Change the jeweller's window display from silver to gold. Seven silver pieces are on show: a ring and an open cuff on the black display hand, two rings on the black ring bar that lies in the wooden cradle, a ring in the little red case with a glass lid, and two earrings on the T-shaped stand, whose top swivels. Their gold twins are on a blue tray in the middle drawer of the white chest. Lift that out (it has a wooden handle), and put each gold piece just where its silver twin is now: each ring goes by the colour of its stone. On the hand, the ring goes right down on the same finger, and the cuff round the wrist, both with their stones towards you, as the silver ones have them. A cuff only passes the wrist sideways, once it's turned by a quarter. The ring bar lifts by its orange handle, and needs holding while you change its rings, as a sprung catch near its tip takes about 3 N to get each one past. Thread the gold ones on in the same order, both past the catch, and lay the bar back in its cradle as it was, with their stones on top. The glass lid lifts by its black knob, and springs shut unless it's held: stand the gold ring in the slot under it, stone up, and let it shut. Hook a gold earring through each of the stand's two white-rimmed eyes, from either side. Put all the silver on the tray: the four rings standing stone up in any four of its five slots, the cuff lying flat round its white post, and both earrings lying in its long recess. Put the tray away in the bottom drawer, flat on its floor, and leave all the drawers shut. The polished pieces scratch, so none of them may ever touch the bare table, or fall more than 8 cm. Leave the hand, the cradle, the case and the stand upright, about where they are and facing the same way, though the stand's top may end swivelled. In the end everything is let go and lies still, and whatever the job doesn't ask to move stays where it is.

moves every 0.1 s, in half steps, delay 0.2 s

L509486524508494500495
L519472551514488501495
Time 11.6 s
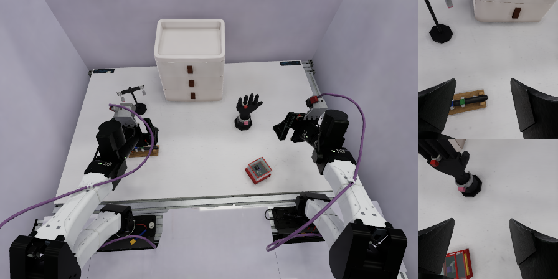C560 R567669364465540585592530524083 L443669363518534592598485487082

L525462565520484501500
L538452580526484499491
L541434592532482498492
L553432601532482498494
L559440599530484498491
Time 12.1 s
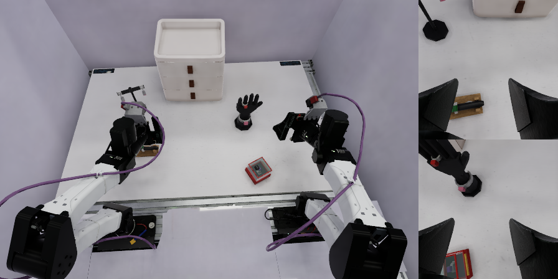C560 R567669364465540585592530524083 L447674368514538591599488490073

L559446597528484497491
L559450593526486497493
L540448572522488495500
L542450570522488497491
L546454572520488499491
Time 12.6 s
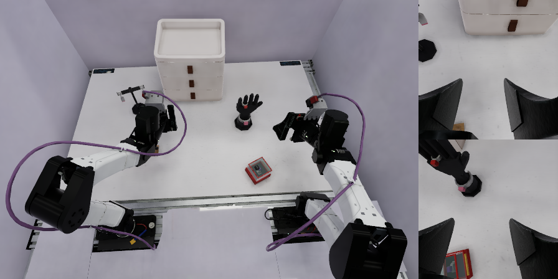C560 R567669364465540585592530524083 L459675382509534594600493493062

L562462583520490503493
L570472586518492505491
L566472583518490505491
L564470585518490505493
L545462564518492503500
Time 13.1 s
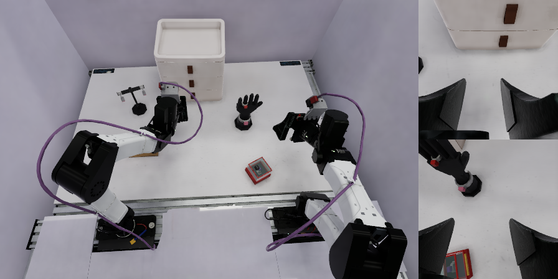C560 R567669364465540585592530524083 L469677394504531595600497496049

L541468558514494503500
L535472552512496503500
L541476558510496503500
L540484550506498504500
L526486541504498502500
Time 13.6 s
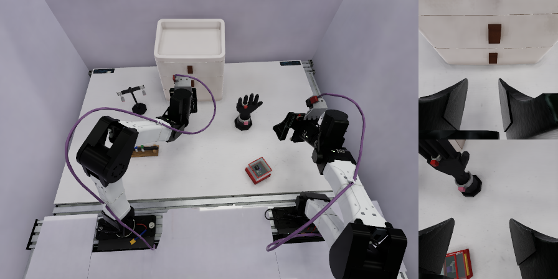C560 R567669364465540585592530524083 L478677406501528596600500499045

L512482535
L504478532506496498500
L498478532506496498500
L498480532506498498500
L496480532506498498500
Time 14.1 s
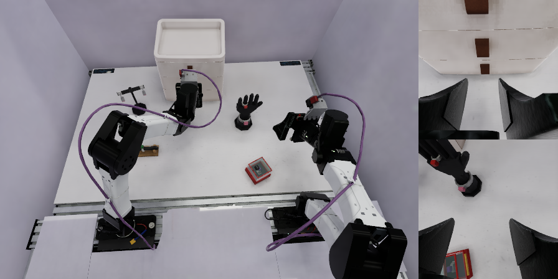C560 R567669364465540585592530524083 L481677411501527596600501499045

L496478534506498498500
L500478530506500496500
L505478524
L505480516
L505480514
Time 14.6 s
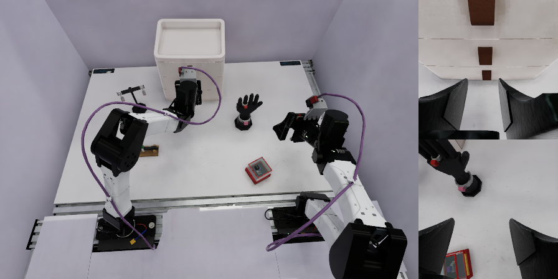C560 R567669364465540585592530524083 L480677414500527596600500500045

L505480514
L503482514
L501488510
L500496504
hold
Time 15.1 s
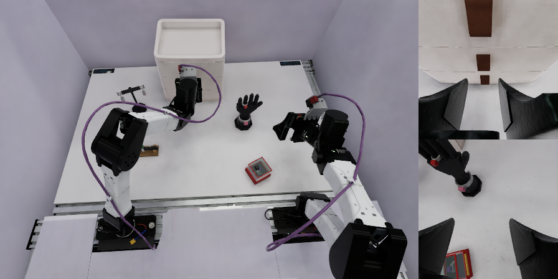C560 R567669364465540585592530524083 L481674416501525597600498500045

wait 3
L504502506
L505506514
L505504520
L503502520
L499498518
L497496518
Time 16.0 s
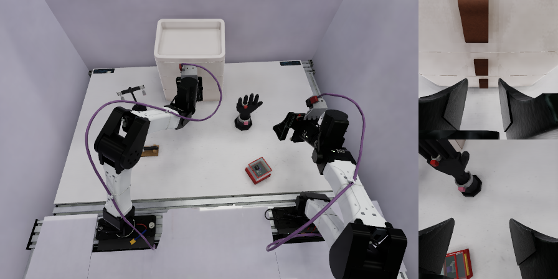C560 R567669364465540585592530524083 L482676418501525597600499499045

L497500516
L499504516
L497506510
L498506504
L498504500
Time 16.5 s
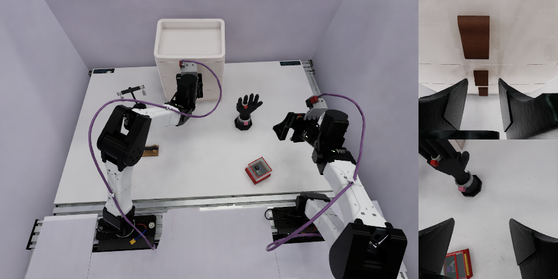C560 R567669364465540585592530524083 L482675422501523597600498500045

hold
hold
L498502500498498502460
L498502500498498502460
L498502500498498502466
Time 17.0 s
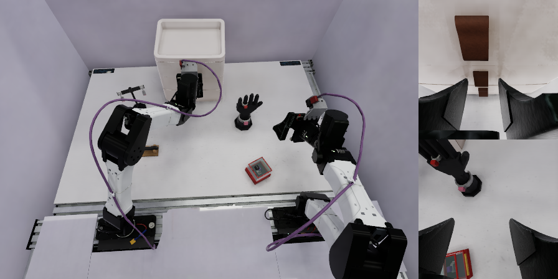C560 R567669364465540585592530524083 L482675422501524597600499499040

L500502500500500500481
L500502500500500500481
L500502498500500498481
L502500492500498496490
L505498484502498496490
L506496464504496494490
L503494446504496494490
L500496426504496494490
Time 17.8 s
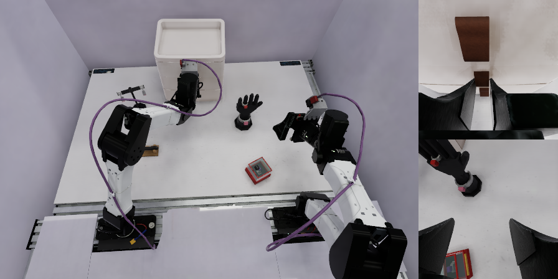C560 R567669364465540585592530524083 L481675422500524597600500500020

L498496412500496494490
L497498410500496494490
L497498410500496494490
L495498410500496494490
L494498414500496494490
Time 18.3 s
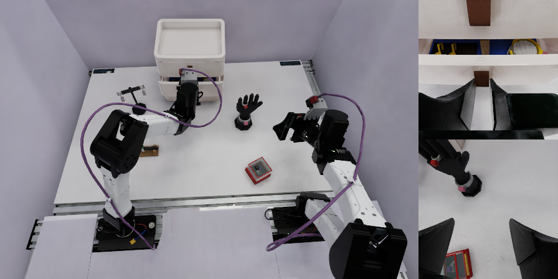C560 R567669364465540585592530524083 L481675410500523597600500500020

L495498432500496494490
L495498440500496494490
L495496446500496494490
L493498446500496494490
L493498450500496494490
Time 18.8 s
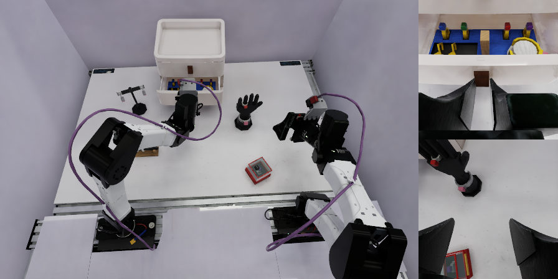C560 R567669364465540585592530524083 L480676400500524597600500500020

L494496458500496494490
L494498462498498496490
L496498464
L496500462498500498490
L496500460
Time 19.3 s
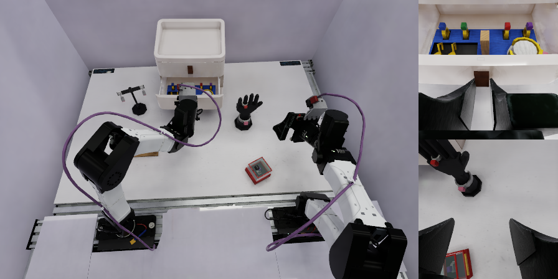C560 R567669364465540585592530524083 L480676395500524597600500500020

L498500460496502500490
L498500466
L497500472
L497500476
L497500476
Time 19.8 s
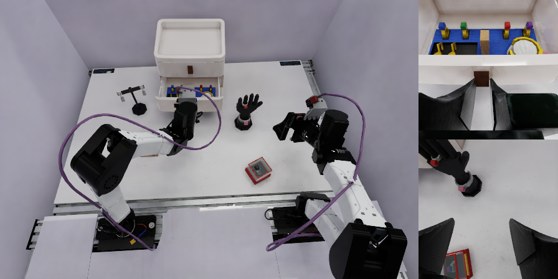C560 R567669364465540585592530524083 L480676393500524597600500500020

L497500480
L499500488
hold
hold
hold
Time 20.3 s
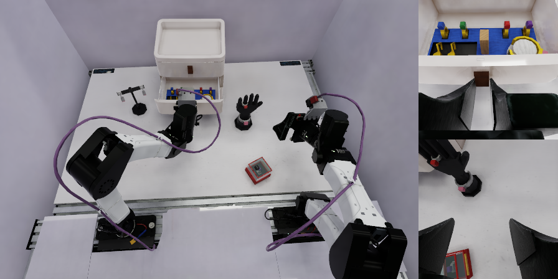C560 R567669364465540585592530524083 L480676389501526597600500499020

L498498502502498498516
L500498502502498498516
L500498502502500498515
L500496502
L500494502
L500494504
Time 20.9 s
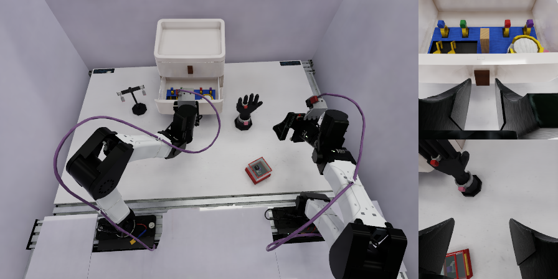C560 R567669364465540585592530524083 L480677389501526596600500499035

L502492504
L495504478494500504500
L486518451484500509500
L485522443479500511500
L474488453465502510500
L463454470454502508500
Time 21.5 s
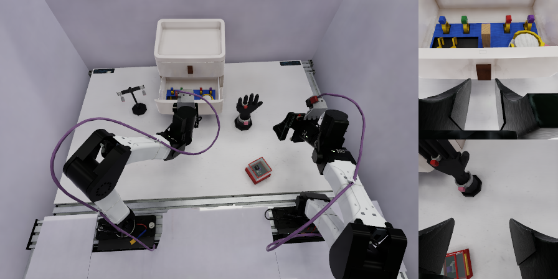C560 R567669364465540585592530524083 L479677385501529596600501499035

L466442496442502505500
L475438519438500501500
L488476533432502503500
L496522536425504508500
L499558522429506512500
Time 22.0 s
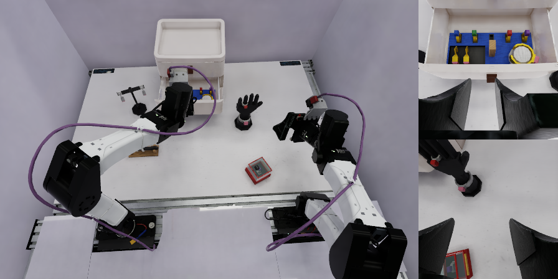C560 R567669364465540585592530524083 L476659388502543590600498499035

L501568524441504511500
L503556524454504506500
L508536538468502502500
L508528540474500499500
L504528532478498501500
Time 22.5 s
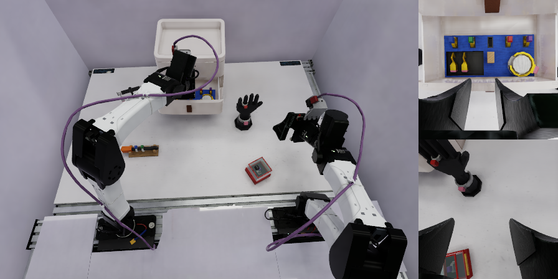C560 R567669364465540585592530524083 L478659398501566576600500498035

L503528518482500501500
L501532512486500501500
L500538508488500503500
L501538514492498504500
L501538518494498502500
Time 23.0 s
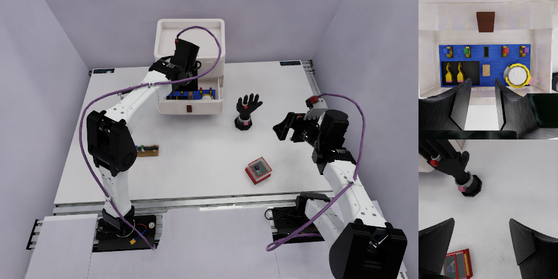C560 R567669364465540585592530524083 L480660404502570572600499499035

L503536520
L503532524
L505530526500498502500
L503524524
L503516522
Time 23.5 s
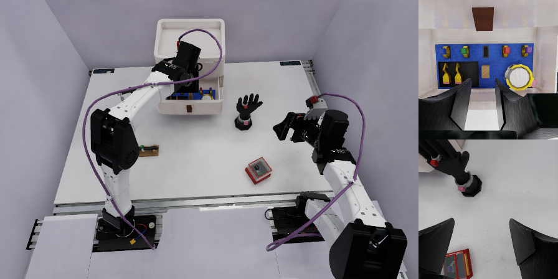C560 R567669364465540585592530524083 L480664405501571570600500499035

L499512518
L497514518
L497514518
L495514516
L497514514
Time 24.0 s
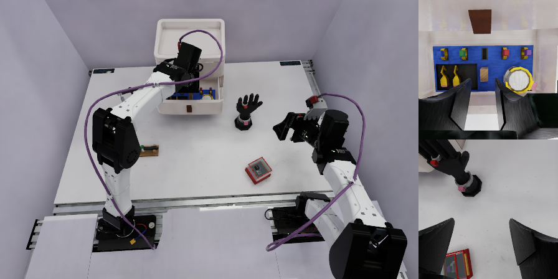C560 R567669364465540585592530524083 L481665406501571571600500499035

L497508510
L496500506
L498494504
L498494502
L500496500
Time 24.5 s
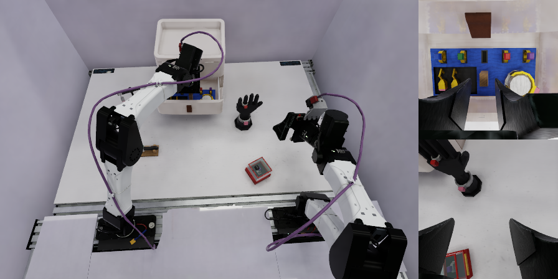C560 R567669364465540585592530524083 L481667408500571570600501500035

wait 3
L504508496
L508516494
L508518494500502500500
L504528492
L501536490
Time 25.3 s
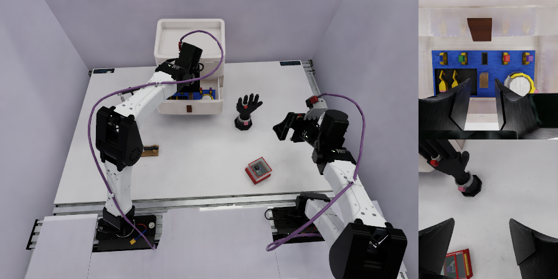C560 R567669364465540585592530524083 L481666408500570571600500500035

L501538488
L501534490
L501532490
L501532490
L501528490
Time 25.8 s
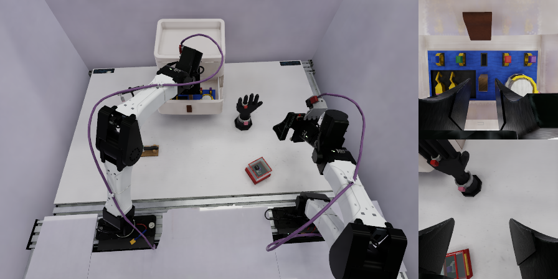C560 R567669364465540585592530524083 L481670409500570571600500500035

L501522490
L501518490
L501518488
L499520486
L499518486
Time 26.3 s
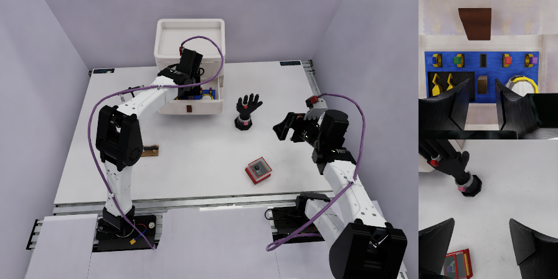C560 R567669364465540585592530524083 L481672409500569572600500500035

L499516488
L500502492
L502496496
L504494496
L504494496
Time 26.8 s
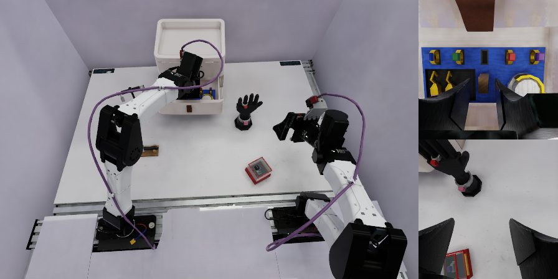C560 R567669364465540585592530524083 L480675408499571570600501500035

L504494498
L504494498
L504492498
L504492498
L502494498
L500494500
L500494500
L500494500
L500494500
L500494500
L500494500
hold
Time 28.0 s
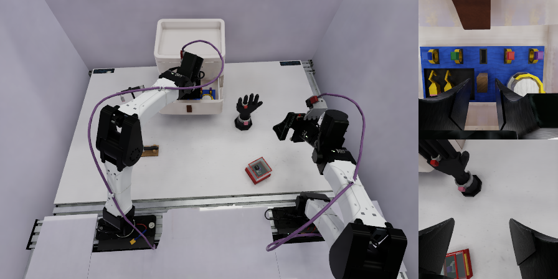C560 R567669364465540585592530524083 L481675407500571570600501500035

hold
hold
hold
L500502500498500500465
L500500500498500498465
L500500500498500498476
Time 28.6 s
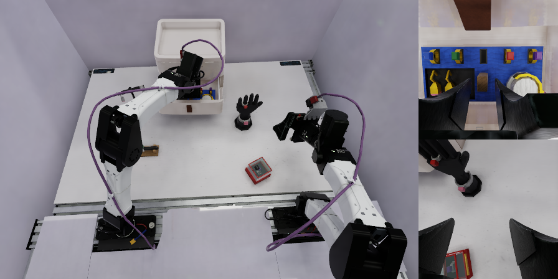C560 R567669364465540585592530524083 L481674407500571571600501500029

L498500500500500500487
L498500500498500500487
L500500500500500500487
L498498504
L498496506498500500490
L492488506496500500490
L486480507494500502490
L488470509
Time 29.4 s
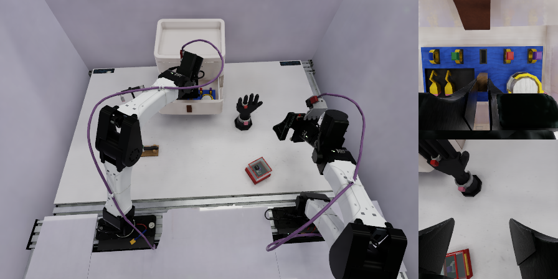C560 R567669364465540585592530524083 L481674407500571570600501499014

L491462514500500502490
L493456512
L495452510500500504490
L500448508
L504448506
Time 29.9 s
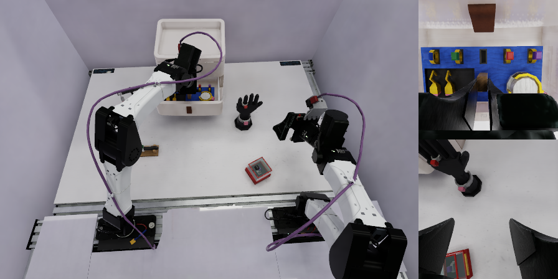C560 R567669364465540585592530524083 L480666406501573568600500499014

L508456508502500502490
L507462510504498500490
L507482510
L507498512
L507510514
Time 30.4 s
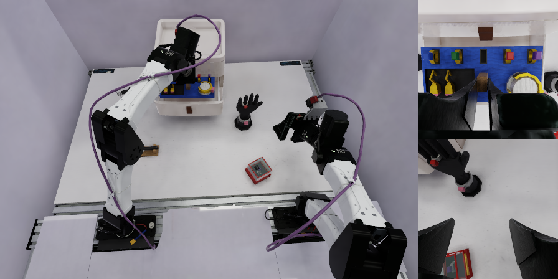C560 R567669364465540585592530524083 L480653406501572570600499499014

L509514516
L511512519
L511510521
L511508519
L507500514506498500490
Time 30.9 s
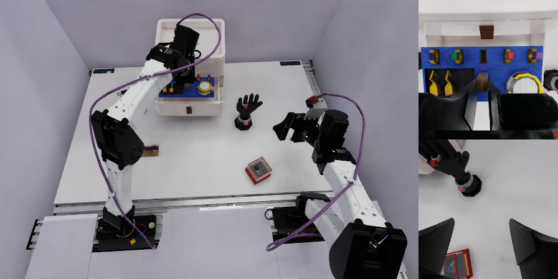C560 R567669364465540585592530524083 L479653405501573569600500499014

L503490512508498498490
L501484512508498498490
L499484510508498498490
L498488506
L498492502
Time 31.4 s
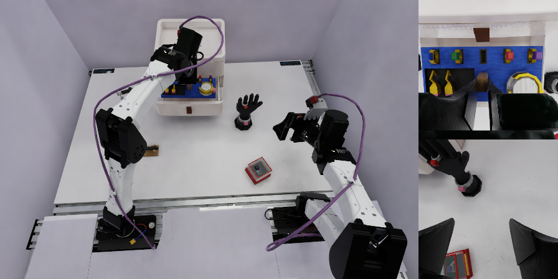C560 R567669364465540585592530524083 L481655407501572569600501499014

L498496498
L498496496
L498498496
L498498496
L498498496
L498498496
L498498496
L498498496
L498498496
L498498496
L498498496
L498498496
L499496484502498500490
L500494470504496498490
L498486452
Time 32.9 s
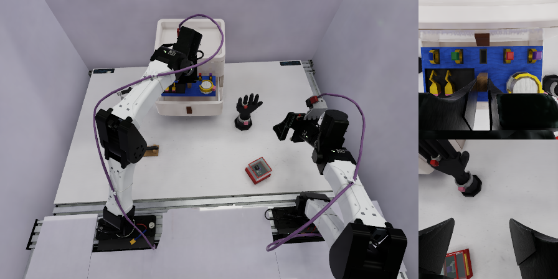C560 R567669364465540585592530524083 L481654408500571570600501499014

L503470446508496496490
L505466436510496495490
L504474428510496495490
L501488442506496496490
L501496442504496498490
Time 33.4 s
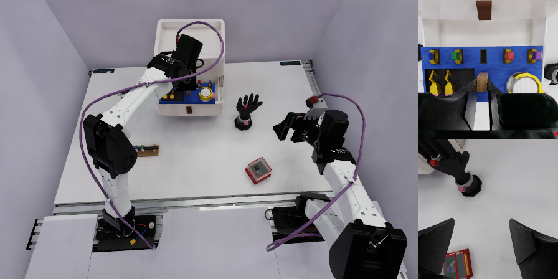C560 R567669364465540585592530524083 L480653396499571570600501500014

L499502442504494498490
L497512444
L495512432500496502490
L495506432500496502490
L491510435498494502490
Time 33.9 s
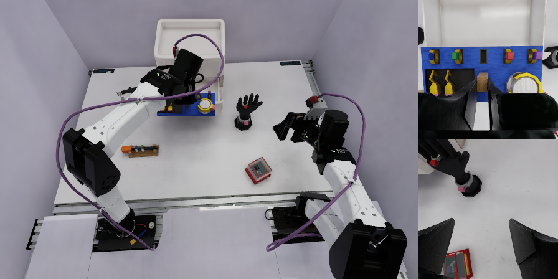C560 R567669364465540585592530524083 L480652381500571571600500500014

L501520436502494500490
L509532436506492496490
L513562443504492498490
L520576457504490496490
L517562483506490494490
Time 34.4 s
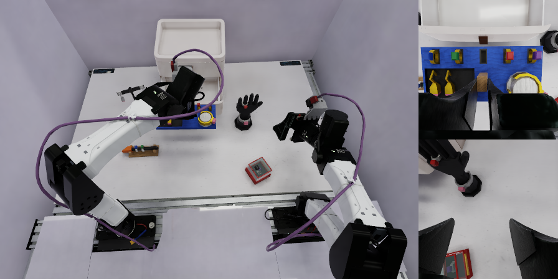C560 R567669364465540585592530524083 L480654367501570571600499500014

L515566489506488496490
L515566485506488496490
L515554487506490496490
L515564483504492498490
L513570483504490500490
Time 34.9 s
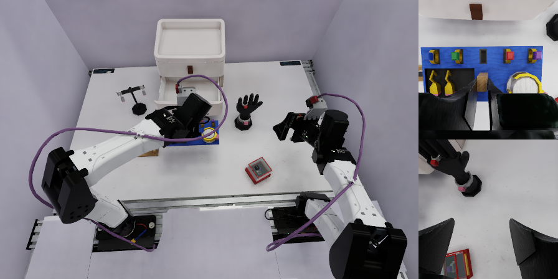C560 R567669364465540585592530524083 L484669358500570571600497502014

L509578482502490502490
L509582476502492504490
L509580478502492504490
L507578480502492504490
L503576486500494506490
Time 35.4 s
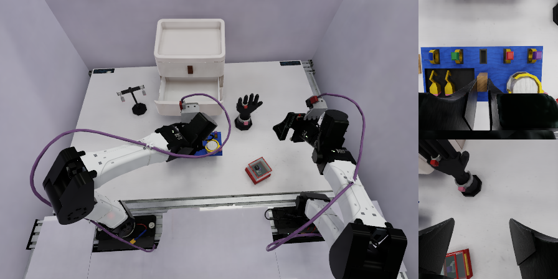C560 R567669364465540585592530524083 L486679353500570571600496504014

L498570496500494508490
L494564500497494510490
L494556502499494510490
L494546502499496510490
L490546499497496512490
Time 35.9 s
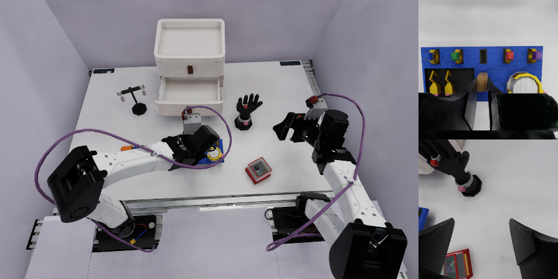C560 R567669364465540585592530524083 L487687350501570571600494505014

L488548499497496512490
L486552499497496514490
L484554497495498514490
L486548499495498514490
L488540501495498514490
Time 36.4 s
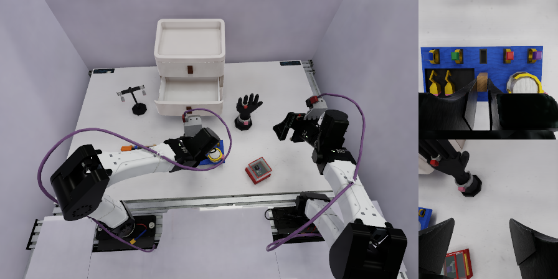C560 R567669364465540585592530524083 L488690350501570572600493505014

L490536503495498514490
L488536501495498514490
L488534501495498514490
L488530501495498512490
L490530501495498512490
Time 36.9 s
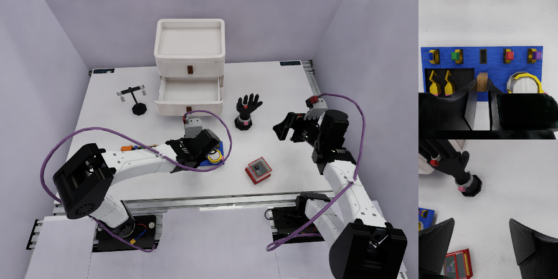C560 R567669364465540585592530524083 L488692350501570571600494505014

L490526501495498512490
L490516501498498508490
L492512500498500506490
L494510498
L494508496
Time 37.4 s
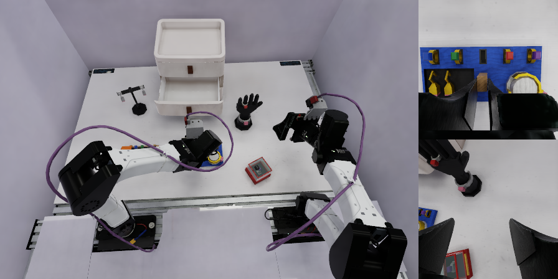C560 R567669364465540585592530524083 L487694351498570571600498506014

L496508496
L496506494
L498506494
L496506494496500502522
L496506496496500502522
L496506496496500502521
L498502496
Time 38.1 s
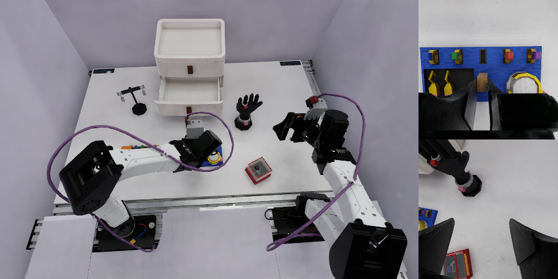C560 R567669364465540585592530524083 L487695351497570571600499505033

L498498496
L500498496
L500498496
L504458500502500498500
L510418507506502496500
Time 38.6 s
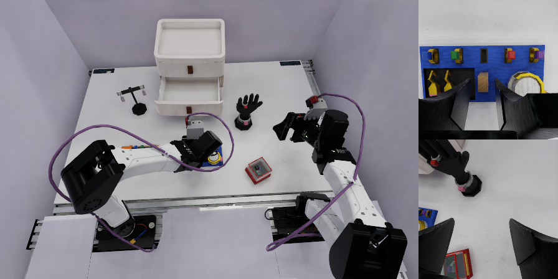C560 R567669364465540585592530524083 L487696350496571570600500505035

L502404536520502495500
L493404564534502494500
L479430567536502498500
L478440583544502500507
L482444585550502501507
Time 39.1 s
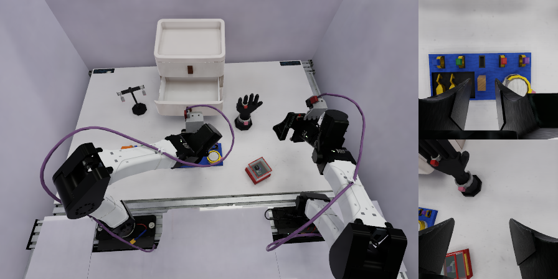C560 R567669364465540585592530524083 L487686354498567574600497505035

L488444577548504498505
L488438585554504497506
L488440587556504497505
L488446573550504499500
L491450568546504500500
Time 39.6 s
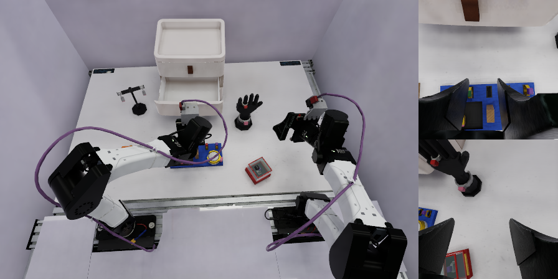C560 R567669364465540585592530524083 L483681368500548587600498502045

L495458560540506500500
L491470556534506502500
L490476546530506502500
L498480538522506501500
L505484528516504499500
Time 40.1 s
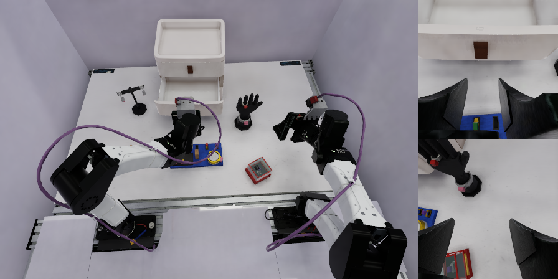C560 R567669364465540585592530524083 L479677379500531595600499501045

L505490526510504499500
L503492524508502498500
L503488526508500498500
L507484528508500498500
L511478525508502496500
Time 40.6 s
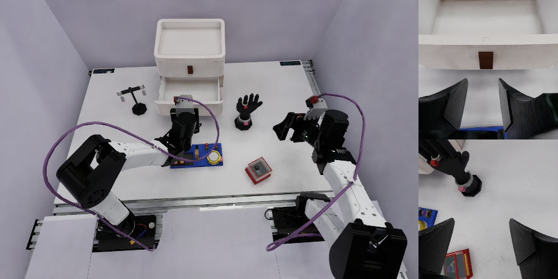C560 R567669364465540585592530524083 L478678382500529596600500500045

L511474521510502497500
L511476515510502497500
L511478513510502497500
L511478513510502497500
L509478514510502497500
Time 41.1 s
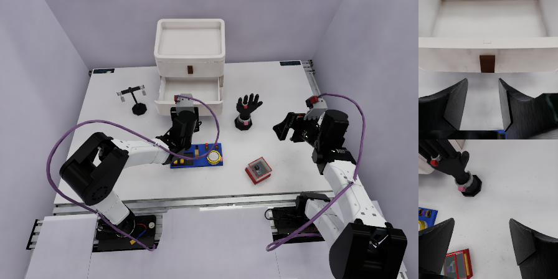C560 R567669364465540585592530524083 L478679383499529596600501501045

L509478512508502496500
L507482510506502496500
L506488506
L502496502
hold
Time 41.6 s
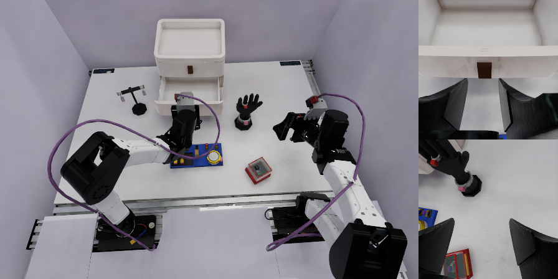C560 R567669364465540585592530524083 L479676385500525597600499500045

hold
hold
hold
L498504498
hold
L498504498
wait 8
R517496483488502491490 L499502516
R534492468477506483490 L502502534
R551486451463508474482 L503500558
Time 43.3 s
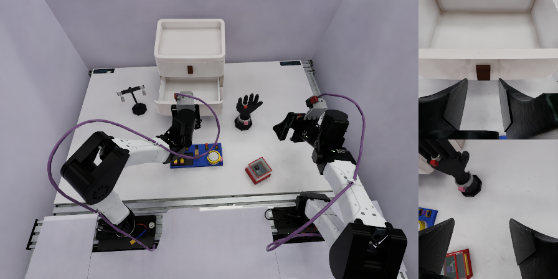C560 R567670364465541584592530524081 L479676385500525597600499500045

R559478441459508470488 L508498575
R562492429452506467481 L510498579
R560508417444506467488 L510496581
R561516411440506467481 L510496581
R559512409440506465489 L510498581
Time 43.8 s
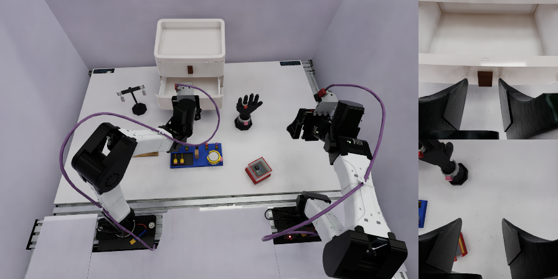C560 R578663357478559577597519514053 L479676398499525597600498502045

R559510411442506467483 L510498575
R554506417445506469490 L511498565
R544502430457504476492 L510500547
R527504449471502484500 L508500536
R514504463480500491500 L508500532
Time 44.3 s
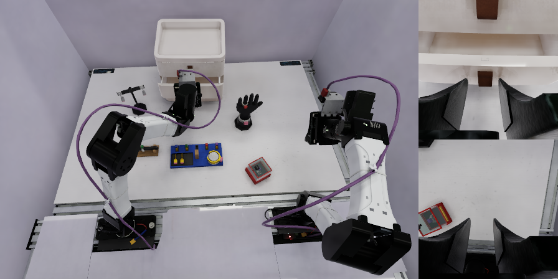C560 R587663346493582556600504506033 L480675412499525597600498502045

R507502476488500495500 L507498524
R505498484492500496500 L507498526
R505494490 L505500524
R504494492 L505498522
R502494494 L505498522
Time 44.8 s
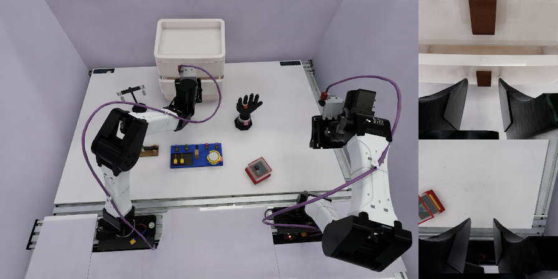C560 R589664342496586551600501505033 L480676416500526597600498501045

R502498496 L505498520
L505498520
L505498520
L505498520
L505496518
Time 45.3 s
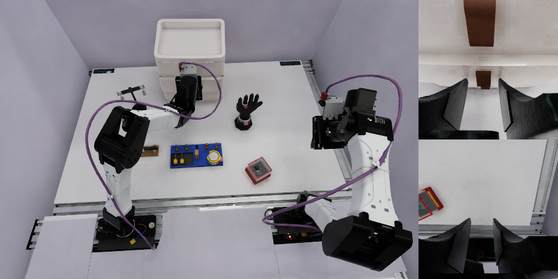C560 R589664341497587549600500506033 L481676419500526597600498501045

L503496514
L503498510
L504498508
L504498508
L504498508
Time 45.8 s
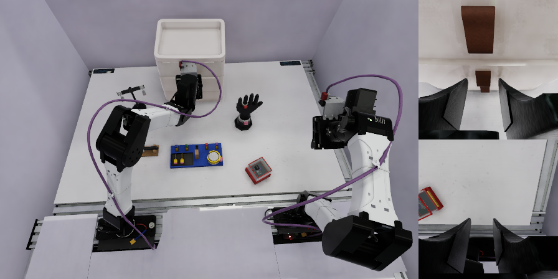C560 R589664341497587549600500505033 L481676420500526597600498501045

L504498506
L502496504
hold
hold
L502498504
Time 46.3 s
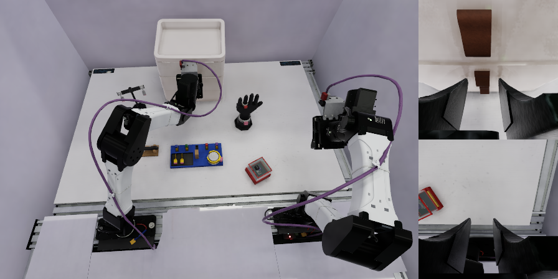C560 R589664341497587549600500505033 L481676421500526597600499500045

L502498508
L502498508
L500498506
hold
hold
hold
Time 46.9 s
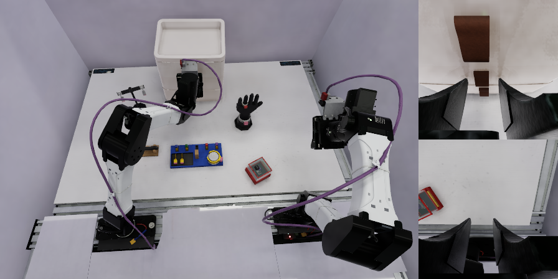C560 R589664341497587549600500505033 L481676422500526597600499500045

L501492472504498498500
L503484442506496498500
L501484438506494498500
L504470422511496513500
L514442419519500523500
L521438411520502535500
L525442409520502543500
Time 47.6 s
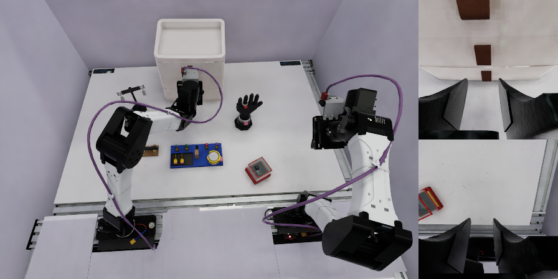C560 R589664341497587549600500505033 L481680415498528596600504500045

L528448415520502547500
L526458419518502549500
L526474425515502553500
L526484429513502555500
L531474438515500551491
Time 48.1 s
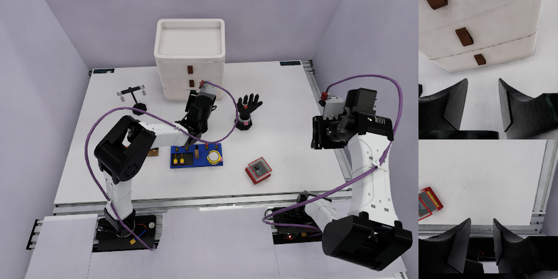C560 R589664341497587549600500505033 L489676400499521598595532494045

L537468444516500549491
L541470448516500549493
L545474450515500551500
L548478452513500551500
L550478453513502551500
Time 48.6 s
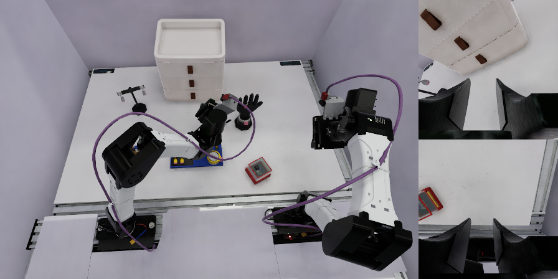C560 R589664341497587549600500505033 L499672390499513599580559493037

L550480455513502551500
L550482455511502551500
L552484457511502553494
L554484457511502553494
L558484459511504553495
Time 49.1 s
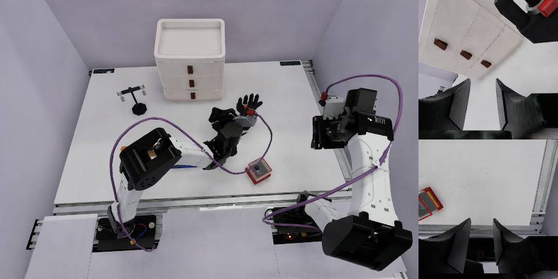C560 R589664341497587549600500505033 L512670382502506600554584494036

L562488459509504553500
L568488463509504555500
L572488466509504555500
L574494472509506553500
L567498477506506548500
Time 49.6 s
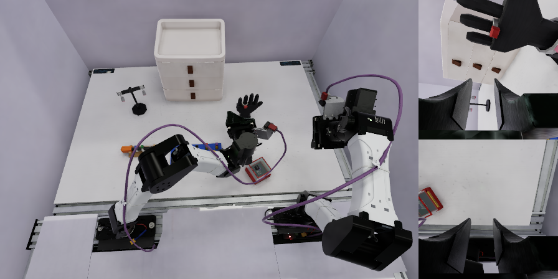C560 R589664341497587549600500505033 L525669377506501600525597498032

L557502483504506542500
L537500486502504530500
L518502497501502520500
L508506506499500512500
L505506514500500508500
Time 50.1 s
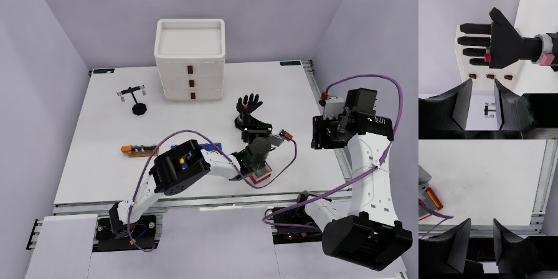C560 R589664341497587549600500505033 L535668375509498600504600501032

L501508518
L499510518
L499510518
L503510518498502504500
L505510516
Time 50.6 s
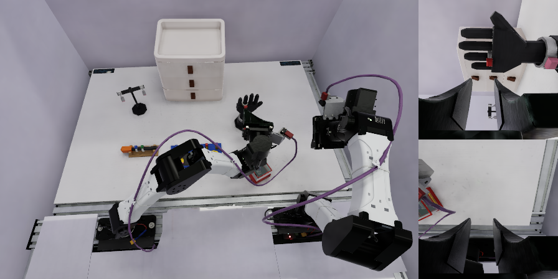C560 R589664341497587549600500505033 L535667378508498600502600502032

L505510510
L504512504
L504512500
L506512496
L506512496
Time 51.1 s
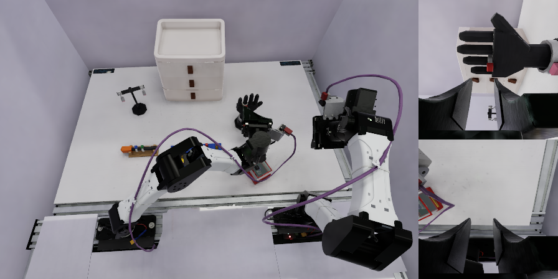C560 R589664341497587549600500505033 L536667381508498600502600502032

L504512496
L504510496
L502508498
L500506498
L500504500
hold
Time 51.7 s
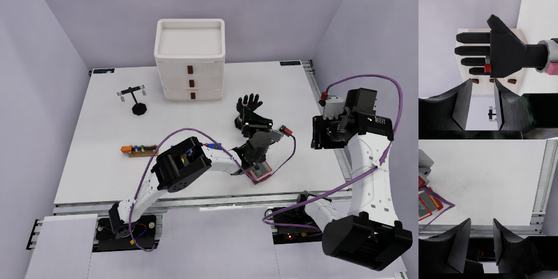C560 R589664341497587549600500505033 L536668381509499600500600501032

hold
hold
L502504504
L504506508
L507506512
L509502510
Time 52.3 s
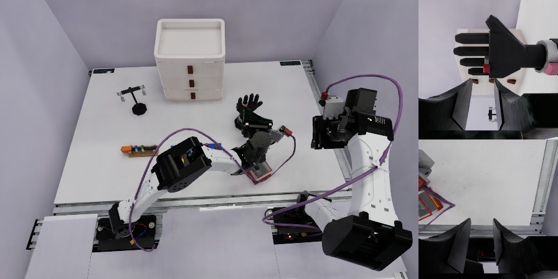C560 R589664341497587549600500505033 L536669381509499600500600501032

L506494508
L502488508
L500488506
L500488506
L500488506
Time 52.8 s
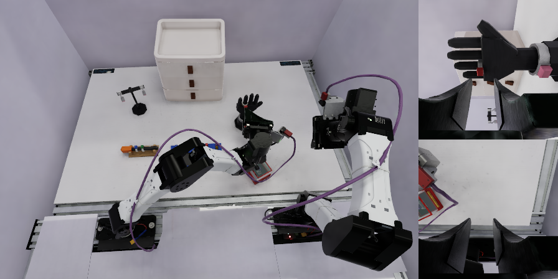C560 R589664341497587549600500505033 L537671382510500600499600500032

L500488504
L500492502
L500496500
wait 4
L500496506
L499496512
L499496514
L499502516
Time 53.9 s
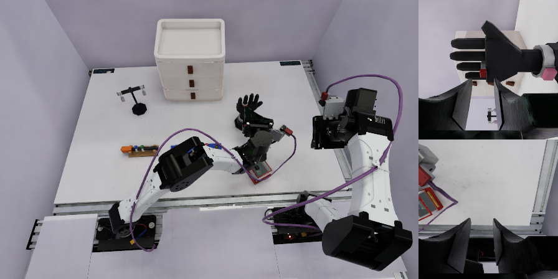C560 R589664341497587549600500505033 L537670383510499600501600501032

L499506516
L503510514
L503512512
L504514508
L502514504
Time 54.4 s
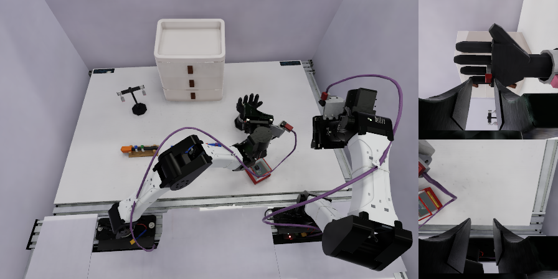C560 R589664341497587549600500505033 L537668385509498600502600502032

L502512502
L500512502
L500510502
L500510502
L500508502
L500504500
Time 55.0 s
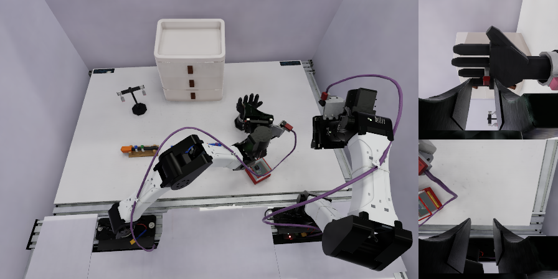C560 R589664341497587549600500505033 L538669386510499600501600501032

hold
hold
hold
L500498500500498498468
L500498500500498498468
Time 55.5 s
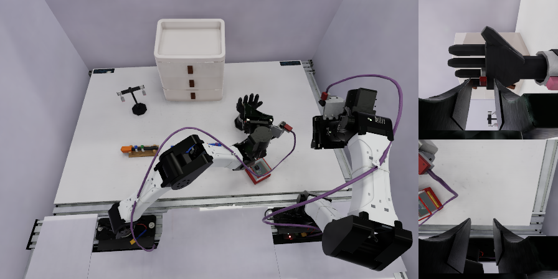C560 R589664341497587549600500505033 L538670386510499600500600501032

L500498500500498498479
L498500500500500498492
L498500498500500500491
L498500500500500500491
L498488500502500498491
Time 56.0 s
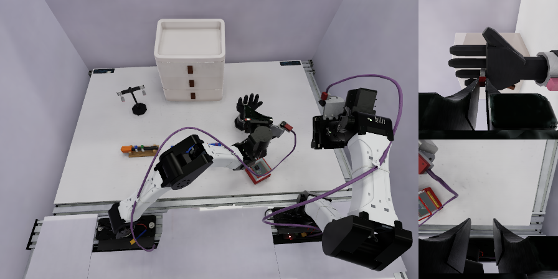C560 R589664341497587549600500505033 L538669386510499600501600501009

L498476502
L498464502
L498452502
L498438502502500500491
L496424502
L494410500
L492398500
L492384500504500492491
L492374498504500492491
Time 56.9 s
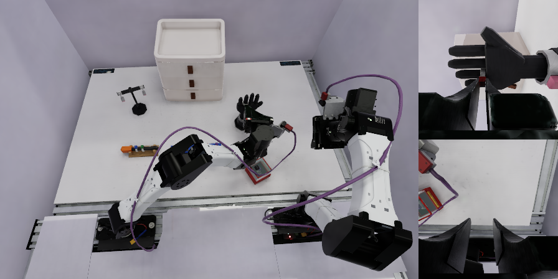C560 R589664341497587549600500505033 L538669386510502600497600499009

L494366494504500494491
L497364490504500494491
L519386485504500496491
L539410482502500498491
L549444484502502498491
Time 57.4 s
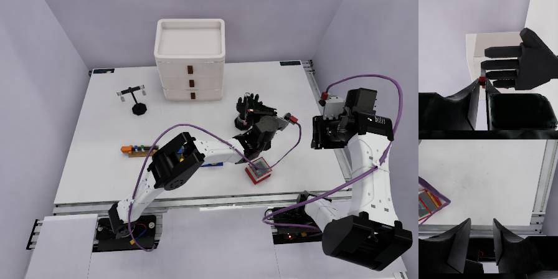C560 R589664341497587549600500505033 L539656387509501600498600499009

L553484483
L551530487498502506492
L538550492495502512492
L522546497497500510492
L508524498
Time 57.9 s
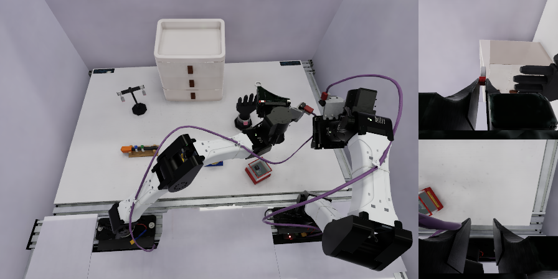C560 R589664341497587549600500505033 L547648386510499599502600501009

L504506498
L502502498
L502506500
L502510502502502496492
L500512502
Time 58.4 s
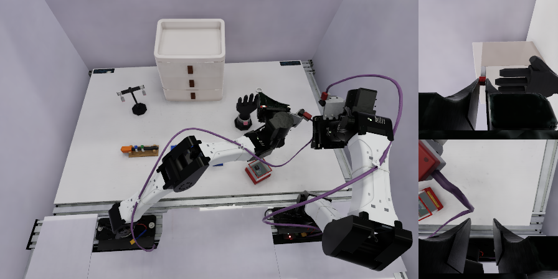C560 R589664341497587549600500505033 L548652387510500599499600500009

L500508502
L500506500
L502508498
L502508498
L502508498
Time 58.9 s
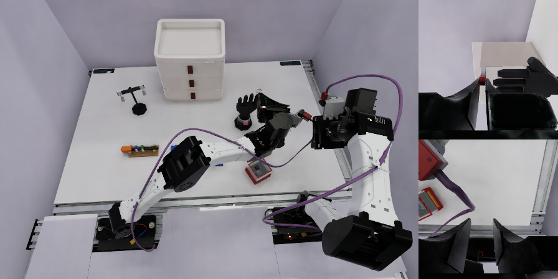C560 R589664341497587549600500505033 L548653387510500599500600500009

L502508498
L500510498
L500508500
L500506500
hold
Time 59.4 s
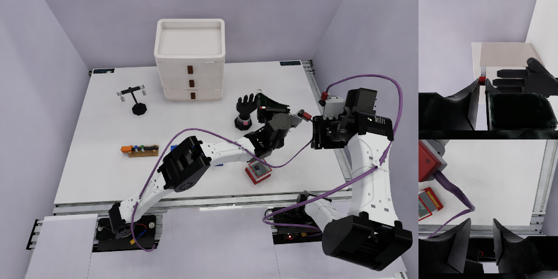C560 R589664341497587549600500505033 L548654387511499599501600501009

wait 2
L496500504
L492502508
L487504511500498502492
L487502511
L490494509
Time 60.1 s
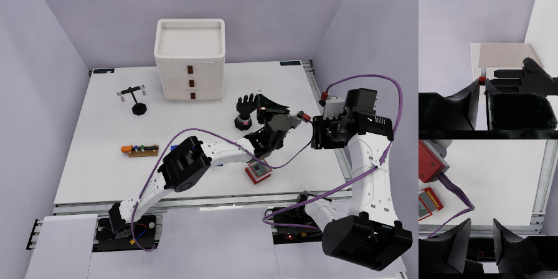C560 R589664341497587549600500505033 L548655387511500599500600500009

L492494506
L496494502
L496494502
L498492502
L498492502
L498492500
L498492500
L498492502
L498492500
L498494500
L498494500
L498494500
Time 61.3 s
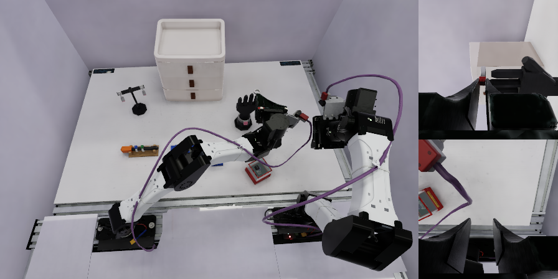C560 R589663341497587549600500505033 L547656388510500599500600500009

L498494500
L498494500
L500494500
L500494500
L500494500
L498494500
L500494500
L500494500
L500494500
L500494500
L500494500
L500494500
L502494494
L505492490
L505492490
L502492492
L500492496
L502492496
L502492496
L502492496
L502492496
L502492496
L502492496
L502492496
L502492496
L502494496
L500496496
L500498496
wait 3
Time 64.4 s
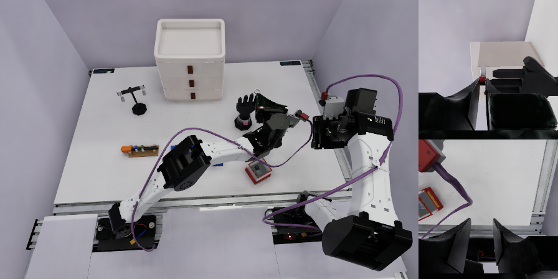C560 R589663341497587549600500505033 L547655388510500599500600500009

hold
hold
hold
L500510500
L500518500
L500520500
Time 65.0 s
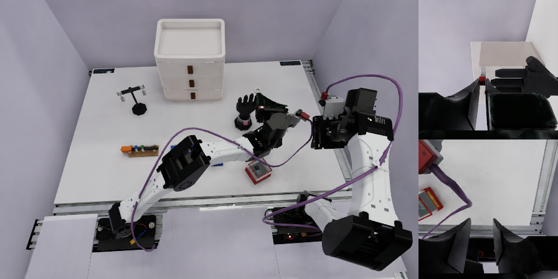C560 R589663341497587549600500505033 L547654388510499599501600501009

L500526500
L500532500
L500534500
L500540500
L502544502
L502544502
L502550502
L502558502
L502560502
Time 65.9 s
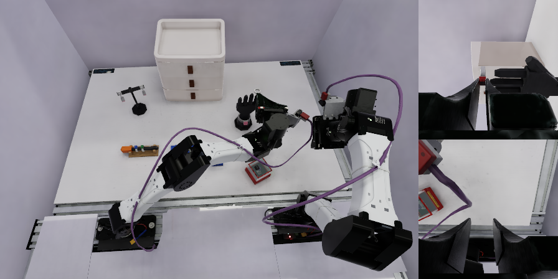C560 R589663341497587549600500505033 L547654388510498599502600501009

L504566502
L504570502
L504574502498500506492
L504580502496500506492
L506586502496500508492
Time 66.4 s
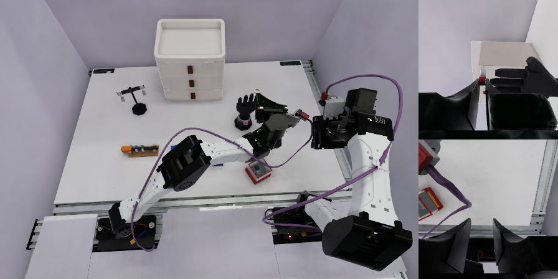C560 R589663341497587549600500505033 L547654387510497599504600502009

L506588504496500508492
L506594504496500508492
L506600504495500510492
L506598504495500510492
L506598502495500510492
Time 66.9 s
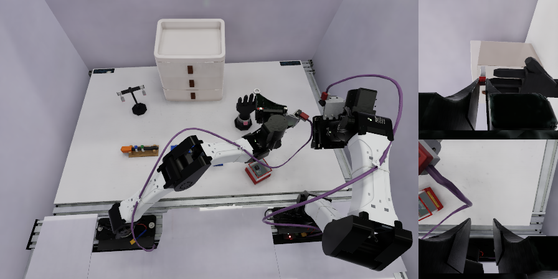C560 R589663341497587549600500505033 L547655387510497599505600503009

L504596502495500510492
L504594502495500510492
L504590502495500510491
L504590502493500512492
L504588502493500512492
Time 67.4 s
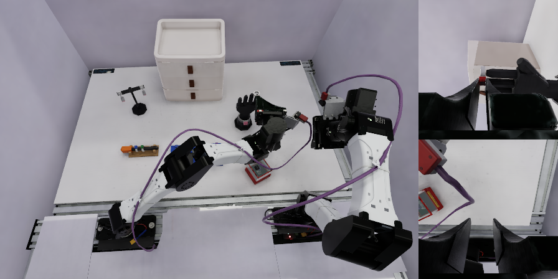C560 R589663341497587549600500505033 L547658387510496599506600503009

L504586502493500512491
L504588502493500514492
L502586504493500512492
L502582502493500512492
L500564504495500510492
L498532504
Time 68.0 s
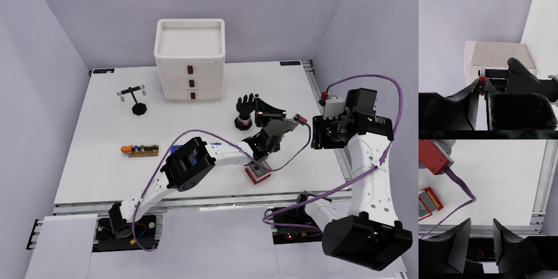C560 R589663341497587549600500505033 L548663387510497599504600502009

L498498504
L496492504
L496492504
L498492504
L498492502
L500492500
L500492500
L500494500
L500494500
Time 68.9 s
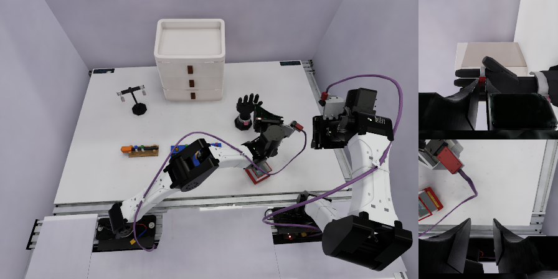C560 R589663341497587549600500505033 L548670387511499599500600501009

L500494500
L500494500
L500494500
L500494500
L500494500
L500494500
L500494500
L500494500500500500535
L500494500500500500535
L500494502500500500531
L502494500
L502494500
L502494500
L502496502
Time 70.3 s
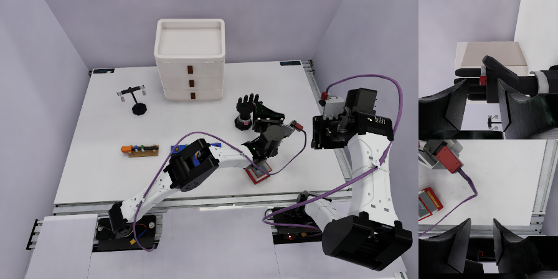C560 R589663341497587549600500505033 L547670387510499599500600501043

L495486476500500496500
L491476449502498492500
L486486427499500490500
L489490409495502484500
L477498431481508475500
L458510462470510468500
L437518485462508466500
L430524492458504464500
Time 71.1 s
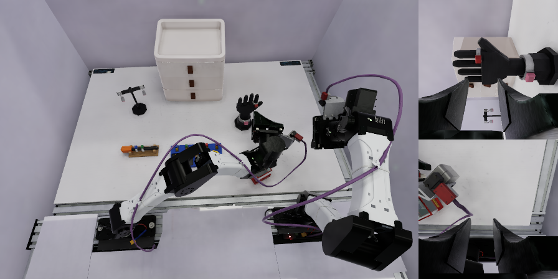C560 R589663341497587549600500505033 L545672375513506599506600494043

L432534489454500464500
L439544479452498467500
L443548473449494469492
L443548471449492471492
L443542471449488469493
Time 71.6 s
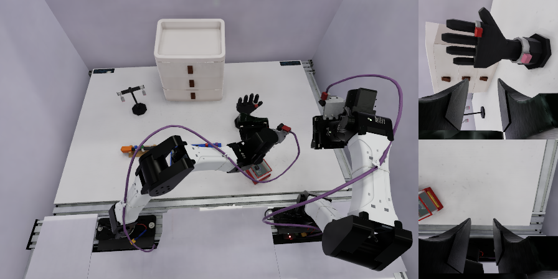C560 R589663341497587549600500505033 L533672374516525596530591471042

L441536473449486469500
L447524475452484467500
L453514476454482468500
L455512474454480468500
L457510474453478470500
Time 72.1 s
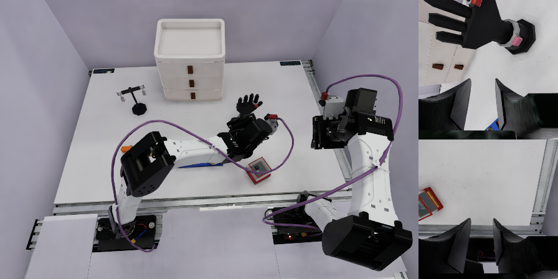C560 R589663341497587549600500505033 L525675372516545588551572453035

L455508474455474472500
L453508472455472474500
L453510472455470476500
L453510470455468476500
L455510470455468478495
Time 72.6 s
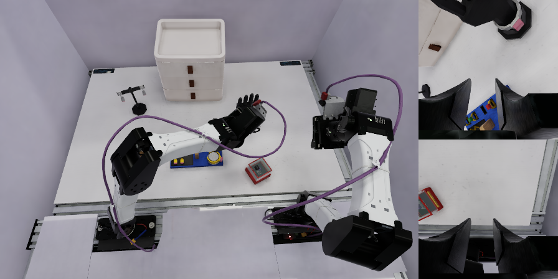C560 R589663341497587549600500505033 L519676370513561578569551448035

L455508470457468478495
L456514468457466480500
L456520468455466482500
L458518468457464484500
L457518470457462486500
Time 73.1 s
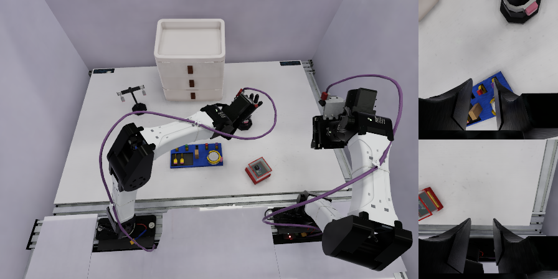C560 R589663341497587549600500505033 L512679368509576564585528455031

L458520468457462488500
L458524466456460490500
L458530466454460492500
L460532466454458494500
L462536468454458496500
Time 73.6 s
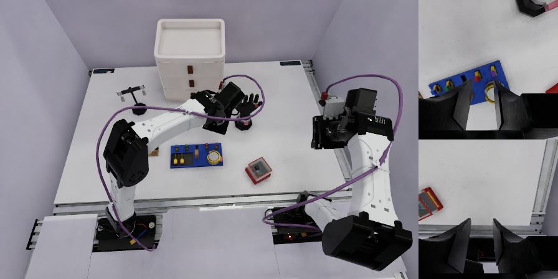C560 R589663341497587549600500505033 L505678366507587548597506475031

L462540466454458498500
L463542470456460496500
L467542476458460496500
L473548477468472500500
L479552477476484505500
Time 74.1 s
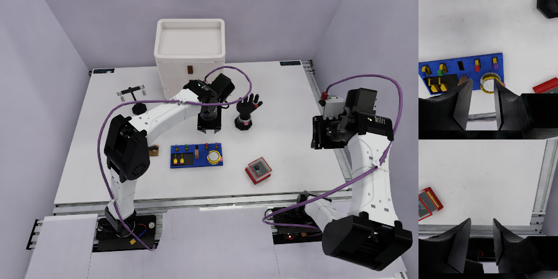C560 R589663341497587549600500505033 L500679365505594534600496498031

L483554473482496509500
L486556469483502511500
L485558473485502511500
L487556477487504511500
L489554479487504511500
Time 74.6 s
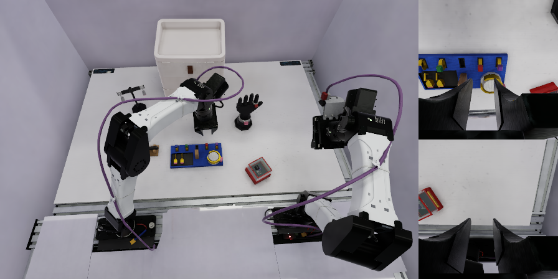C560 R589663341497587549600500505033 L497683365503596527599495509031

L489554479487504511500
L489550481489504511500
L487548479487504511500
L489544479489504511500
L489540479490504509500
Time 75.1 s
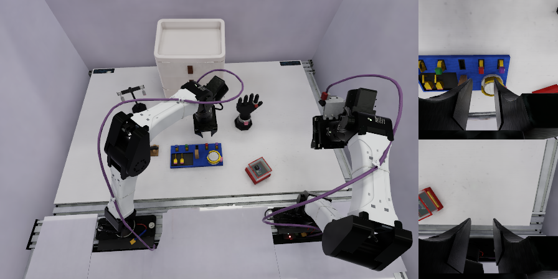C560 R589663341497587549600500505033 L497685365503596527599495509031

L489540479489504511500
L487540479487504511500
L489534481490504509500
L491524484492504508500
L493510488496504506500
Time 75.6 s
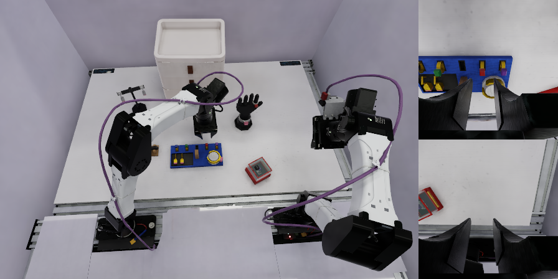C560 R589663341497587549600500505033 L496689364501597524600497509031

L498498494
L498496496
L496496498
L496496500
L498496502
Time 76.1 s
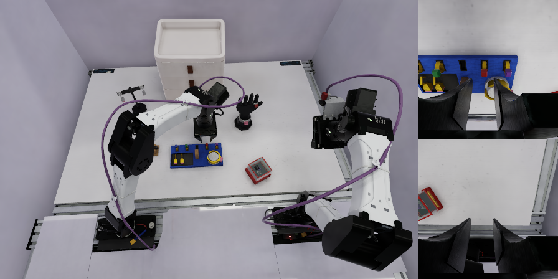C560 R589663341497587549600500505033 L496691362499598522600499507031

L498496502
L500496504
L500496504
L500496504
L500496504
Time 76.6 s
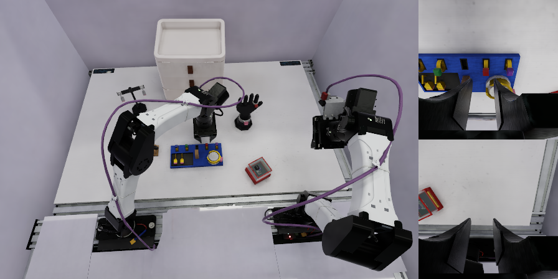C560 R589663341497587549600500505033 L496691362498598521600500507031

L502496504
L502496504
L502496504
L502496504
L502496504
L502496504
L508504496
L513510489
L513512489
L513520489
L508526492
L504532494
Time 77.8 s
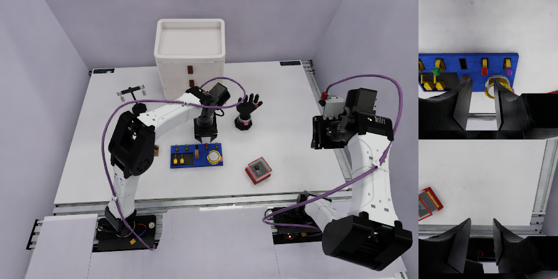C560 R589663341497587549600500505033 L496691361498598522600500506031

L502536494
L502538494
L502536496
L504534496
L502530496
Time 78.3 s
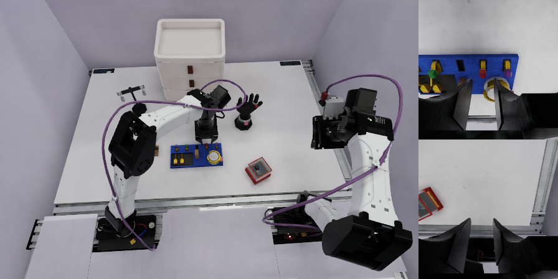C560 R589663341497587549600500505033 L497694361499597522600500506031

L502526496
L500526494
L500526492
L498526492
L500522494
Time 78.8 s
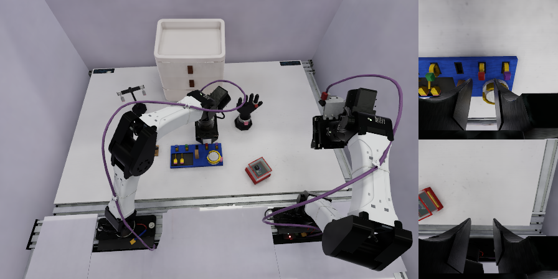C560 R589663341497587549600500505033 L497694361499597523600499506031

L502514496
L504506498
hold
hold
hold
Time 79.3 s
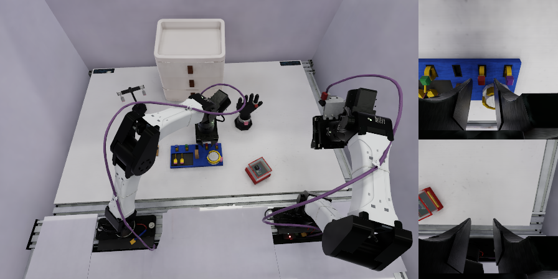C560 R589663341497587549600500505033 L497698360498598522600500507031

hold
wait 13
L498498500498502500469
L498498500498502500469
L498498500500500500480
L498498500500500500491
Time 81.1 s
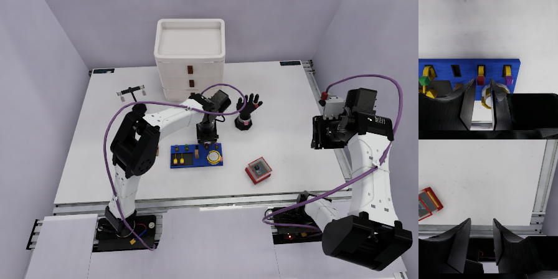C560 R589663341497587549600500505033 L497698360499598522600500507009

L498498500498500500491
L498498500498500500491
L496458496
L496418494500502500491
L500392504508512502491
L503380516520522505491
L516390531532532504491
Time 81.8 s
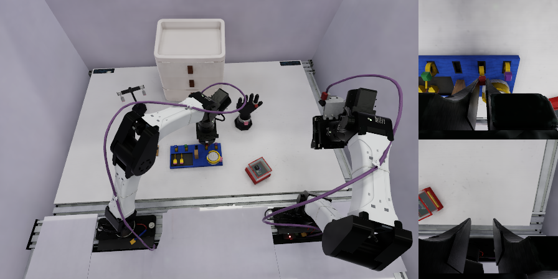C560 R589663341497587549600500505033 L497693360497598521600502506010

L530404538540538502491
L538418536544544502491
L540424536546546504491
L540426538548548506491
L536428536548546506491
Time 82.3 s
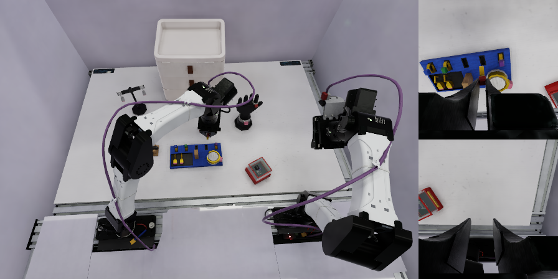C560 R589663341497587549600500505033 L500681363499594535599507485010

L532434536548544510491
L530442534545542512491
L532442536547540514491
L538438538549540515491
L542432540551538513491
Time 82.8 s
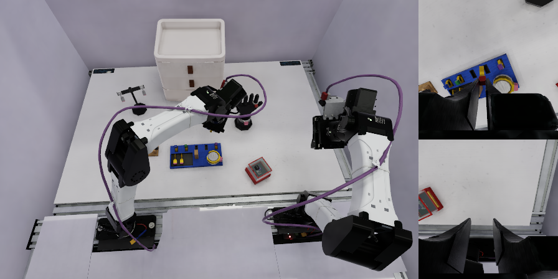C560 R589663341497587549600500505033 L504674366503586551591519463010

L546424542554536511491
L546420542554534511491
L546418542556534511491
L546418540555532513491
L546418538555530513491
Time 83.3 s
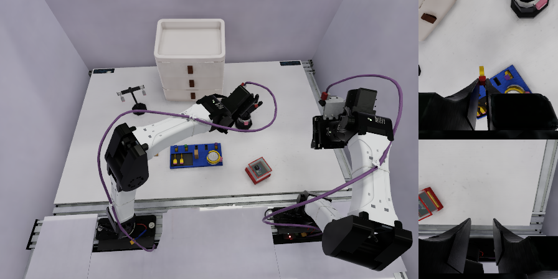C560 R589663341497587549600500505033 L509670369507574567575540448010

L548420538555528515491
L548424538555526517491
L548426537555522519491
L548428537555520519491
L550428537555518519491
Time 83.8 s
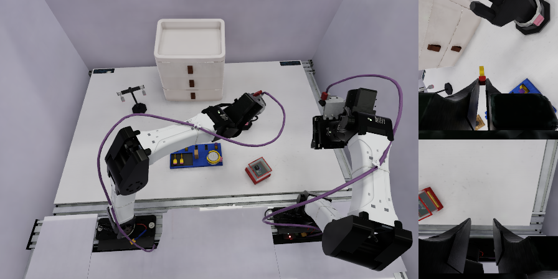C560 R589663341497587549600500505033 L516663374512557582553566447010

L550434535555516521491
L550440535555512523491
L550448533553510525491
L551456529553508527491
L547458526551506529491
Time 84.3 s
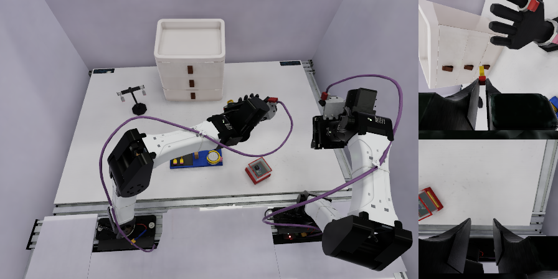C560 R589663341497587549600500505033 L522655378515537592536584460010

L551442529553502525491
L555428529553498521491
L555434527551494519491
L555436525549490517491
L541458516540492510491
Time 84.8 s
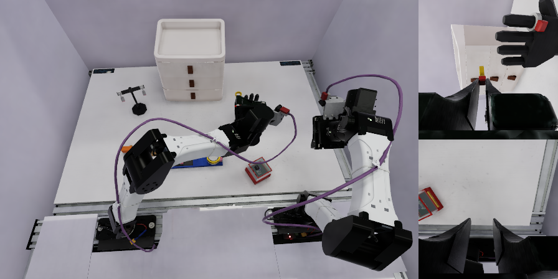C560 R589663341497587549600500505033 L530651384513515598509598484009

L528478507528496503491
L516492501518498497491
L514492499512500491491
L514498499511500489491
L514508499508502490491
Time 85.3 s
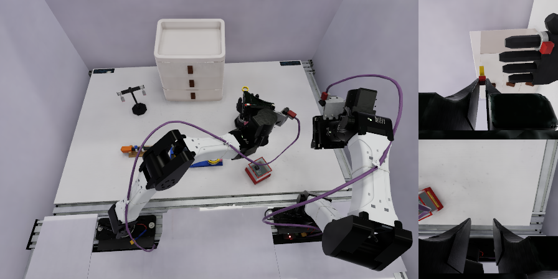C560 R589663341497587549600500505033 L535651387510503599498600497009

L514512499507502490491
L514512499506502492491
L514514499504502492491
L514512499505502490491
L512510499505502490491
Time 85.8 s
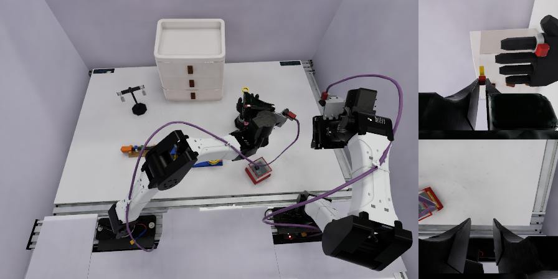C560 R589663341497587549600500505033 L535653387509502600496600498009

L512504499507502488491
L510500499507502488491
L512498497507502488491
L510500497505502488491
L510498497505502490491
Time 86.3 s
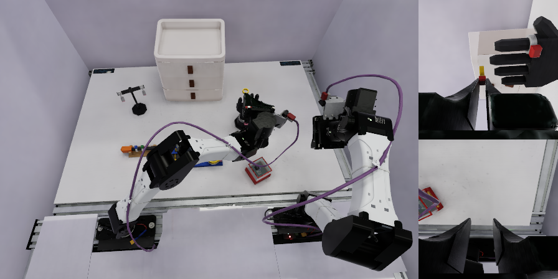C560 R589663341497587549600500505033 L536654387509502600496600498009

L508496496504502492491
L506492496504502492491
L504490498502502494491
L502494500
hold
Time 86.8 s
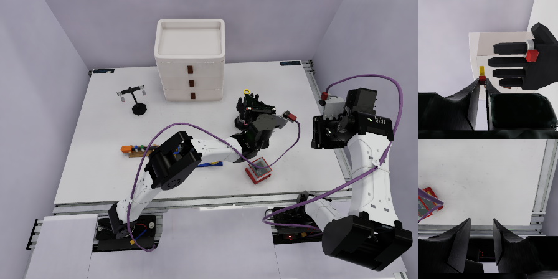C560 R589663341497587549600500505033 L537654387510499600500600501009

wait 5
L502500498
L504502496
L504502496
L504502496
L504502496
L504502498
hold
hold
hold
L500504500
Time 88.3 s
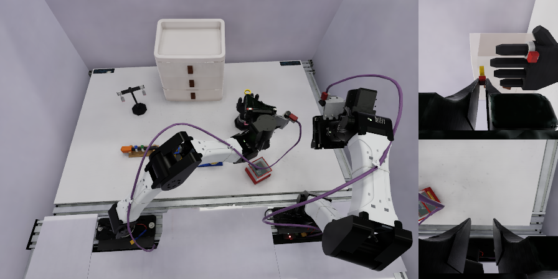C560 R589663341497587549600500505033 L537654386510499599501600501009

L500506500
L500512500
L500516500
L500518500
L500520500
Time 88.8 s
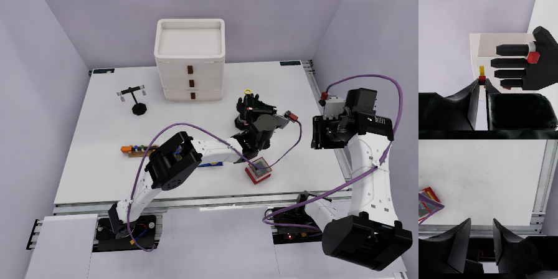C560 R589663341497587549600500505033 L538655386510500599500600500009

L498520500
L498518500
L496518498
L496520498
L496522498
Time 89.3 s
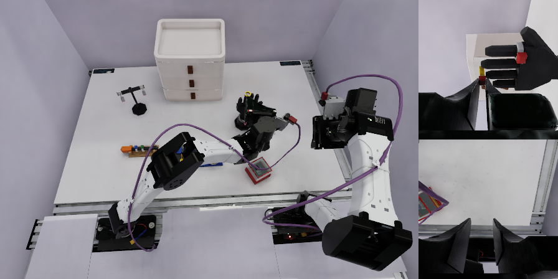C560 R589663341497587549600500505033 L538658387510501599499600500009

L496526498
L496530498
L494530498
L494532498
L494532498
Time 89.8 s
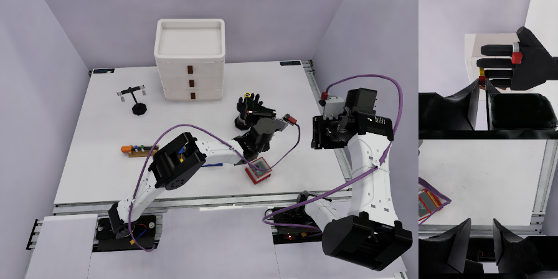C560 R589663341497587549600500505033 L538660387510500600500600500009

L494534498
L494538498
L494540498
L494538498
L496534496
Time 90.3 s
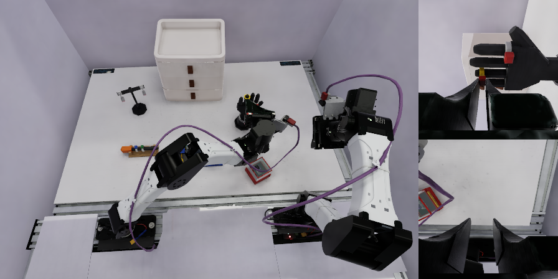C560 R589663341497587549600500505033 L538662387509499600501600501009

L496534498
L496530498
L496532498
L496534498
L496534498
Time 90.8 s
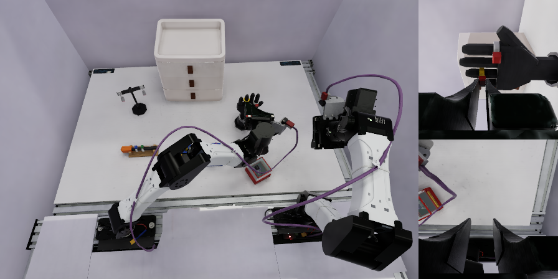C560 R589663341497587549600500505033 L538666387509499600501600501009

L496530496
L496526496
L496520496
L496516498
L496514498
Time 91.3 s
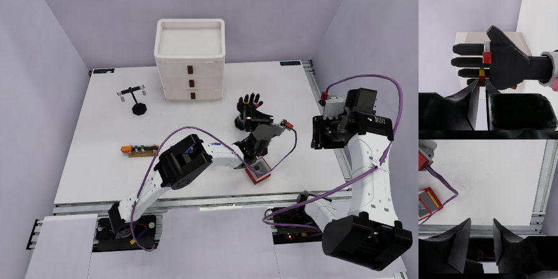C560 R589663341497587549600500505033 L538668387509500600500600500009

L496516498
L498512498
L500506500
hold
hold
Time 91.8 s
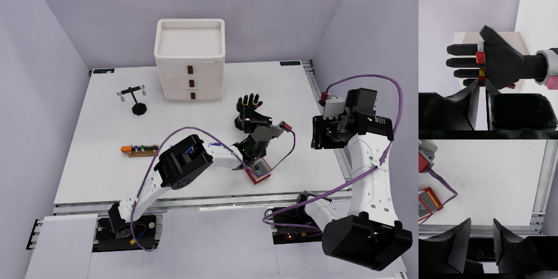C560 R589663341497587549600500505033 L537670386509500600500600500009

hold
L502500500500500500535
L500500500500500500535
L500500500500500500531
hold
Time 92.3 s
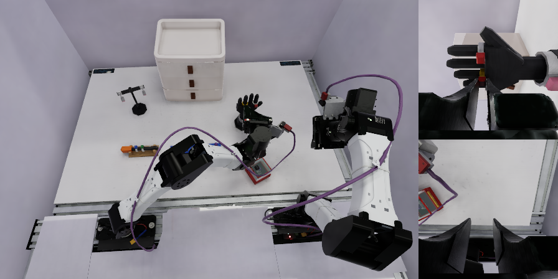C560 R589663341497587549600500505033 L538670386511499599501600501041

L496500500
L496500500
L496500500
L489490473502496496500
L483480447502494494500
L478480425503494486500
L476462415505496476500
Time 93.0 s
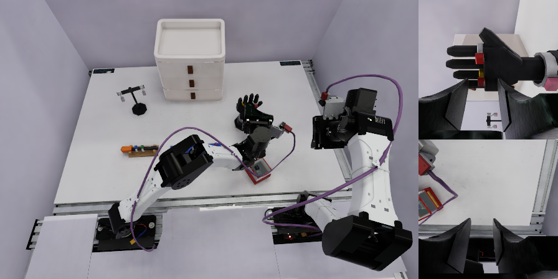C560 R589663341497587549600500505033 L537673385511500599500600500043

L453436450508494460500
L426426490511488448500
L407434523511486446500
L420440530510486452500
L414450532508486452500
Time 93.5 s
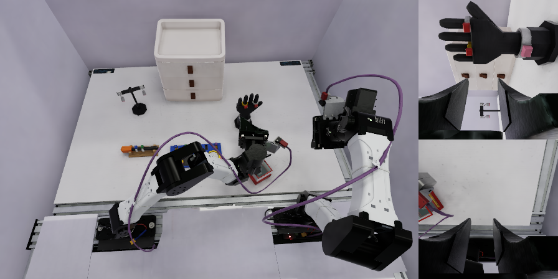C560 R589663341497587549600500505033 L531675374510499599509600500043

L417450524509490450500
L419452516508492452500
L415450516511492448500
L415450520511492446500
L413456522511492448500
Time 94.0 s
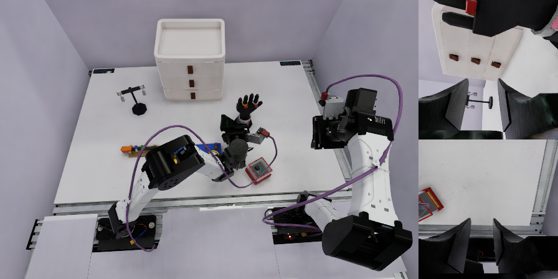C560 R589663341497587549600500505033 L514676378501497600528596502043

L411456521511492448500
L413458522511494448500
L417460518511494450500
L417460520511494450500
L415464522511494450500
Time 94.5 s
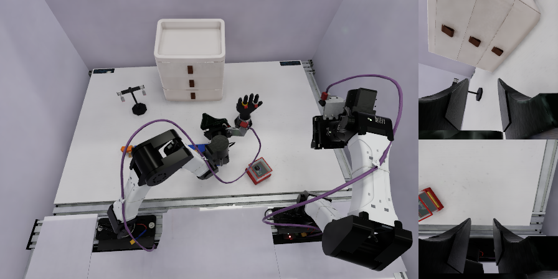C560 R589663341497587549600500505033 L496677381494497600548587506043

L419466520510494452500
L417468520510494452500
L419468520510496452500
L423470518510496454500
L421474520508496454500
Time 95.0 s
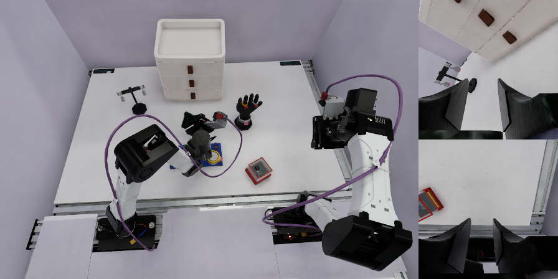C560 R589663341497587549600500505033 L480677384487498599564576510043

L421480520508496456500
L423486518504496460500
L419488518504496460500
L419488518504496458500
L425490516504496460500
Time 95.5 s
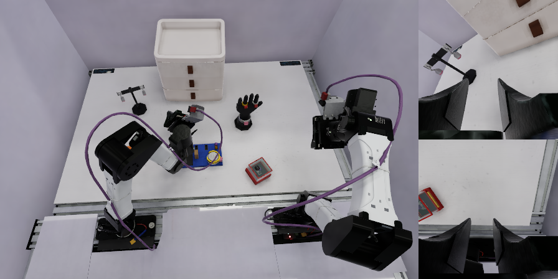C560 R589663341497587549600500505033 L461678388479500598580558517043

L423492516502496460500
L423494516502496460500
L425496514500498462500
L421494514502496460500
L423498514500498460500
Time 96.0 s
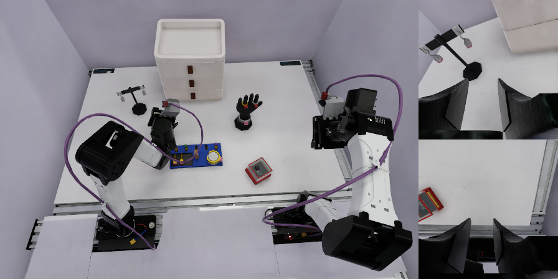C560 R589663341497587549600500505033 L444679391473504596589538524043

L429498512500498462500
L429488518504498462500
L431478525506498462500
L428468530510496462500
L453466528510498470500
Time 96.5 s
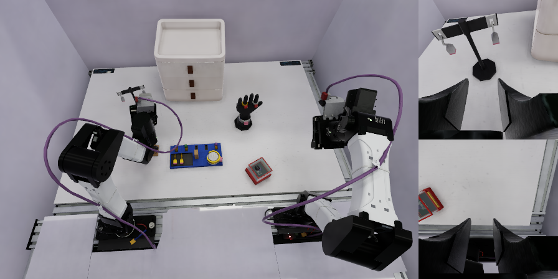C560 R589663341497587549600500505033 L429680393469509595594519529043

L458466530509498476500
L465470528507500480500
L459474528505498482500
L455476526505496486500
L463480522505496488500
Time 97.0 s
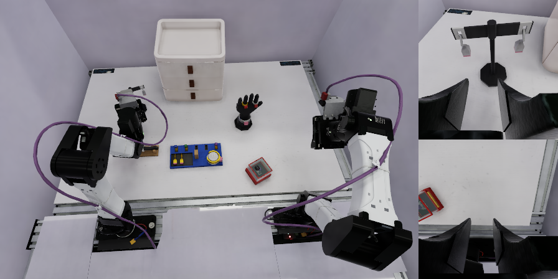C560 R589663341497587549600500505033 L417681397467514593594502533043

L479482519502500492500
L483486519502500496500
L485488523502498500500
L483490525
L481490525502496504500
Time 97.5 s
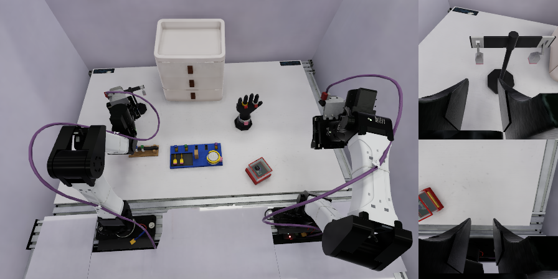C560 R589663341497587549600500505033 L412680399465514593593497535043

L479488525502496506500
L477482525504494506500
L481480521504496506500
L483478515504496506500
L485476511504498506500
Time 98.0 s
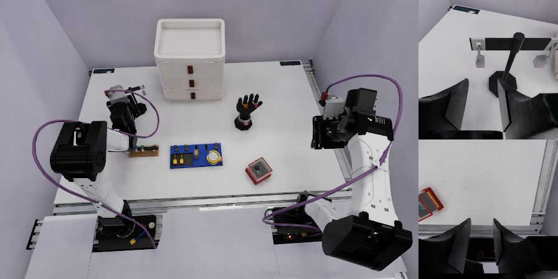C560 R589664341497587549600500505033 L411682401464515592593498536043

L485476511504498506500
L487476511504498506500
L487476513504498504500
L489478511504498504500
L494484508
L496496500
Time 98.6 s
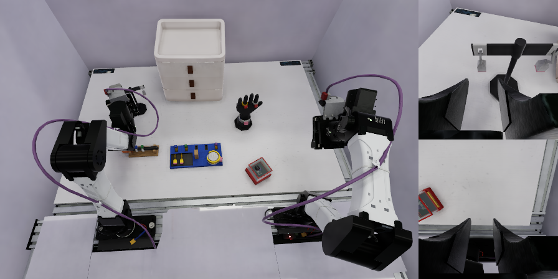C560 R589664341497587549600500505033 L410681402464514592593499537043

hold
hold
L498502506
L495502514
L493502518
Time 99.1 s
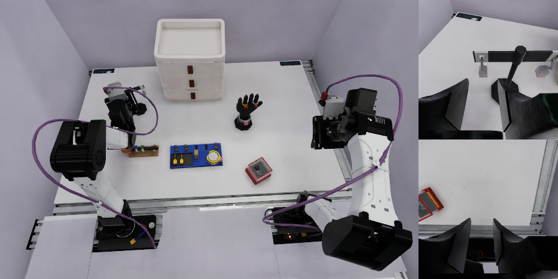C560 R589664341497587549600500505033 L409680403463513592593500537043

L495506516
L495516512
L497518514
L497516518
L497514518
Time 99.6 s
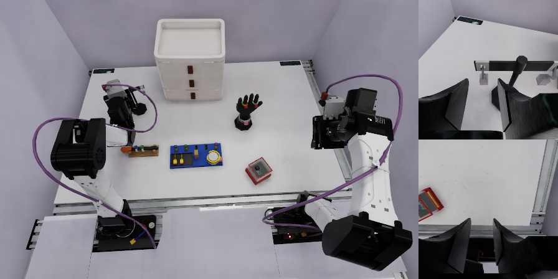C560 R589664341497587549600500505033 L408678406462512592592499538043

L499514510
L500514504
L502514502
L502514502
L504514502
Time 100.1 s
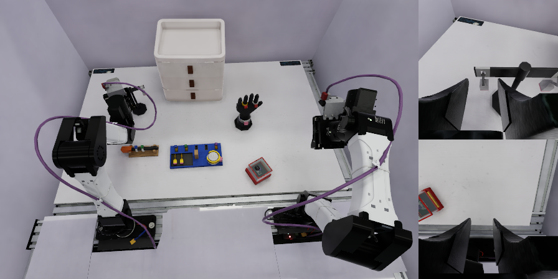C560 R589664341497587549600500505033 L407679408462512592592500539043

L504512502
L504510502
L504506502
hold
hold
hold
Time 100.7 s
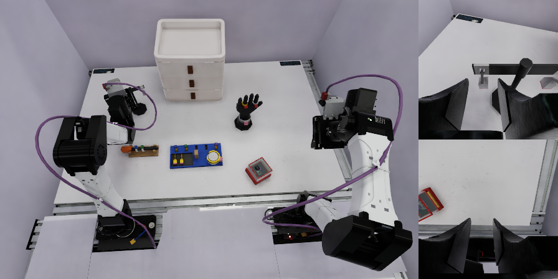C560 R589664341497587549600500505033 L407680408462513592593500538043

hold
L500498500502500500460
L500498500502500500460
L500498500502500500468
L500498500502500500489
L500498500502500500488
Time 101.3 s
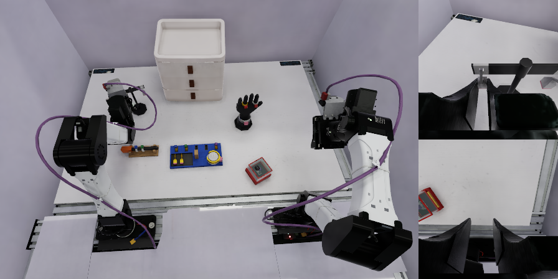C560 R589664341497587549600500505033 L407680408463513592593500538012

L500498500502500500488
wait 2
L502498496
L505498490
L505496488
L503494486
L505492484
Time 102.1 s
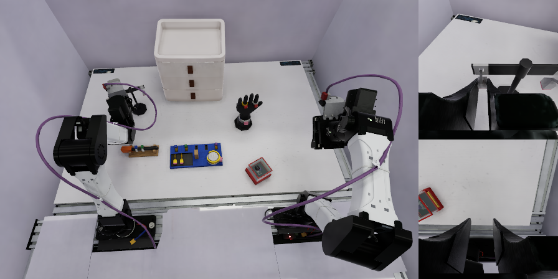C560 R589664341497587549600500505033 L407680408463513592593500538012

L507488482
L509486480
L509482480
L509482480
L509484482
L509484484
L507486486
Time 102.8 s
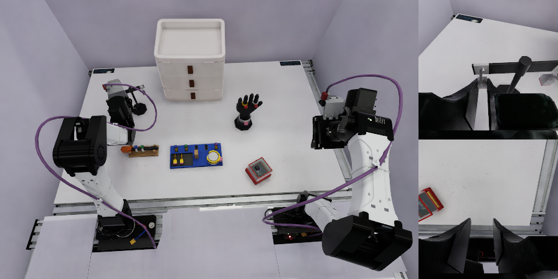C560 R589664341497587549600500505033 L407680407463513592593500538012

L507486486
L507486486
L507486488
L502492492
L498502494
L498510496
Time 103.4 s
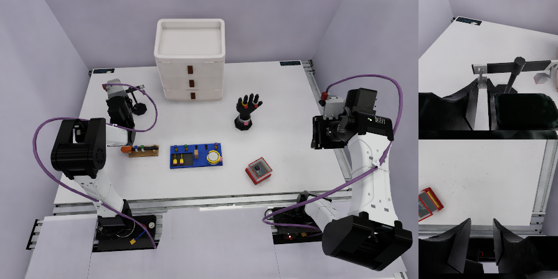C560 R589664341497587549600500505033 L408677406463511592593499537012

L498508498
L500504500
hold
hold
hold
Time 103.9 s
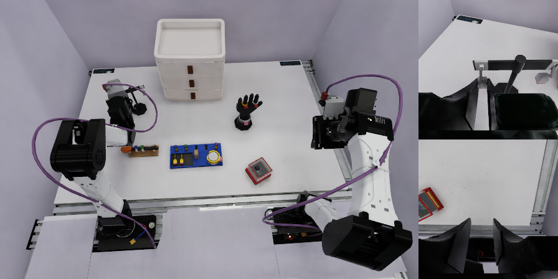C560 R589664341497587549600500505033 L408678405462513592593500538012

L502500494498500498490
L505498486
L507494478496500498490
L507486474496500498490
L514484463492498498490
L519488451488498497490
L535510438474500495490
L548528432464502492490
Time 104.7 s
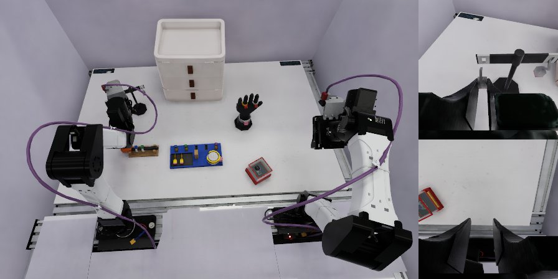C560 R589664341497587549600500505033 L410676400462516591593501538012

L545540442460502492490
L553538445458504492490
L559530445456504490490
L548516458466502492490
L552504459468502490490
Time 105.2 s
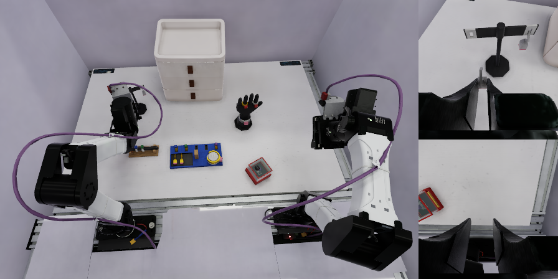C560 R589664341497587549600500505033 L419677390466531589594504534012

L552506455466500490490
L546512454466500492490
L555514449464502490490
L555516445462502490490
L548512452468500492490
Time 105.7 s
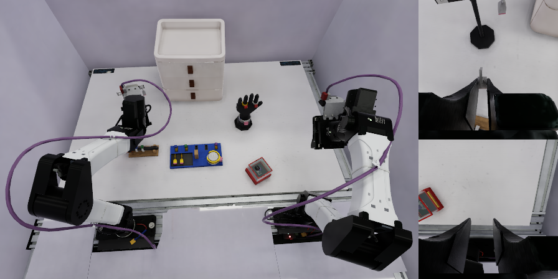C560 R589664341497587549600500505033 L432679381474551582596506527012

L555516451466502490490
L557522449464504490490
L559524451464504490490
L567524447461506488490
L573528442455506488490
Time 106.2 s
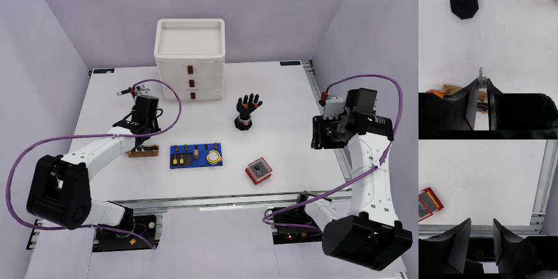C560 R589664341497587549600500505033 L443681372480567571597506522012

L561530447456504490490
L563532441454506490490
L563532435452504490490
L557528443458504492490
L565526439456504492490
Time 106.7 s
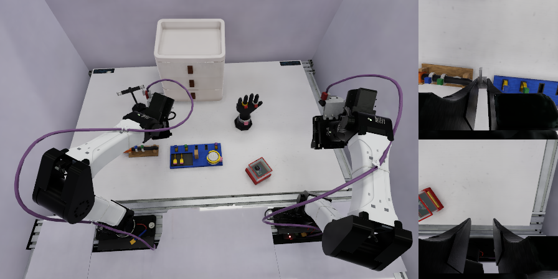C560 R589664341497587549600500505033 L455684365488580559599504516012

L565526437454504492490
L559524443458504492490
L563524439456504492490
L565524435454506492490
L559520443458504494490
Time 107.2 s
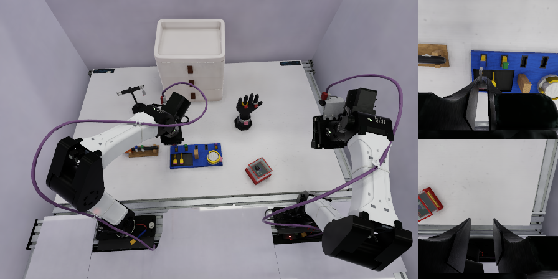C560 R589664341497587549600500505033 L468687355496592539600501509012

L561524449462504492490
L552526453466504494490
L548526460470502494490
L542520468474502497490
L521524477480500499490
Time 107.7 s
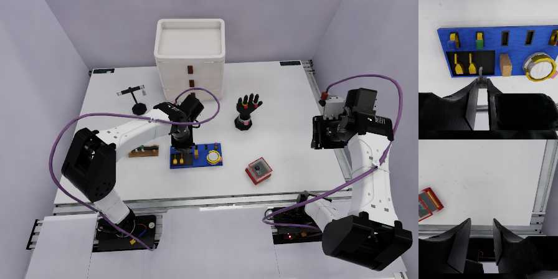C560 R589664341497587549600500505033 L478690348501597524600497505012

L505526482486500503490
L495528486488498505490
L493532486490498507490
L491538486490498507490
L489542485490500507490
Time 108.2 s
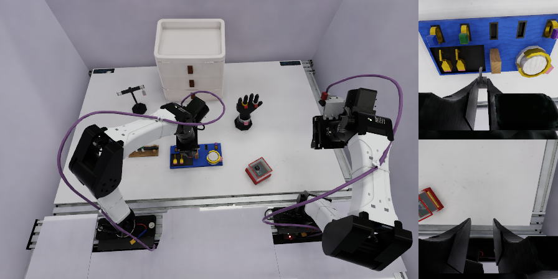C560 R589664341497587549600500505033 L482691346503598519600496504012

L489544487492500510490
L491538490492500508490
L490532492494500508490
L492528494494500508490
L492524494494500508490
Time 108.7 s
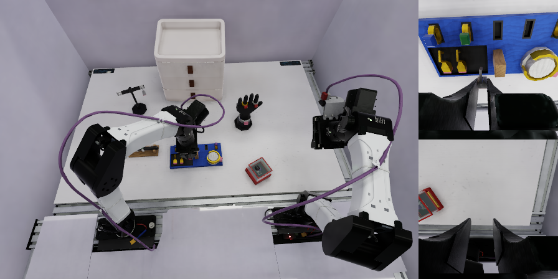C560 R589664341497587549600500505033 L481695345502598518600497504012

L492522494494500508490
L492522494494500508490
L492520494494500506490
L494512494
L496504496
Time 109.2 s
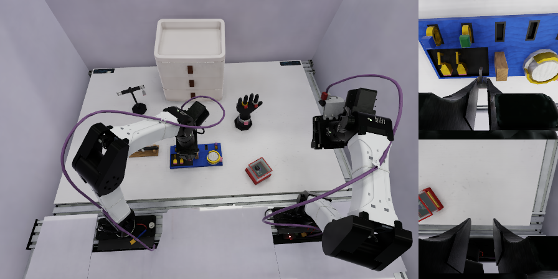C560 R589664341497587549600500505033 L480697344500599516600499504012

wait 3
L496504500
L492510502
L490512503500498500490
L494510506
L498504508
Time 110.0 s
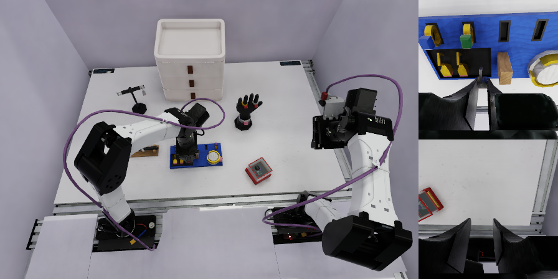C560 R589664341497587549600500505033 L479699343499599514600501504012

L499502510
L498502508
L498502508
L498502506
L498500506
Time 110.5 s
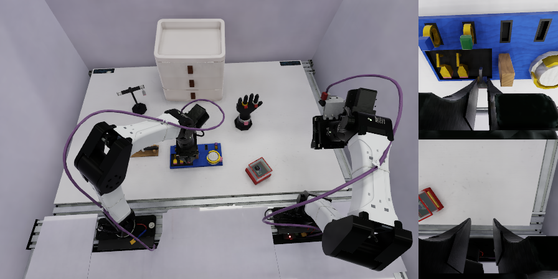C560 R589664341497587549600500505033 L479699343499599515600500504012

hold
hold
hold
hold
L500506500
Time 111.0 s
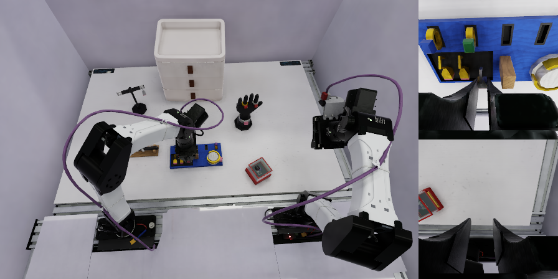C560 R589664341497587549600500505033 L479699344499599515600500505012

L502510500
L500514500
L500518498
L500518498
L502516500
L502510502
L502504502
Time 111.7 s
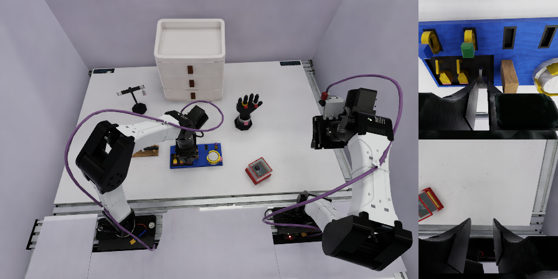C560 R589664341497587549600500505033 L479703344499599515600500504012

hold
hold
hold
L500500498500500500514
L500500498500500500509
L500500498500500500508
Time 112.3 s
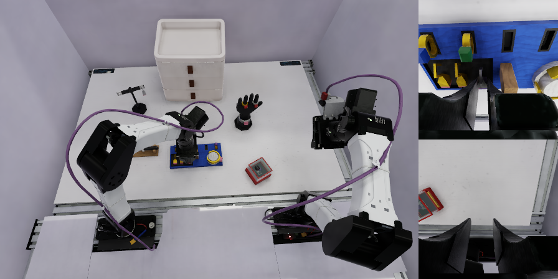C560 R589664341497587549600500505033 L479703344499599515600500504012

hold
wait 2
L502464494498500500500
L503430488496502500500
L497408486490502499500
L492392492486502495500
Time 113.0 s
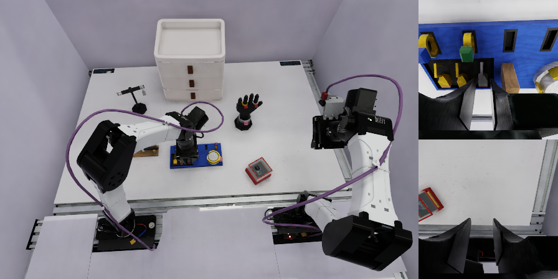C560 R589664341497587549600500505033 L479703344499599514600501504021

L481418489470500494500
L469452484456500496500
L461484488450500495500
L464508490448502497500
L477506485460504498500
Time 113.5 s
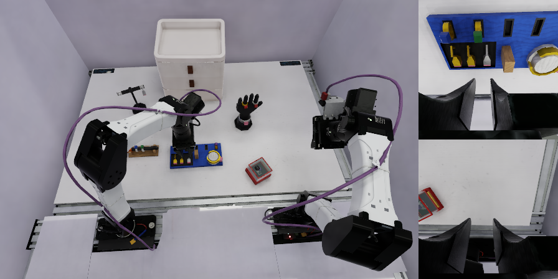C560 R589664341497587549600500505033 L476691346500600502600500506021

L491502484474504497500
L499500482486504495500
L505502484490502495500
L503508486490502497500
L501514486490500499500
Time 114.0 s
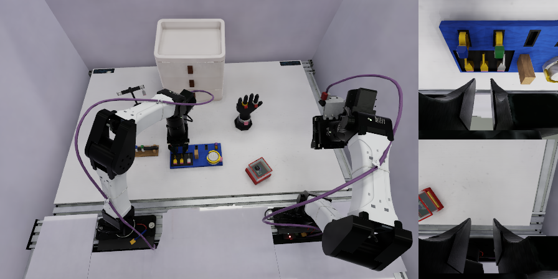C560 R589664341497587549600500505033 L471695346500599488600501507021

L497520484490500501500
L497522484492500502500
L499518488492500500500
L500512492
L502506494
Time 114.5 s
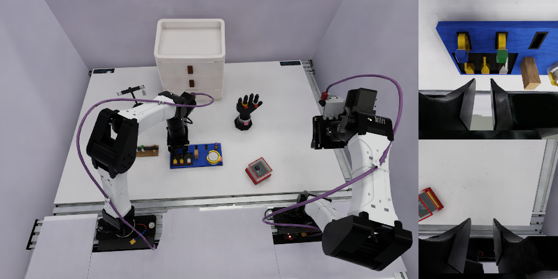C560 R589664341497587549600500505033 L471698345499599486600502506021

L502504492
L503502490
L503500490
L503500490
L501500490
L500500492
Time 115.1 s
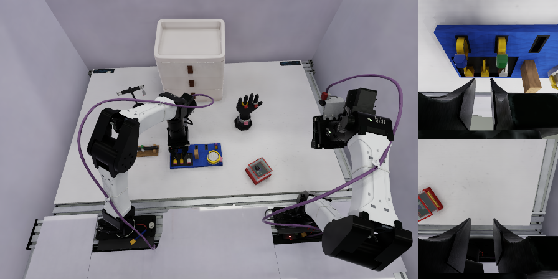C560 R589664341497587549600500505033 L471699345499599486600502506021

L500498494
L500498496
L500498496
hold
hold
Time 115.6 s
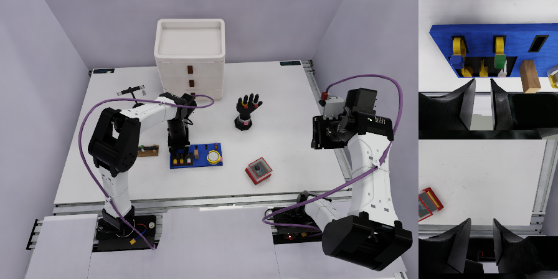C560 R589664341497587549600500505033 L472699345500599484600501506021

hold
hold
hold
hold
hold
hold
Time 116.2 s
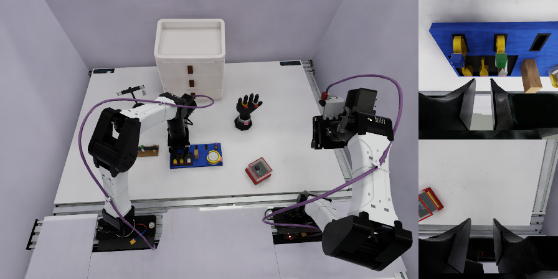C560 R589664341497587549600500505033 L471699344500599484600501506021

L502504498
L506508496
L508510494
L506510494
L508508496
L508506498
L510506501
L510506501
L510506501
L508506500
L506504502
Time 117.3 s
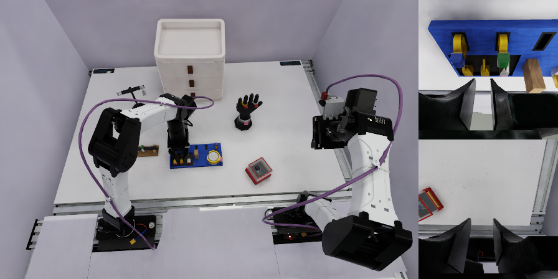C560 R589664341497587549600500505033 L471700343499598482600502506021

L502502504
L502500504
hold
hold
hold
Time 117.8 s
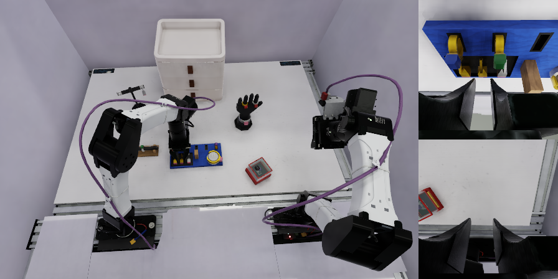C560 R589664341497587549600500505033 L472700343499599483600502506021

L500506500
L500512500
L500516500
L498518500
L500520500
L500518502
L500512502
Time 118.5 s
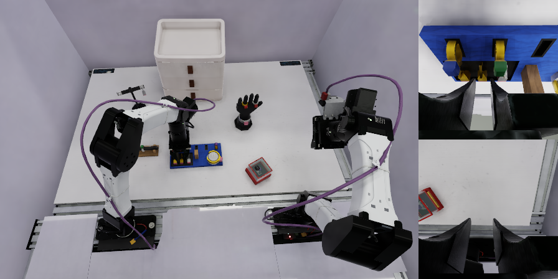C560 R589664341497587549600500505033 L472703343499599483600502506021

L500506500
hold
hold
hold
hold
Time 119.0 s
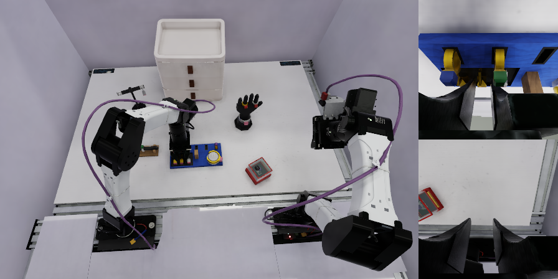C560 R589664341497587549600500505033 L472704343499599483600502506021

L500500500500502500479
L498500500500502500479
L498500500502502500486
L498500500502502500489
L498500500502502500489
L498500500502500500488
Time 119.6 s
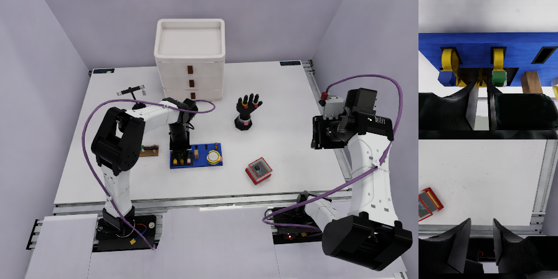C560 R589664341497587549600500505033 L472704343500599483600501506012

L498462498
L500426498
L483404515512498505490
L472386539524496507490
L451396558542496510490
L431418565551496515490
L418430570557494517490
L414438572559496517490
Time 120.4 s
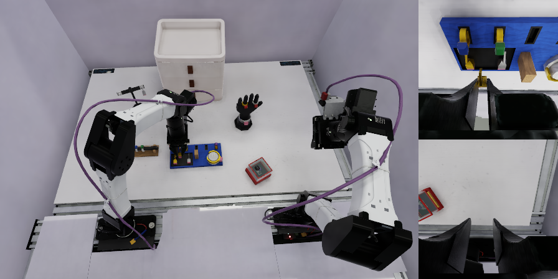C560 R589664341497587549600500505033 L469692348497600494600503508012

L441452561547498512490
L445452567551498513490
L444450573555496513490
L434446579561494513490
L427436588569492514490
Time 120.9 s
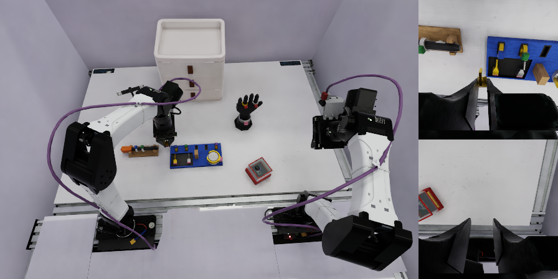C560 R589664341497587549600500505033 L458686354490598516599508512012

L427432596573490514490
L427432596573492514490
L429432599573492514490
L429430599575490514490
L429424601577490514490
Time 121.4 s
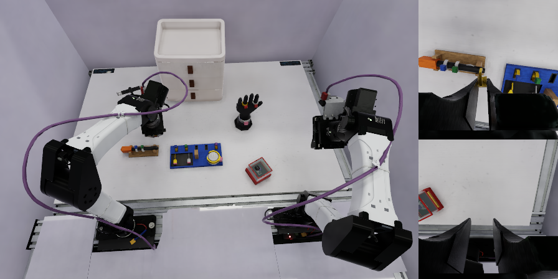C560 R589664341497587549600500505033 L447681364483588545598509518012

L429420601579490514490
L429414601581490514490
L429410601583488514490
L429408599583488516490
L429408599583488516490
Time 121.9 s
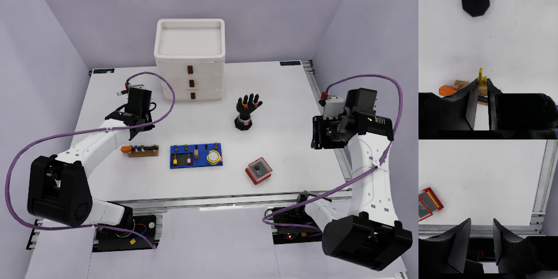C560 R589664341497587549600500505033 L435678374475568569596509525012

L431406595583490514490
L433406593585494512490
L433412589585494512490
L434418583583494514490
L440430575575494514490
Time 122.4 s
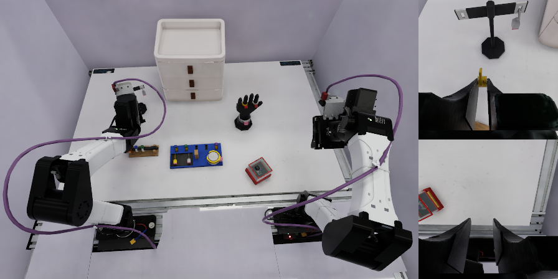C560 R589664341497587549600500505033 L421675387467536587594506534012

L447432567567496513490
L455432556560496511490
L468438546548498508490
L480444537536500506490
L488450533528500503490
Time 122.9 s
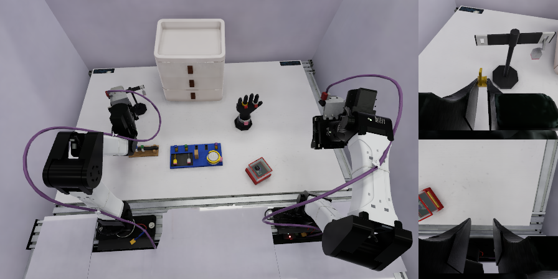C560 R589664341497587549600500505033 L412678395462515591592503538012

L490454532522500503490
L488458531520498501490
L486458533520498501490
L486454535520498501490
L486454535520498501490
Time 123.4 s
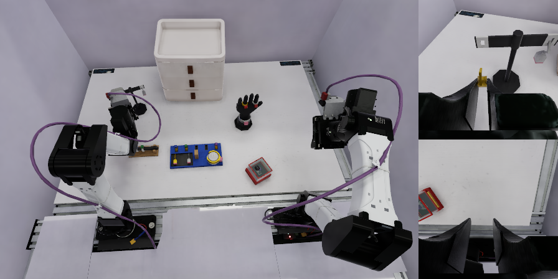C560 R589664341497587549600500505033 L411680397462512592593503538012

L488450531520498501490
L490448530520498501490
L491446526522498501490
L491446526522498501490
L491446526520500501490
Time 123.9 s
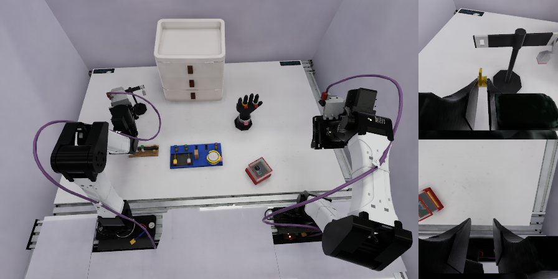C560 R589664341497587549600500505033 L410682399462513592592503538012

L491446526522500501490
L491448522520500501490
L495462514516500501490
L500480506508500500490
L502494502
hold
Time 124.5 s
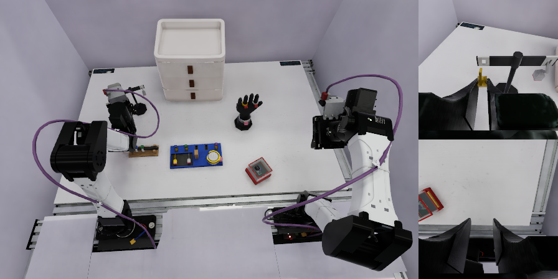C560 R589664341497587549600500505033 L409675402461505592592500539012

hold
L500504500
L500504500
L500504500
L500506500
L500506498
L500506498
L500504498
L500504498
L500504498
L500504498
hold
L500504498
L500504498
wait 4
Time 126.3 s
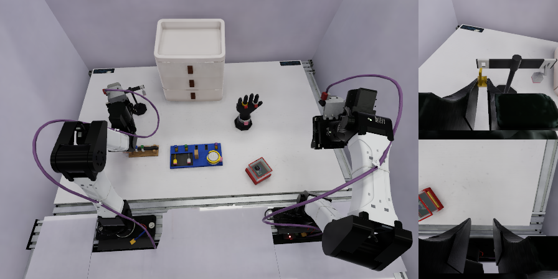C560 R589664341497587549600500505033 L409675402461504592592499539012

hold
L500504506
L499506512
L499508516
L497506520
L495502520
L493500520
L493498516
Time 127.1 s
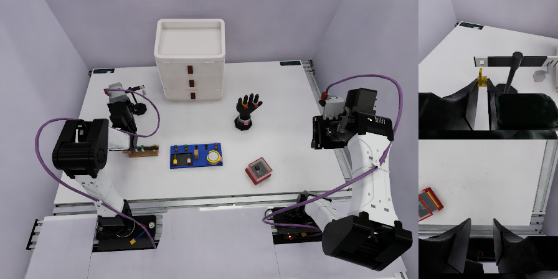C560 R589664341497587549600500505033 L409677404462505592592500538012

L493496512
L496492508
L498490508
L498490508
L498492504
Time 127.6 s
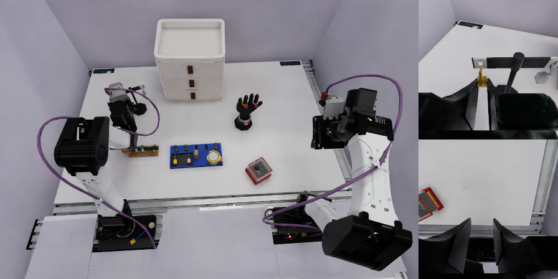C560 R589664341497587549600500505033 L409678405462506592592500538012

L498494502
L498494500
L500494500
L500496500
hold
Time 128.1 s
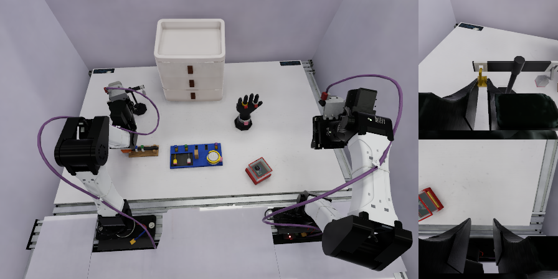C560 R589664341497587549600500505033 L408677406461505592592500539012

hold
hold
L500504504
L497508510
L497508510
L495508512
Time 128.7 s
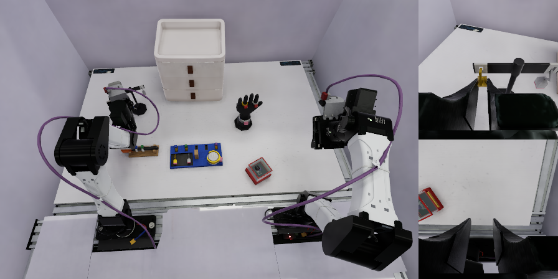C560 R589664341497587549600500505033 L408677406461504592592499539012

L493504512
L495500512
L495502512
L495506512
L497504510
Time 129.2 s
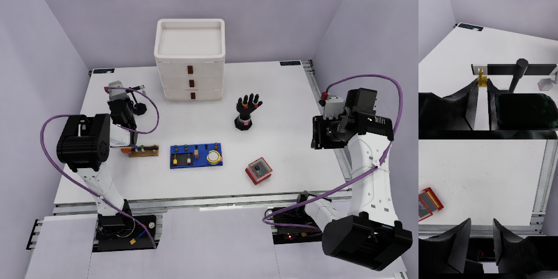C560 R589664341497587549600500505033 L407679408461504592592500539012

L498502508
L500498504
L500496504
hold
hold
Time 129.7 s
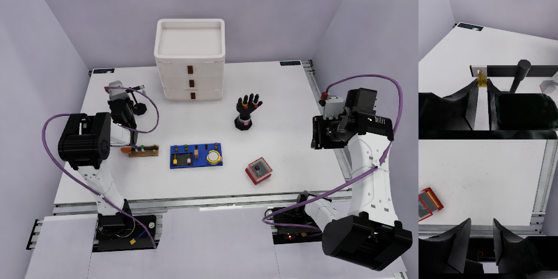C560 R589664341497587549600500505033 L407680409461504592592500539012

hold
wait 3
L500500500500500500524
L500500500500500500524
L500500500500500500522
hold
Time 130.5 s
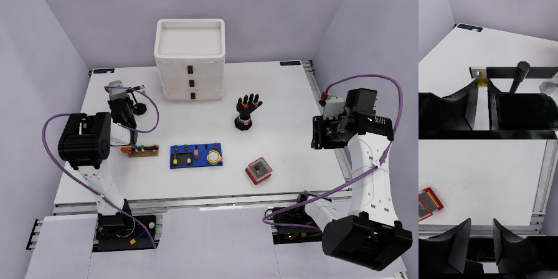C560 R589664341497587549600500505033 L407680409462504592592500539023

hold
hold
hold
L511500473498498500500
L523502443498496500500
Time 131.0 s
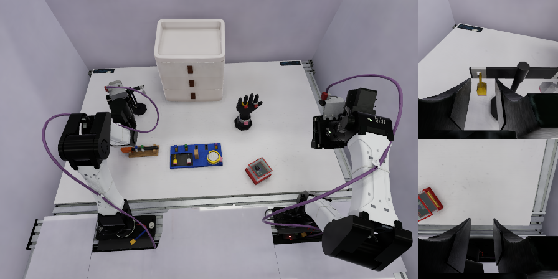C560 R589664341497587549600500505032 L407679410462504592592499539035

L523502439
L537506434494494498500
L547498444492492496500
L564488463492490494500
L575484484492492494500
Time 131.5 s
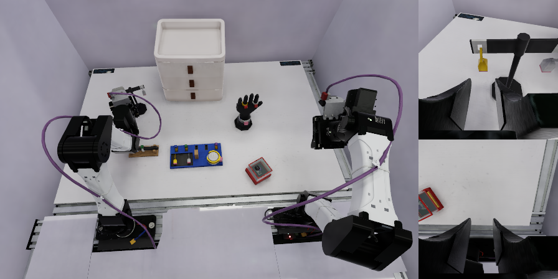C560 R589664341497587549600500505032 L411683402461508592592502539035

L578482502490490493500
L554486505492490494500
L550490509492492496506
L546504504490494495506
L550508507488496495505
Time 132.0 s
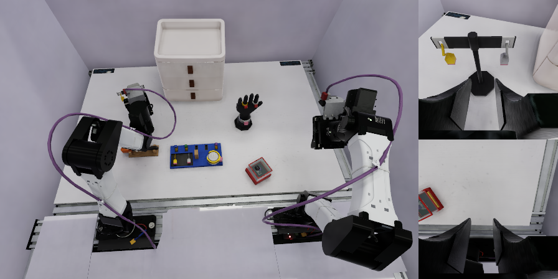C560 R589664341497587549600500505032 L426680404461511592592500539036

L552512507488500495500
L526520509490498497500
L502526508490496499500
L490526509492496502500
L488518509492496500500
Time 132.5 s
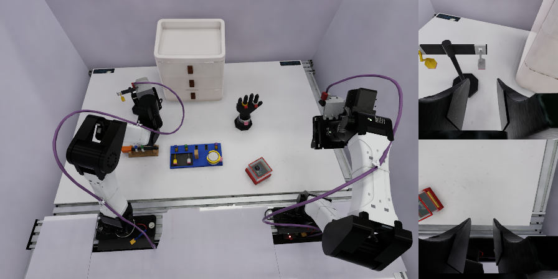C560 R589664341497587549600500505032 L433677407463511592593499538040

L487510511494498500500
L487506511
L489510511496500502500
L492516510494500502500
L496518506494502502500
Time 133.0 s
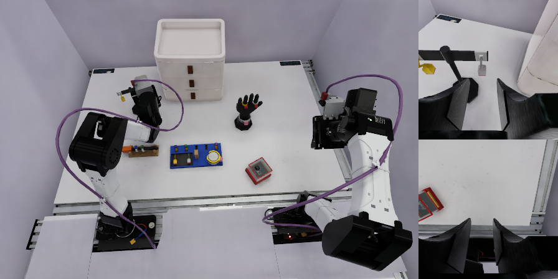C560 R589664341497587549600500505032 L432677410461511592592498539040

L500514502
L500508498
L502506498
L500506498
L500508498
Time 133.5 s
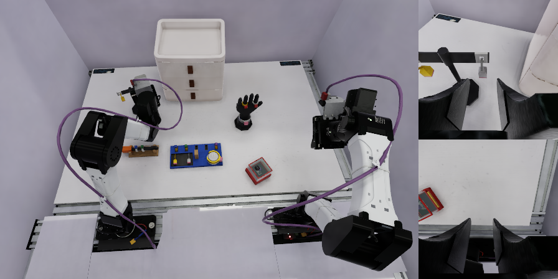C560 R589664341497587549600500505032 L431679411462512592592499538040

L500506496
L500506496
L500506498
L500506498
L500506498
L500504498
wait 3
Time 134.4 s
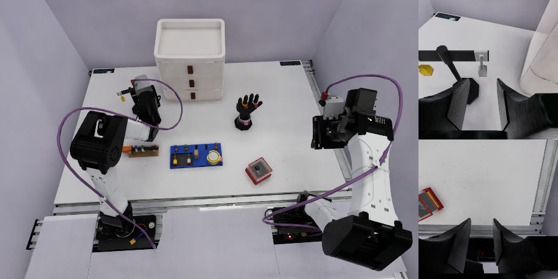C560 R589664341497587549600500505032 L431679411462513592592500538040

hold
L498500508
L493502514
L493504520
L491504516
L491506516
L493504516
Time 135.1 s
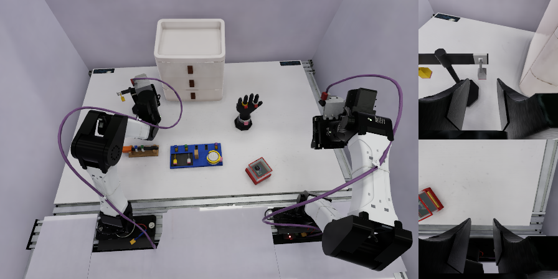C560 R589664341497587549600500505032 L430679413462513592592500538040

L493502520
L491504520
L493504514
L496504508
L498504504
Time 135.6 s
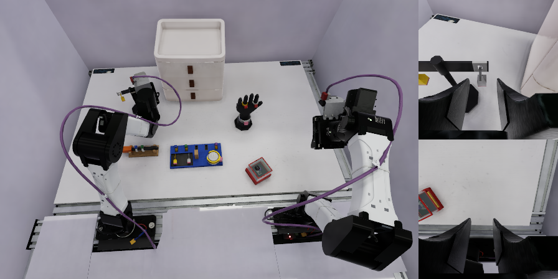C560 R589664341497587549600500505032 L429680416462513592592500538040

hold
hold
hold
hold
hold
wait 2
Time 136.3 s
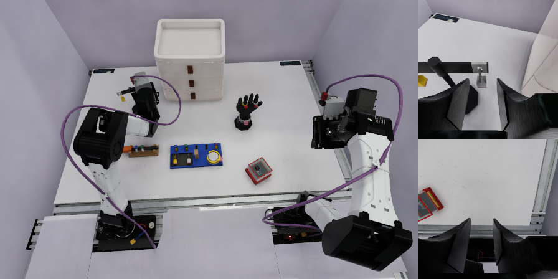C560 R589664341497587549600500505032 L429681416462513592592500538040

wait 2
L500498500500500500460
L500498500500500500460
L500498500500498500472
L500498500500498500489
L500500500500500500489
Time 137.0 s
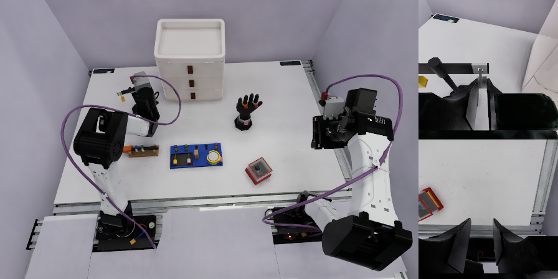C560 R589664341497587549600500505032 L429680416462513592592500538012

L500500498500500500489
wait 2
L502502494
L505500490
L509498488
L511496485
L509496484
L509494482
L507492482
L509488480
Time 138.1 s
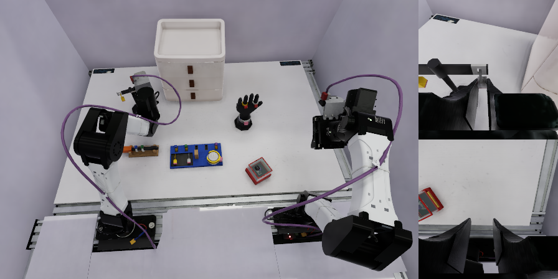C560 R589664341497587549600500505032 L429680417462513592592500539012

L509484478
L509484478
L507482480
L507482482
L507484484
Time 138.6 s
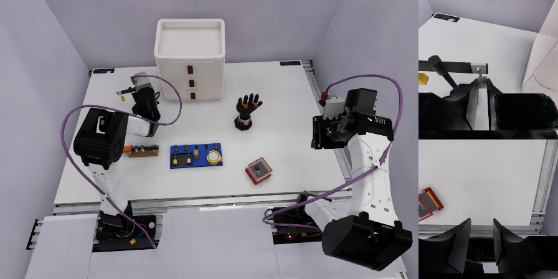C560 R589664341497587549600500505032 L429680416462514591592501539012

L507484484
L507482484
L507484488
L504486494
L502492498
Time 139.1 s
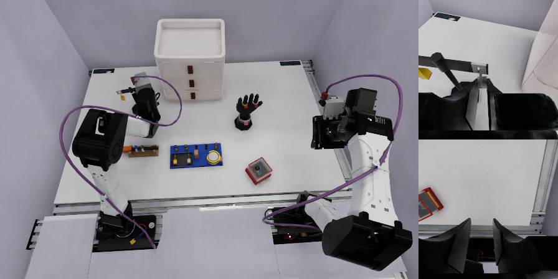C560 R589664341497587549600500505032 L430680414462514591592501539012

hold
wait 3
L502498494
L505496486498500498490
L507490478
L507484476498498498490
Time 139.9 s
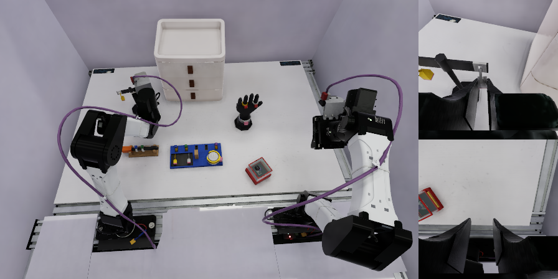C560 R589664341497587549600500505032 L430679413462514591592501539012

L510486464492498498490
L513494451486498499490
L521516433470500498490
L528534423460504496490
L523542435460502496490
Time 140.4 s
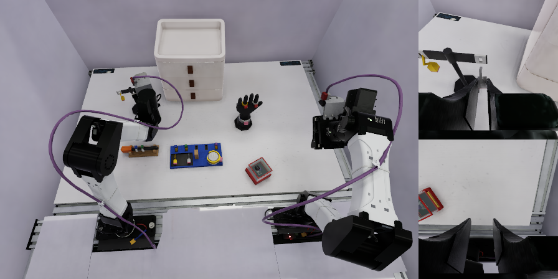C560 R589664341497587549600500505032 L434674406463517591593501537012

L531540438456506492490
L543532438452510490490
L552532429449512487490
L558520425449514485490
L541518444461508488490
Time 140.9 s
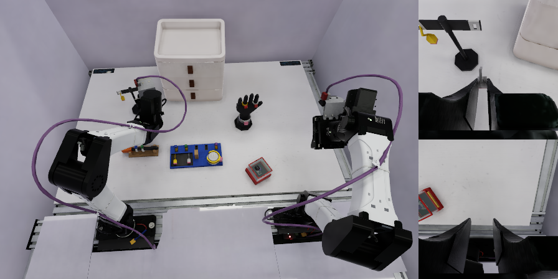C560 R589664341497587549600500505032 L440677395468536588595505532012

L537530436456508490490
L538536430452506490490
L533526444462506490490
L539516440461506488490
L541514434459506488490
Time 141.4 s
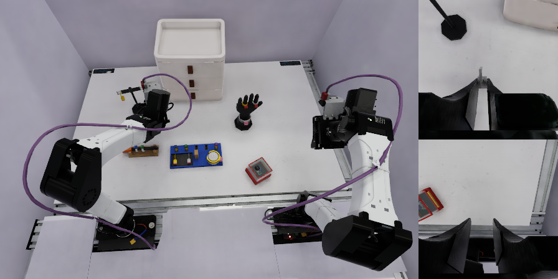C560 R589664341497587549600500505032 L449680383477558578597505525012

L533510450466504490490
L537520440462506490490
L536532432454506492490
L531528443460506494490
L541524438456506492490
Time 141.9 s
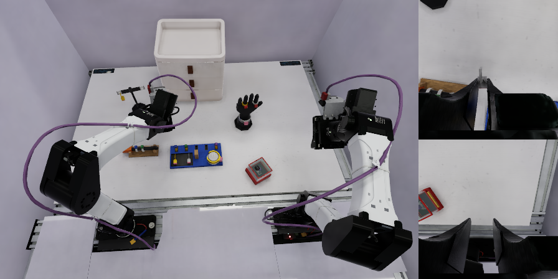C560 R589664341497587549600500505032 L456683372485575564598504519012

L544532430452508492490
L550538416444508491490
L555540409440510491490
L553540405438510491490
L551536406440508491490
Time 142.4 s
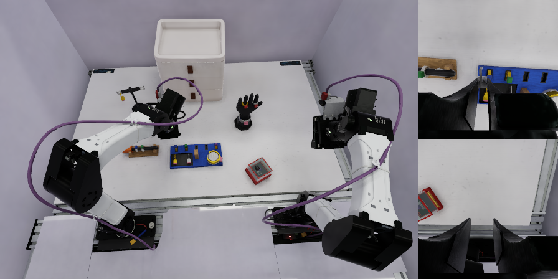C560 R589664341497587549600500505032 L465685360494588547599501511012

L536530428452506494490
L535530438458504494490
L533530450462504496490
L534530456466504496490
L522534465472504501490
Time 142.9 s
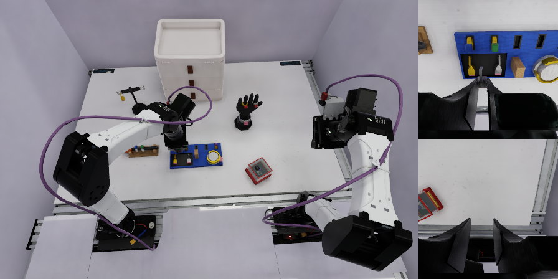C560 R589664341497587549600500505032 L472689349501596527600497506012

L505534474480502503490
L495532482486500505490
L489536483486498507490
L487540483488498507490
L487542485488500509490
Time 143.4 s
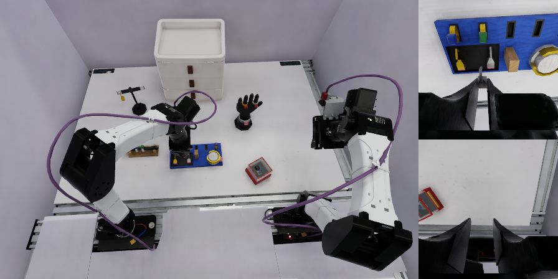C560 R589664341497587549600500505032 L475691345503598519600496504012

L487544487490500509490
L488540491490500507490
L488536491490500507490
L490530493492500508490
L490528493492498508490
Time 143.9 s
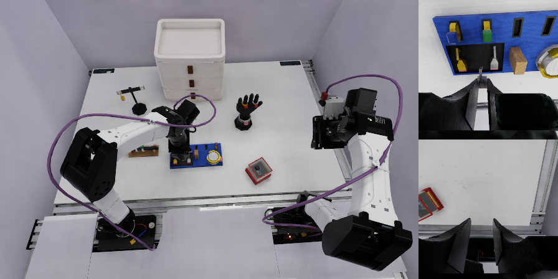C560 R589664341497587549600500505032 L474694344502598517600497504012

L490526493492498508490
L490526492490500507490
L490522493492500508490
L492514496494500506490
L494504498
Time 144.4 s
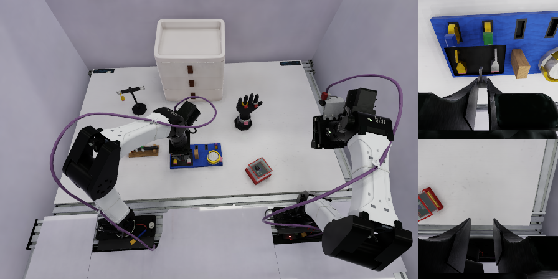C560 R589664341497587549600500505032 L474697344501599515600498504012

L494500498
L494498498
L496498498
L496498498
L496498498
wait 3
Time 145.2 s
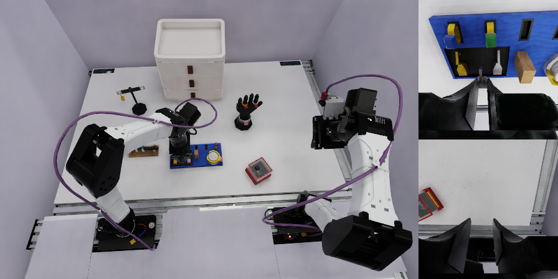C560 R589664341497587549600500505032 L473698343499599513600500504012

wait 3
L498502504
L494506506
L492510510500498500490
L494510508
L496510506
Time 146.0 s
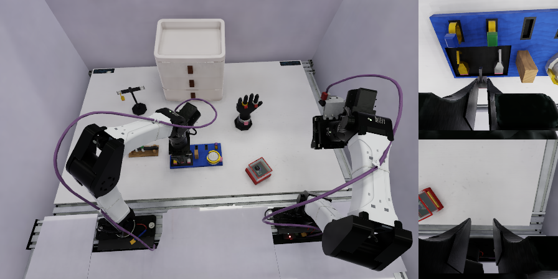C560 R589664341497587549600500505032 L473698343499599513600501504012

L500510504
L502508504
L500510504
L500508504
L502508504
L502506502
L502504502
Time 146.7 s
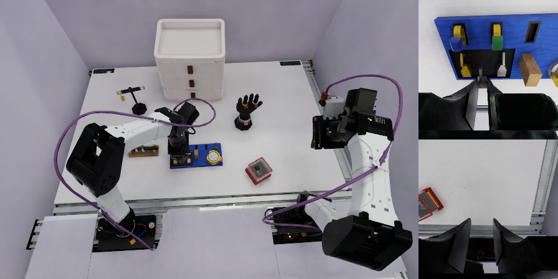C560 R589664341497587549600500505032 L472699343498599512600501504012

hold
hold
hold
hold
hold
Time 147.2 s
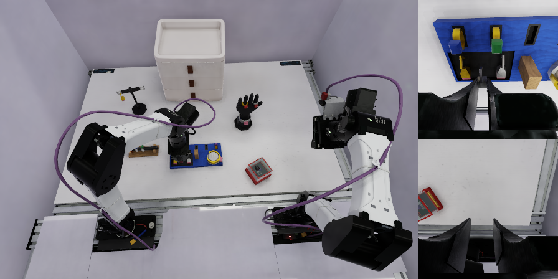C560 R589663341497587549600500505032 L472699344499599513600501504012

L500506500
L500512500
L500514500
L500518500
L500516500
L502516502
L502510502
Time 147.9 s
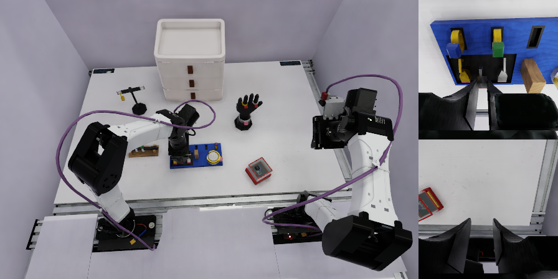C560 R589663341497587549600500505032 L472702343498599512600501504012

L502504504
hold
hold
hold
L502500500502500498514
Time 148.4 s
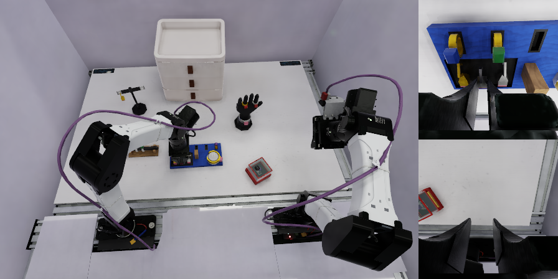C560 R589663341497587549600500505032 L472703344498599513600501504012

L502500500502500498509
L502500500500500498508
L504498500
L504498500
L504498500
L506464494
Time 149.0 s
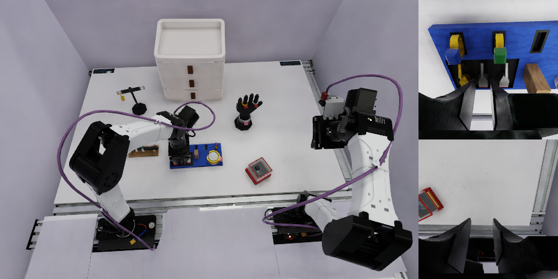C560 R589663341497587549600500505032 L472704344498599513600501504021

L509430488498500498500
L501408488492500498500
L494390492488500495500
L482418491474500495500
L469456484456500498500
L459488486450500499500
L462510490448502501500
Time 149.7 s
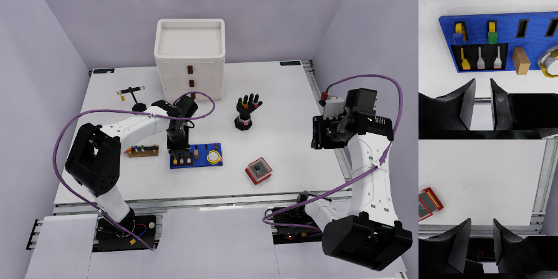C560 R589663341497587549600500505032 L472692345502600509600498505021

L475508485460504500500
L487504483476504501500
L495502482486504499500
L497504484490504501500
L497510484490504501500
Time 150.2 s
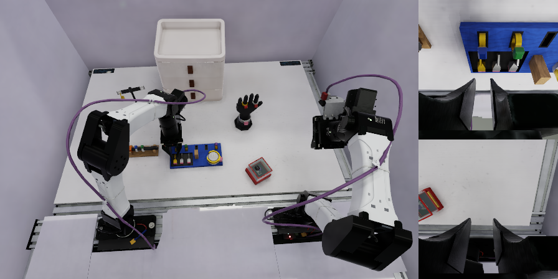C560 R589663341497587549600500505032 L466695347502599489600499508021

L495516484490502503500
L493520482490502503500
L493522484490502503500
L495520488492502504500
L497514490494502504500
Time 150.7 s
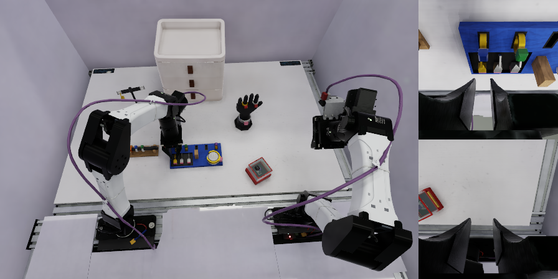C560 R589663341497587549600500505032 L465697345501599486600500508021

L497508490494502502500
L495504490494502502500
L495502490494502502500
L497502488494502502500
L497500488494502504500
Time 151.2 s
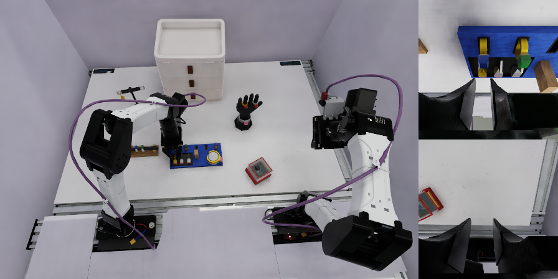C560 R589663341497587549600500505032 L466699345501599486600500508021

L497500488494502504500
L497500490494500502500
L496500494
L498498494
L498496494
L498496496
hold
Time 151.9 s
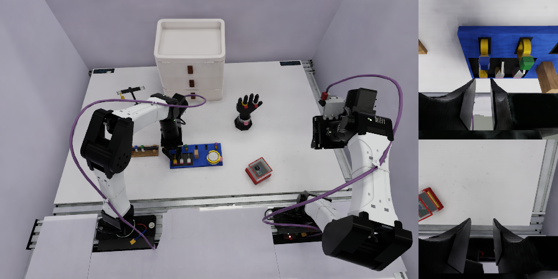C560 R589663341497587549600500505032 L465699345500599484600501507021

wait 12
L504504498
L508506496
L508508494502502500500
L508508494
L506508494
L504508494
L502508494
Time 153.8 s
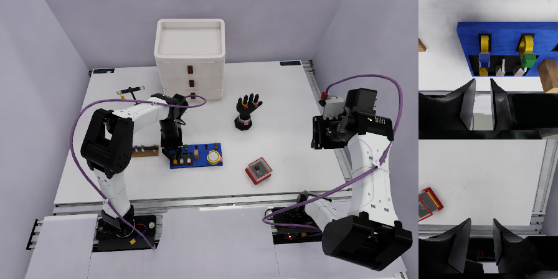C560 R589663341497587549600500505032 L465699344500599483600501507021

L502508494
L502508494
L502506494
L504504498
hold
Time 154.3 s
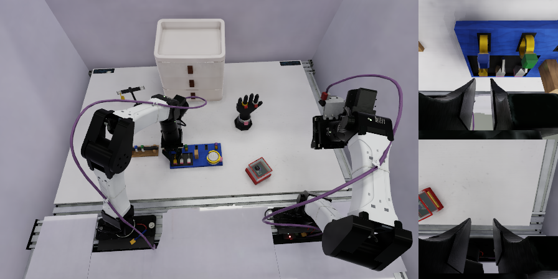C560 R589663341497587549600500505032 L465700343500599483600501506021

hold
hold
hold
hold
L498504500
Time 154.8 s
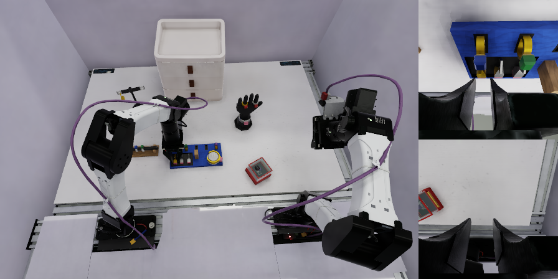C560 R589663341497587549600500505032 L466700343500599484600501506021

L498510500
L500512500
L500514502
L502518502
L500518502
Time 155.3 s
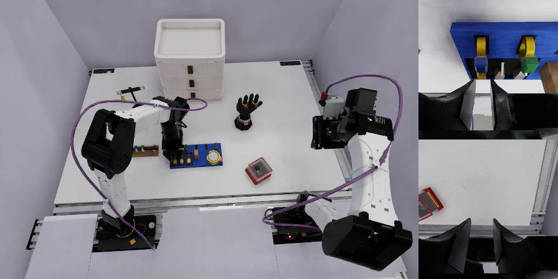C560 R589663341497587549600500505032 L466701343500599484600501506021

L500516500
L500512502
L500510500
L500510500
L498510498
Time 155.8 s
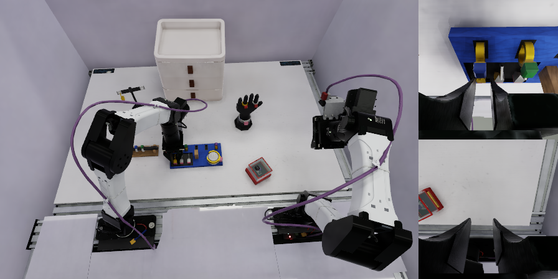C560 R589663341497587549600500505032 L466703343500599485600501506021

L498510498
L498508498
L498506498
hold
hold
hold
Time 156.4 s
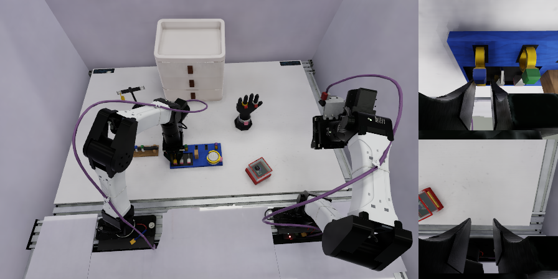C560 R589663341497587549600500505032 L466704343500599484600501506021

hold
L500498500500500500479
L500498500500500500479
L500498500500500500487
L500500500500500500488
L500500500500500500488
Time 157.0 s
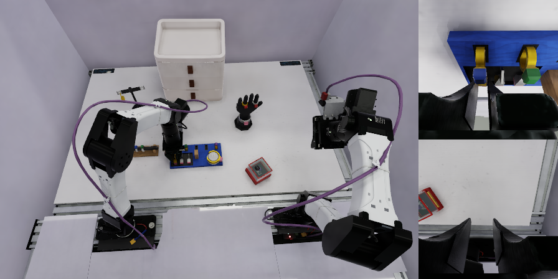C560 R589663341497587549600500505032 L466704343500599484600501506013

hold
R484504493494512504500 L500470500
R469508486488524507500 L502440500
R465510484486528509500 L502428502
R457514480477538513500 L491412522514498503490
R455516478471548515500 L476406535528496505490
R447518477467554516500 L456424540544494508490
R445512479467558518500 L444442547556492511490
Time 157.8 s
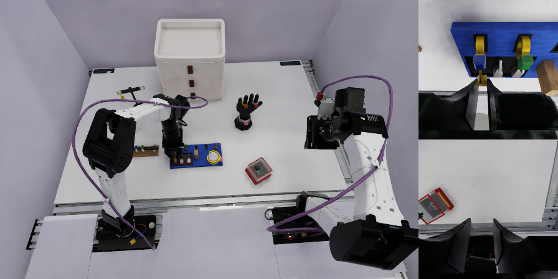C560 R582665340497591542600506494032 L466698344499599485600502506012

R447506479469560516500 L437456549562492511490
R447504481469558516500 L437464555563494513490
R441504479469556518500 L446462569568494511490
R435506477467554520500 L452456580570496512490
R435504477467554520500 L455452588572496510490
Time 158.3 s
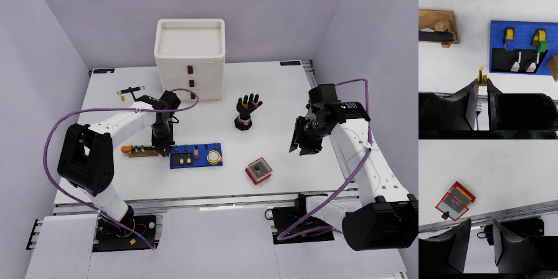C560 R571669337496597526594513469032 L457691347493599509599506510012

R435504479467552520500 L457448592571496512490
R435508475465552518500 L459446594573494512490
R435510473463552518500 L461442598574494510490
R438514465461550516500 L461436600576492510490
R440520461457550516500 L461430604578492510490
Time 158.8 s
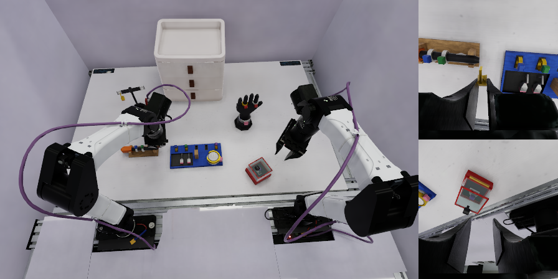C560 R560671335490599510581514443032 L450688356487591540599508513012

R438520467459550516500 L462426608580490510490
R435522473461550518500 L464420608580490508490
R435526477463548516500 L464418612580490508490
R437530481467546516500 L464416612580490510490
R463540484474534509500 L462412612582490510490
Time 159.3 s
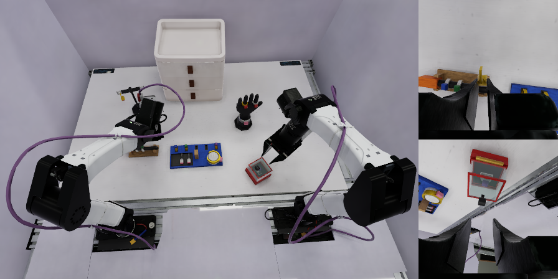C560 R549674332481598496562509422032 L444685368482572567598508518012

R487548487482522501500 L462408612584490508490
R499536490488512497500 L462406614582490508490
R503524490490508497500 L460406612582490508490
R503512490492506498500 L468398615582494508490
R503510488492504498500 L472388615582496506490
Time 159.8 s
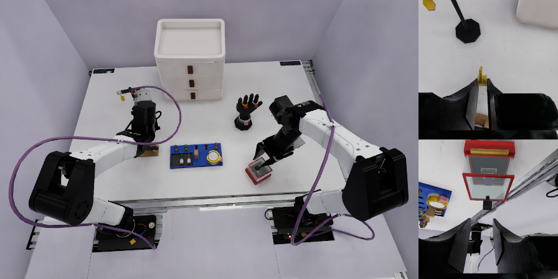C560 R543680331475596490550504413032 L438681383476544586597506523012

R503510486490504497500 L481390595572498504490
R505510484490504497500 L479396591566498503490
R503508484490502497500 L481400589560498503490
R503504488492502498500 L482404587556498501490
R503502490 L486424569544500500490
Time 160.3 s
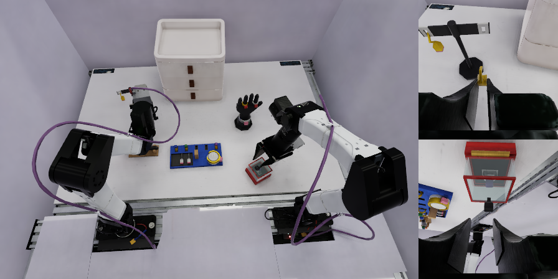C560 R543681331475596490548503412032 L433678397473518595596505527012

R502500492 L491436550534500498490
R500498492 L496446536526500497490
R500498494 L498452532522500497490
R500498496 L496456530520500499490
L495456528518500497490
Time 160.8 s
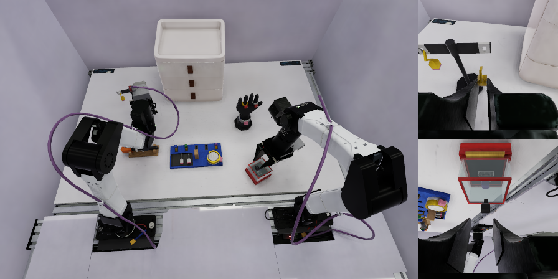C560 R544682330476596488547500412032 L431678405472509595596503528012

L495458528518500497490
L495458528518500497490
L497460528516500497490
L497458526518500497490
L497450526520500497490
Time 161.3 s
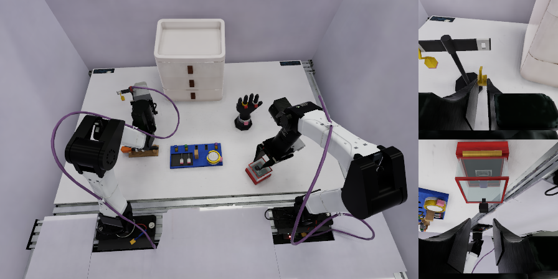C560 R544682330476596487547500412032 L431681406472511595596504528012

L495448524520498497490
L497444524520498497490
L497442524520498497490
L497442524520500497490
L497448520518500497490
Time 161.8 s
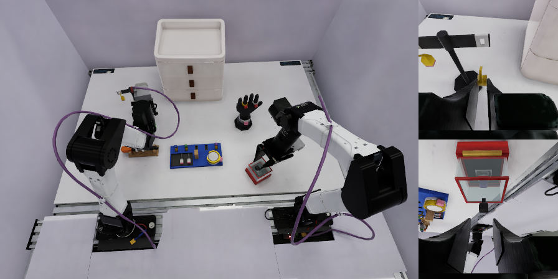C560 R544682330476596487547500412032 L431682406472512595596504528012

L495462512514500499490
L500478506510500499490
L502486502
L502492502
hold
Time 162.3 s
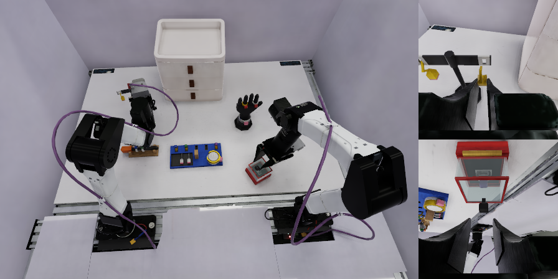C560 R544682330476596487547500412032 L430675409471504596596500529012

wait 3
L502506504
L501508510
L501510512
L499518514
L497528512
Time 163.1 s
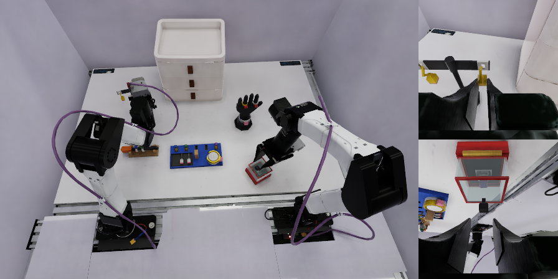C560 R544682330476596487547500412032 L431674411472501596596499528012

L495528512
L494522508
L496516506
L496512502
L498512502
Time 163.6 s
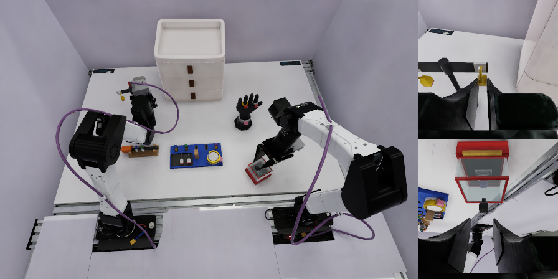C560 R544682330476596487547500412032 L431676412472503596596499528012

L498514500
L498514500
L496514500
L498508500
hold
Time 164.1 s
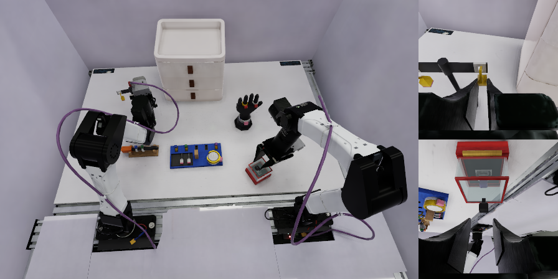C560 R544682330476596487547500412032 L431677413472503596596500528012

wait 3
L498502504
L497506510
L497506510
L495508512
L495508512
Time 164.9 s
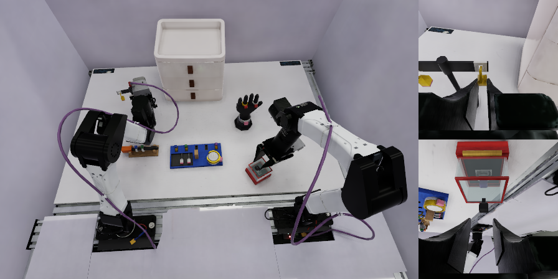C560 R544682330476596487547500412032 L430678413472503596596500528012

L497506512
L497508512
L497510512
L497506510
L498504508
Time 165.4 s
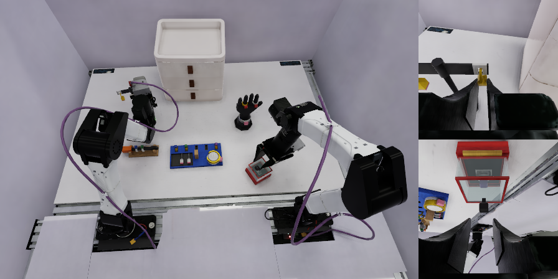C560 R544682330476596487547500412032 L429679416472503596596500528012

hold
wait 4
R498510498502498500500
R496518496502496500500
R496526492502494500500
R501530488
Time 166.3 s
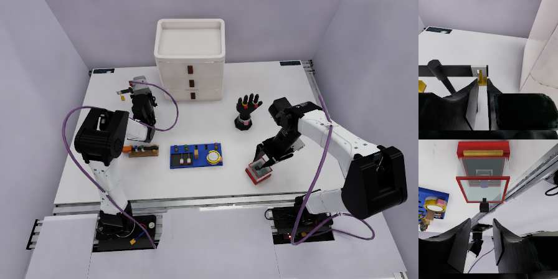C560 R543682330476596488548501412032 L429680417472503596596500528012

R505536484
R507536486
R507536486
R507534486
R507528486494498498500
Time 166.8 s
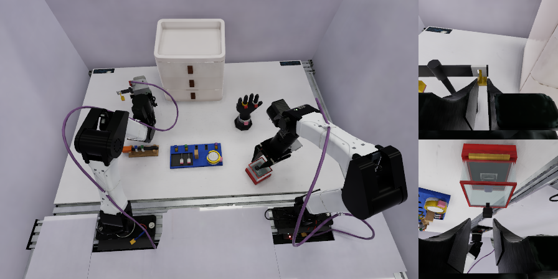C560 R542685331475596490549504413032 L429680417472503596596500528012

R507524486494498498500
R507522484492498498500
R507522484492500498500
R507522482492500498500
R507518484492500498500
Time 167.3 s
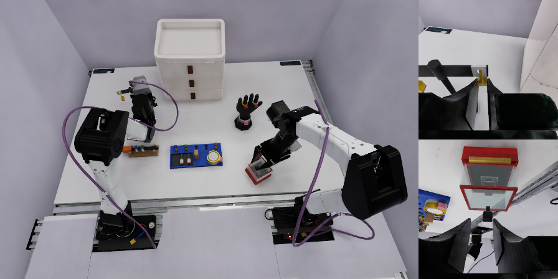C560 R542686331475596490549504413032 L429680417472503596596500528012

R505510490
R502502496
hold
hold
hold
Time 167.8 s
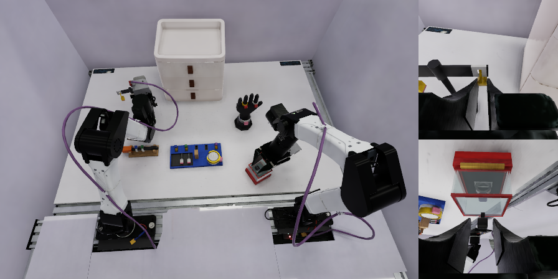C560 R543688329476596487550501413032 L429680417472503596596500528012

R500500498500500500468 L500500498500500500524
R500500498500500500468 L500500498500500500524
R500500498500500500479 L500500500500500500522
R500500502500500500487
R500500502500500500487
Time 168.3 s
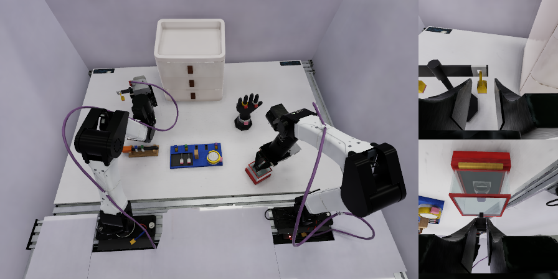C560 R543688329476596487550501413014 L429680417472503596596500528034

R500498502500500500487
hold
R502494506502500500490 L510500470
R503488512 L521498443500498500500
R503488512502500498490 L521500439
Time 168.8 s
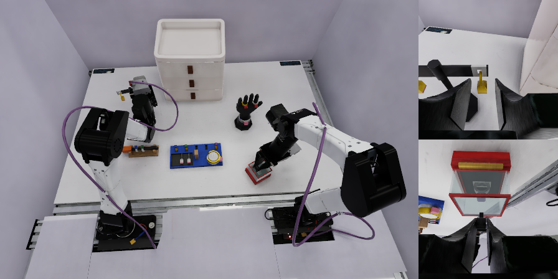C560 R543688329476596487550501413014 L429680417472503596596500528035

R519478515 L534494428496502502500
R535468518500498494490 L546476430498508502500
R541466520 L558480427494514504500
R539470520502496494490 L570490429490520505500
R535476518502496494490 L577506436484524507500
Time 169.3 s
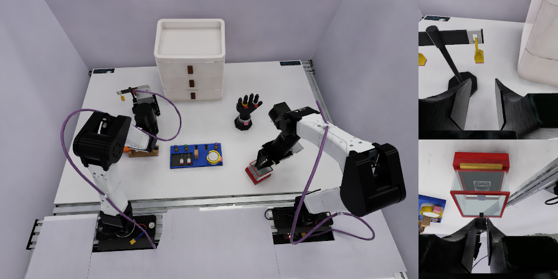C560 R546686331475596487549501413014 L435683405476508597597503524035

R527480515502496496490 L559518447482518507500
R529482518502496496490 L561522443478522509500
R531482520502496496490 L563520437476524509500
R535482522502496496490 L572518430475528511500
R537484524502496494490 L580514426476530509500
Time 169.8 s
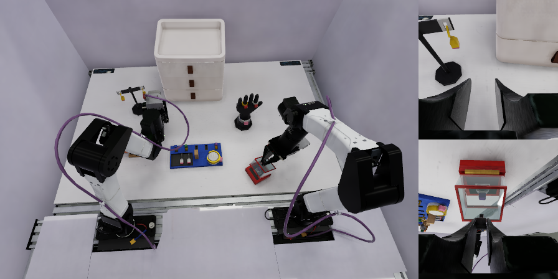C560 R550684333475596487549501413014 L446683398486513598599506513035

R539486526504494494490 L580518424476530509500
R539488526504494494490 L574526424474528509500
R539492528506496494490 L576518428478526507500
R539494530506496494490 L577508436480526505500
R538496532506496494490 L579500440482524503500
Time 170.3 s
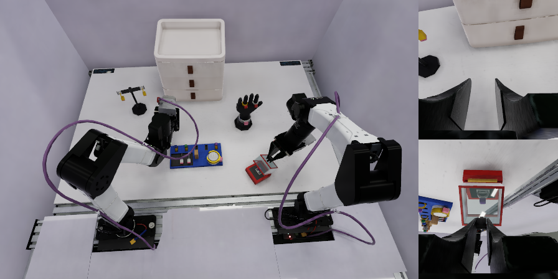C560 R555683336475596487549501413014 L462682388503521598599510494035

R531496530506496494490 L558498455486518501500
R530500532508496494490 L558496453486518501500
R532502536510496495490 L563496449484520501500
R538506544512498495490 L575494440484524501500
R536512536508498496490 L583492434484526501500
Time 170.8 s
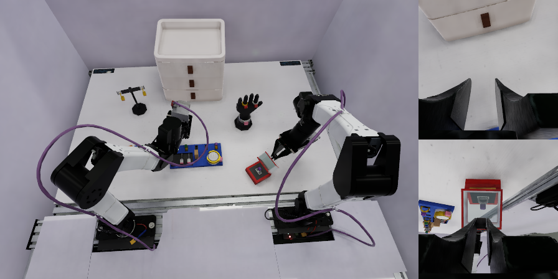C560 R560684339475596486549501413014 L476683379517530594597512478035

R529518527506498496490 L581492434482526503500
R523520519502500498490 L577496434482524505500
R517516515 L575502434480524505500
R513512513 L574510432480526507500
R507508510 L572516430478526509500
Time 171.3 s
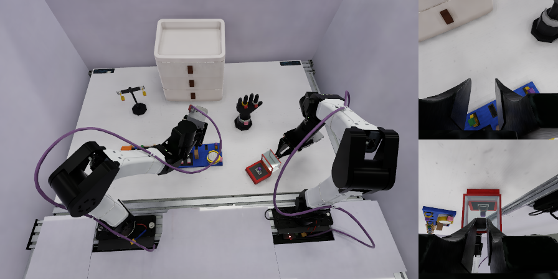C560 R565686341475596486549501413014 L493682369533537587591512460035

R506506508 L574514430478526509500
R506506508 L576512428478526509500
R506506508 L574516430478526509500
R506506508 L572522428475526511500
R504504506 L570524427475526513500
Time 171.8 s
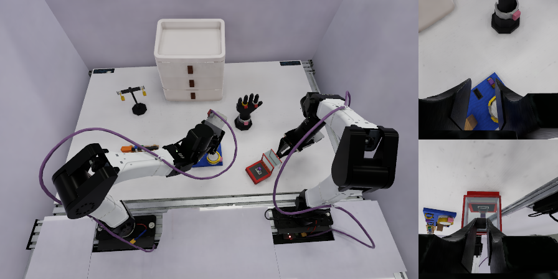C560 R565687341475596487549501413014 L507680360545544578583510446035

R502502504 L570522425475526513500
L570520425477526513500
L568520423477526513500
L566520425477526513500
L566518423477528513500
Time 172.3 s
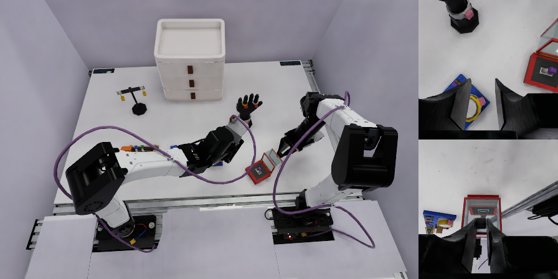C560 R566688342476596487549500413014 L524680348557553563571507430035

L566518423477528513500
L564516423477528513500
L562516429481524511496
L553516439484522509500
L543514446486518509500
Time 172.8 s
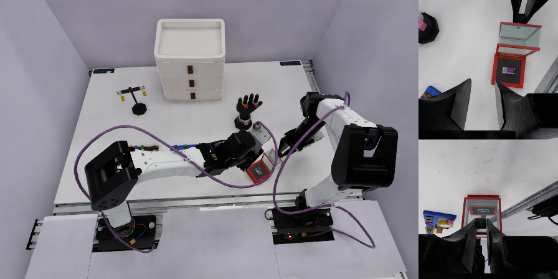C560 R566688342476596487549500413014 L540680338565559547557502418035

L534512456488514507500
L526510461490512507500
L514518471494508508500
L503526480496504508500
L497530486496502508500
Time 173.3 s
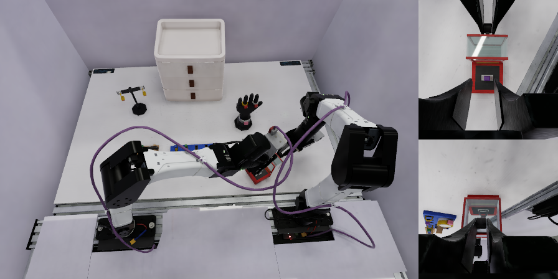C560 R566688342476596487549500413014 L548680333568561540551500414032

L497530490498500506500
L496530492
L498528494
L498526494
L494526494
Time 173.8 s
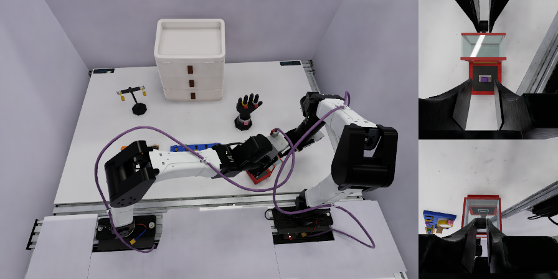C560 R566688342476596487549500413014 L549683333568563539550500414032

L492522492
L490520492
L490520492
L488520491
L488520491
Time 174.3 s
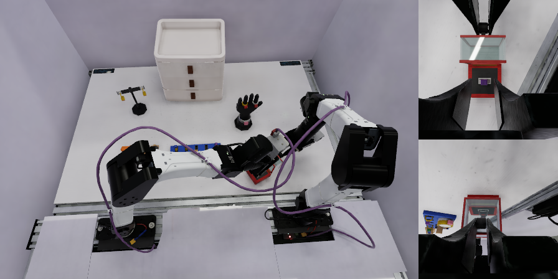C560 R566688342476596487549500413014 L550684333568562539550500414032

L492516492
L496508494
L500502496
L500500496
L500500496
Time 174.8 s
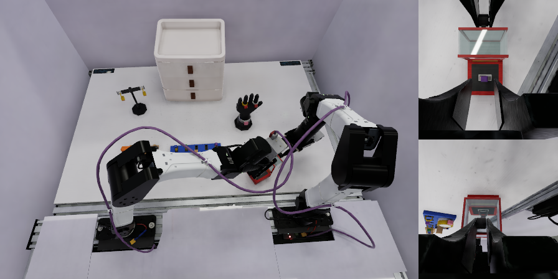C560 R566688342476596487549500413014 L548686332567564539550500413032

L500500496
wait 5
L502510506502498500500
L503516512
L503518512
L503520510
L501518510
L503512510
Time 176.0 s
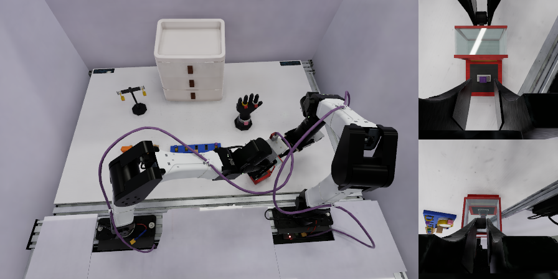C560 R566688342476596487549500413014 L548689332566565538550500413032

L503514510
L505514512
L505516512
L505510512
L503504510
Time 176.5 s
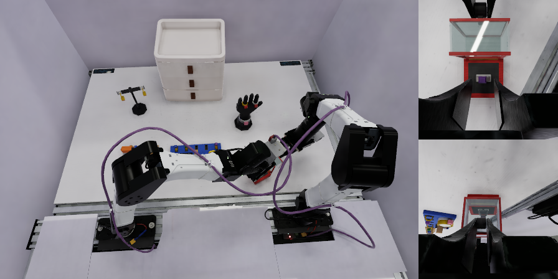C560 R566688342476596487549500413014 L548692332566565538550500413032

L503498510
L503496510
L503496510
L501496510
L501498510
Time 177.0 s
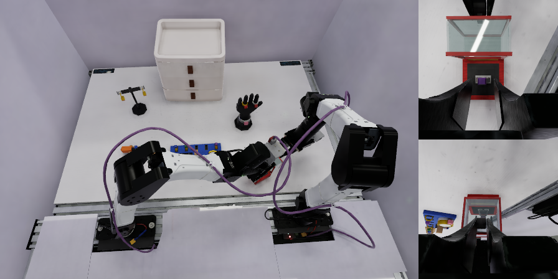C560 R566688342476596487549500413014 L549693332566565538550500413032

L499498510
L500500508
L498502504
hold
hold
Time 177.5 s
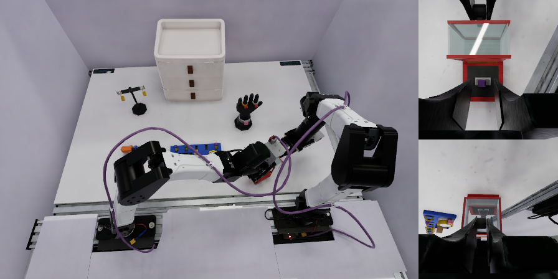C560 R566688342476596487549500413014 L549693332567563539550500413032

hold
hold
L498500502500500500468
L498500502500500500468
L498500502500500500479
L498500500498500500490
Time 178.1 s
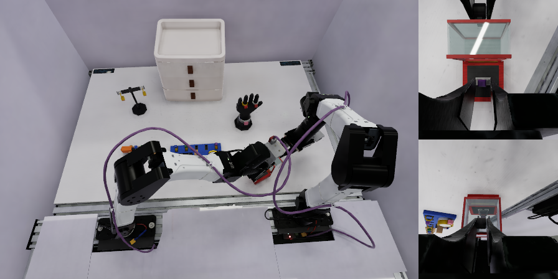C560 R566688342476596487549500413014 L549693333567563539550501413011

L498500500498500500490
L498500500498500500490
L498466496498502502490
L497430490496504504490
L486406501496510508490
L475384513495516510490
L456386530495526510490
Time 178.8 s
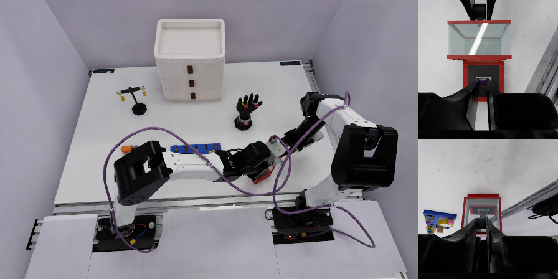C560 R566687342475596487549501413014 L549691333566565538549501413011

L446396543497532510490
L444416541495534510490
L436438533497536510490
L433448523497536510490
L429450518500536508490
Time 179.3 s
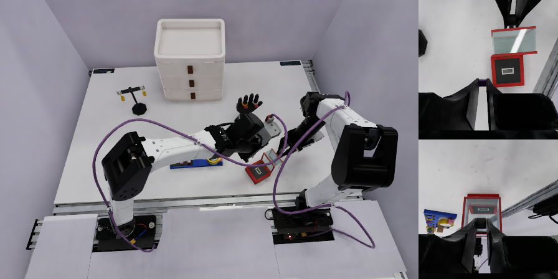C560 R566687342475596487549501413014 L539680345563571530541502409011

L427456512498534508490
L425462508498532508490
L424470502496530508490
L440472493496526506490
L436474493498526504490
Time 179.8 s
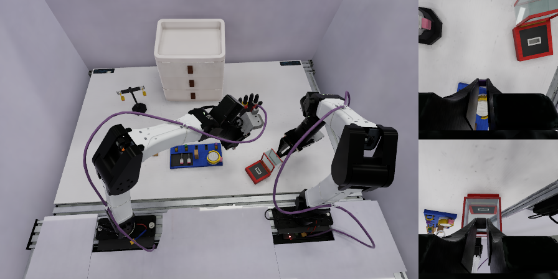C560 R566687342475596487549501413014 L525681352560578520529502404011

L430478494498528504490
L418482498496528506490
L436480493496522504490
L435486487496522504490
L433490481498524504490
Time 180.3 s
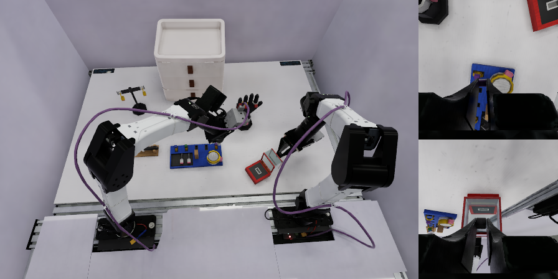C560 R566687342475596487549501413014 L509683358556582513520502402011

L427494478496526504490
L423496484498522502490
L431498486498520500490
L445498481498518500490
L463492478498518498490
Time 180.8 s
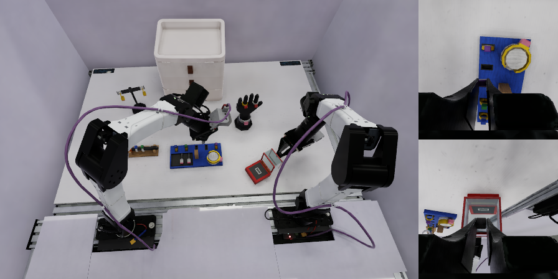C560 R566687342475596487549501413014 L496686360553585509513503401011

L483494477498514496490
L497496476498512494490
L505496476496508494490
L511494483498506492490
L513492489500504492490
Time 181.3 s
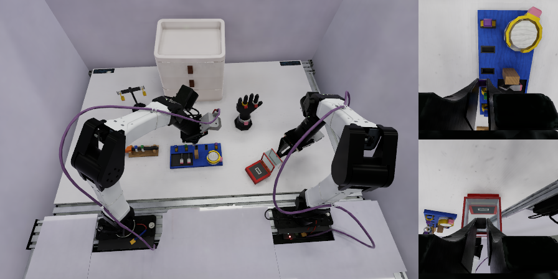C560 R566687342475596487549501413014 L489691360550586506508502400011

L513496489500504492490
L513498489498504494490
L512496491498504494490
L512492491498504494490
L513492489496504494490
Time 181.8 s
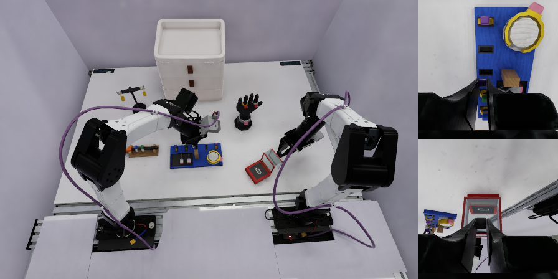C560 R566687342476596487549501413014 L489693359551586506508503400011

L511494487496504494490
L511492487496504496490
L511492485494504496490
L509492486494504496490
L507492488496502496490
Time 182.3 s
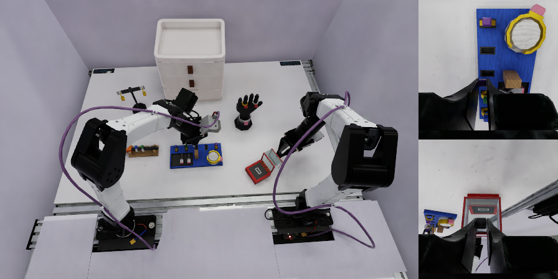C560 R566687342476596487549501413014 L489694360551586507508503400011

L503494490
L500494494
L500494494
L498496496
L500494498
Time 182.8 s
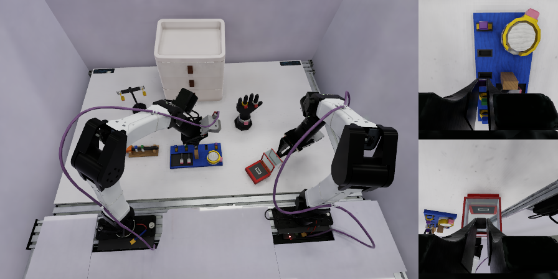C560 R566687342476596487549501413014 L490693359553585505507501400011

L500494500
L500494500
L502494502
L502494502
L502496502
hold
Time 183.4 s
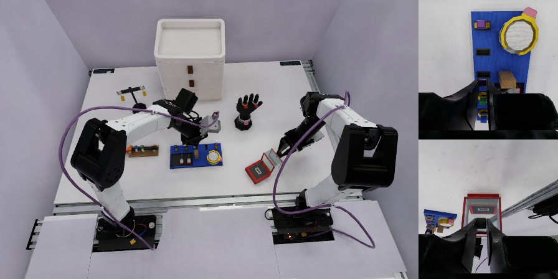C560 R566687342476596487549501413014 L490693358553585504507501400011

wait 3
L504504500
L506510498
L508514496
L508516496500500500490
L504518500
L502518504
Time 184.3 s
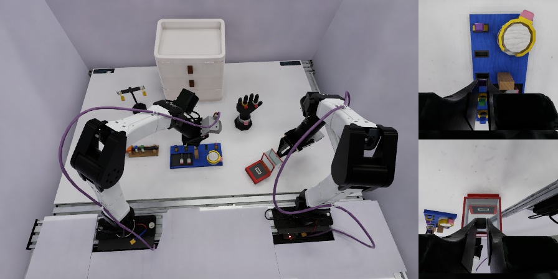C560 R566687342476596487549501413014 L491693357553585504506501400011

L500518506
L500518504
L498518504
L498518504
L498518504
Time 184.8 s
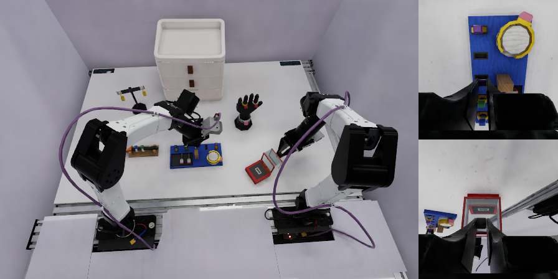C560 R566687342476596487549501413014 L491693357553585504506501400011

L498516504
L498514504
L498512502
L498512502
L496510500
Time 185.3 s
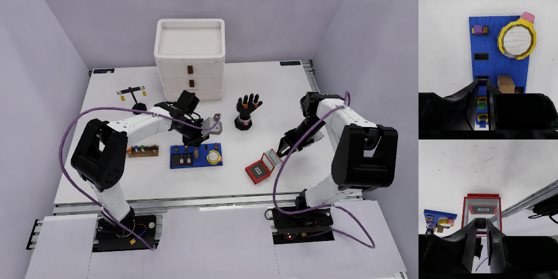C560 R566687342476596487549501413014 L491694358554584505506502400011

L496508500
L496504500
hold
hold
L494506502
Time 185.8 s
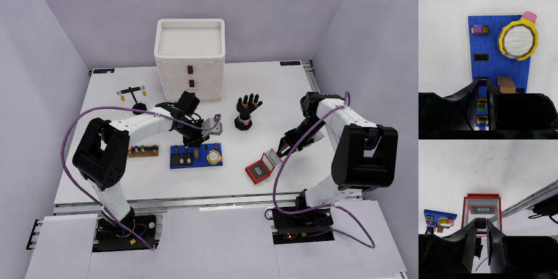C560 R566687342476596487549501413014 L491696358553585504506501400011

L492512504
L490514507500498502490
L488514509
L505504514502498500490
L523492519506500498490
L531490518506502494490
L537484518507504490490
L523484515509506480490
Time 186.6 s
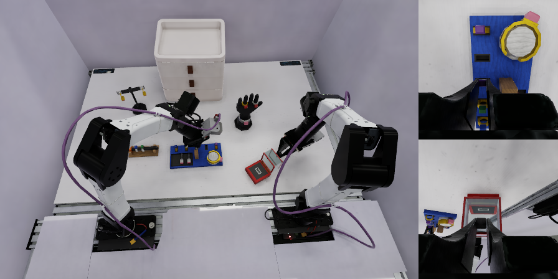C560 R566687342476596487549501413014 L491696358554584504507501400011

L511486513509506472490
L509486512509506472490
L510486507510506468490
L510486507512508471490
L506484506512508469490
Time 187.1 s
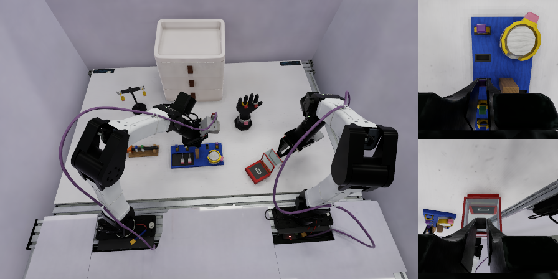C560 R566687342476596487549501413014 L492696359560580505508500400011

L504482504512508467490
L502486502509508474490
L500490500507506480490
L498496498505506488490
L494500496505504490490
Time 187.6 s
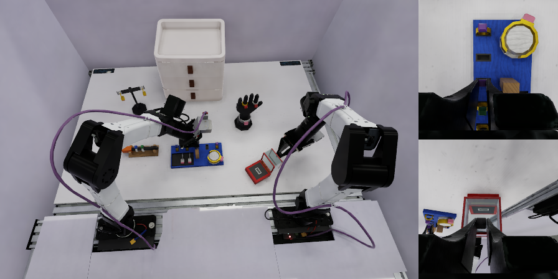C560 R566687342476596487549501413014 L491696359572569506508500400011

L492502494502502494490
L494502494
L494502494
L494502494
L494504494
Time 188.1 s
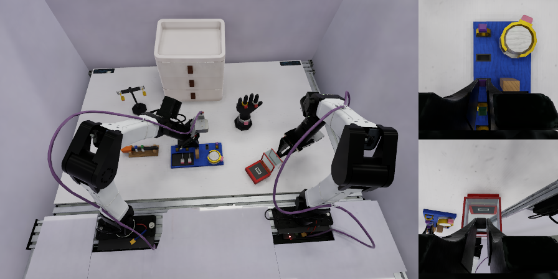C560 R566687342476596487549501413014 L490696359576565506508500400011

L494502494
L494502494
L494502494
L494504494
L494502494502502502524
L494502494502502502524
L494502494502502502522
L498494500
L500492502
L500492502
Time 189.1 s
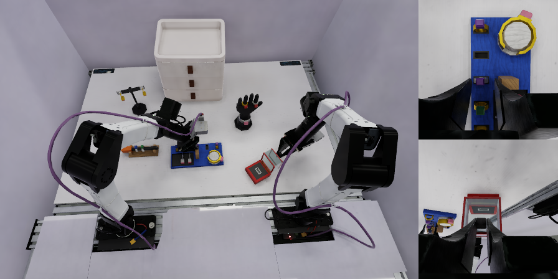C560 R566687342476596487549501413014 L489697358575566505508499400034

L502492500
L506464498498500498500
L508436494492498498500
L522410505496496500500
L535394516502494498500
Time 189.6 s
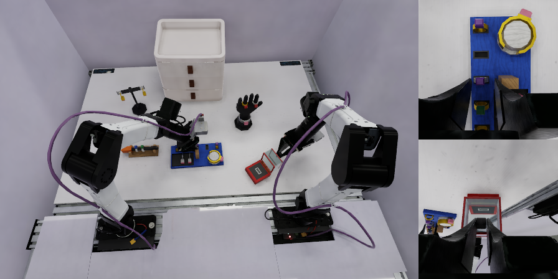C560 R566687342476596487549501413014 L489696357574567504507499400034

L561420521504494496500
L579456516502494496500
L591484519500494496500
L571496522500494496500
L571502528502494496500
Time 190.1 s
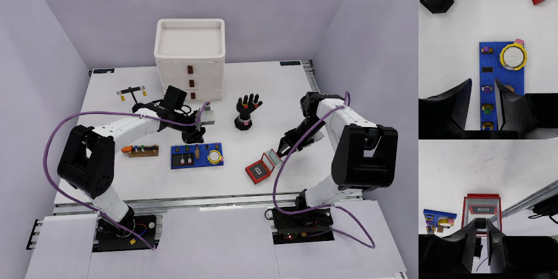C560 R566687342476596487549501413014 L498683359575565507507502400034

L565500527502494494500
L573496528504496492500
L567494523506498492500
L545504518504498494500
L527510515502498494500
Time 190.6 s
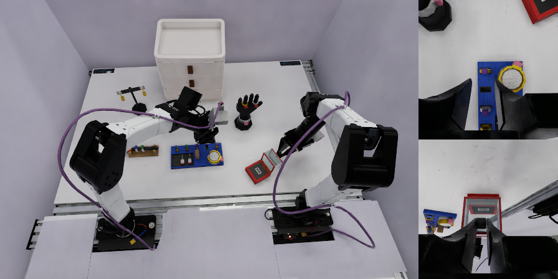C560 R566687342476596487549501413014 L508685360576565506507501400034

L517514515
L513518511
L510526505498500498500
L506532500
L506532498494500500500
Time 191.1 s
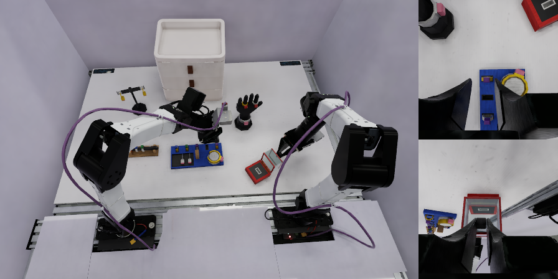C560 R566687342476596487549501413014 L510685361577564508507503400034

L506532498
L506526500
L508522502
L510516505
L510514507
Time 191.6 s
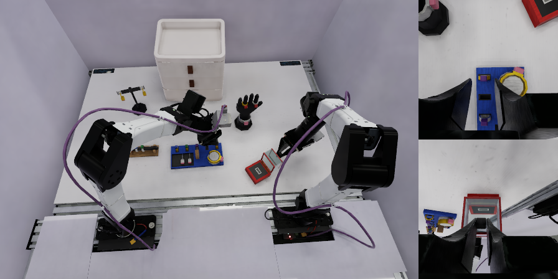C560 R566687342476596487549501413014 L509687359576565507507502400034

L510516505
L510516505
L508514504
L506506500
L504500500
L504496498
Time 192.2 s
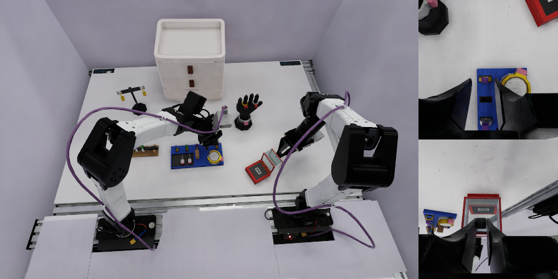C560 R566687342476596487549501413014 L510690360576565506507501400034

hold
hold
hold
hold
L496510500
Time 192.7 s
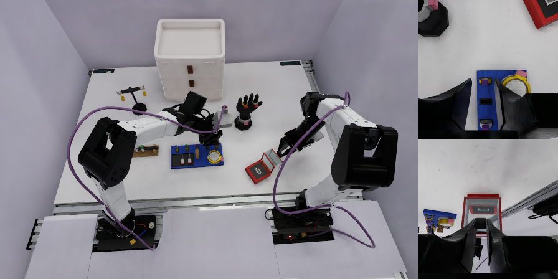C560 R566687342476596487549501413014 L511690360577564506507501400034

L494518502
L492524502
L494520504
L498518504
L500516506
L500518506
L498520506
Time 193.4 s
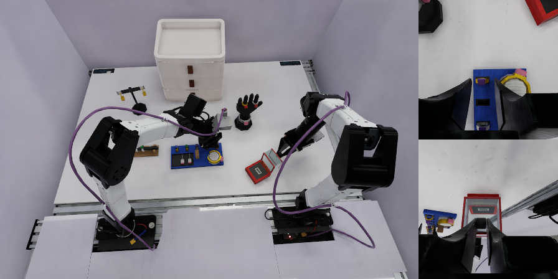C560 R566687342476596487549501413014 L510693359577564505507500400034

L498516506
L498508506
L500504506
L498502506
L498502506
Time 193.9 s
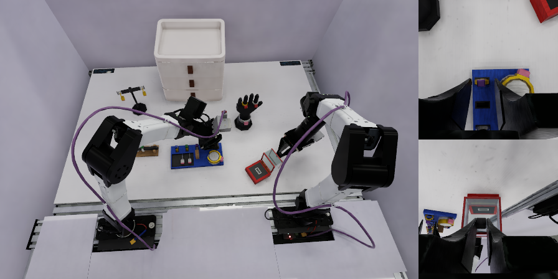C560 R566687342476596487549501413014 L510696359577564505507500400034

L498502504
L498502504
L498502504
hold
hold
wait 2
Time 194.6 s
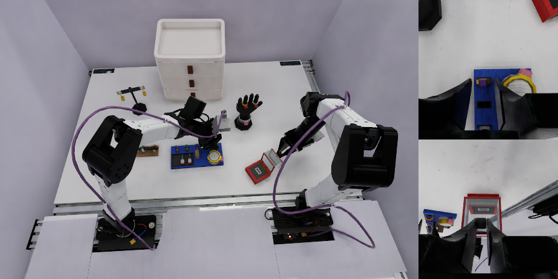C560 R566687342476596487549501413014 L510696360577564506507500400034

hold
L500500500500498500466
L500498500500498500466
L500500500500498500477
L500500500500498500490
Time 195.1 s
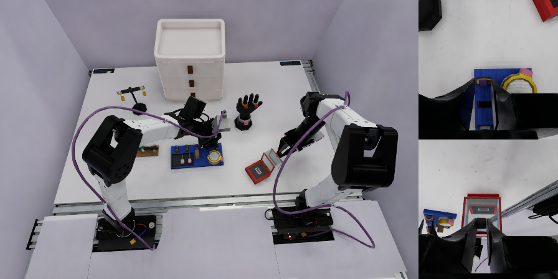C560 R566687342476596487549501413014 L510696360577564505507501400011

L500500500500498500490
L500500500500498500490
L498464502500496502490
L496428502500494504490
L510404497500486506490
L524382491502478508490
L549388478504470508490
L568408463504466508490
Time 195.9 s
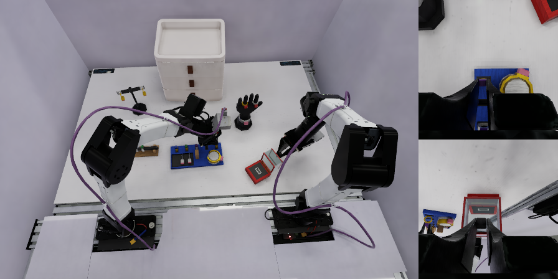C560 R566687342476596487549501413014 L510692360575565507510499400011

L572434460501462510490
L566460457497458514490
L562470461495456514490
L560480461495458516490
L539490476495466512490
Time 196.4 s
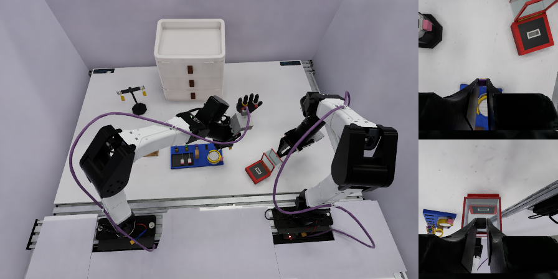C560 R566687342476596487549501413014 L524681351570570518523501403011

L539500476495466514490
L541500472495466514490
L562490463497466512490
L554486467500474508490
L552490467500476506490
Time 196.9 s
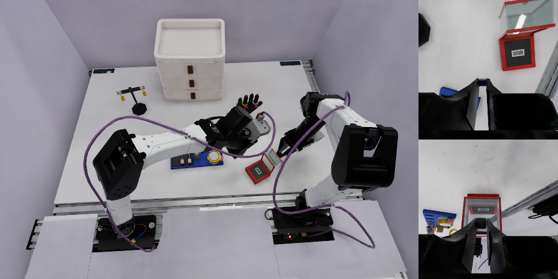C560 R566687342476596487549501413014 L534682344561575526539500408011

L545496476500476506490
L551496481500478504490
L551496479502482504490
L533492480502486504490
L516498491502490502490
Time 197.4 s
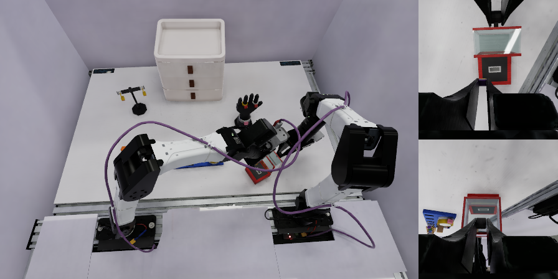C560 R566687342476596487549501413014 L547683335556577530547499412011

L504504500502492502490
L502510504504494502490
L502516504504496502490
L502520502
L504522502
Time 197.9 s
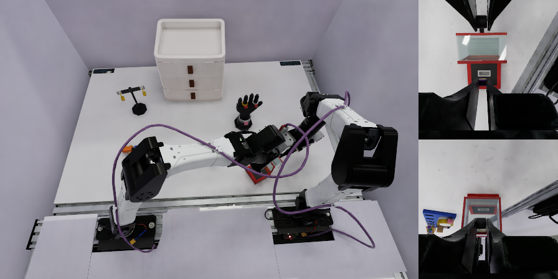C560 R566687342476596487549501413014 L549684333555578530549499413011

L506520500504498500490
L508518500
L508512500
L508506500
L508502500
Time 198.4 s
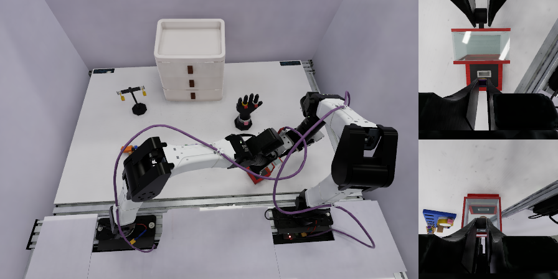C560 R566687342476596487549501413014 L549689333554579529549499413011

L506500500
L506500500
L504502500
hold
hold
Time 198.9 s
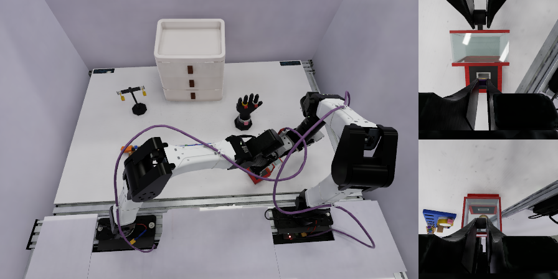C560 R566687342476596487549501413014 L549689333555578530549499413011

hold
hold
hold
hold
hold
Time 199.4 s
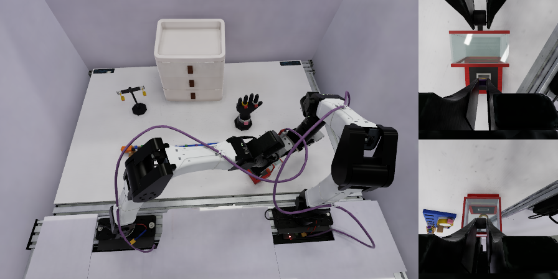C560 R566687342476596487549501413014 L549689333554578532550501413011

L498504502
L498510506
L496514508
L496514508
L493516510
L495516510
L496514506
L496512504
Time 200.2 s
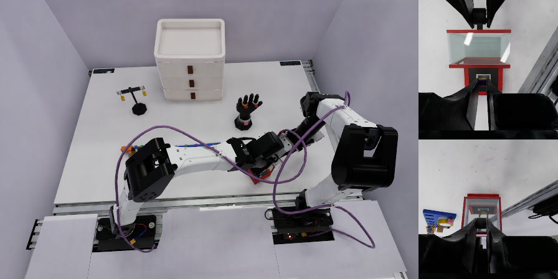C560 R566687342476596487549501413014 L549691333555578532550501413011

L496508504
L496506504
L494504504
L494504504
L494504504
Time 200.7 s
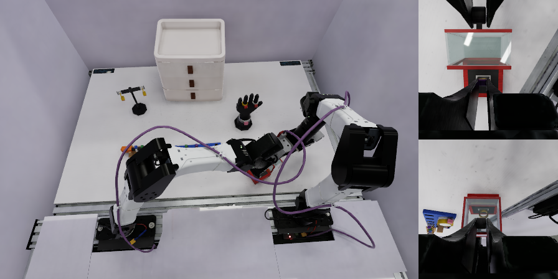C560 R566687342476596487549501413014 L550692333555577532550500413011

L494504502
L494504502
L494504502
L494504502
L494504500
L494504500
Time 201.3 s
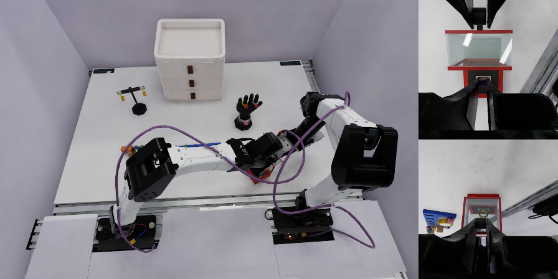C560 R566688342476596487549501413014 L550692333556577531549499413011

L494504500
L494504500
L494504500
L494504500
L494504500
L494504500
L494504500
L502498508
L511490515500498500490
L515490517
L519490521502500498490
L523486515507500488490
L527480511515500481490
L526478503518500471490
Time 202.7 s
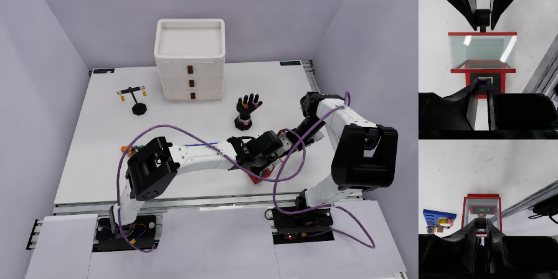C560 R566688342476596487549501413014 L550692334555578531549500413011

L526476497522502465490
L520482497518500471490
L516486501513498479490
L514492501509498484490
L510496499507498488490
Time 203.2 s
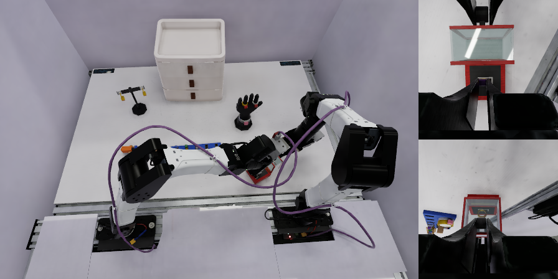C560 R566688342476596487549501413014 L549692334563570535548500412011

L506500498505498490490
L502504496504498492490
L500508496502498494490
L500508496
L502508496
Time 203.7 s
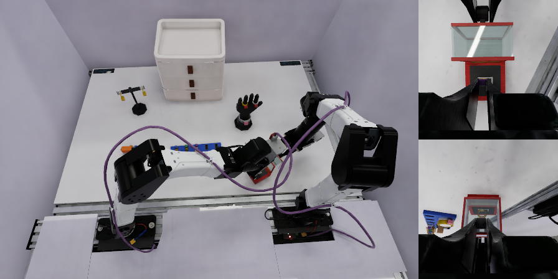C560 R566688342476596487549501413014 L549692334566565536548500412011

L502508496
L502508496
L502508496
L502508496
L502508496
L502508496
L504490500
L506472506498500500490
L498468508496500504490
L492464506496500506490
L484472501487498519490
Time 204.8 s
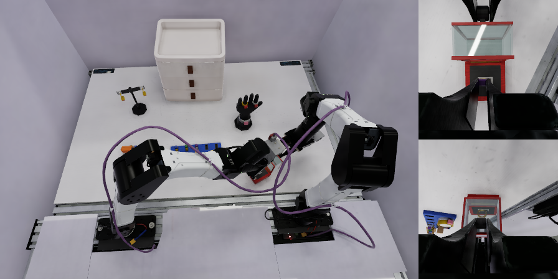C560 R566688342476596487549501413014 L548692333567565536548499412011

L478482493478496531490
L490468492476496535490
R504500500 L510460493478496531490
R504500500 L516474491483496517490
L515486489490498505490
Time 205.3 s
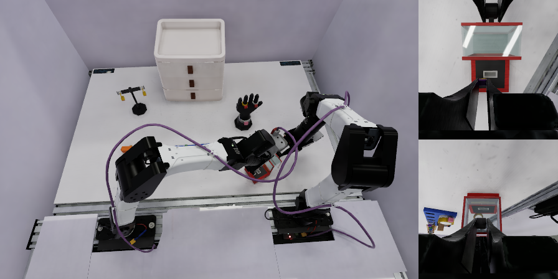C560 R565687342474596487549502413014 L546689335555577532550501413011

L509500486492498498490
L518502491496498492490
L524504493497498488490
L528500495499498488490
L532490494503500486490
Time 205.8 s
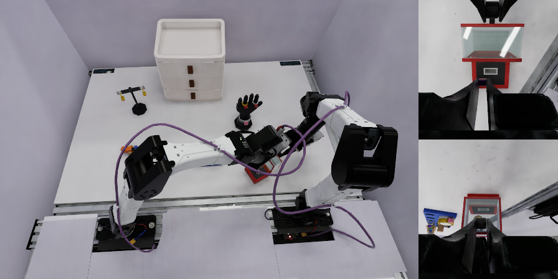C560 R565687342475596488549502413014 L545690335549582530550501414011

L536484492507502484490
L534480494505502484490
L532478496505502486490
L530478494505502486490
L530478496505502486490
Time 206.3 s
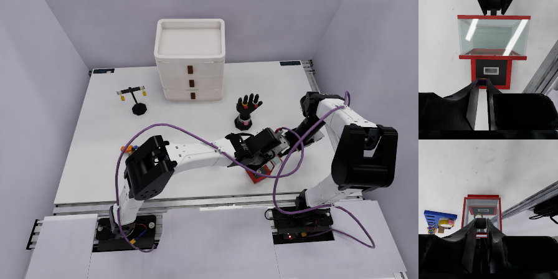C560 R566688342476596488548501412014 L545692335549582530550501414011

L530478496505502486490
L530478494505502488490
L528478493505500488490
L528478493505502488490
L526478495503500488490
L522480497503500490490
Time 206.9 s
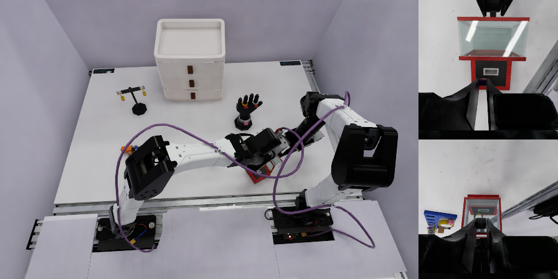C560 R566688342476596487549501413014 L546692335550581531550502413011

L514482501500500492490
L508486500
L506488500
L504488500
L504490500
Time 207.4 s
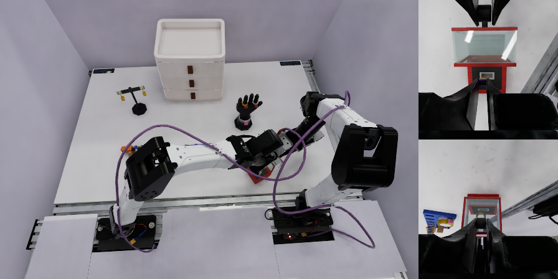C560 R566687342476596487549501413014 L548691334553579531549501413011

L502490500
L502490500
L502490500
L502490500
L502490502
L502490502
L502490502
L502492502
L500494502
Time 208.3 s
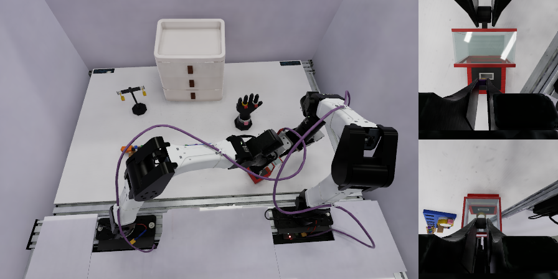C560 R566687342476596487549501413014 L549690334553579531550500413011

L498496500
L498498500
L498498500
L498502496
L500506492
L503510488
L505514484
L505516484
L503518486
L500522492
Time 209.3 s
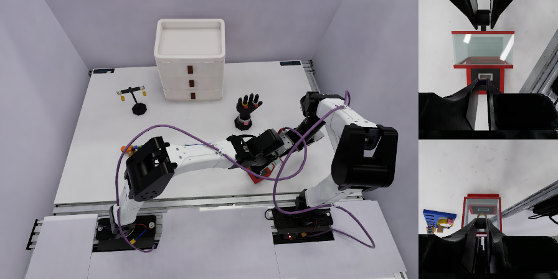C560 R566687342476596487549501413014 L549690334554578531550500413011

L498522494
L496522494
L496522494
L494524494
L494524494
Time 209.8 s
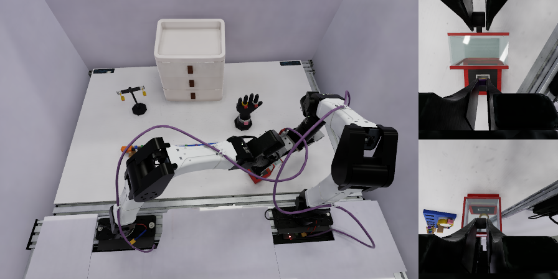C560 R566687342476596487549501413014 L550689333555578531549500413011

L494524494
L494522494
L498514496
L500508498
L500504500
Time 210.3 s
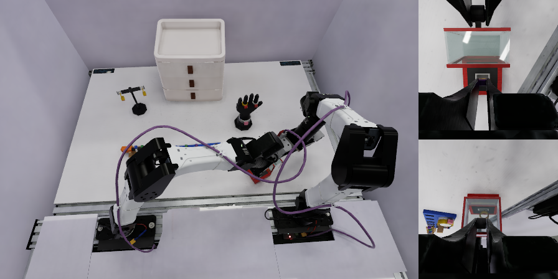C560 R566687342476596487549501413014 L549692332554578530549500413011

L498506502
L498506502
L498506500
L498504500
L498504500
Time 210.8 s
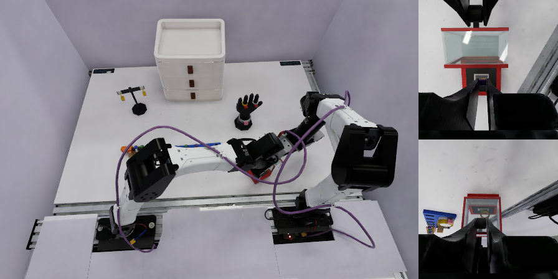C560 R566687342476596487549501413014 L550692332555578531549500413011

L498504500
L498506500
L498506500
L498504500
L498504500
L498504500
L498504500
L498504500
L498504500
L498504500
L496510506
L491516514500498502490
L489518515
L489518519
L497506518
L505496520500502502490
L511494523
L519494523500502500490
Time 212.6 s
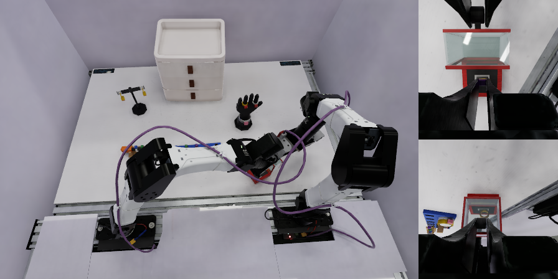C560 R566687342476596487549501413014 L550692333555577532550500413011

L519490517507502490490
L521484513515502481490
L522482507519504473490
L524470503524504465490
L516474505520502469490
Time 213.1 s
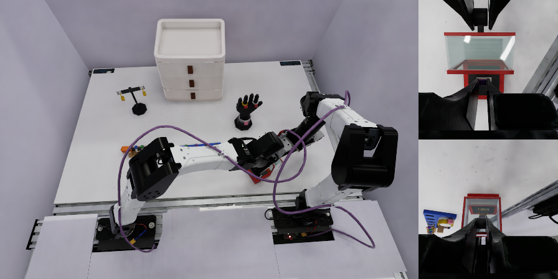C560 R566687342476596487549501413014 L550693334555577532550500413011

L514480505515502477490
L510484503511502483490
L508488500507502486490
L504492500507500488490
L500496498504500492490
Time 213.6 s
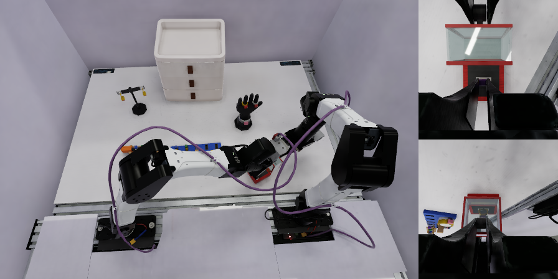C560 R566687342476596487549501413014 L550693333563568536550500413011

L498500496502500492490
L498500496
hold
hold
hold
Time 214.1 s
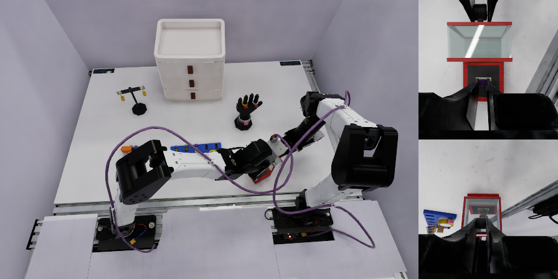C560 R566687342476596487549501413014 L549693333566565538550500413011

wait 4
L498500496500502500524
L498500496500502500524
L498500496500502500522
L502496498
L504492500
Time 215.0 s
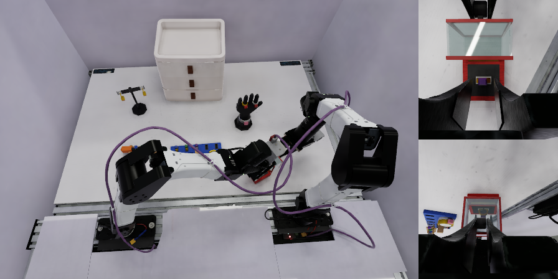C560 R566687342476596487549501413014 L549694333565566537550500413034

L506490500
L506490500
L504462500500500498500
L502432500500498502500
L502430502
L489410515494486494500
L468406530489472487500
L464428530486472491500
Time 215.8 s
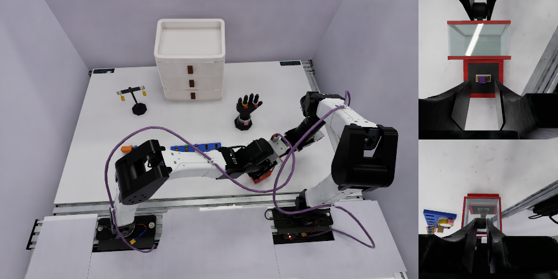C560 R566687342476596487549501413014 L549690333564567537550500413034

L445462527482468493500
L429494524478464497500
L421516514478466501500
R492494498 L409518511474460501500
R486486497502500504490 L407512515472456497500
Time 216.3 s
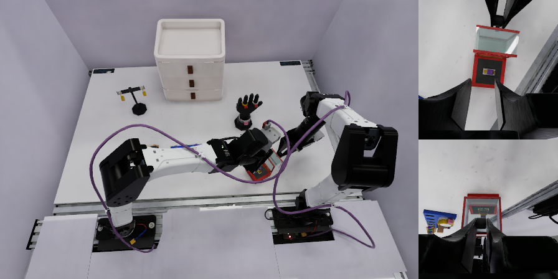C560 R566687342476596487549501413014 L541683335562568540562489422034

R475476489500502504490 L401504515468452494500
R463468480498506504490 L399498515464452492500
R452470462492506506490 L401498513464452492500
R447476447488508505490 L401504509462452492500
R449484449488508505490 L400512505462452494500
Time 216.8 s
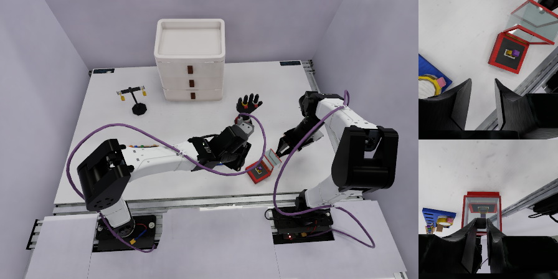C560 R564686341476596487550501413014 L526684337555572542577477440034

R452490452490510501490 L398514503460452494500
R454498462494510500490 L398514503460452494500
R457504472498510498490 L398512501462452494500
R459508474500510498490 L400512499462452496500
R461512476500510498490 L400514497460452496500
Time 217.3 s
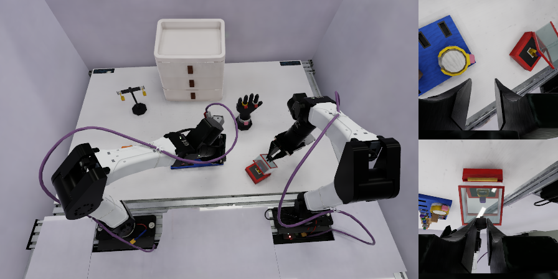C560 R553683335473595486550501414014 L507684340547577543588461473034

R461516476500510498490 L402514497460454496500
R461518476500510498490 L400516497458454496500
R467520482500506496490 L400516493458454496500
R475520487500504496490 L400516489458454496500
R484512493500506496490 L403516487458454494500
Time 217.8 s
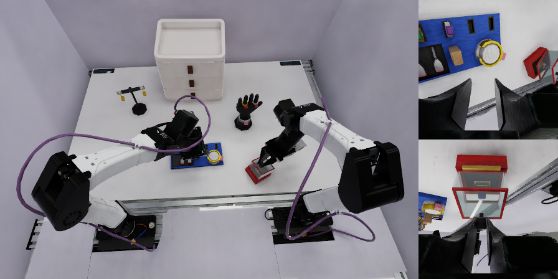C560 R545686331474596486551501414014 L490684344539583541589455507034

R490506495500506498490 L405516485458456494500
R494502498500508500527 L406510491458456492505
R496502500500508500527 L410504493460456492505
R496502500500506500525 L412504498460456492500
R496502496500506500500 L416500500460458492500
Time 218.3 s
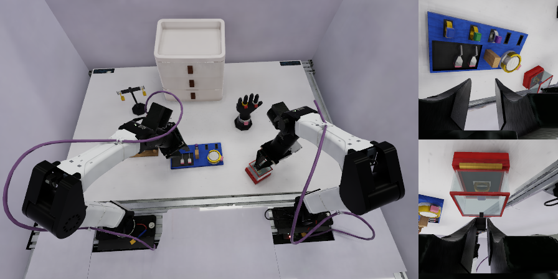C560 R544687330476596487551501414038 L472685347532588536579454541038

R494494492498506502500 L416498502460458490500
R491486488498504504500 L416496504461458488500
R497462484494504504500 L416504500459456488500
R503442476490504501500 L416508494457456488500
R507432490494502498500 L418506492457458488500
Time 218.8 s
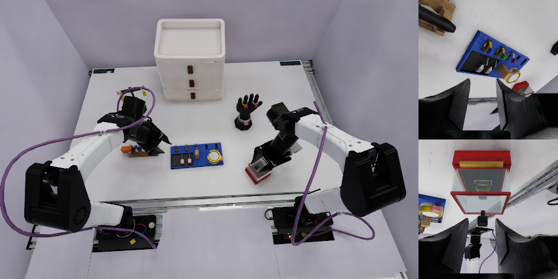C560 R543687330475596487549501413040 L457685351528591530563458566038

R505426512502502498500 L418502494457458488500
R505446514 L418502494457456488500
R508468506 L418502492457456486500
R510484497 L419502488455454486500
R510488499 L421502488455454484500
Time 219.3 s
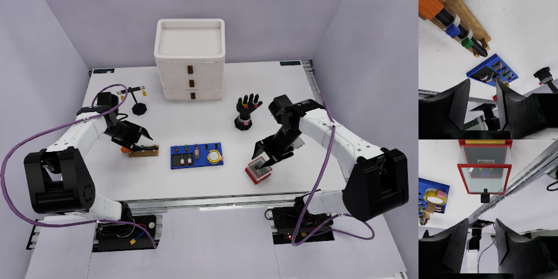C560 R542678330474596488549502413040 L437686354526594521536471589038

R508488502 L421502486455454484500
R508488504 L421504484455454486500
R506490504 L449502479463468488500
R506492504 L455504482467472488500
R504498500 L461506484470476490500
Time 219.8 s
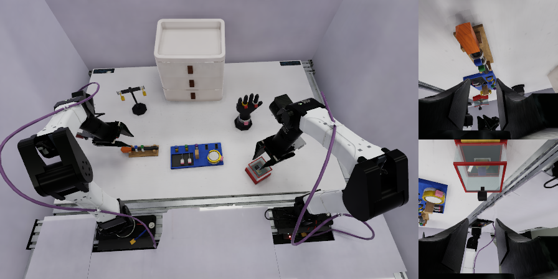C560 R543677330475596487548501412040 L419687357526596512508485599038

L457506488472474491500
L457508486472476493500
L473516481476484493500
L491520478480490493500
L501524474482494493500
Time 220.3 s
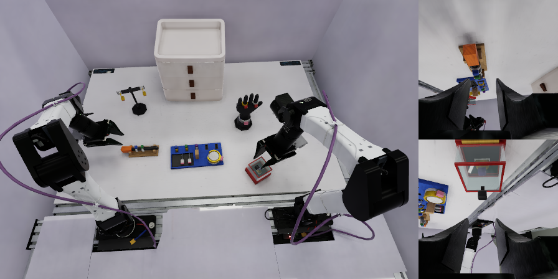C560 R544676330476596487548500412040 L412688359527596509497491600038

L503526474482496493500
L507532472482498493500
L505534472482498493500
L505536472482498493500
L505530474484498493500
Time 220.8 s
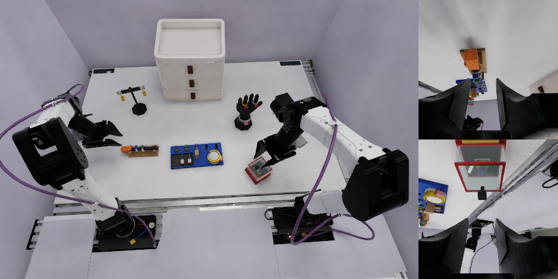C560 R544676330476596487548500412040 L411690359527596508496493600038

L503524474484498493500
L503520474484498493500
L503516474484498493500
L505516474484498493500
L505516474484498493500
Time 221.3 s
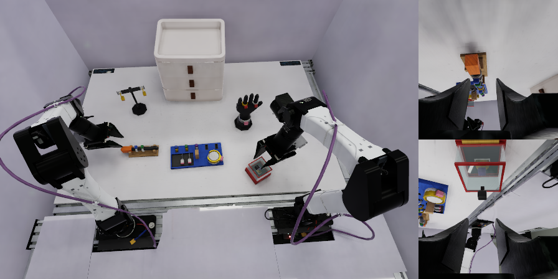C560 R544676330476596487548500412040 L411692359527596508496493600038

L505514474484498493500
L505508478488498495500
L503502484492498498500
L503498488
L502496494
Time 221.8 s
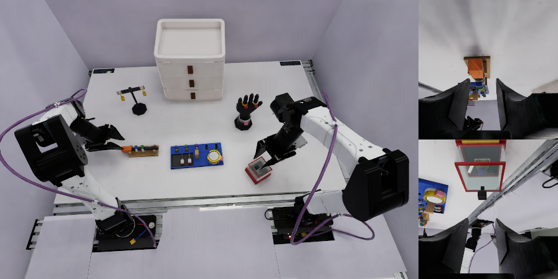C560 R544676330476596487548500412040 L412694357529596504495498600038

L502496498
hold
hold
hold
L506504498
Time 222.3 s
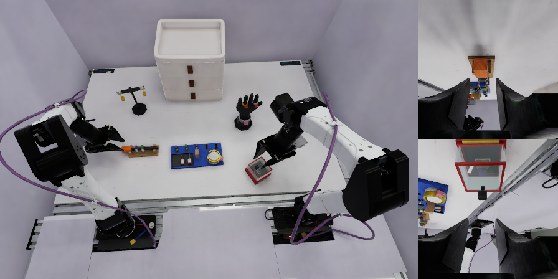C560 R544676330476596487548500412040 L412694355530595501495500600038

L514512495502502500500
L512512495
L504512506506500502500
L499510516510500505500
L499514516510500505500
L499516516508502504500
L497516518508502504500
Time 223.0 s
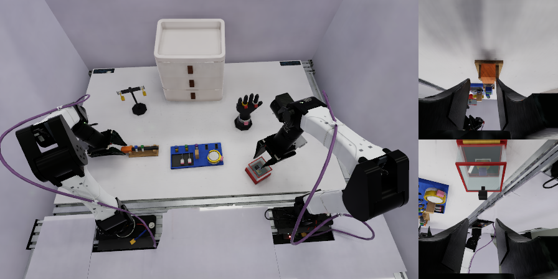C560 R544676330475596487548501412040 L414698352531595499495503600038

L497518518508502504500
L499520516506502502500
L499518514
L499514514
L501512512
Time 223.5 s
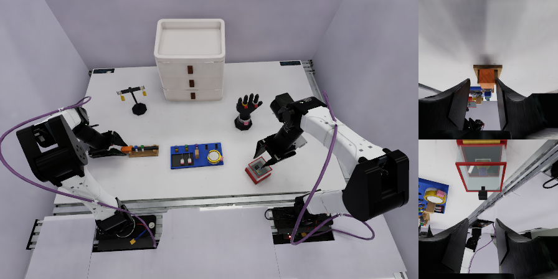C560 R544676330475596487548501412040 L414699353531595500495502600038

L501510512
L501510512
L501510510
L501508510
L502506508
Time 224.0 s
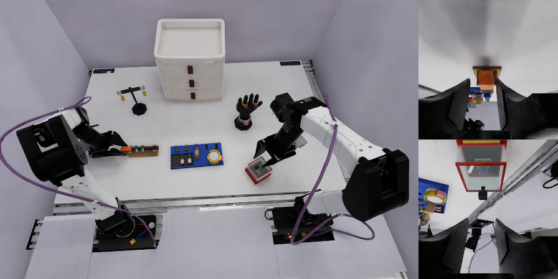C560 R544676330475596487548501412040 L414700353530595500495501600038

L502502504
hold
hold
hold
hold
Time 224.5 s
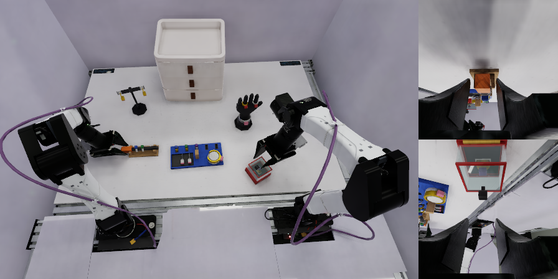C560 R544676330475596487548501412040 L414701354530595501495500600038

L500500500500500500461
L500500500500500500461
L500500500500500500473
L500498500500500500481
L500500500500500500481
L500500500500500500481
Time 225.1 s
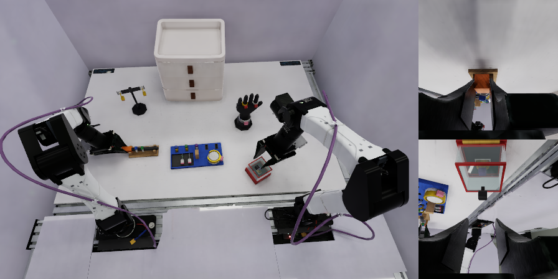C560 R544676330476596487548500412040 L414701354530595501495500600019

R479502519512486501500 L500470500
R458504538522474499500 L500440500
R441502549532462502500 L502424504
R435496557536454502500 L501410510504498502490
R435488561542454504500 L521424523506502502490
R435484563544452504500 L542440532504506498490
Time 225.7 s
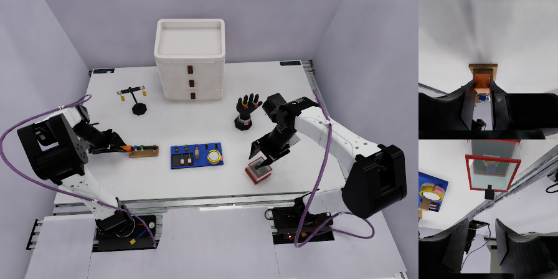C560 R537678331476597490561507421040 L414697355530595500495501600019

R435486559542454504500 L562458545502512498490
R437486557540454504500 L573470554502514496490
R449488549534464504500 L558480545500510494490
R449486549534464504500 L558488543498510494490
R443486551536462506500 L560488543498510494490
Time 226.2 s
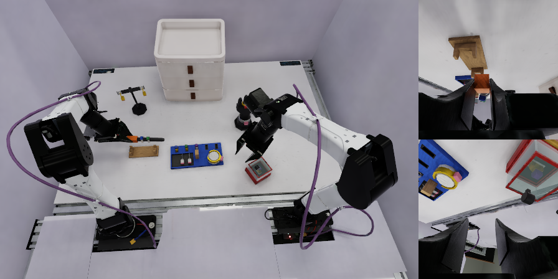C560 R527676337474597502579522443040 L424691363529596500505498600019

R450486547532468506500 L550484539500508496490
R443486549534464506500 L560482545500512496490
R441484551536462506500 L564482545500512496490
R448482547534468506500 L548484540500508496490
R439482549536464506500 L548494535500510498490
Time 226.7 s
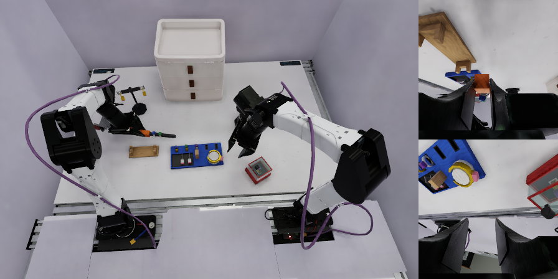C560 R521676340471595508587530461040 L433691369530595497513499599019

R437482551538460506500 L541500528498510500490
R427478556542454508500 L527498525500508500490
R419478560544452508500 L517494517
R419478560546452510500 L504488506
R419476560546452510500 L496484506
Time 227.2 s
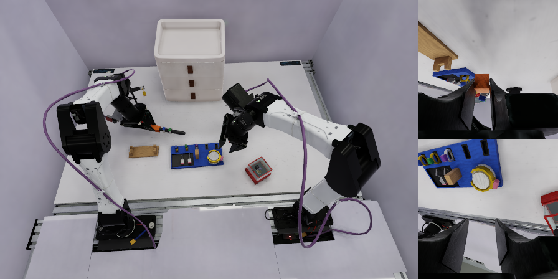C560 R511675345465593515593536490040 L443693375529595494521500598019

R417474558546450510496 L496484506
R415472558545450512500 L496484506
R411470556545448514500 L496486506
R409470551543448514500 L496490504
R409470551543448514500 L496494502
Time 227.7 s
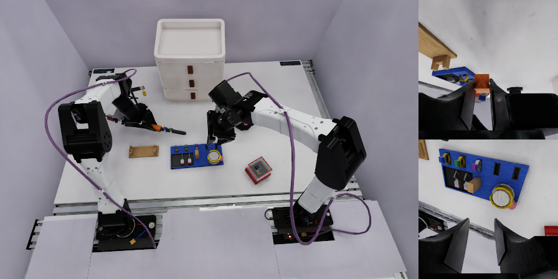C560 R500674351457588521589538524037 L443692376529596494521499598019

R407468551543448516500
R407468549543448516500
R407468547545448516500
R407466547545446516500
R406466545545446516500
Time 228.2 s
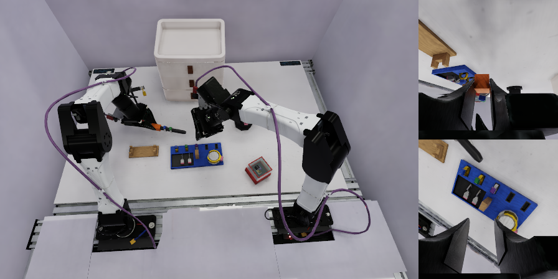C560 R489674357448582523577534554037 L443691376529595494521500598019

R406466545545446518500
R406466545543446518500
R408466543543446518500
R406464543543446518500
R406464539545446518500
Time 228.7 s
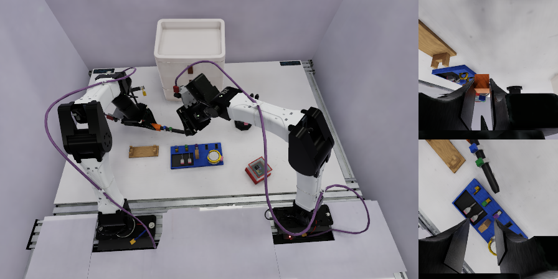C560 R477673362438576521556524579037 L443691376529595494521500598020

R406464537545446518500
R410466535543450518495
R416466536539456518495
R424468532535462518500
R439470525527472517500
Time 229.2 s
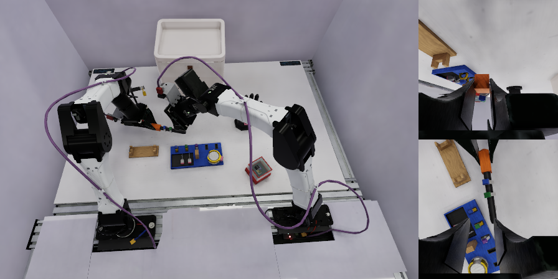C560 R467672367431570517533510594034 L443691376529595494521499598020

R453480518519480515500
R465486512513488513500
R469490512511492511500
R471496515509494510500
R475504513508496508500
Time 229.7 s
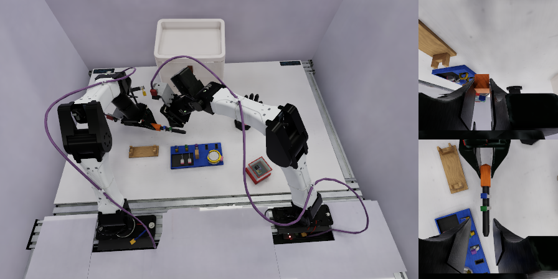C560 R463672370427567515522503598032 L443691376529595494521499598020

R477510513506496508500
R479514511506496506500
R481514511506496506500
R482512509506496506500
R481506511506496506500
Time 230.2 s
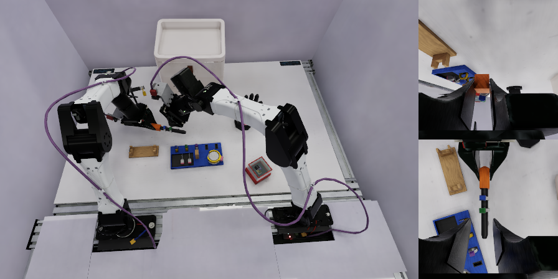C560 R462672370427566515521501598032 L443691376529595494521499598020

R479504511506498508500
R479502511506498508500
R479502511504498508500
R484502507504498506500
R488502505
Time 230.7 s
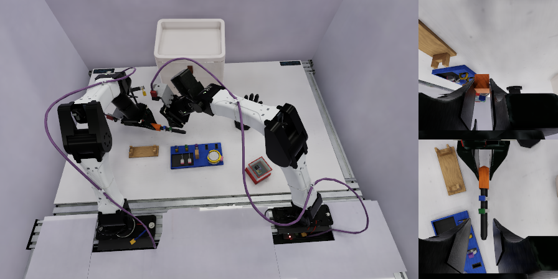C560 R462673371426565516521500598032 L443691376529595494521499598020

R492496502
R494492500
R498494498
R500496498
hold
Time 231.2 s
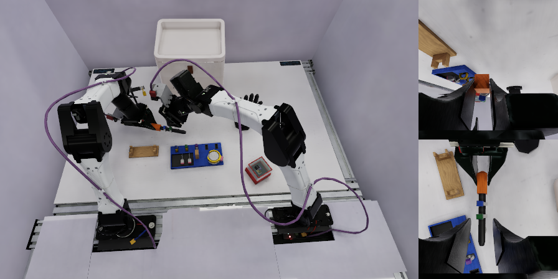C560 R460674372425564516521500598032 L443691376529595494521499598020

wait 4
R496508496508500498500
R494516494516500497500
R492522492522500495500
R496512496520502495500
R498496506522504499500
R497484516524506501500
R501490514526508501500
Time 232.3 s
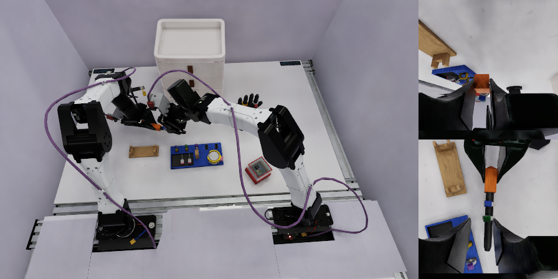C560 R459680368426566516517495598032 L443691376529595494521499598020

R499488510526508501500
R498482508526506501500
R497466510522506505500
R501460512516506505500
R503460510512506505500
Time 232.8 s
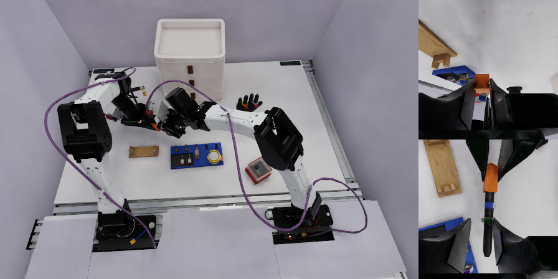C560 R458685368428566523517485597032 L442692376529596494521500598020

R505460510510506505500
R503460510510506505500
R504464508508504506500
R502472504506502504500
R500490502
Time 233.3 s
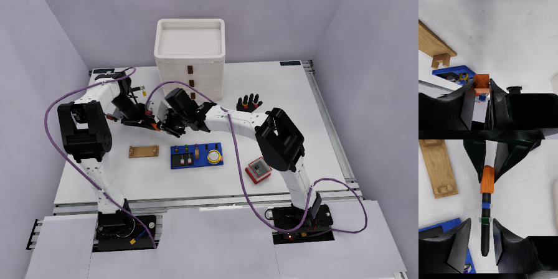C560 R458682369428564527519481596032 L443691376529596494521500598020

R500506500
R502514500
R500514498
R500514498
R500514498
R500514498
R500512498
R500512498
R500512498
R500512498
R500512498
R500512498
R500510498
R500508498
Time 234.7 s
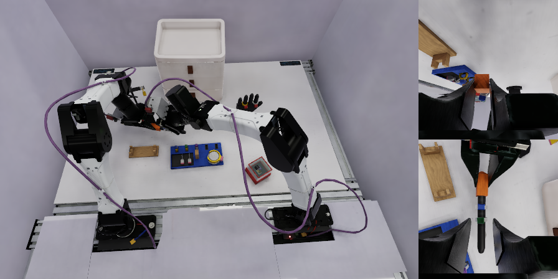C560 R458678370427562529520479596032 L443691376529595494521499598020

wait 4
R502506504
R504512506
R503516510
R503514510500502500500
R503516512
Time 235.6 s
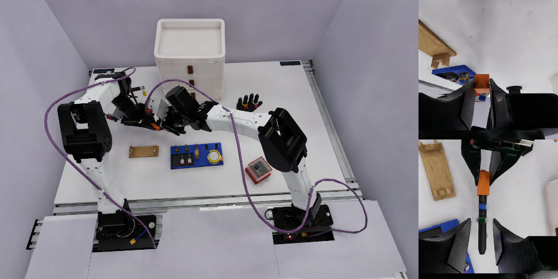C560 R458680370428563529520479596032 L443691376529595494521499598020

R503516512
R503516514
R501512514
R499506512
R497498512
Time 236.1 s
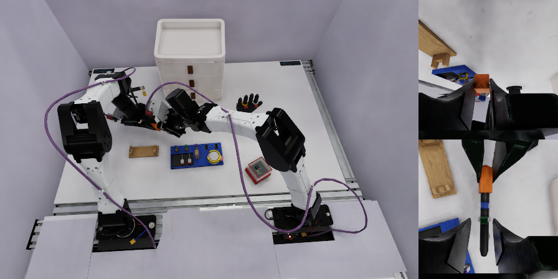C560 R458684370429564528519480596032 L443691376529595494521499598020

R497496512504502506500
R499494514504502506500
R499496514
R499494510
R499492510
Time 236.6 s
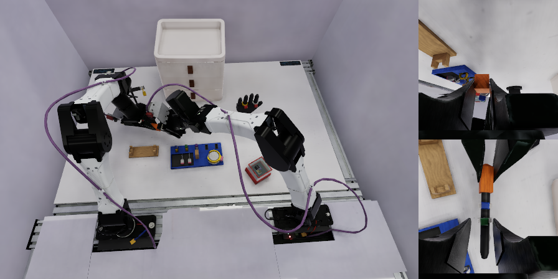C560 R458685370428564528520479596032 L443691376529595494521499598020

R502496508
R502498504
hold
hold
hold
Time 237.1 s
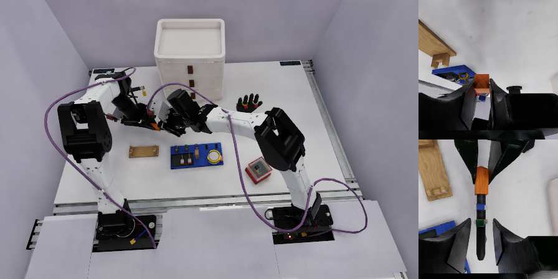C560 R458684371427562530521479595032 L443691376529595494521499598020

hold
R500500498498498498468
R500500498498498498468
R500498498498500498479
R502500500500500498490
R502500500500500498490
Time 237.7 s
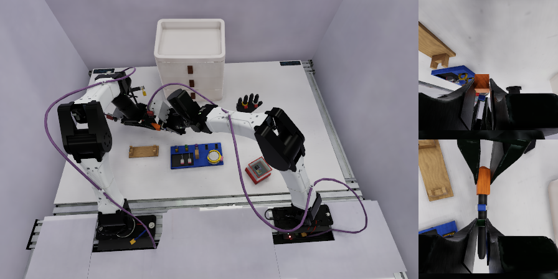C560 R458684371427562529520479596011 L443691376529596495521499598020

R502500500500500498490
R502492500
R504482500502500502490
R516480499
R528480495502498504490
R544482492
R555482489
R557482487
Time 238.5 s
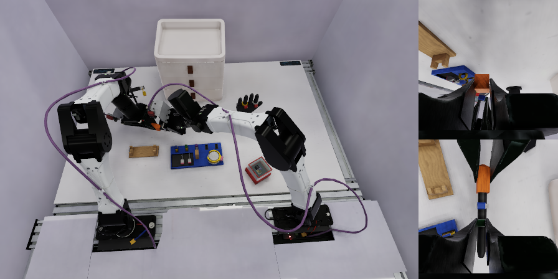C560 R460684371427562528519479596011 L443691376529596495521499598020

R553480489504500504490
R557486487
R561490487 L496502502
R573496484500500498490 L494504504
R579496480500498498490 L496502502
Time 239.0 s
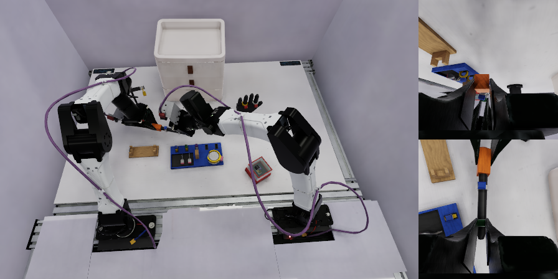C560 R468684368426561528519479596011 L443691375530595494522500598020

R584494470496494494490
R582488462491488490490
R570482460489486489490
R570464460485478485490
R576454460481472481490
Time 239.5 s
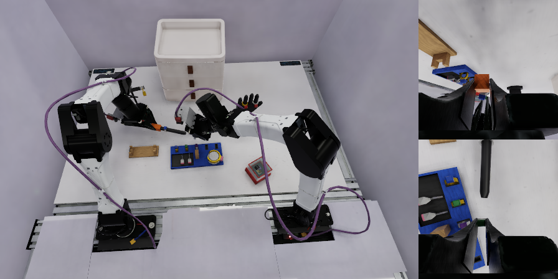C560 R485686364431568524517483597011 L443691376529595494522500598020

R584468460477466475490
R582474468477466475490
R562484467483472483490
R554504469485474483490
R543514476487476487490
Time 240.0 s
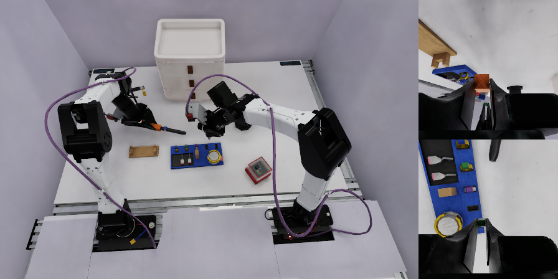C560 R497683362438578508504492600011 L443691376529595494522500598020

R531510488490480492490
R518516495494488496490
R508522492494492498490
R501524488496494500490
R501526488496496500490
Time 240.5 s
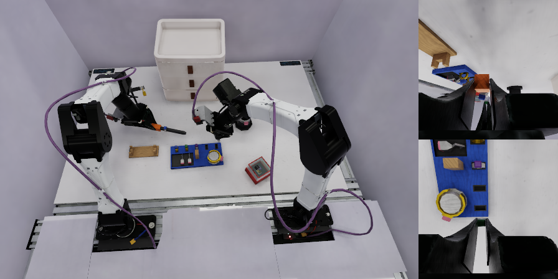C560 R505686360445583498494498600011 L443691376529595494522500598020

R503530486
R501532488
R501534490
R498532492496498502490
R498526492
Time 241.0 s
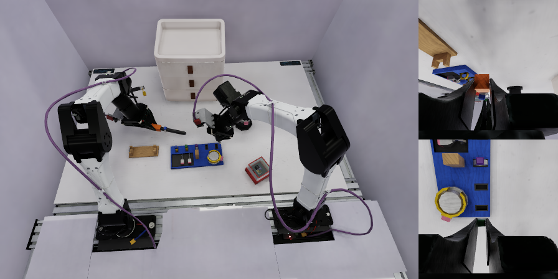C560 R506689360446584497493499600011 L443692375529595494522500598020

R498520492
R498514492
R498512492
R499512490
R499512490
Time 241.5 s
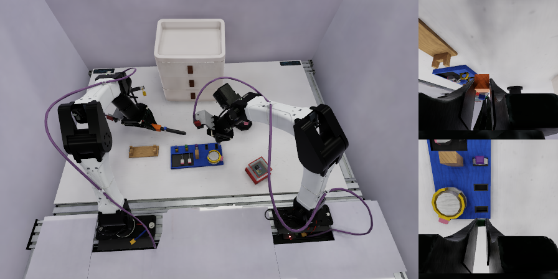C560 R506691360446584497493499600011 L443692375529595494522500598020

R500510492
R498506494
hold
hold
hold
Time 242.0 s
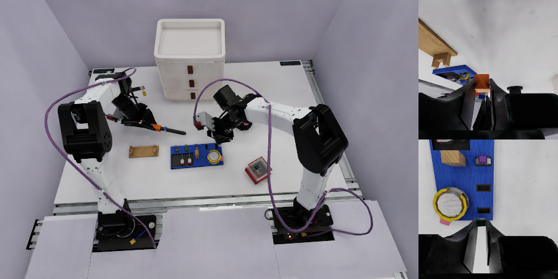C560 R506692359445583496492500600012 L443692375529595494521500598020

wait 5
R496502500
R490504499
R484508497500498500490
R482508499
R482504499502498502490
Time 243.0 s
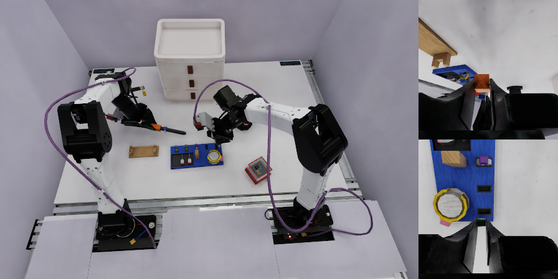C560 R505693359445583495492501600012 L443691375529595494521500598020

R484498499
R488494501
R490494501
R492494500
R492494500
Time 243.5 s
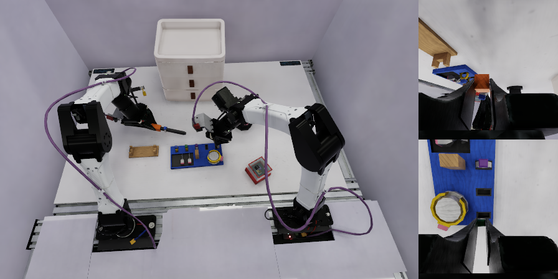C560 R504694359445583495491500600012 L443691375529595494521500598020

R494496500
R496496502
R498496504
R498496504
R498496504
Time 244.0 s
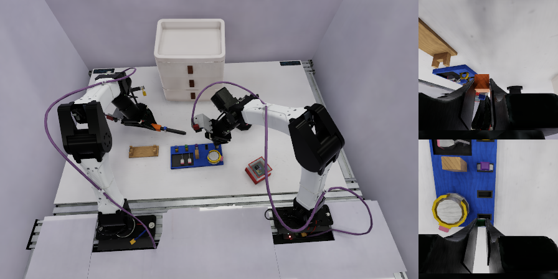C560 R503694358445583495490500600012 L443691375529595494521500598020

R498496504
R498496504
R498496504
R498496504
R498496504
R500496502
hold
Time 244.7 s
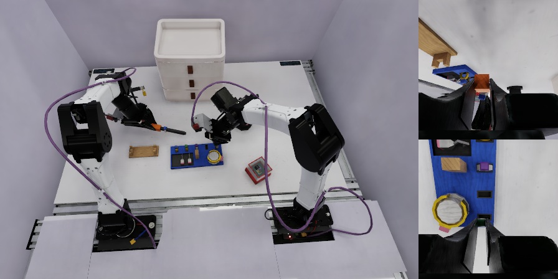C560 R503694358444583495491500600012 L443691375529595494521500598020

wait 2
R506510498
R510516497498500498490
R514522497
R518528493
R518530491496498496490
R514524493496498496490
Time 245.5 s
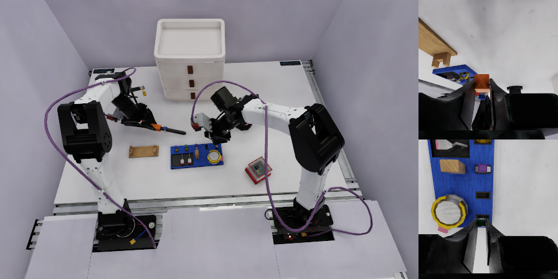C560 R503694359444582496491499600012 L443691375529595494521500598020

R508514500498500498490
R508510500
R506508502
R508508502
R508508502
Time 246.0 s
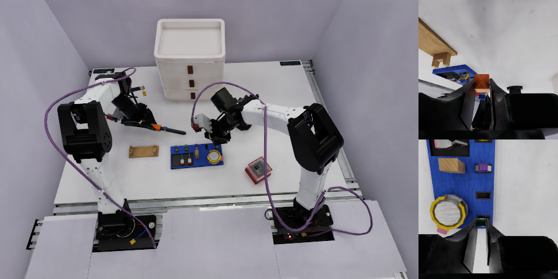C560 R503695359444583495491500600012 L443691375529595494521500598020

R508508502
R508508502
R506508502
R506508500
R506508500
R506508500
R506508500
R506508500
R506508500
R506508500
R506508500
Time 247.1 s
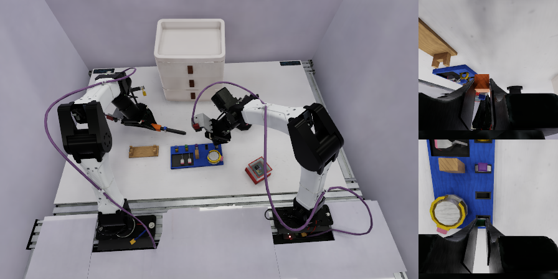C560 R503695359443582495491500600012 L443691375529595494521500598020

R506508498
R506508498
R506508498
R490500501502500498490
R474492505504502500490
R472494505
R470494508506502498490
R466492506506502502490
R460484502504500508490
R472480503503498520490
R482480503500498530490
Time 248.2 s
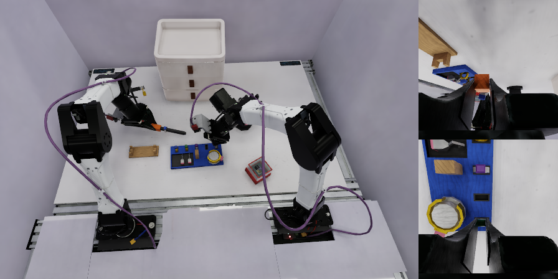C560 R502696359445583495491500600012 L443691375529595494521500598020

R484480501500496538490
R484480497500494542490
R484478497502494540490
R488478497502494538490
R490484497502494530490
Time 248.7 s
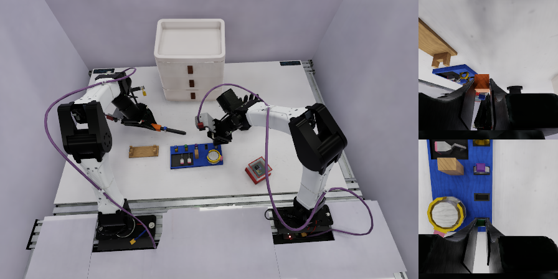C560 R503696359433574494492500600011 L443691375529595494521500598020

R492488496501496522490
R494492494501496514490
R498496494501498510490
R502500492500498506490
R500500492
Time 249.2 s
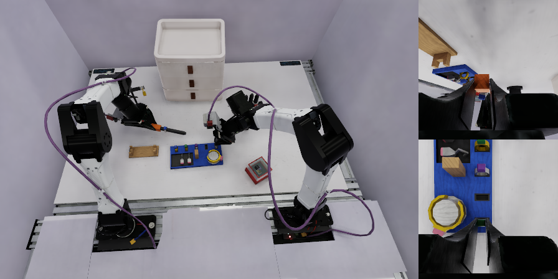C560 R504696359424564493491501600012 L443691375529595494521500598020

R500500492
R500500492
R500500492
R500500492
R500500492
R500500492
R500500492
R500500492
R500500492502500500524
R500500492502500500524
R500500492502500500522
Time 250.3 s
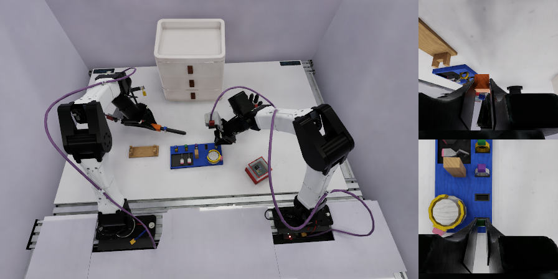C560 R504696359422563493491500600012 L443691375529595494521500598020

R492488498
R488482501
R490484499
R492484500
R494454502498500502500
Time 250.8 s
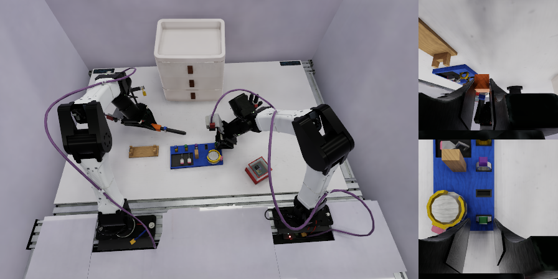C560 R505698359424564493492501600034 L443691375529595494521500598020

R496426504496500502500
R480402509496504500500
R461386512500510498500
R439414513498514498500
R427448512496518496500
R421476520494522496500
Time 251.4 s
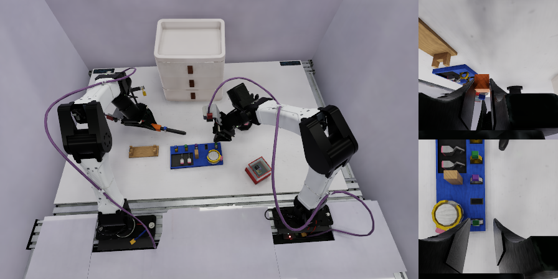C560 R501686362422563496493498600034 L443691375529595494521500598020

R445496521492522496500
R439498527492522496500
R431490527494522496500
R418478528498520498500
R411478521496522496500
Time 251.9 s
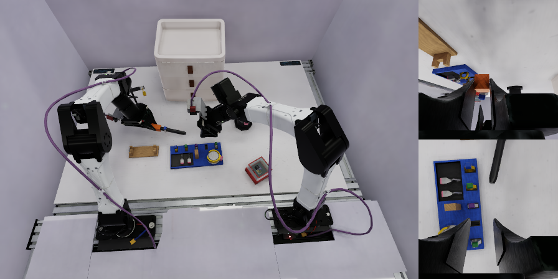C560 R489680364423564502501499600034 L443691375529595494521500598020

R413486518490524493500
R431494517490524492500
R433496517490524492500
R435496515490524492500
R433492517492522492500
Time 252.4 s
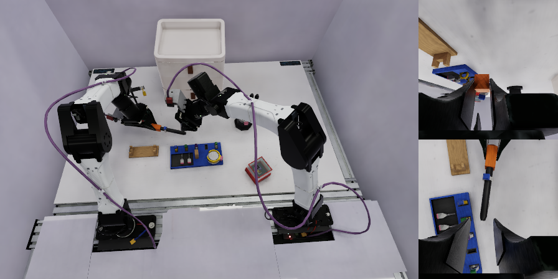C560 R471675368424564509511499599034 L443691375529595494521500598020

R431490517494518496500
R441496513494516496500
R451500512496514496500
R459502512496514496500
R466502508496512496500
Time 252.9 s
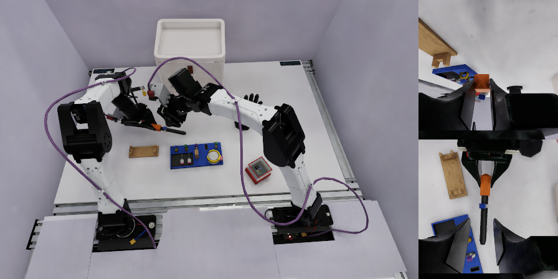C560 R457671371425564515518499598034 L443691375529595494521500598020

R476504505496510498500
R486514503496506498500
R494522502
R496528504498502498500
R496534504
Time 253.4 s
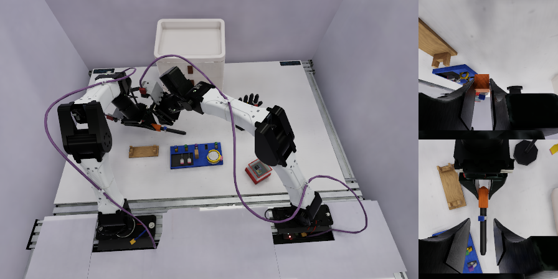C560 R453670372425564517521499598034 L443691375529595494521500598020

R496538504498500500500
R496542504
R494534504
R492524504
R492518506
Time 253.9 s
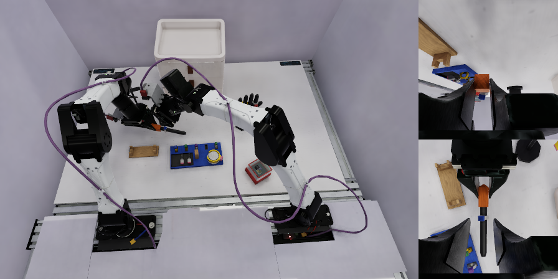C560 R453674372426565516521500598034 L443691375529595494521500598020

R494520504
R494522504
R494522502
R496520502
R498514500
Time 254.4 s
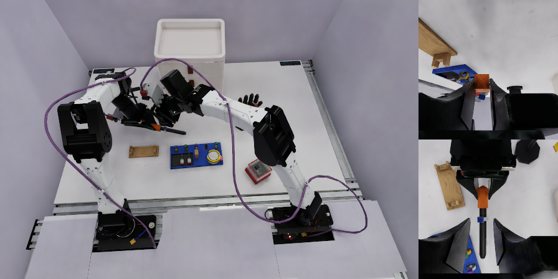C560 R453674373425564517521499598034 L443691375529595494521500598020

R500506498
hold
hold
R500496500
R500496500
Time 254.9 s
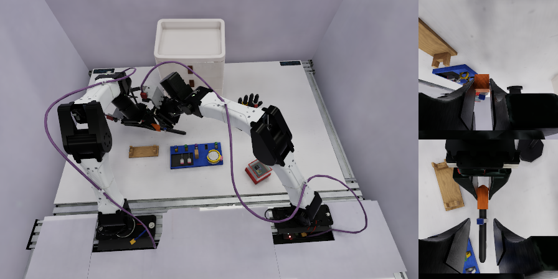C560 R452677373425565516521500598034 L443691375529595494521500598020

R500496500
R500496500
R500496500
R500496500
R500496500
R500496500
R500496500
R500496500
R500496500
R500496500
R500496500
R500496500
R500502498512500501500
R502508494520500499500
R504512494526500499500
R500494492534500500500
R492466500542500506500
R488452503546500508500
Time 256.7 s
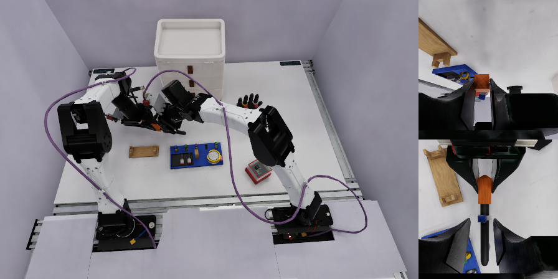C560 R454685371428568517521498598034 L443691375529595494521500598020

R490450505538500510500
R491454512530500508500
R495458516522502507500
R499460516518502505500
R499464510514502505500
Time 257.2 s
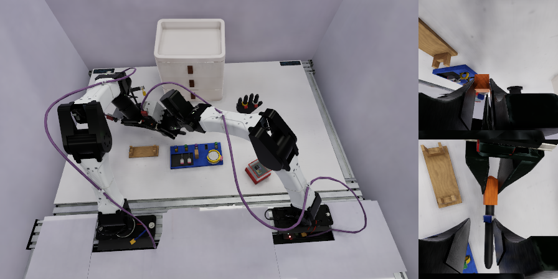C560 R453685369427564526520484597034 L443691375529596494522500598020

R502466508514500505500
R500468506512500505500
R498474502508500504500
R496484502
hold
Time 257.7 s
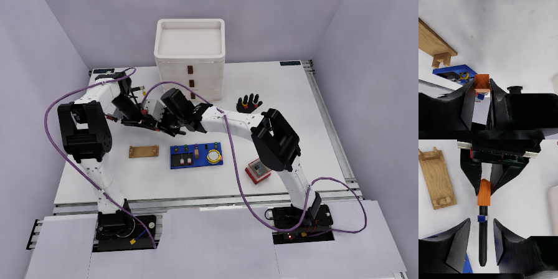C560 R453680371426560530521478595034 L443691375529596494522500598020

R500510496
R500510496
R500510498
R500510498
R502510498
R502510498
R500510498
R500510498
R502510498
R502508498
R502508498
R502510498
R500508498
R502508498
R502508498
R500508498
R498516498
R496522498
R496526498
R498528502
R498526506
R497522512
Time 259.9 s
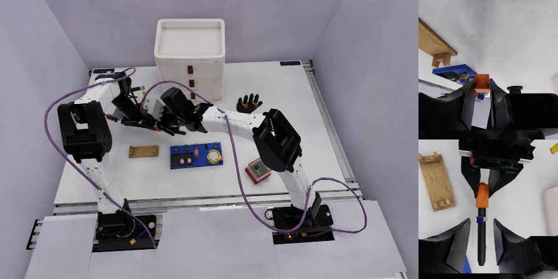C560 R453681370426560530521478595034 L443691375529595494522500598020

R497518516
R497512516
R495506512
R493502510
R493502510
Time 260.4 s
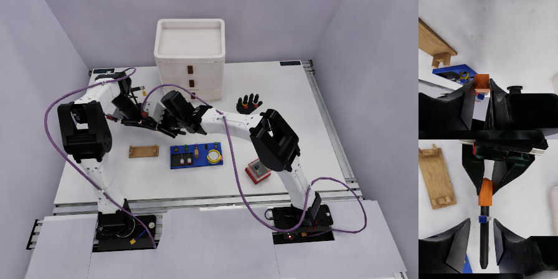C560 R453684370427562530521479595034 L443691375529595494522500598020

R495502510
R498502508
R502500506
R502498506
R502498504
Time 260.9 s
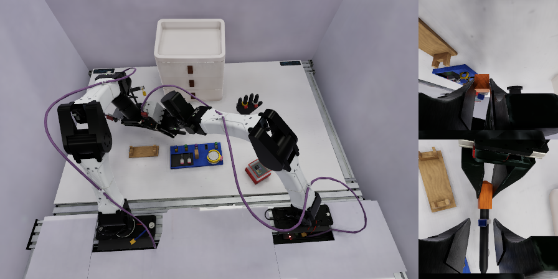C560 R452684371426560530521478595034 L443691375529595494522500598020

hold
hold
hold
R500500498500502498466
R500500498500502498466
R500500498500502498477
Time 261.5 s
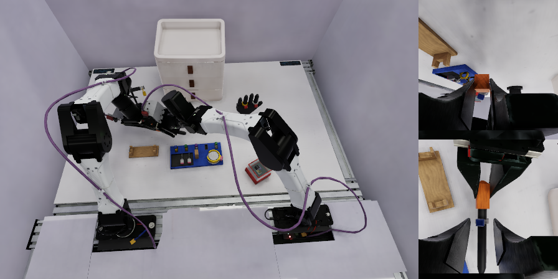C560 R453684372426560530521478595029 L443691375529595494522500598020

R500500500500502498490
R502500500500502498490
R502500500500502498490
R504490502502500500490
R504482504502500502490
R516482501
R526482495504498504490
R540484492
R555484489
R559484487
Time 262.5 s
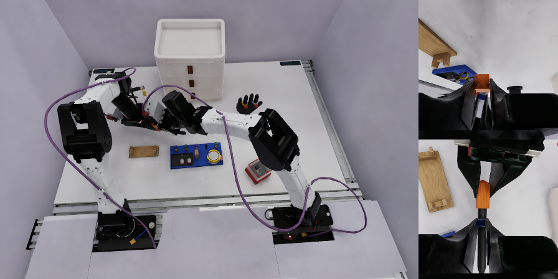C560 R453684371425559531521477595011 L443691375529596494522500598020

R557484487
R553482487
R553482487
R551482485
R553484483
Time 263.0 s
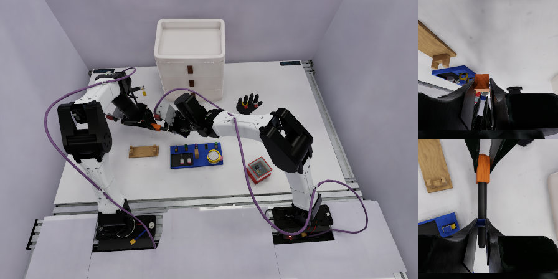C560 R464685370426559531522477595011 L443691376529596495521499598020

R559490481 L496502500
R559492481 L494504502
R569496475496496498490 L496502502
R578498470496494496490
R559490475496494500490
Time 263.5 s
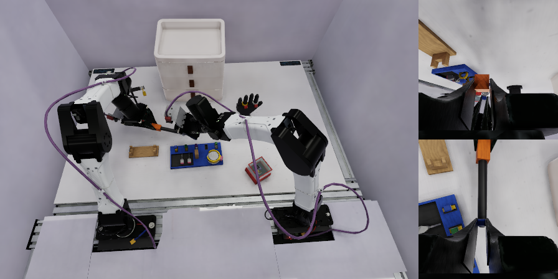C560 R474687367426560531522478595011 L443691376529595494522499598020

R554466471492486494490
R546446466487480489490
R550452458479472479490
R546458458473468475490
R540462460473464473490
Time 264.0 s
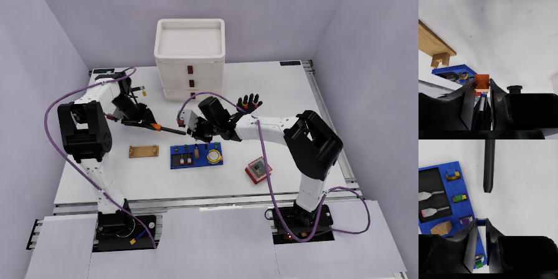C560 R486688363432569523516483597011 L443691376529595494522499598020

R540476456471464471490
R534506462471464471490
R530530467473468473490
R526544469477476479490
R519538473485484487490
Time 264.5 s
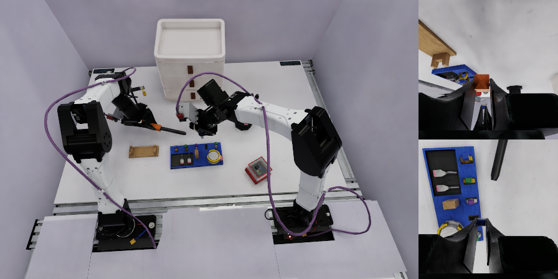C560 R490683362441580504497492600011 L443691376529595494521499598020

R511522477490490497490
R503510484494494502490
R503514484494496502490
R503518486494496504490
R501524486494496504490
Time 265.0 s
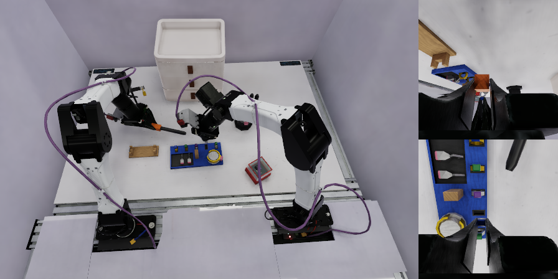C560 R492688360446584498492497600012 L443691376529595495521499598020

R501524486494496504490
R499516488496496504490
R497510490496496504490
R497506490496496504490
R497506490496496504490
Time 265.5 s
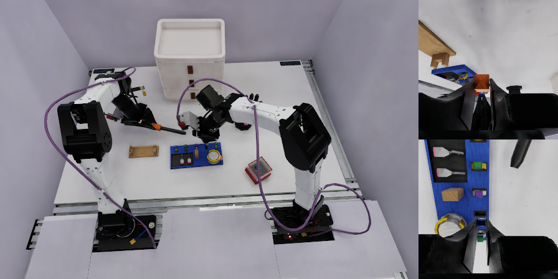C560 R493691359446584498492498600011 L443691376529596495521499598020

R499506488494496504490
R499506488494498502490
R501504490
R500502494
hold
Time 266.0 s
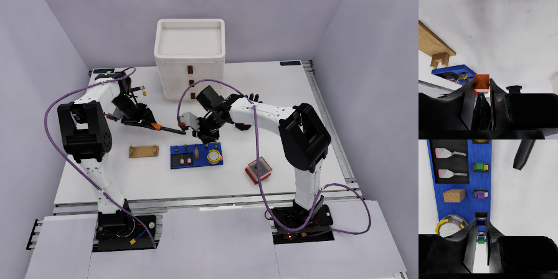C560 R493692359445584496491499600012 L443691376529596495521499598020

hold
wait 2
R502506500
R502512502
R502516502
R502518504
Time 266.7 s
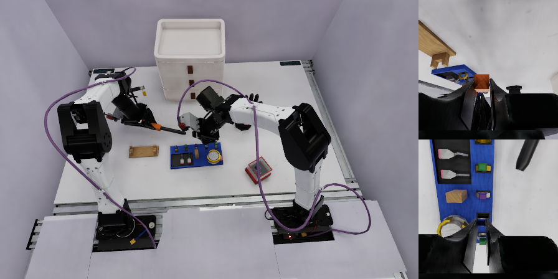C560 R493692358445584495491500600011 L443691376529596495521499598020

R500516504
R500510504
R498506504
R500506504
R502504504
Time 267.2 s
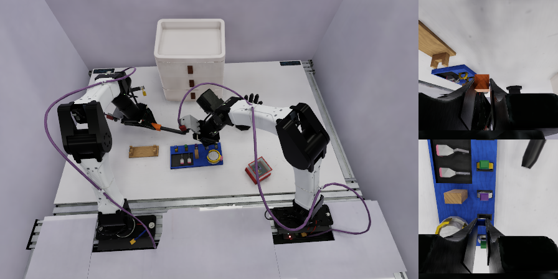C560 R493695357445584494490501600012 L443691376529596495521499598020

R502504504
R504504504
R504504502
R504504502
R504504502
R504504502
R504504502
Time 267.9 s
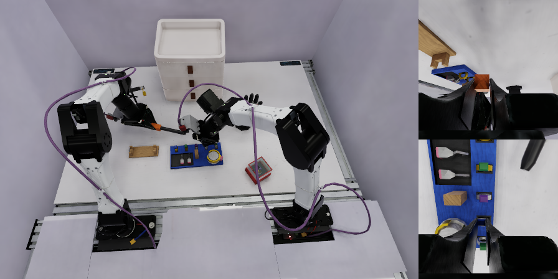C560 R492695358445583494490500600012 L443691376529596495521499598020

R504504502
R504504502
R488498501504500500490
R472490503504500502490
R468490504
R468492508506502502490
R474492505502502508490
R480490499499502514490
R480486503499500524490
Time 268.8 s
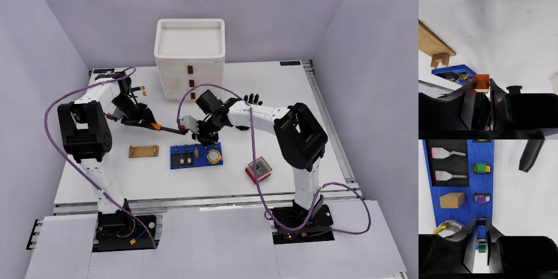C560 R492696358445584495491500600012 L443691376529595495521499598020

R482480505500500532490
R480480503498498536490
R480480501500496538490
R482478499500496538490
R486478499500496538490
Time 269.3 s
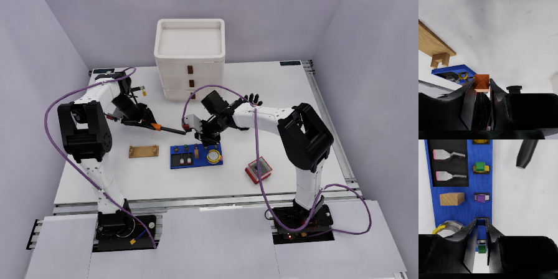C560 R492696358437578495493500600011 L443691376529595495521499598020

R488482501500496530490
R490486499501496520490
R492490498501496514490
R498496500501496510490
R502498500502498508490
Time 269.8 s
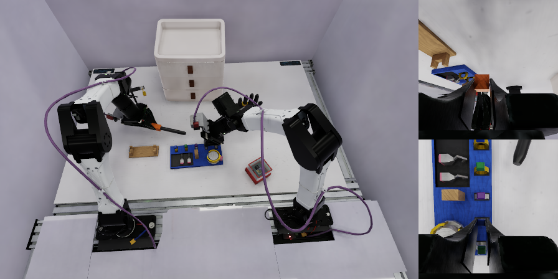C560 R493696359426566494492501600012 L443691376529595495521499598020

R502500498502498506490
hold
hold
hold
hold
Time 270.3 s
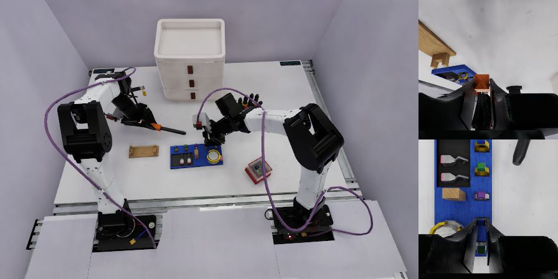C560 R494696359423563493492500600012 L443691376529595495521499598020

hold
R500500498502498498524
R500500498502498498524
R500500498502498498522
R496496500
R496494502
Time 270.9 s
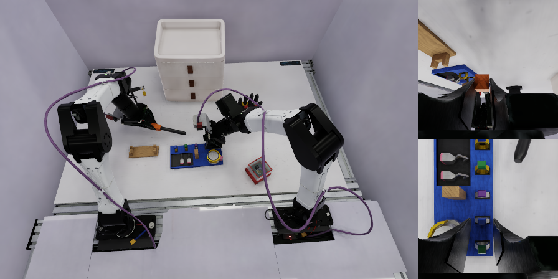C560 R494697358423564494492500600034 L443691376529595495521499598020

R496494500
R496494500
R498466500496500500500
R498438502494502500500
R480412501498502500500
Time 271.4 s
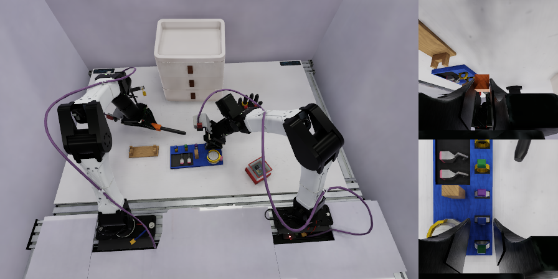C560 R495697358424564493492500600034 L443691376529595495521499598020

R462392502504502502500
R436410499508502504500
R416436498508504506500
R408462501506506506500
R406478501502508504500
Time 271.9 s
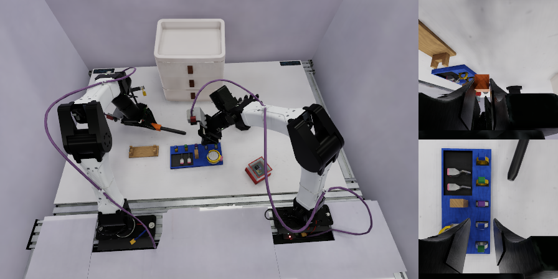C560 R487686358425565493490499599034 L443691376529595495521499598020

R402486507502508504500
R408484505502508504500
R410478507504506508500
R419476510503506510500
R427478510503506510500
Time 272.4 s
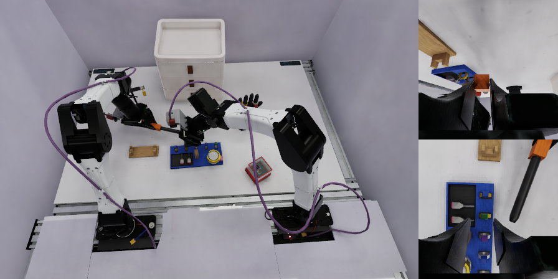C560 R472686355426566492489499599034 L443691376529595495521499598020

R437480511503504510500
R455488510503504510500
R472492509501504510500
R484496509502504508500
R490500507500504508500
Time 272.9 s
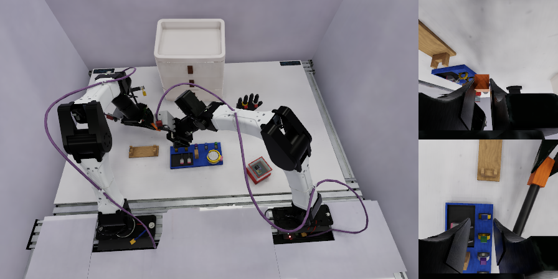C560 R464687355425566492489499599034 L443691376529595495521499598020

R494508506498502506500
R498516502
R500520500
R498516500
R496508502
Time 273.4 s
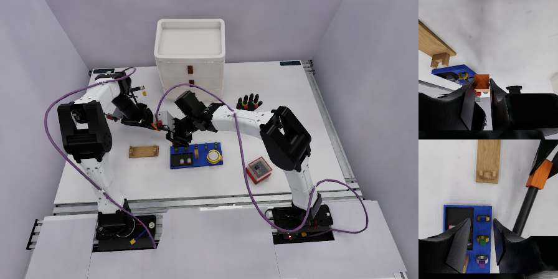C560 R464688355424565493489498599034 L443691376529595495521499598020

R492500504498502506500
R492498504498502506500
R492500502
R492500502
R494500502
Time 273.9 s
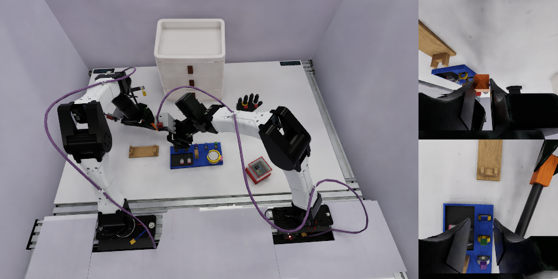C560 R464689355424565493489498599034 L443691376529595495521499598020

R496500500
hold
hold
hold
hold
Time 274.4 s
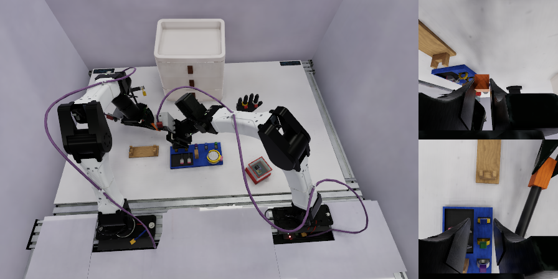C560 R463689355423563493490499599034 L443691376529595495521499598020

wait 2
R506512506
R507518510
R507524514
R505520514
R501516510
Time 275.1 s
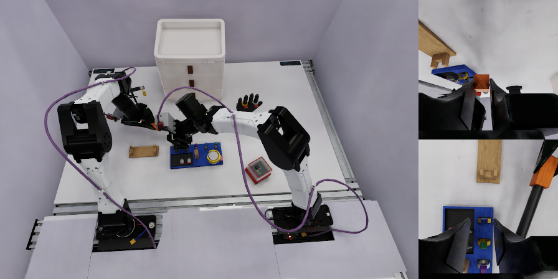C560 R463690355423563492490500599034 L443691376529595495521499598020

R500512506
R498512504
R498516504
R498516504
R498510504
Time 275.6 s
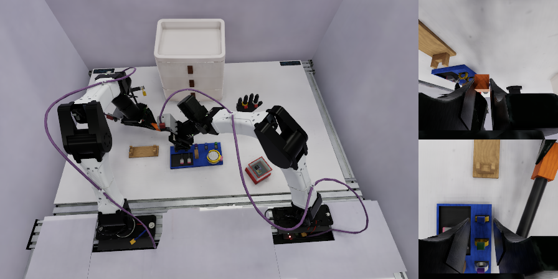C560 R464695356423564492491501600034 L443691376529595495521499598020

R498502504
R498496504
R498496504
R498496504
R498496504
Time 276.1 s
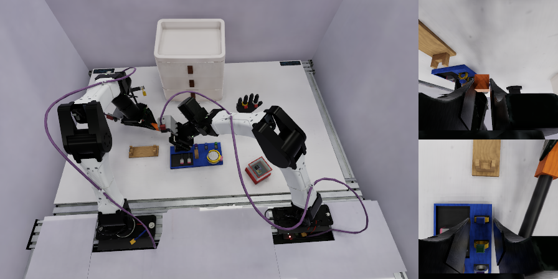C560 R464696356423564492491501600034 L443691376529595495521499598020

hold
hold
hold
R500498502500502500466
R500498502500502500466
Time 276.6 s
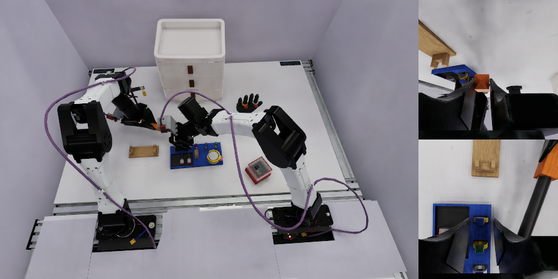C560 R464696356423563492490500599034 L443691376529595495521499598020

R500498502500502500477
R504498500500502496490
R504498500500502496490
R504500500500502496490
R506462500
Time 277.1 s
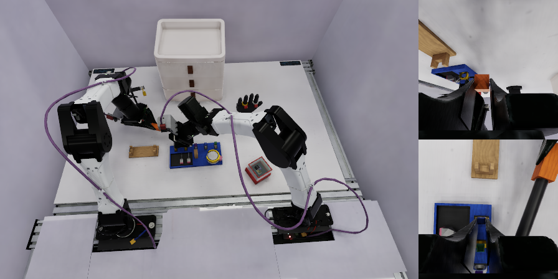C560 R463695357422562492490499599011 L443691376529595495521499598020

R508426500
R512398505498506496490
R516370509500512498490
R541368514502520500490
R565374517502528498490
R573390530504534504490
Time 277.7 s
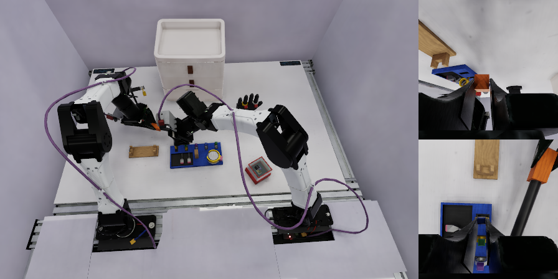C560 R465687357424564492491502600011 L443691376529595495521499598020

R574414540506538506490
R578462540506540506490
R578494544506540508490
R562502537506534508490
R544512534506528506490
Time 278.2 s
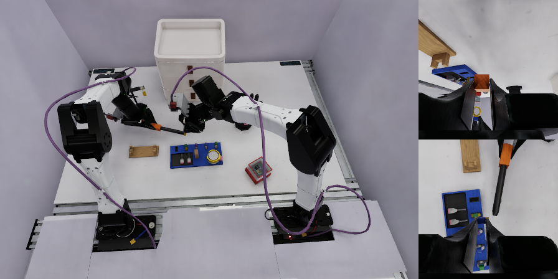C560 R477675362422562506507499600011 L443691376529595495521499598020

R523512529506524506490
R515518521506520506490
R515518517504518504490
R513512521504516504490
R497496520504512504490
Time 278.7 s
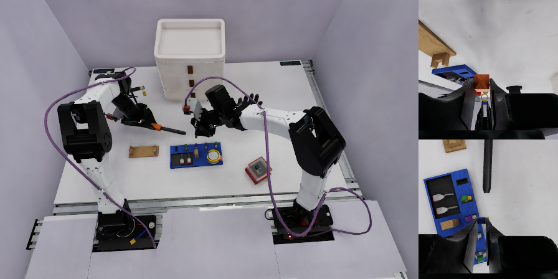C560 R485684365424563514519501598011 L443691376529595494521499598020

R485490515504508502490
R480490509502504502490
R476490507
R472486509502502502490
R466480506
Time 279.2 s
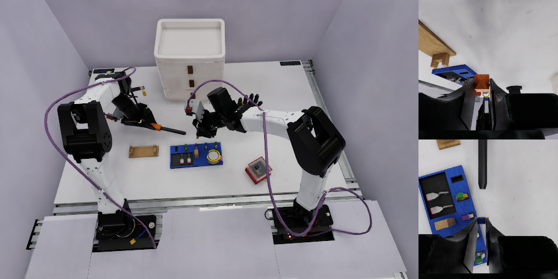C560 R486687366424562516521501598011 L443691376529595494521499598020

R464476506504500502490
R472478505
R478482507
R488484505
R490488505
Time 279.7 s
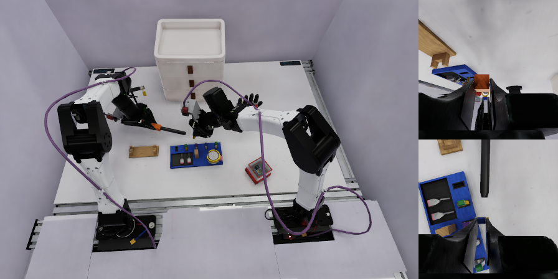C560 R483686366423562515519500598011 L443691376529595494521499598020

R490486503
R490486503
R490488503
R496494502
hold
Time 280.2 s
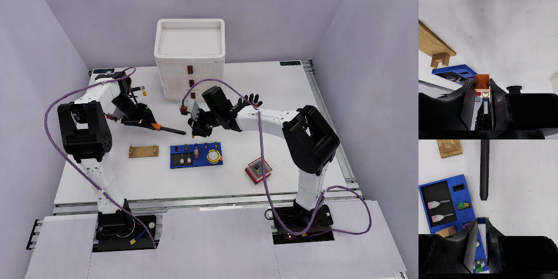C560 R481685367423561516520499598011 L443691376529595494521499598020

R504504500
hold
hold
hold
hold
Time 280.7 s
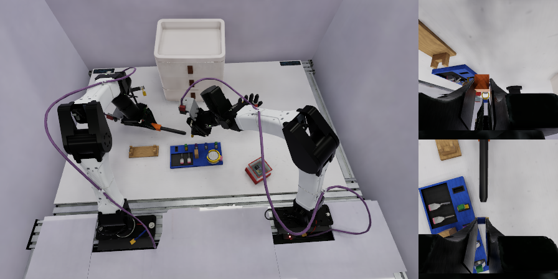C560 R481685367423562517521500598011 L443691376529595494521499598020

R492500504
R486500507
R480500509
R478498507
R478496503
R480494503
R482494503
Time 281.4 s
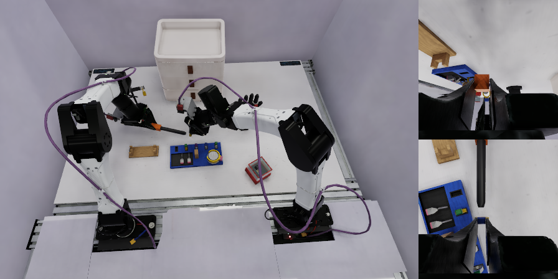C560 R479685368423562517521500598011 L443691376529595494521499598020

R488494501
R492496500
R496498498
R496498500
R496496500
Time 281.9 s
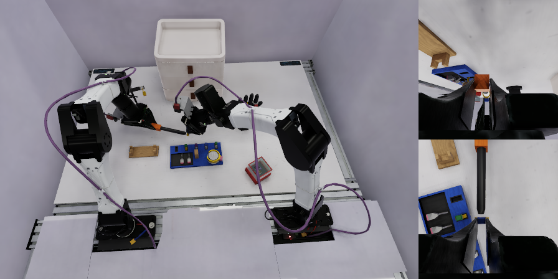C560 R476685369423562517521500598012 L443691376529595494521499598020

R496496500
R498496500
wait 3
R510500501
R518500501
R522502501500502500490
R522502499
R520502495
R520502497
R512498497
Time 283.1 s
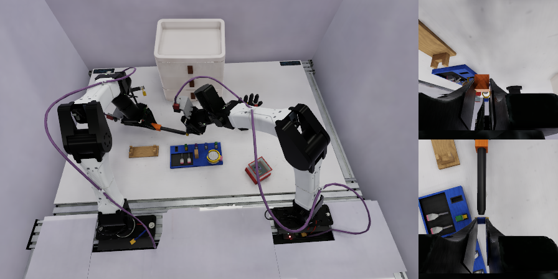C560 R476685368423562516521500598012 L443691376529595494521499598020

R506496498
R500496498
R494494498
R496494502
R498494502
R498494502
R498494502
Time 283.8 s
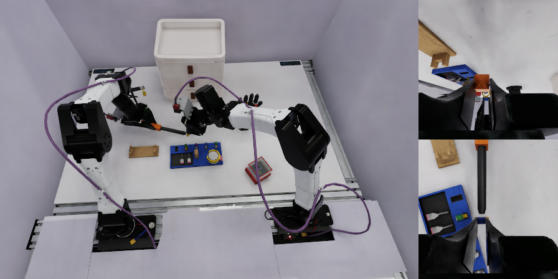C560 R476686368424563517521500598012 L443691376529595494521499598020

R498494502
R498494502
R498494502
R498494502
R498494502
R498494502
R498494502
R498494502
R498494502
R498494502
R498496502
R500496500
hold
R494496502
R488496503
R488496503
R486500503500498500490
R486506503
R488510501
R484512501
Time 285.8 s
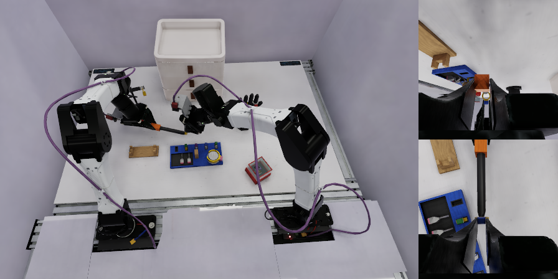C560 R475683369423561518522499598012 L442691376529596495521499598020

R480510501 L504500498
R482508501 L504500498
R484506501 L506500498
R500500500500500500490 L508498498
L508498498
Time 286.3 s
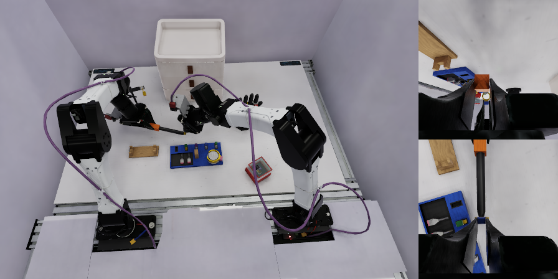C560 R474684369424563517522500598012 L441692376527596495521499598020

L508498498
L508498498
R516500499502498502490 L508498498
R530502500504496504490 L508498498
R540502498504496506490 L508498498
R538498496504494508490 L504500498
R536496496504496506490 L494504498
R528496493504496504490 L486506497498498506490
R527502487 L484506497500498506490
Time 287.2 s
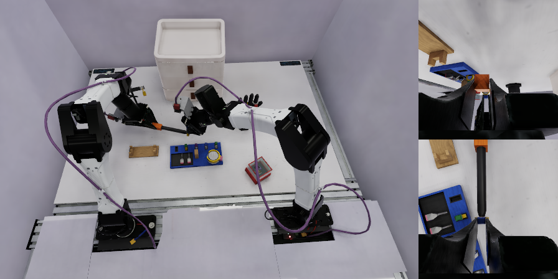C560 R477685369423561518523500597012 L444691376532595495521498598020

R529508485498496500490 L486506497498498506490
R531510486 L486506497500498506490
R533510488496498498490 L488504499
R529508489 L492502500
R523504489 L496500502
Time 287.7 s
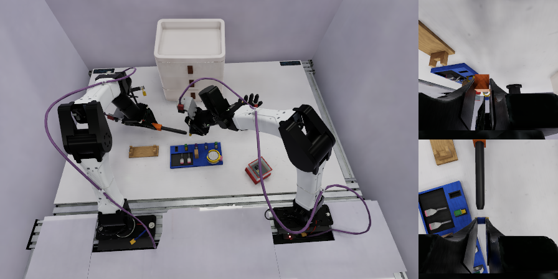C560 R480685368423561518523500597012 L443691376530595494521499598020

R519504489 L498498502
R519506489 L498498502
R519506489 L498496504
R519506489 L500496504
R516506491 L500496504
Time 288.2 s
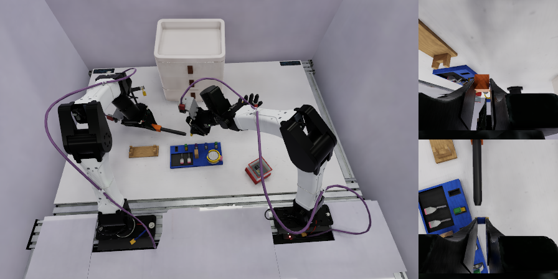C560 R481685368423561518523500597012 L443692375529595494521500598020

R510502495 L502496504
R504502496 L502496504
R502502496 L502496502
R502504498 L502496502
R502504498 L502496502
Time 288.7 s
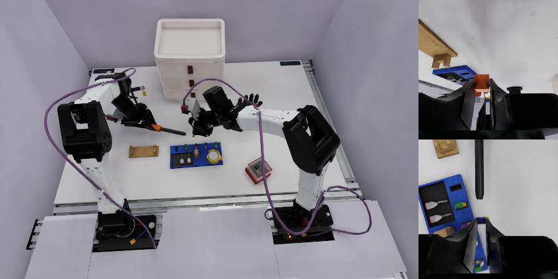C560 R483686367423561517522500598012 L443692375529595494521500598020

R502504498 L502496502
R502504498 L502496502
L502496502
L500496502
L500496502
L500496502
R488504497 L502496502
R478504495500498498490 L502496502
R476504495 L502496502
R472502501 L500496502
R466500504
R463500510
R463504514
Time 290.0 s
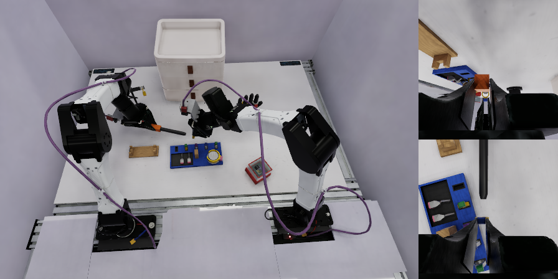C560 R482686366423562516520501598012 L443692375529595494521500598020

R467512514
R467514512
R471512511
R475510511
R480510509
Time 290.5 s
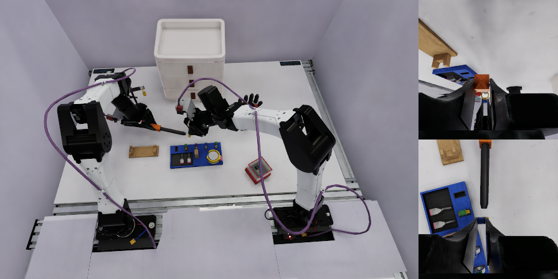C560 R478685367422561516519499598012 L443692375529595494521500598020

R482512509
R484512509
R484514509
R486512507
R492508504
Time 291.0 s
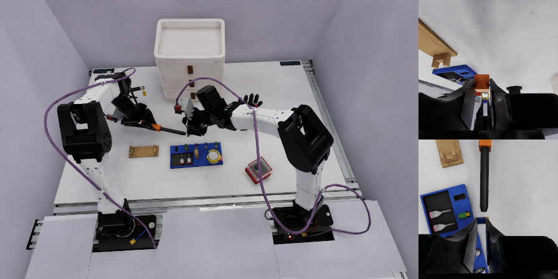C560 R476685367423562516520499598012 L443692375529595494521500598020

R496500504
R498494504
R498494502
hold
hold
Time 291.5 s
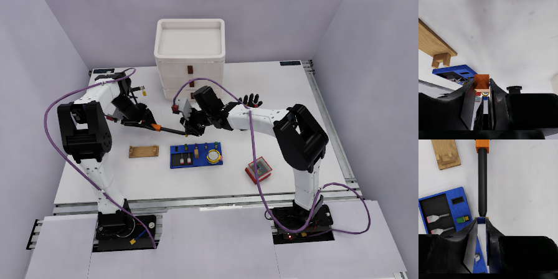C560 R475686368423562517521500598012 L443692375529595494521500598020

hold
R496500500
R490500501
R490500501
R486500501
R486502501
R488502501
R486500503
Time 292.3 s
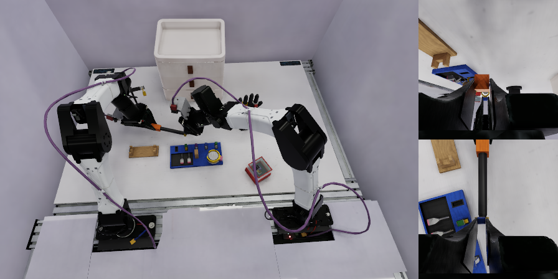C560 R474686368423562517521499598012 L443691376529595494521499598020

R484498501
R486498501
R490500499
R494500498
R496500498
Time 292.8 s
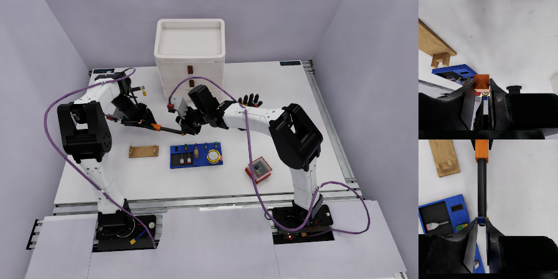C560 R471686369424562517521499598012 L443691376530595494521499598020

R496500498
R496500498
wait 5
R488498501
R476498503
R466496506
R464496506
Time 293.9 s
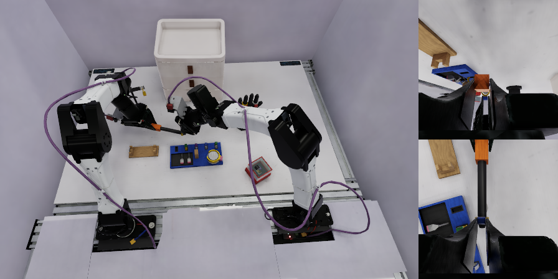C560 R470685369423562517521500598012 L443691375530595494521499598020

R466496506
R460492506
R456488506 L508498500
R452484508504498506490 L512498499
R454482506504498508490 L514498501
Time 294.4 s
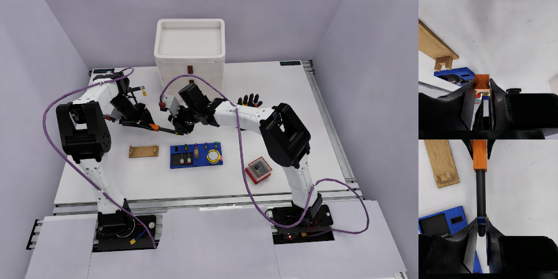C560 R464687371425564516522501598012 L440692376527596495520500598020

R462486506502498506490 L512498499
R472492505 L504500500
R482496503
R488500501 L494502500
R490502501 L494502500
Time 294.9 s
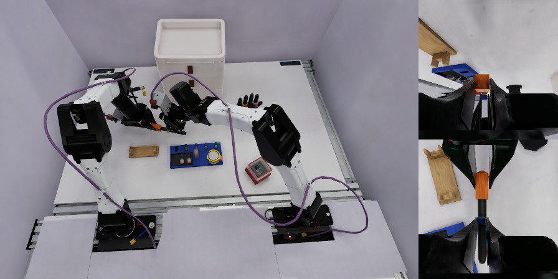C560 R456684372423561517521499598012 L443691375530595494521499598020

R486500501 L494502500
R484500501 L494502500
R490500501 L494502500
R494500500 L494502500
L494502500
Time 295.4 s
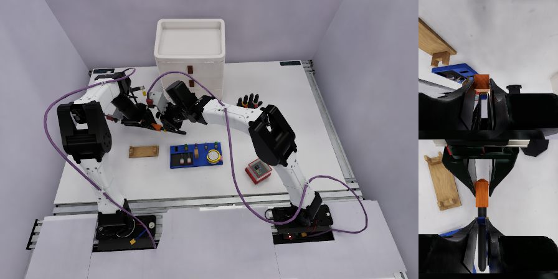C560 R453684373423561517521500598012 L443691375530595494521499598020

L494502500
L496502500
L496502500
hold
R502500498500500500529
R502500500500500500529
R502500500500500500527
hold
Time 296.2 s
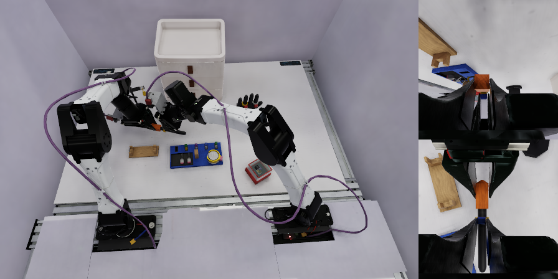C560 R453684373423562516521500598025 L443691375529595494521500598020

R504500504
R504500504
R504500504
R516472507
R528444509
R530414506502496502500
R526380503508492508500
R535398486511480513500
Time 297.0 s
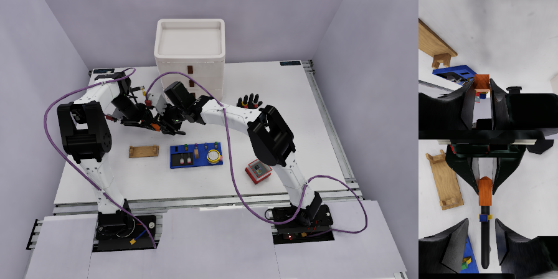C560 R454685371425564515521502598040 L442691375529596494521500598020

R546432464513470513500
R548472454511466511500
R555510449508464504493
R554526453508464504493
R554522455508466504494
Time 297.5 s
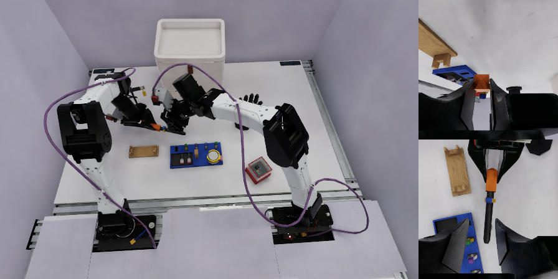C560 R461676367422562508511501599039 L442691375529596494521500598020

R548510460512470507500
R535494472513474511500
R527490475513478513500
R521490483511482511500
R513496489510488508500
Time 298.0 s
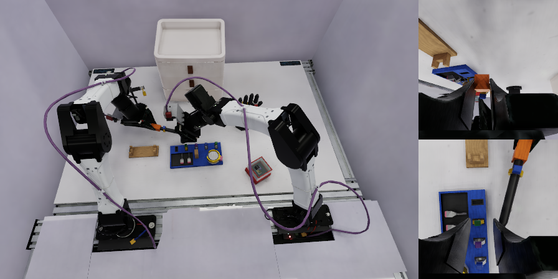C560 R472686359424565496497503600033 L443691375529595494521499598020

R506498494508492506500
R502498496506494506500
R502500496504496504500
R502506494504496504500
R502512492502496502500
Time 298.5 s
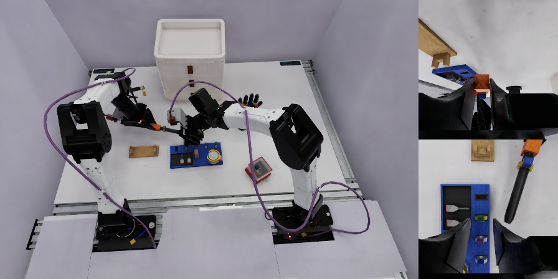C560 R474688358424565494493501600033 L443691375529595494521499598020

R502518492502498500500
R502514494
R504512496
R506514496
R506514496
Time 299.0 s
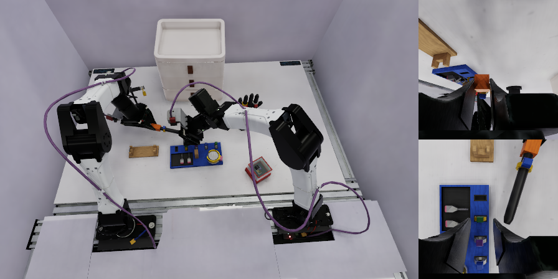C560 R473689358423564495493500600033 L443691375529595494521499598020

R506514496
R506514494
R506510496
R502504498
hold
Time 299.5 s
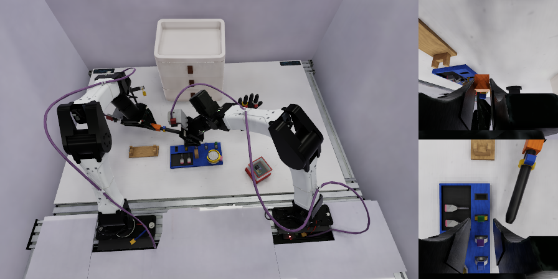C560 R474691357424565494493501600033 L443691375529595494521499598020

R498496502
hold
hold
hold
R498508496
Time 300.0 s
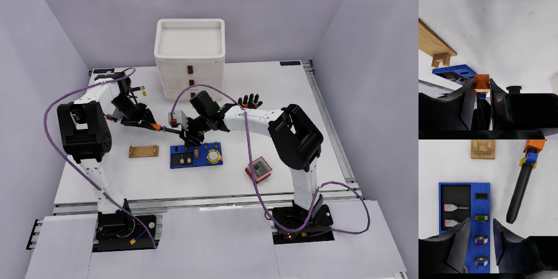C560 R474690358424564494493500600033 L443691375529595494521499598020

R496514496
R494518494
R494514496
R494518496
R496522498
R496528498
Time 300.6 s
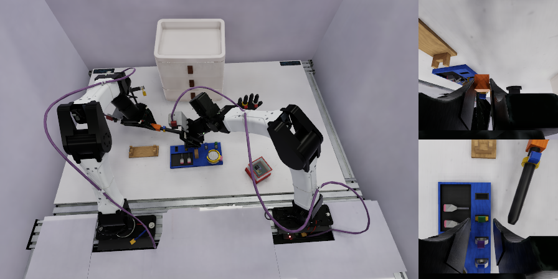C560 R474692357423564495492499600033 L443691375529595494521499598020

R496532498
R498530498
R498528496
R498522496
R498518496
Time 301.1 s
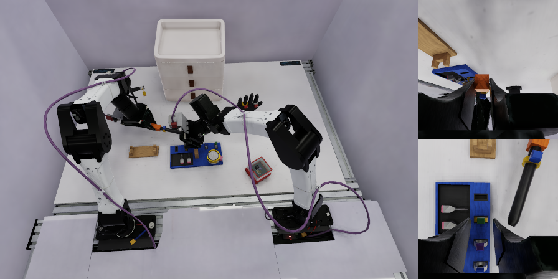C560 R474693357423564495492498600033 L443691375529595494521499598020

R498518496
R498518496494500498500
R500518496
R500512498
hold
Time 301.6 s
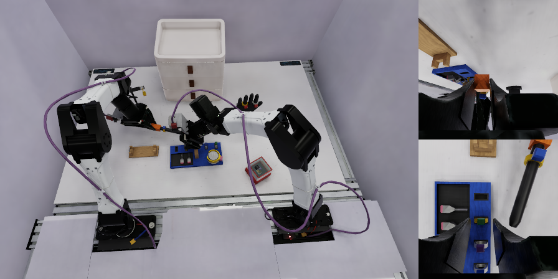C560 R474695357423564495492499600033 L443691375529595494521499598020

R498494498
R498494498
R498494498
R498494500
R498494500
R498494500
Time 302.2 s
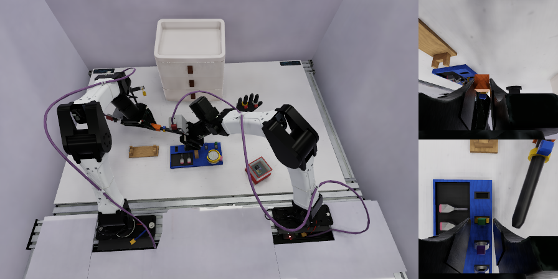C560 R474697357424565494493500600033 L443691375529595494521499598020

R498494500
R498494500
R498494500
R498494500
R498496500
R498496502
R500496502
R500496502
R500496502
R500496502
R500496502502500500467
R500496502502500500467
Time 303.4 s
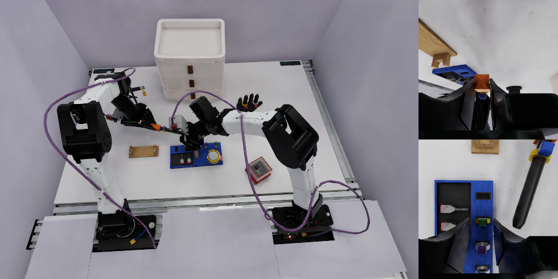C560 R474696357424564494492501600033 L443691375529595494521500598020

R500496502502500500478
R502502502502500498489
R502502502502500498490
R502502502502500498490
R502468500
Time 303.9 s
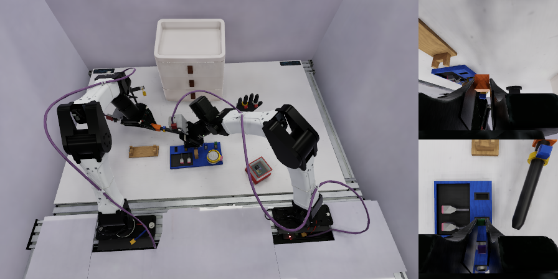C560 R473696357423564493492501600011 L443691375529595494521500598020

R502434500500502496490
R509404512502506498490
R513380525506510504490
R528380537509520512490
R540394546511530517490
R555428557511540519490
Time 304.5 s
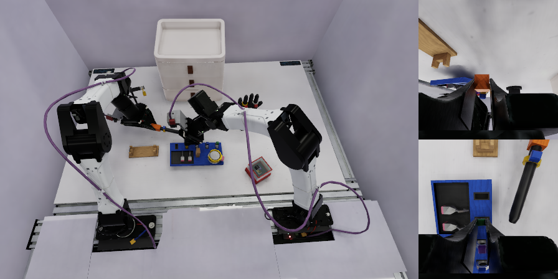C560 R475687357425566494494502600011 L443691375529595494521500598020

R567472559507546518490
R558530545499540510490
R540556538496532506490
R523556529498524504490
R513550525500520504490
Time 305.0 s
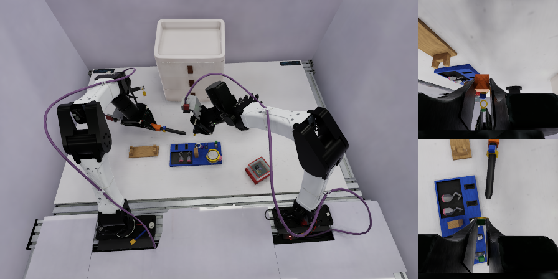C560 R484680365421560512513498599012 L443691375529595494521500598020

R509542520500516504490
R499534514498510502490
R490526509496506500490
R484522505
R482518503496502498490
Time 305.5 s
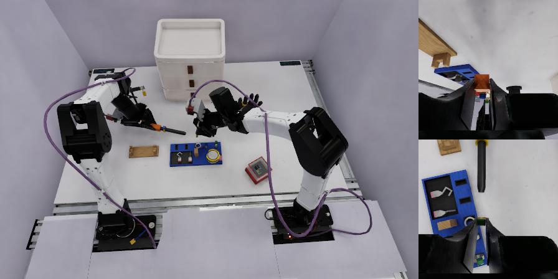C560 R486685367421558517520499598012 L443691375529595494521500598020

R478508505
R472502505
R474504501498500500490
R480508501
R488512503
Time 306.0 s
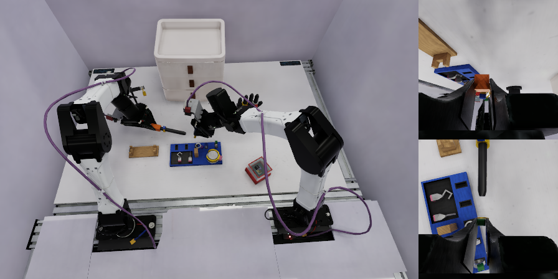C560 R483686366420558516520499598012 L443691375529595494521500598020

R494512502
R496512502
R496512502
R496512502
R496512502
R498508502
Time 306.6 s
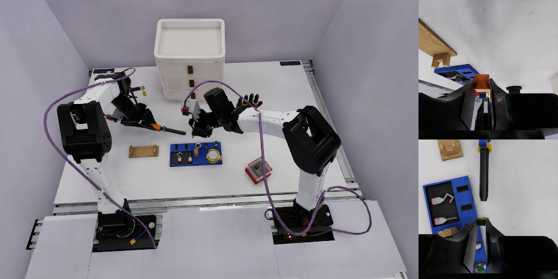C560 R481686366421559516519500598012 L443691375529595494521500598020

hold
hold
hold
hold
hold
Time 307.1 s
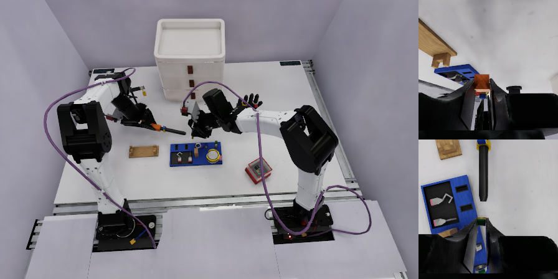C560 R481687367421560516521501598012 L443691375529595494521500598020

hold
R492496504
R484494505
R480492507
R486498503
R490504499
R490508499
R486506501
R482506501
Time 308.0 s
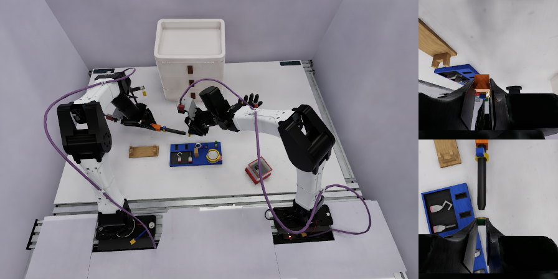C560 R478685368421559517520500598012 L443691375529595494521500598020

R488504499
R496504500
R500504498
R502504498
R502504500
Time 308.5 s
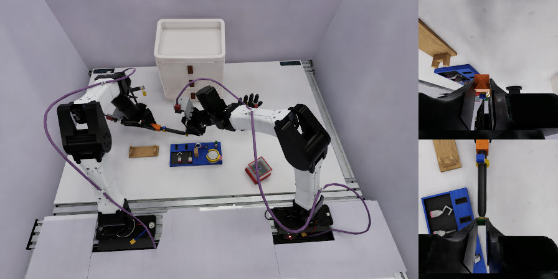C560 R476686368421559516520500598012 L443691375529595494521500598020

R502504500
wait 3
R494502500
R488502501
R490500501
R486498501
R484496501
R486494501
R484496501
R486498501
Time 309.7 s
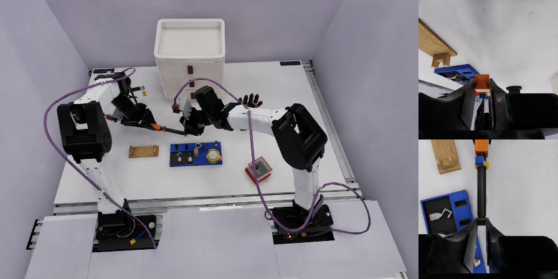C560 R474686369421559516521501598012 L443691375529595494521500598020

R488498501
R492498502
hold
hold
hold
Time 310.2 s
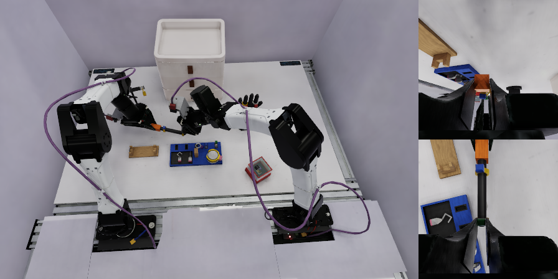C560 R472686369421559516520501598012 L443691375529595494521499598020

R486496501
R474496505
R462496506
R460496506
R466498506
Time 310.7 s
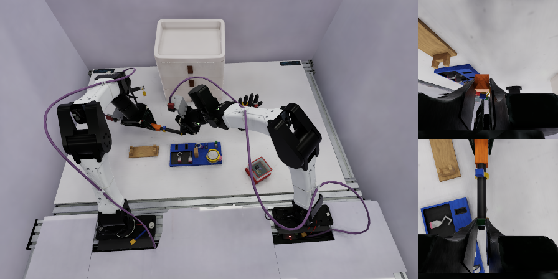C560 R468685370421559516520500598012 L443691375529595494521499598020

R468494504
R468490500 L506498500
R474488499 L510498499
R472486499504496506490 L512496497
R468484498504496508490 L512496497
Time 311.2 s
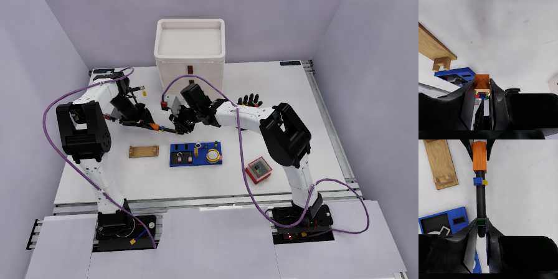C560 R465687371423562516522501598012 L441692376527596496520499598020

R466484500504496508490 L512496497
R464486500504496506490 L512496497
R470486498504496506490 L510498497
R482494499
R494500498 L490502499
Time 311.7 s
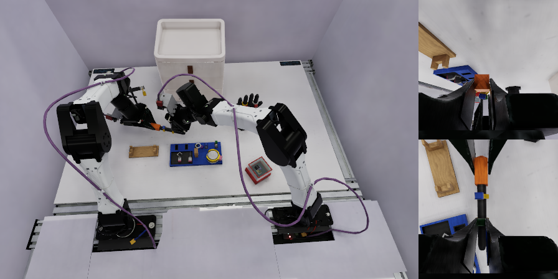C560 R460685372422560517521500598012 L443691376530595495521498598020

R496502498 L488504501
R496502498 L488502501
R496502498 L488502499
R496502498 L490502499
R496502498 L492502500
R496502498 L494502500
L494502500
L496502500
hold
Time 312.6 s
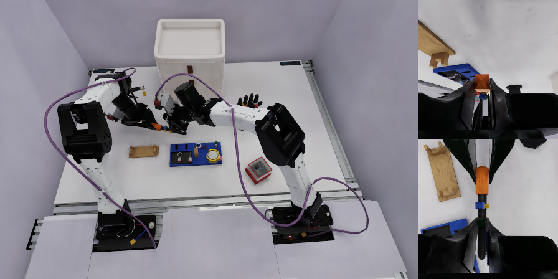C560 R459685372421560517521500598012 L443691376530595495521499598020

hold
hold
R502500498500500500529
R502500498500500500529
R502500498498500500527
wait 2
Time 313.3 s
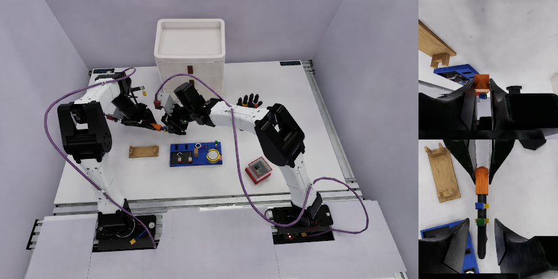C560 R459684372421559517520500598038 L443691376529595495521499598020

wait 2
R516474503
R530448504498502496500
R532442506
R538420504498510494500
R543392512500518494500
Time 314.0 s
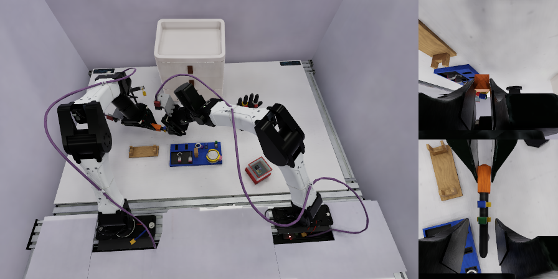C560 R460686370423562514520503598039 L443692376529595495521499598020

R544402502499526486500
R545424490495534478500
R553472485488540469500 L496500500
R563512479482542461500 L492500496502502498490
R567522477480542459496 L473498483504496496490
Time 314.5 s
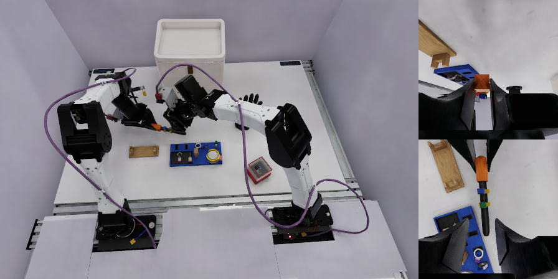C560 R466677369430569520532505595039 L443692376529595495521499598020

R569514483480544457500 L455494472504492492490
R567508489482544459495 L440486461507488490490
R567512487482544459500 L434478459508488490490
R571526482480544455500 L440480451505490488490
R575534478478542455500 L447482443503492488490
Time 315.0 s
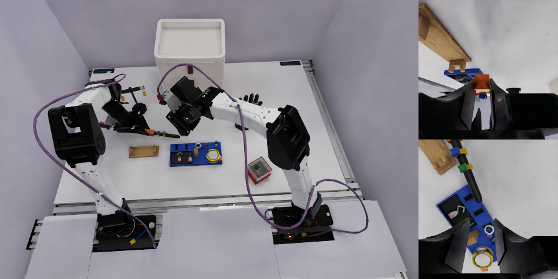C560 R474680365449583523551508586036 L435693369531595494513502599020

R561524483484534463500 L468486458501496488490
R561520483484532463500 L466486454501496488490
R561516483484532463500 L464484456501494488490
R549508488490526469500 L476486461501498488490
R552520493486522467500 L470488462503496490490
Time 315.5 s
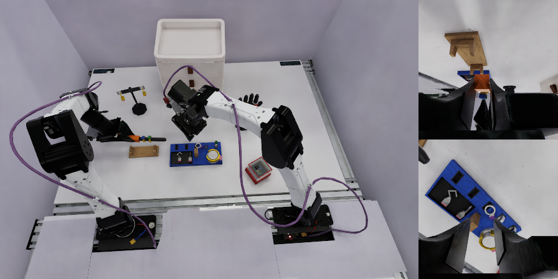C560 R482685362471594519569507572035 L422691360536593498503501600020

R552526501484520467500 L473492471503496490490
R548528506484518469500 L475496471503496490490
R546524506487514473500 L483494479504498492490
R540520504489510477500 L493500488502500494490
R530510508493506482500 L504506496502504494490
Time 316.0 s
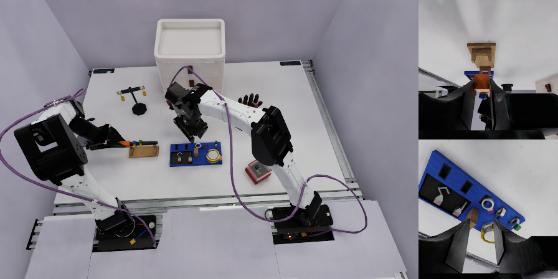C560 R485691360485598512576504565035 L414691354539592501495502600020

R516508509497502486500 L508510504502504496490
R516510507497500488500 L506514506502504496490
R518514503495500486500 L506518508
R516512503495500488500 L506520508
R512510505495498488500 L506524506
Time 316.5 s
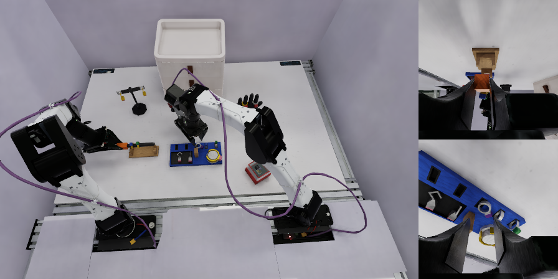C560 R486694361488599509577503563035 L413692353539592501494501600020

R516506503497498488500 L506522506
R518502501497498490500 L508520504498502494490
R522498499499500490500 L508518504498502494490
R522494499499500490500 L508518502498502494490
R522494499499498490500 L508516502498502494490
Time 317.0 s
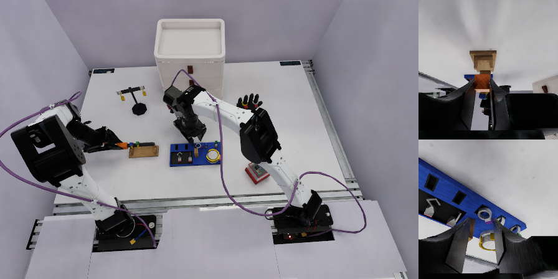C560 R485696362490599508577503563035 L412693354538593503494500600020

R522494499499500490500 L508516502496502494490
R520496501498500492500 L508514502498502494490
R514498501498500494500 L508508502
R512502503 L506502502
R508502504 L504498502
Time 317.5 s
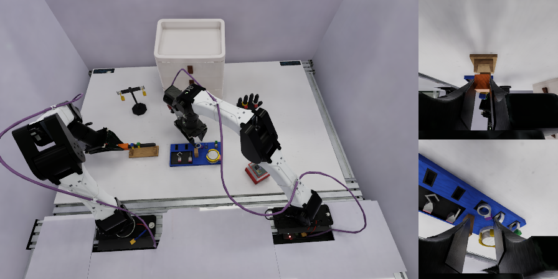C560 R486695361492599506577502563035 L413695354540592501494501600020

R506502506
R502500504
hold
hold
hold
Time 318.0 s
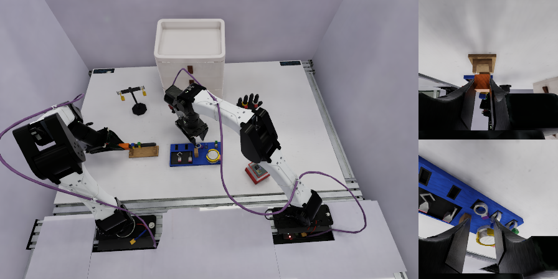C560 R487695362493600506577501563035 L413695354540591502495500600020

hold
L502504496500500504490
L504510496500500508490
L504512494499500510490
L500506500499500510490
L492498504501498510490
L488494505503496510490
L488494503502496508490
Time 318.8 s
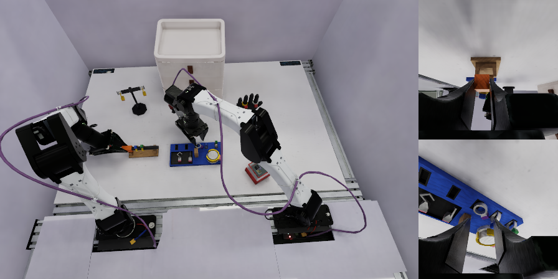C560 R487695362493600506577501563035 L416697353540592500497502600020

L488494503502496508490
L490492501502496506490
L492492502502498506490
L494494502
L498498500
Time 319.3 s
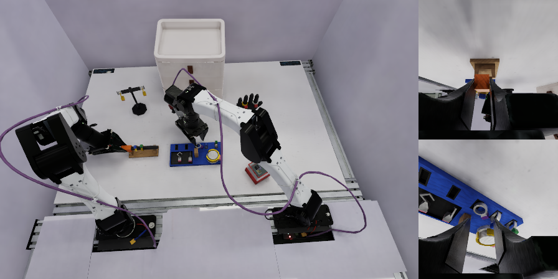C560 R487695362493600506577501563035 L415697354538593500496501600020

L500500500
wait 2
L500506500
L500512500
L500512502
L502518500
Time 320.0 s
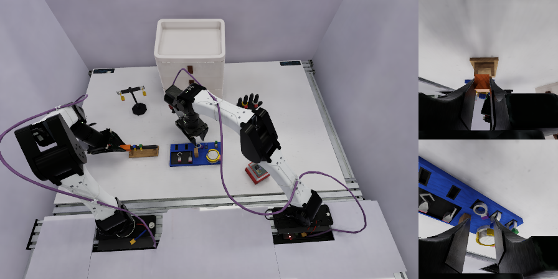C560 R487695362493600506577501563035 L414697354536593501495500600020

L502522498
L502522496
L502524496
L502526498
L502526498
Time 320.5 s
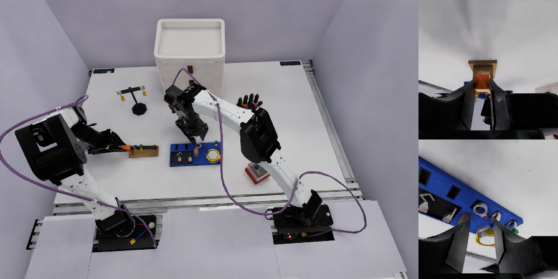C560 R487695362493600506577501563035 L414698354535594503495499600020

L502530496
L504532496496500496490
L504532494494500496490
L504528494494500496490
L504524496494500496490
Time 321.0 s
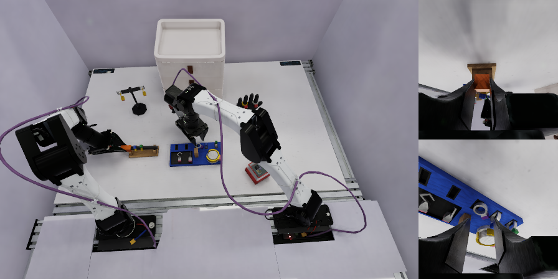C560 R487695362493600506577501563035 L414700354535594504495498600020

L504522494494500496490
L504520494494500496490
L504520494494500494490
L504518494494500496490
L500500500500500500490
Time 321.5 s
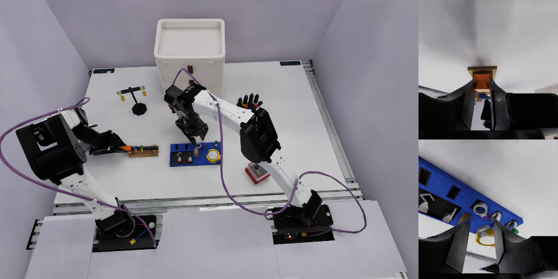C560 R487695362493600506577501563035 L414701355535594503495498600020

L500500500500500500490
hold
L498500500
L498498498
L496496498
L496496498
R498508498500494498493 L496496498
R496512494498490498493 L496496498
R496518492496488496495 L498496498
R496518492496488496500 L498496498
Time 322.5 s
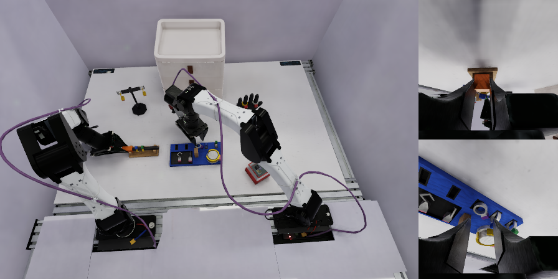C560 R487696362494600506577501564029 L415701355537593503495499600020

R496518492496490496500 L498496500
R496518492498492498500 L498496498
R496516492498492498500 L498496500
R496512492498494500500 L500496500
R499512490 L500496500
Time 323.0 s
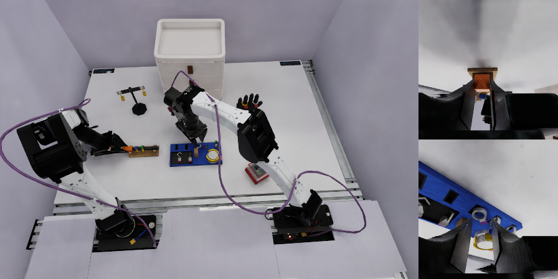C560 R487698362495600505575500566029 L415701355537593503495499600020

R498512492 L500496500
R498512492 L498496500
R498512492 L500496502
R498512492 L500496502
R498512492 L500496504
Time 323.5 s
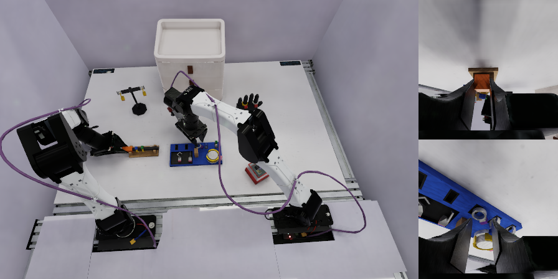C560 R487698362495600505574500567029 L415701354537593502495500600020

R500510492 L498496504
R500508496 L498496504
R500506498 L498496504
L500496504
L500496504
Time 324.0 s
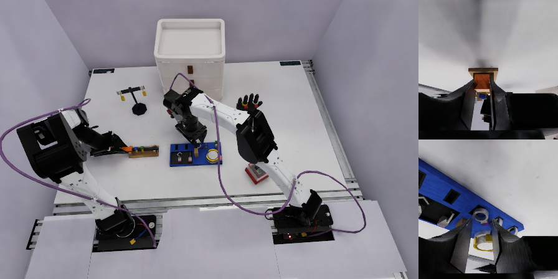C560 R487700361496600504573500568029 L414701354537593502495500600020

L502498502
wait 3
R500504500500498500500
R500510500
R500514500
R498516500
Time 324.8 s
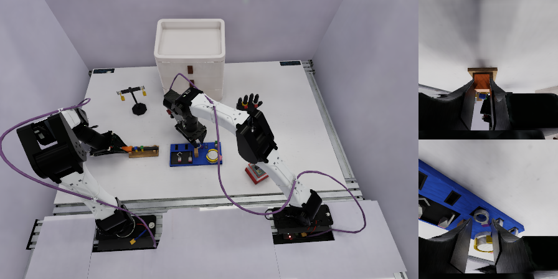C560 R487700361496600504573500569029 L414701354536593502495500600020

R496510502
R496504502
R496504502
R496504502
R496504502
R496504502
R496504502
R496504502
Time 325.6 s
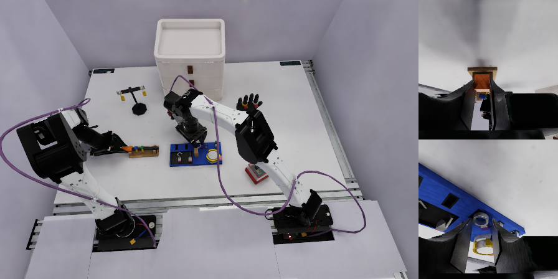C560 R487702361496600503573500569029 L414701354537593503495499600020

R496504502
R496504502
R496504502
R496504502
R496502506
R495498512
R495498512502500502486
R495498512502500502486
R495498510502500502490
R495498510502502502492
R495498510502502502492
R495498510502502502492
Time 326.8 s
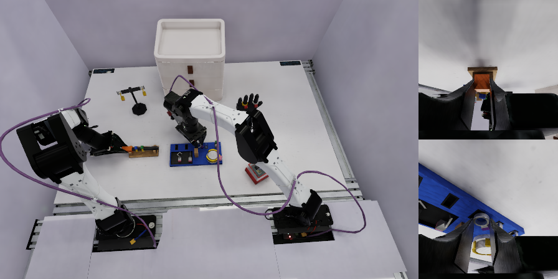C560 R487702361497600503572500569023 L414701354537593503495499600020

R494498508
R496498504
R496498502
hold
hold
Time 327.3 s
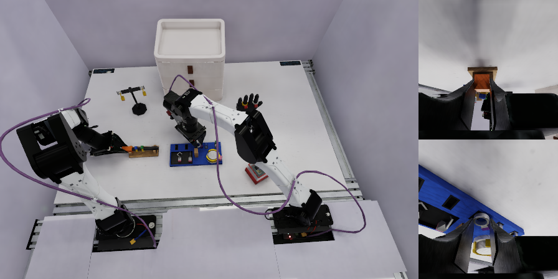C560 R487702361496600504572500569023 L414701354537593503495499600020

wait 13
R498492500500498500490
R498484496
R496464498502498502490
R502448496504498502490
R510444493506500500490
R519446487508502498490
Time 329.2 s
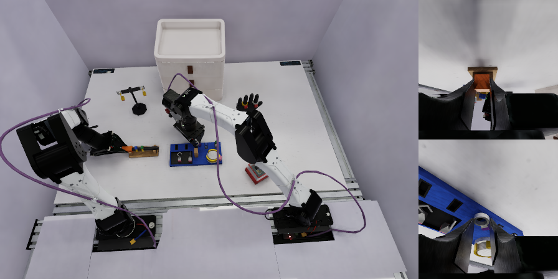C560 R484700363493600506572501569023 L414701354537593503495499600020

R531440484506518500490
R543432480506534502490
R553436477502548502490
R561448475500556500490
R564462469498558498490
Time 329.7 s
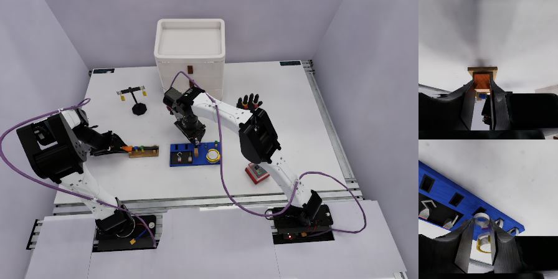C560 R486696361491599510579501562023 L414701354537593503495499600020

R568476465494560496490
R568478461494558494490
R562476461494556496490
R550472470496542496490
R547472474498540496490
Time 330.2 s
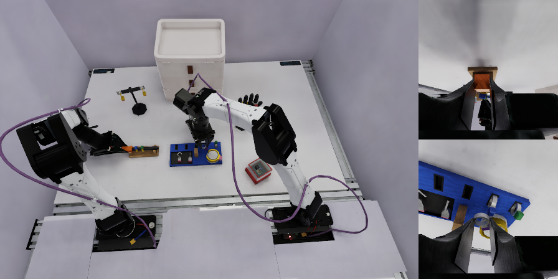C560 R494695356494599509593503536023 L414701354537593503495499600020

R545474476498536496490
R552480471496534494490
R545478476496526492490
R537482480496516492490
R533486480496508492490
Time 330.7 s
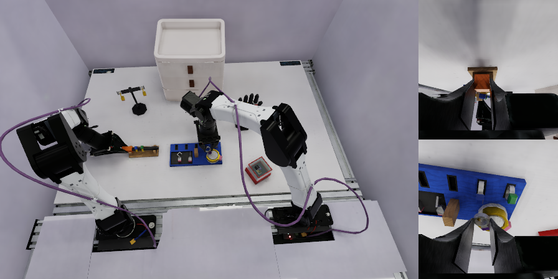C560 R498695353495600508599504515023 L414701354537593503495499600020

R533492476494504492490
R536496470493502490490
R534494470492502492490
R531490472492500492490
R529488471492500492490
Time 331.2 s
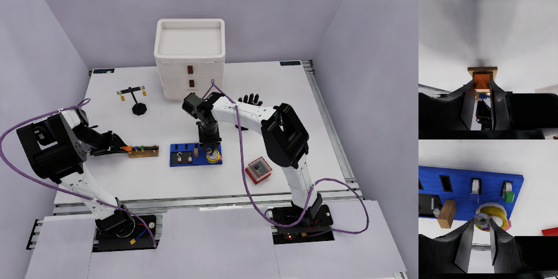C560 R499696352495600508599504510023 L414701354537593503495499600020

R531488474492500492490
R531488474492500492490
R531488474492500492490
R531488474492500492490
R529488475492500492490
R523488481494500492490
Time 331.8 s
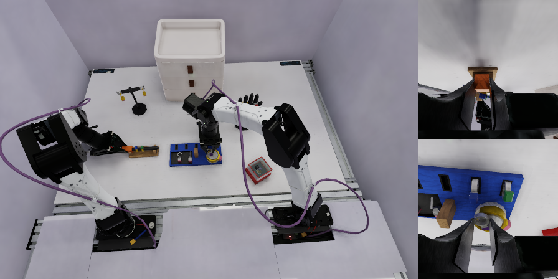C560 R500696351495600508599504510023 L414701354537593503495499600020

R515490487496500494490
R508492492
R504496498
hold
hold
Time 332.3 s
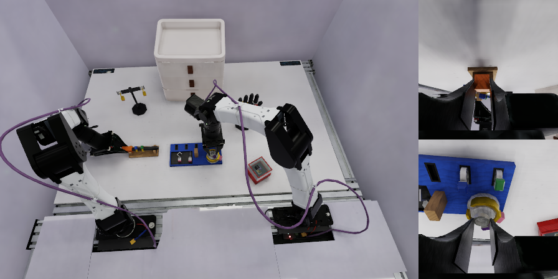C560 R503695349499600505599501510023 L414701354537593503495499600020

R496498504
R496498504
R498500504
R498500506
R498498506
R498498504
R496498504
R498498504
R498498504
R498498504
R498498504
R498498502
R498502502
R498506502
R498510502
R498512500
R498512500
R500512500
R502512500
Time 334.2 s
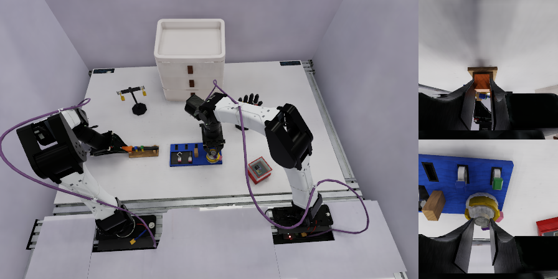C560 R503695349499600505600501510023 L414701354537593503495499600020

R502512498
R502512498
R504512496
R506512496
R506510494
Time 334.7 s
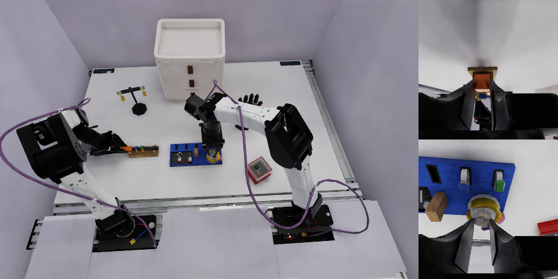C560 R502695349498600506599501510023 L414701354537593503495499600020

R504508496
R502504498
hold
hold
hold
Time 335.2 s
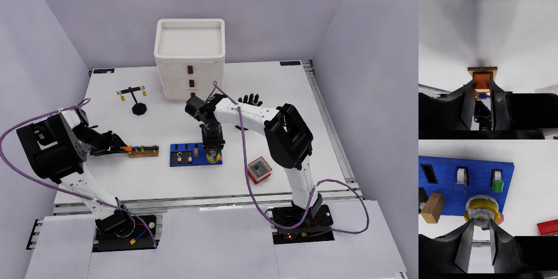C560 R503696349499600505600501510023 L414701354537593503495499600020

R500502500498500500514 L500500500500500500531
R500502500498500500512 L500500500500500500531
R500502498498500500510 L500500502500500500529
L500500500
hold
hold
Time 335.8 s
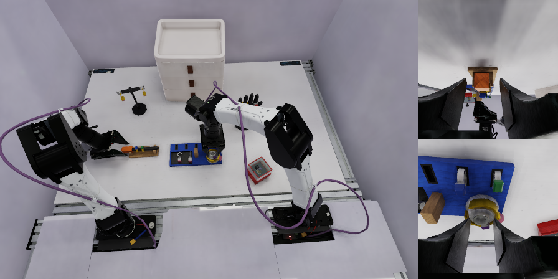C560 R503696349499600505600501510034 L414701354537593503495499600049

hold
R502466500 L500462498
R504432500500500500500 L500424496498500500500
R522424501504496500500 L504402496502510502500
R542428498506490498500 L506394502508520506500
R574440500510488501500 L514428497508532508500
R596444507516488503500 L524464491506542508500
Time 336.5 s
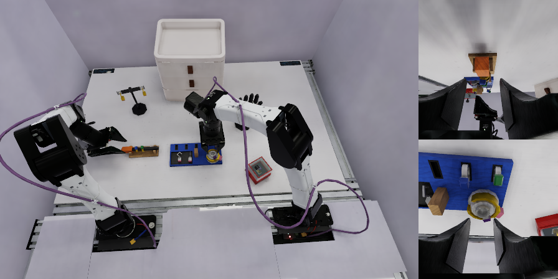C560 R503691349499600506599501511034 L414690355536593505497496600049

R591452513518490505500 L527488489502542508500
R585454516520488505500 L522496493504540508495
R577460518522486505500 L516494497505538510495
R583466512520486503500 L516496499505538510500
R564472511516488503500 L510494501505530510500
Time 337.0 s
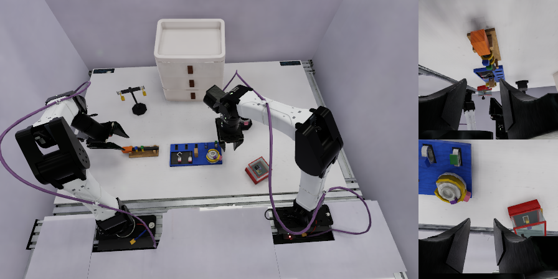C560 R519684348498600509599501513034 L419686354534594500516494598047

R563468513516488503500 L510494503505530510500
R568470511516488503500 L510494503505532510500
R584470506516488501500 L516492503507538510500
R566472507514490501500 L512492503506530508500
R562468505514488503500 L512494501506530508500
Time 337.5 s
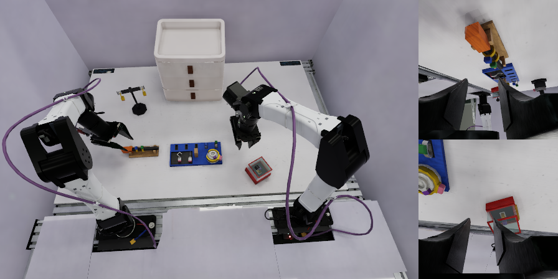C560 R535680348497599514599501517034 L423686353530595496536492593045

R566472499512484503500 L512494501505532510500
R581476490508484502500 L514492503507536510500
R590470493510486505500 L520492503507540510500
R587466490512484507500 L518490503507540510500
R585470488510482505500 L516492503507540510500
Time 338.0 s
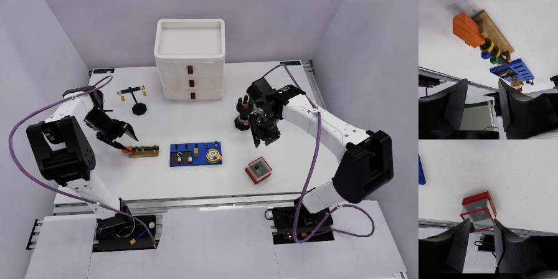C560 R547675348495598520598501519034 L426686352527596493551491586045

R585472488510482503500 L518492503507540510500
R583472492510482503500 L518494503507542510500
R577474492510482503500 L518494503507540510500
R576476502512488501500 L520496503505546510500
R575476512514496499500 L524498503505550510500
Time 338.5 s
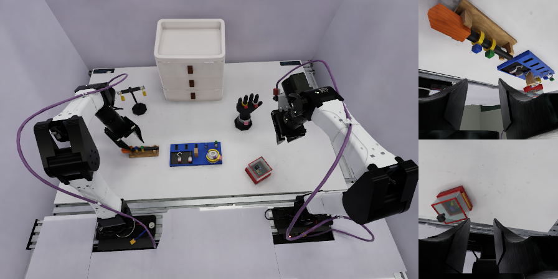C560 R567669349493596528598502521034 L432686352522597490571491570045

R550484511510496499500 L516498505504540508500
R524490507508494500500 L518500503504542508500
R500490506506490502500 L518504501502544508500
R494490506506490502500 L524504501503552510500
R494490506506492502500 L532502504503558510500
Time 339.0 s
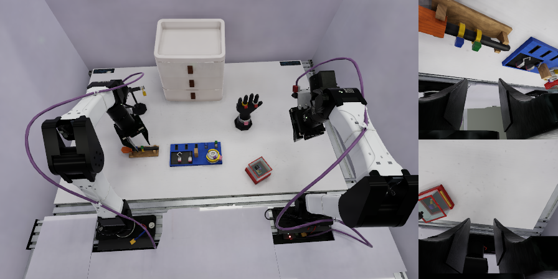C560 R577667349494595531598500518034 L437685351517598489585491552045

R494490506506494502500 L532504504503558510494
R496490506506494502500 L528504505503558512494
R498492504506496502500 L526506503501558512491
R498492504 L526506503501558512495
R500494504 L528506503501558512495
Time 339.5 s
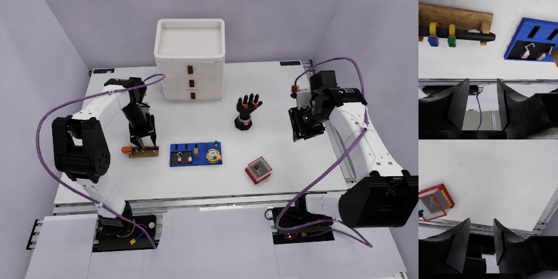C560 R577667349493595531598500522034 L444685350510599488597492521040

R500498506 L528506505503558512500
R500500506 L530506506503558512500
R500500506 L530506508503558512500
R500500506 L530506508503558512500
R502500504 L530506508503558512500
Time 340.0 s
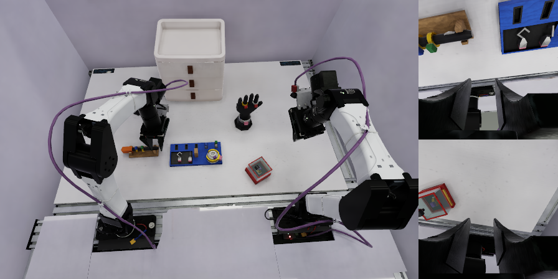C560 R576666349491594533597501523034 L451684349502599489599496487035

L530506508501558512500
L530504510501560512500
L532504510501560514500
L532504510503560514500
L532504508503558514500
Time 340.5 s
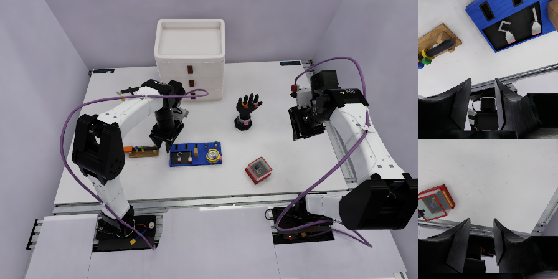C560 R576666350491594533597501523034 L459684348495600492589500454035

L532504510503558514500
L532504510503558514500
L533504512503558514500
L534504510501560514500
L535502512501560516500
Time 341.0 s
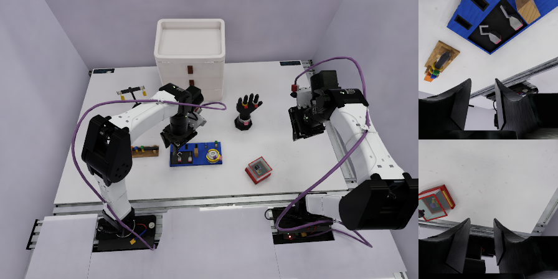C560 R576666350491594534597501523034 L467684347488599497565506424035

L535504512503560516500
L538504510503560516500
L538504510503558516493
L539502512503558514493
L539502514505558514495
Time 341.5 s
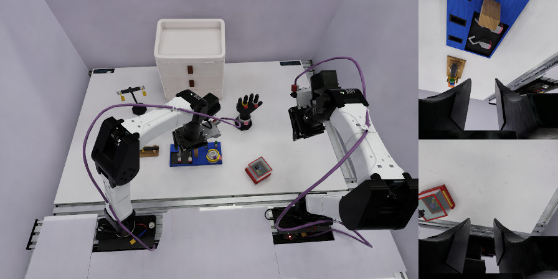C560 R576666350491594534597501523034 L473683346483599502538509408034

L541504514505560514500
L545504516507560514500
L551504519507560512500
L553506521507560512500
L555504521509560512500
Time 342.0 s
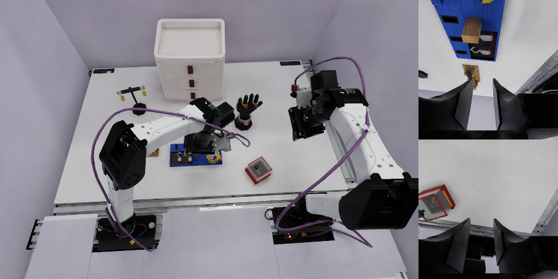C560 R576666350491594533597501523034 L481683344480597510501511401029

L555504521509560512500
L555504519509560512500
L557504519509558514500
L557504519511558515500
L559504517511558515500
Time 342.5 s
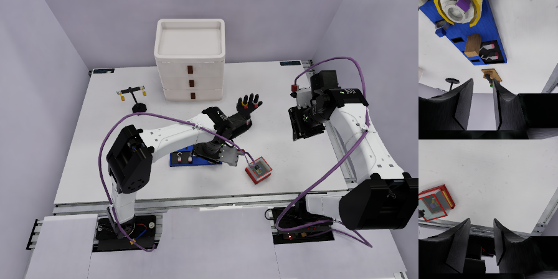C560 R576666350491594533597501523034 L488682344479596517470511405029

L557502515511560515500
L557502515509560516500
L557504515511560517500
L553510513509560518500
L550514509509560520500
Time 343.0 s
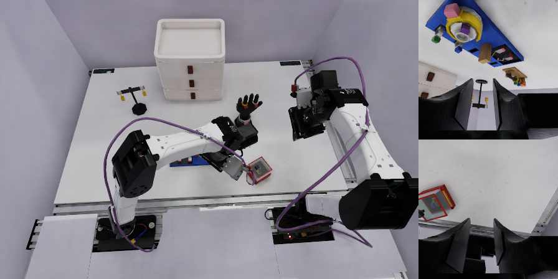C560 R576666350491594533597501523034 L496682343480594526439509421029

L548522506509558520500
L544528504509554520500
L534528506507542516500
L524532507505526512500
L516532509505514510500
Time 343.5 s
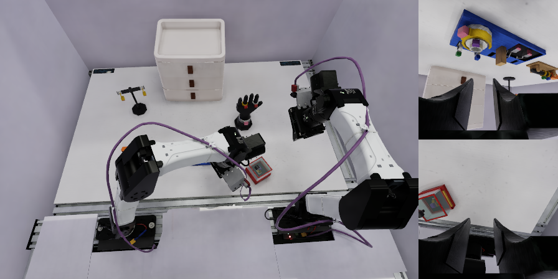C560 R576666350491594533597501523034 L504683342483592535415504447029

L510536508506508508500
L506540506506506508500
L504540504506504508500
L506538504506504506500
L508532504506504506500
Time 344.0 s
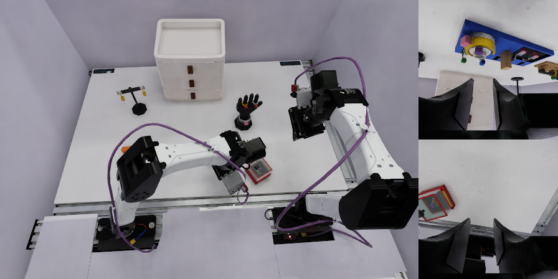C560 R576666350491594533597501523034 L504686342483592535413503451029

L508528504506504506500
L508522504506504506500
L508520504506504506500
L506520504506504506500
L506520504506504506500
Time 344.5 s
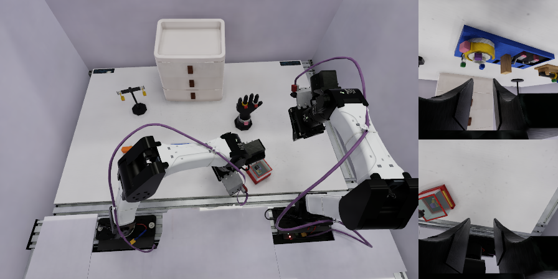C560 R576666350491594533597501523034 L504687342483592536413503451029

L504518504504502506500
L504510504
L502502504
L502494502
L502492502
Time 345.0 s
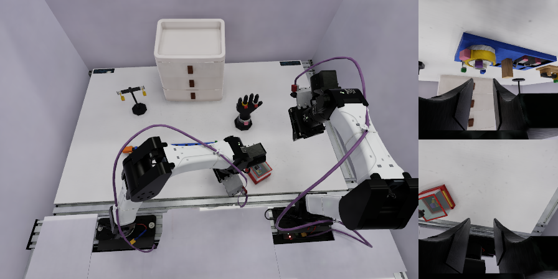C560 R576666350491594533597501523034 L505691342480591537412500452029

L502494500
L502494500
L502500504
L502506506
L502508508
L502514508
L500520508
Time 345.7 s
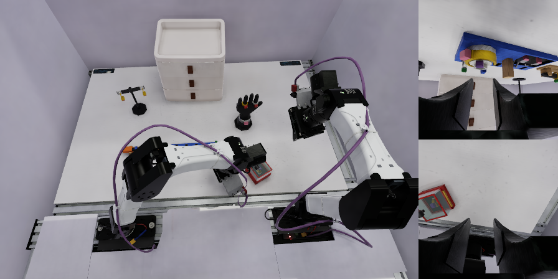C560 R576666350491594533597501523034 L505691342481591538412501453029

L498522508
L494522506
L492520504
L490516501
L490516501
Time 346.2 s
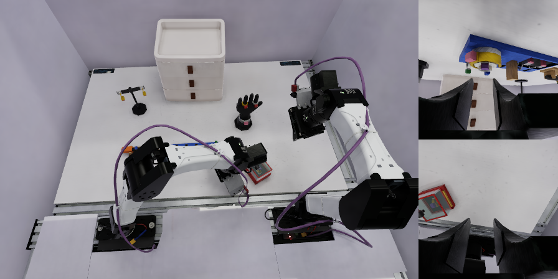C560 R576666350491594533597501523034 L507692343483591539412503453029

L488516501
L488516501
L490514501
L494508502
L496504502
hold
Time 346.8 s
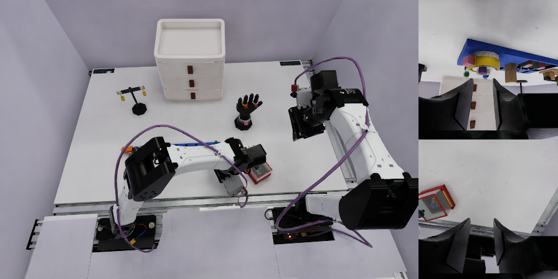C560 R576666350491594533597501523034 L506694343481591538412501453029

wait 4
L504502496
L508506494
L510506495
L508510494
L508512496
L508514496
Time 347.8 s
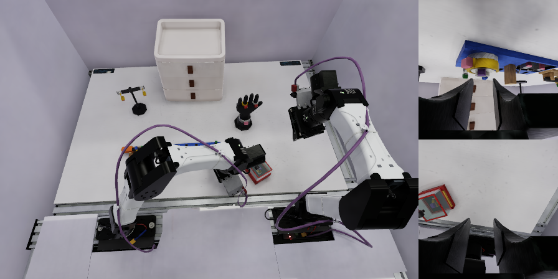C560 R576666350491594533597501523034 L505694343480591538412501453029

L506516496
L506514496
L504510496
L504506496
L504504496
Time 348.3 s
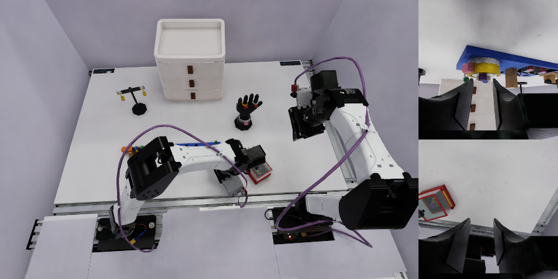C560 R576666350491594533597501523034 L506696343481591538412501453029

L502504494
L502504496
L502504496
L502502496
L502502496
L502500496
L502500496
hold
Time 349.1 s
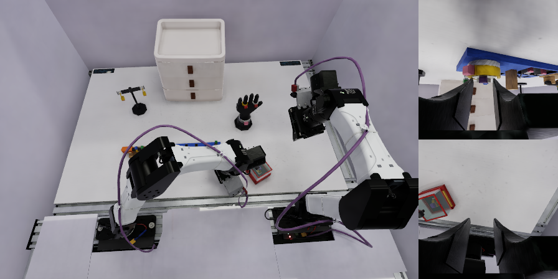C560 R576666350491594533597501523034 L506697343481591538412501452028

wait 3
L500502500
L500504500
L500504500
L500504500
hold
hold
L496502502
L494504506
L494502506
L494502506
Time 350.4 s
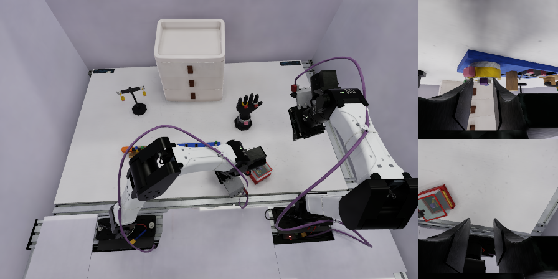C560 R576666350491594533597501523034 L507697343481591538412501452029

L494502506
L494502506
L494502504
L496502502
hold
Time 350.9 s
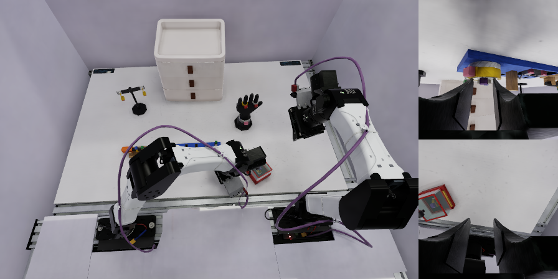C560 R576666350491594533597501523034 L506697343481590539412502452029

hold
L498500500
L498498500
L498498500498500500471
L498498500498500500471
L502498502498500496481
L506498502500500496489
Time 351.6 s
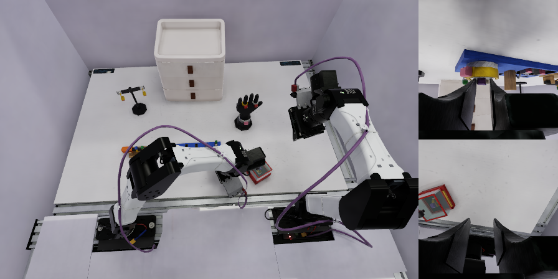C560 R576666350491594533597501523034 L505697343479590539412500453011

L506498502500500496489
L506498502500500496489
L506498502
L506498502
L506490502
L506482502
L506474502
L506466502
L506458502
L504450502
L504452502
L504452502
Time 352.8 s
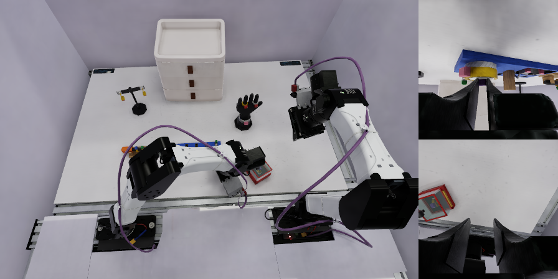C560 R576666350491594533597501523034 L506697343480590538412500452011

L500454504
L500454504
L500454504
L500454504
L500458504
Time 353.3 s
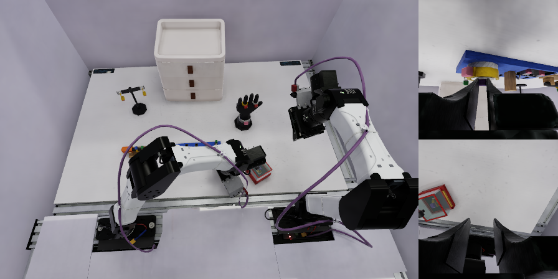C560 R576666350491594533597501523034 L506697343481591536412500452011

L498470504
L494486502
L494500502
L496504502
L498506504
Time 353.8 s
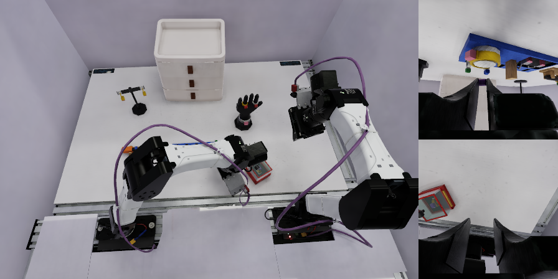C560 R576666350491594533597501523034 L507691343483591537412503452011

L500506502
L500508502
L502508500
L502508500
L496490496492494494490
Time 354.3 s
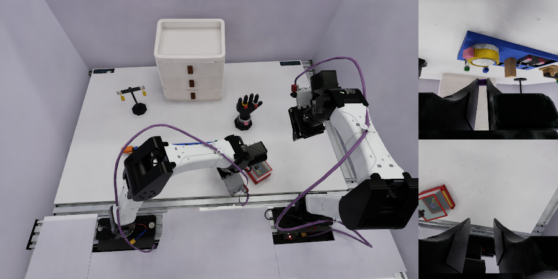C560 R576666350491594533597501523034 L506690344481590538412502452011

L488472493485486487490
L476474493479476477490
L462474496474468469490
L460470498474464461490
L460474498474464459490
L466482496474464459490
L470490494472466459490
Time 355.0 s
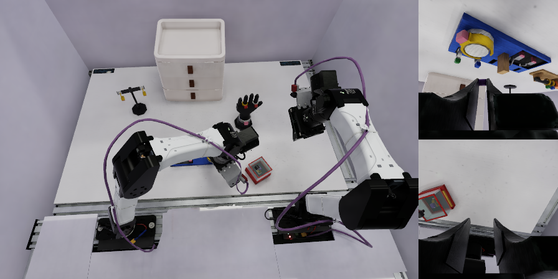C560 R576666350491594533597501523034 L500686346488595528420508440011

L474494495472466457490
L478496497472466455490
L480494499474466455490
L484494499474466453490
L486496501476466453490
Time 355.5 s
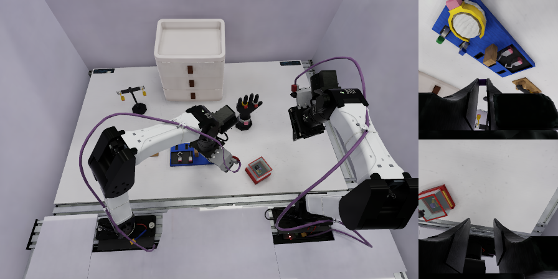C560 R576666350491594533597501523034 L491683349503599514437513423011

L486498501476466453490
L490498501476466451490
L492498504476468451490
L492498504477468449490
L494498506477468449490
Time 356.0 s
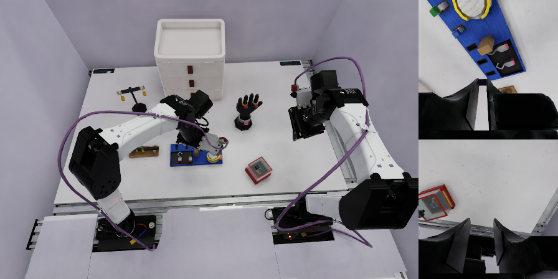C560 R576666350491594533597501523034 L482682352521598505459514410011

L494500508479468449490
L495500510479470447490
L495504512481470447490
L497504514483470447490
L501512512484474453490
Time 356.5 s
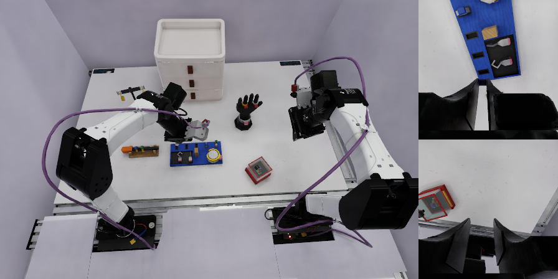C560 R576666350491594533597501523034 L474684355540592501484508402011

L507514510488480457490
L512514509490484463490
L514516507492488468490
L516514505491490474490
L518516503493494478490
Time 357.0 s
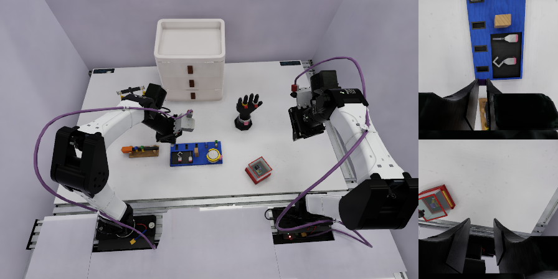C560 R576666350491594533597501523034 L468688358555583503502502400011

L518518499495498484490
L516524497495500486490
L512526497495500490490
L510528499495500490490
L510522499497500490490
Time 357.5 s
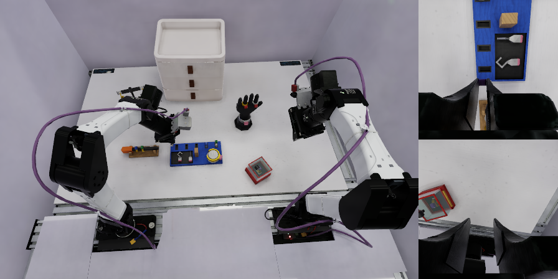C560 R576666350491594533597501523034 L467690359558582504505502400011

L512518499497500490490
L514514497497500490490
L514512497497502490490
L514512497497502490490
L514512497497502490490
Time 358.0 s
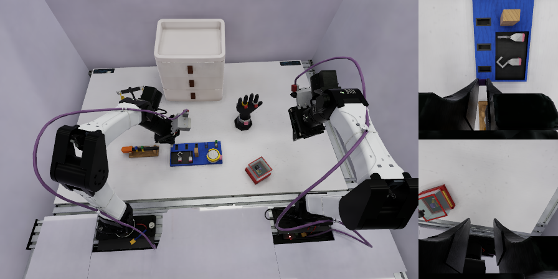C560 R576666350491594533597501523034 L467691360558582505505502400011

L514512497495502490490
L512508497496500492490
L508500498498500494490
L504496498
L502494500
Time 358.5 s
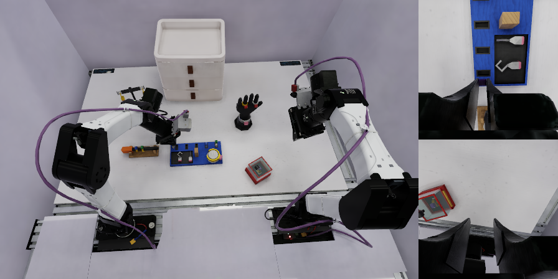C560 R576666350491594533597501523034 L468693359560580503505500400011

L500496500
L500496500
hold
hold
hold
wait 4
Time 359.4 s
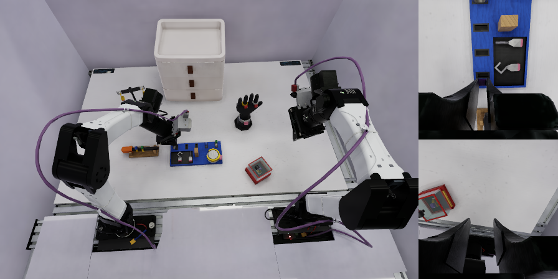C560 R576666350491594533597501523034 L468693359561579502505499400011

hold
L498498502
L498498502
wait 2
L502502500
L506506498500502500490
L510510499
L510512499
L508514498
L506514500
L504514500
L504514498
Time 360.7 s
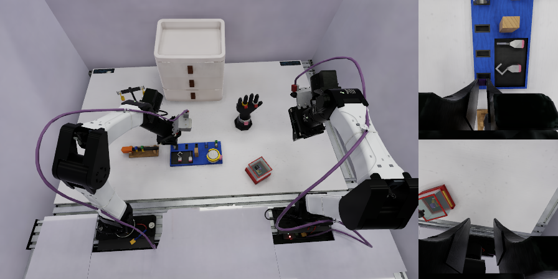C560 R576666350491594533597501523034 L469693359562579503505500400011

L504514498
L504514498
L504514496
L504514496
L502514496
L502512496
L500512496
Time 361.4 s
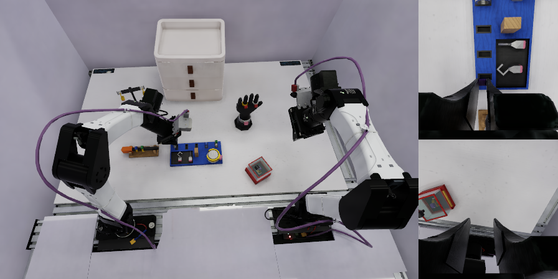C560 R576666350491594533597501523034 L469693360562579504505501400011

L500510496
L500504498
hold
hold
L504506500
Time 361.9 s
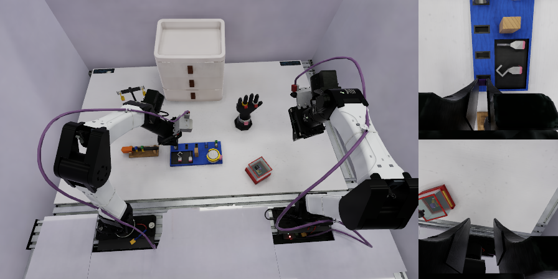C560 R576666350491594533597501523034 L469694359561579502505499400011

L508508498
L512508503502500502490
L514508505
L508502506502498494490
L500496508503496486490
L502488508505500476490
L502482508508502468490
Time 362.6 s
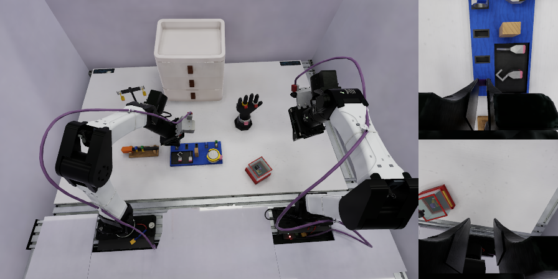C560 R576666350492594533597501523034 L471695359561579503504500400011

L504482506510504466490
L502482504510506466490
L498484502510506468490
L496486500510506468490
L498486500507504474490
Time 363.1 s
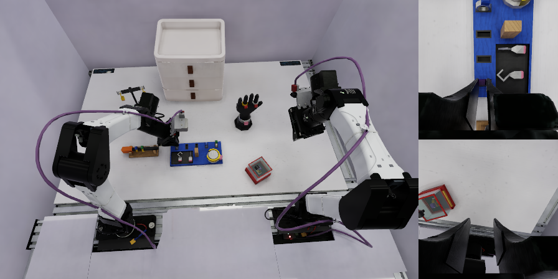C560 R576666350492594533597501523034 L470695360573569504505500400011

L498488498503504480490
L494492498501502484490
L490496497499500486490
L492496496497500486490
L494496496499500490490
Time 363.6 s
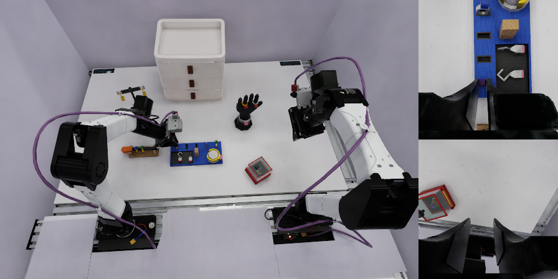C560 R576666350492594533597501523034 L469695360579561504504501400011

L496496496498500494490
L496496496
L496496496
L496496496
L496496496
L496496496
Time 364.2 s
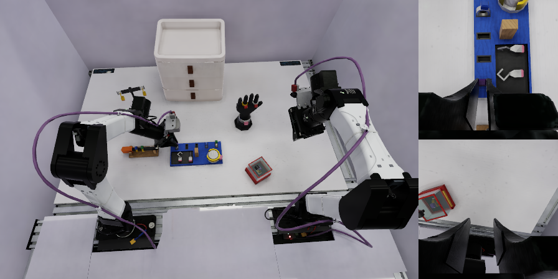C560 R576666350492594533597501523034 L469695360581559504504501400011

L498496496
L498496498
hold
hold
hold
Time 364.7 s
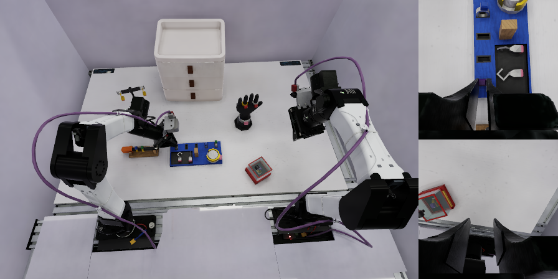C560 R576666350492594533597501523034 L469695359582558504504501400011

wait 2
L500498500500500500524
L500498502500500500524
L500498502500500500522
L502498506
L502496508
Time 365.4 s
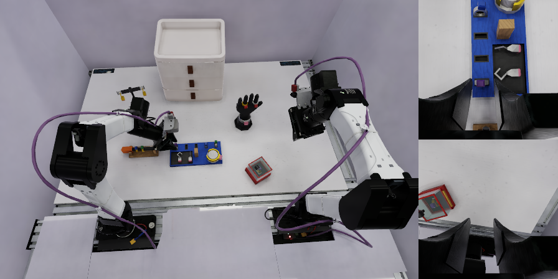C560 R576666350492594533597501523034 L468695358582558503504498400033

L502496508
L502496508
R480514501496494496500 L500468504
R460528500492488492500 L498438498502502498500
R450536501491486490500 L498424496
R434532505493480490507 L483416487502504498500
R429524510497478490507 L469420476
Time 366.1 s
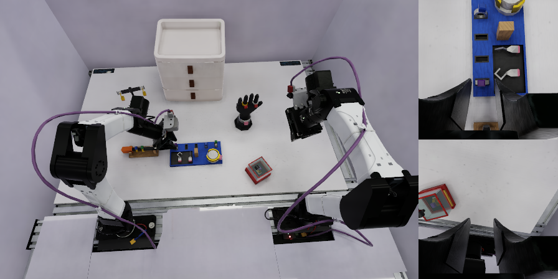C560 R571668350491595530595499530034 L468691359581558503504498400034

R423516514500476492506 L459428470498506498500
R417516514500472492505 L442444469496506498500
R415514514500472494505 L429456470496508498500
R413516512500472494500 L421466472496508498500
R411518510498470494505 L429482478496506498500
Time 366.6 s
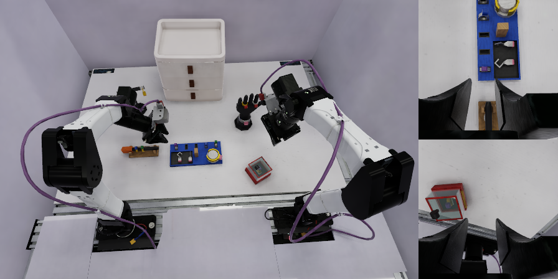C560 R558672349492597524589496546043 L460680359581558504505500400034

R412520508498470494505 L443496481496504498500
R415518508498470494500 L455504486496502498500
R416520502496468492505 L473502489
R416522496495466490505 L489500489
R428520492494470492500 L499500488
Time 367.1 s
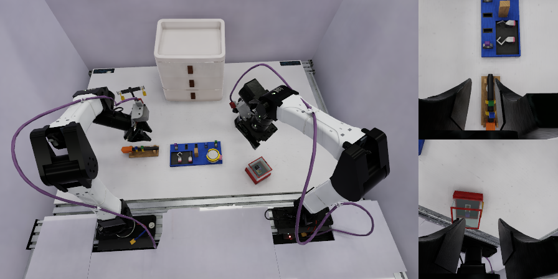C560 R542676349492598517576494565049 L446677359581558506506502400034

R428522490493468490505 L503500488
R428520490491466490505 L503500490
R426518492491466490500 L503502490
R423522486487462489505 L502502492
R427524480485462489505 L500502494
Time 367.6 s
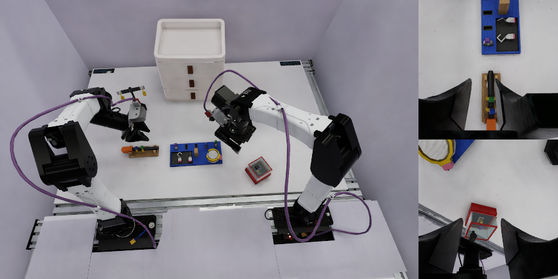C560 R525680348494599512561494579057 L445677359582557506506503400034

R431520480485462489500 L500502496
R433522483487462489500
R441520483488466491500
R451518485488468491500
R463516486488474493500
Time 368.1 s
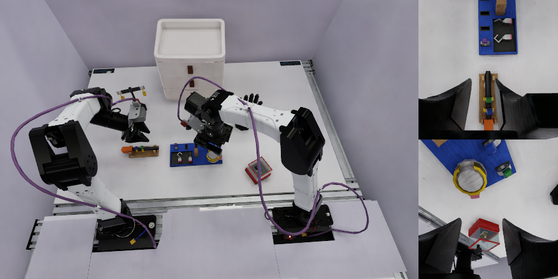C560 R509685348497600507543495590061 L445677358582557504505500400034

R471512486490476493500
R483510485490482495500
R493512486492488496500
R499516488492492496500
R503520490494494498500
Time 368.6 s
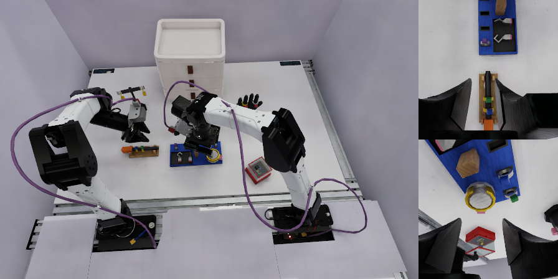C560 R501688348498600504531496595061 L445677358582557504505500400034

R500524492494494498500
R500526494496496498500
R502530494496496498500
R504530492494496498500
R507528490494496496500
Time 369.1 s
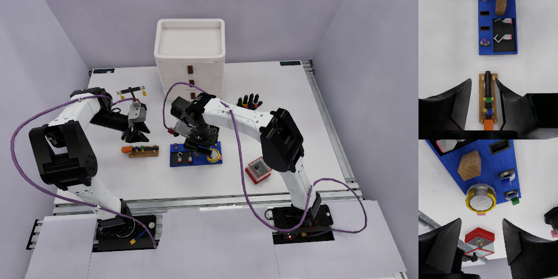C560 R501689348499600504530497595061 L445677358582557504505500400034

R507524490494496496500
R507522490494496496500
R508522490494496496500
R509520488494496496500
R507518490494498496500
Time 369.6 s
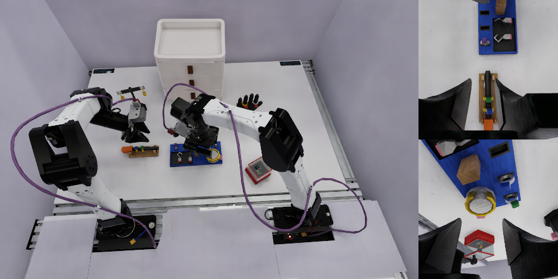C560 R501690349498600504530497595061 L445677358582557504505500400034

R504512492
R500506496
hold
hold
hold
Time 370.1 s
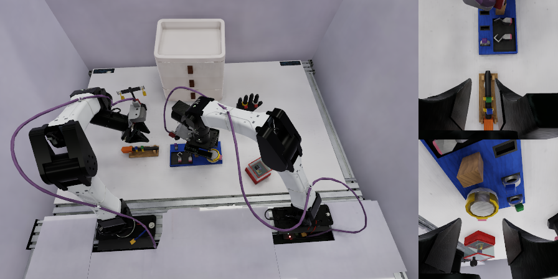C560 R502693347501600501529498596061 L445677358582557504505500400034

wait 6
R502508502
R502516506
R502520508
R499516510
R500518508
R500522506
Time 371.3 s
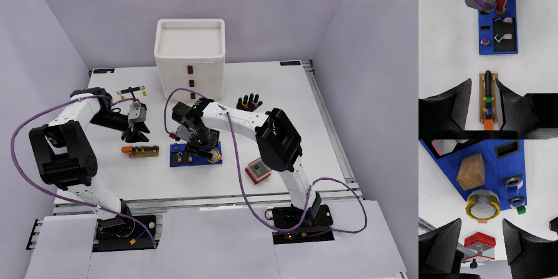C560 R502694347500600501528499596061 L445677358582557505505501400034

R500526504
R500526504
R500524504
R500518506
R500512506
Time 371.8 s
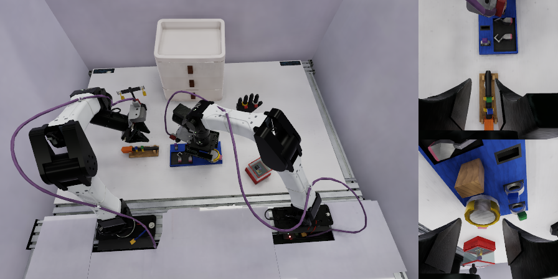C560 R502697347500600501528499596061 L445677358582557505505501400034

R500508506
R500508504
R500506504
R500506504
R502504502
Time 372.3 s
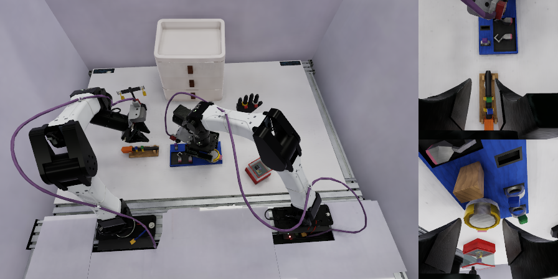C560 R502698347500600502528498596061 L445677358582557505505501400034

hold
R500498504
R500496504
R500496502
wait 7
R498498502500502502478
R500498500500502502478
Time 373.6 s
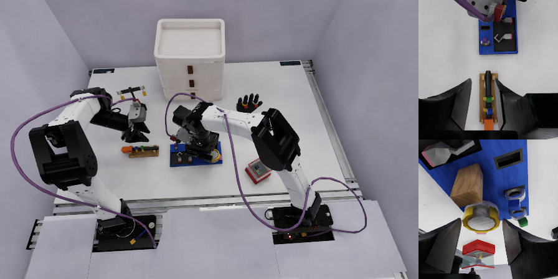C560 R502699348501600501528499596061 L445677358582557505505501400034

R500498500500502502483
R498498500500500500488
R498498500500500500488
R498498500500500500488
R498470500500500502490
R498442498
R498426498
R502418496
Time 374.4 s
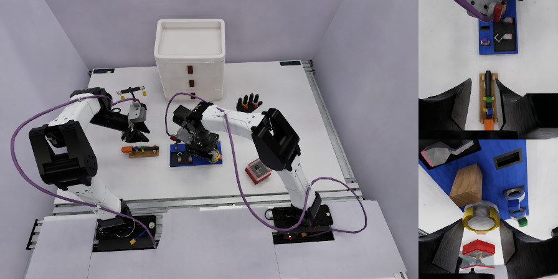C560 R502698348500600501528499596052 L445677358582557505505501400034

R516410497502510502490 L508500496
R528398495500518502490 L514500491500500496500
R556410493500532500490 L527500513506486494500
R581426490498544498490 L538500532512472491500
R579452484496540496490 L536494540517470489500
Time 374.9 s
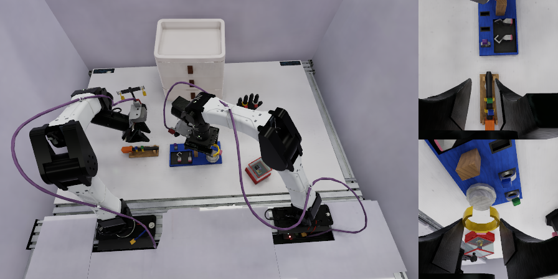C560 R502686349499600502533499594052 L446678358582558504505501400034

R587464480494542494490 L536482544523462487500
R585470480494544496490 L532482542523454487500
R567478481494536496490 L526486531519462489500
R573470486498540498490 L532478534521458487500
R575466488498542498490 L532476542523452487500
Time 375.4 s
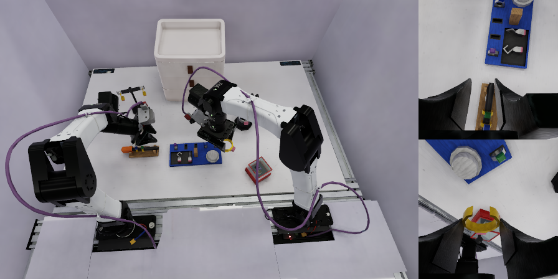C560 R517679349500600501556500583052 L453680359580555524525506403034

R591472485496548498490 L538488532519442485500
R597470487498554498490 L542480536521438485500
R599474485498554498490 L543470550525434483500
R597476483496554498490 L541468554527430481500
R595478481496554498490 L547476552527428477500
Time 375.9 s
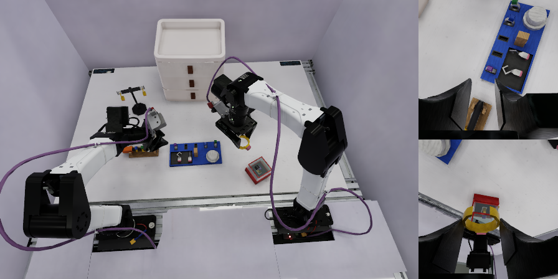C560 R532674350499600502577500564052 L462682359574549546548510413034

R593482483494554498490 L550482549527424475500
R593486481494552496490 L554476549529422473500
R591486481494552498490 L553468551529420473500
R583490480494548498490 L553456559529422471500
R575492480494544498490 L553444563532426470500
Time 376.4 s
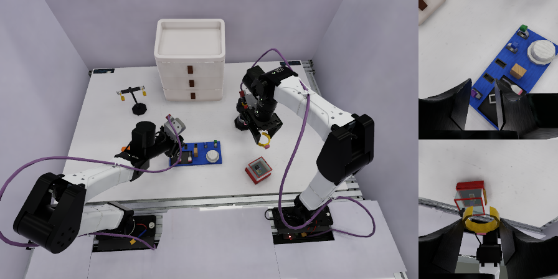C560 R548670350499600502592500538052 L476686359561543567570512429034

R561494479494536498490 L547436564532432470500
R555496479492532498490 L555434561532434468500
R555498481492532498490 L563438551532436468500
R555498481494532500490 L564454539528440469500
R557500481494534500490 L565472529523444475500
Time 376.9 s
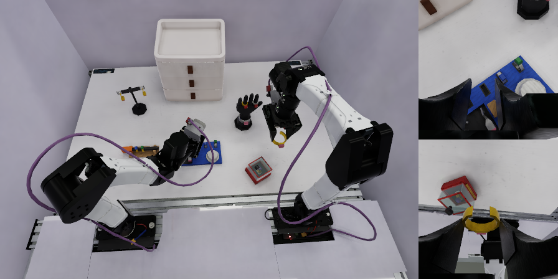C560 R561669350499600502599501514052 L490687362540535585588513453034

R555498479494534500490 L561478527521446477500
R555498481494534500490 L563484525519446481500
R537500482494524500490 L537480522515458483500
R537504484494524500490 L537484520515460485500
R539506486496526500490 L537490518513460487500
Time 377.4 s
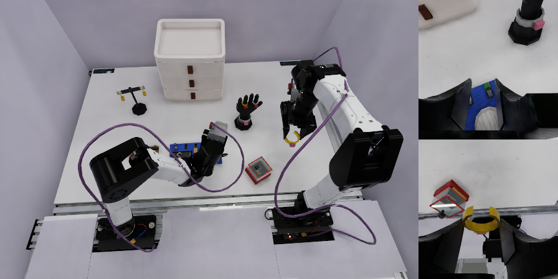C560 R574668351499600503600501490052 L510688364521525595596511476034

R551506491498532500490 L561498517513458489500
R541506490498526498490 L546502506508468492500
R538508494498524500490 L540504504508468494500
R538514494496524500490 L538502510510466495500
R550518497496530500490 L559502515512464493500
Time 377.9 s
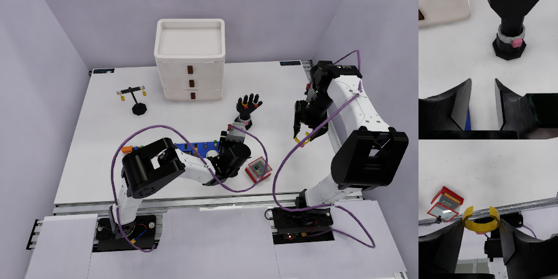C560 R582668351499600502597501475052 L521689365508521597599508490034

R544518498494526500490 L546504506510470497500
R538518498494522500490 L540504508508474496500
R532518498494518500490 L535500514508476494500
R534516498494518498490 L543496522510476491500
R532512498496516498490 L537500518508480492500
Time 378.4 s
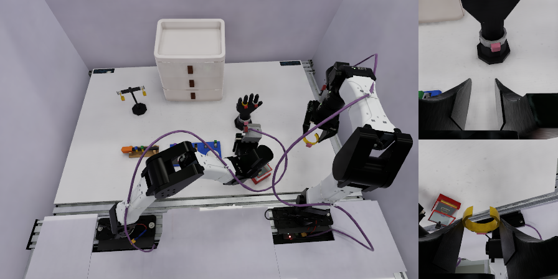C560 R589669350499600502592502462052 L534690367499517598600505500034

R520512499496510498490 L513502521506484496500
R510510501496506498490 L493500526504486498500
R506510500 L482496533506486498500
R504510500 L480494537506486496500
R504510500 L480496537506488496500
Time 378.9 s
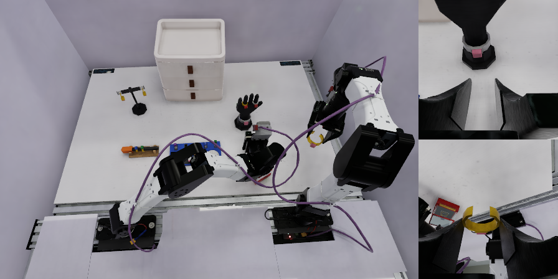C560 R593669350499600502590502456052 L542691370495516599600502505034

R504510500 L480494537506488496500
R504510500 L486492535506490494500
R502508500 L490490534506492494500
R502504498 L492490532506492494500
R502502498 L493490526506494494500
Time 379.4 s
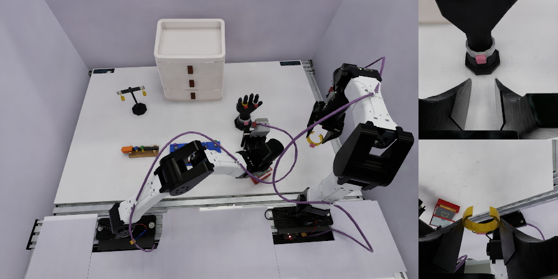C560 R593670351499600501589501455052 L540692374492515599600503507034

R502502496 L495490522506494492500
R500502496 L495490518504494492500
L495492516504494492500
L495492516504494494500
L493492516504492494500
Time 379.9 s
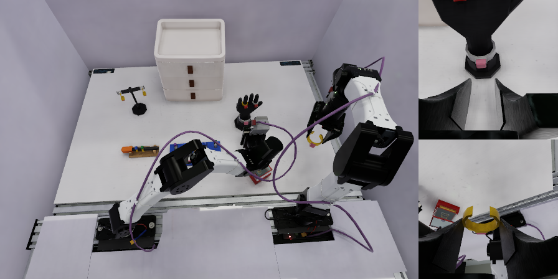C560 R594671351499600501589501455052 L540692375492515599600503507034

L493492514504494494500
L493494510504494494500
L496496504504496496500
L496498500
hold
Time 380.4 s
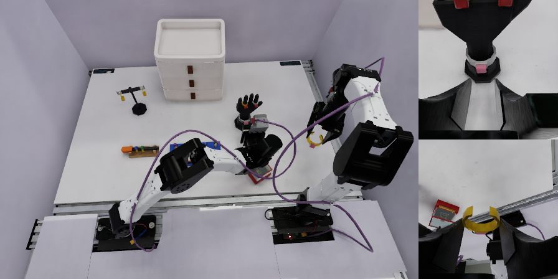C560 R594671350500600500589501455052 L539691378491514599600500509034

hold
L498502498
L498504498
L498504498
L498504498
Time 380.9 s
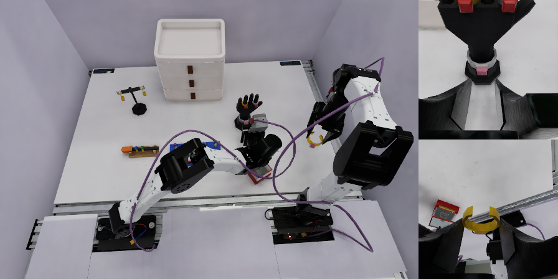C560 R594671350500600500589501455052 L539690378490513599599498510034

L498504498
L498504500
L498504500
L498504500
L498504498
L498504498
L498504498
L498504500
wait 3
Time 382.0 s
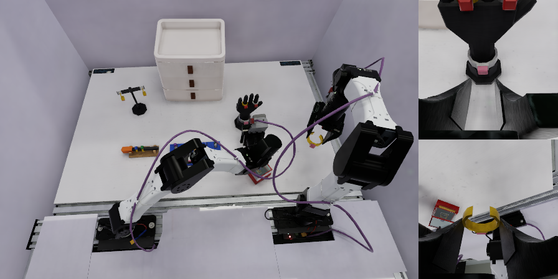C560 R594671350500600500589501455052 L539690378490513599599500510034

L500502508
L497504516
L497504520
L499504518
L503502520
L507500518
L509498520
L511494523502502494500
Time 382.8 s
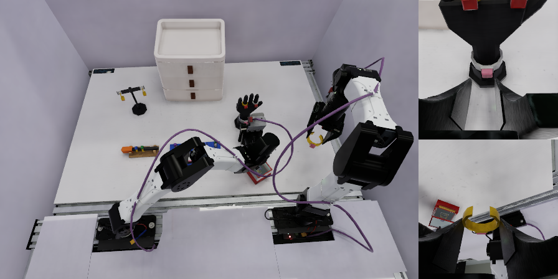C560 R594671350500600500589501455052 L537692380489514598599502511034

L511490521502502494500
L513486517502502492500
L517482511502502492500
L520478509503502490500
L518478509503502490500
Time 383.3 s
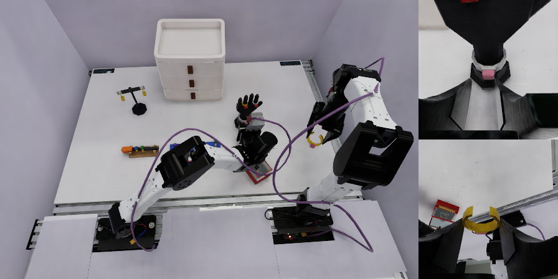C560 R594671350500600500589501455052 L536694382488514598599504512034

L518482509502502492500
L514486507502502494500
L508492504
hold
hold
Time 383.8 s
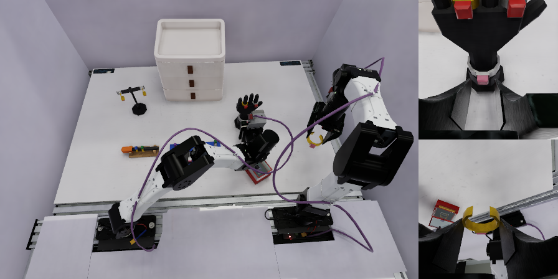C560 R594671350500600500589501455052 L538691383489513599599500511034

hold
hold
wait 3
L500502500500500500466
L500502500500500500466
L500502500500500500477
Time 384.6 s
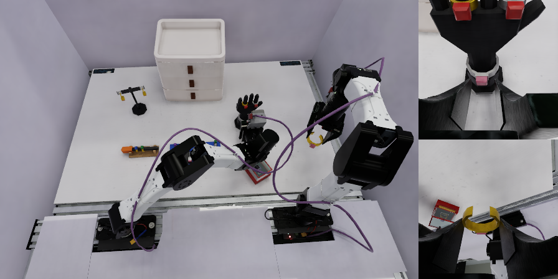C560 R594671350500600500589501455052 L538691383490513599599500511024

L500502500500500500486
L500502500500500500485
L500502500500500500485
L494502498498500502490
L488502497
L494492498498510502490
L500484500500518498490
L500482500500530500490
L498480500500538502490
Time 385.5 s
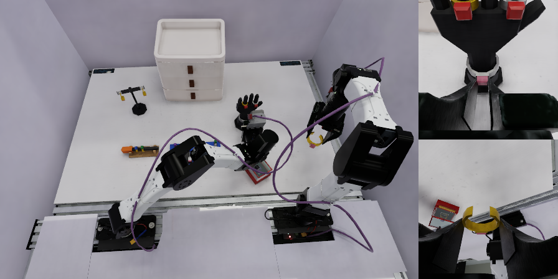C560 R594671350500600500589501455052 L538691383491512599600498509015

L496478500500542502490
L494478500500544502490
L492480500500544502490
L492480500502544504490
L494480500502544504490
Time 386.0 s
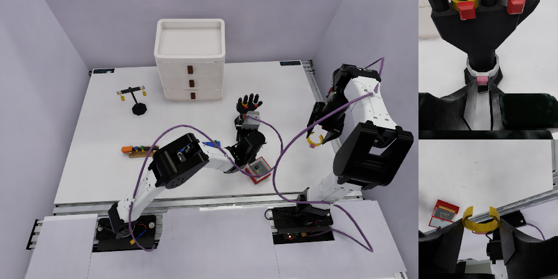C560 R594671350500600500589501455052 L537691382513513598599499487015

L494480498502544504490
L494482496502544504490
L492482494502544504490
L492482494502544504490
L492484494500544504490
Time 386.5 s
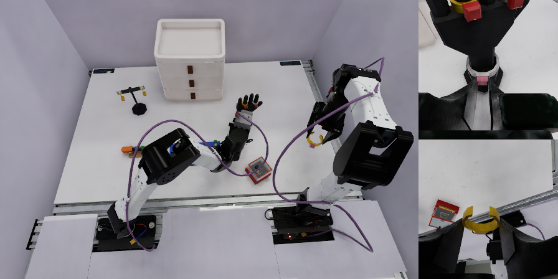C560 R594671350500600500589501455052 L535691383536513592593500464015

L492484494500542504490
L490486493500542504490
L492486492502542504490
L493488490502544504490
L493488488502544504490
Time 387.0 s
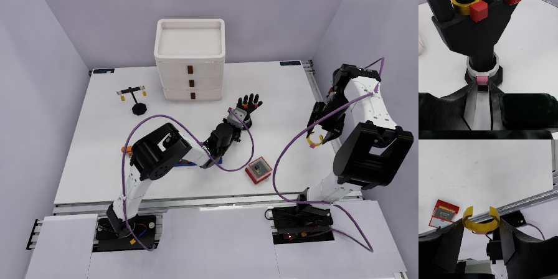C560 R594671350500600500589501455052 L533691384554513583584500445015

L493488486500544506490
L496486492500544506490
L500482496500544506490
L500490496500544506490
L500498496498544508490
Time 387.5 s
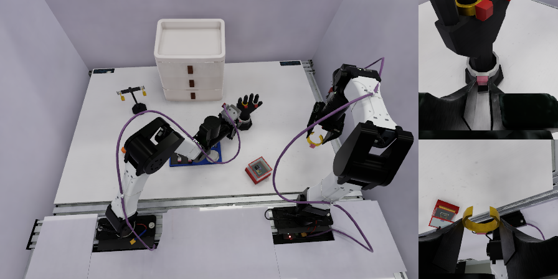C560 R594671350500600500589501455052 L532691385572513568568500427015

L500500494498544506490
L498500494498544506490
L498500494498544504490
L500502494498544504490
L500502494498544504490
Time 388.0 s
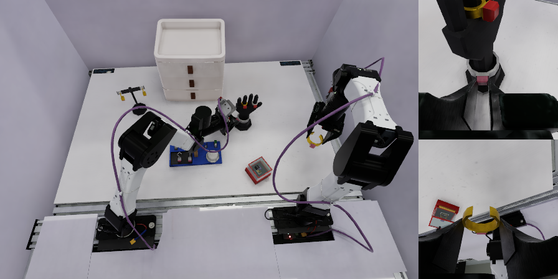C560 R594671350500600500589501455052 L530691387586515548549500413015

L500502494498544504490
L498502492498546504490
L498502492498546504490
L498494502502540502490
L499486510504534500490
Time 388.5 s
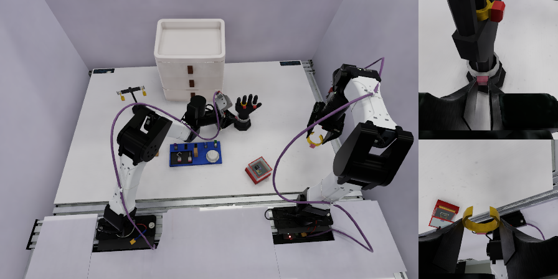C560 R594671350500600500589501455052 L529691389595515527528500404015

L500488506504524498490
L500488502504514498490
L500488500504508498490
L500488500502506500490
L500488500
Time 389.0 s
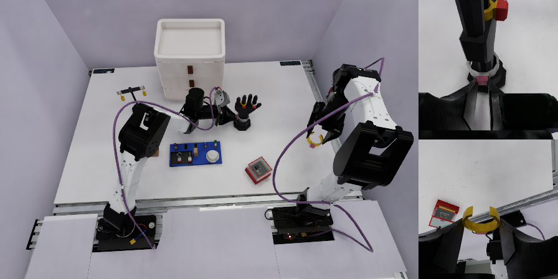C560 R594671350500600500589501455052 L529691390598515516516501401015

L500488500
L500488500
L500490500
L500492500
L500492500
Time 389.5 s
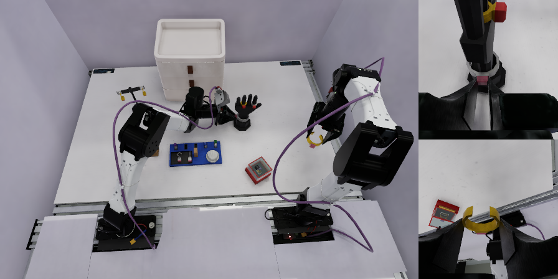C560 R594671350500600500589501455052 L529690390598515514514501401015

L500492500
L502494500
L502494500
L500494500
L500494500
L502494500
L500494500
L500494500
L502494500
L502494500
L500494500
L500494500
L500494500
L500494500
L500494500
L500496494498514498490
L499500488496526498490
L499500486496528498490
L496510492498524500490
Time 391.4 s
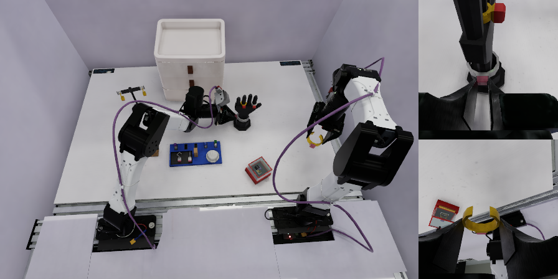C560 R594671350500600500589501455052 L529689390598515511511501401015

L498526494496520502490
L500534498494518502490
L502538498494514502490
L500538496496510502490
L500538494496506502490
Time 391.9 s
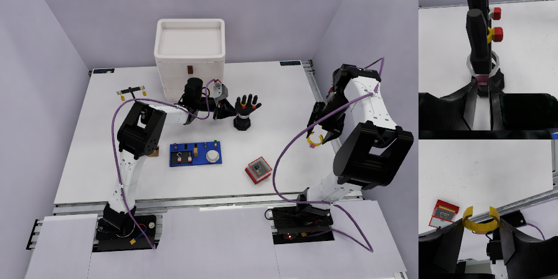C560 R594671350500600500589501455052 L529684391599512501500503400015

L500538494496506502490
L500538494494506502490
L500538494494506502490
L500536494494504502490
L498530496496502504490
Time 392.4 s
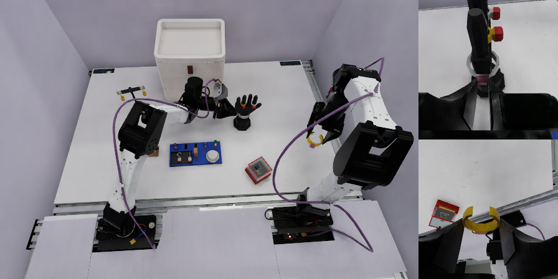C560 R594671350500600500589501455052 L529685391599512498498503400015

L498516498
hold
hold
hold
L492494498498496496490
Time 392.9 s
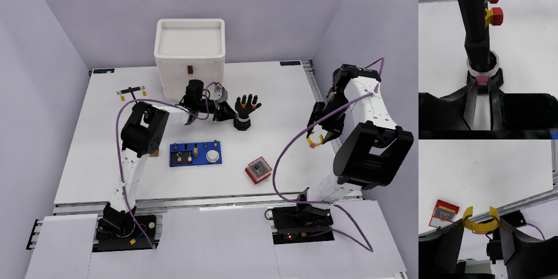C560 R594671350500600500589501455052 L529689390599513496496501400015

L482488493498494494490
L474490491498496494490
L471490488496498494490
L470480494502500494490
L466480494504500496490
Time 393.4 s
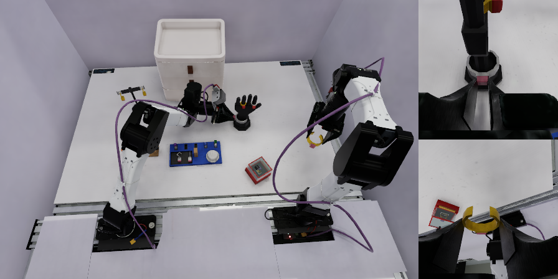C560 R594671350500600500589501455052 L527691390599512497497500400015

L464480492
L462482490500498500490
L462484490
L465484488498500502490
L461484488
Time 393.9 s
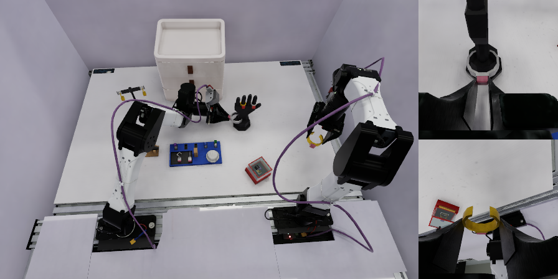C560 R594671350500600500589501455052 L521692390599511497497500400015

L455484488
L442482491500496500490
L434478495502492500490
L449460471504476502490
L471434446508462502490
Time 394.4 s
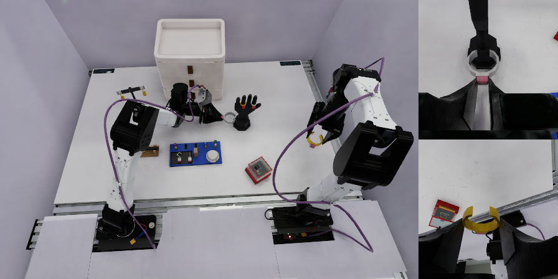C560 R594671350500600500589501455052 L512693390599512499499498400015

L484420427512456501490
L494412430516454499490
L491424443514456497490
L479446445508452498490
L473460441504450500490
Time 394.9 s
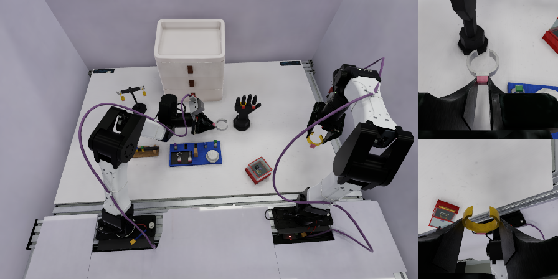C560 R594671350500600500589501455052 L506688376597517516517497402015

L473464439502452500490
L473462437504452500490
L469464440506450498490
L467472438504450498490
L471474438504454496490
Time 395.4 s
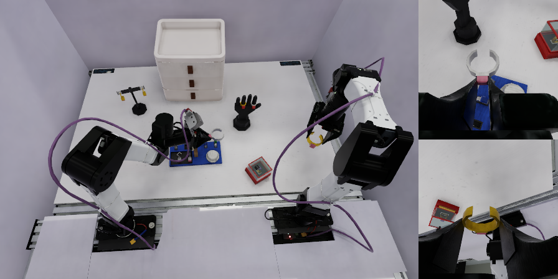C560 R594671350500600500589501455052 L501685361590522538539497408015

L477474449506460492490
L478478457507464490490
L480482465507468490490
L483480483507474490490
L490484495508482490490
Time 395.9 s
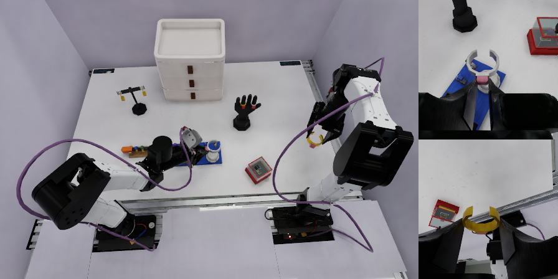C560 R594671350500600500589501455052 L498684345581524554555499417015

L494490504507490490490
L498502500504494492490
L500508494502498494490
L502508492502500494490
L504504492504502492490
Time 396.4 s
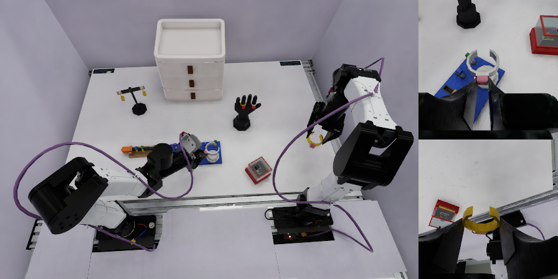C560 R594671350500600500589501455052 L497685345578524557559500419015

L506502492504502492490
L507502490504502492490
L505494490506502492490
L504488492506502492490
L502484492506500492490
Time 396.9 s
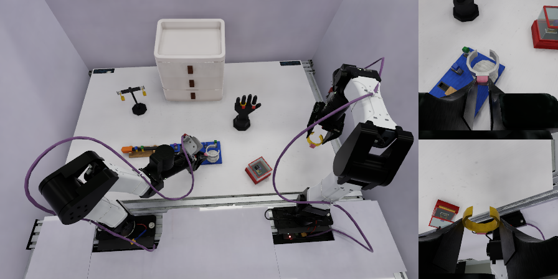C560 R594671350500600500589501455052 L497689345579525556558499419015

L502484492506500492490
L502486492506500492490
L502486494506500492490
L502486496504500494490
L502486500504498494490
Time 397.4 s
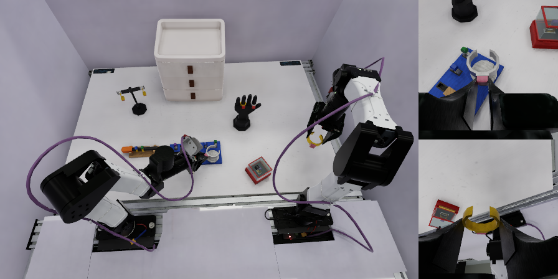C560 R594671350500600500589501455052 L498689343580524556557500418015

L500490502
L500492502
L498496502
hold
hold
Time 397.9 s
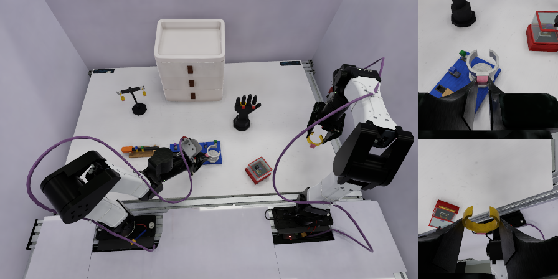C560 R594671350500600500589501455052 L498687343580521556557500418015

hold
hold
L496506502
L496512504
L494518506
L494522508
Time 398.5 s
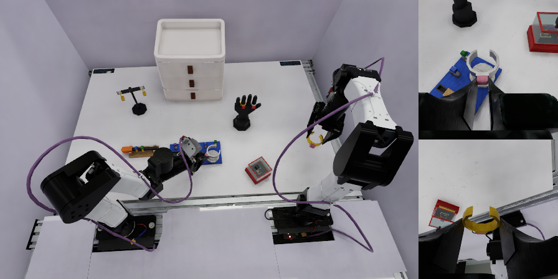C560 R594671350500600500589501455052 L498687343580520557558500418015

L492524508
L494516506
L498506504
hold
hold
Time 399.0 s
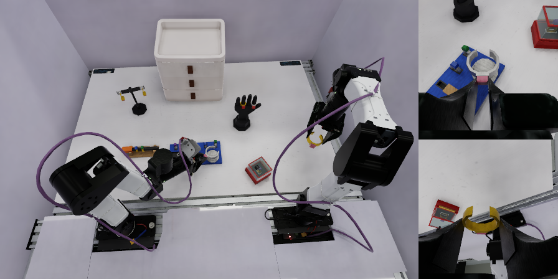C560 R594671350500600500589501455052 L497690344579521557559499419015

L500506500
L500508500
L500508500
L498506500
hold
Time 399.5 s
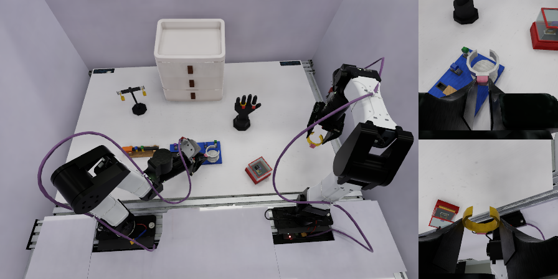C560 R594671350500600500589501455052 L497690344580520557558499419015

hold
hold
L500506502
L500512502
L500512502
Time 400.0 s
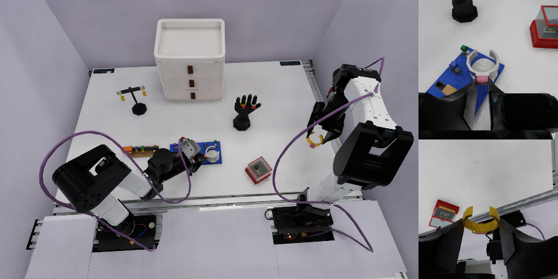C560 R594671350500600500589501455052 L497690344580521556558499418015

L498514500
L500510502
L500506502
L500510502
L500508502
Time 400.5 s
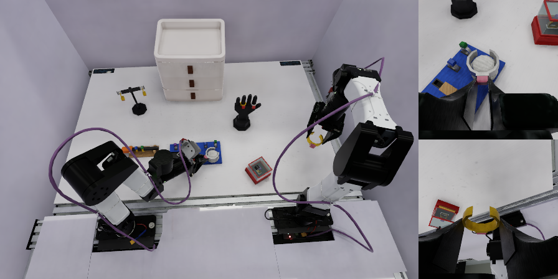C560 R594671350500600500589501455052 L497693344580521556558499418015

L500508502
L500506502
hold
L500496502
hold
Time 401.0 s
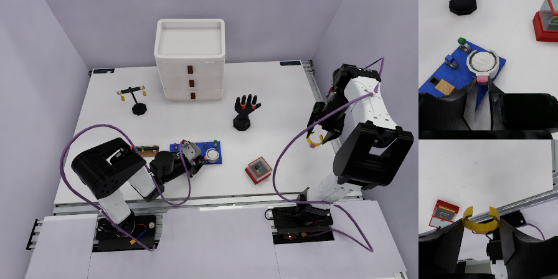C560 R594671350500600500589501455052 L497695344580521556558499418015

hold
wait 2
L498502500500498502515
L498502500500498500515
L500502500500498500514
hold
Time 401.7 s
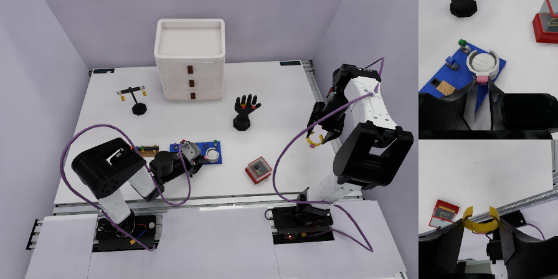C560 R594671350500600500589501455052 L497695344580520556557499418027

hold
hold
hold
R470502498500508502490 L484502491496500504500
R440504497500514502490 L471504480494500508500
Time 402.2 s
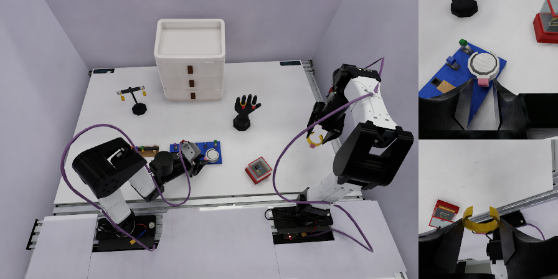C560 R594671350500600500589501455052 L497695344580520557558500419029

R442506497500516502490 L473504479494502508500
R428504498500520502490 L475500479493502510500
R426504504500528502490 L479504479490502509500
R424506506500530502490 L477512475487504511500
R413506512500530502490 L485486479490506509500
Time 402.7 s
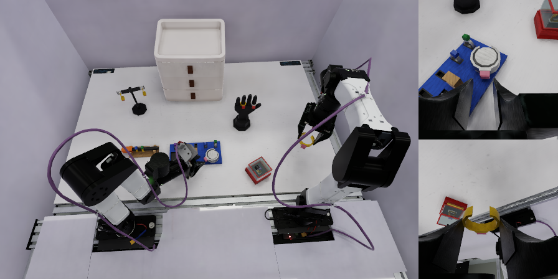C560 R584671350499600500586500450052 L493694342579523557559500419029

R413504518500532502490 L495466484492508506500
R415502522502532502490 L503448486494510504500
R411500521502532502490 L506434494500516498500
R409500525502532502490 L506432498500520498500
R410498527502532502490 L502438496500522496500
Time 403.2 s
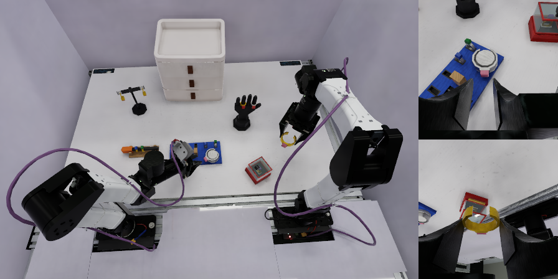C560 R567671351499600499580500440052 L491684341580521556558500418029

R406500527502532502490 L504432506502524494508
R405500525502534502490 L505426518506524492508
R409502523502532502490 L505428528508522492507
R405502521500532502490 L519456521504516494500
R405502517498534502490 L532490510498512498500
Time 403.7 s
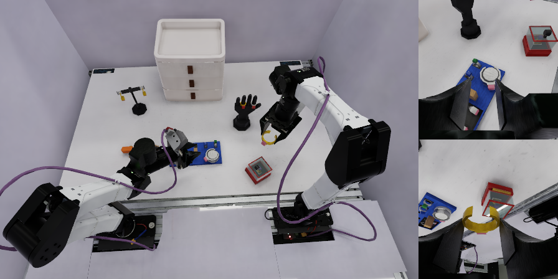C560 R550671352499600500572501431052 L490671346584513552552501415036

R411502515496532502490 L538514504494508502500
R409502511496532500490 L532504502498508500500
R407502509494532500490 L522480507504504496500
R416502506494530498490 L513464511508502494500
R422504502494528498490 L514464509508502494500
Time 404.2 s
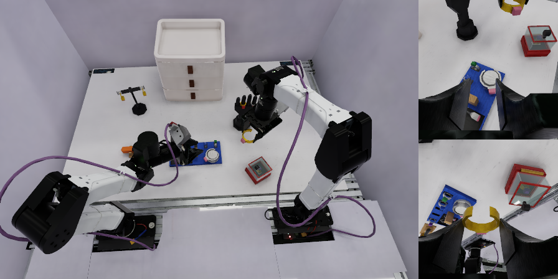C560 R535671354498600501563502423052 L493675347586517548549499413037

R432506501492526498490 L512470507506502494500
R442504501494524498490 L512472507504502496500
R448504503494520498490 L510474505504502496500
R462504500494516498490 L508482502
R470504502494512498490 L502496496
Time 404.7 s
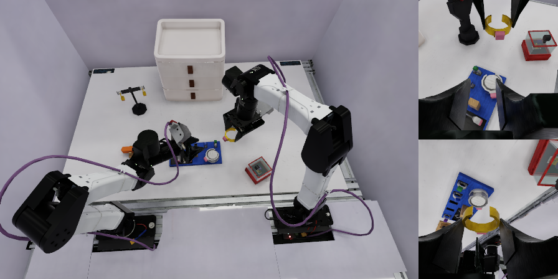C560 R519672355498600500554502416052 L494671348587514548548501412037

R474506503496510498490 L500502496
R476506503496508498490 L498502496
R476508503496506498490 L498502496
R478506505496506498490 L498504498
R478506507498506498490 L498506498
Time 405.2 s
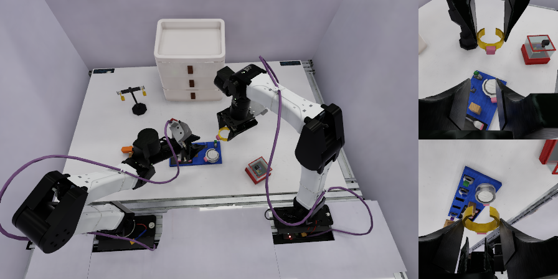C560 R515672356497600501550502413052 L494670348587513548548501412037

R480508505498506498490 L498508498
R486508501496504498490 L498508498
R490506499496504496490 L498506500
R494506502 L500504500
R494506500
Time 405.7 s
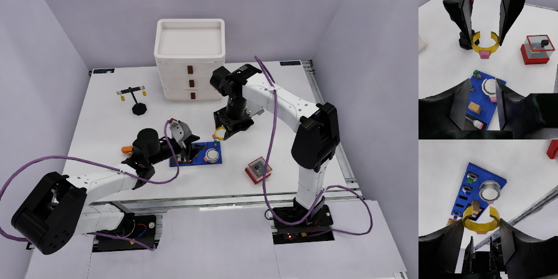C560 R512672357497600501549503413052 L494670348587513548548501412037

R496506498
R496506498
R498506498
R500506498
hold
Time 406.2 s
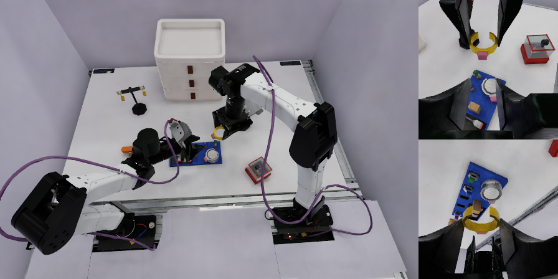C560 R511672357498600500548501412052 L494670348587514548548501412037

hold
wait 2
L508500506
L513498511
L523498515
L527494521
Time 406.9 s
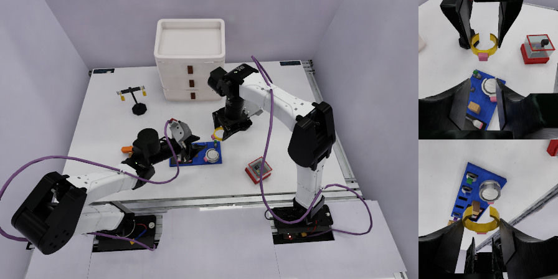C560 R511673357498600499547500412052 L495670348587514547548500412037

L529490522
L529488523506498496500
L529484523508498494500
L527480523508498494500
L523478523508498494500
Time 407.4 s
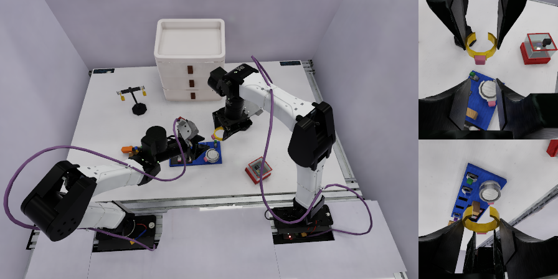C560 R511673357499600499547500412052 L499673350587518546547498412037

L523476521508498492500
L523476521508498492500
L523480519508498494500
L517478517508498494500
L513476515508498494500
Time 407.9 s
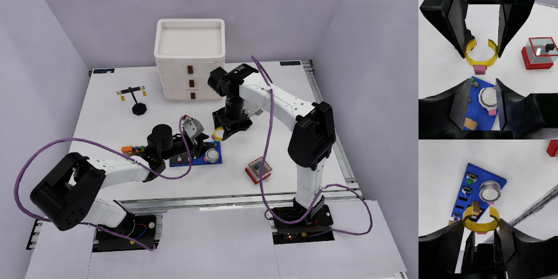C560 R511673357499600499547500412052 L503674352587517546547499412037

L507478512508498494500
L507478512506498494500
L505480510506498494500
L505480510506500494500
L506482508506500496500
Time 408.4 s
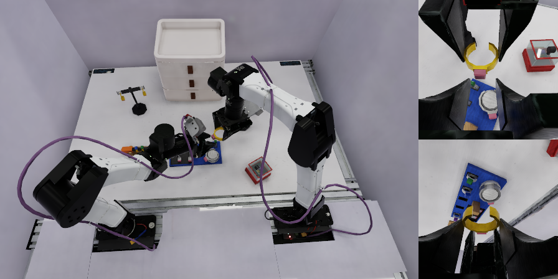C560 R511673357499600499547500412052 L504673353587516547548499412037

L504488506
L502494504
hold
hold
hold
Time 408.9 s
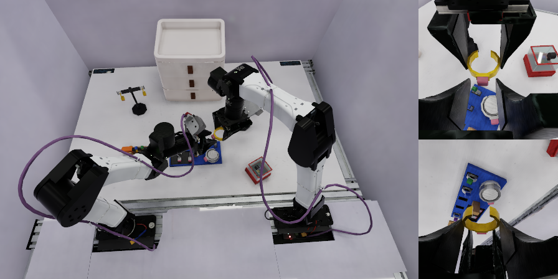C560 R511673357499600499547500412052 L505671354587513548548500412037

hold
hold
L498502500500500500463
L498502500500500500463
L498502500500500500474
L498502500500500500482
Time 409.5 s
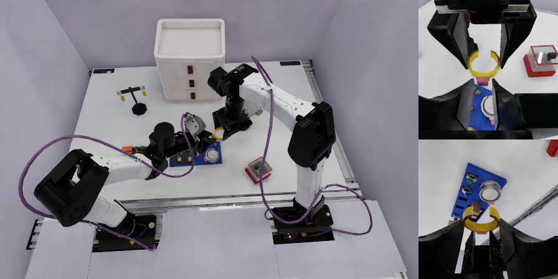C560 R511673357499600500547500412052 L505671354587513547548500412019

L498502500500500500482
L498502500500498500482
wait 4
R500500500500500502517
R500500500500500502517
R500498500500500502515
L500504496
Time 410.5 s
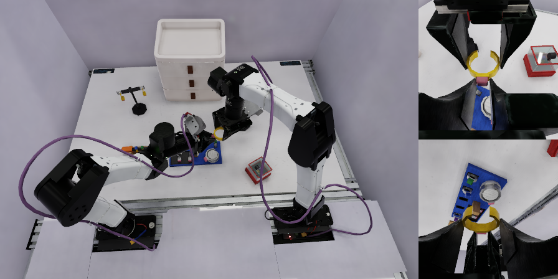C560 R511673357498600500547501412066 L505670354587513548548500412019

L500504496
L500504496
L500506496
R506476492496498498500 L500506496
R509454484494498496500 L500504496
R530434496504490494500 L500502496
R550430505510484493500
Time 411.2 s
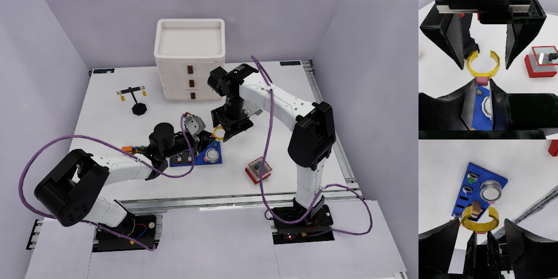C560 R511670357498600500548501412067 L505671354587513548549500413019

R560452503510484491500
R580470500517476487496 L500498502502502500490
R592484495523468487500 L498496506504502500490
R585498488521468487500 L498494508
R587502490521464487495 L501500514506516500490
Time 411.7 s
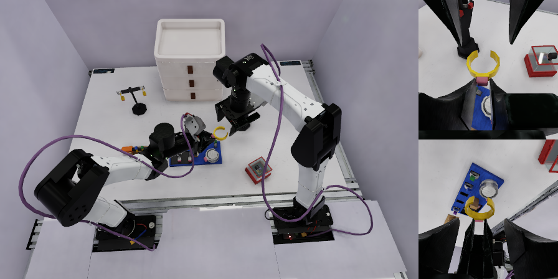C560 R517664358499600504556504417066 L505671354587513548549500413019

R584502496523462487495 L505504522506528498490
R576504500521466487500 L507504524508532498490
R582498496521464485495 L508504546508536496490
R582494498523462485495 L509502557510542495490
R576500496521466487500 L509502559510540495490
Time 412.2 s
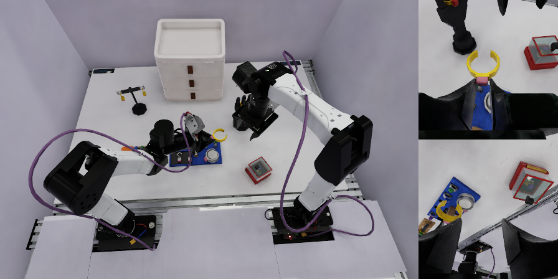C560 R532664353503599512571506430060 L504676356590516540541499409019

R580500496519466487495 L501516560506538496490
R578500496521466487495 L499524554502540498490
R578502496519466485500 L499528556500540500490
R578502494519464487495 L495536562496540502490
R576500494521460487495 L487542563492536502490
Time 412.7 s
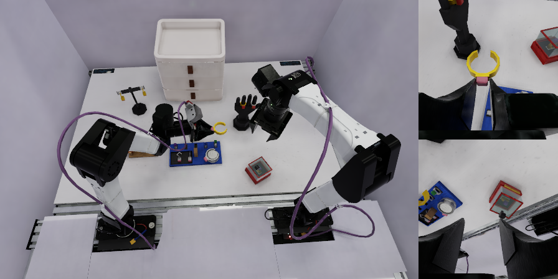C560 R548664350504597522585508448052 L505681371597513520521500402019

R572502496519462489500 L489540560490536501490
R572502494519458489495 L495536562492532500490
R574502494520454491500 L503532562494528500490
R560504495516458493500 L503522550494522500490
R564504493518454491495 L527512525496514500490
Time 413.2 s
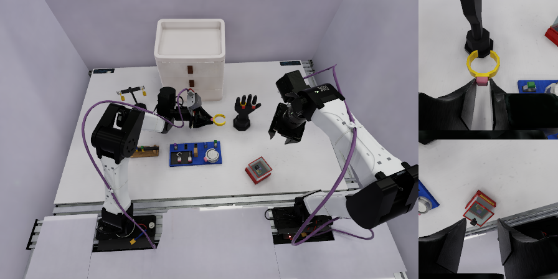C560 R561664347504595531593508465045 L505688385599514506506501400019

R568502495520448491495 L548502504496508500490
R556506499518456493500 L544498496496506500490
R558502499518458491495 L536494498
R548500502518458493500 L518494505
R548504502518460493500 L501494512
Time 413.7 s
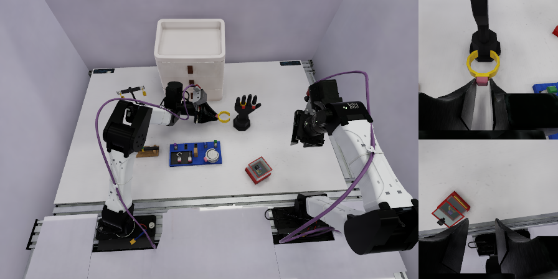C560 R576664342500591541599505487038 L512690389599514498498501400019

R540504504516468495500 L497494516
R528502507512474495500 L497494516
R519498511510480497500 L497494514
R519500511508488496500 L495496512
R522500509508494498500 L496502506
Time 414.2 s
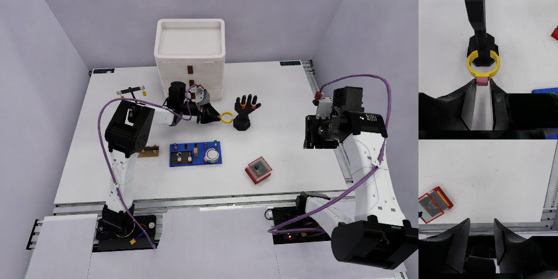C560 R584664341497589546600502503035 L513689389599514499498502400019

R518500509508494498500 L496506500
R518498507508496498500 L496506500
R516500507506496498500 L496504498
R516500507506496500500 L496502498
R510500508
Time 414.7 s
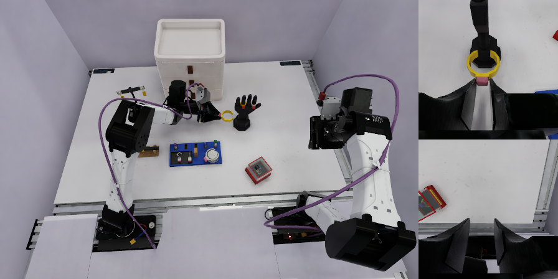C560 R588663340498588548600500504035 L513689390599514499499501400019

R504502508
R497502510
R497502510
R498502508
R498502508
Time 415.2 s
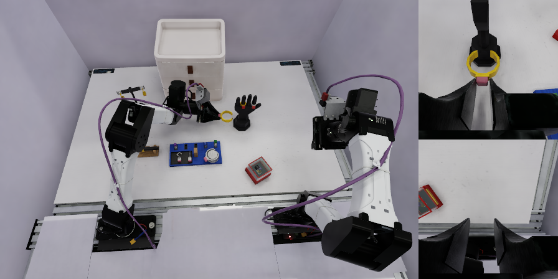C560 R590663340498588548600500505035 L512690390599514499499500400019

R500502508
R500502508
R502502506
R502500504
hold
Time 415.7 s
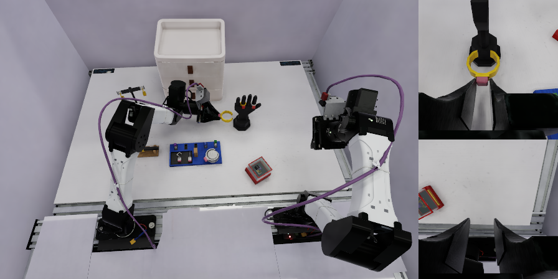C560 R589663341496587549600501506035 L512690390599514499499500400019

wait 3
L508498500
L514498503
L516498505
L518498507
L524500505
L528504501
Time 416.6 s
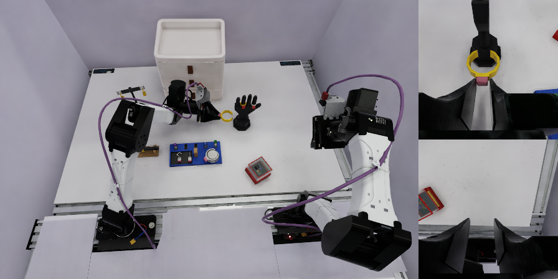C560 R589663341496587550600501506035 L512689390599514499499500400019

L526508501
L522506501
L516504505
L512504507
L512504507
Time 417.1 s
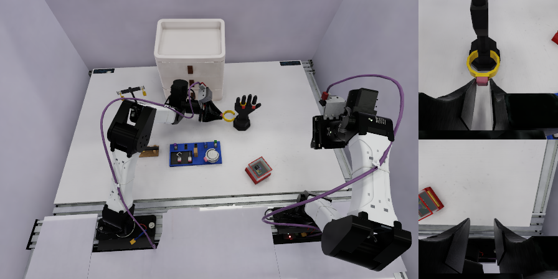C560 R589663341496587550600501506035 L514689390599514498498499400019

L512504507
L510504507
L508502504
L504498504
L502496502
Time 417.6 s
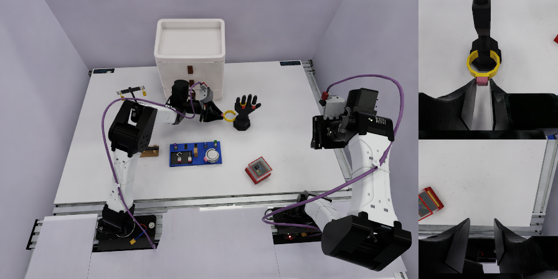C560 R589663341496587550600501506035 L516690390599514499499499400019

L500496502
hold
hold
hold
L506498498
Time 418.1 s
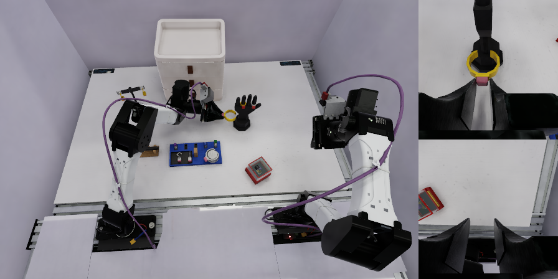C560 R589663341496587550600501506035 L516689391599514499499500400019

L512498499
L514498499
L518500499
L518504499
L514506499
L514504499
L516502499
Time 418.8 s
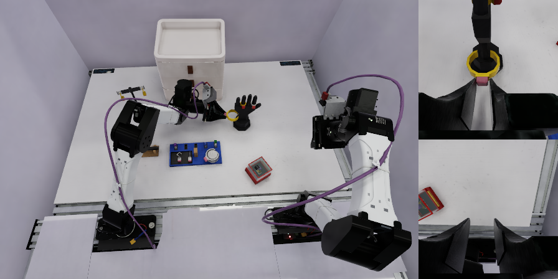C560 R589663341496587550600501506035 L519689391599514499499501400019

L514502501
L516502501
L516504501
L514504501
L516502501
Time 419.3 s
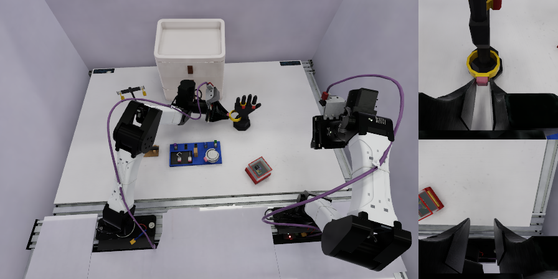C560 R589663341496587550600501506035 L522689390599514499499501400019

L518502501
L516502501
L516502501
L516504499
L514502501
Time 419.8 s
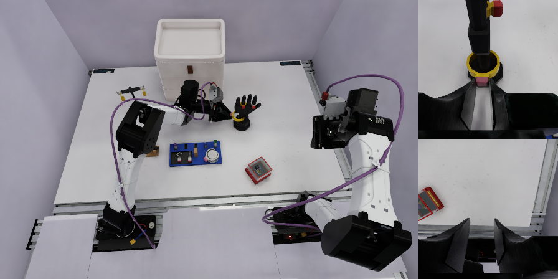C560 R589663341496587550600501506035 L525689390599514499499500400019

L516502501
L518502501
L516502501
L510504501
L504504502
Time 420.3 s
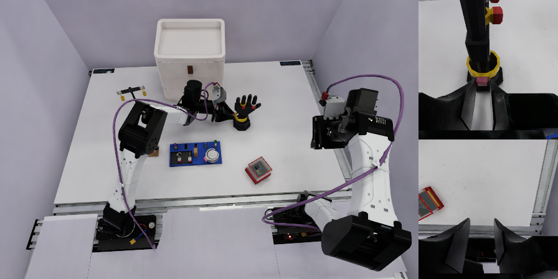C560 R589663341496587550600501506035 L528689390599514499499500400019

L502502504
hold
hold
hold
hold
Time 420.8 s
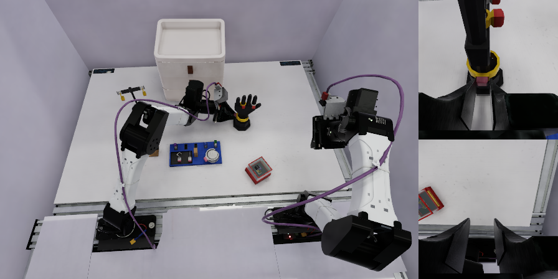C560 R589663341496587550600501506035 L529689390599514499499500400019

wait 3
L498494502502484496490
L498490504506468494490
L496494496504458494490
L496488492502456496490
L496474492502456496490
L494476494500456496490
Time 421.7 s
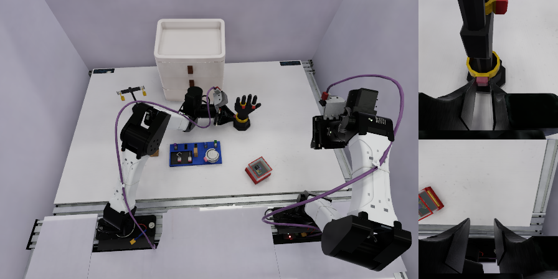C560 R589663341496587550600501506035 L529692390599513511511501401019

L492478492500456498490
L490478493500456498490
L490480493500456498490
L488480493498456498490
L486480493498456498490
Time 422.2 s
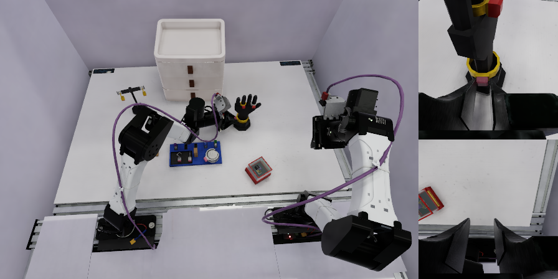C560 R589663341496587550600501506035 L529692388592513536536501407019

L486482491498456498490
L486482491498456498490
L484482491500456498490
L484484491498456500490
L484484491498456500490
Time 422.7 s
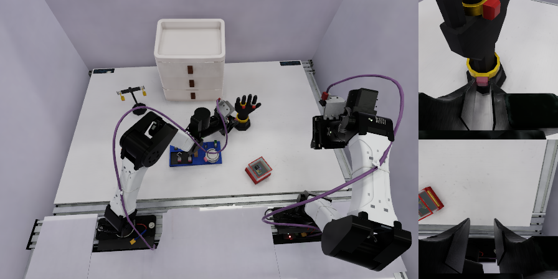C560 R589663341496587550600501506035 L530692386581513557557501418019

L484484491498456500490
L482484491498456500490
L486488493498456500490
L492490498498456502490
L490492499498456502490
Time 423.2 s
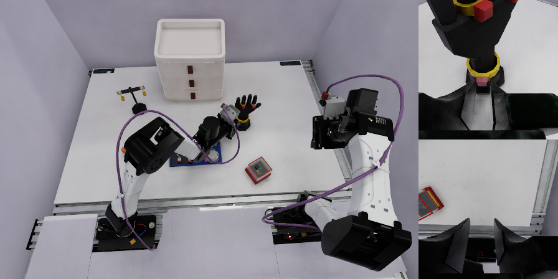C560 R589663341496587550600501506035 L531692385566513574574501433019

L490496499496456504490
L488496501498454502490
L488498501498454502490
L486502501498454504490
L486508499498456504490
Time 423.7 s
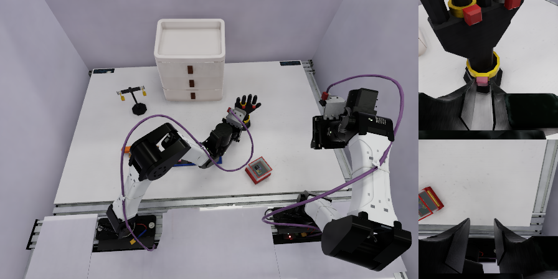C560 R589663341496587550600501506035 L533691383550513586586501450019

L486510497496456506490
L486510495496456506490
L488512495496456506490
L488512493498456506490
L488516491498456508490
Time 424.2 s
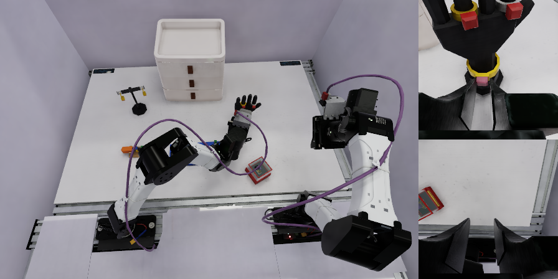C560 R589663341496587550600501506035 L534690383526513596596500473019

L489518489496456508490
L490514492496466508490
L492510492496476506490
L496508492498484504490
L500506494498486502490
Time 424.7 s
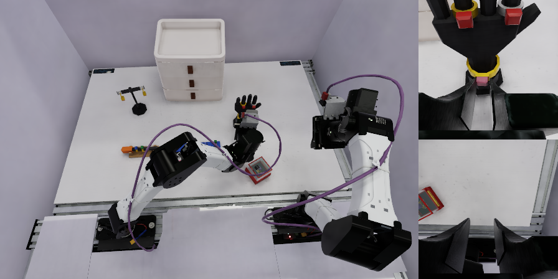C560 R589663341496587550600501506035 L535690383506513599600500494019

L504504496500488502490
L502504494498492502490
L502504494
L500504492
L500504492
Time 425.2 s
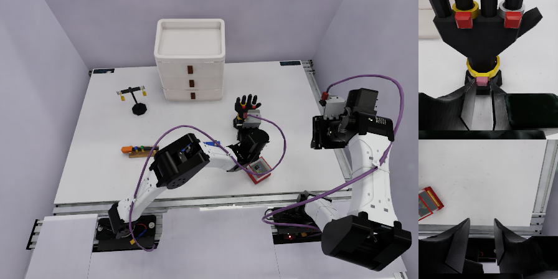C560 R589663341496587550600501506035 L536690383499512599600499501019

L500504492
L500504492
L500504492
L500502496
hold
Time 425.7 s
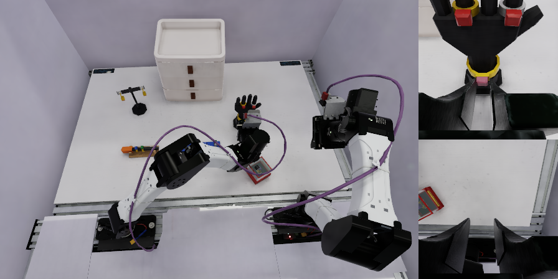C560 R589663341496587550600501506035 L536690383499513599600499501019

hold
L500496500
L502496500
L500496500
L500496500
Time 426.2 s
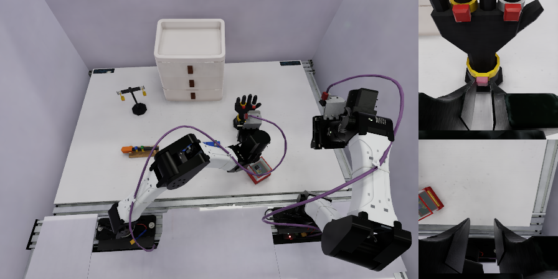C560 R589663341496587550600501506035 L536691382499514599600501501019

L500496500
L500496500
L500496500
L502496500
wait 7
L500496500500500500521
L500496500500500500521
L500496500500500500520
hold
L496498504
L494498504
L494498504
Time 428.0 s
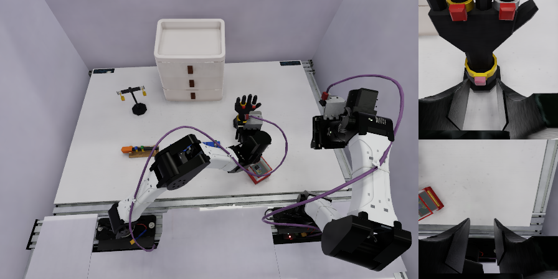C560 R589663341496587550600501506035 L537691381500513599600500500039

L485500479490498505500
L474500453479496511500
L483468439476498507500
L498434430478502501500
L507428442485510513500
L514438463493516526500
L509478482500520542500
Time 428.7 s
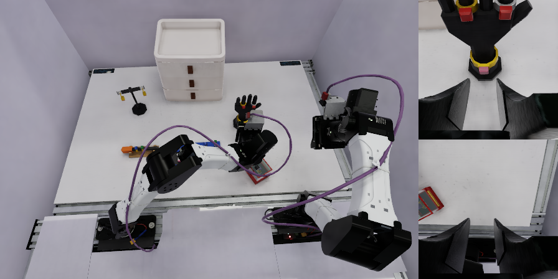C560 R589663341496587550600501506035 L536685374500523597600503499039

L502512492505520554500
L496524496507522560500
L496526496509522563500
L498530494511522563500
L500528494513520565500
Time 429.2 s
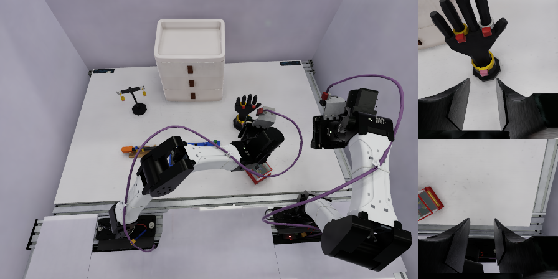C560 R589663341496587550600501506035 L538677372506522597597522489039

L504526496515520563495
L506526498515520563495
L504530498515518563500
L502532498515516563500
L504530498515516563500
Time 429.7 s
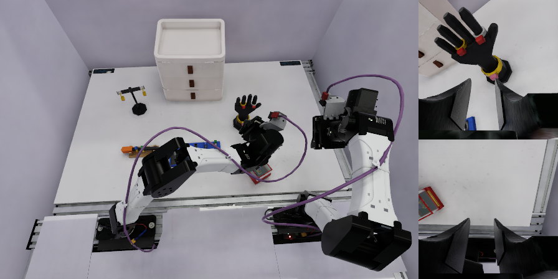C560 R589663341496587550600501506035 L539673372511516598582555482035

L506530496517516563500
L506530496517516563500
L506528496519514561500
L506528496519514561500
L506526496519512561500
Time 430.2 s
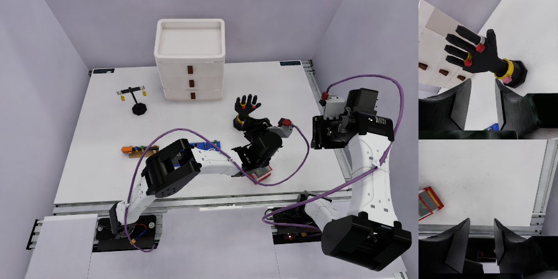C560 R589663341496587550600501506035 L540671373514511598561577483035

L506526496519512561500
L508526496521512561500
L508526494521510561500
L508528494521510561500
L505516510523506555500
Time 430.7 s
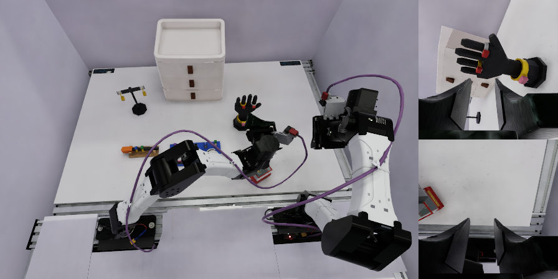C560 R589663341496587550600501506035 L541668373518504598533594490035

L505504528523504551500
L504510532518502537500
L504514532511500525500
L502516532505498512500
L503520528504498506500
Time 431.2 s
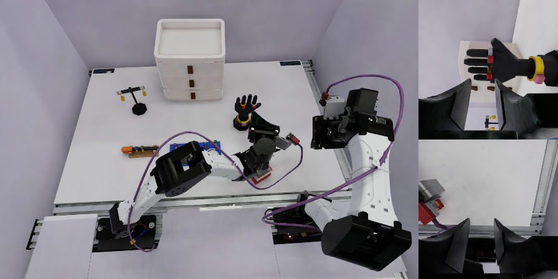C560 R589663341496587550600501506035 L543667375521499598504600501035

L507528524
L505536518500500506500
L503540514498500506500
L501536510498500506500
L502534508498502506500
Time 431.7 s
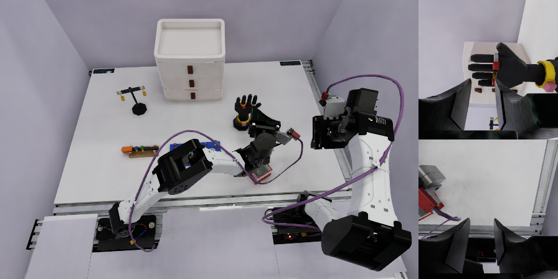C560 R589663341496587550600501506035 L543665379519497598503600503035

L502536508498502506500
L500536508498500506500
L500534508498500506500
L500526506
L500510504
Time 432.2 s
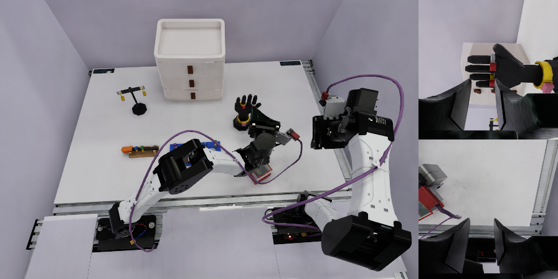C560 R589663341496587550600501506035 L544667379519497598501600502035

L500496500
L500490498
L500492498
L500492498
L500492498
L500492498
L500492498
L500492500
L498492500
L498492500
L500492500
L498492500
L498492500
L500494500
L500494500
L500494500
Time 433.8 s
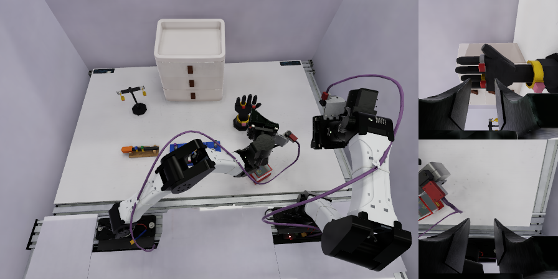C560 R589663341496587550600501506035 L544670380519498598499600502035

L498494500
L502494508
L505494516
L507494520
L507500524
L505516524498502506500
L507526520497502510500
L509534518495502512500
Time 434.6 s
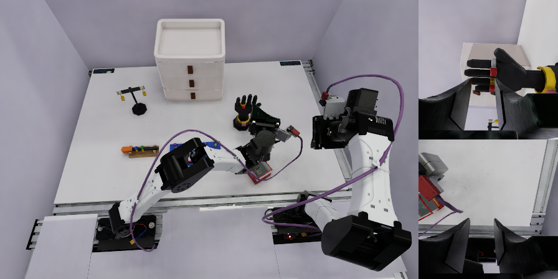C560 R589663341496587550600501506035 L544665383518495598505600504035

L511538517495502512500
L511546515493502514500
L509554510493504516500
L508558506491504516500
L508556504493504516500
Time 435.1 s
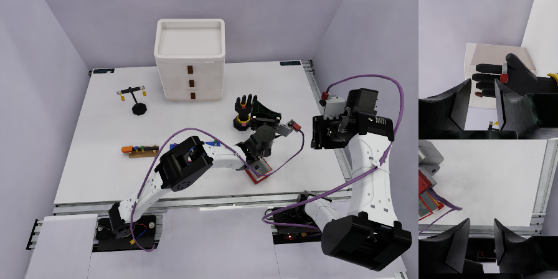C560 R589663341496587550600501506035 L544662385518493598507600506035

L508556504493502516500
L506556504493502516500
L506552504493502514500
L504542502493502512500
L502540502493500510500
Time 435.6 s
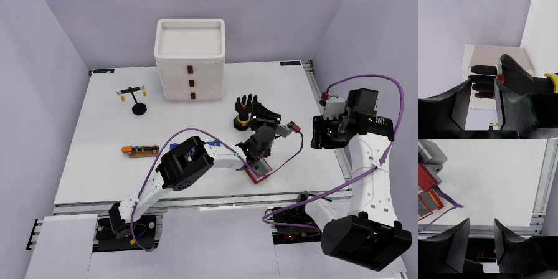C560 R589663341496587550600501506035 L545664385519494598505600505034

L500540502493500510500
L498540502493500510500
L498540500493500510500
L498540500493500510500
L498518502494500508500
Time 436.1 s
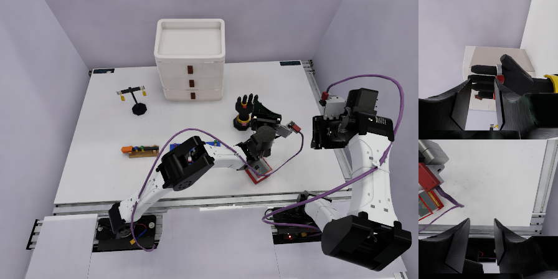C560 R589663341496587550600501506035 L546664385520494598504600506033

L498498504494500508500
L496488504494500508500
L496480504494500508500
L494482502494500506500
L494484498494500506500
L493482490496498502500
L489478481
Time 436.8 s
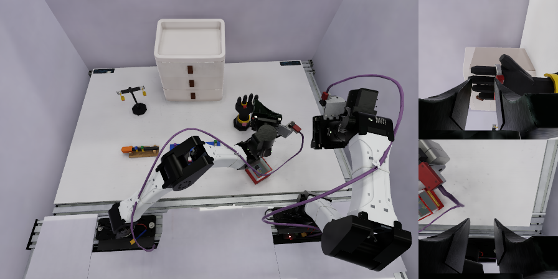C560 R589663341496587550600501506035 L546664386520496598501600504033

L490478469
L488478461
L486478457
L488478451
L490492457
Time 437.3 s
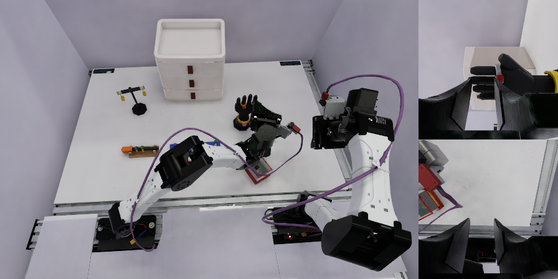C560 R589663341496587550600501506035 L545664385520497598499600503033

L490494467502498494500
L491480478505498488500
L489476481505496486500
L491478484505496486500
L493480484507496484500
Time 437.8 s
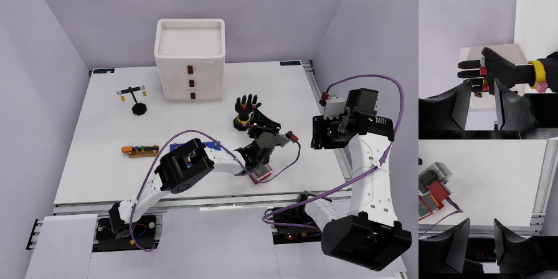C560 R589663341496587550600501506035 L545671380521502598492600500033

L495486484507498484500
L495486484507498484500
L497486490505498486500
L498480496505498484500
L500474502507498482500
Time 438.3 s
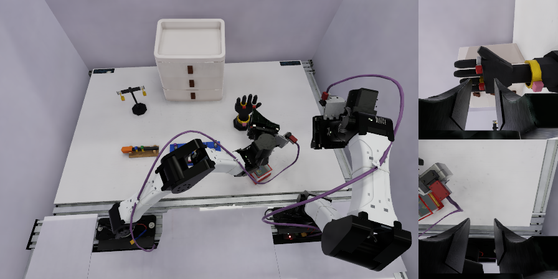C560 R589663341496587550600501506035 L545672380521502598493600500033

L500472500507498482500
L500466500507498482500
L500456498507498480500
L500450498507498478500
L500450498507498478500
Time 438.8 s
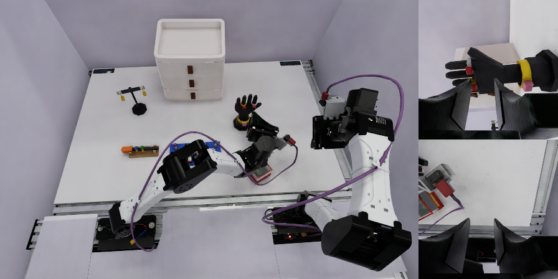C560 R589663341496587550600501506035 L545676380521503598491600499033

L500448496509498478500
L500450498509498480500
L500454498507498482500
L498462500505498488500
L496472500502498494500
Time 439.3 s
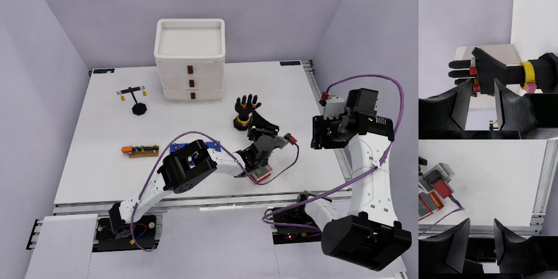C560 R589663341496587550600501506035 L545673380521500598497600501033

L496478498
L496480498
L498482498
L498486498
L500494500
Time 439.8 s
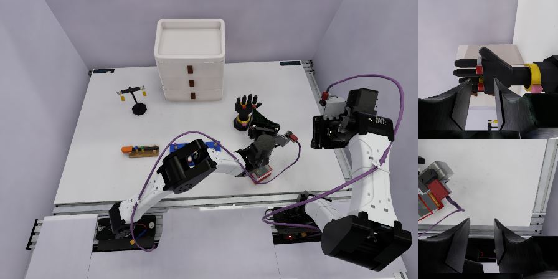C560 R589663341496587550600501506035 L545670381520498598500600502033

hold
L502510500
L502510500
L502510500
L502510500
L500510500
L500510500
L500510500
L502510500
L500508500
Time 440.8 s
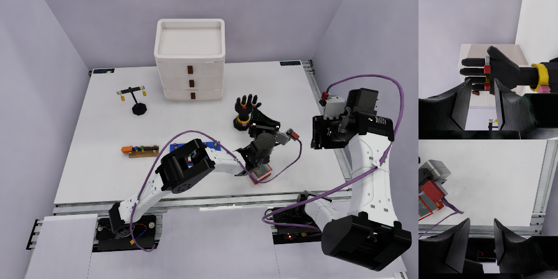C560 R589663341496587550600501506035 L545668380520497598501600503033

L500508500
L500506500
L500506500
L498506504
L497506510500498500500
L497506514
L499506514498496500500
L501506514
L501506516
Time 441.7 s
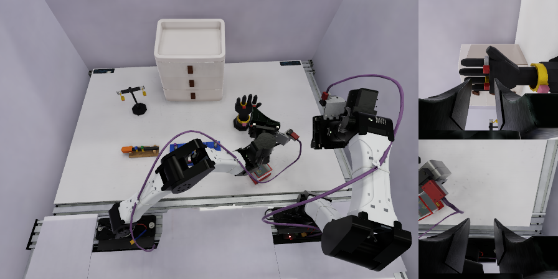C560 R589663341496587550600501506035 L545669381520498598500600502033

L499512518498496500500
L501514520496494500500
L501516516
L501522512
L498532508
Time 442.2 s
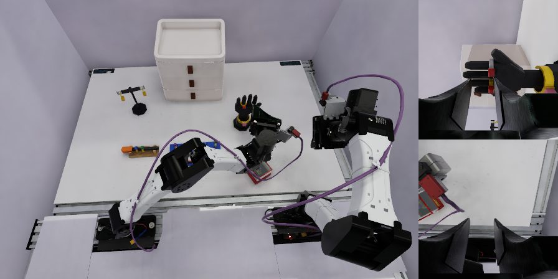C560 R589663341496587550600501506035 L545666382519498598500600502033

L498534506
L498532506
L498532508
L498528506
L498518506
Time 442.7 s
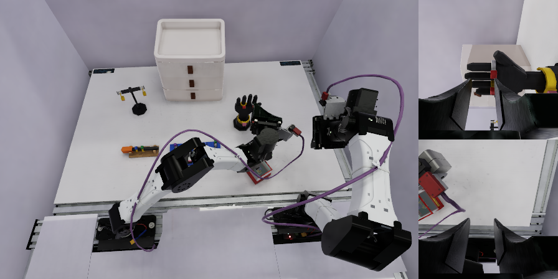C560 R589663341496587550600501506035 L546667383518499598501600501033

L498504504
L500492502
L500490500
L500494498
L500496498
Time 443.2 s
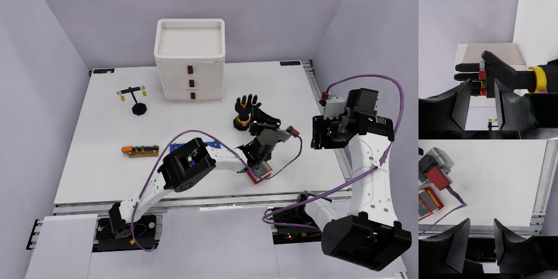C560 R589663341496587550600501506035 L545670384517500599499600500033

L500496498
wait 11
L500496502
L500496506
L502498508
L501496510
L503496514
L503496516
L505496514
L507500510
L508502506
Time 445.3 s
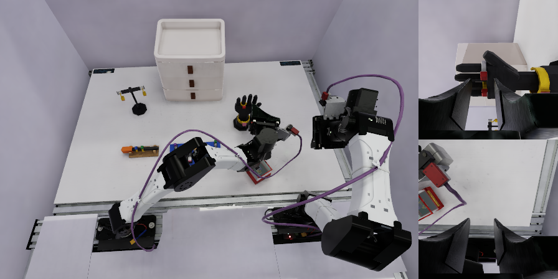C560 R589663341496587550600501506035 L544669385516500599500600500033

L508504504
L508504504
L508506504
L506510502
L506516502
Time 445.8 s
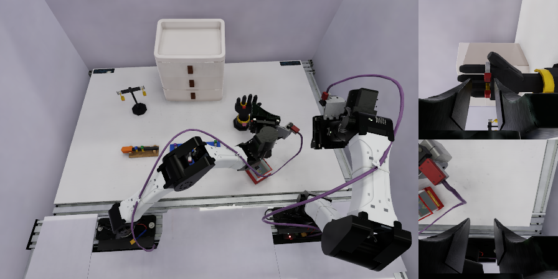C560 R589663341496587550600501506035 L545667385516498599502600501033

L502518502498502506500
L502516502
L500508500
hold
hold
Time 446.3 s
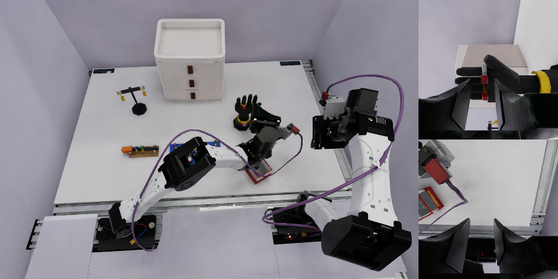C560 R589663341496587550600501506035 L546669386517499599500600501033

hold
L498498498500500500466
L498498498500500500466
L498498500500500500477
L498498500500500500492
L498498498500500500492
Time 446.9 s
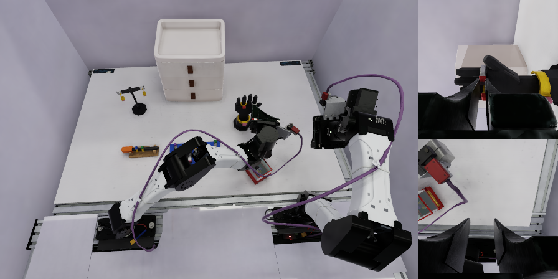C560 R589663341496587550600501506035 L546669386517500599500600500009

L498498498500500500492
L498486500502500498492
L498474502502500494492
L498464502
L498456502502500496492
L498446502
L498434502
L496424500
L496414500502500494492
L496404500504500492492
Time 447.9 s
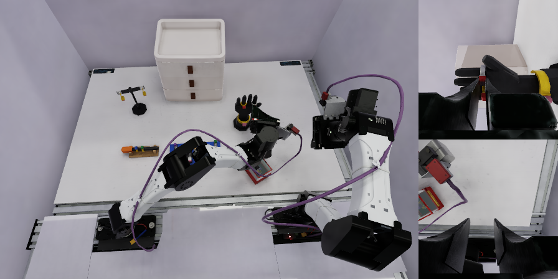C560 R589663341496587550600501506035 L546670386517501599498600499009

L496400500505500490492
L496394500505500490492
L496390500505498490492
L488376499505496486492
L478364499505492482492
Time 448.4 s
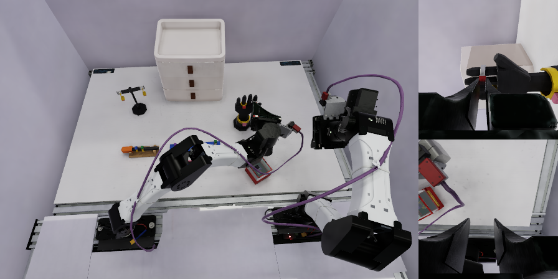C560 R589663341496587550600501506035 L545664386518503598495600498009

L452394490499490480492
L429428482493486478492
L407466475489482479492
L417488478489482483492
L417504478485480481492
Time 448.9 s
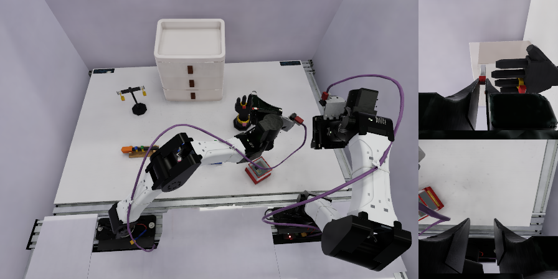C560 R589663341496587550600501506035 L539653384515505599500600495009

L415506474479478477492
L413504472479478475492
L409494469478474467492
L407496469476470463492
L415494472472472457492
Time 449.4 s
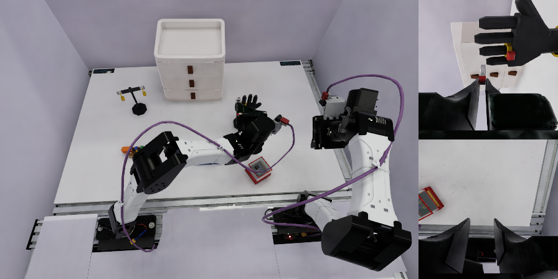C560 R589663341496587550600501506035 L526658380507517598508598483009

L423492472470472452492
L425500472466472452492
L431504470464472450492
L435504471464470450492
L440502469466470450492
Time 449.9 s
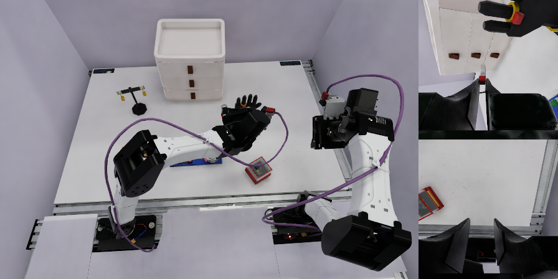C560 R589663341496587550600501506035 L514661376498535594533589467009

L443498469466468450492
L447498471466470450492
L453494474466470452492
L457494474468470452492
L455502470466470456492
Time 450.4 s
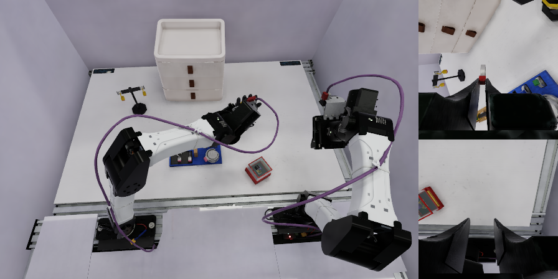C560 R589663341496587550600501506035 L503667372494557582559569457009

L454514464464470458492
L454514464464472460492
L454514464464472460492
L456516464464472460492
L460516464462472460492
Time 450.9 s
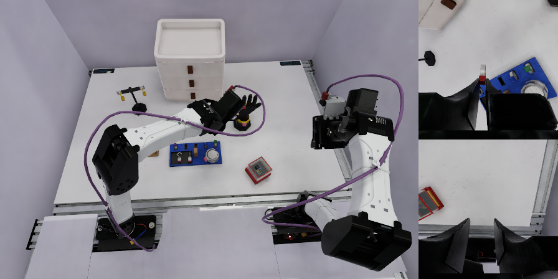C560 R589663341496587550600501506035 L495672369496574567579543457009

L464516466464472460492
L468514466464474460492
L468514466464474460492
L472510467464474460492
L476510469464474460492
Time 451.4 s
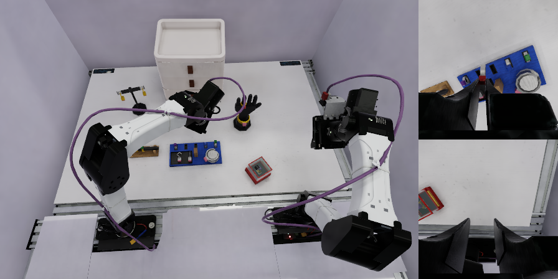C560 R589663341496587550600501506035 L488677366503586550592518465009

L478510469464476460492
L481510473466476458492
L483508477468476456492
L485508479470476456492
L487510481470478458492
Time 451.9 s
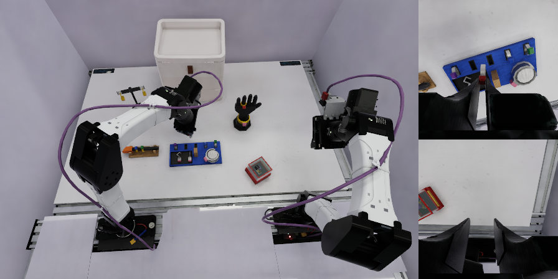C560 R589663341496587550600501506035 L481682364516593532598491480009

L491512488474480461492
L494512492478482467492
L498516496483486471492
L502512496487490479492
L504516498491494486492
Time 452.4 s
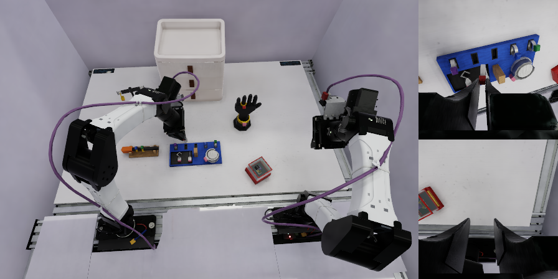C560 R589663341496587550600501506035 L475687362531593518595468501009

L504516498494496492492
L502522498494498496492
L500528496
L498528500
L496528500496498500492
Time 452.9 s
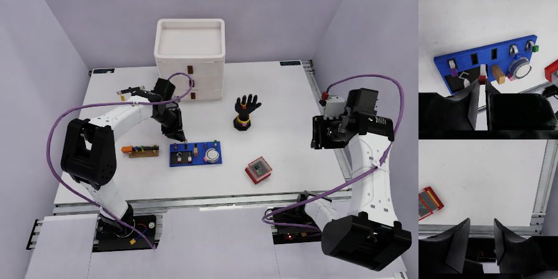C560 R589663341496587550600501506035 L474689362535592516593463504009

L498522500
L500516498
L502512498
L500512498
L500510498
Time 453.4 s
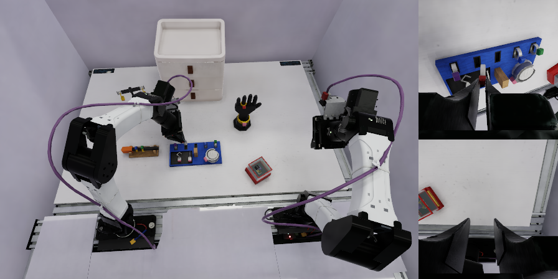C560 R589663341496587550600501506035 L474691362535592516593463505009

L500510496
L500510496
L500508496
hold
hold
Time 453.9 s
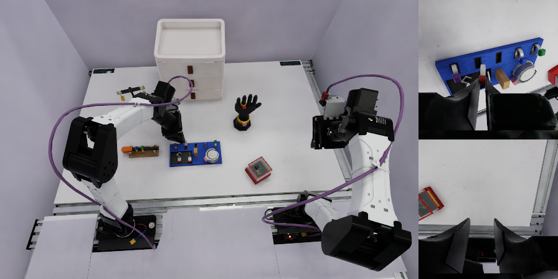C560 R589663341496587550600501506035 L474692362535592515593464505009

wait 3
L500506500
L500512500
L500514500
L498516500
L500516500
L498514500
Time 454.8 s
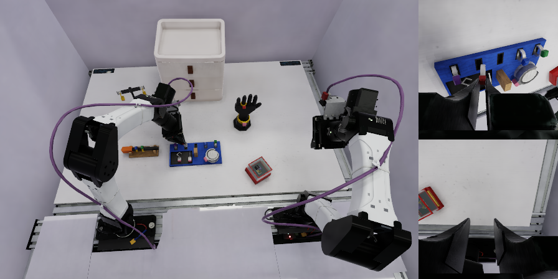C560 R589663341496587550600501506035 L474694361535592515593464505009

L500512498
L500508500
L500504500
hold
hold
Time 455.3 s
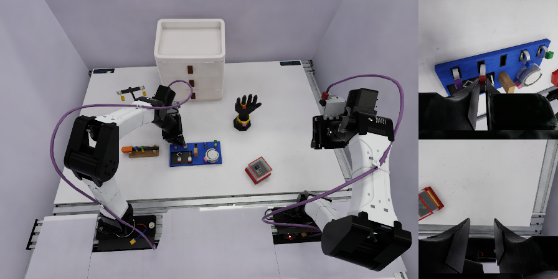C560 R589663341496587550600501506035 L474696361536592515593463506009

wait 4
L498504502
L498502502
L490504501502502502492
L482504503504504502492
L472506499502502508492
L464508492501502514492
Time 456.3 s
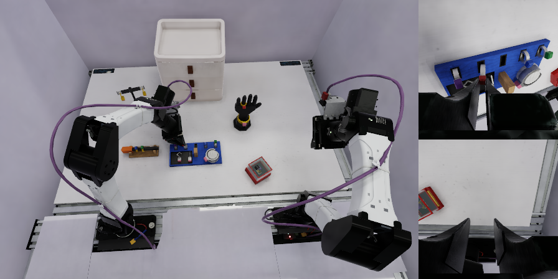C560 R589663341496587550600501506035 L473696361537592514592462506009

L476504495501502526492
L488500499500500534492
L490498499500500532492
L490496499498500534492
L488496499498498534492
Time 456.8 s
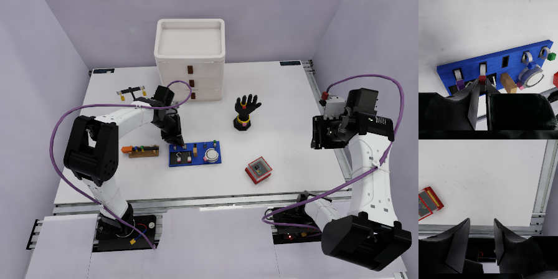C560 R589663341496587550600501506035 L473697361531594515595468505009

L488494499496498536492
L488494499498498540492
L492492498496498540491
L494492498498498540492
L496492498496498532491
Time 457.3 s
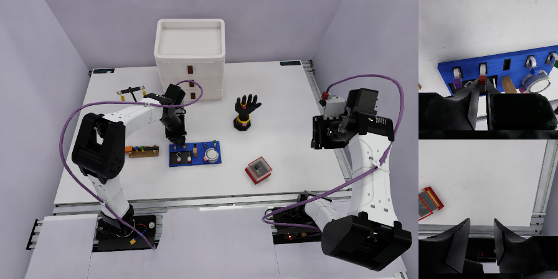C560 R589663341496587550600501506035 L474697361516598514598483505009

L500494498497498524492
L504496498497498518491
L506498498497498514492
L504498498497500512491
L504498498498500508491
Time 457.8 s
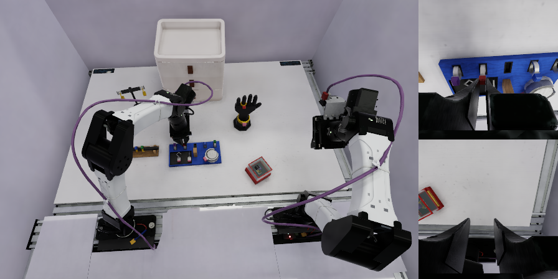C560 R589663341496587550600501506035 L474697361505599513600494506009

L504498498500500506491
L504498498
L504498498
L504498498
L504498498
L504498498
L504498498500500506526
L504498498500500506526
L504498498500500506524
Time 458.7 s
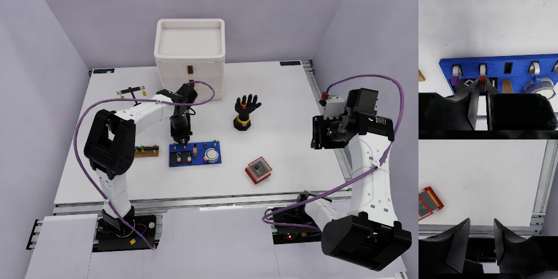C560 R589663341496587550600501506035 L474697361503599513600496506010

L500494500
L498488504
L496486504
L496490502
L488462497498502498500
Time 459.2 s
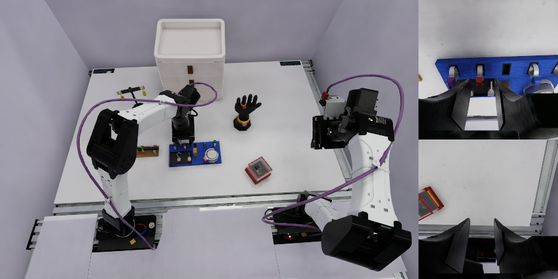C560 R589663341496587550600501506035 L475698361501599513600498506034

L482432499498502494500
L486418531516502493500
L493412562534502492500
L504442570548504494500
L514472573556508499500
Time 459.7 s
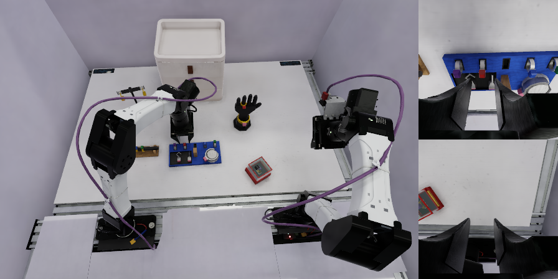C560 R589663341496587550600501506035 L475692363501599514600499506034

L518492581562508499500
L518500583564506501500
L521492593566506499500
L523478605572504498500
L523478607572504496500
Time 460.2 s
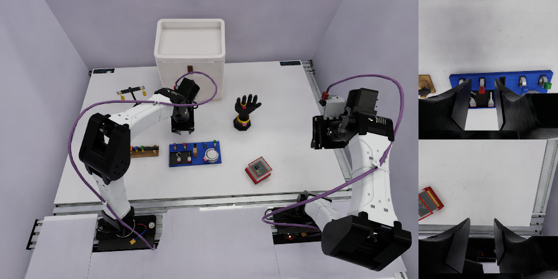C560 R589663341496587550600501506035 L475691372499592538600499504034

L521484605572504498500
L521480603572504498505
L521474603572504498505
L523472603572504496505
L521476599572502498500
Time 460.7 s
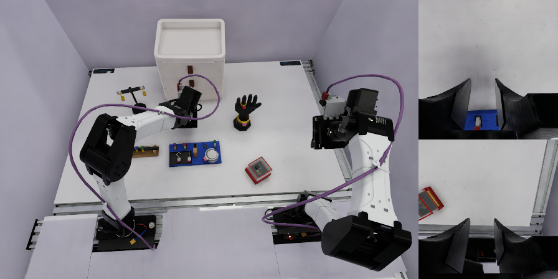C560 R589663341496587550600501506035 L477694386499575566600500502036

L517486591568502499500
L516488585566502501500
L510478585558502499500
L504468580550500497500
L498460572542500496500
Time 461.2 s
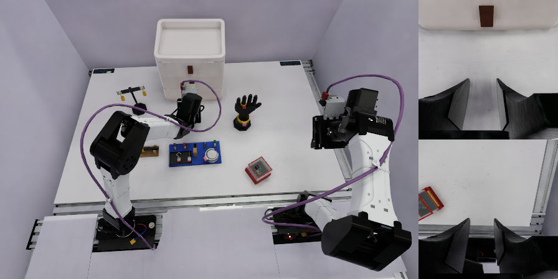C560 R589663341496587550600501506035 L480697402499548588600501500039

L493456564536498496500
L491456560532498496500
L495460552524498495500
L500468544518498495500
L502476538512500497500
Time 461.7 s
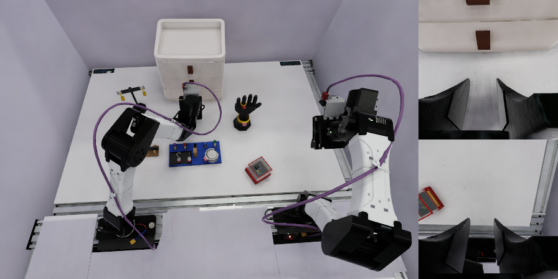C560 R589663341496587550600501506035 L480696409499537593600502500039

L500484534510500497500
L498492530506500498500
L497496526
L497496520
L495494514
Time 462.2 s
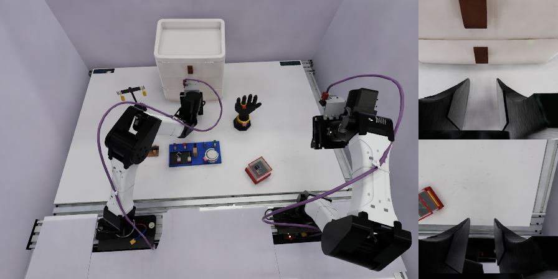C560 R589663341496587550600501506035 L482695413499535594600500501039

L495492512
L495490512
L495490512
L499490510504502498500
L504490508504502496500
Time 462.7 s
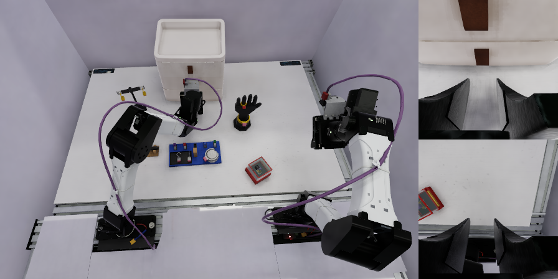C560 R589663341496587550600501506035 L481696414498535594600501501039

L508490506504502496500
L508490504
L504496502
hold
hold
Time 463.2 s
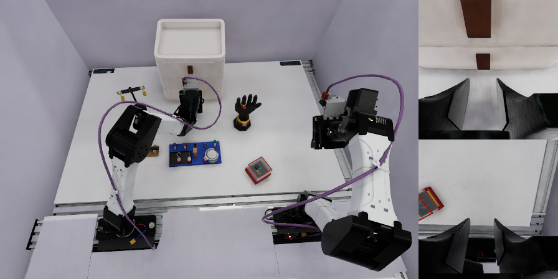C560 R589663341496587550600501506035 L481694416500533594600500500039

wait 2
L500502508
L499500516
L501500514
L497502514
L493506512
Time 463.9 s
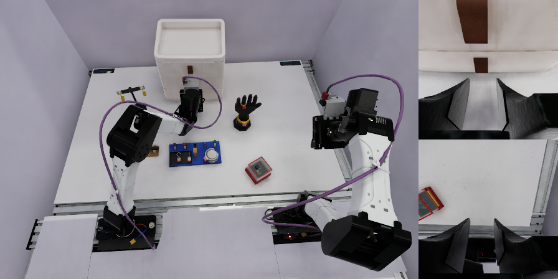C560 R589663341496587550600501506035 L482694418500532595600499500039

L493508514
L493510516
L493512514494500504500
L493514512494502506500
L494514506494502506500
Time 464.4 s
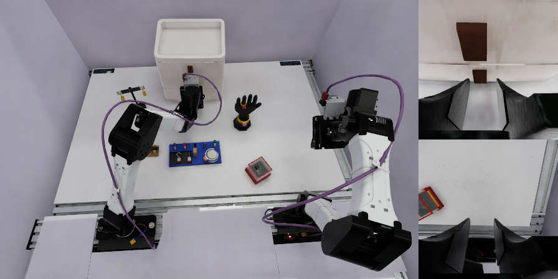C560 R589663341496587550600501506035 L482692421500530595600497501039

L494516500494500506500
L492514496494500506500
L492512496494500504500
L492512496494500504500
L492510496494500504500
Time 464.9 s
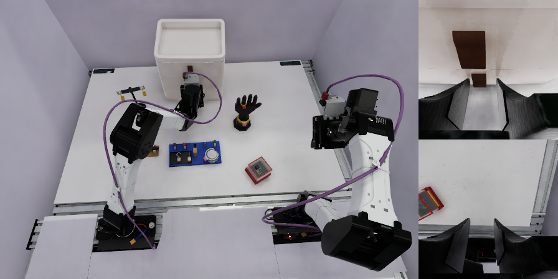C560 R589663341496587550600501506035 L482693423501531595600498500039

L494510496494500504500
L496508496
L498504498
hold
hold
L502494502
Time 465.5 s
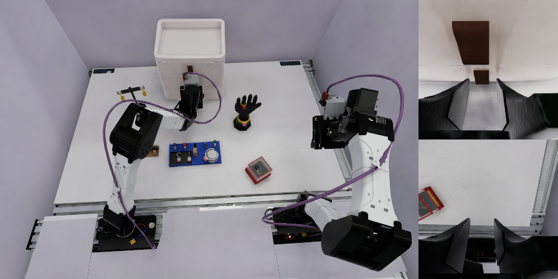C560 R589663341496587550600501506035 L481695422500534594600500500039

L502494502
L500496502
L500498500
hold
hold
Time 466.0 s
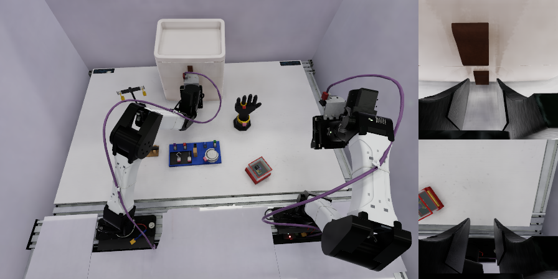C560 R589663341496587550600501506035 L481695422500534594600500500039

L500498500502500500460
L500498500502500500460
L500498500500500500473
L500498500500500500481
L500498500500500500481
L500498500500500500481
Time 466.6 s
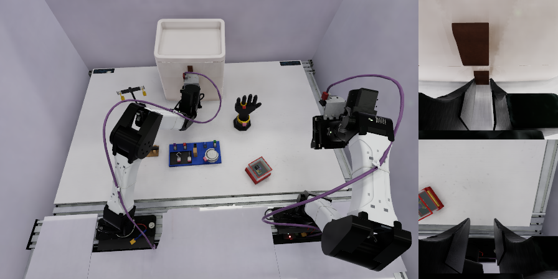C560 R589663341496587550600501506035 L481695422500534594600500500020

L502494492502498498490
L505492486504496496490
L508490466504496494490
L505488448506496494490
L502488428506496494490
L500490418504496494490
L498490418502496494490
L498492418502496494490
L498492418500496494490
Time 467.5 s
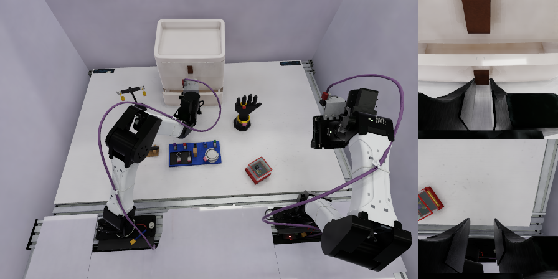C560 R589663341496587550600501506035 L481695413500532595600500500020

L498492420500494494490
L497494438500494494490
L497494444500494494490
L497494450502496494490
L497494450502496494490
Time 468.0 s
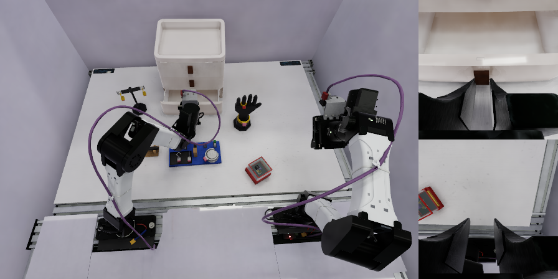C560 R589663341496587550600501506035 L480695400500532595600500500020

L496494454500496494490
L498494466500496494490
L498496470
L498498470498498496490
L498500466
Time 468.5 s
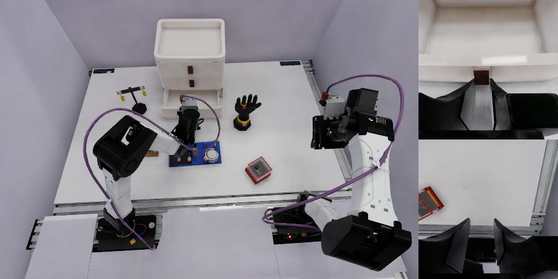C560 R589663341496587550600501506035 L480695395500532595600500500020

L498502464496500498490
L500504464
L500504470
L499504476
L499504478
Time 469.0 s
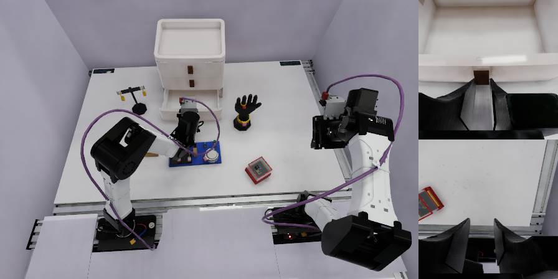C560 R589663341496587550600501506035 L480695392500532595600500500020

L499504480
L499504480
L499504480
L501504482
L501504488
L500502494
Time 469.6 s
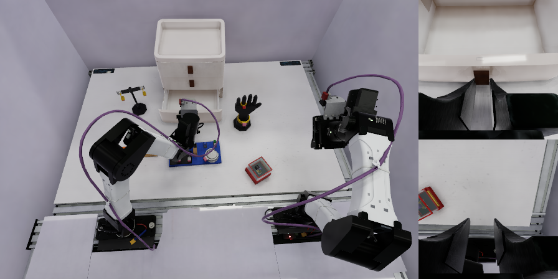C560 R589663341496587550600501506035 L480695390500532595600500500020

L500502496
hold
hold
hold
hold
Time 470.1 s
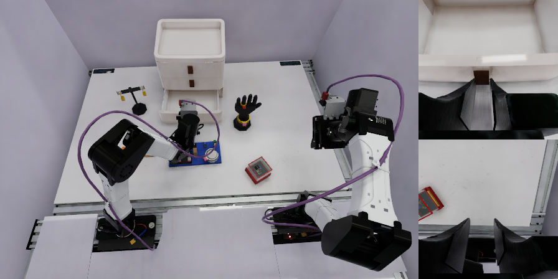C560 R589663341496587550600501506035 L480695389500533594600500500020

L500502500500500500516
L500502500500500500516
L500502500500500500515
hold
L500496506502502506500
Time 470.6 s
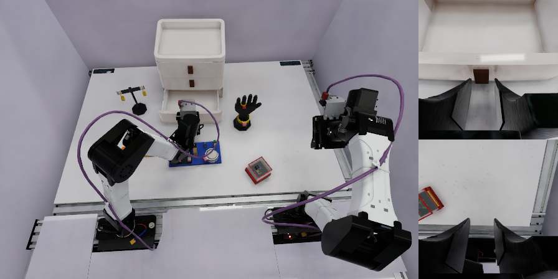C560 R589663341496587550600501506035 L480695389500534594600497501035

L500496506502502506500
L500496504502502506500
L489508477493500510500
L480518451487496511500
L479520443485496511500
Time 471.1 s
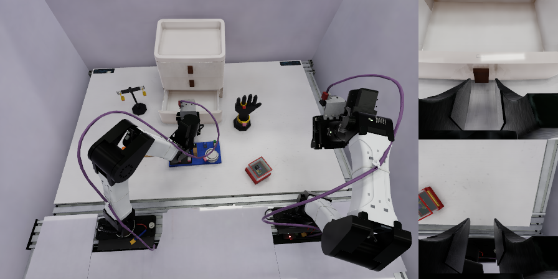C560 R589663341496587550600501506035 L480696389500534594600499500035

L486500429478492509500
L496480428472488505500
L498474430472486503500
L498470426470484502500
L494474422468484502500
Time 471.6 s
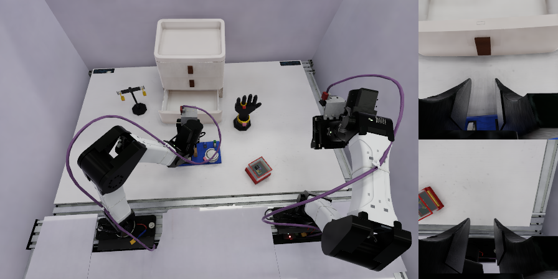C560 R589663341496587550600501506035 L480695376498546589600505500035

L489478409464482504500
L486482425470484504500
L500468418470486498500
L515454409466486492500
L516468425474488493500
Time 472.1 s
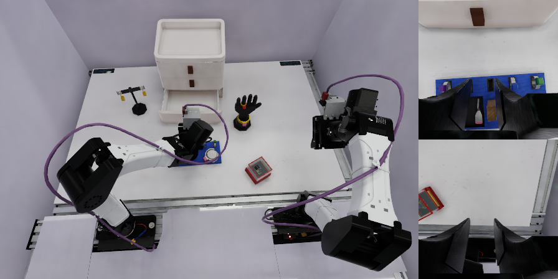C560 R589663341496587550600501506035 L482690362495561579600504503035

L511482448484490493500
L491512472490490497500
L487528485492492502500
L495528490494494502500
L495530490496496502500
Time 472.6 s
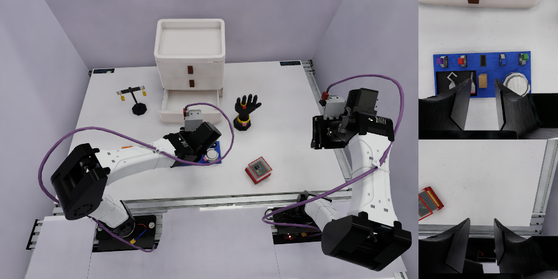C560 R589663341496587550600501506035 L486685354496567574600500505035

L496528492
L496526494
L498520496
L500516498
L500516498
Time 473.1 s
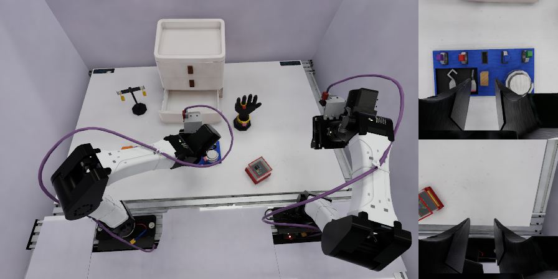C560 R589663341496587550600501506035 L485686353495568573600500506035

L500516500
L500516500
L498514500
L498508500
hold
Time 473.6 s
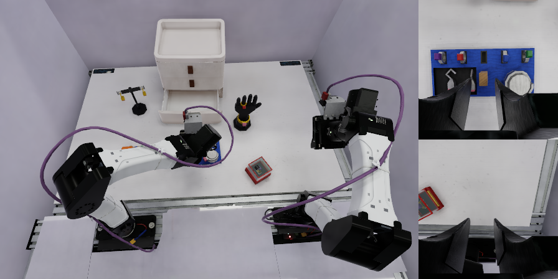C560 R589663341496587550600501506035 L485688352495568573600500507035

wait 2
L498506504
L496514506
L494520508
L494518508
L494514508
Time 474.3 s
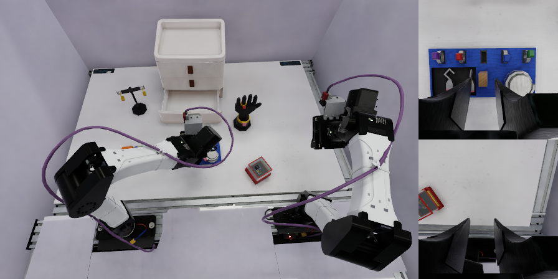C560 R589663341496587550600501506035 L485690352494568573600500507035

L498514508
L496516506
L496520506
L494514504
L496506506
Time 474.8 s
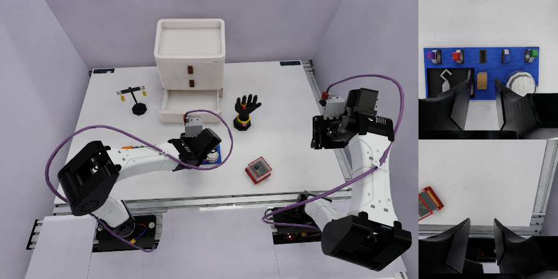C560 R589663341496587550600501506035 L486693353495568573600500507035

L496502506
L496500506
L494500504
L494502504
L494502504
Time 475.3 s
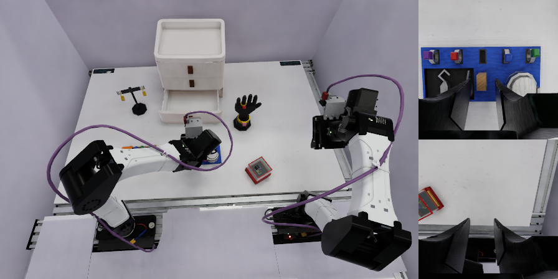C560 R589663341496587550600501506035 L486694353495568573600500507035

L496502502
L496502502
hold
hold
hold
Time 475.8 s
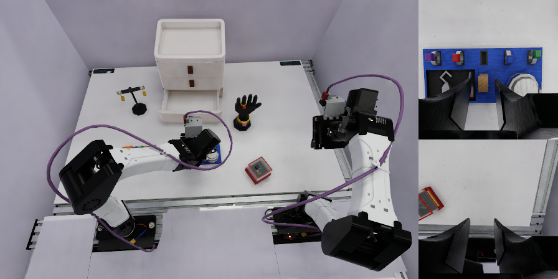C560 R589663341496587550600501506035 L485694353494568573600501507035

hold
hold
L502500498500498500465
L502500498500498500465
L502500500500498500476
L498500500500498500487
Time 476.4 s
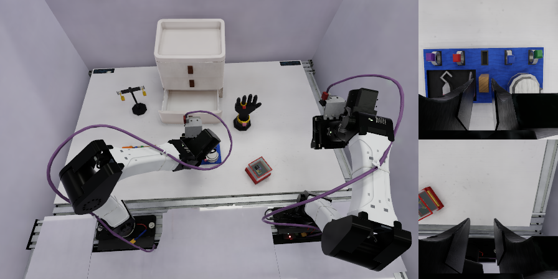C560 R589663341496587550600501506035 L485694353494568573600501507013

L498500500500498500487
L500500500500498500487
L504486504
L510472508502498496490
L504460504500500498490
L498448500500500502490
L496430500500502502490
L496412500
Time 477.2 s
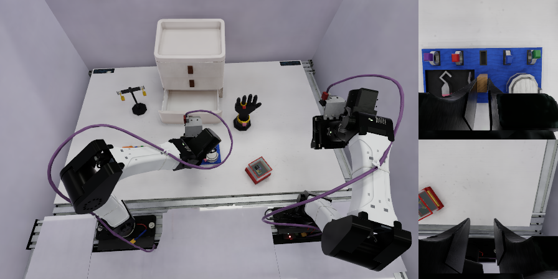C560 R589663341496587550600501506035 L485694353493569572600502508014

L498388504504504496490
L502366506506504492490
L505350512508506490490
L505348512510508491490
L505368528508510490490
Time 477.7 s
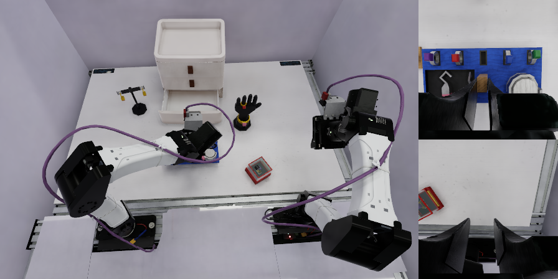C560 R589663341496587550600501506035 L484684352491572569600506507014

L506386542508510492490
L507410566510510491490
L510426585513510489490
L516448581513510489490
L517458589513510489490
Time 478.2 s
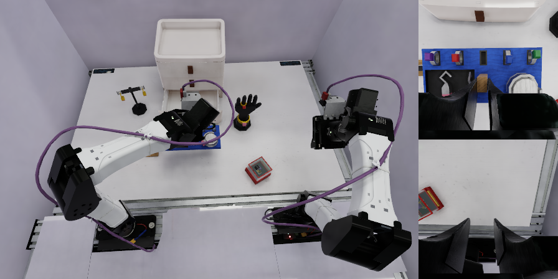C560 R589663341496587550600501506035 L484668359495571571600502505014

L519454597517510489490
L522446581519510487490
L519440593521510485490
L517440597521510485490
L522440583519510485490
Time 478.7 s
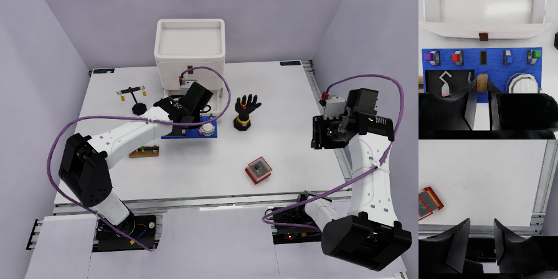C560 R589663341496587550600501506035 L481669372495572569600504503014

L519442593521508487490
L515442597521508487490
L514438611521508487490
L514438613521508487490
L511438595523508489490
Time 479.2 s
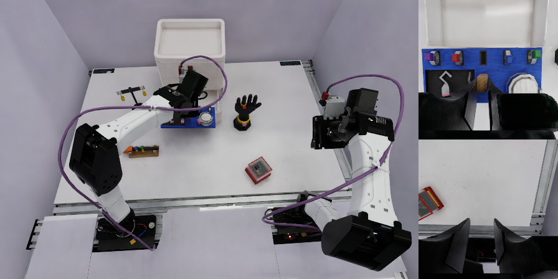C560 R589663341496587550600501506035 L480670383496573568600504502014

L516440581523508489490
L519442567523508489490
L523440567523508487490
L521440557523506487490
L517444551521506489490
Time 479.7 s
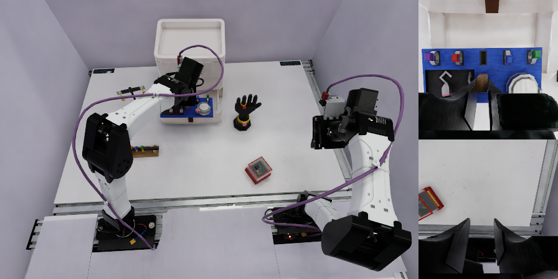C560 R589663341496587550600501506035 L479671396496573568600504501014

L514444547521504489490
L516446547521504489490
L516450545521504489490
L516450543520502491490
L516450545520502491490
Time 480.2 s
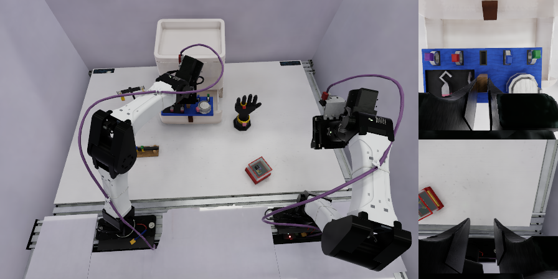C560 R589663341496587550600501506035 L479674399496574567600504501014

L516444543523502489490
L516444541521502489490
L514442537520502491490
L514442535520504491490
L514442533520504491490
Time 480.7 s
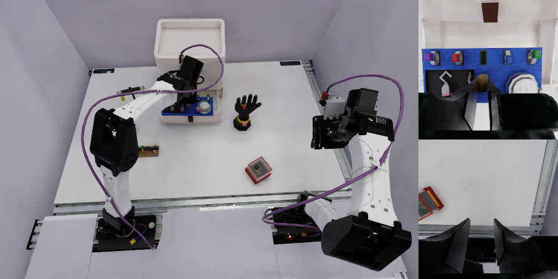C560 R589663341496587550600501506035 L479675400496574567600504501014

L514442531520504491490
L512444531520502491490
L513450527518502491490
L509462516512502493490
L504474506508500494490
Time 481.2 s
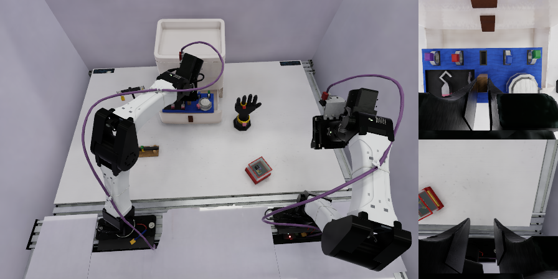C560 R589663341496587550600501506035 L480672403498571570600503500014

L502482498
L500484496
L498486494
L498488494
L498490494
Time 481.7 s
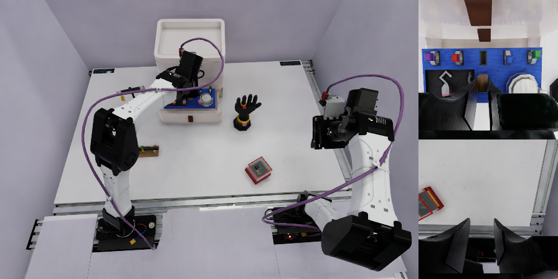C560 R589663341496587550600501506035 L481669405500568573600501500014

L498498496
L498506496
L498514496
L500514496
L498514496
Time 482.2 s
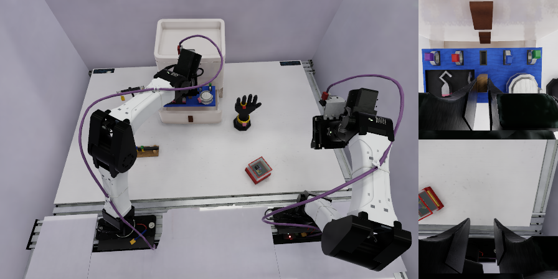C560 R589663341496587550600501506035 L481666405500566575600499500014

L498514496
L498514498
L500512498
L500508500
L500506500
L500506500
L498528500496502504490
L496542500494502504490
L496546500494502504490
L498544504494502504490
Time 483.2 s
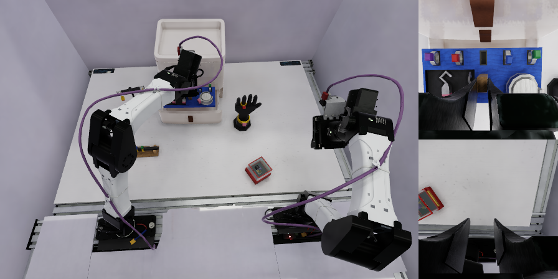C560 R589663341496587550600501506035 L480668404500568574600500500014

L501540512
L507522526502502500490
L510512537504502498490
L508514536
L506512534502500500490
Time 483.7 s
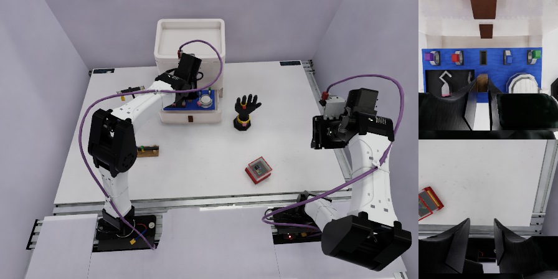C560 R589663341496587550600501506035 L480671404500568573600500500014

L506502530
L507498524
L507496522
L507500520
L507500520
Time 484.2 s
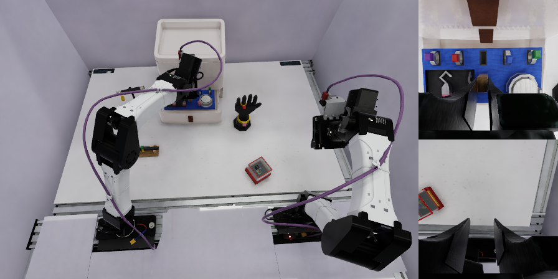C560 R589663341496587550600501506035 L480673407500569573600500501014

L507500518
L505502516
L501502510
L500500506
L498496504
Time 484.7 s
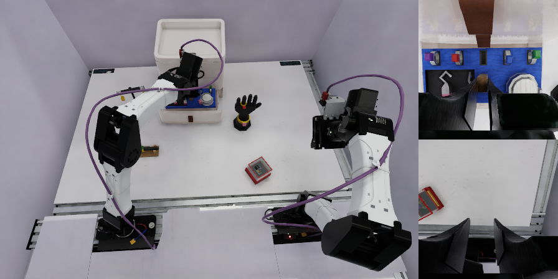C560 R589663341496587550600501506035 L481673409500568573600499501014

L498496502
hold
hold
hold
hold
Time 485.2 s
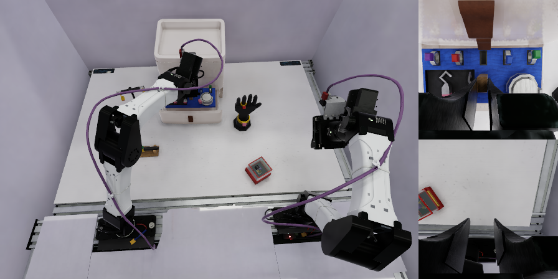C560 R589663341496587550600501506035 L481673409500568574600500500014

L500504498
L500510498
L500514498
L500522498
L498530494
L496534492
L497542490494500504490
L495546488494500504490
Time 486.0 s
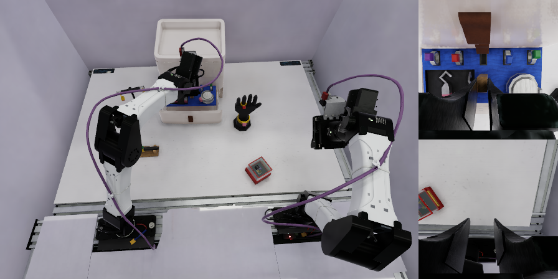C560 R589663341496587550600501506035 L481672411501566575600498500014

L497544490494500504490
L495550488494500504490
L497548488494500504490
L497546488494500504490
L495546488494500504490
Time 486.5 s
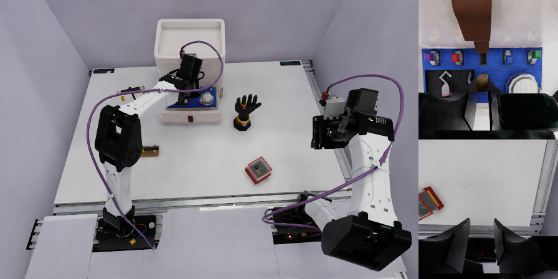C560 R589663341496587550600501506035 L481675411501566575600498500014

L497548490494500504490
L497548488494500504490
L499548486494502504490
L501548484494502504490
L503548484494502504490
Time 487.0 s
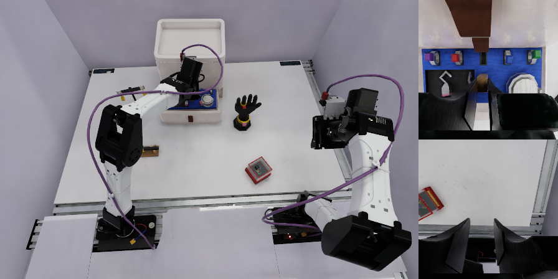C560 R589663341496587550600501506035 L482678411501566576600498500014

L501548486494502504490
L499548486494500504490
L499548486494500504490
L497550484492500504490
L497550486494500504490
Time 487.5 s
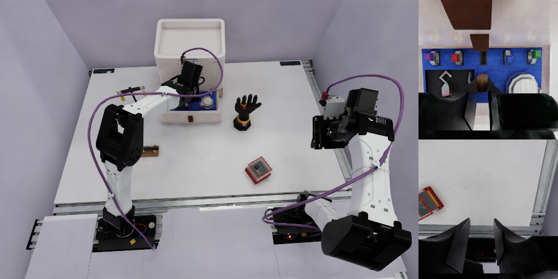C560 R589663341496587550600501506035 L481682411501565576600499500014

L497548484494500504490
L499550484494500504490
L499550484494500504490
L499548484494500504490
L497548484494500504490
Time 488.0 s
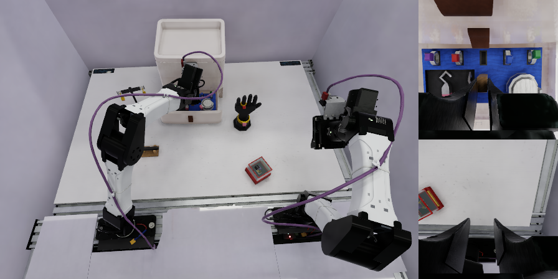C560 R589663341496587550600501506035 L482685411501566576600499500014

L497548484494500504490
L499546484494500504490
L499542484494500504490
L497538484494500504490
L497534482494500504490
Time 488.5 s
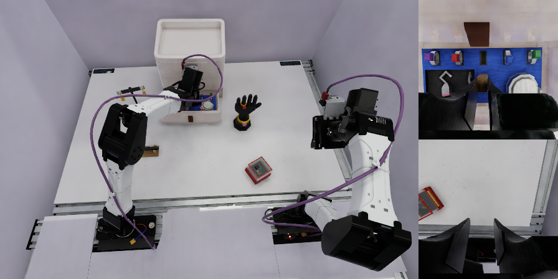C560 R589663341496587550600501506035 L482688411501565576600499500014

L497532482494500504490
L497532482492500504490
L497532482492500504490
L497528482492500504490
L499522486494500504490
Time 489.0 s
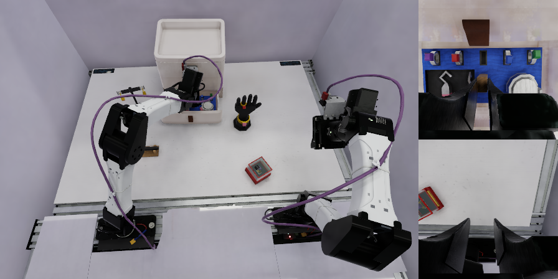C560 R589663341496587550600501506035 L481689410501566575600499500014

L501512490
L502504494
L502504496
L500504496
L500504496
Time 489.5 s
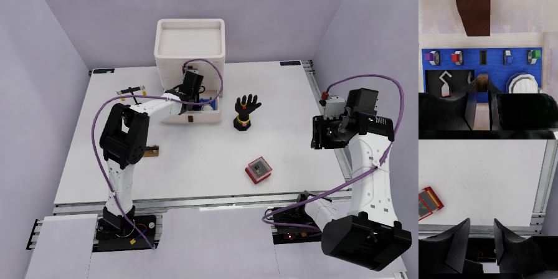C560 R589663341496587550600501506035 L481692409500567574600500500014

L498502498
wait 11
L498502498498500500521
L498502498498500500521
L498502498500500500519
hold
hold
hold
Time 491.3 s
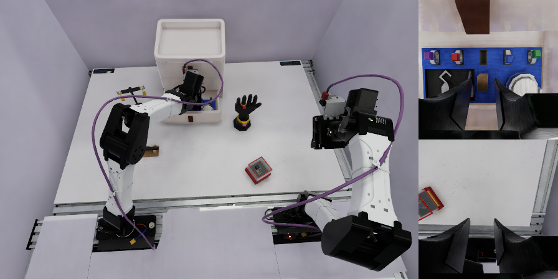C560 R589663341496587550600501506035 L481692409500568574600500500033

hold
L500464494
L503428490
L500414470500498500500
L498400456504496500500
L497384440520496495505
L494384430532496492505
L484420415536498492500
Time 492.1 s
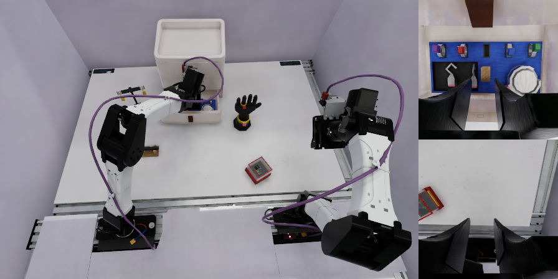C560 R589663341496587550600501506035 L481686405498569572600502501034

L484442423542498492500
L492458456536498492500
L499466474536498492507
L505464488541498490507
L505480476549498490510
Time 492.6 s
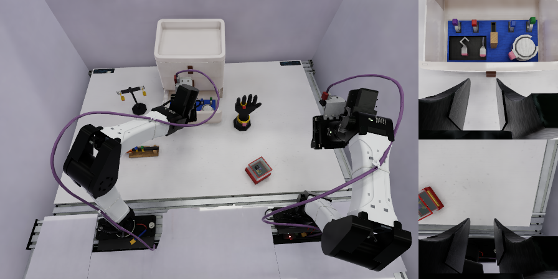C560 R589663341496587550600501506035 L477679388499559581600501501038

L512486471557498487506
L521502485553500489505
L526510501545500488500
L525510515537498490500
L521522513526498493500
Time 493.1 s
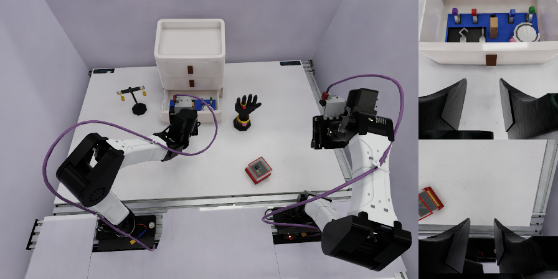C560 R589663341496587550600501506035 L477685380500540592600499500049

L516518507518500497500
L511510513512500499500
L507504518508500498500
L505508520
L503510522502502500500
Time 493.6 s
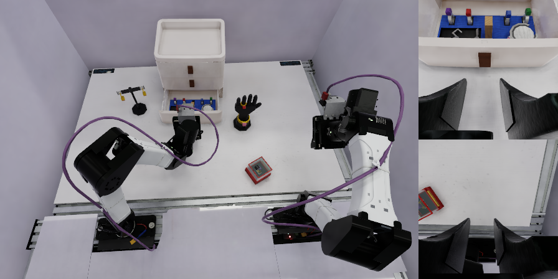C560 R589663341496587550600501506035 L479691381500533595600498501049

L503506524
L505500526502502500500
L509496528
L513498527
L513498521
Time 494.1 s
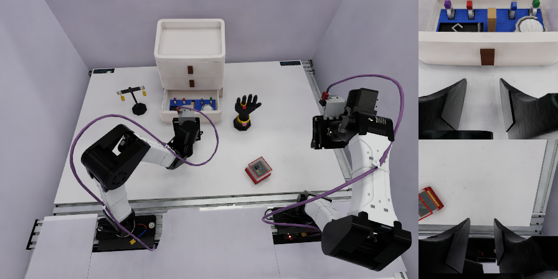C560 R589663341496587550600501506035 L478695383498534594600501502049

L511496519
L513488517504504496500
L513484517504504496500
L513484517504504496500
L511486515504504496500
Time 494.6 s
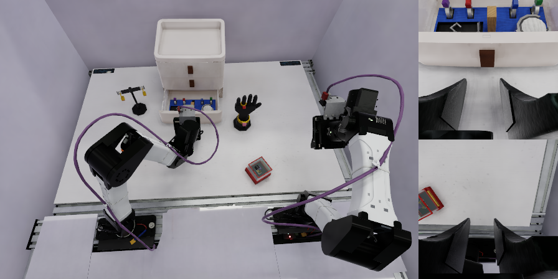C560 R589663341496587550600501506035 L478697383498535594600501502049

L509490512
L506494508
L504498504
hold
hold
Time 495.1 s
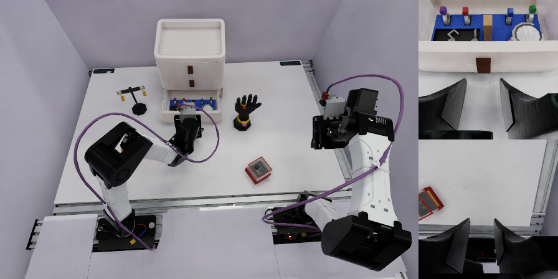C560 R589663341496587550600501506035 L479695385500534594600500500049

hold
hold
L499500510
L501500522
L502500532
L502500532
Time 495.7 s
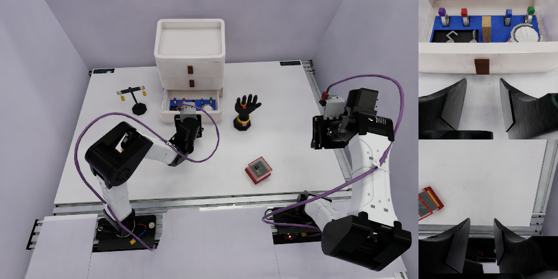C560 R589663341496587550600501506035 L480695386500533594600499500049

L502502530
L500504530
L502504542
L501504552
L501504558
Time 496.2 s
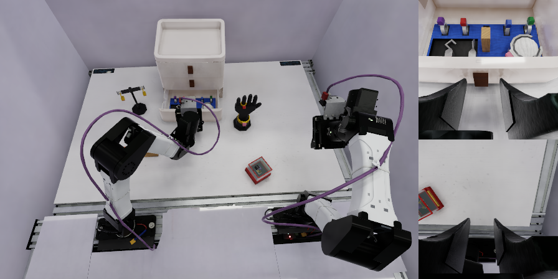C560 R589663341496587550600501506035 L480694394500532595600498500049

L501504558
L501504558
L501506556496502504500
L501508556496502504500
L501510552494502504500
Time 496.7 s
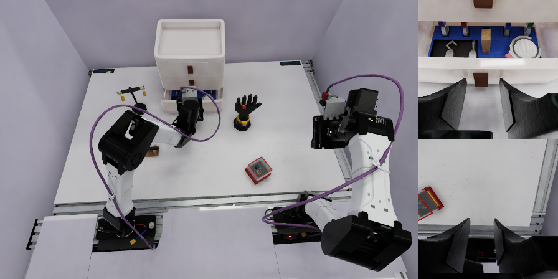C560 R589663341496587550600501506035 L481693407500531595600498501049

L500510534494502504500
L499510526494502504500
L499510522494502504500
L499512516494502504500
L499512516494500504500
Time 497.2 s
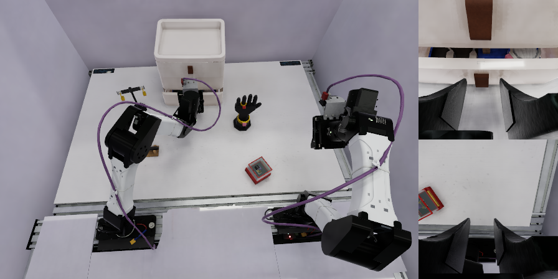C560 R589663341496587550600501506035 L481693416500530595600498500049

L499510514494500504500
L499510512494500504500
L499510512494500504500
L497510510494500504500
L498510508494500504500
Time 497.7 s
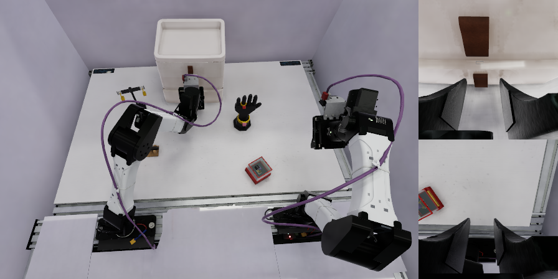C560 R589663341496587550600501506035 L482693420500530595600498500049

L497510510494500504500
L497510510494500502500
L497510510494500502500
L498510504494500502500
L496510500
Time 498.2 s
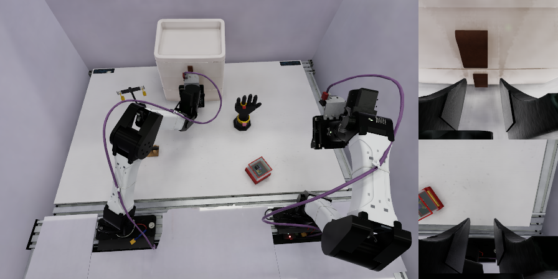C560 R589663341496587550600501506035 L482693423500531595600499500049

L496508500
L496508500
L496508500
L494508500
L494506500
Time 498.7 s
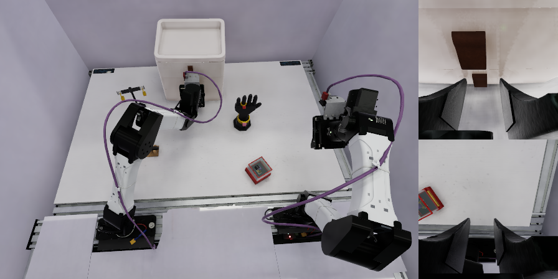C560 R589663341496587550600501506035 L482694423500532595600499500049

L496504500
L496502500
hold
hold
hold
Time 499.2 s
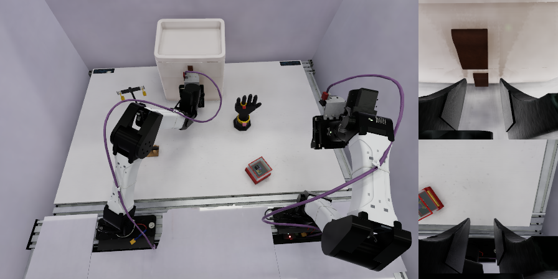C560 R589663341496587550600501506035 L482694423500533594600500500049

L504496470
L507490440502498496500
L507490436
L498476422498498498500
L500446424498498496500
L494436428498498496500
L482432423494498498500
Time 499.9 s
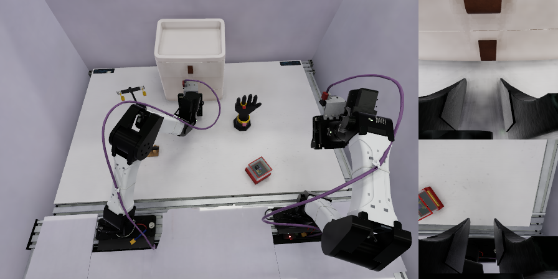C560 R589663341496587550600501506035 L479701414498540592600503501049

L476442417488498499500
L469456406482498501500
L467454402480498501500
L467454402480498501500
L469460402480498501500
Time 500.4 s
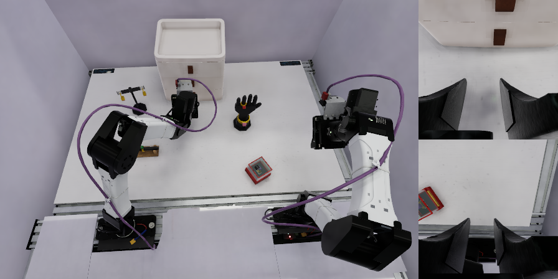C560 R589663341496587550600501506035 L474690403497544590600502503049

L466458390478500503500
L460456378474500503500
L462432378476502499500
L466410388480500495500
L469426408486500495500
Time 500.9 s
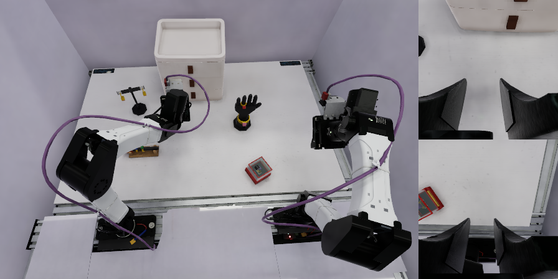C560 R589663341496587550600501506035 L467678389494551586600502506049

L470446430488500499500
L482476453490502501500
L490496467492502502500
L499498478494504500500
L503494484
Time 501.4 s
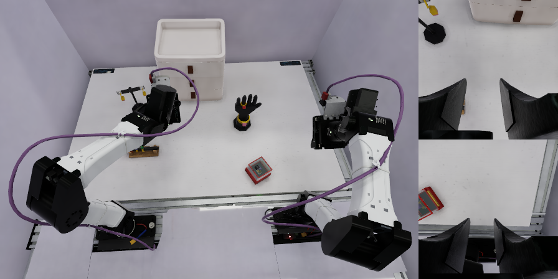C560 R589663341496587550600501506035 L461665377494555583600500507049

L505492486
L505490488
L505488490
L502490492
L500496496
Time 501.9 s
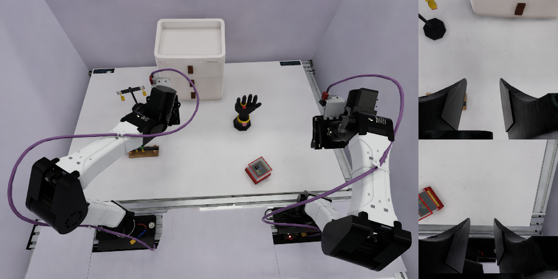C560 R589663341496587550600501506035 L461665375495557582600501506049

L500504498
L500508498
L500508500
L500508500
L500506500
L500506500
L500506500
L500506500
L500506500
L500506500
L500506500
L500506500
L500506500
L500506500
L500506500
L500504500
hold
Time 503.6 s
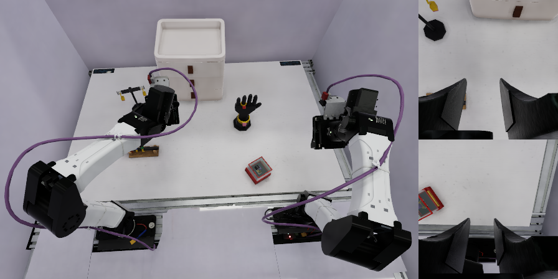C560 R589663341496587550600501506035 L461664375495557582600500506049

hold
hold
hold
hold
hold
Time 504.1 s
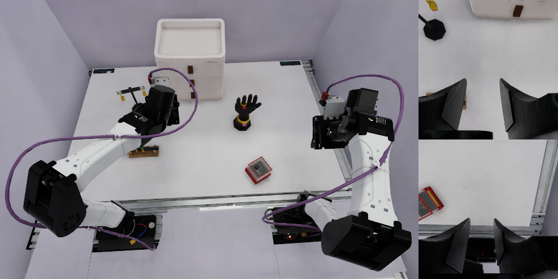C560 R589663341496587550600501506035 L461664375495557582600500506049

hold
hold
hold
hold
hold
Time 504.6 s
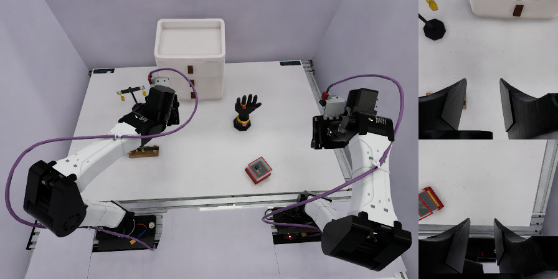C560 R589663341496587550600501506035 L461664375495557582600500506049

hold
hold
hold
hold
hold
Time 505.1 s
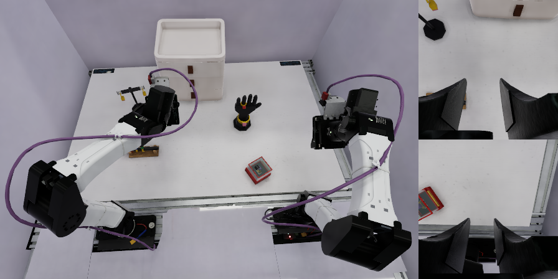C560 R589663341496587550600501506035 L461664375495557582600500506049

done
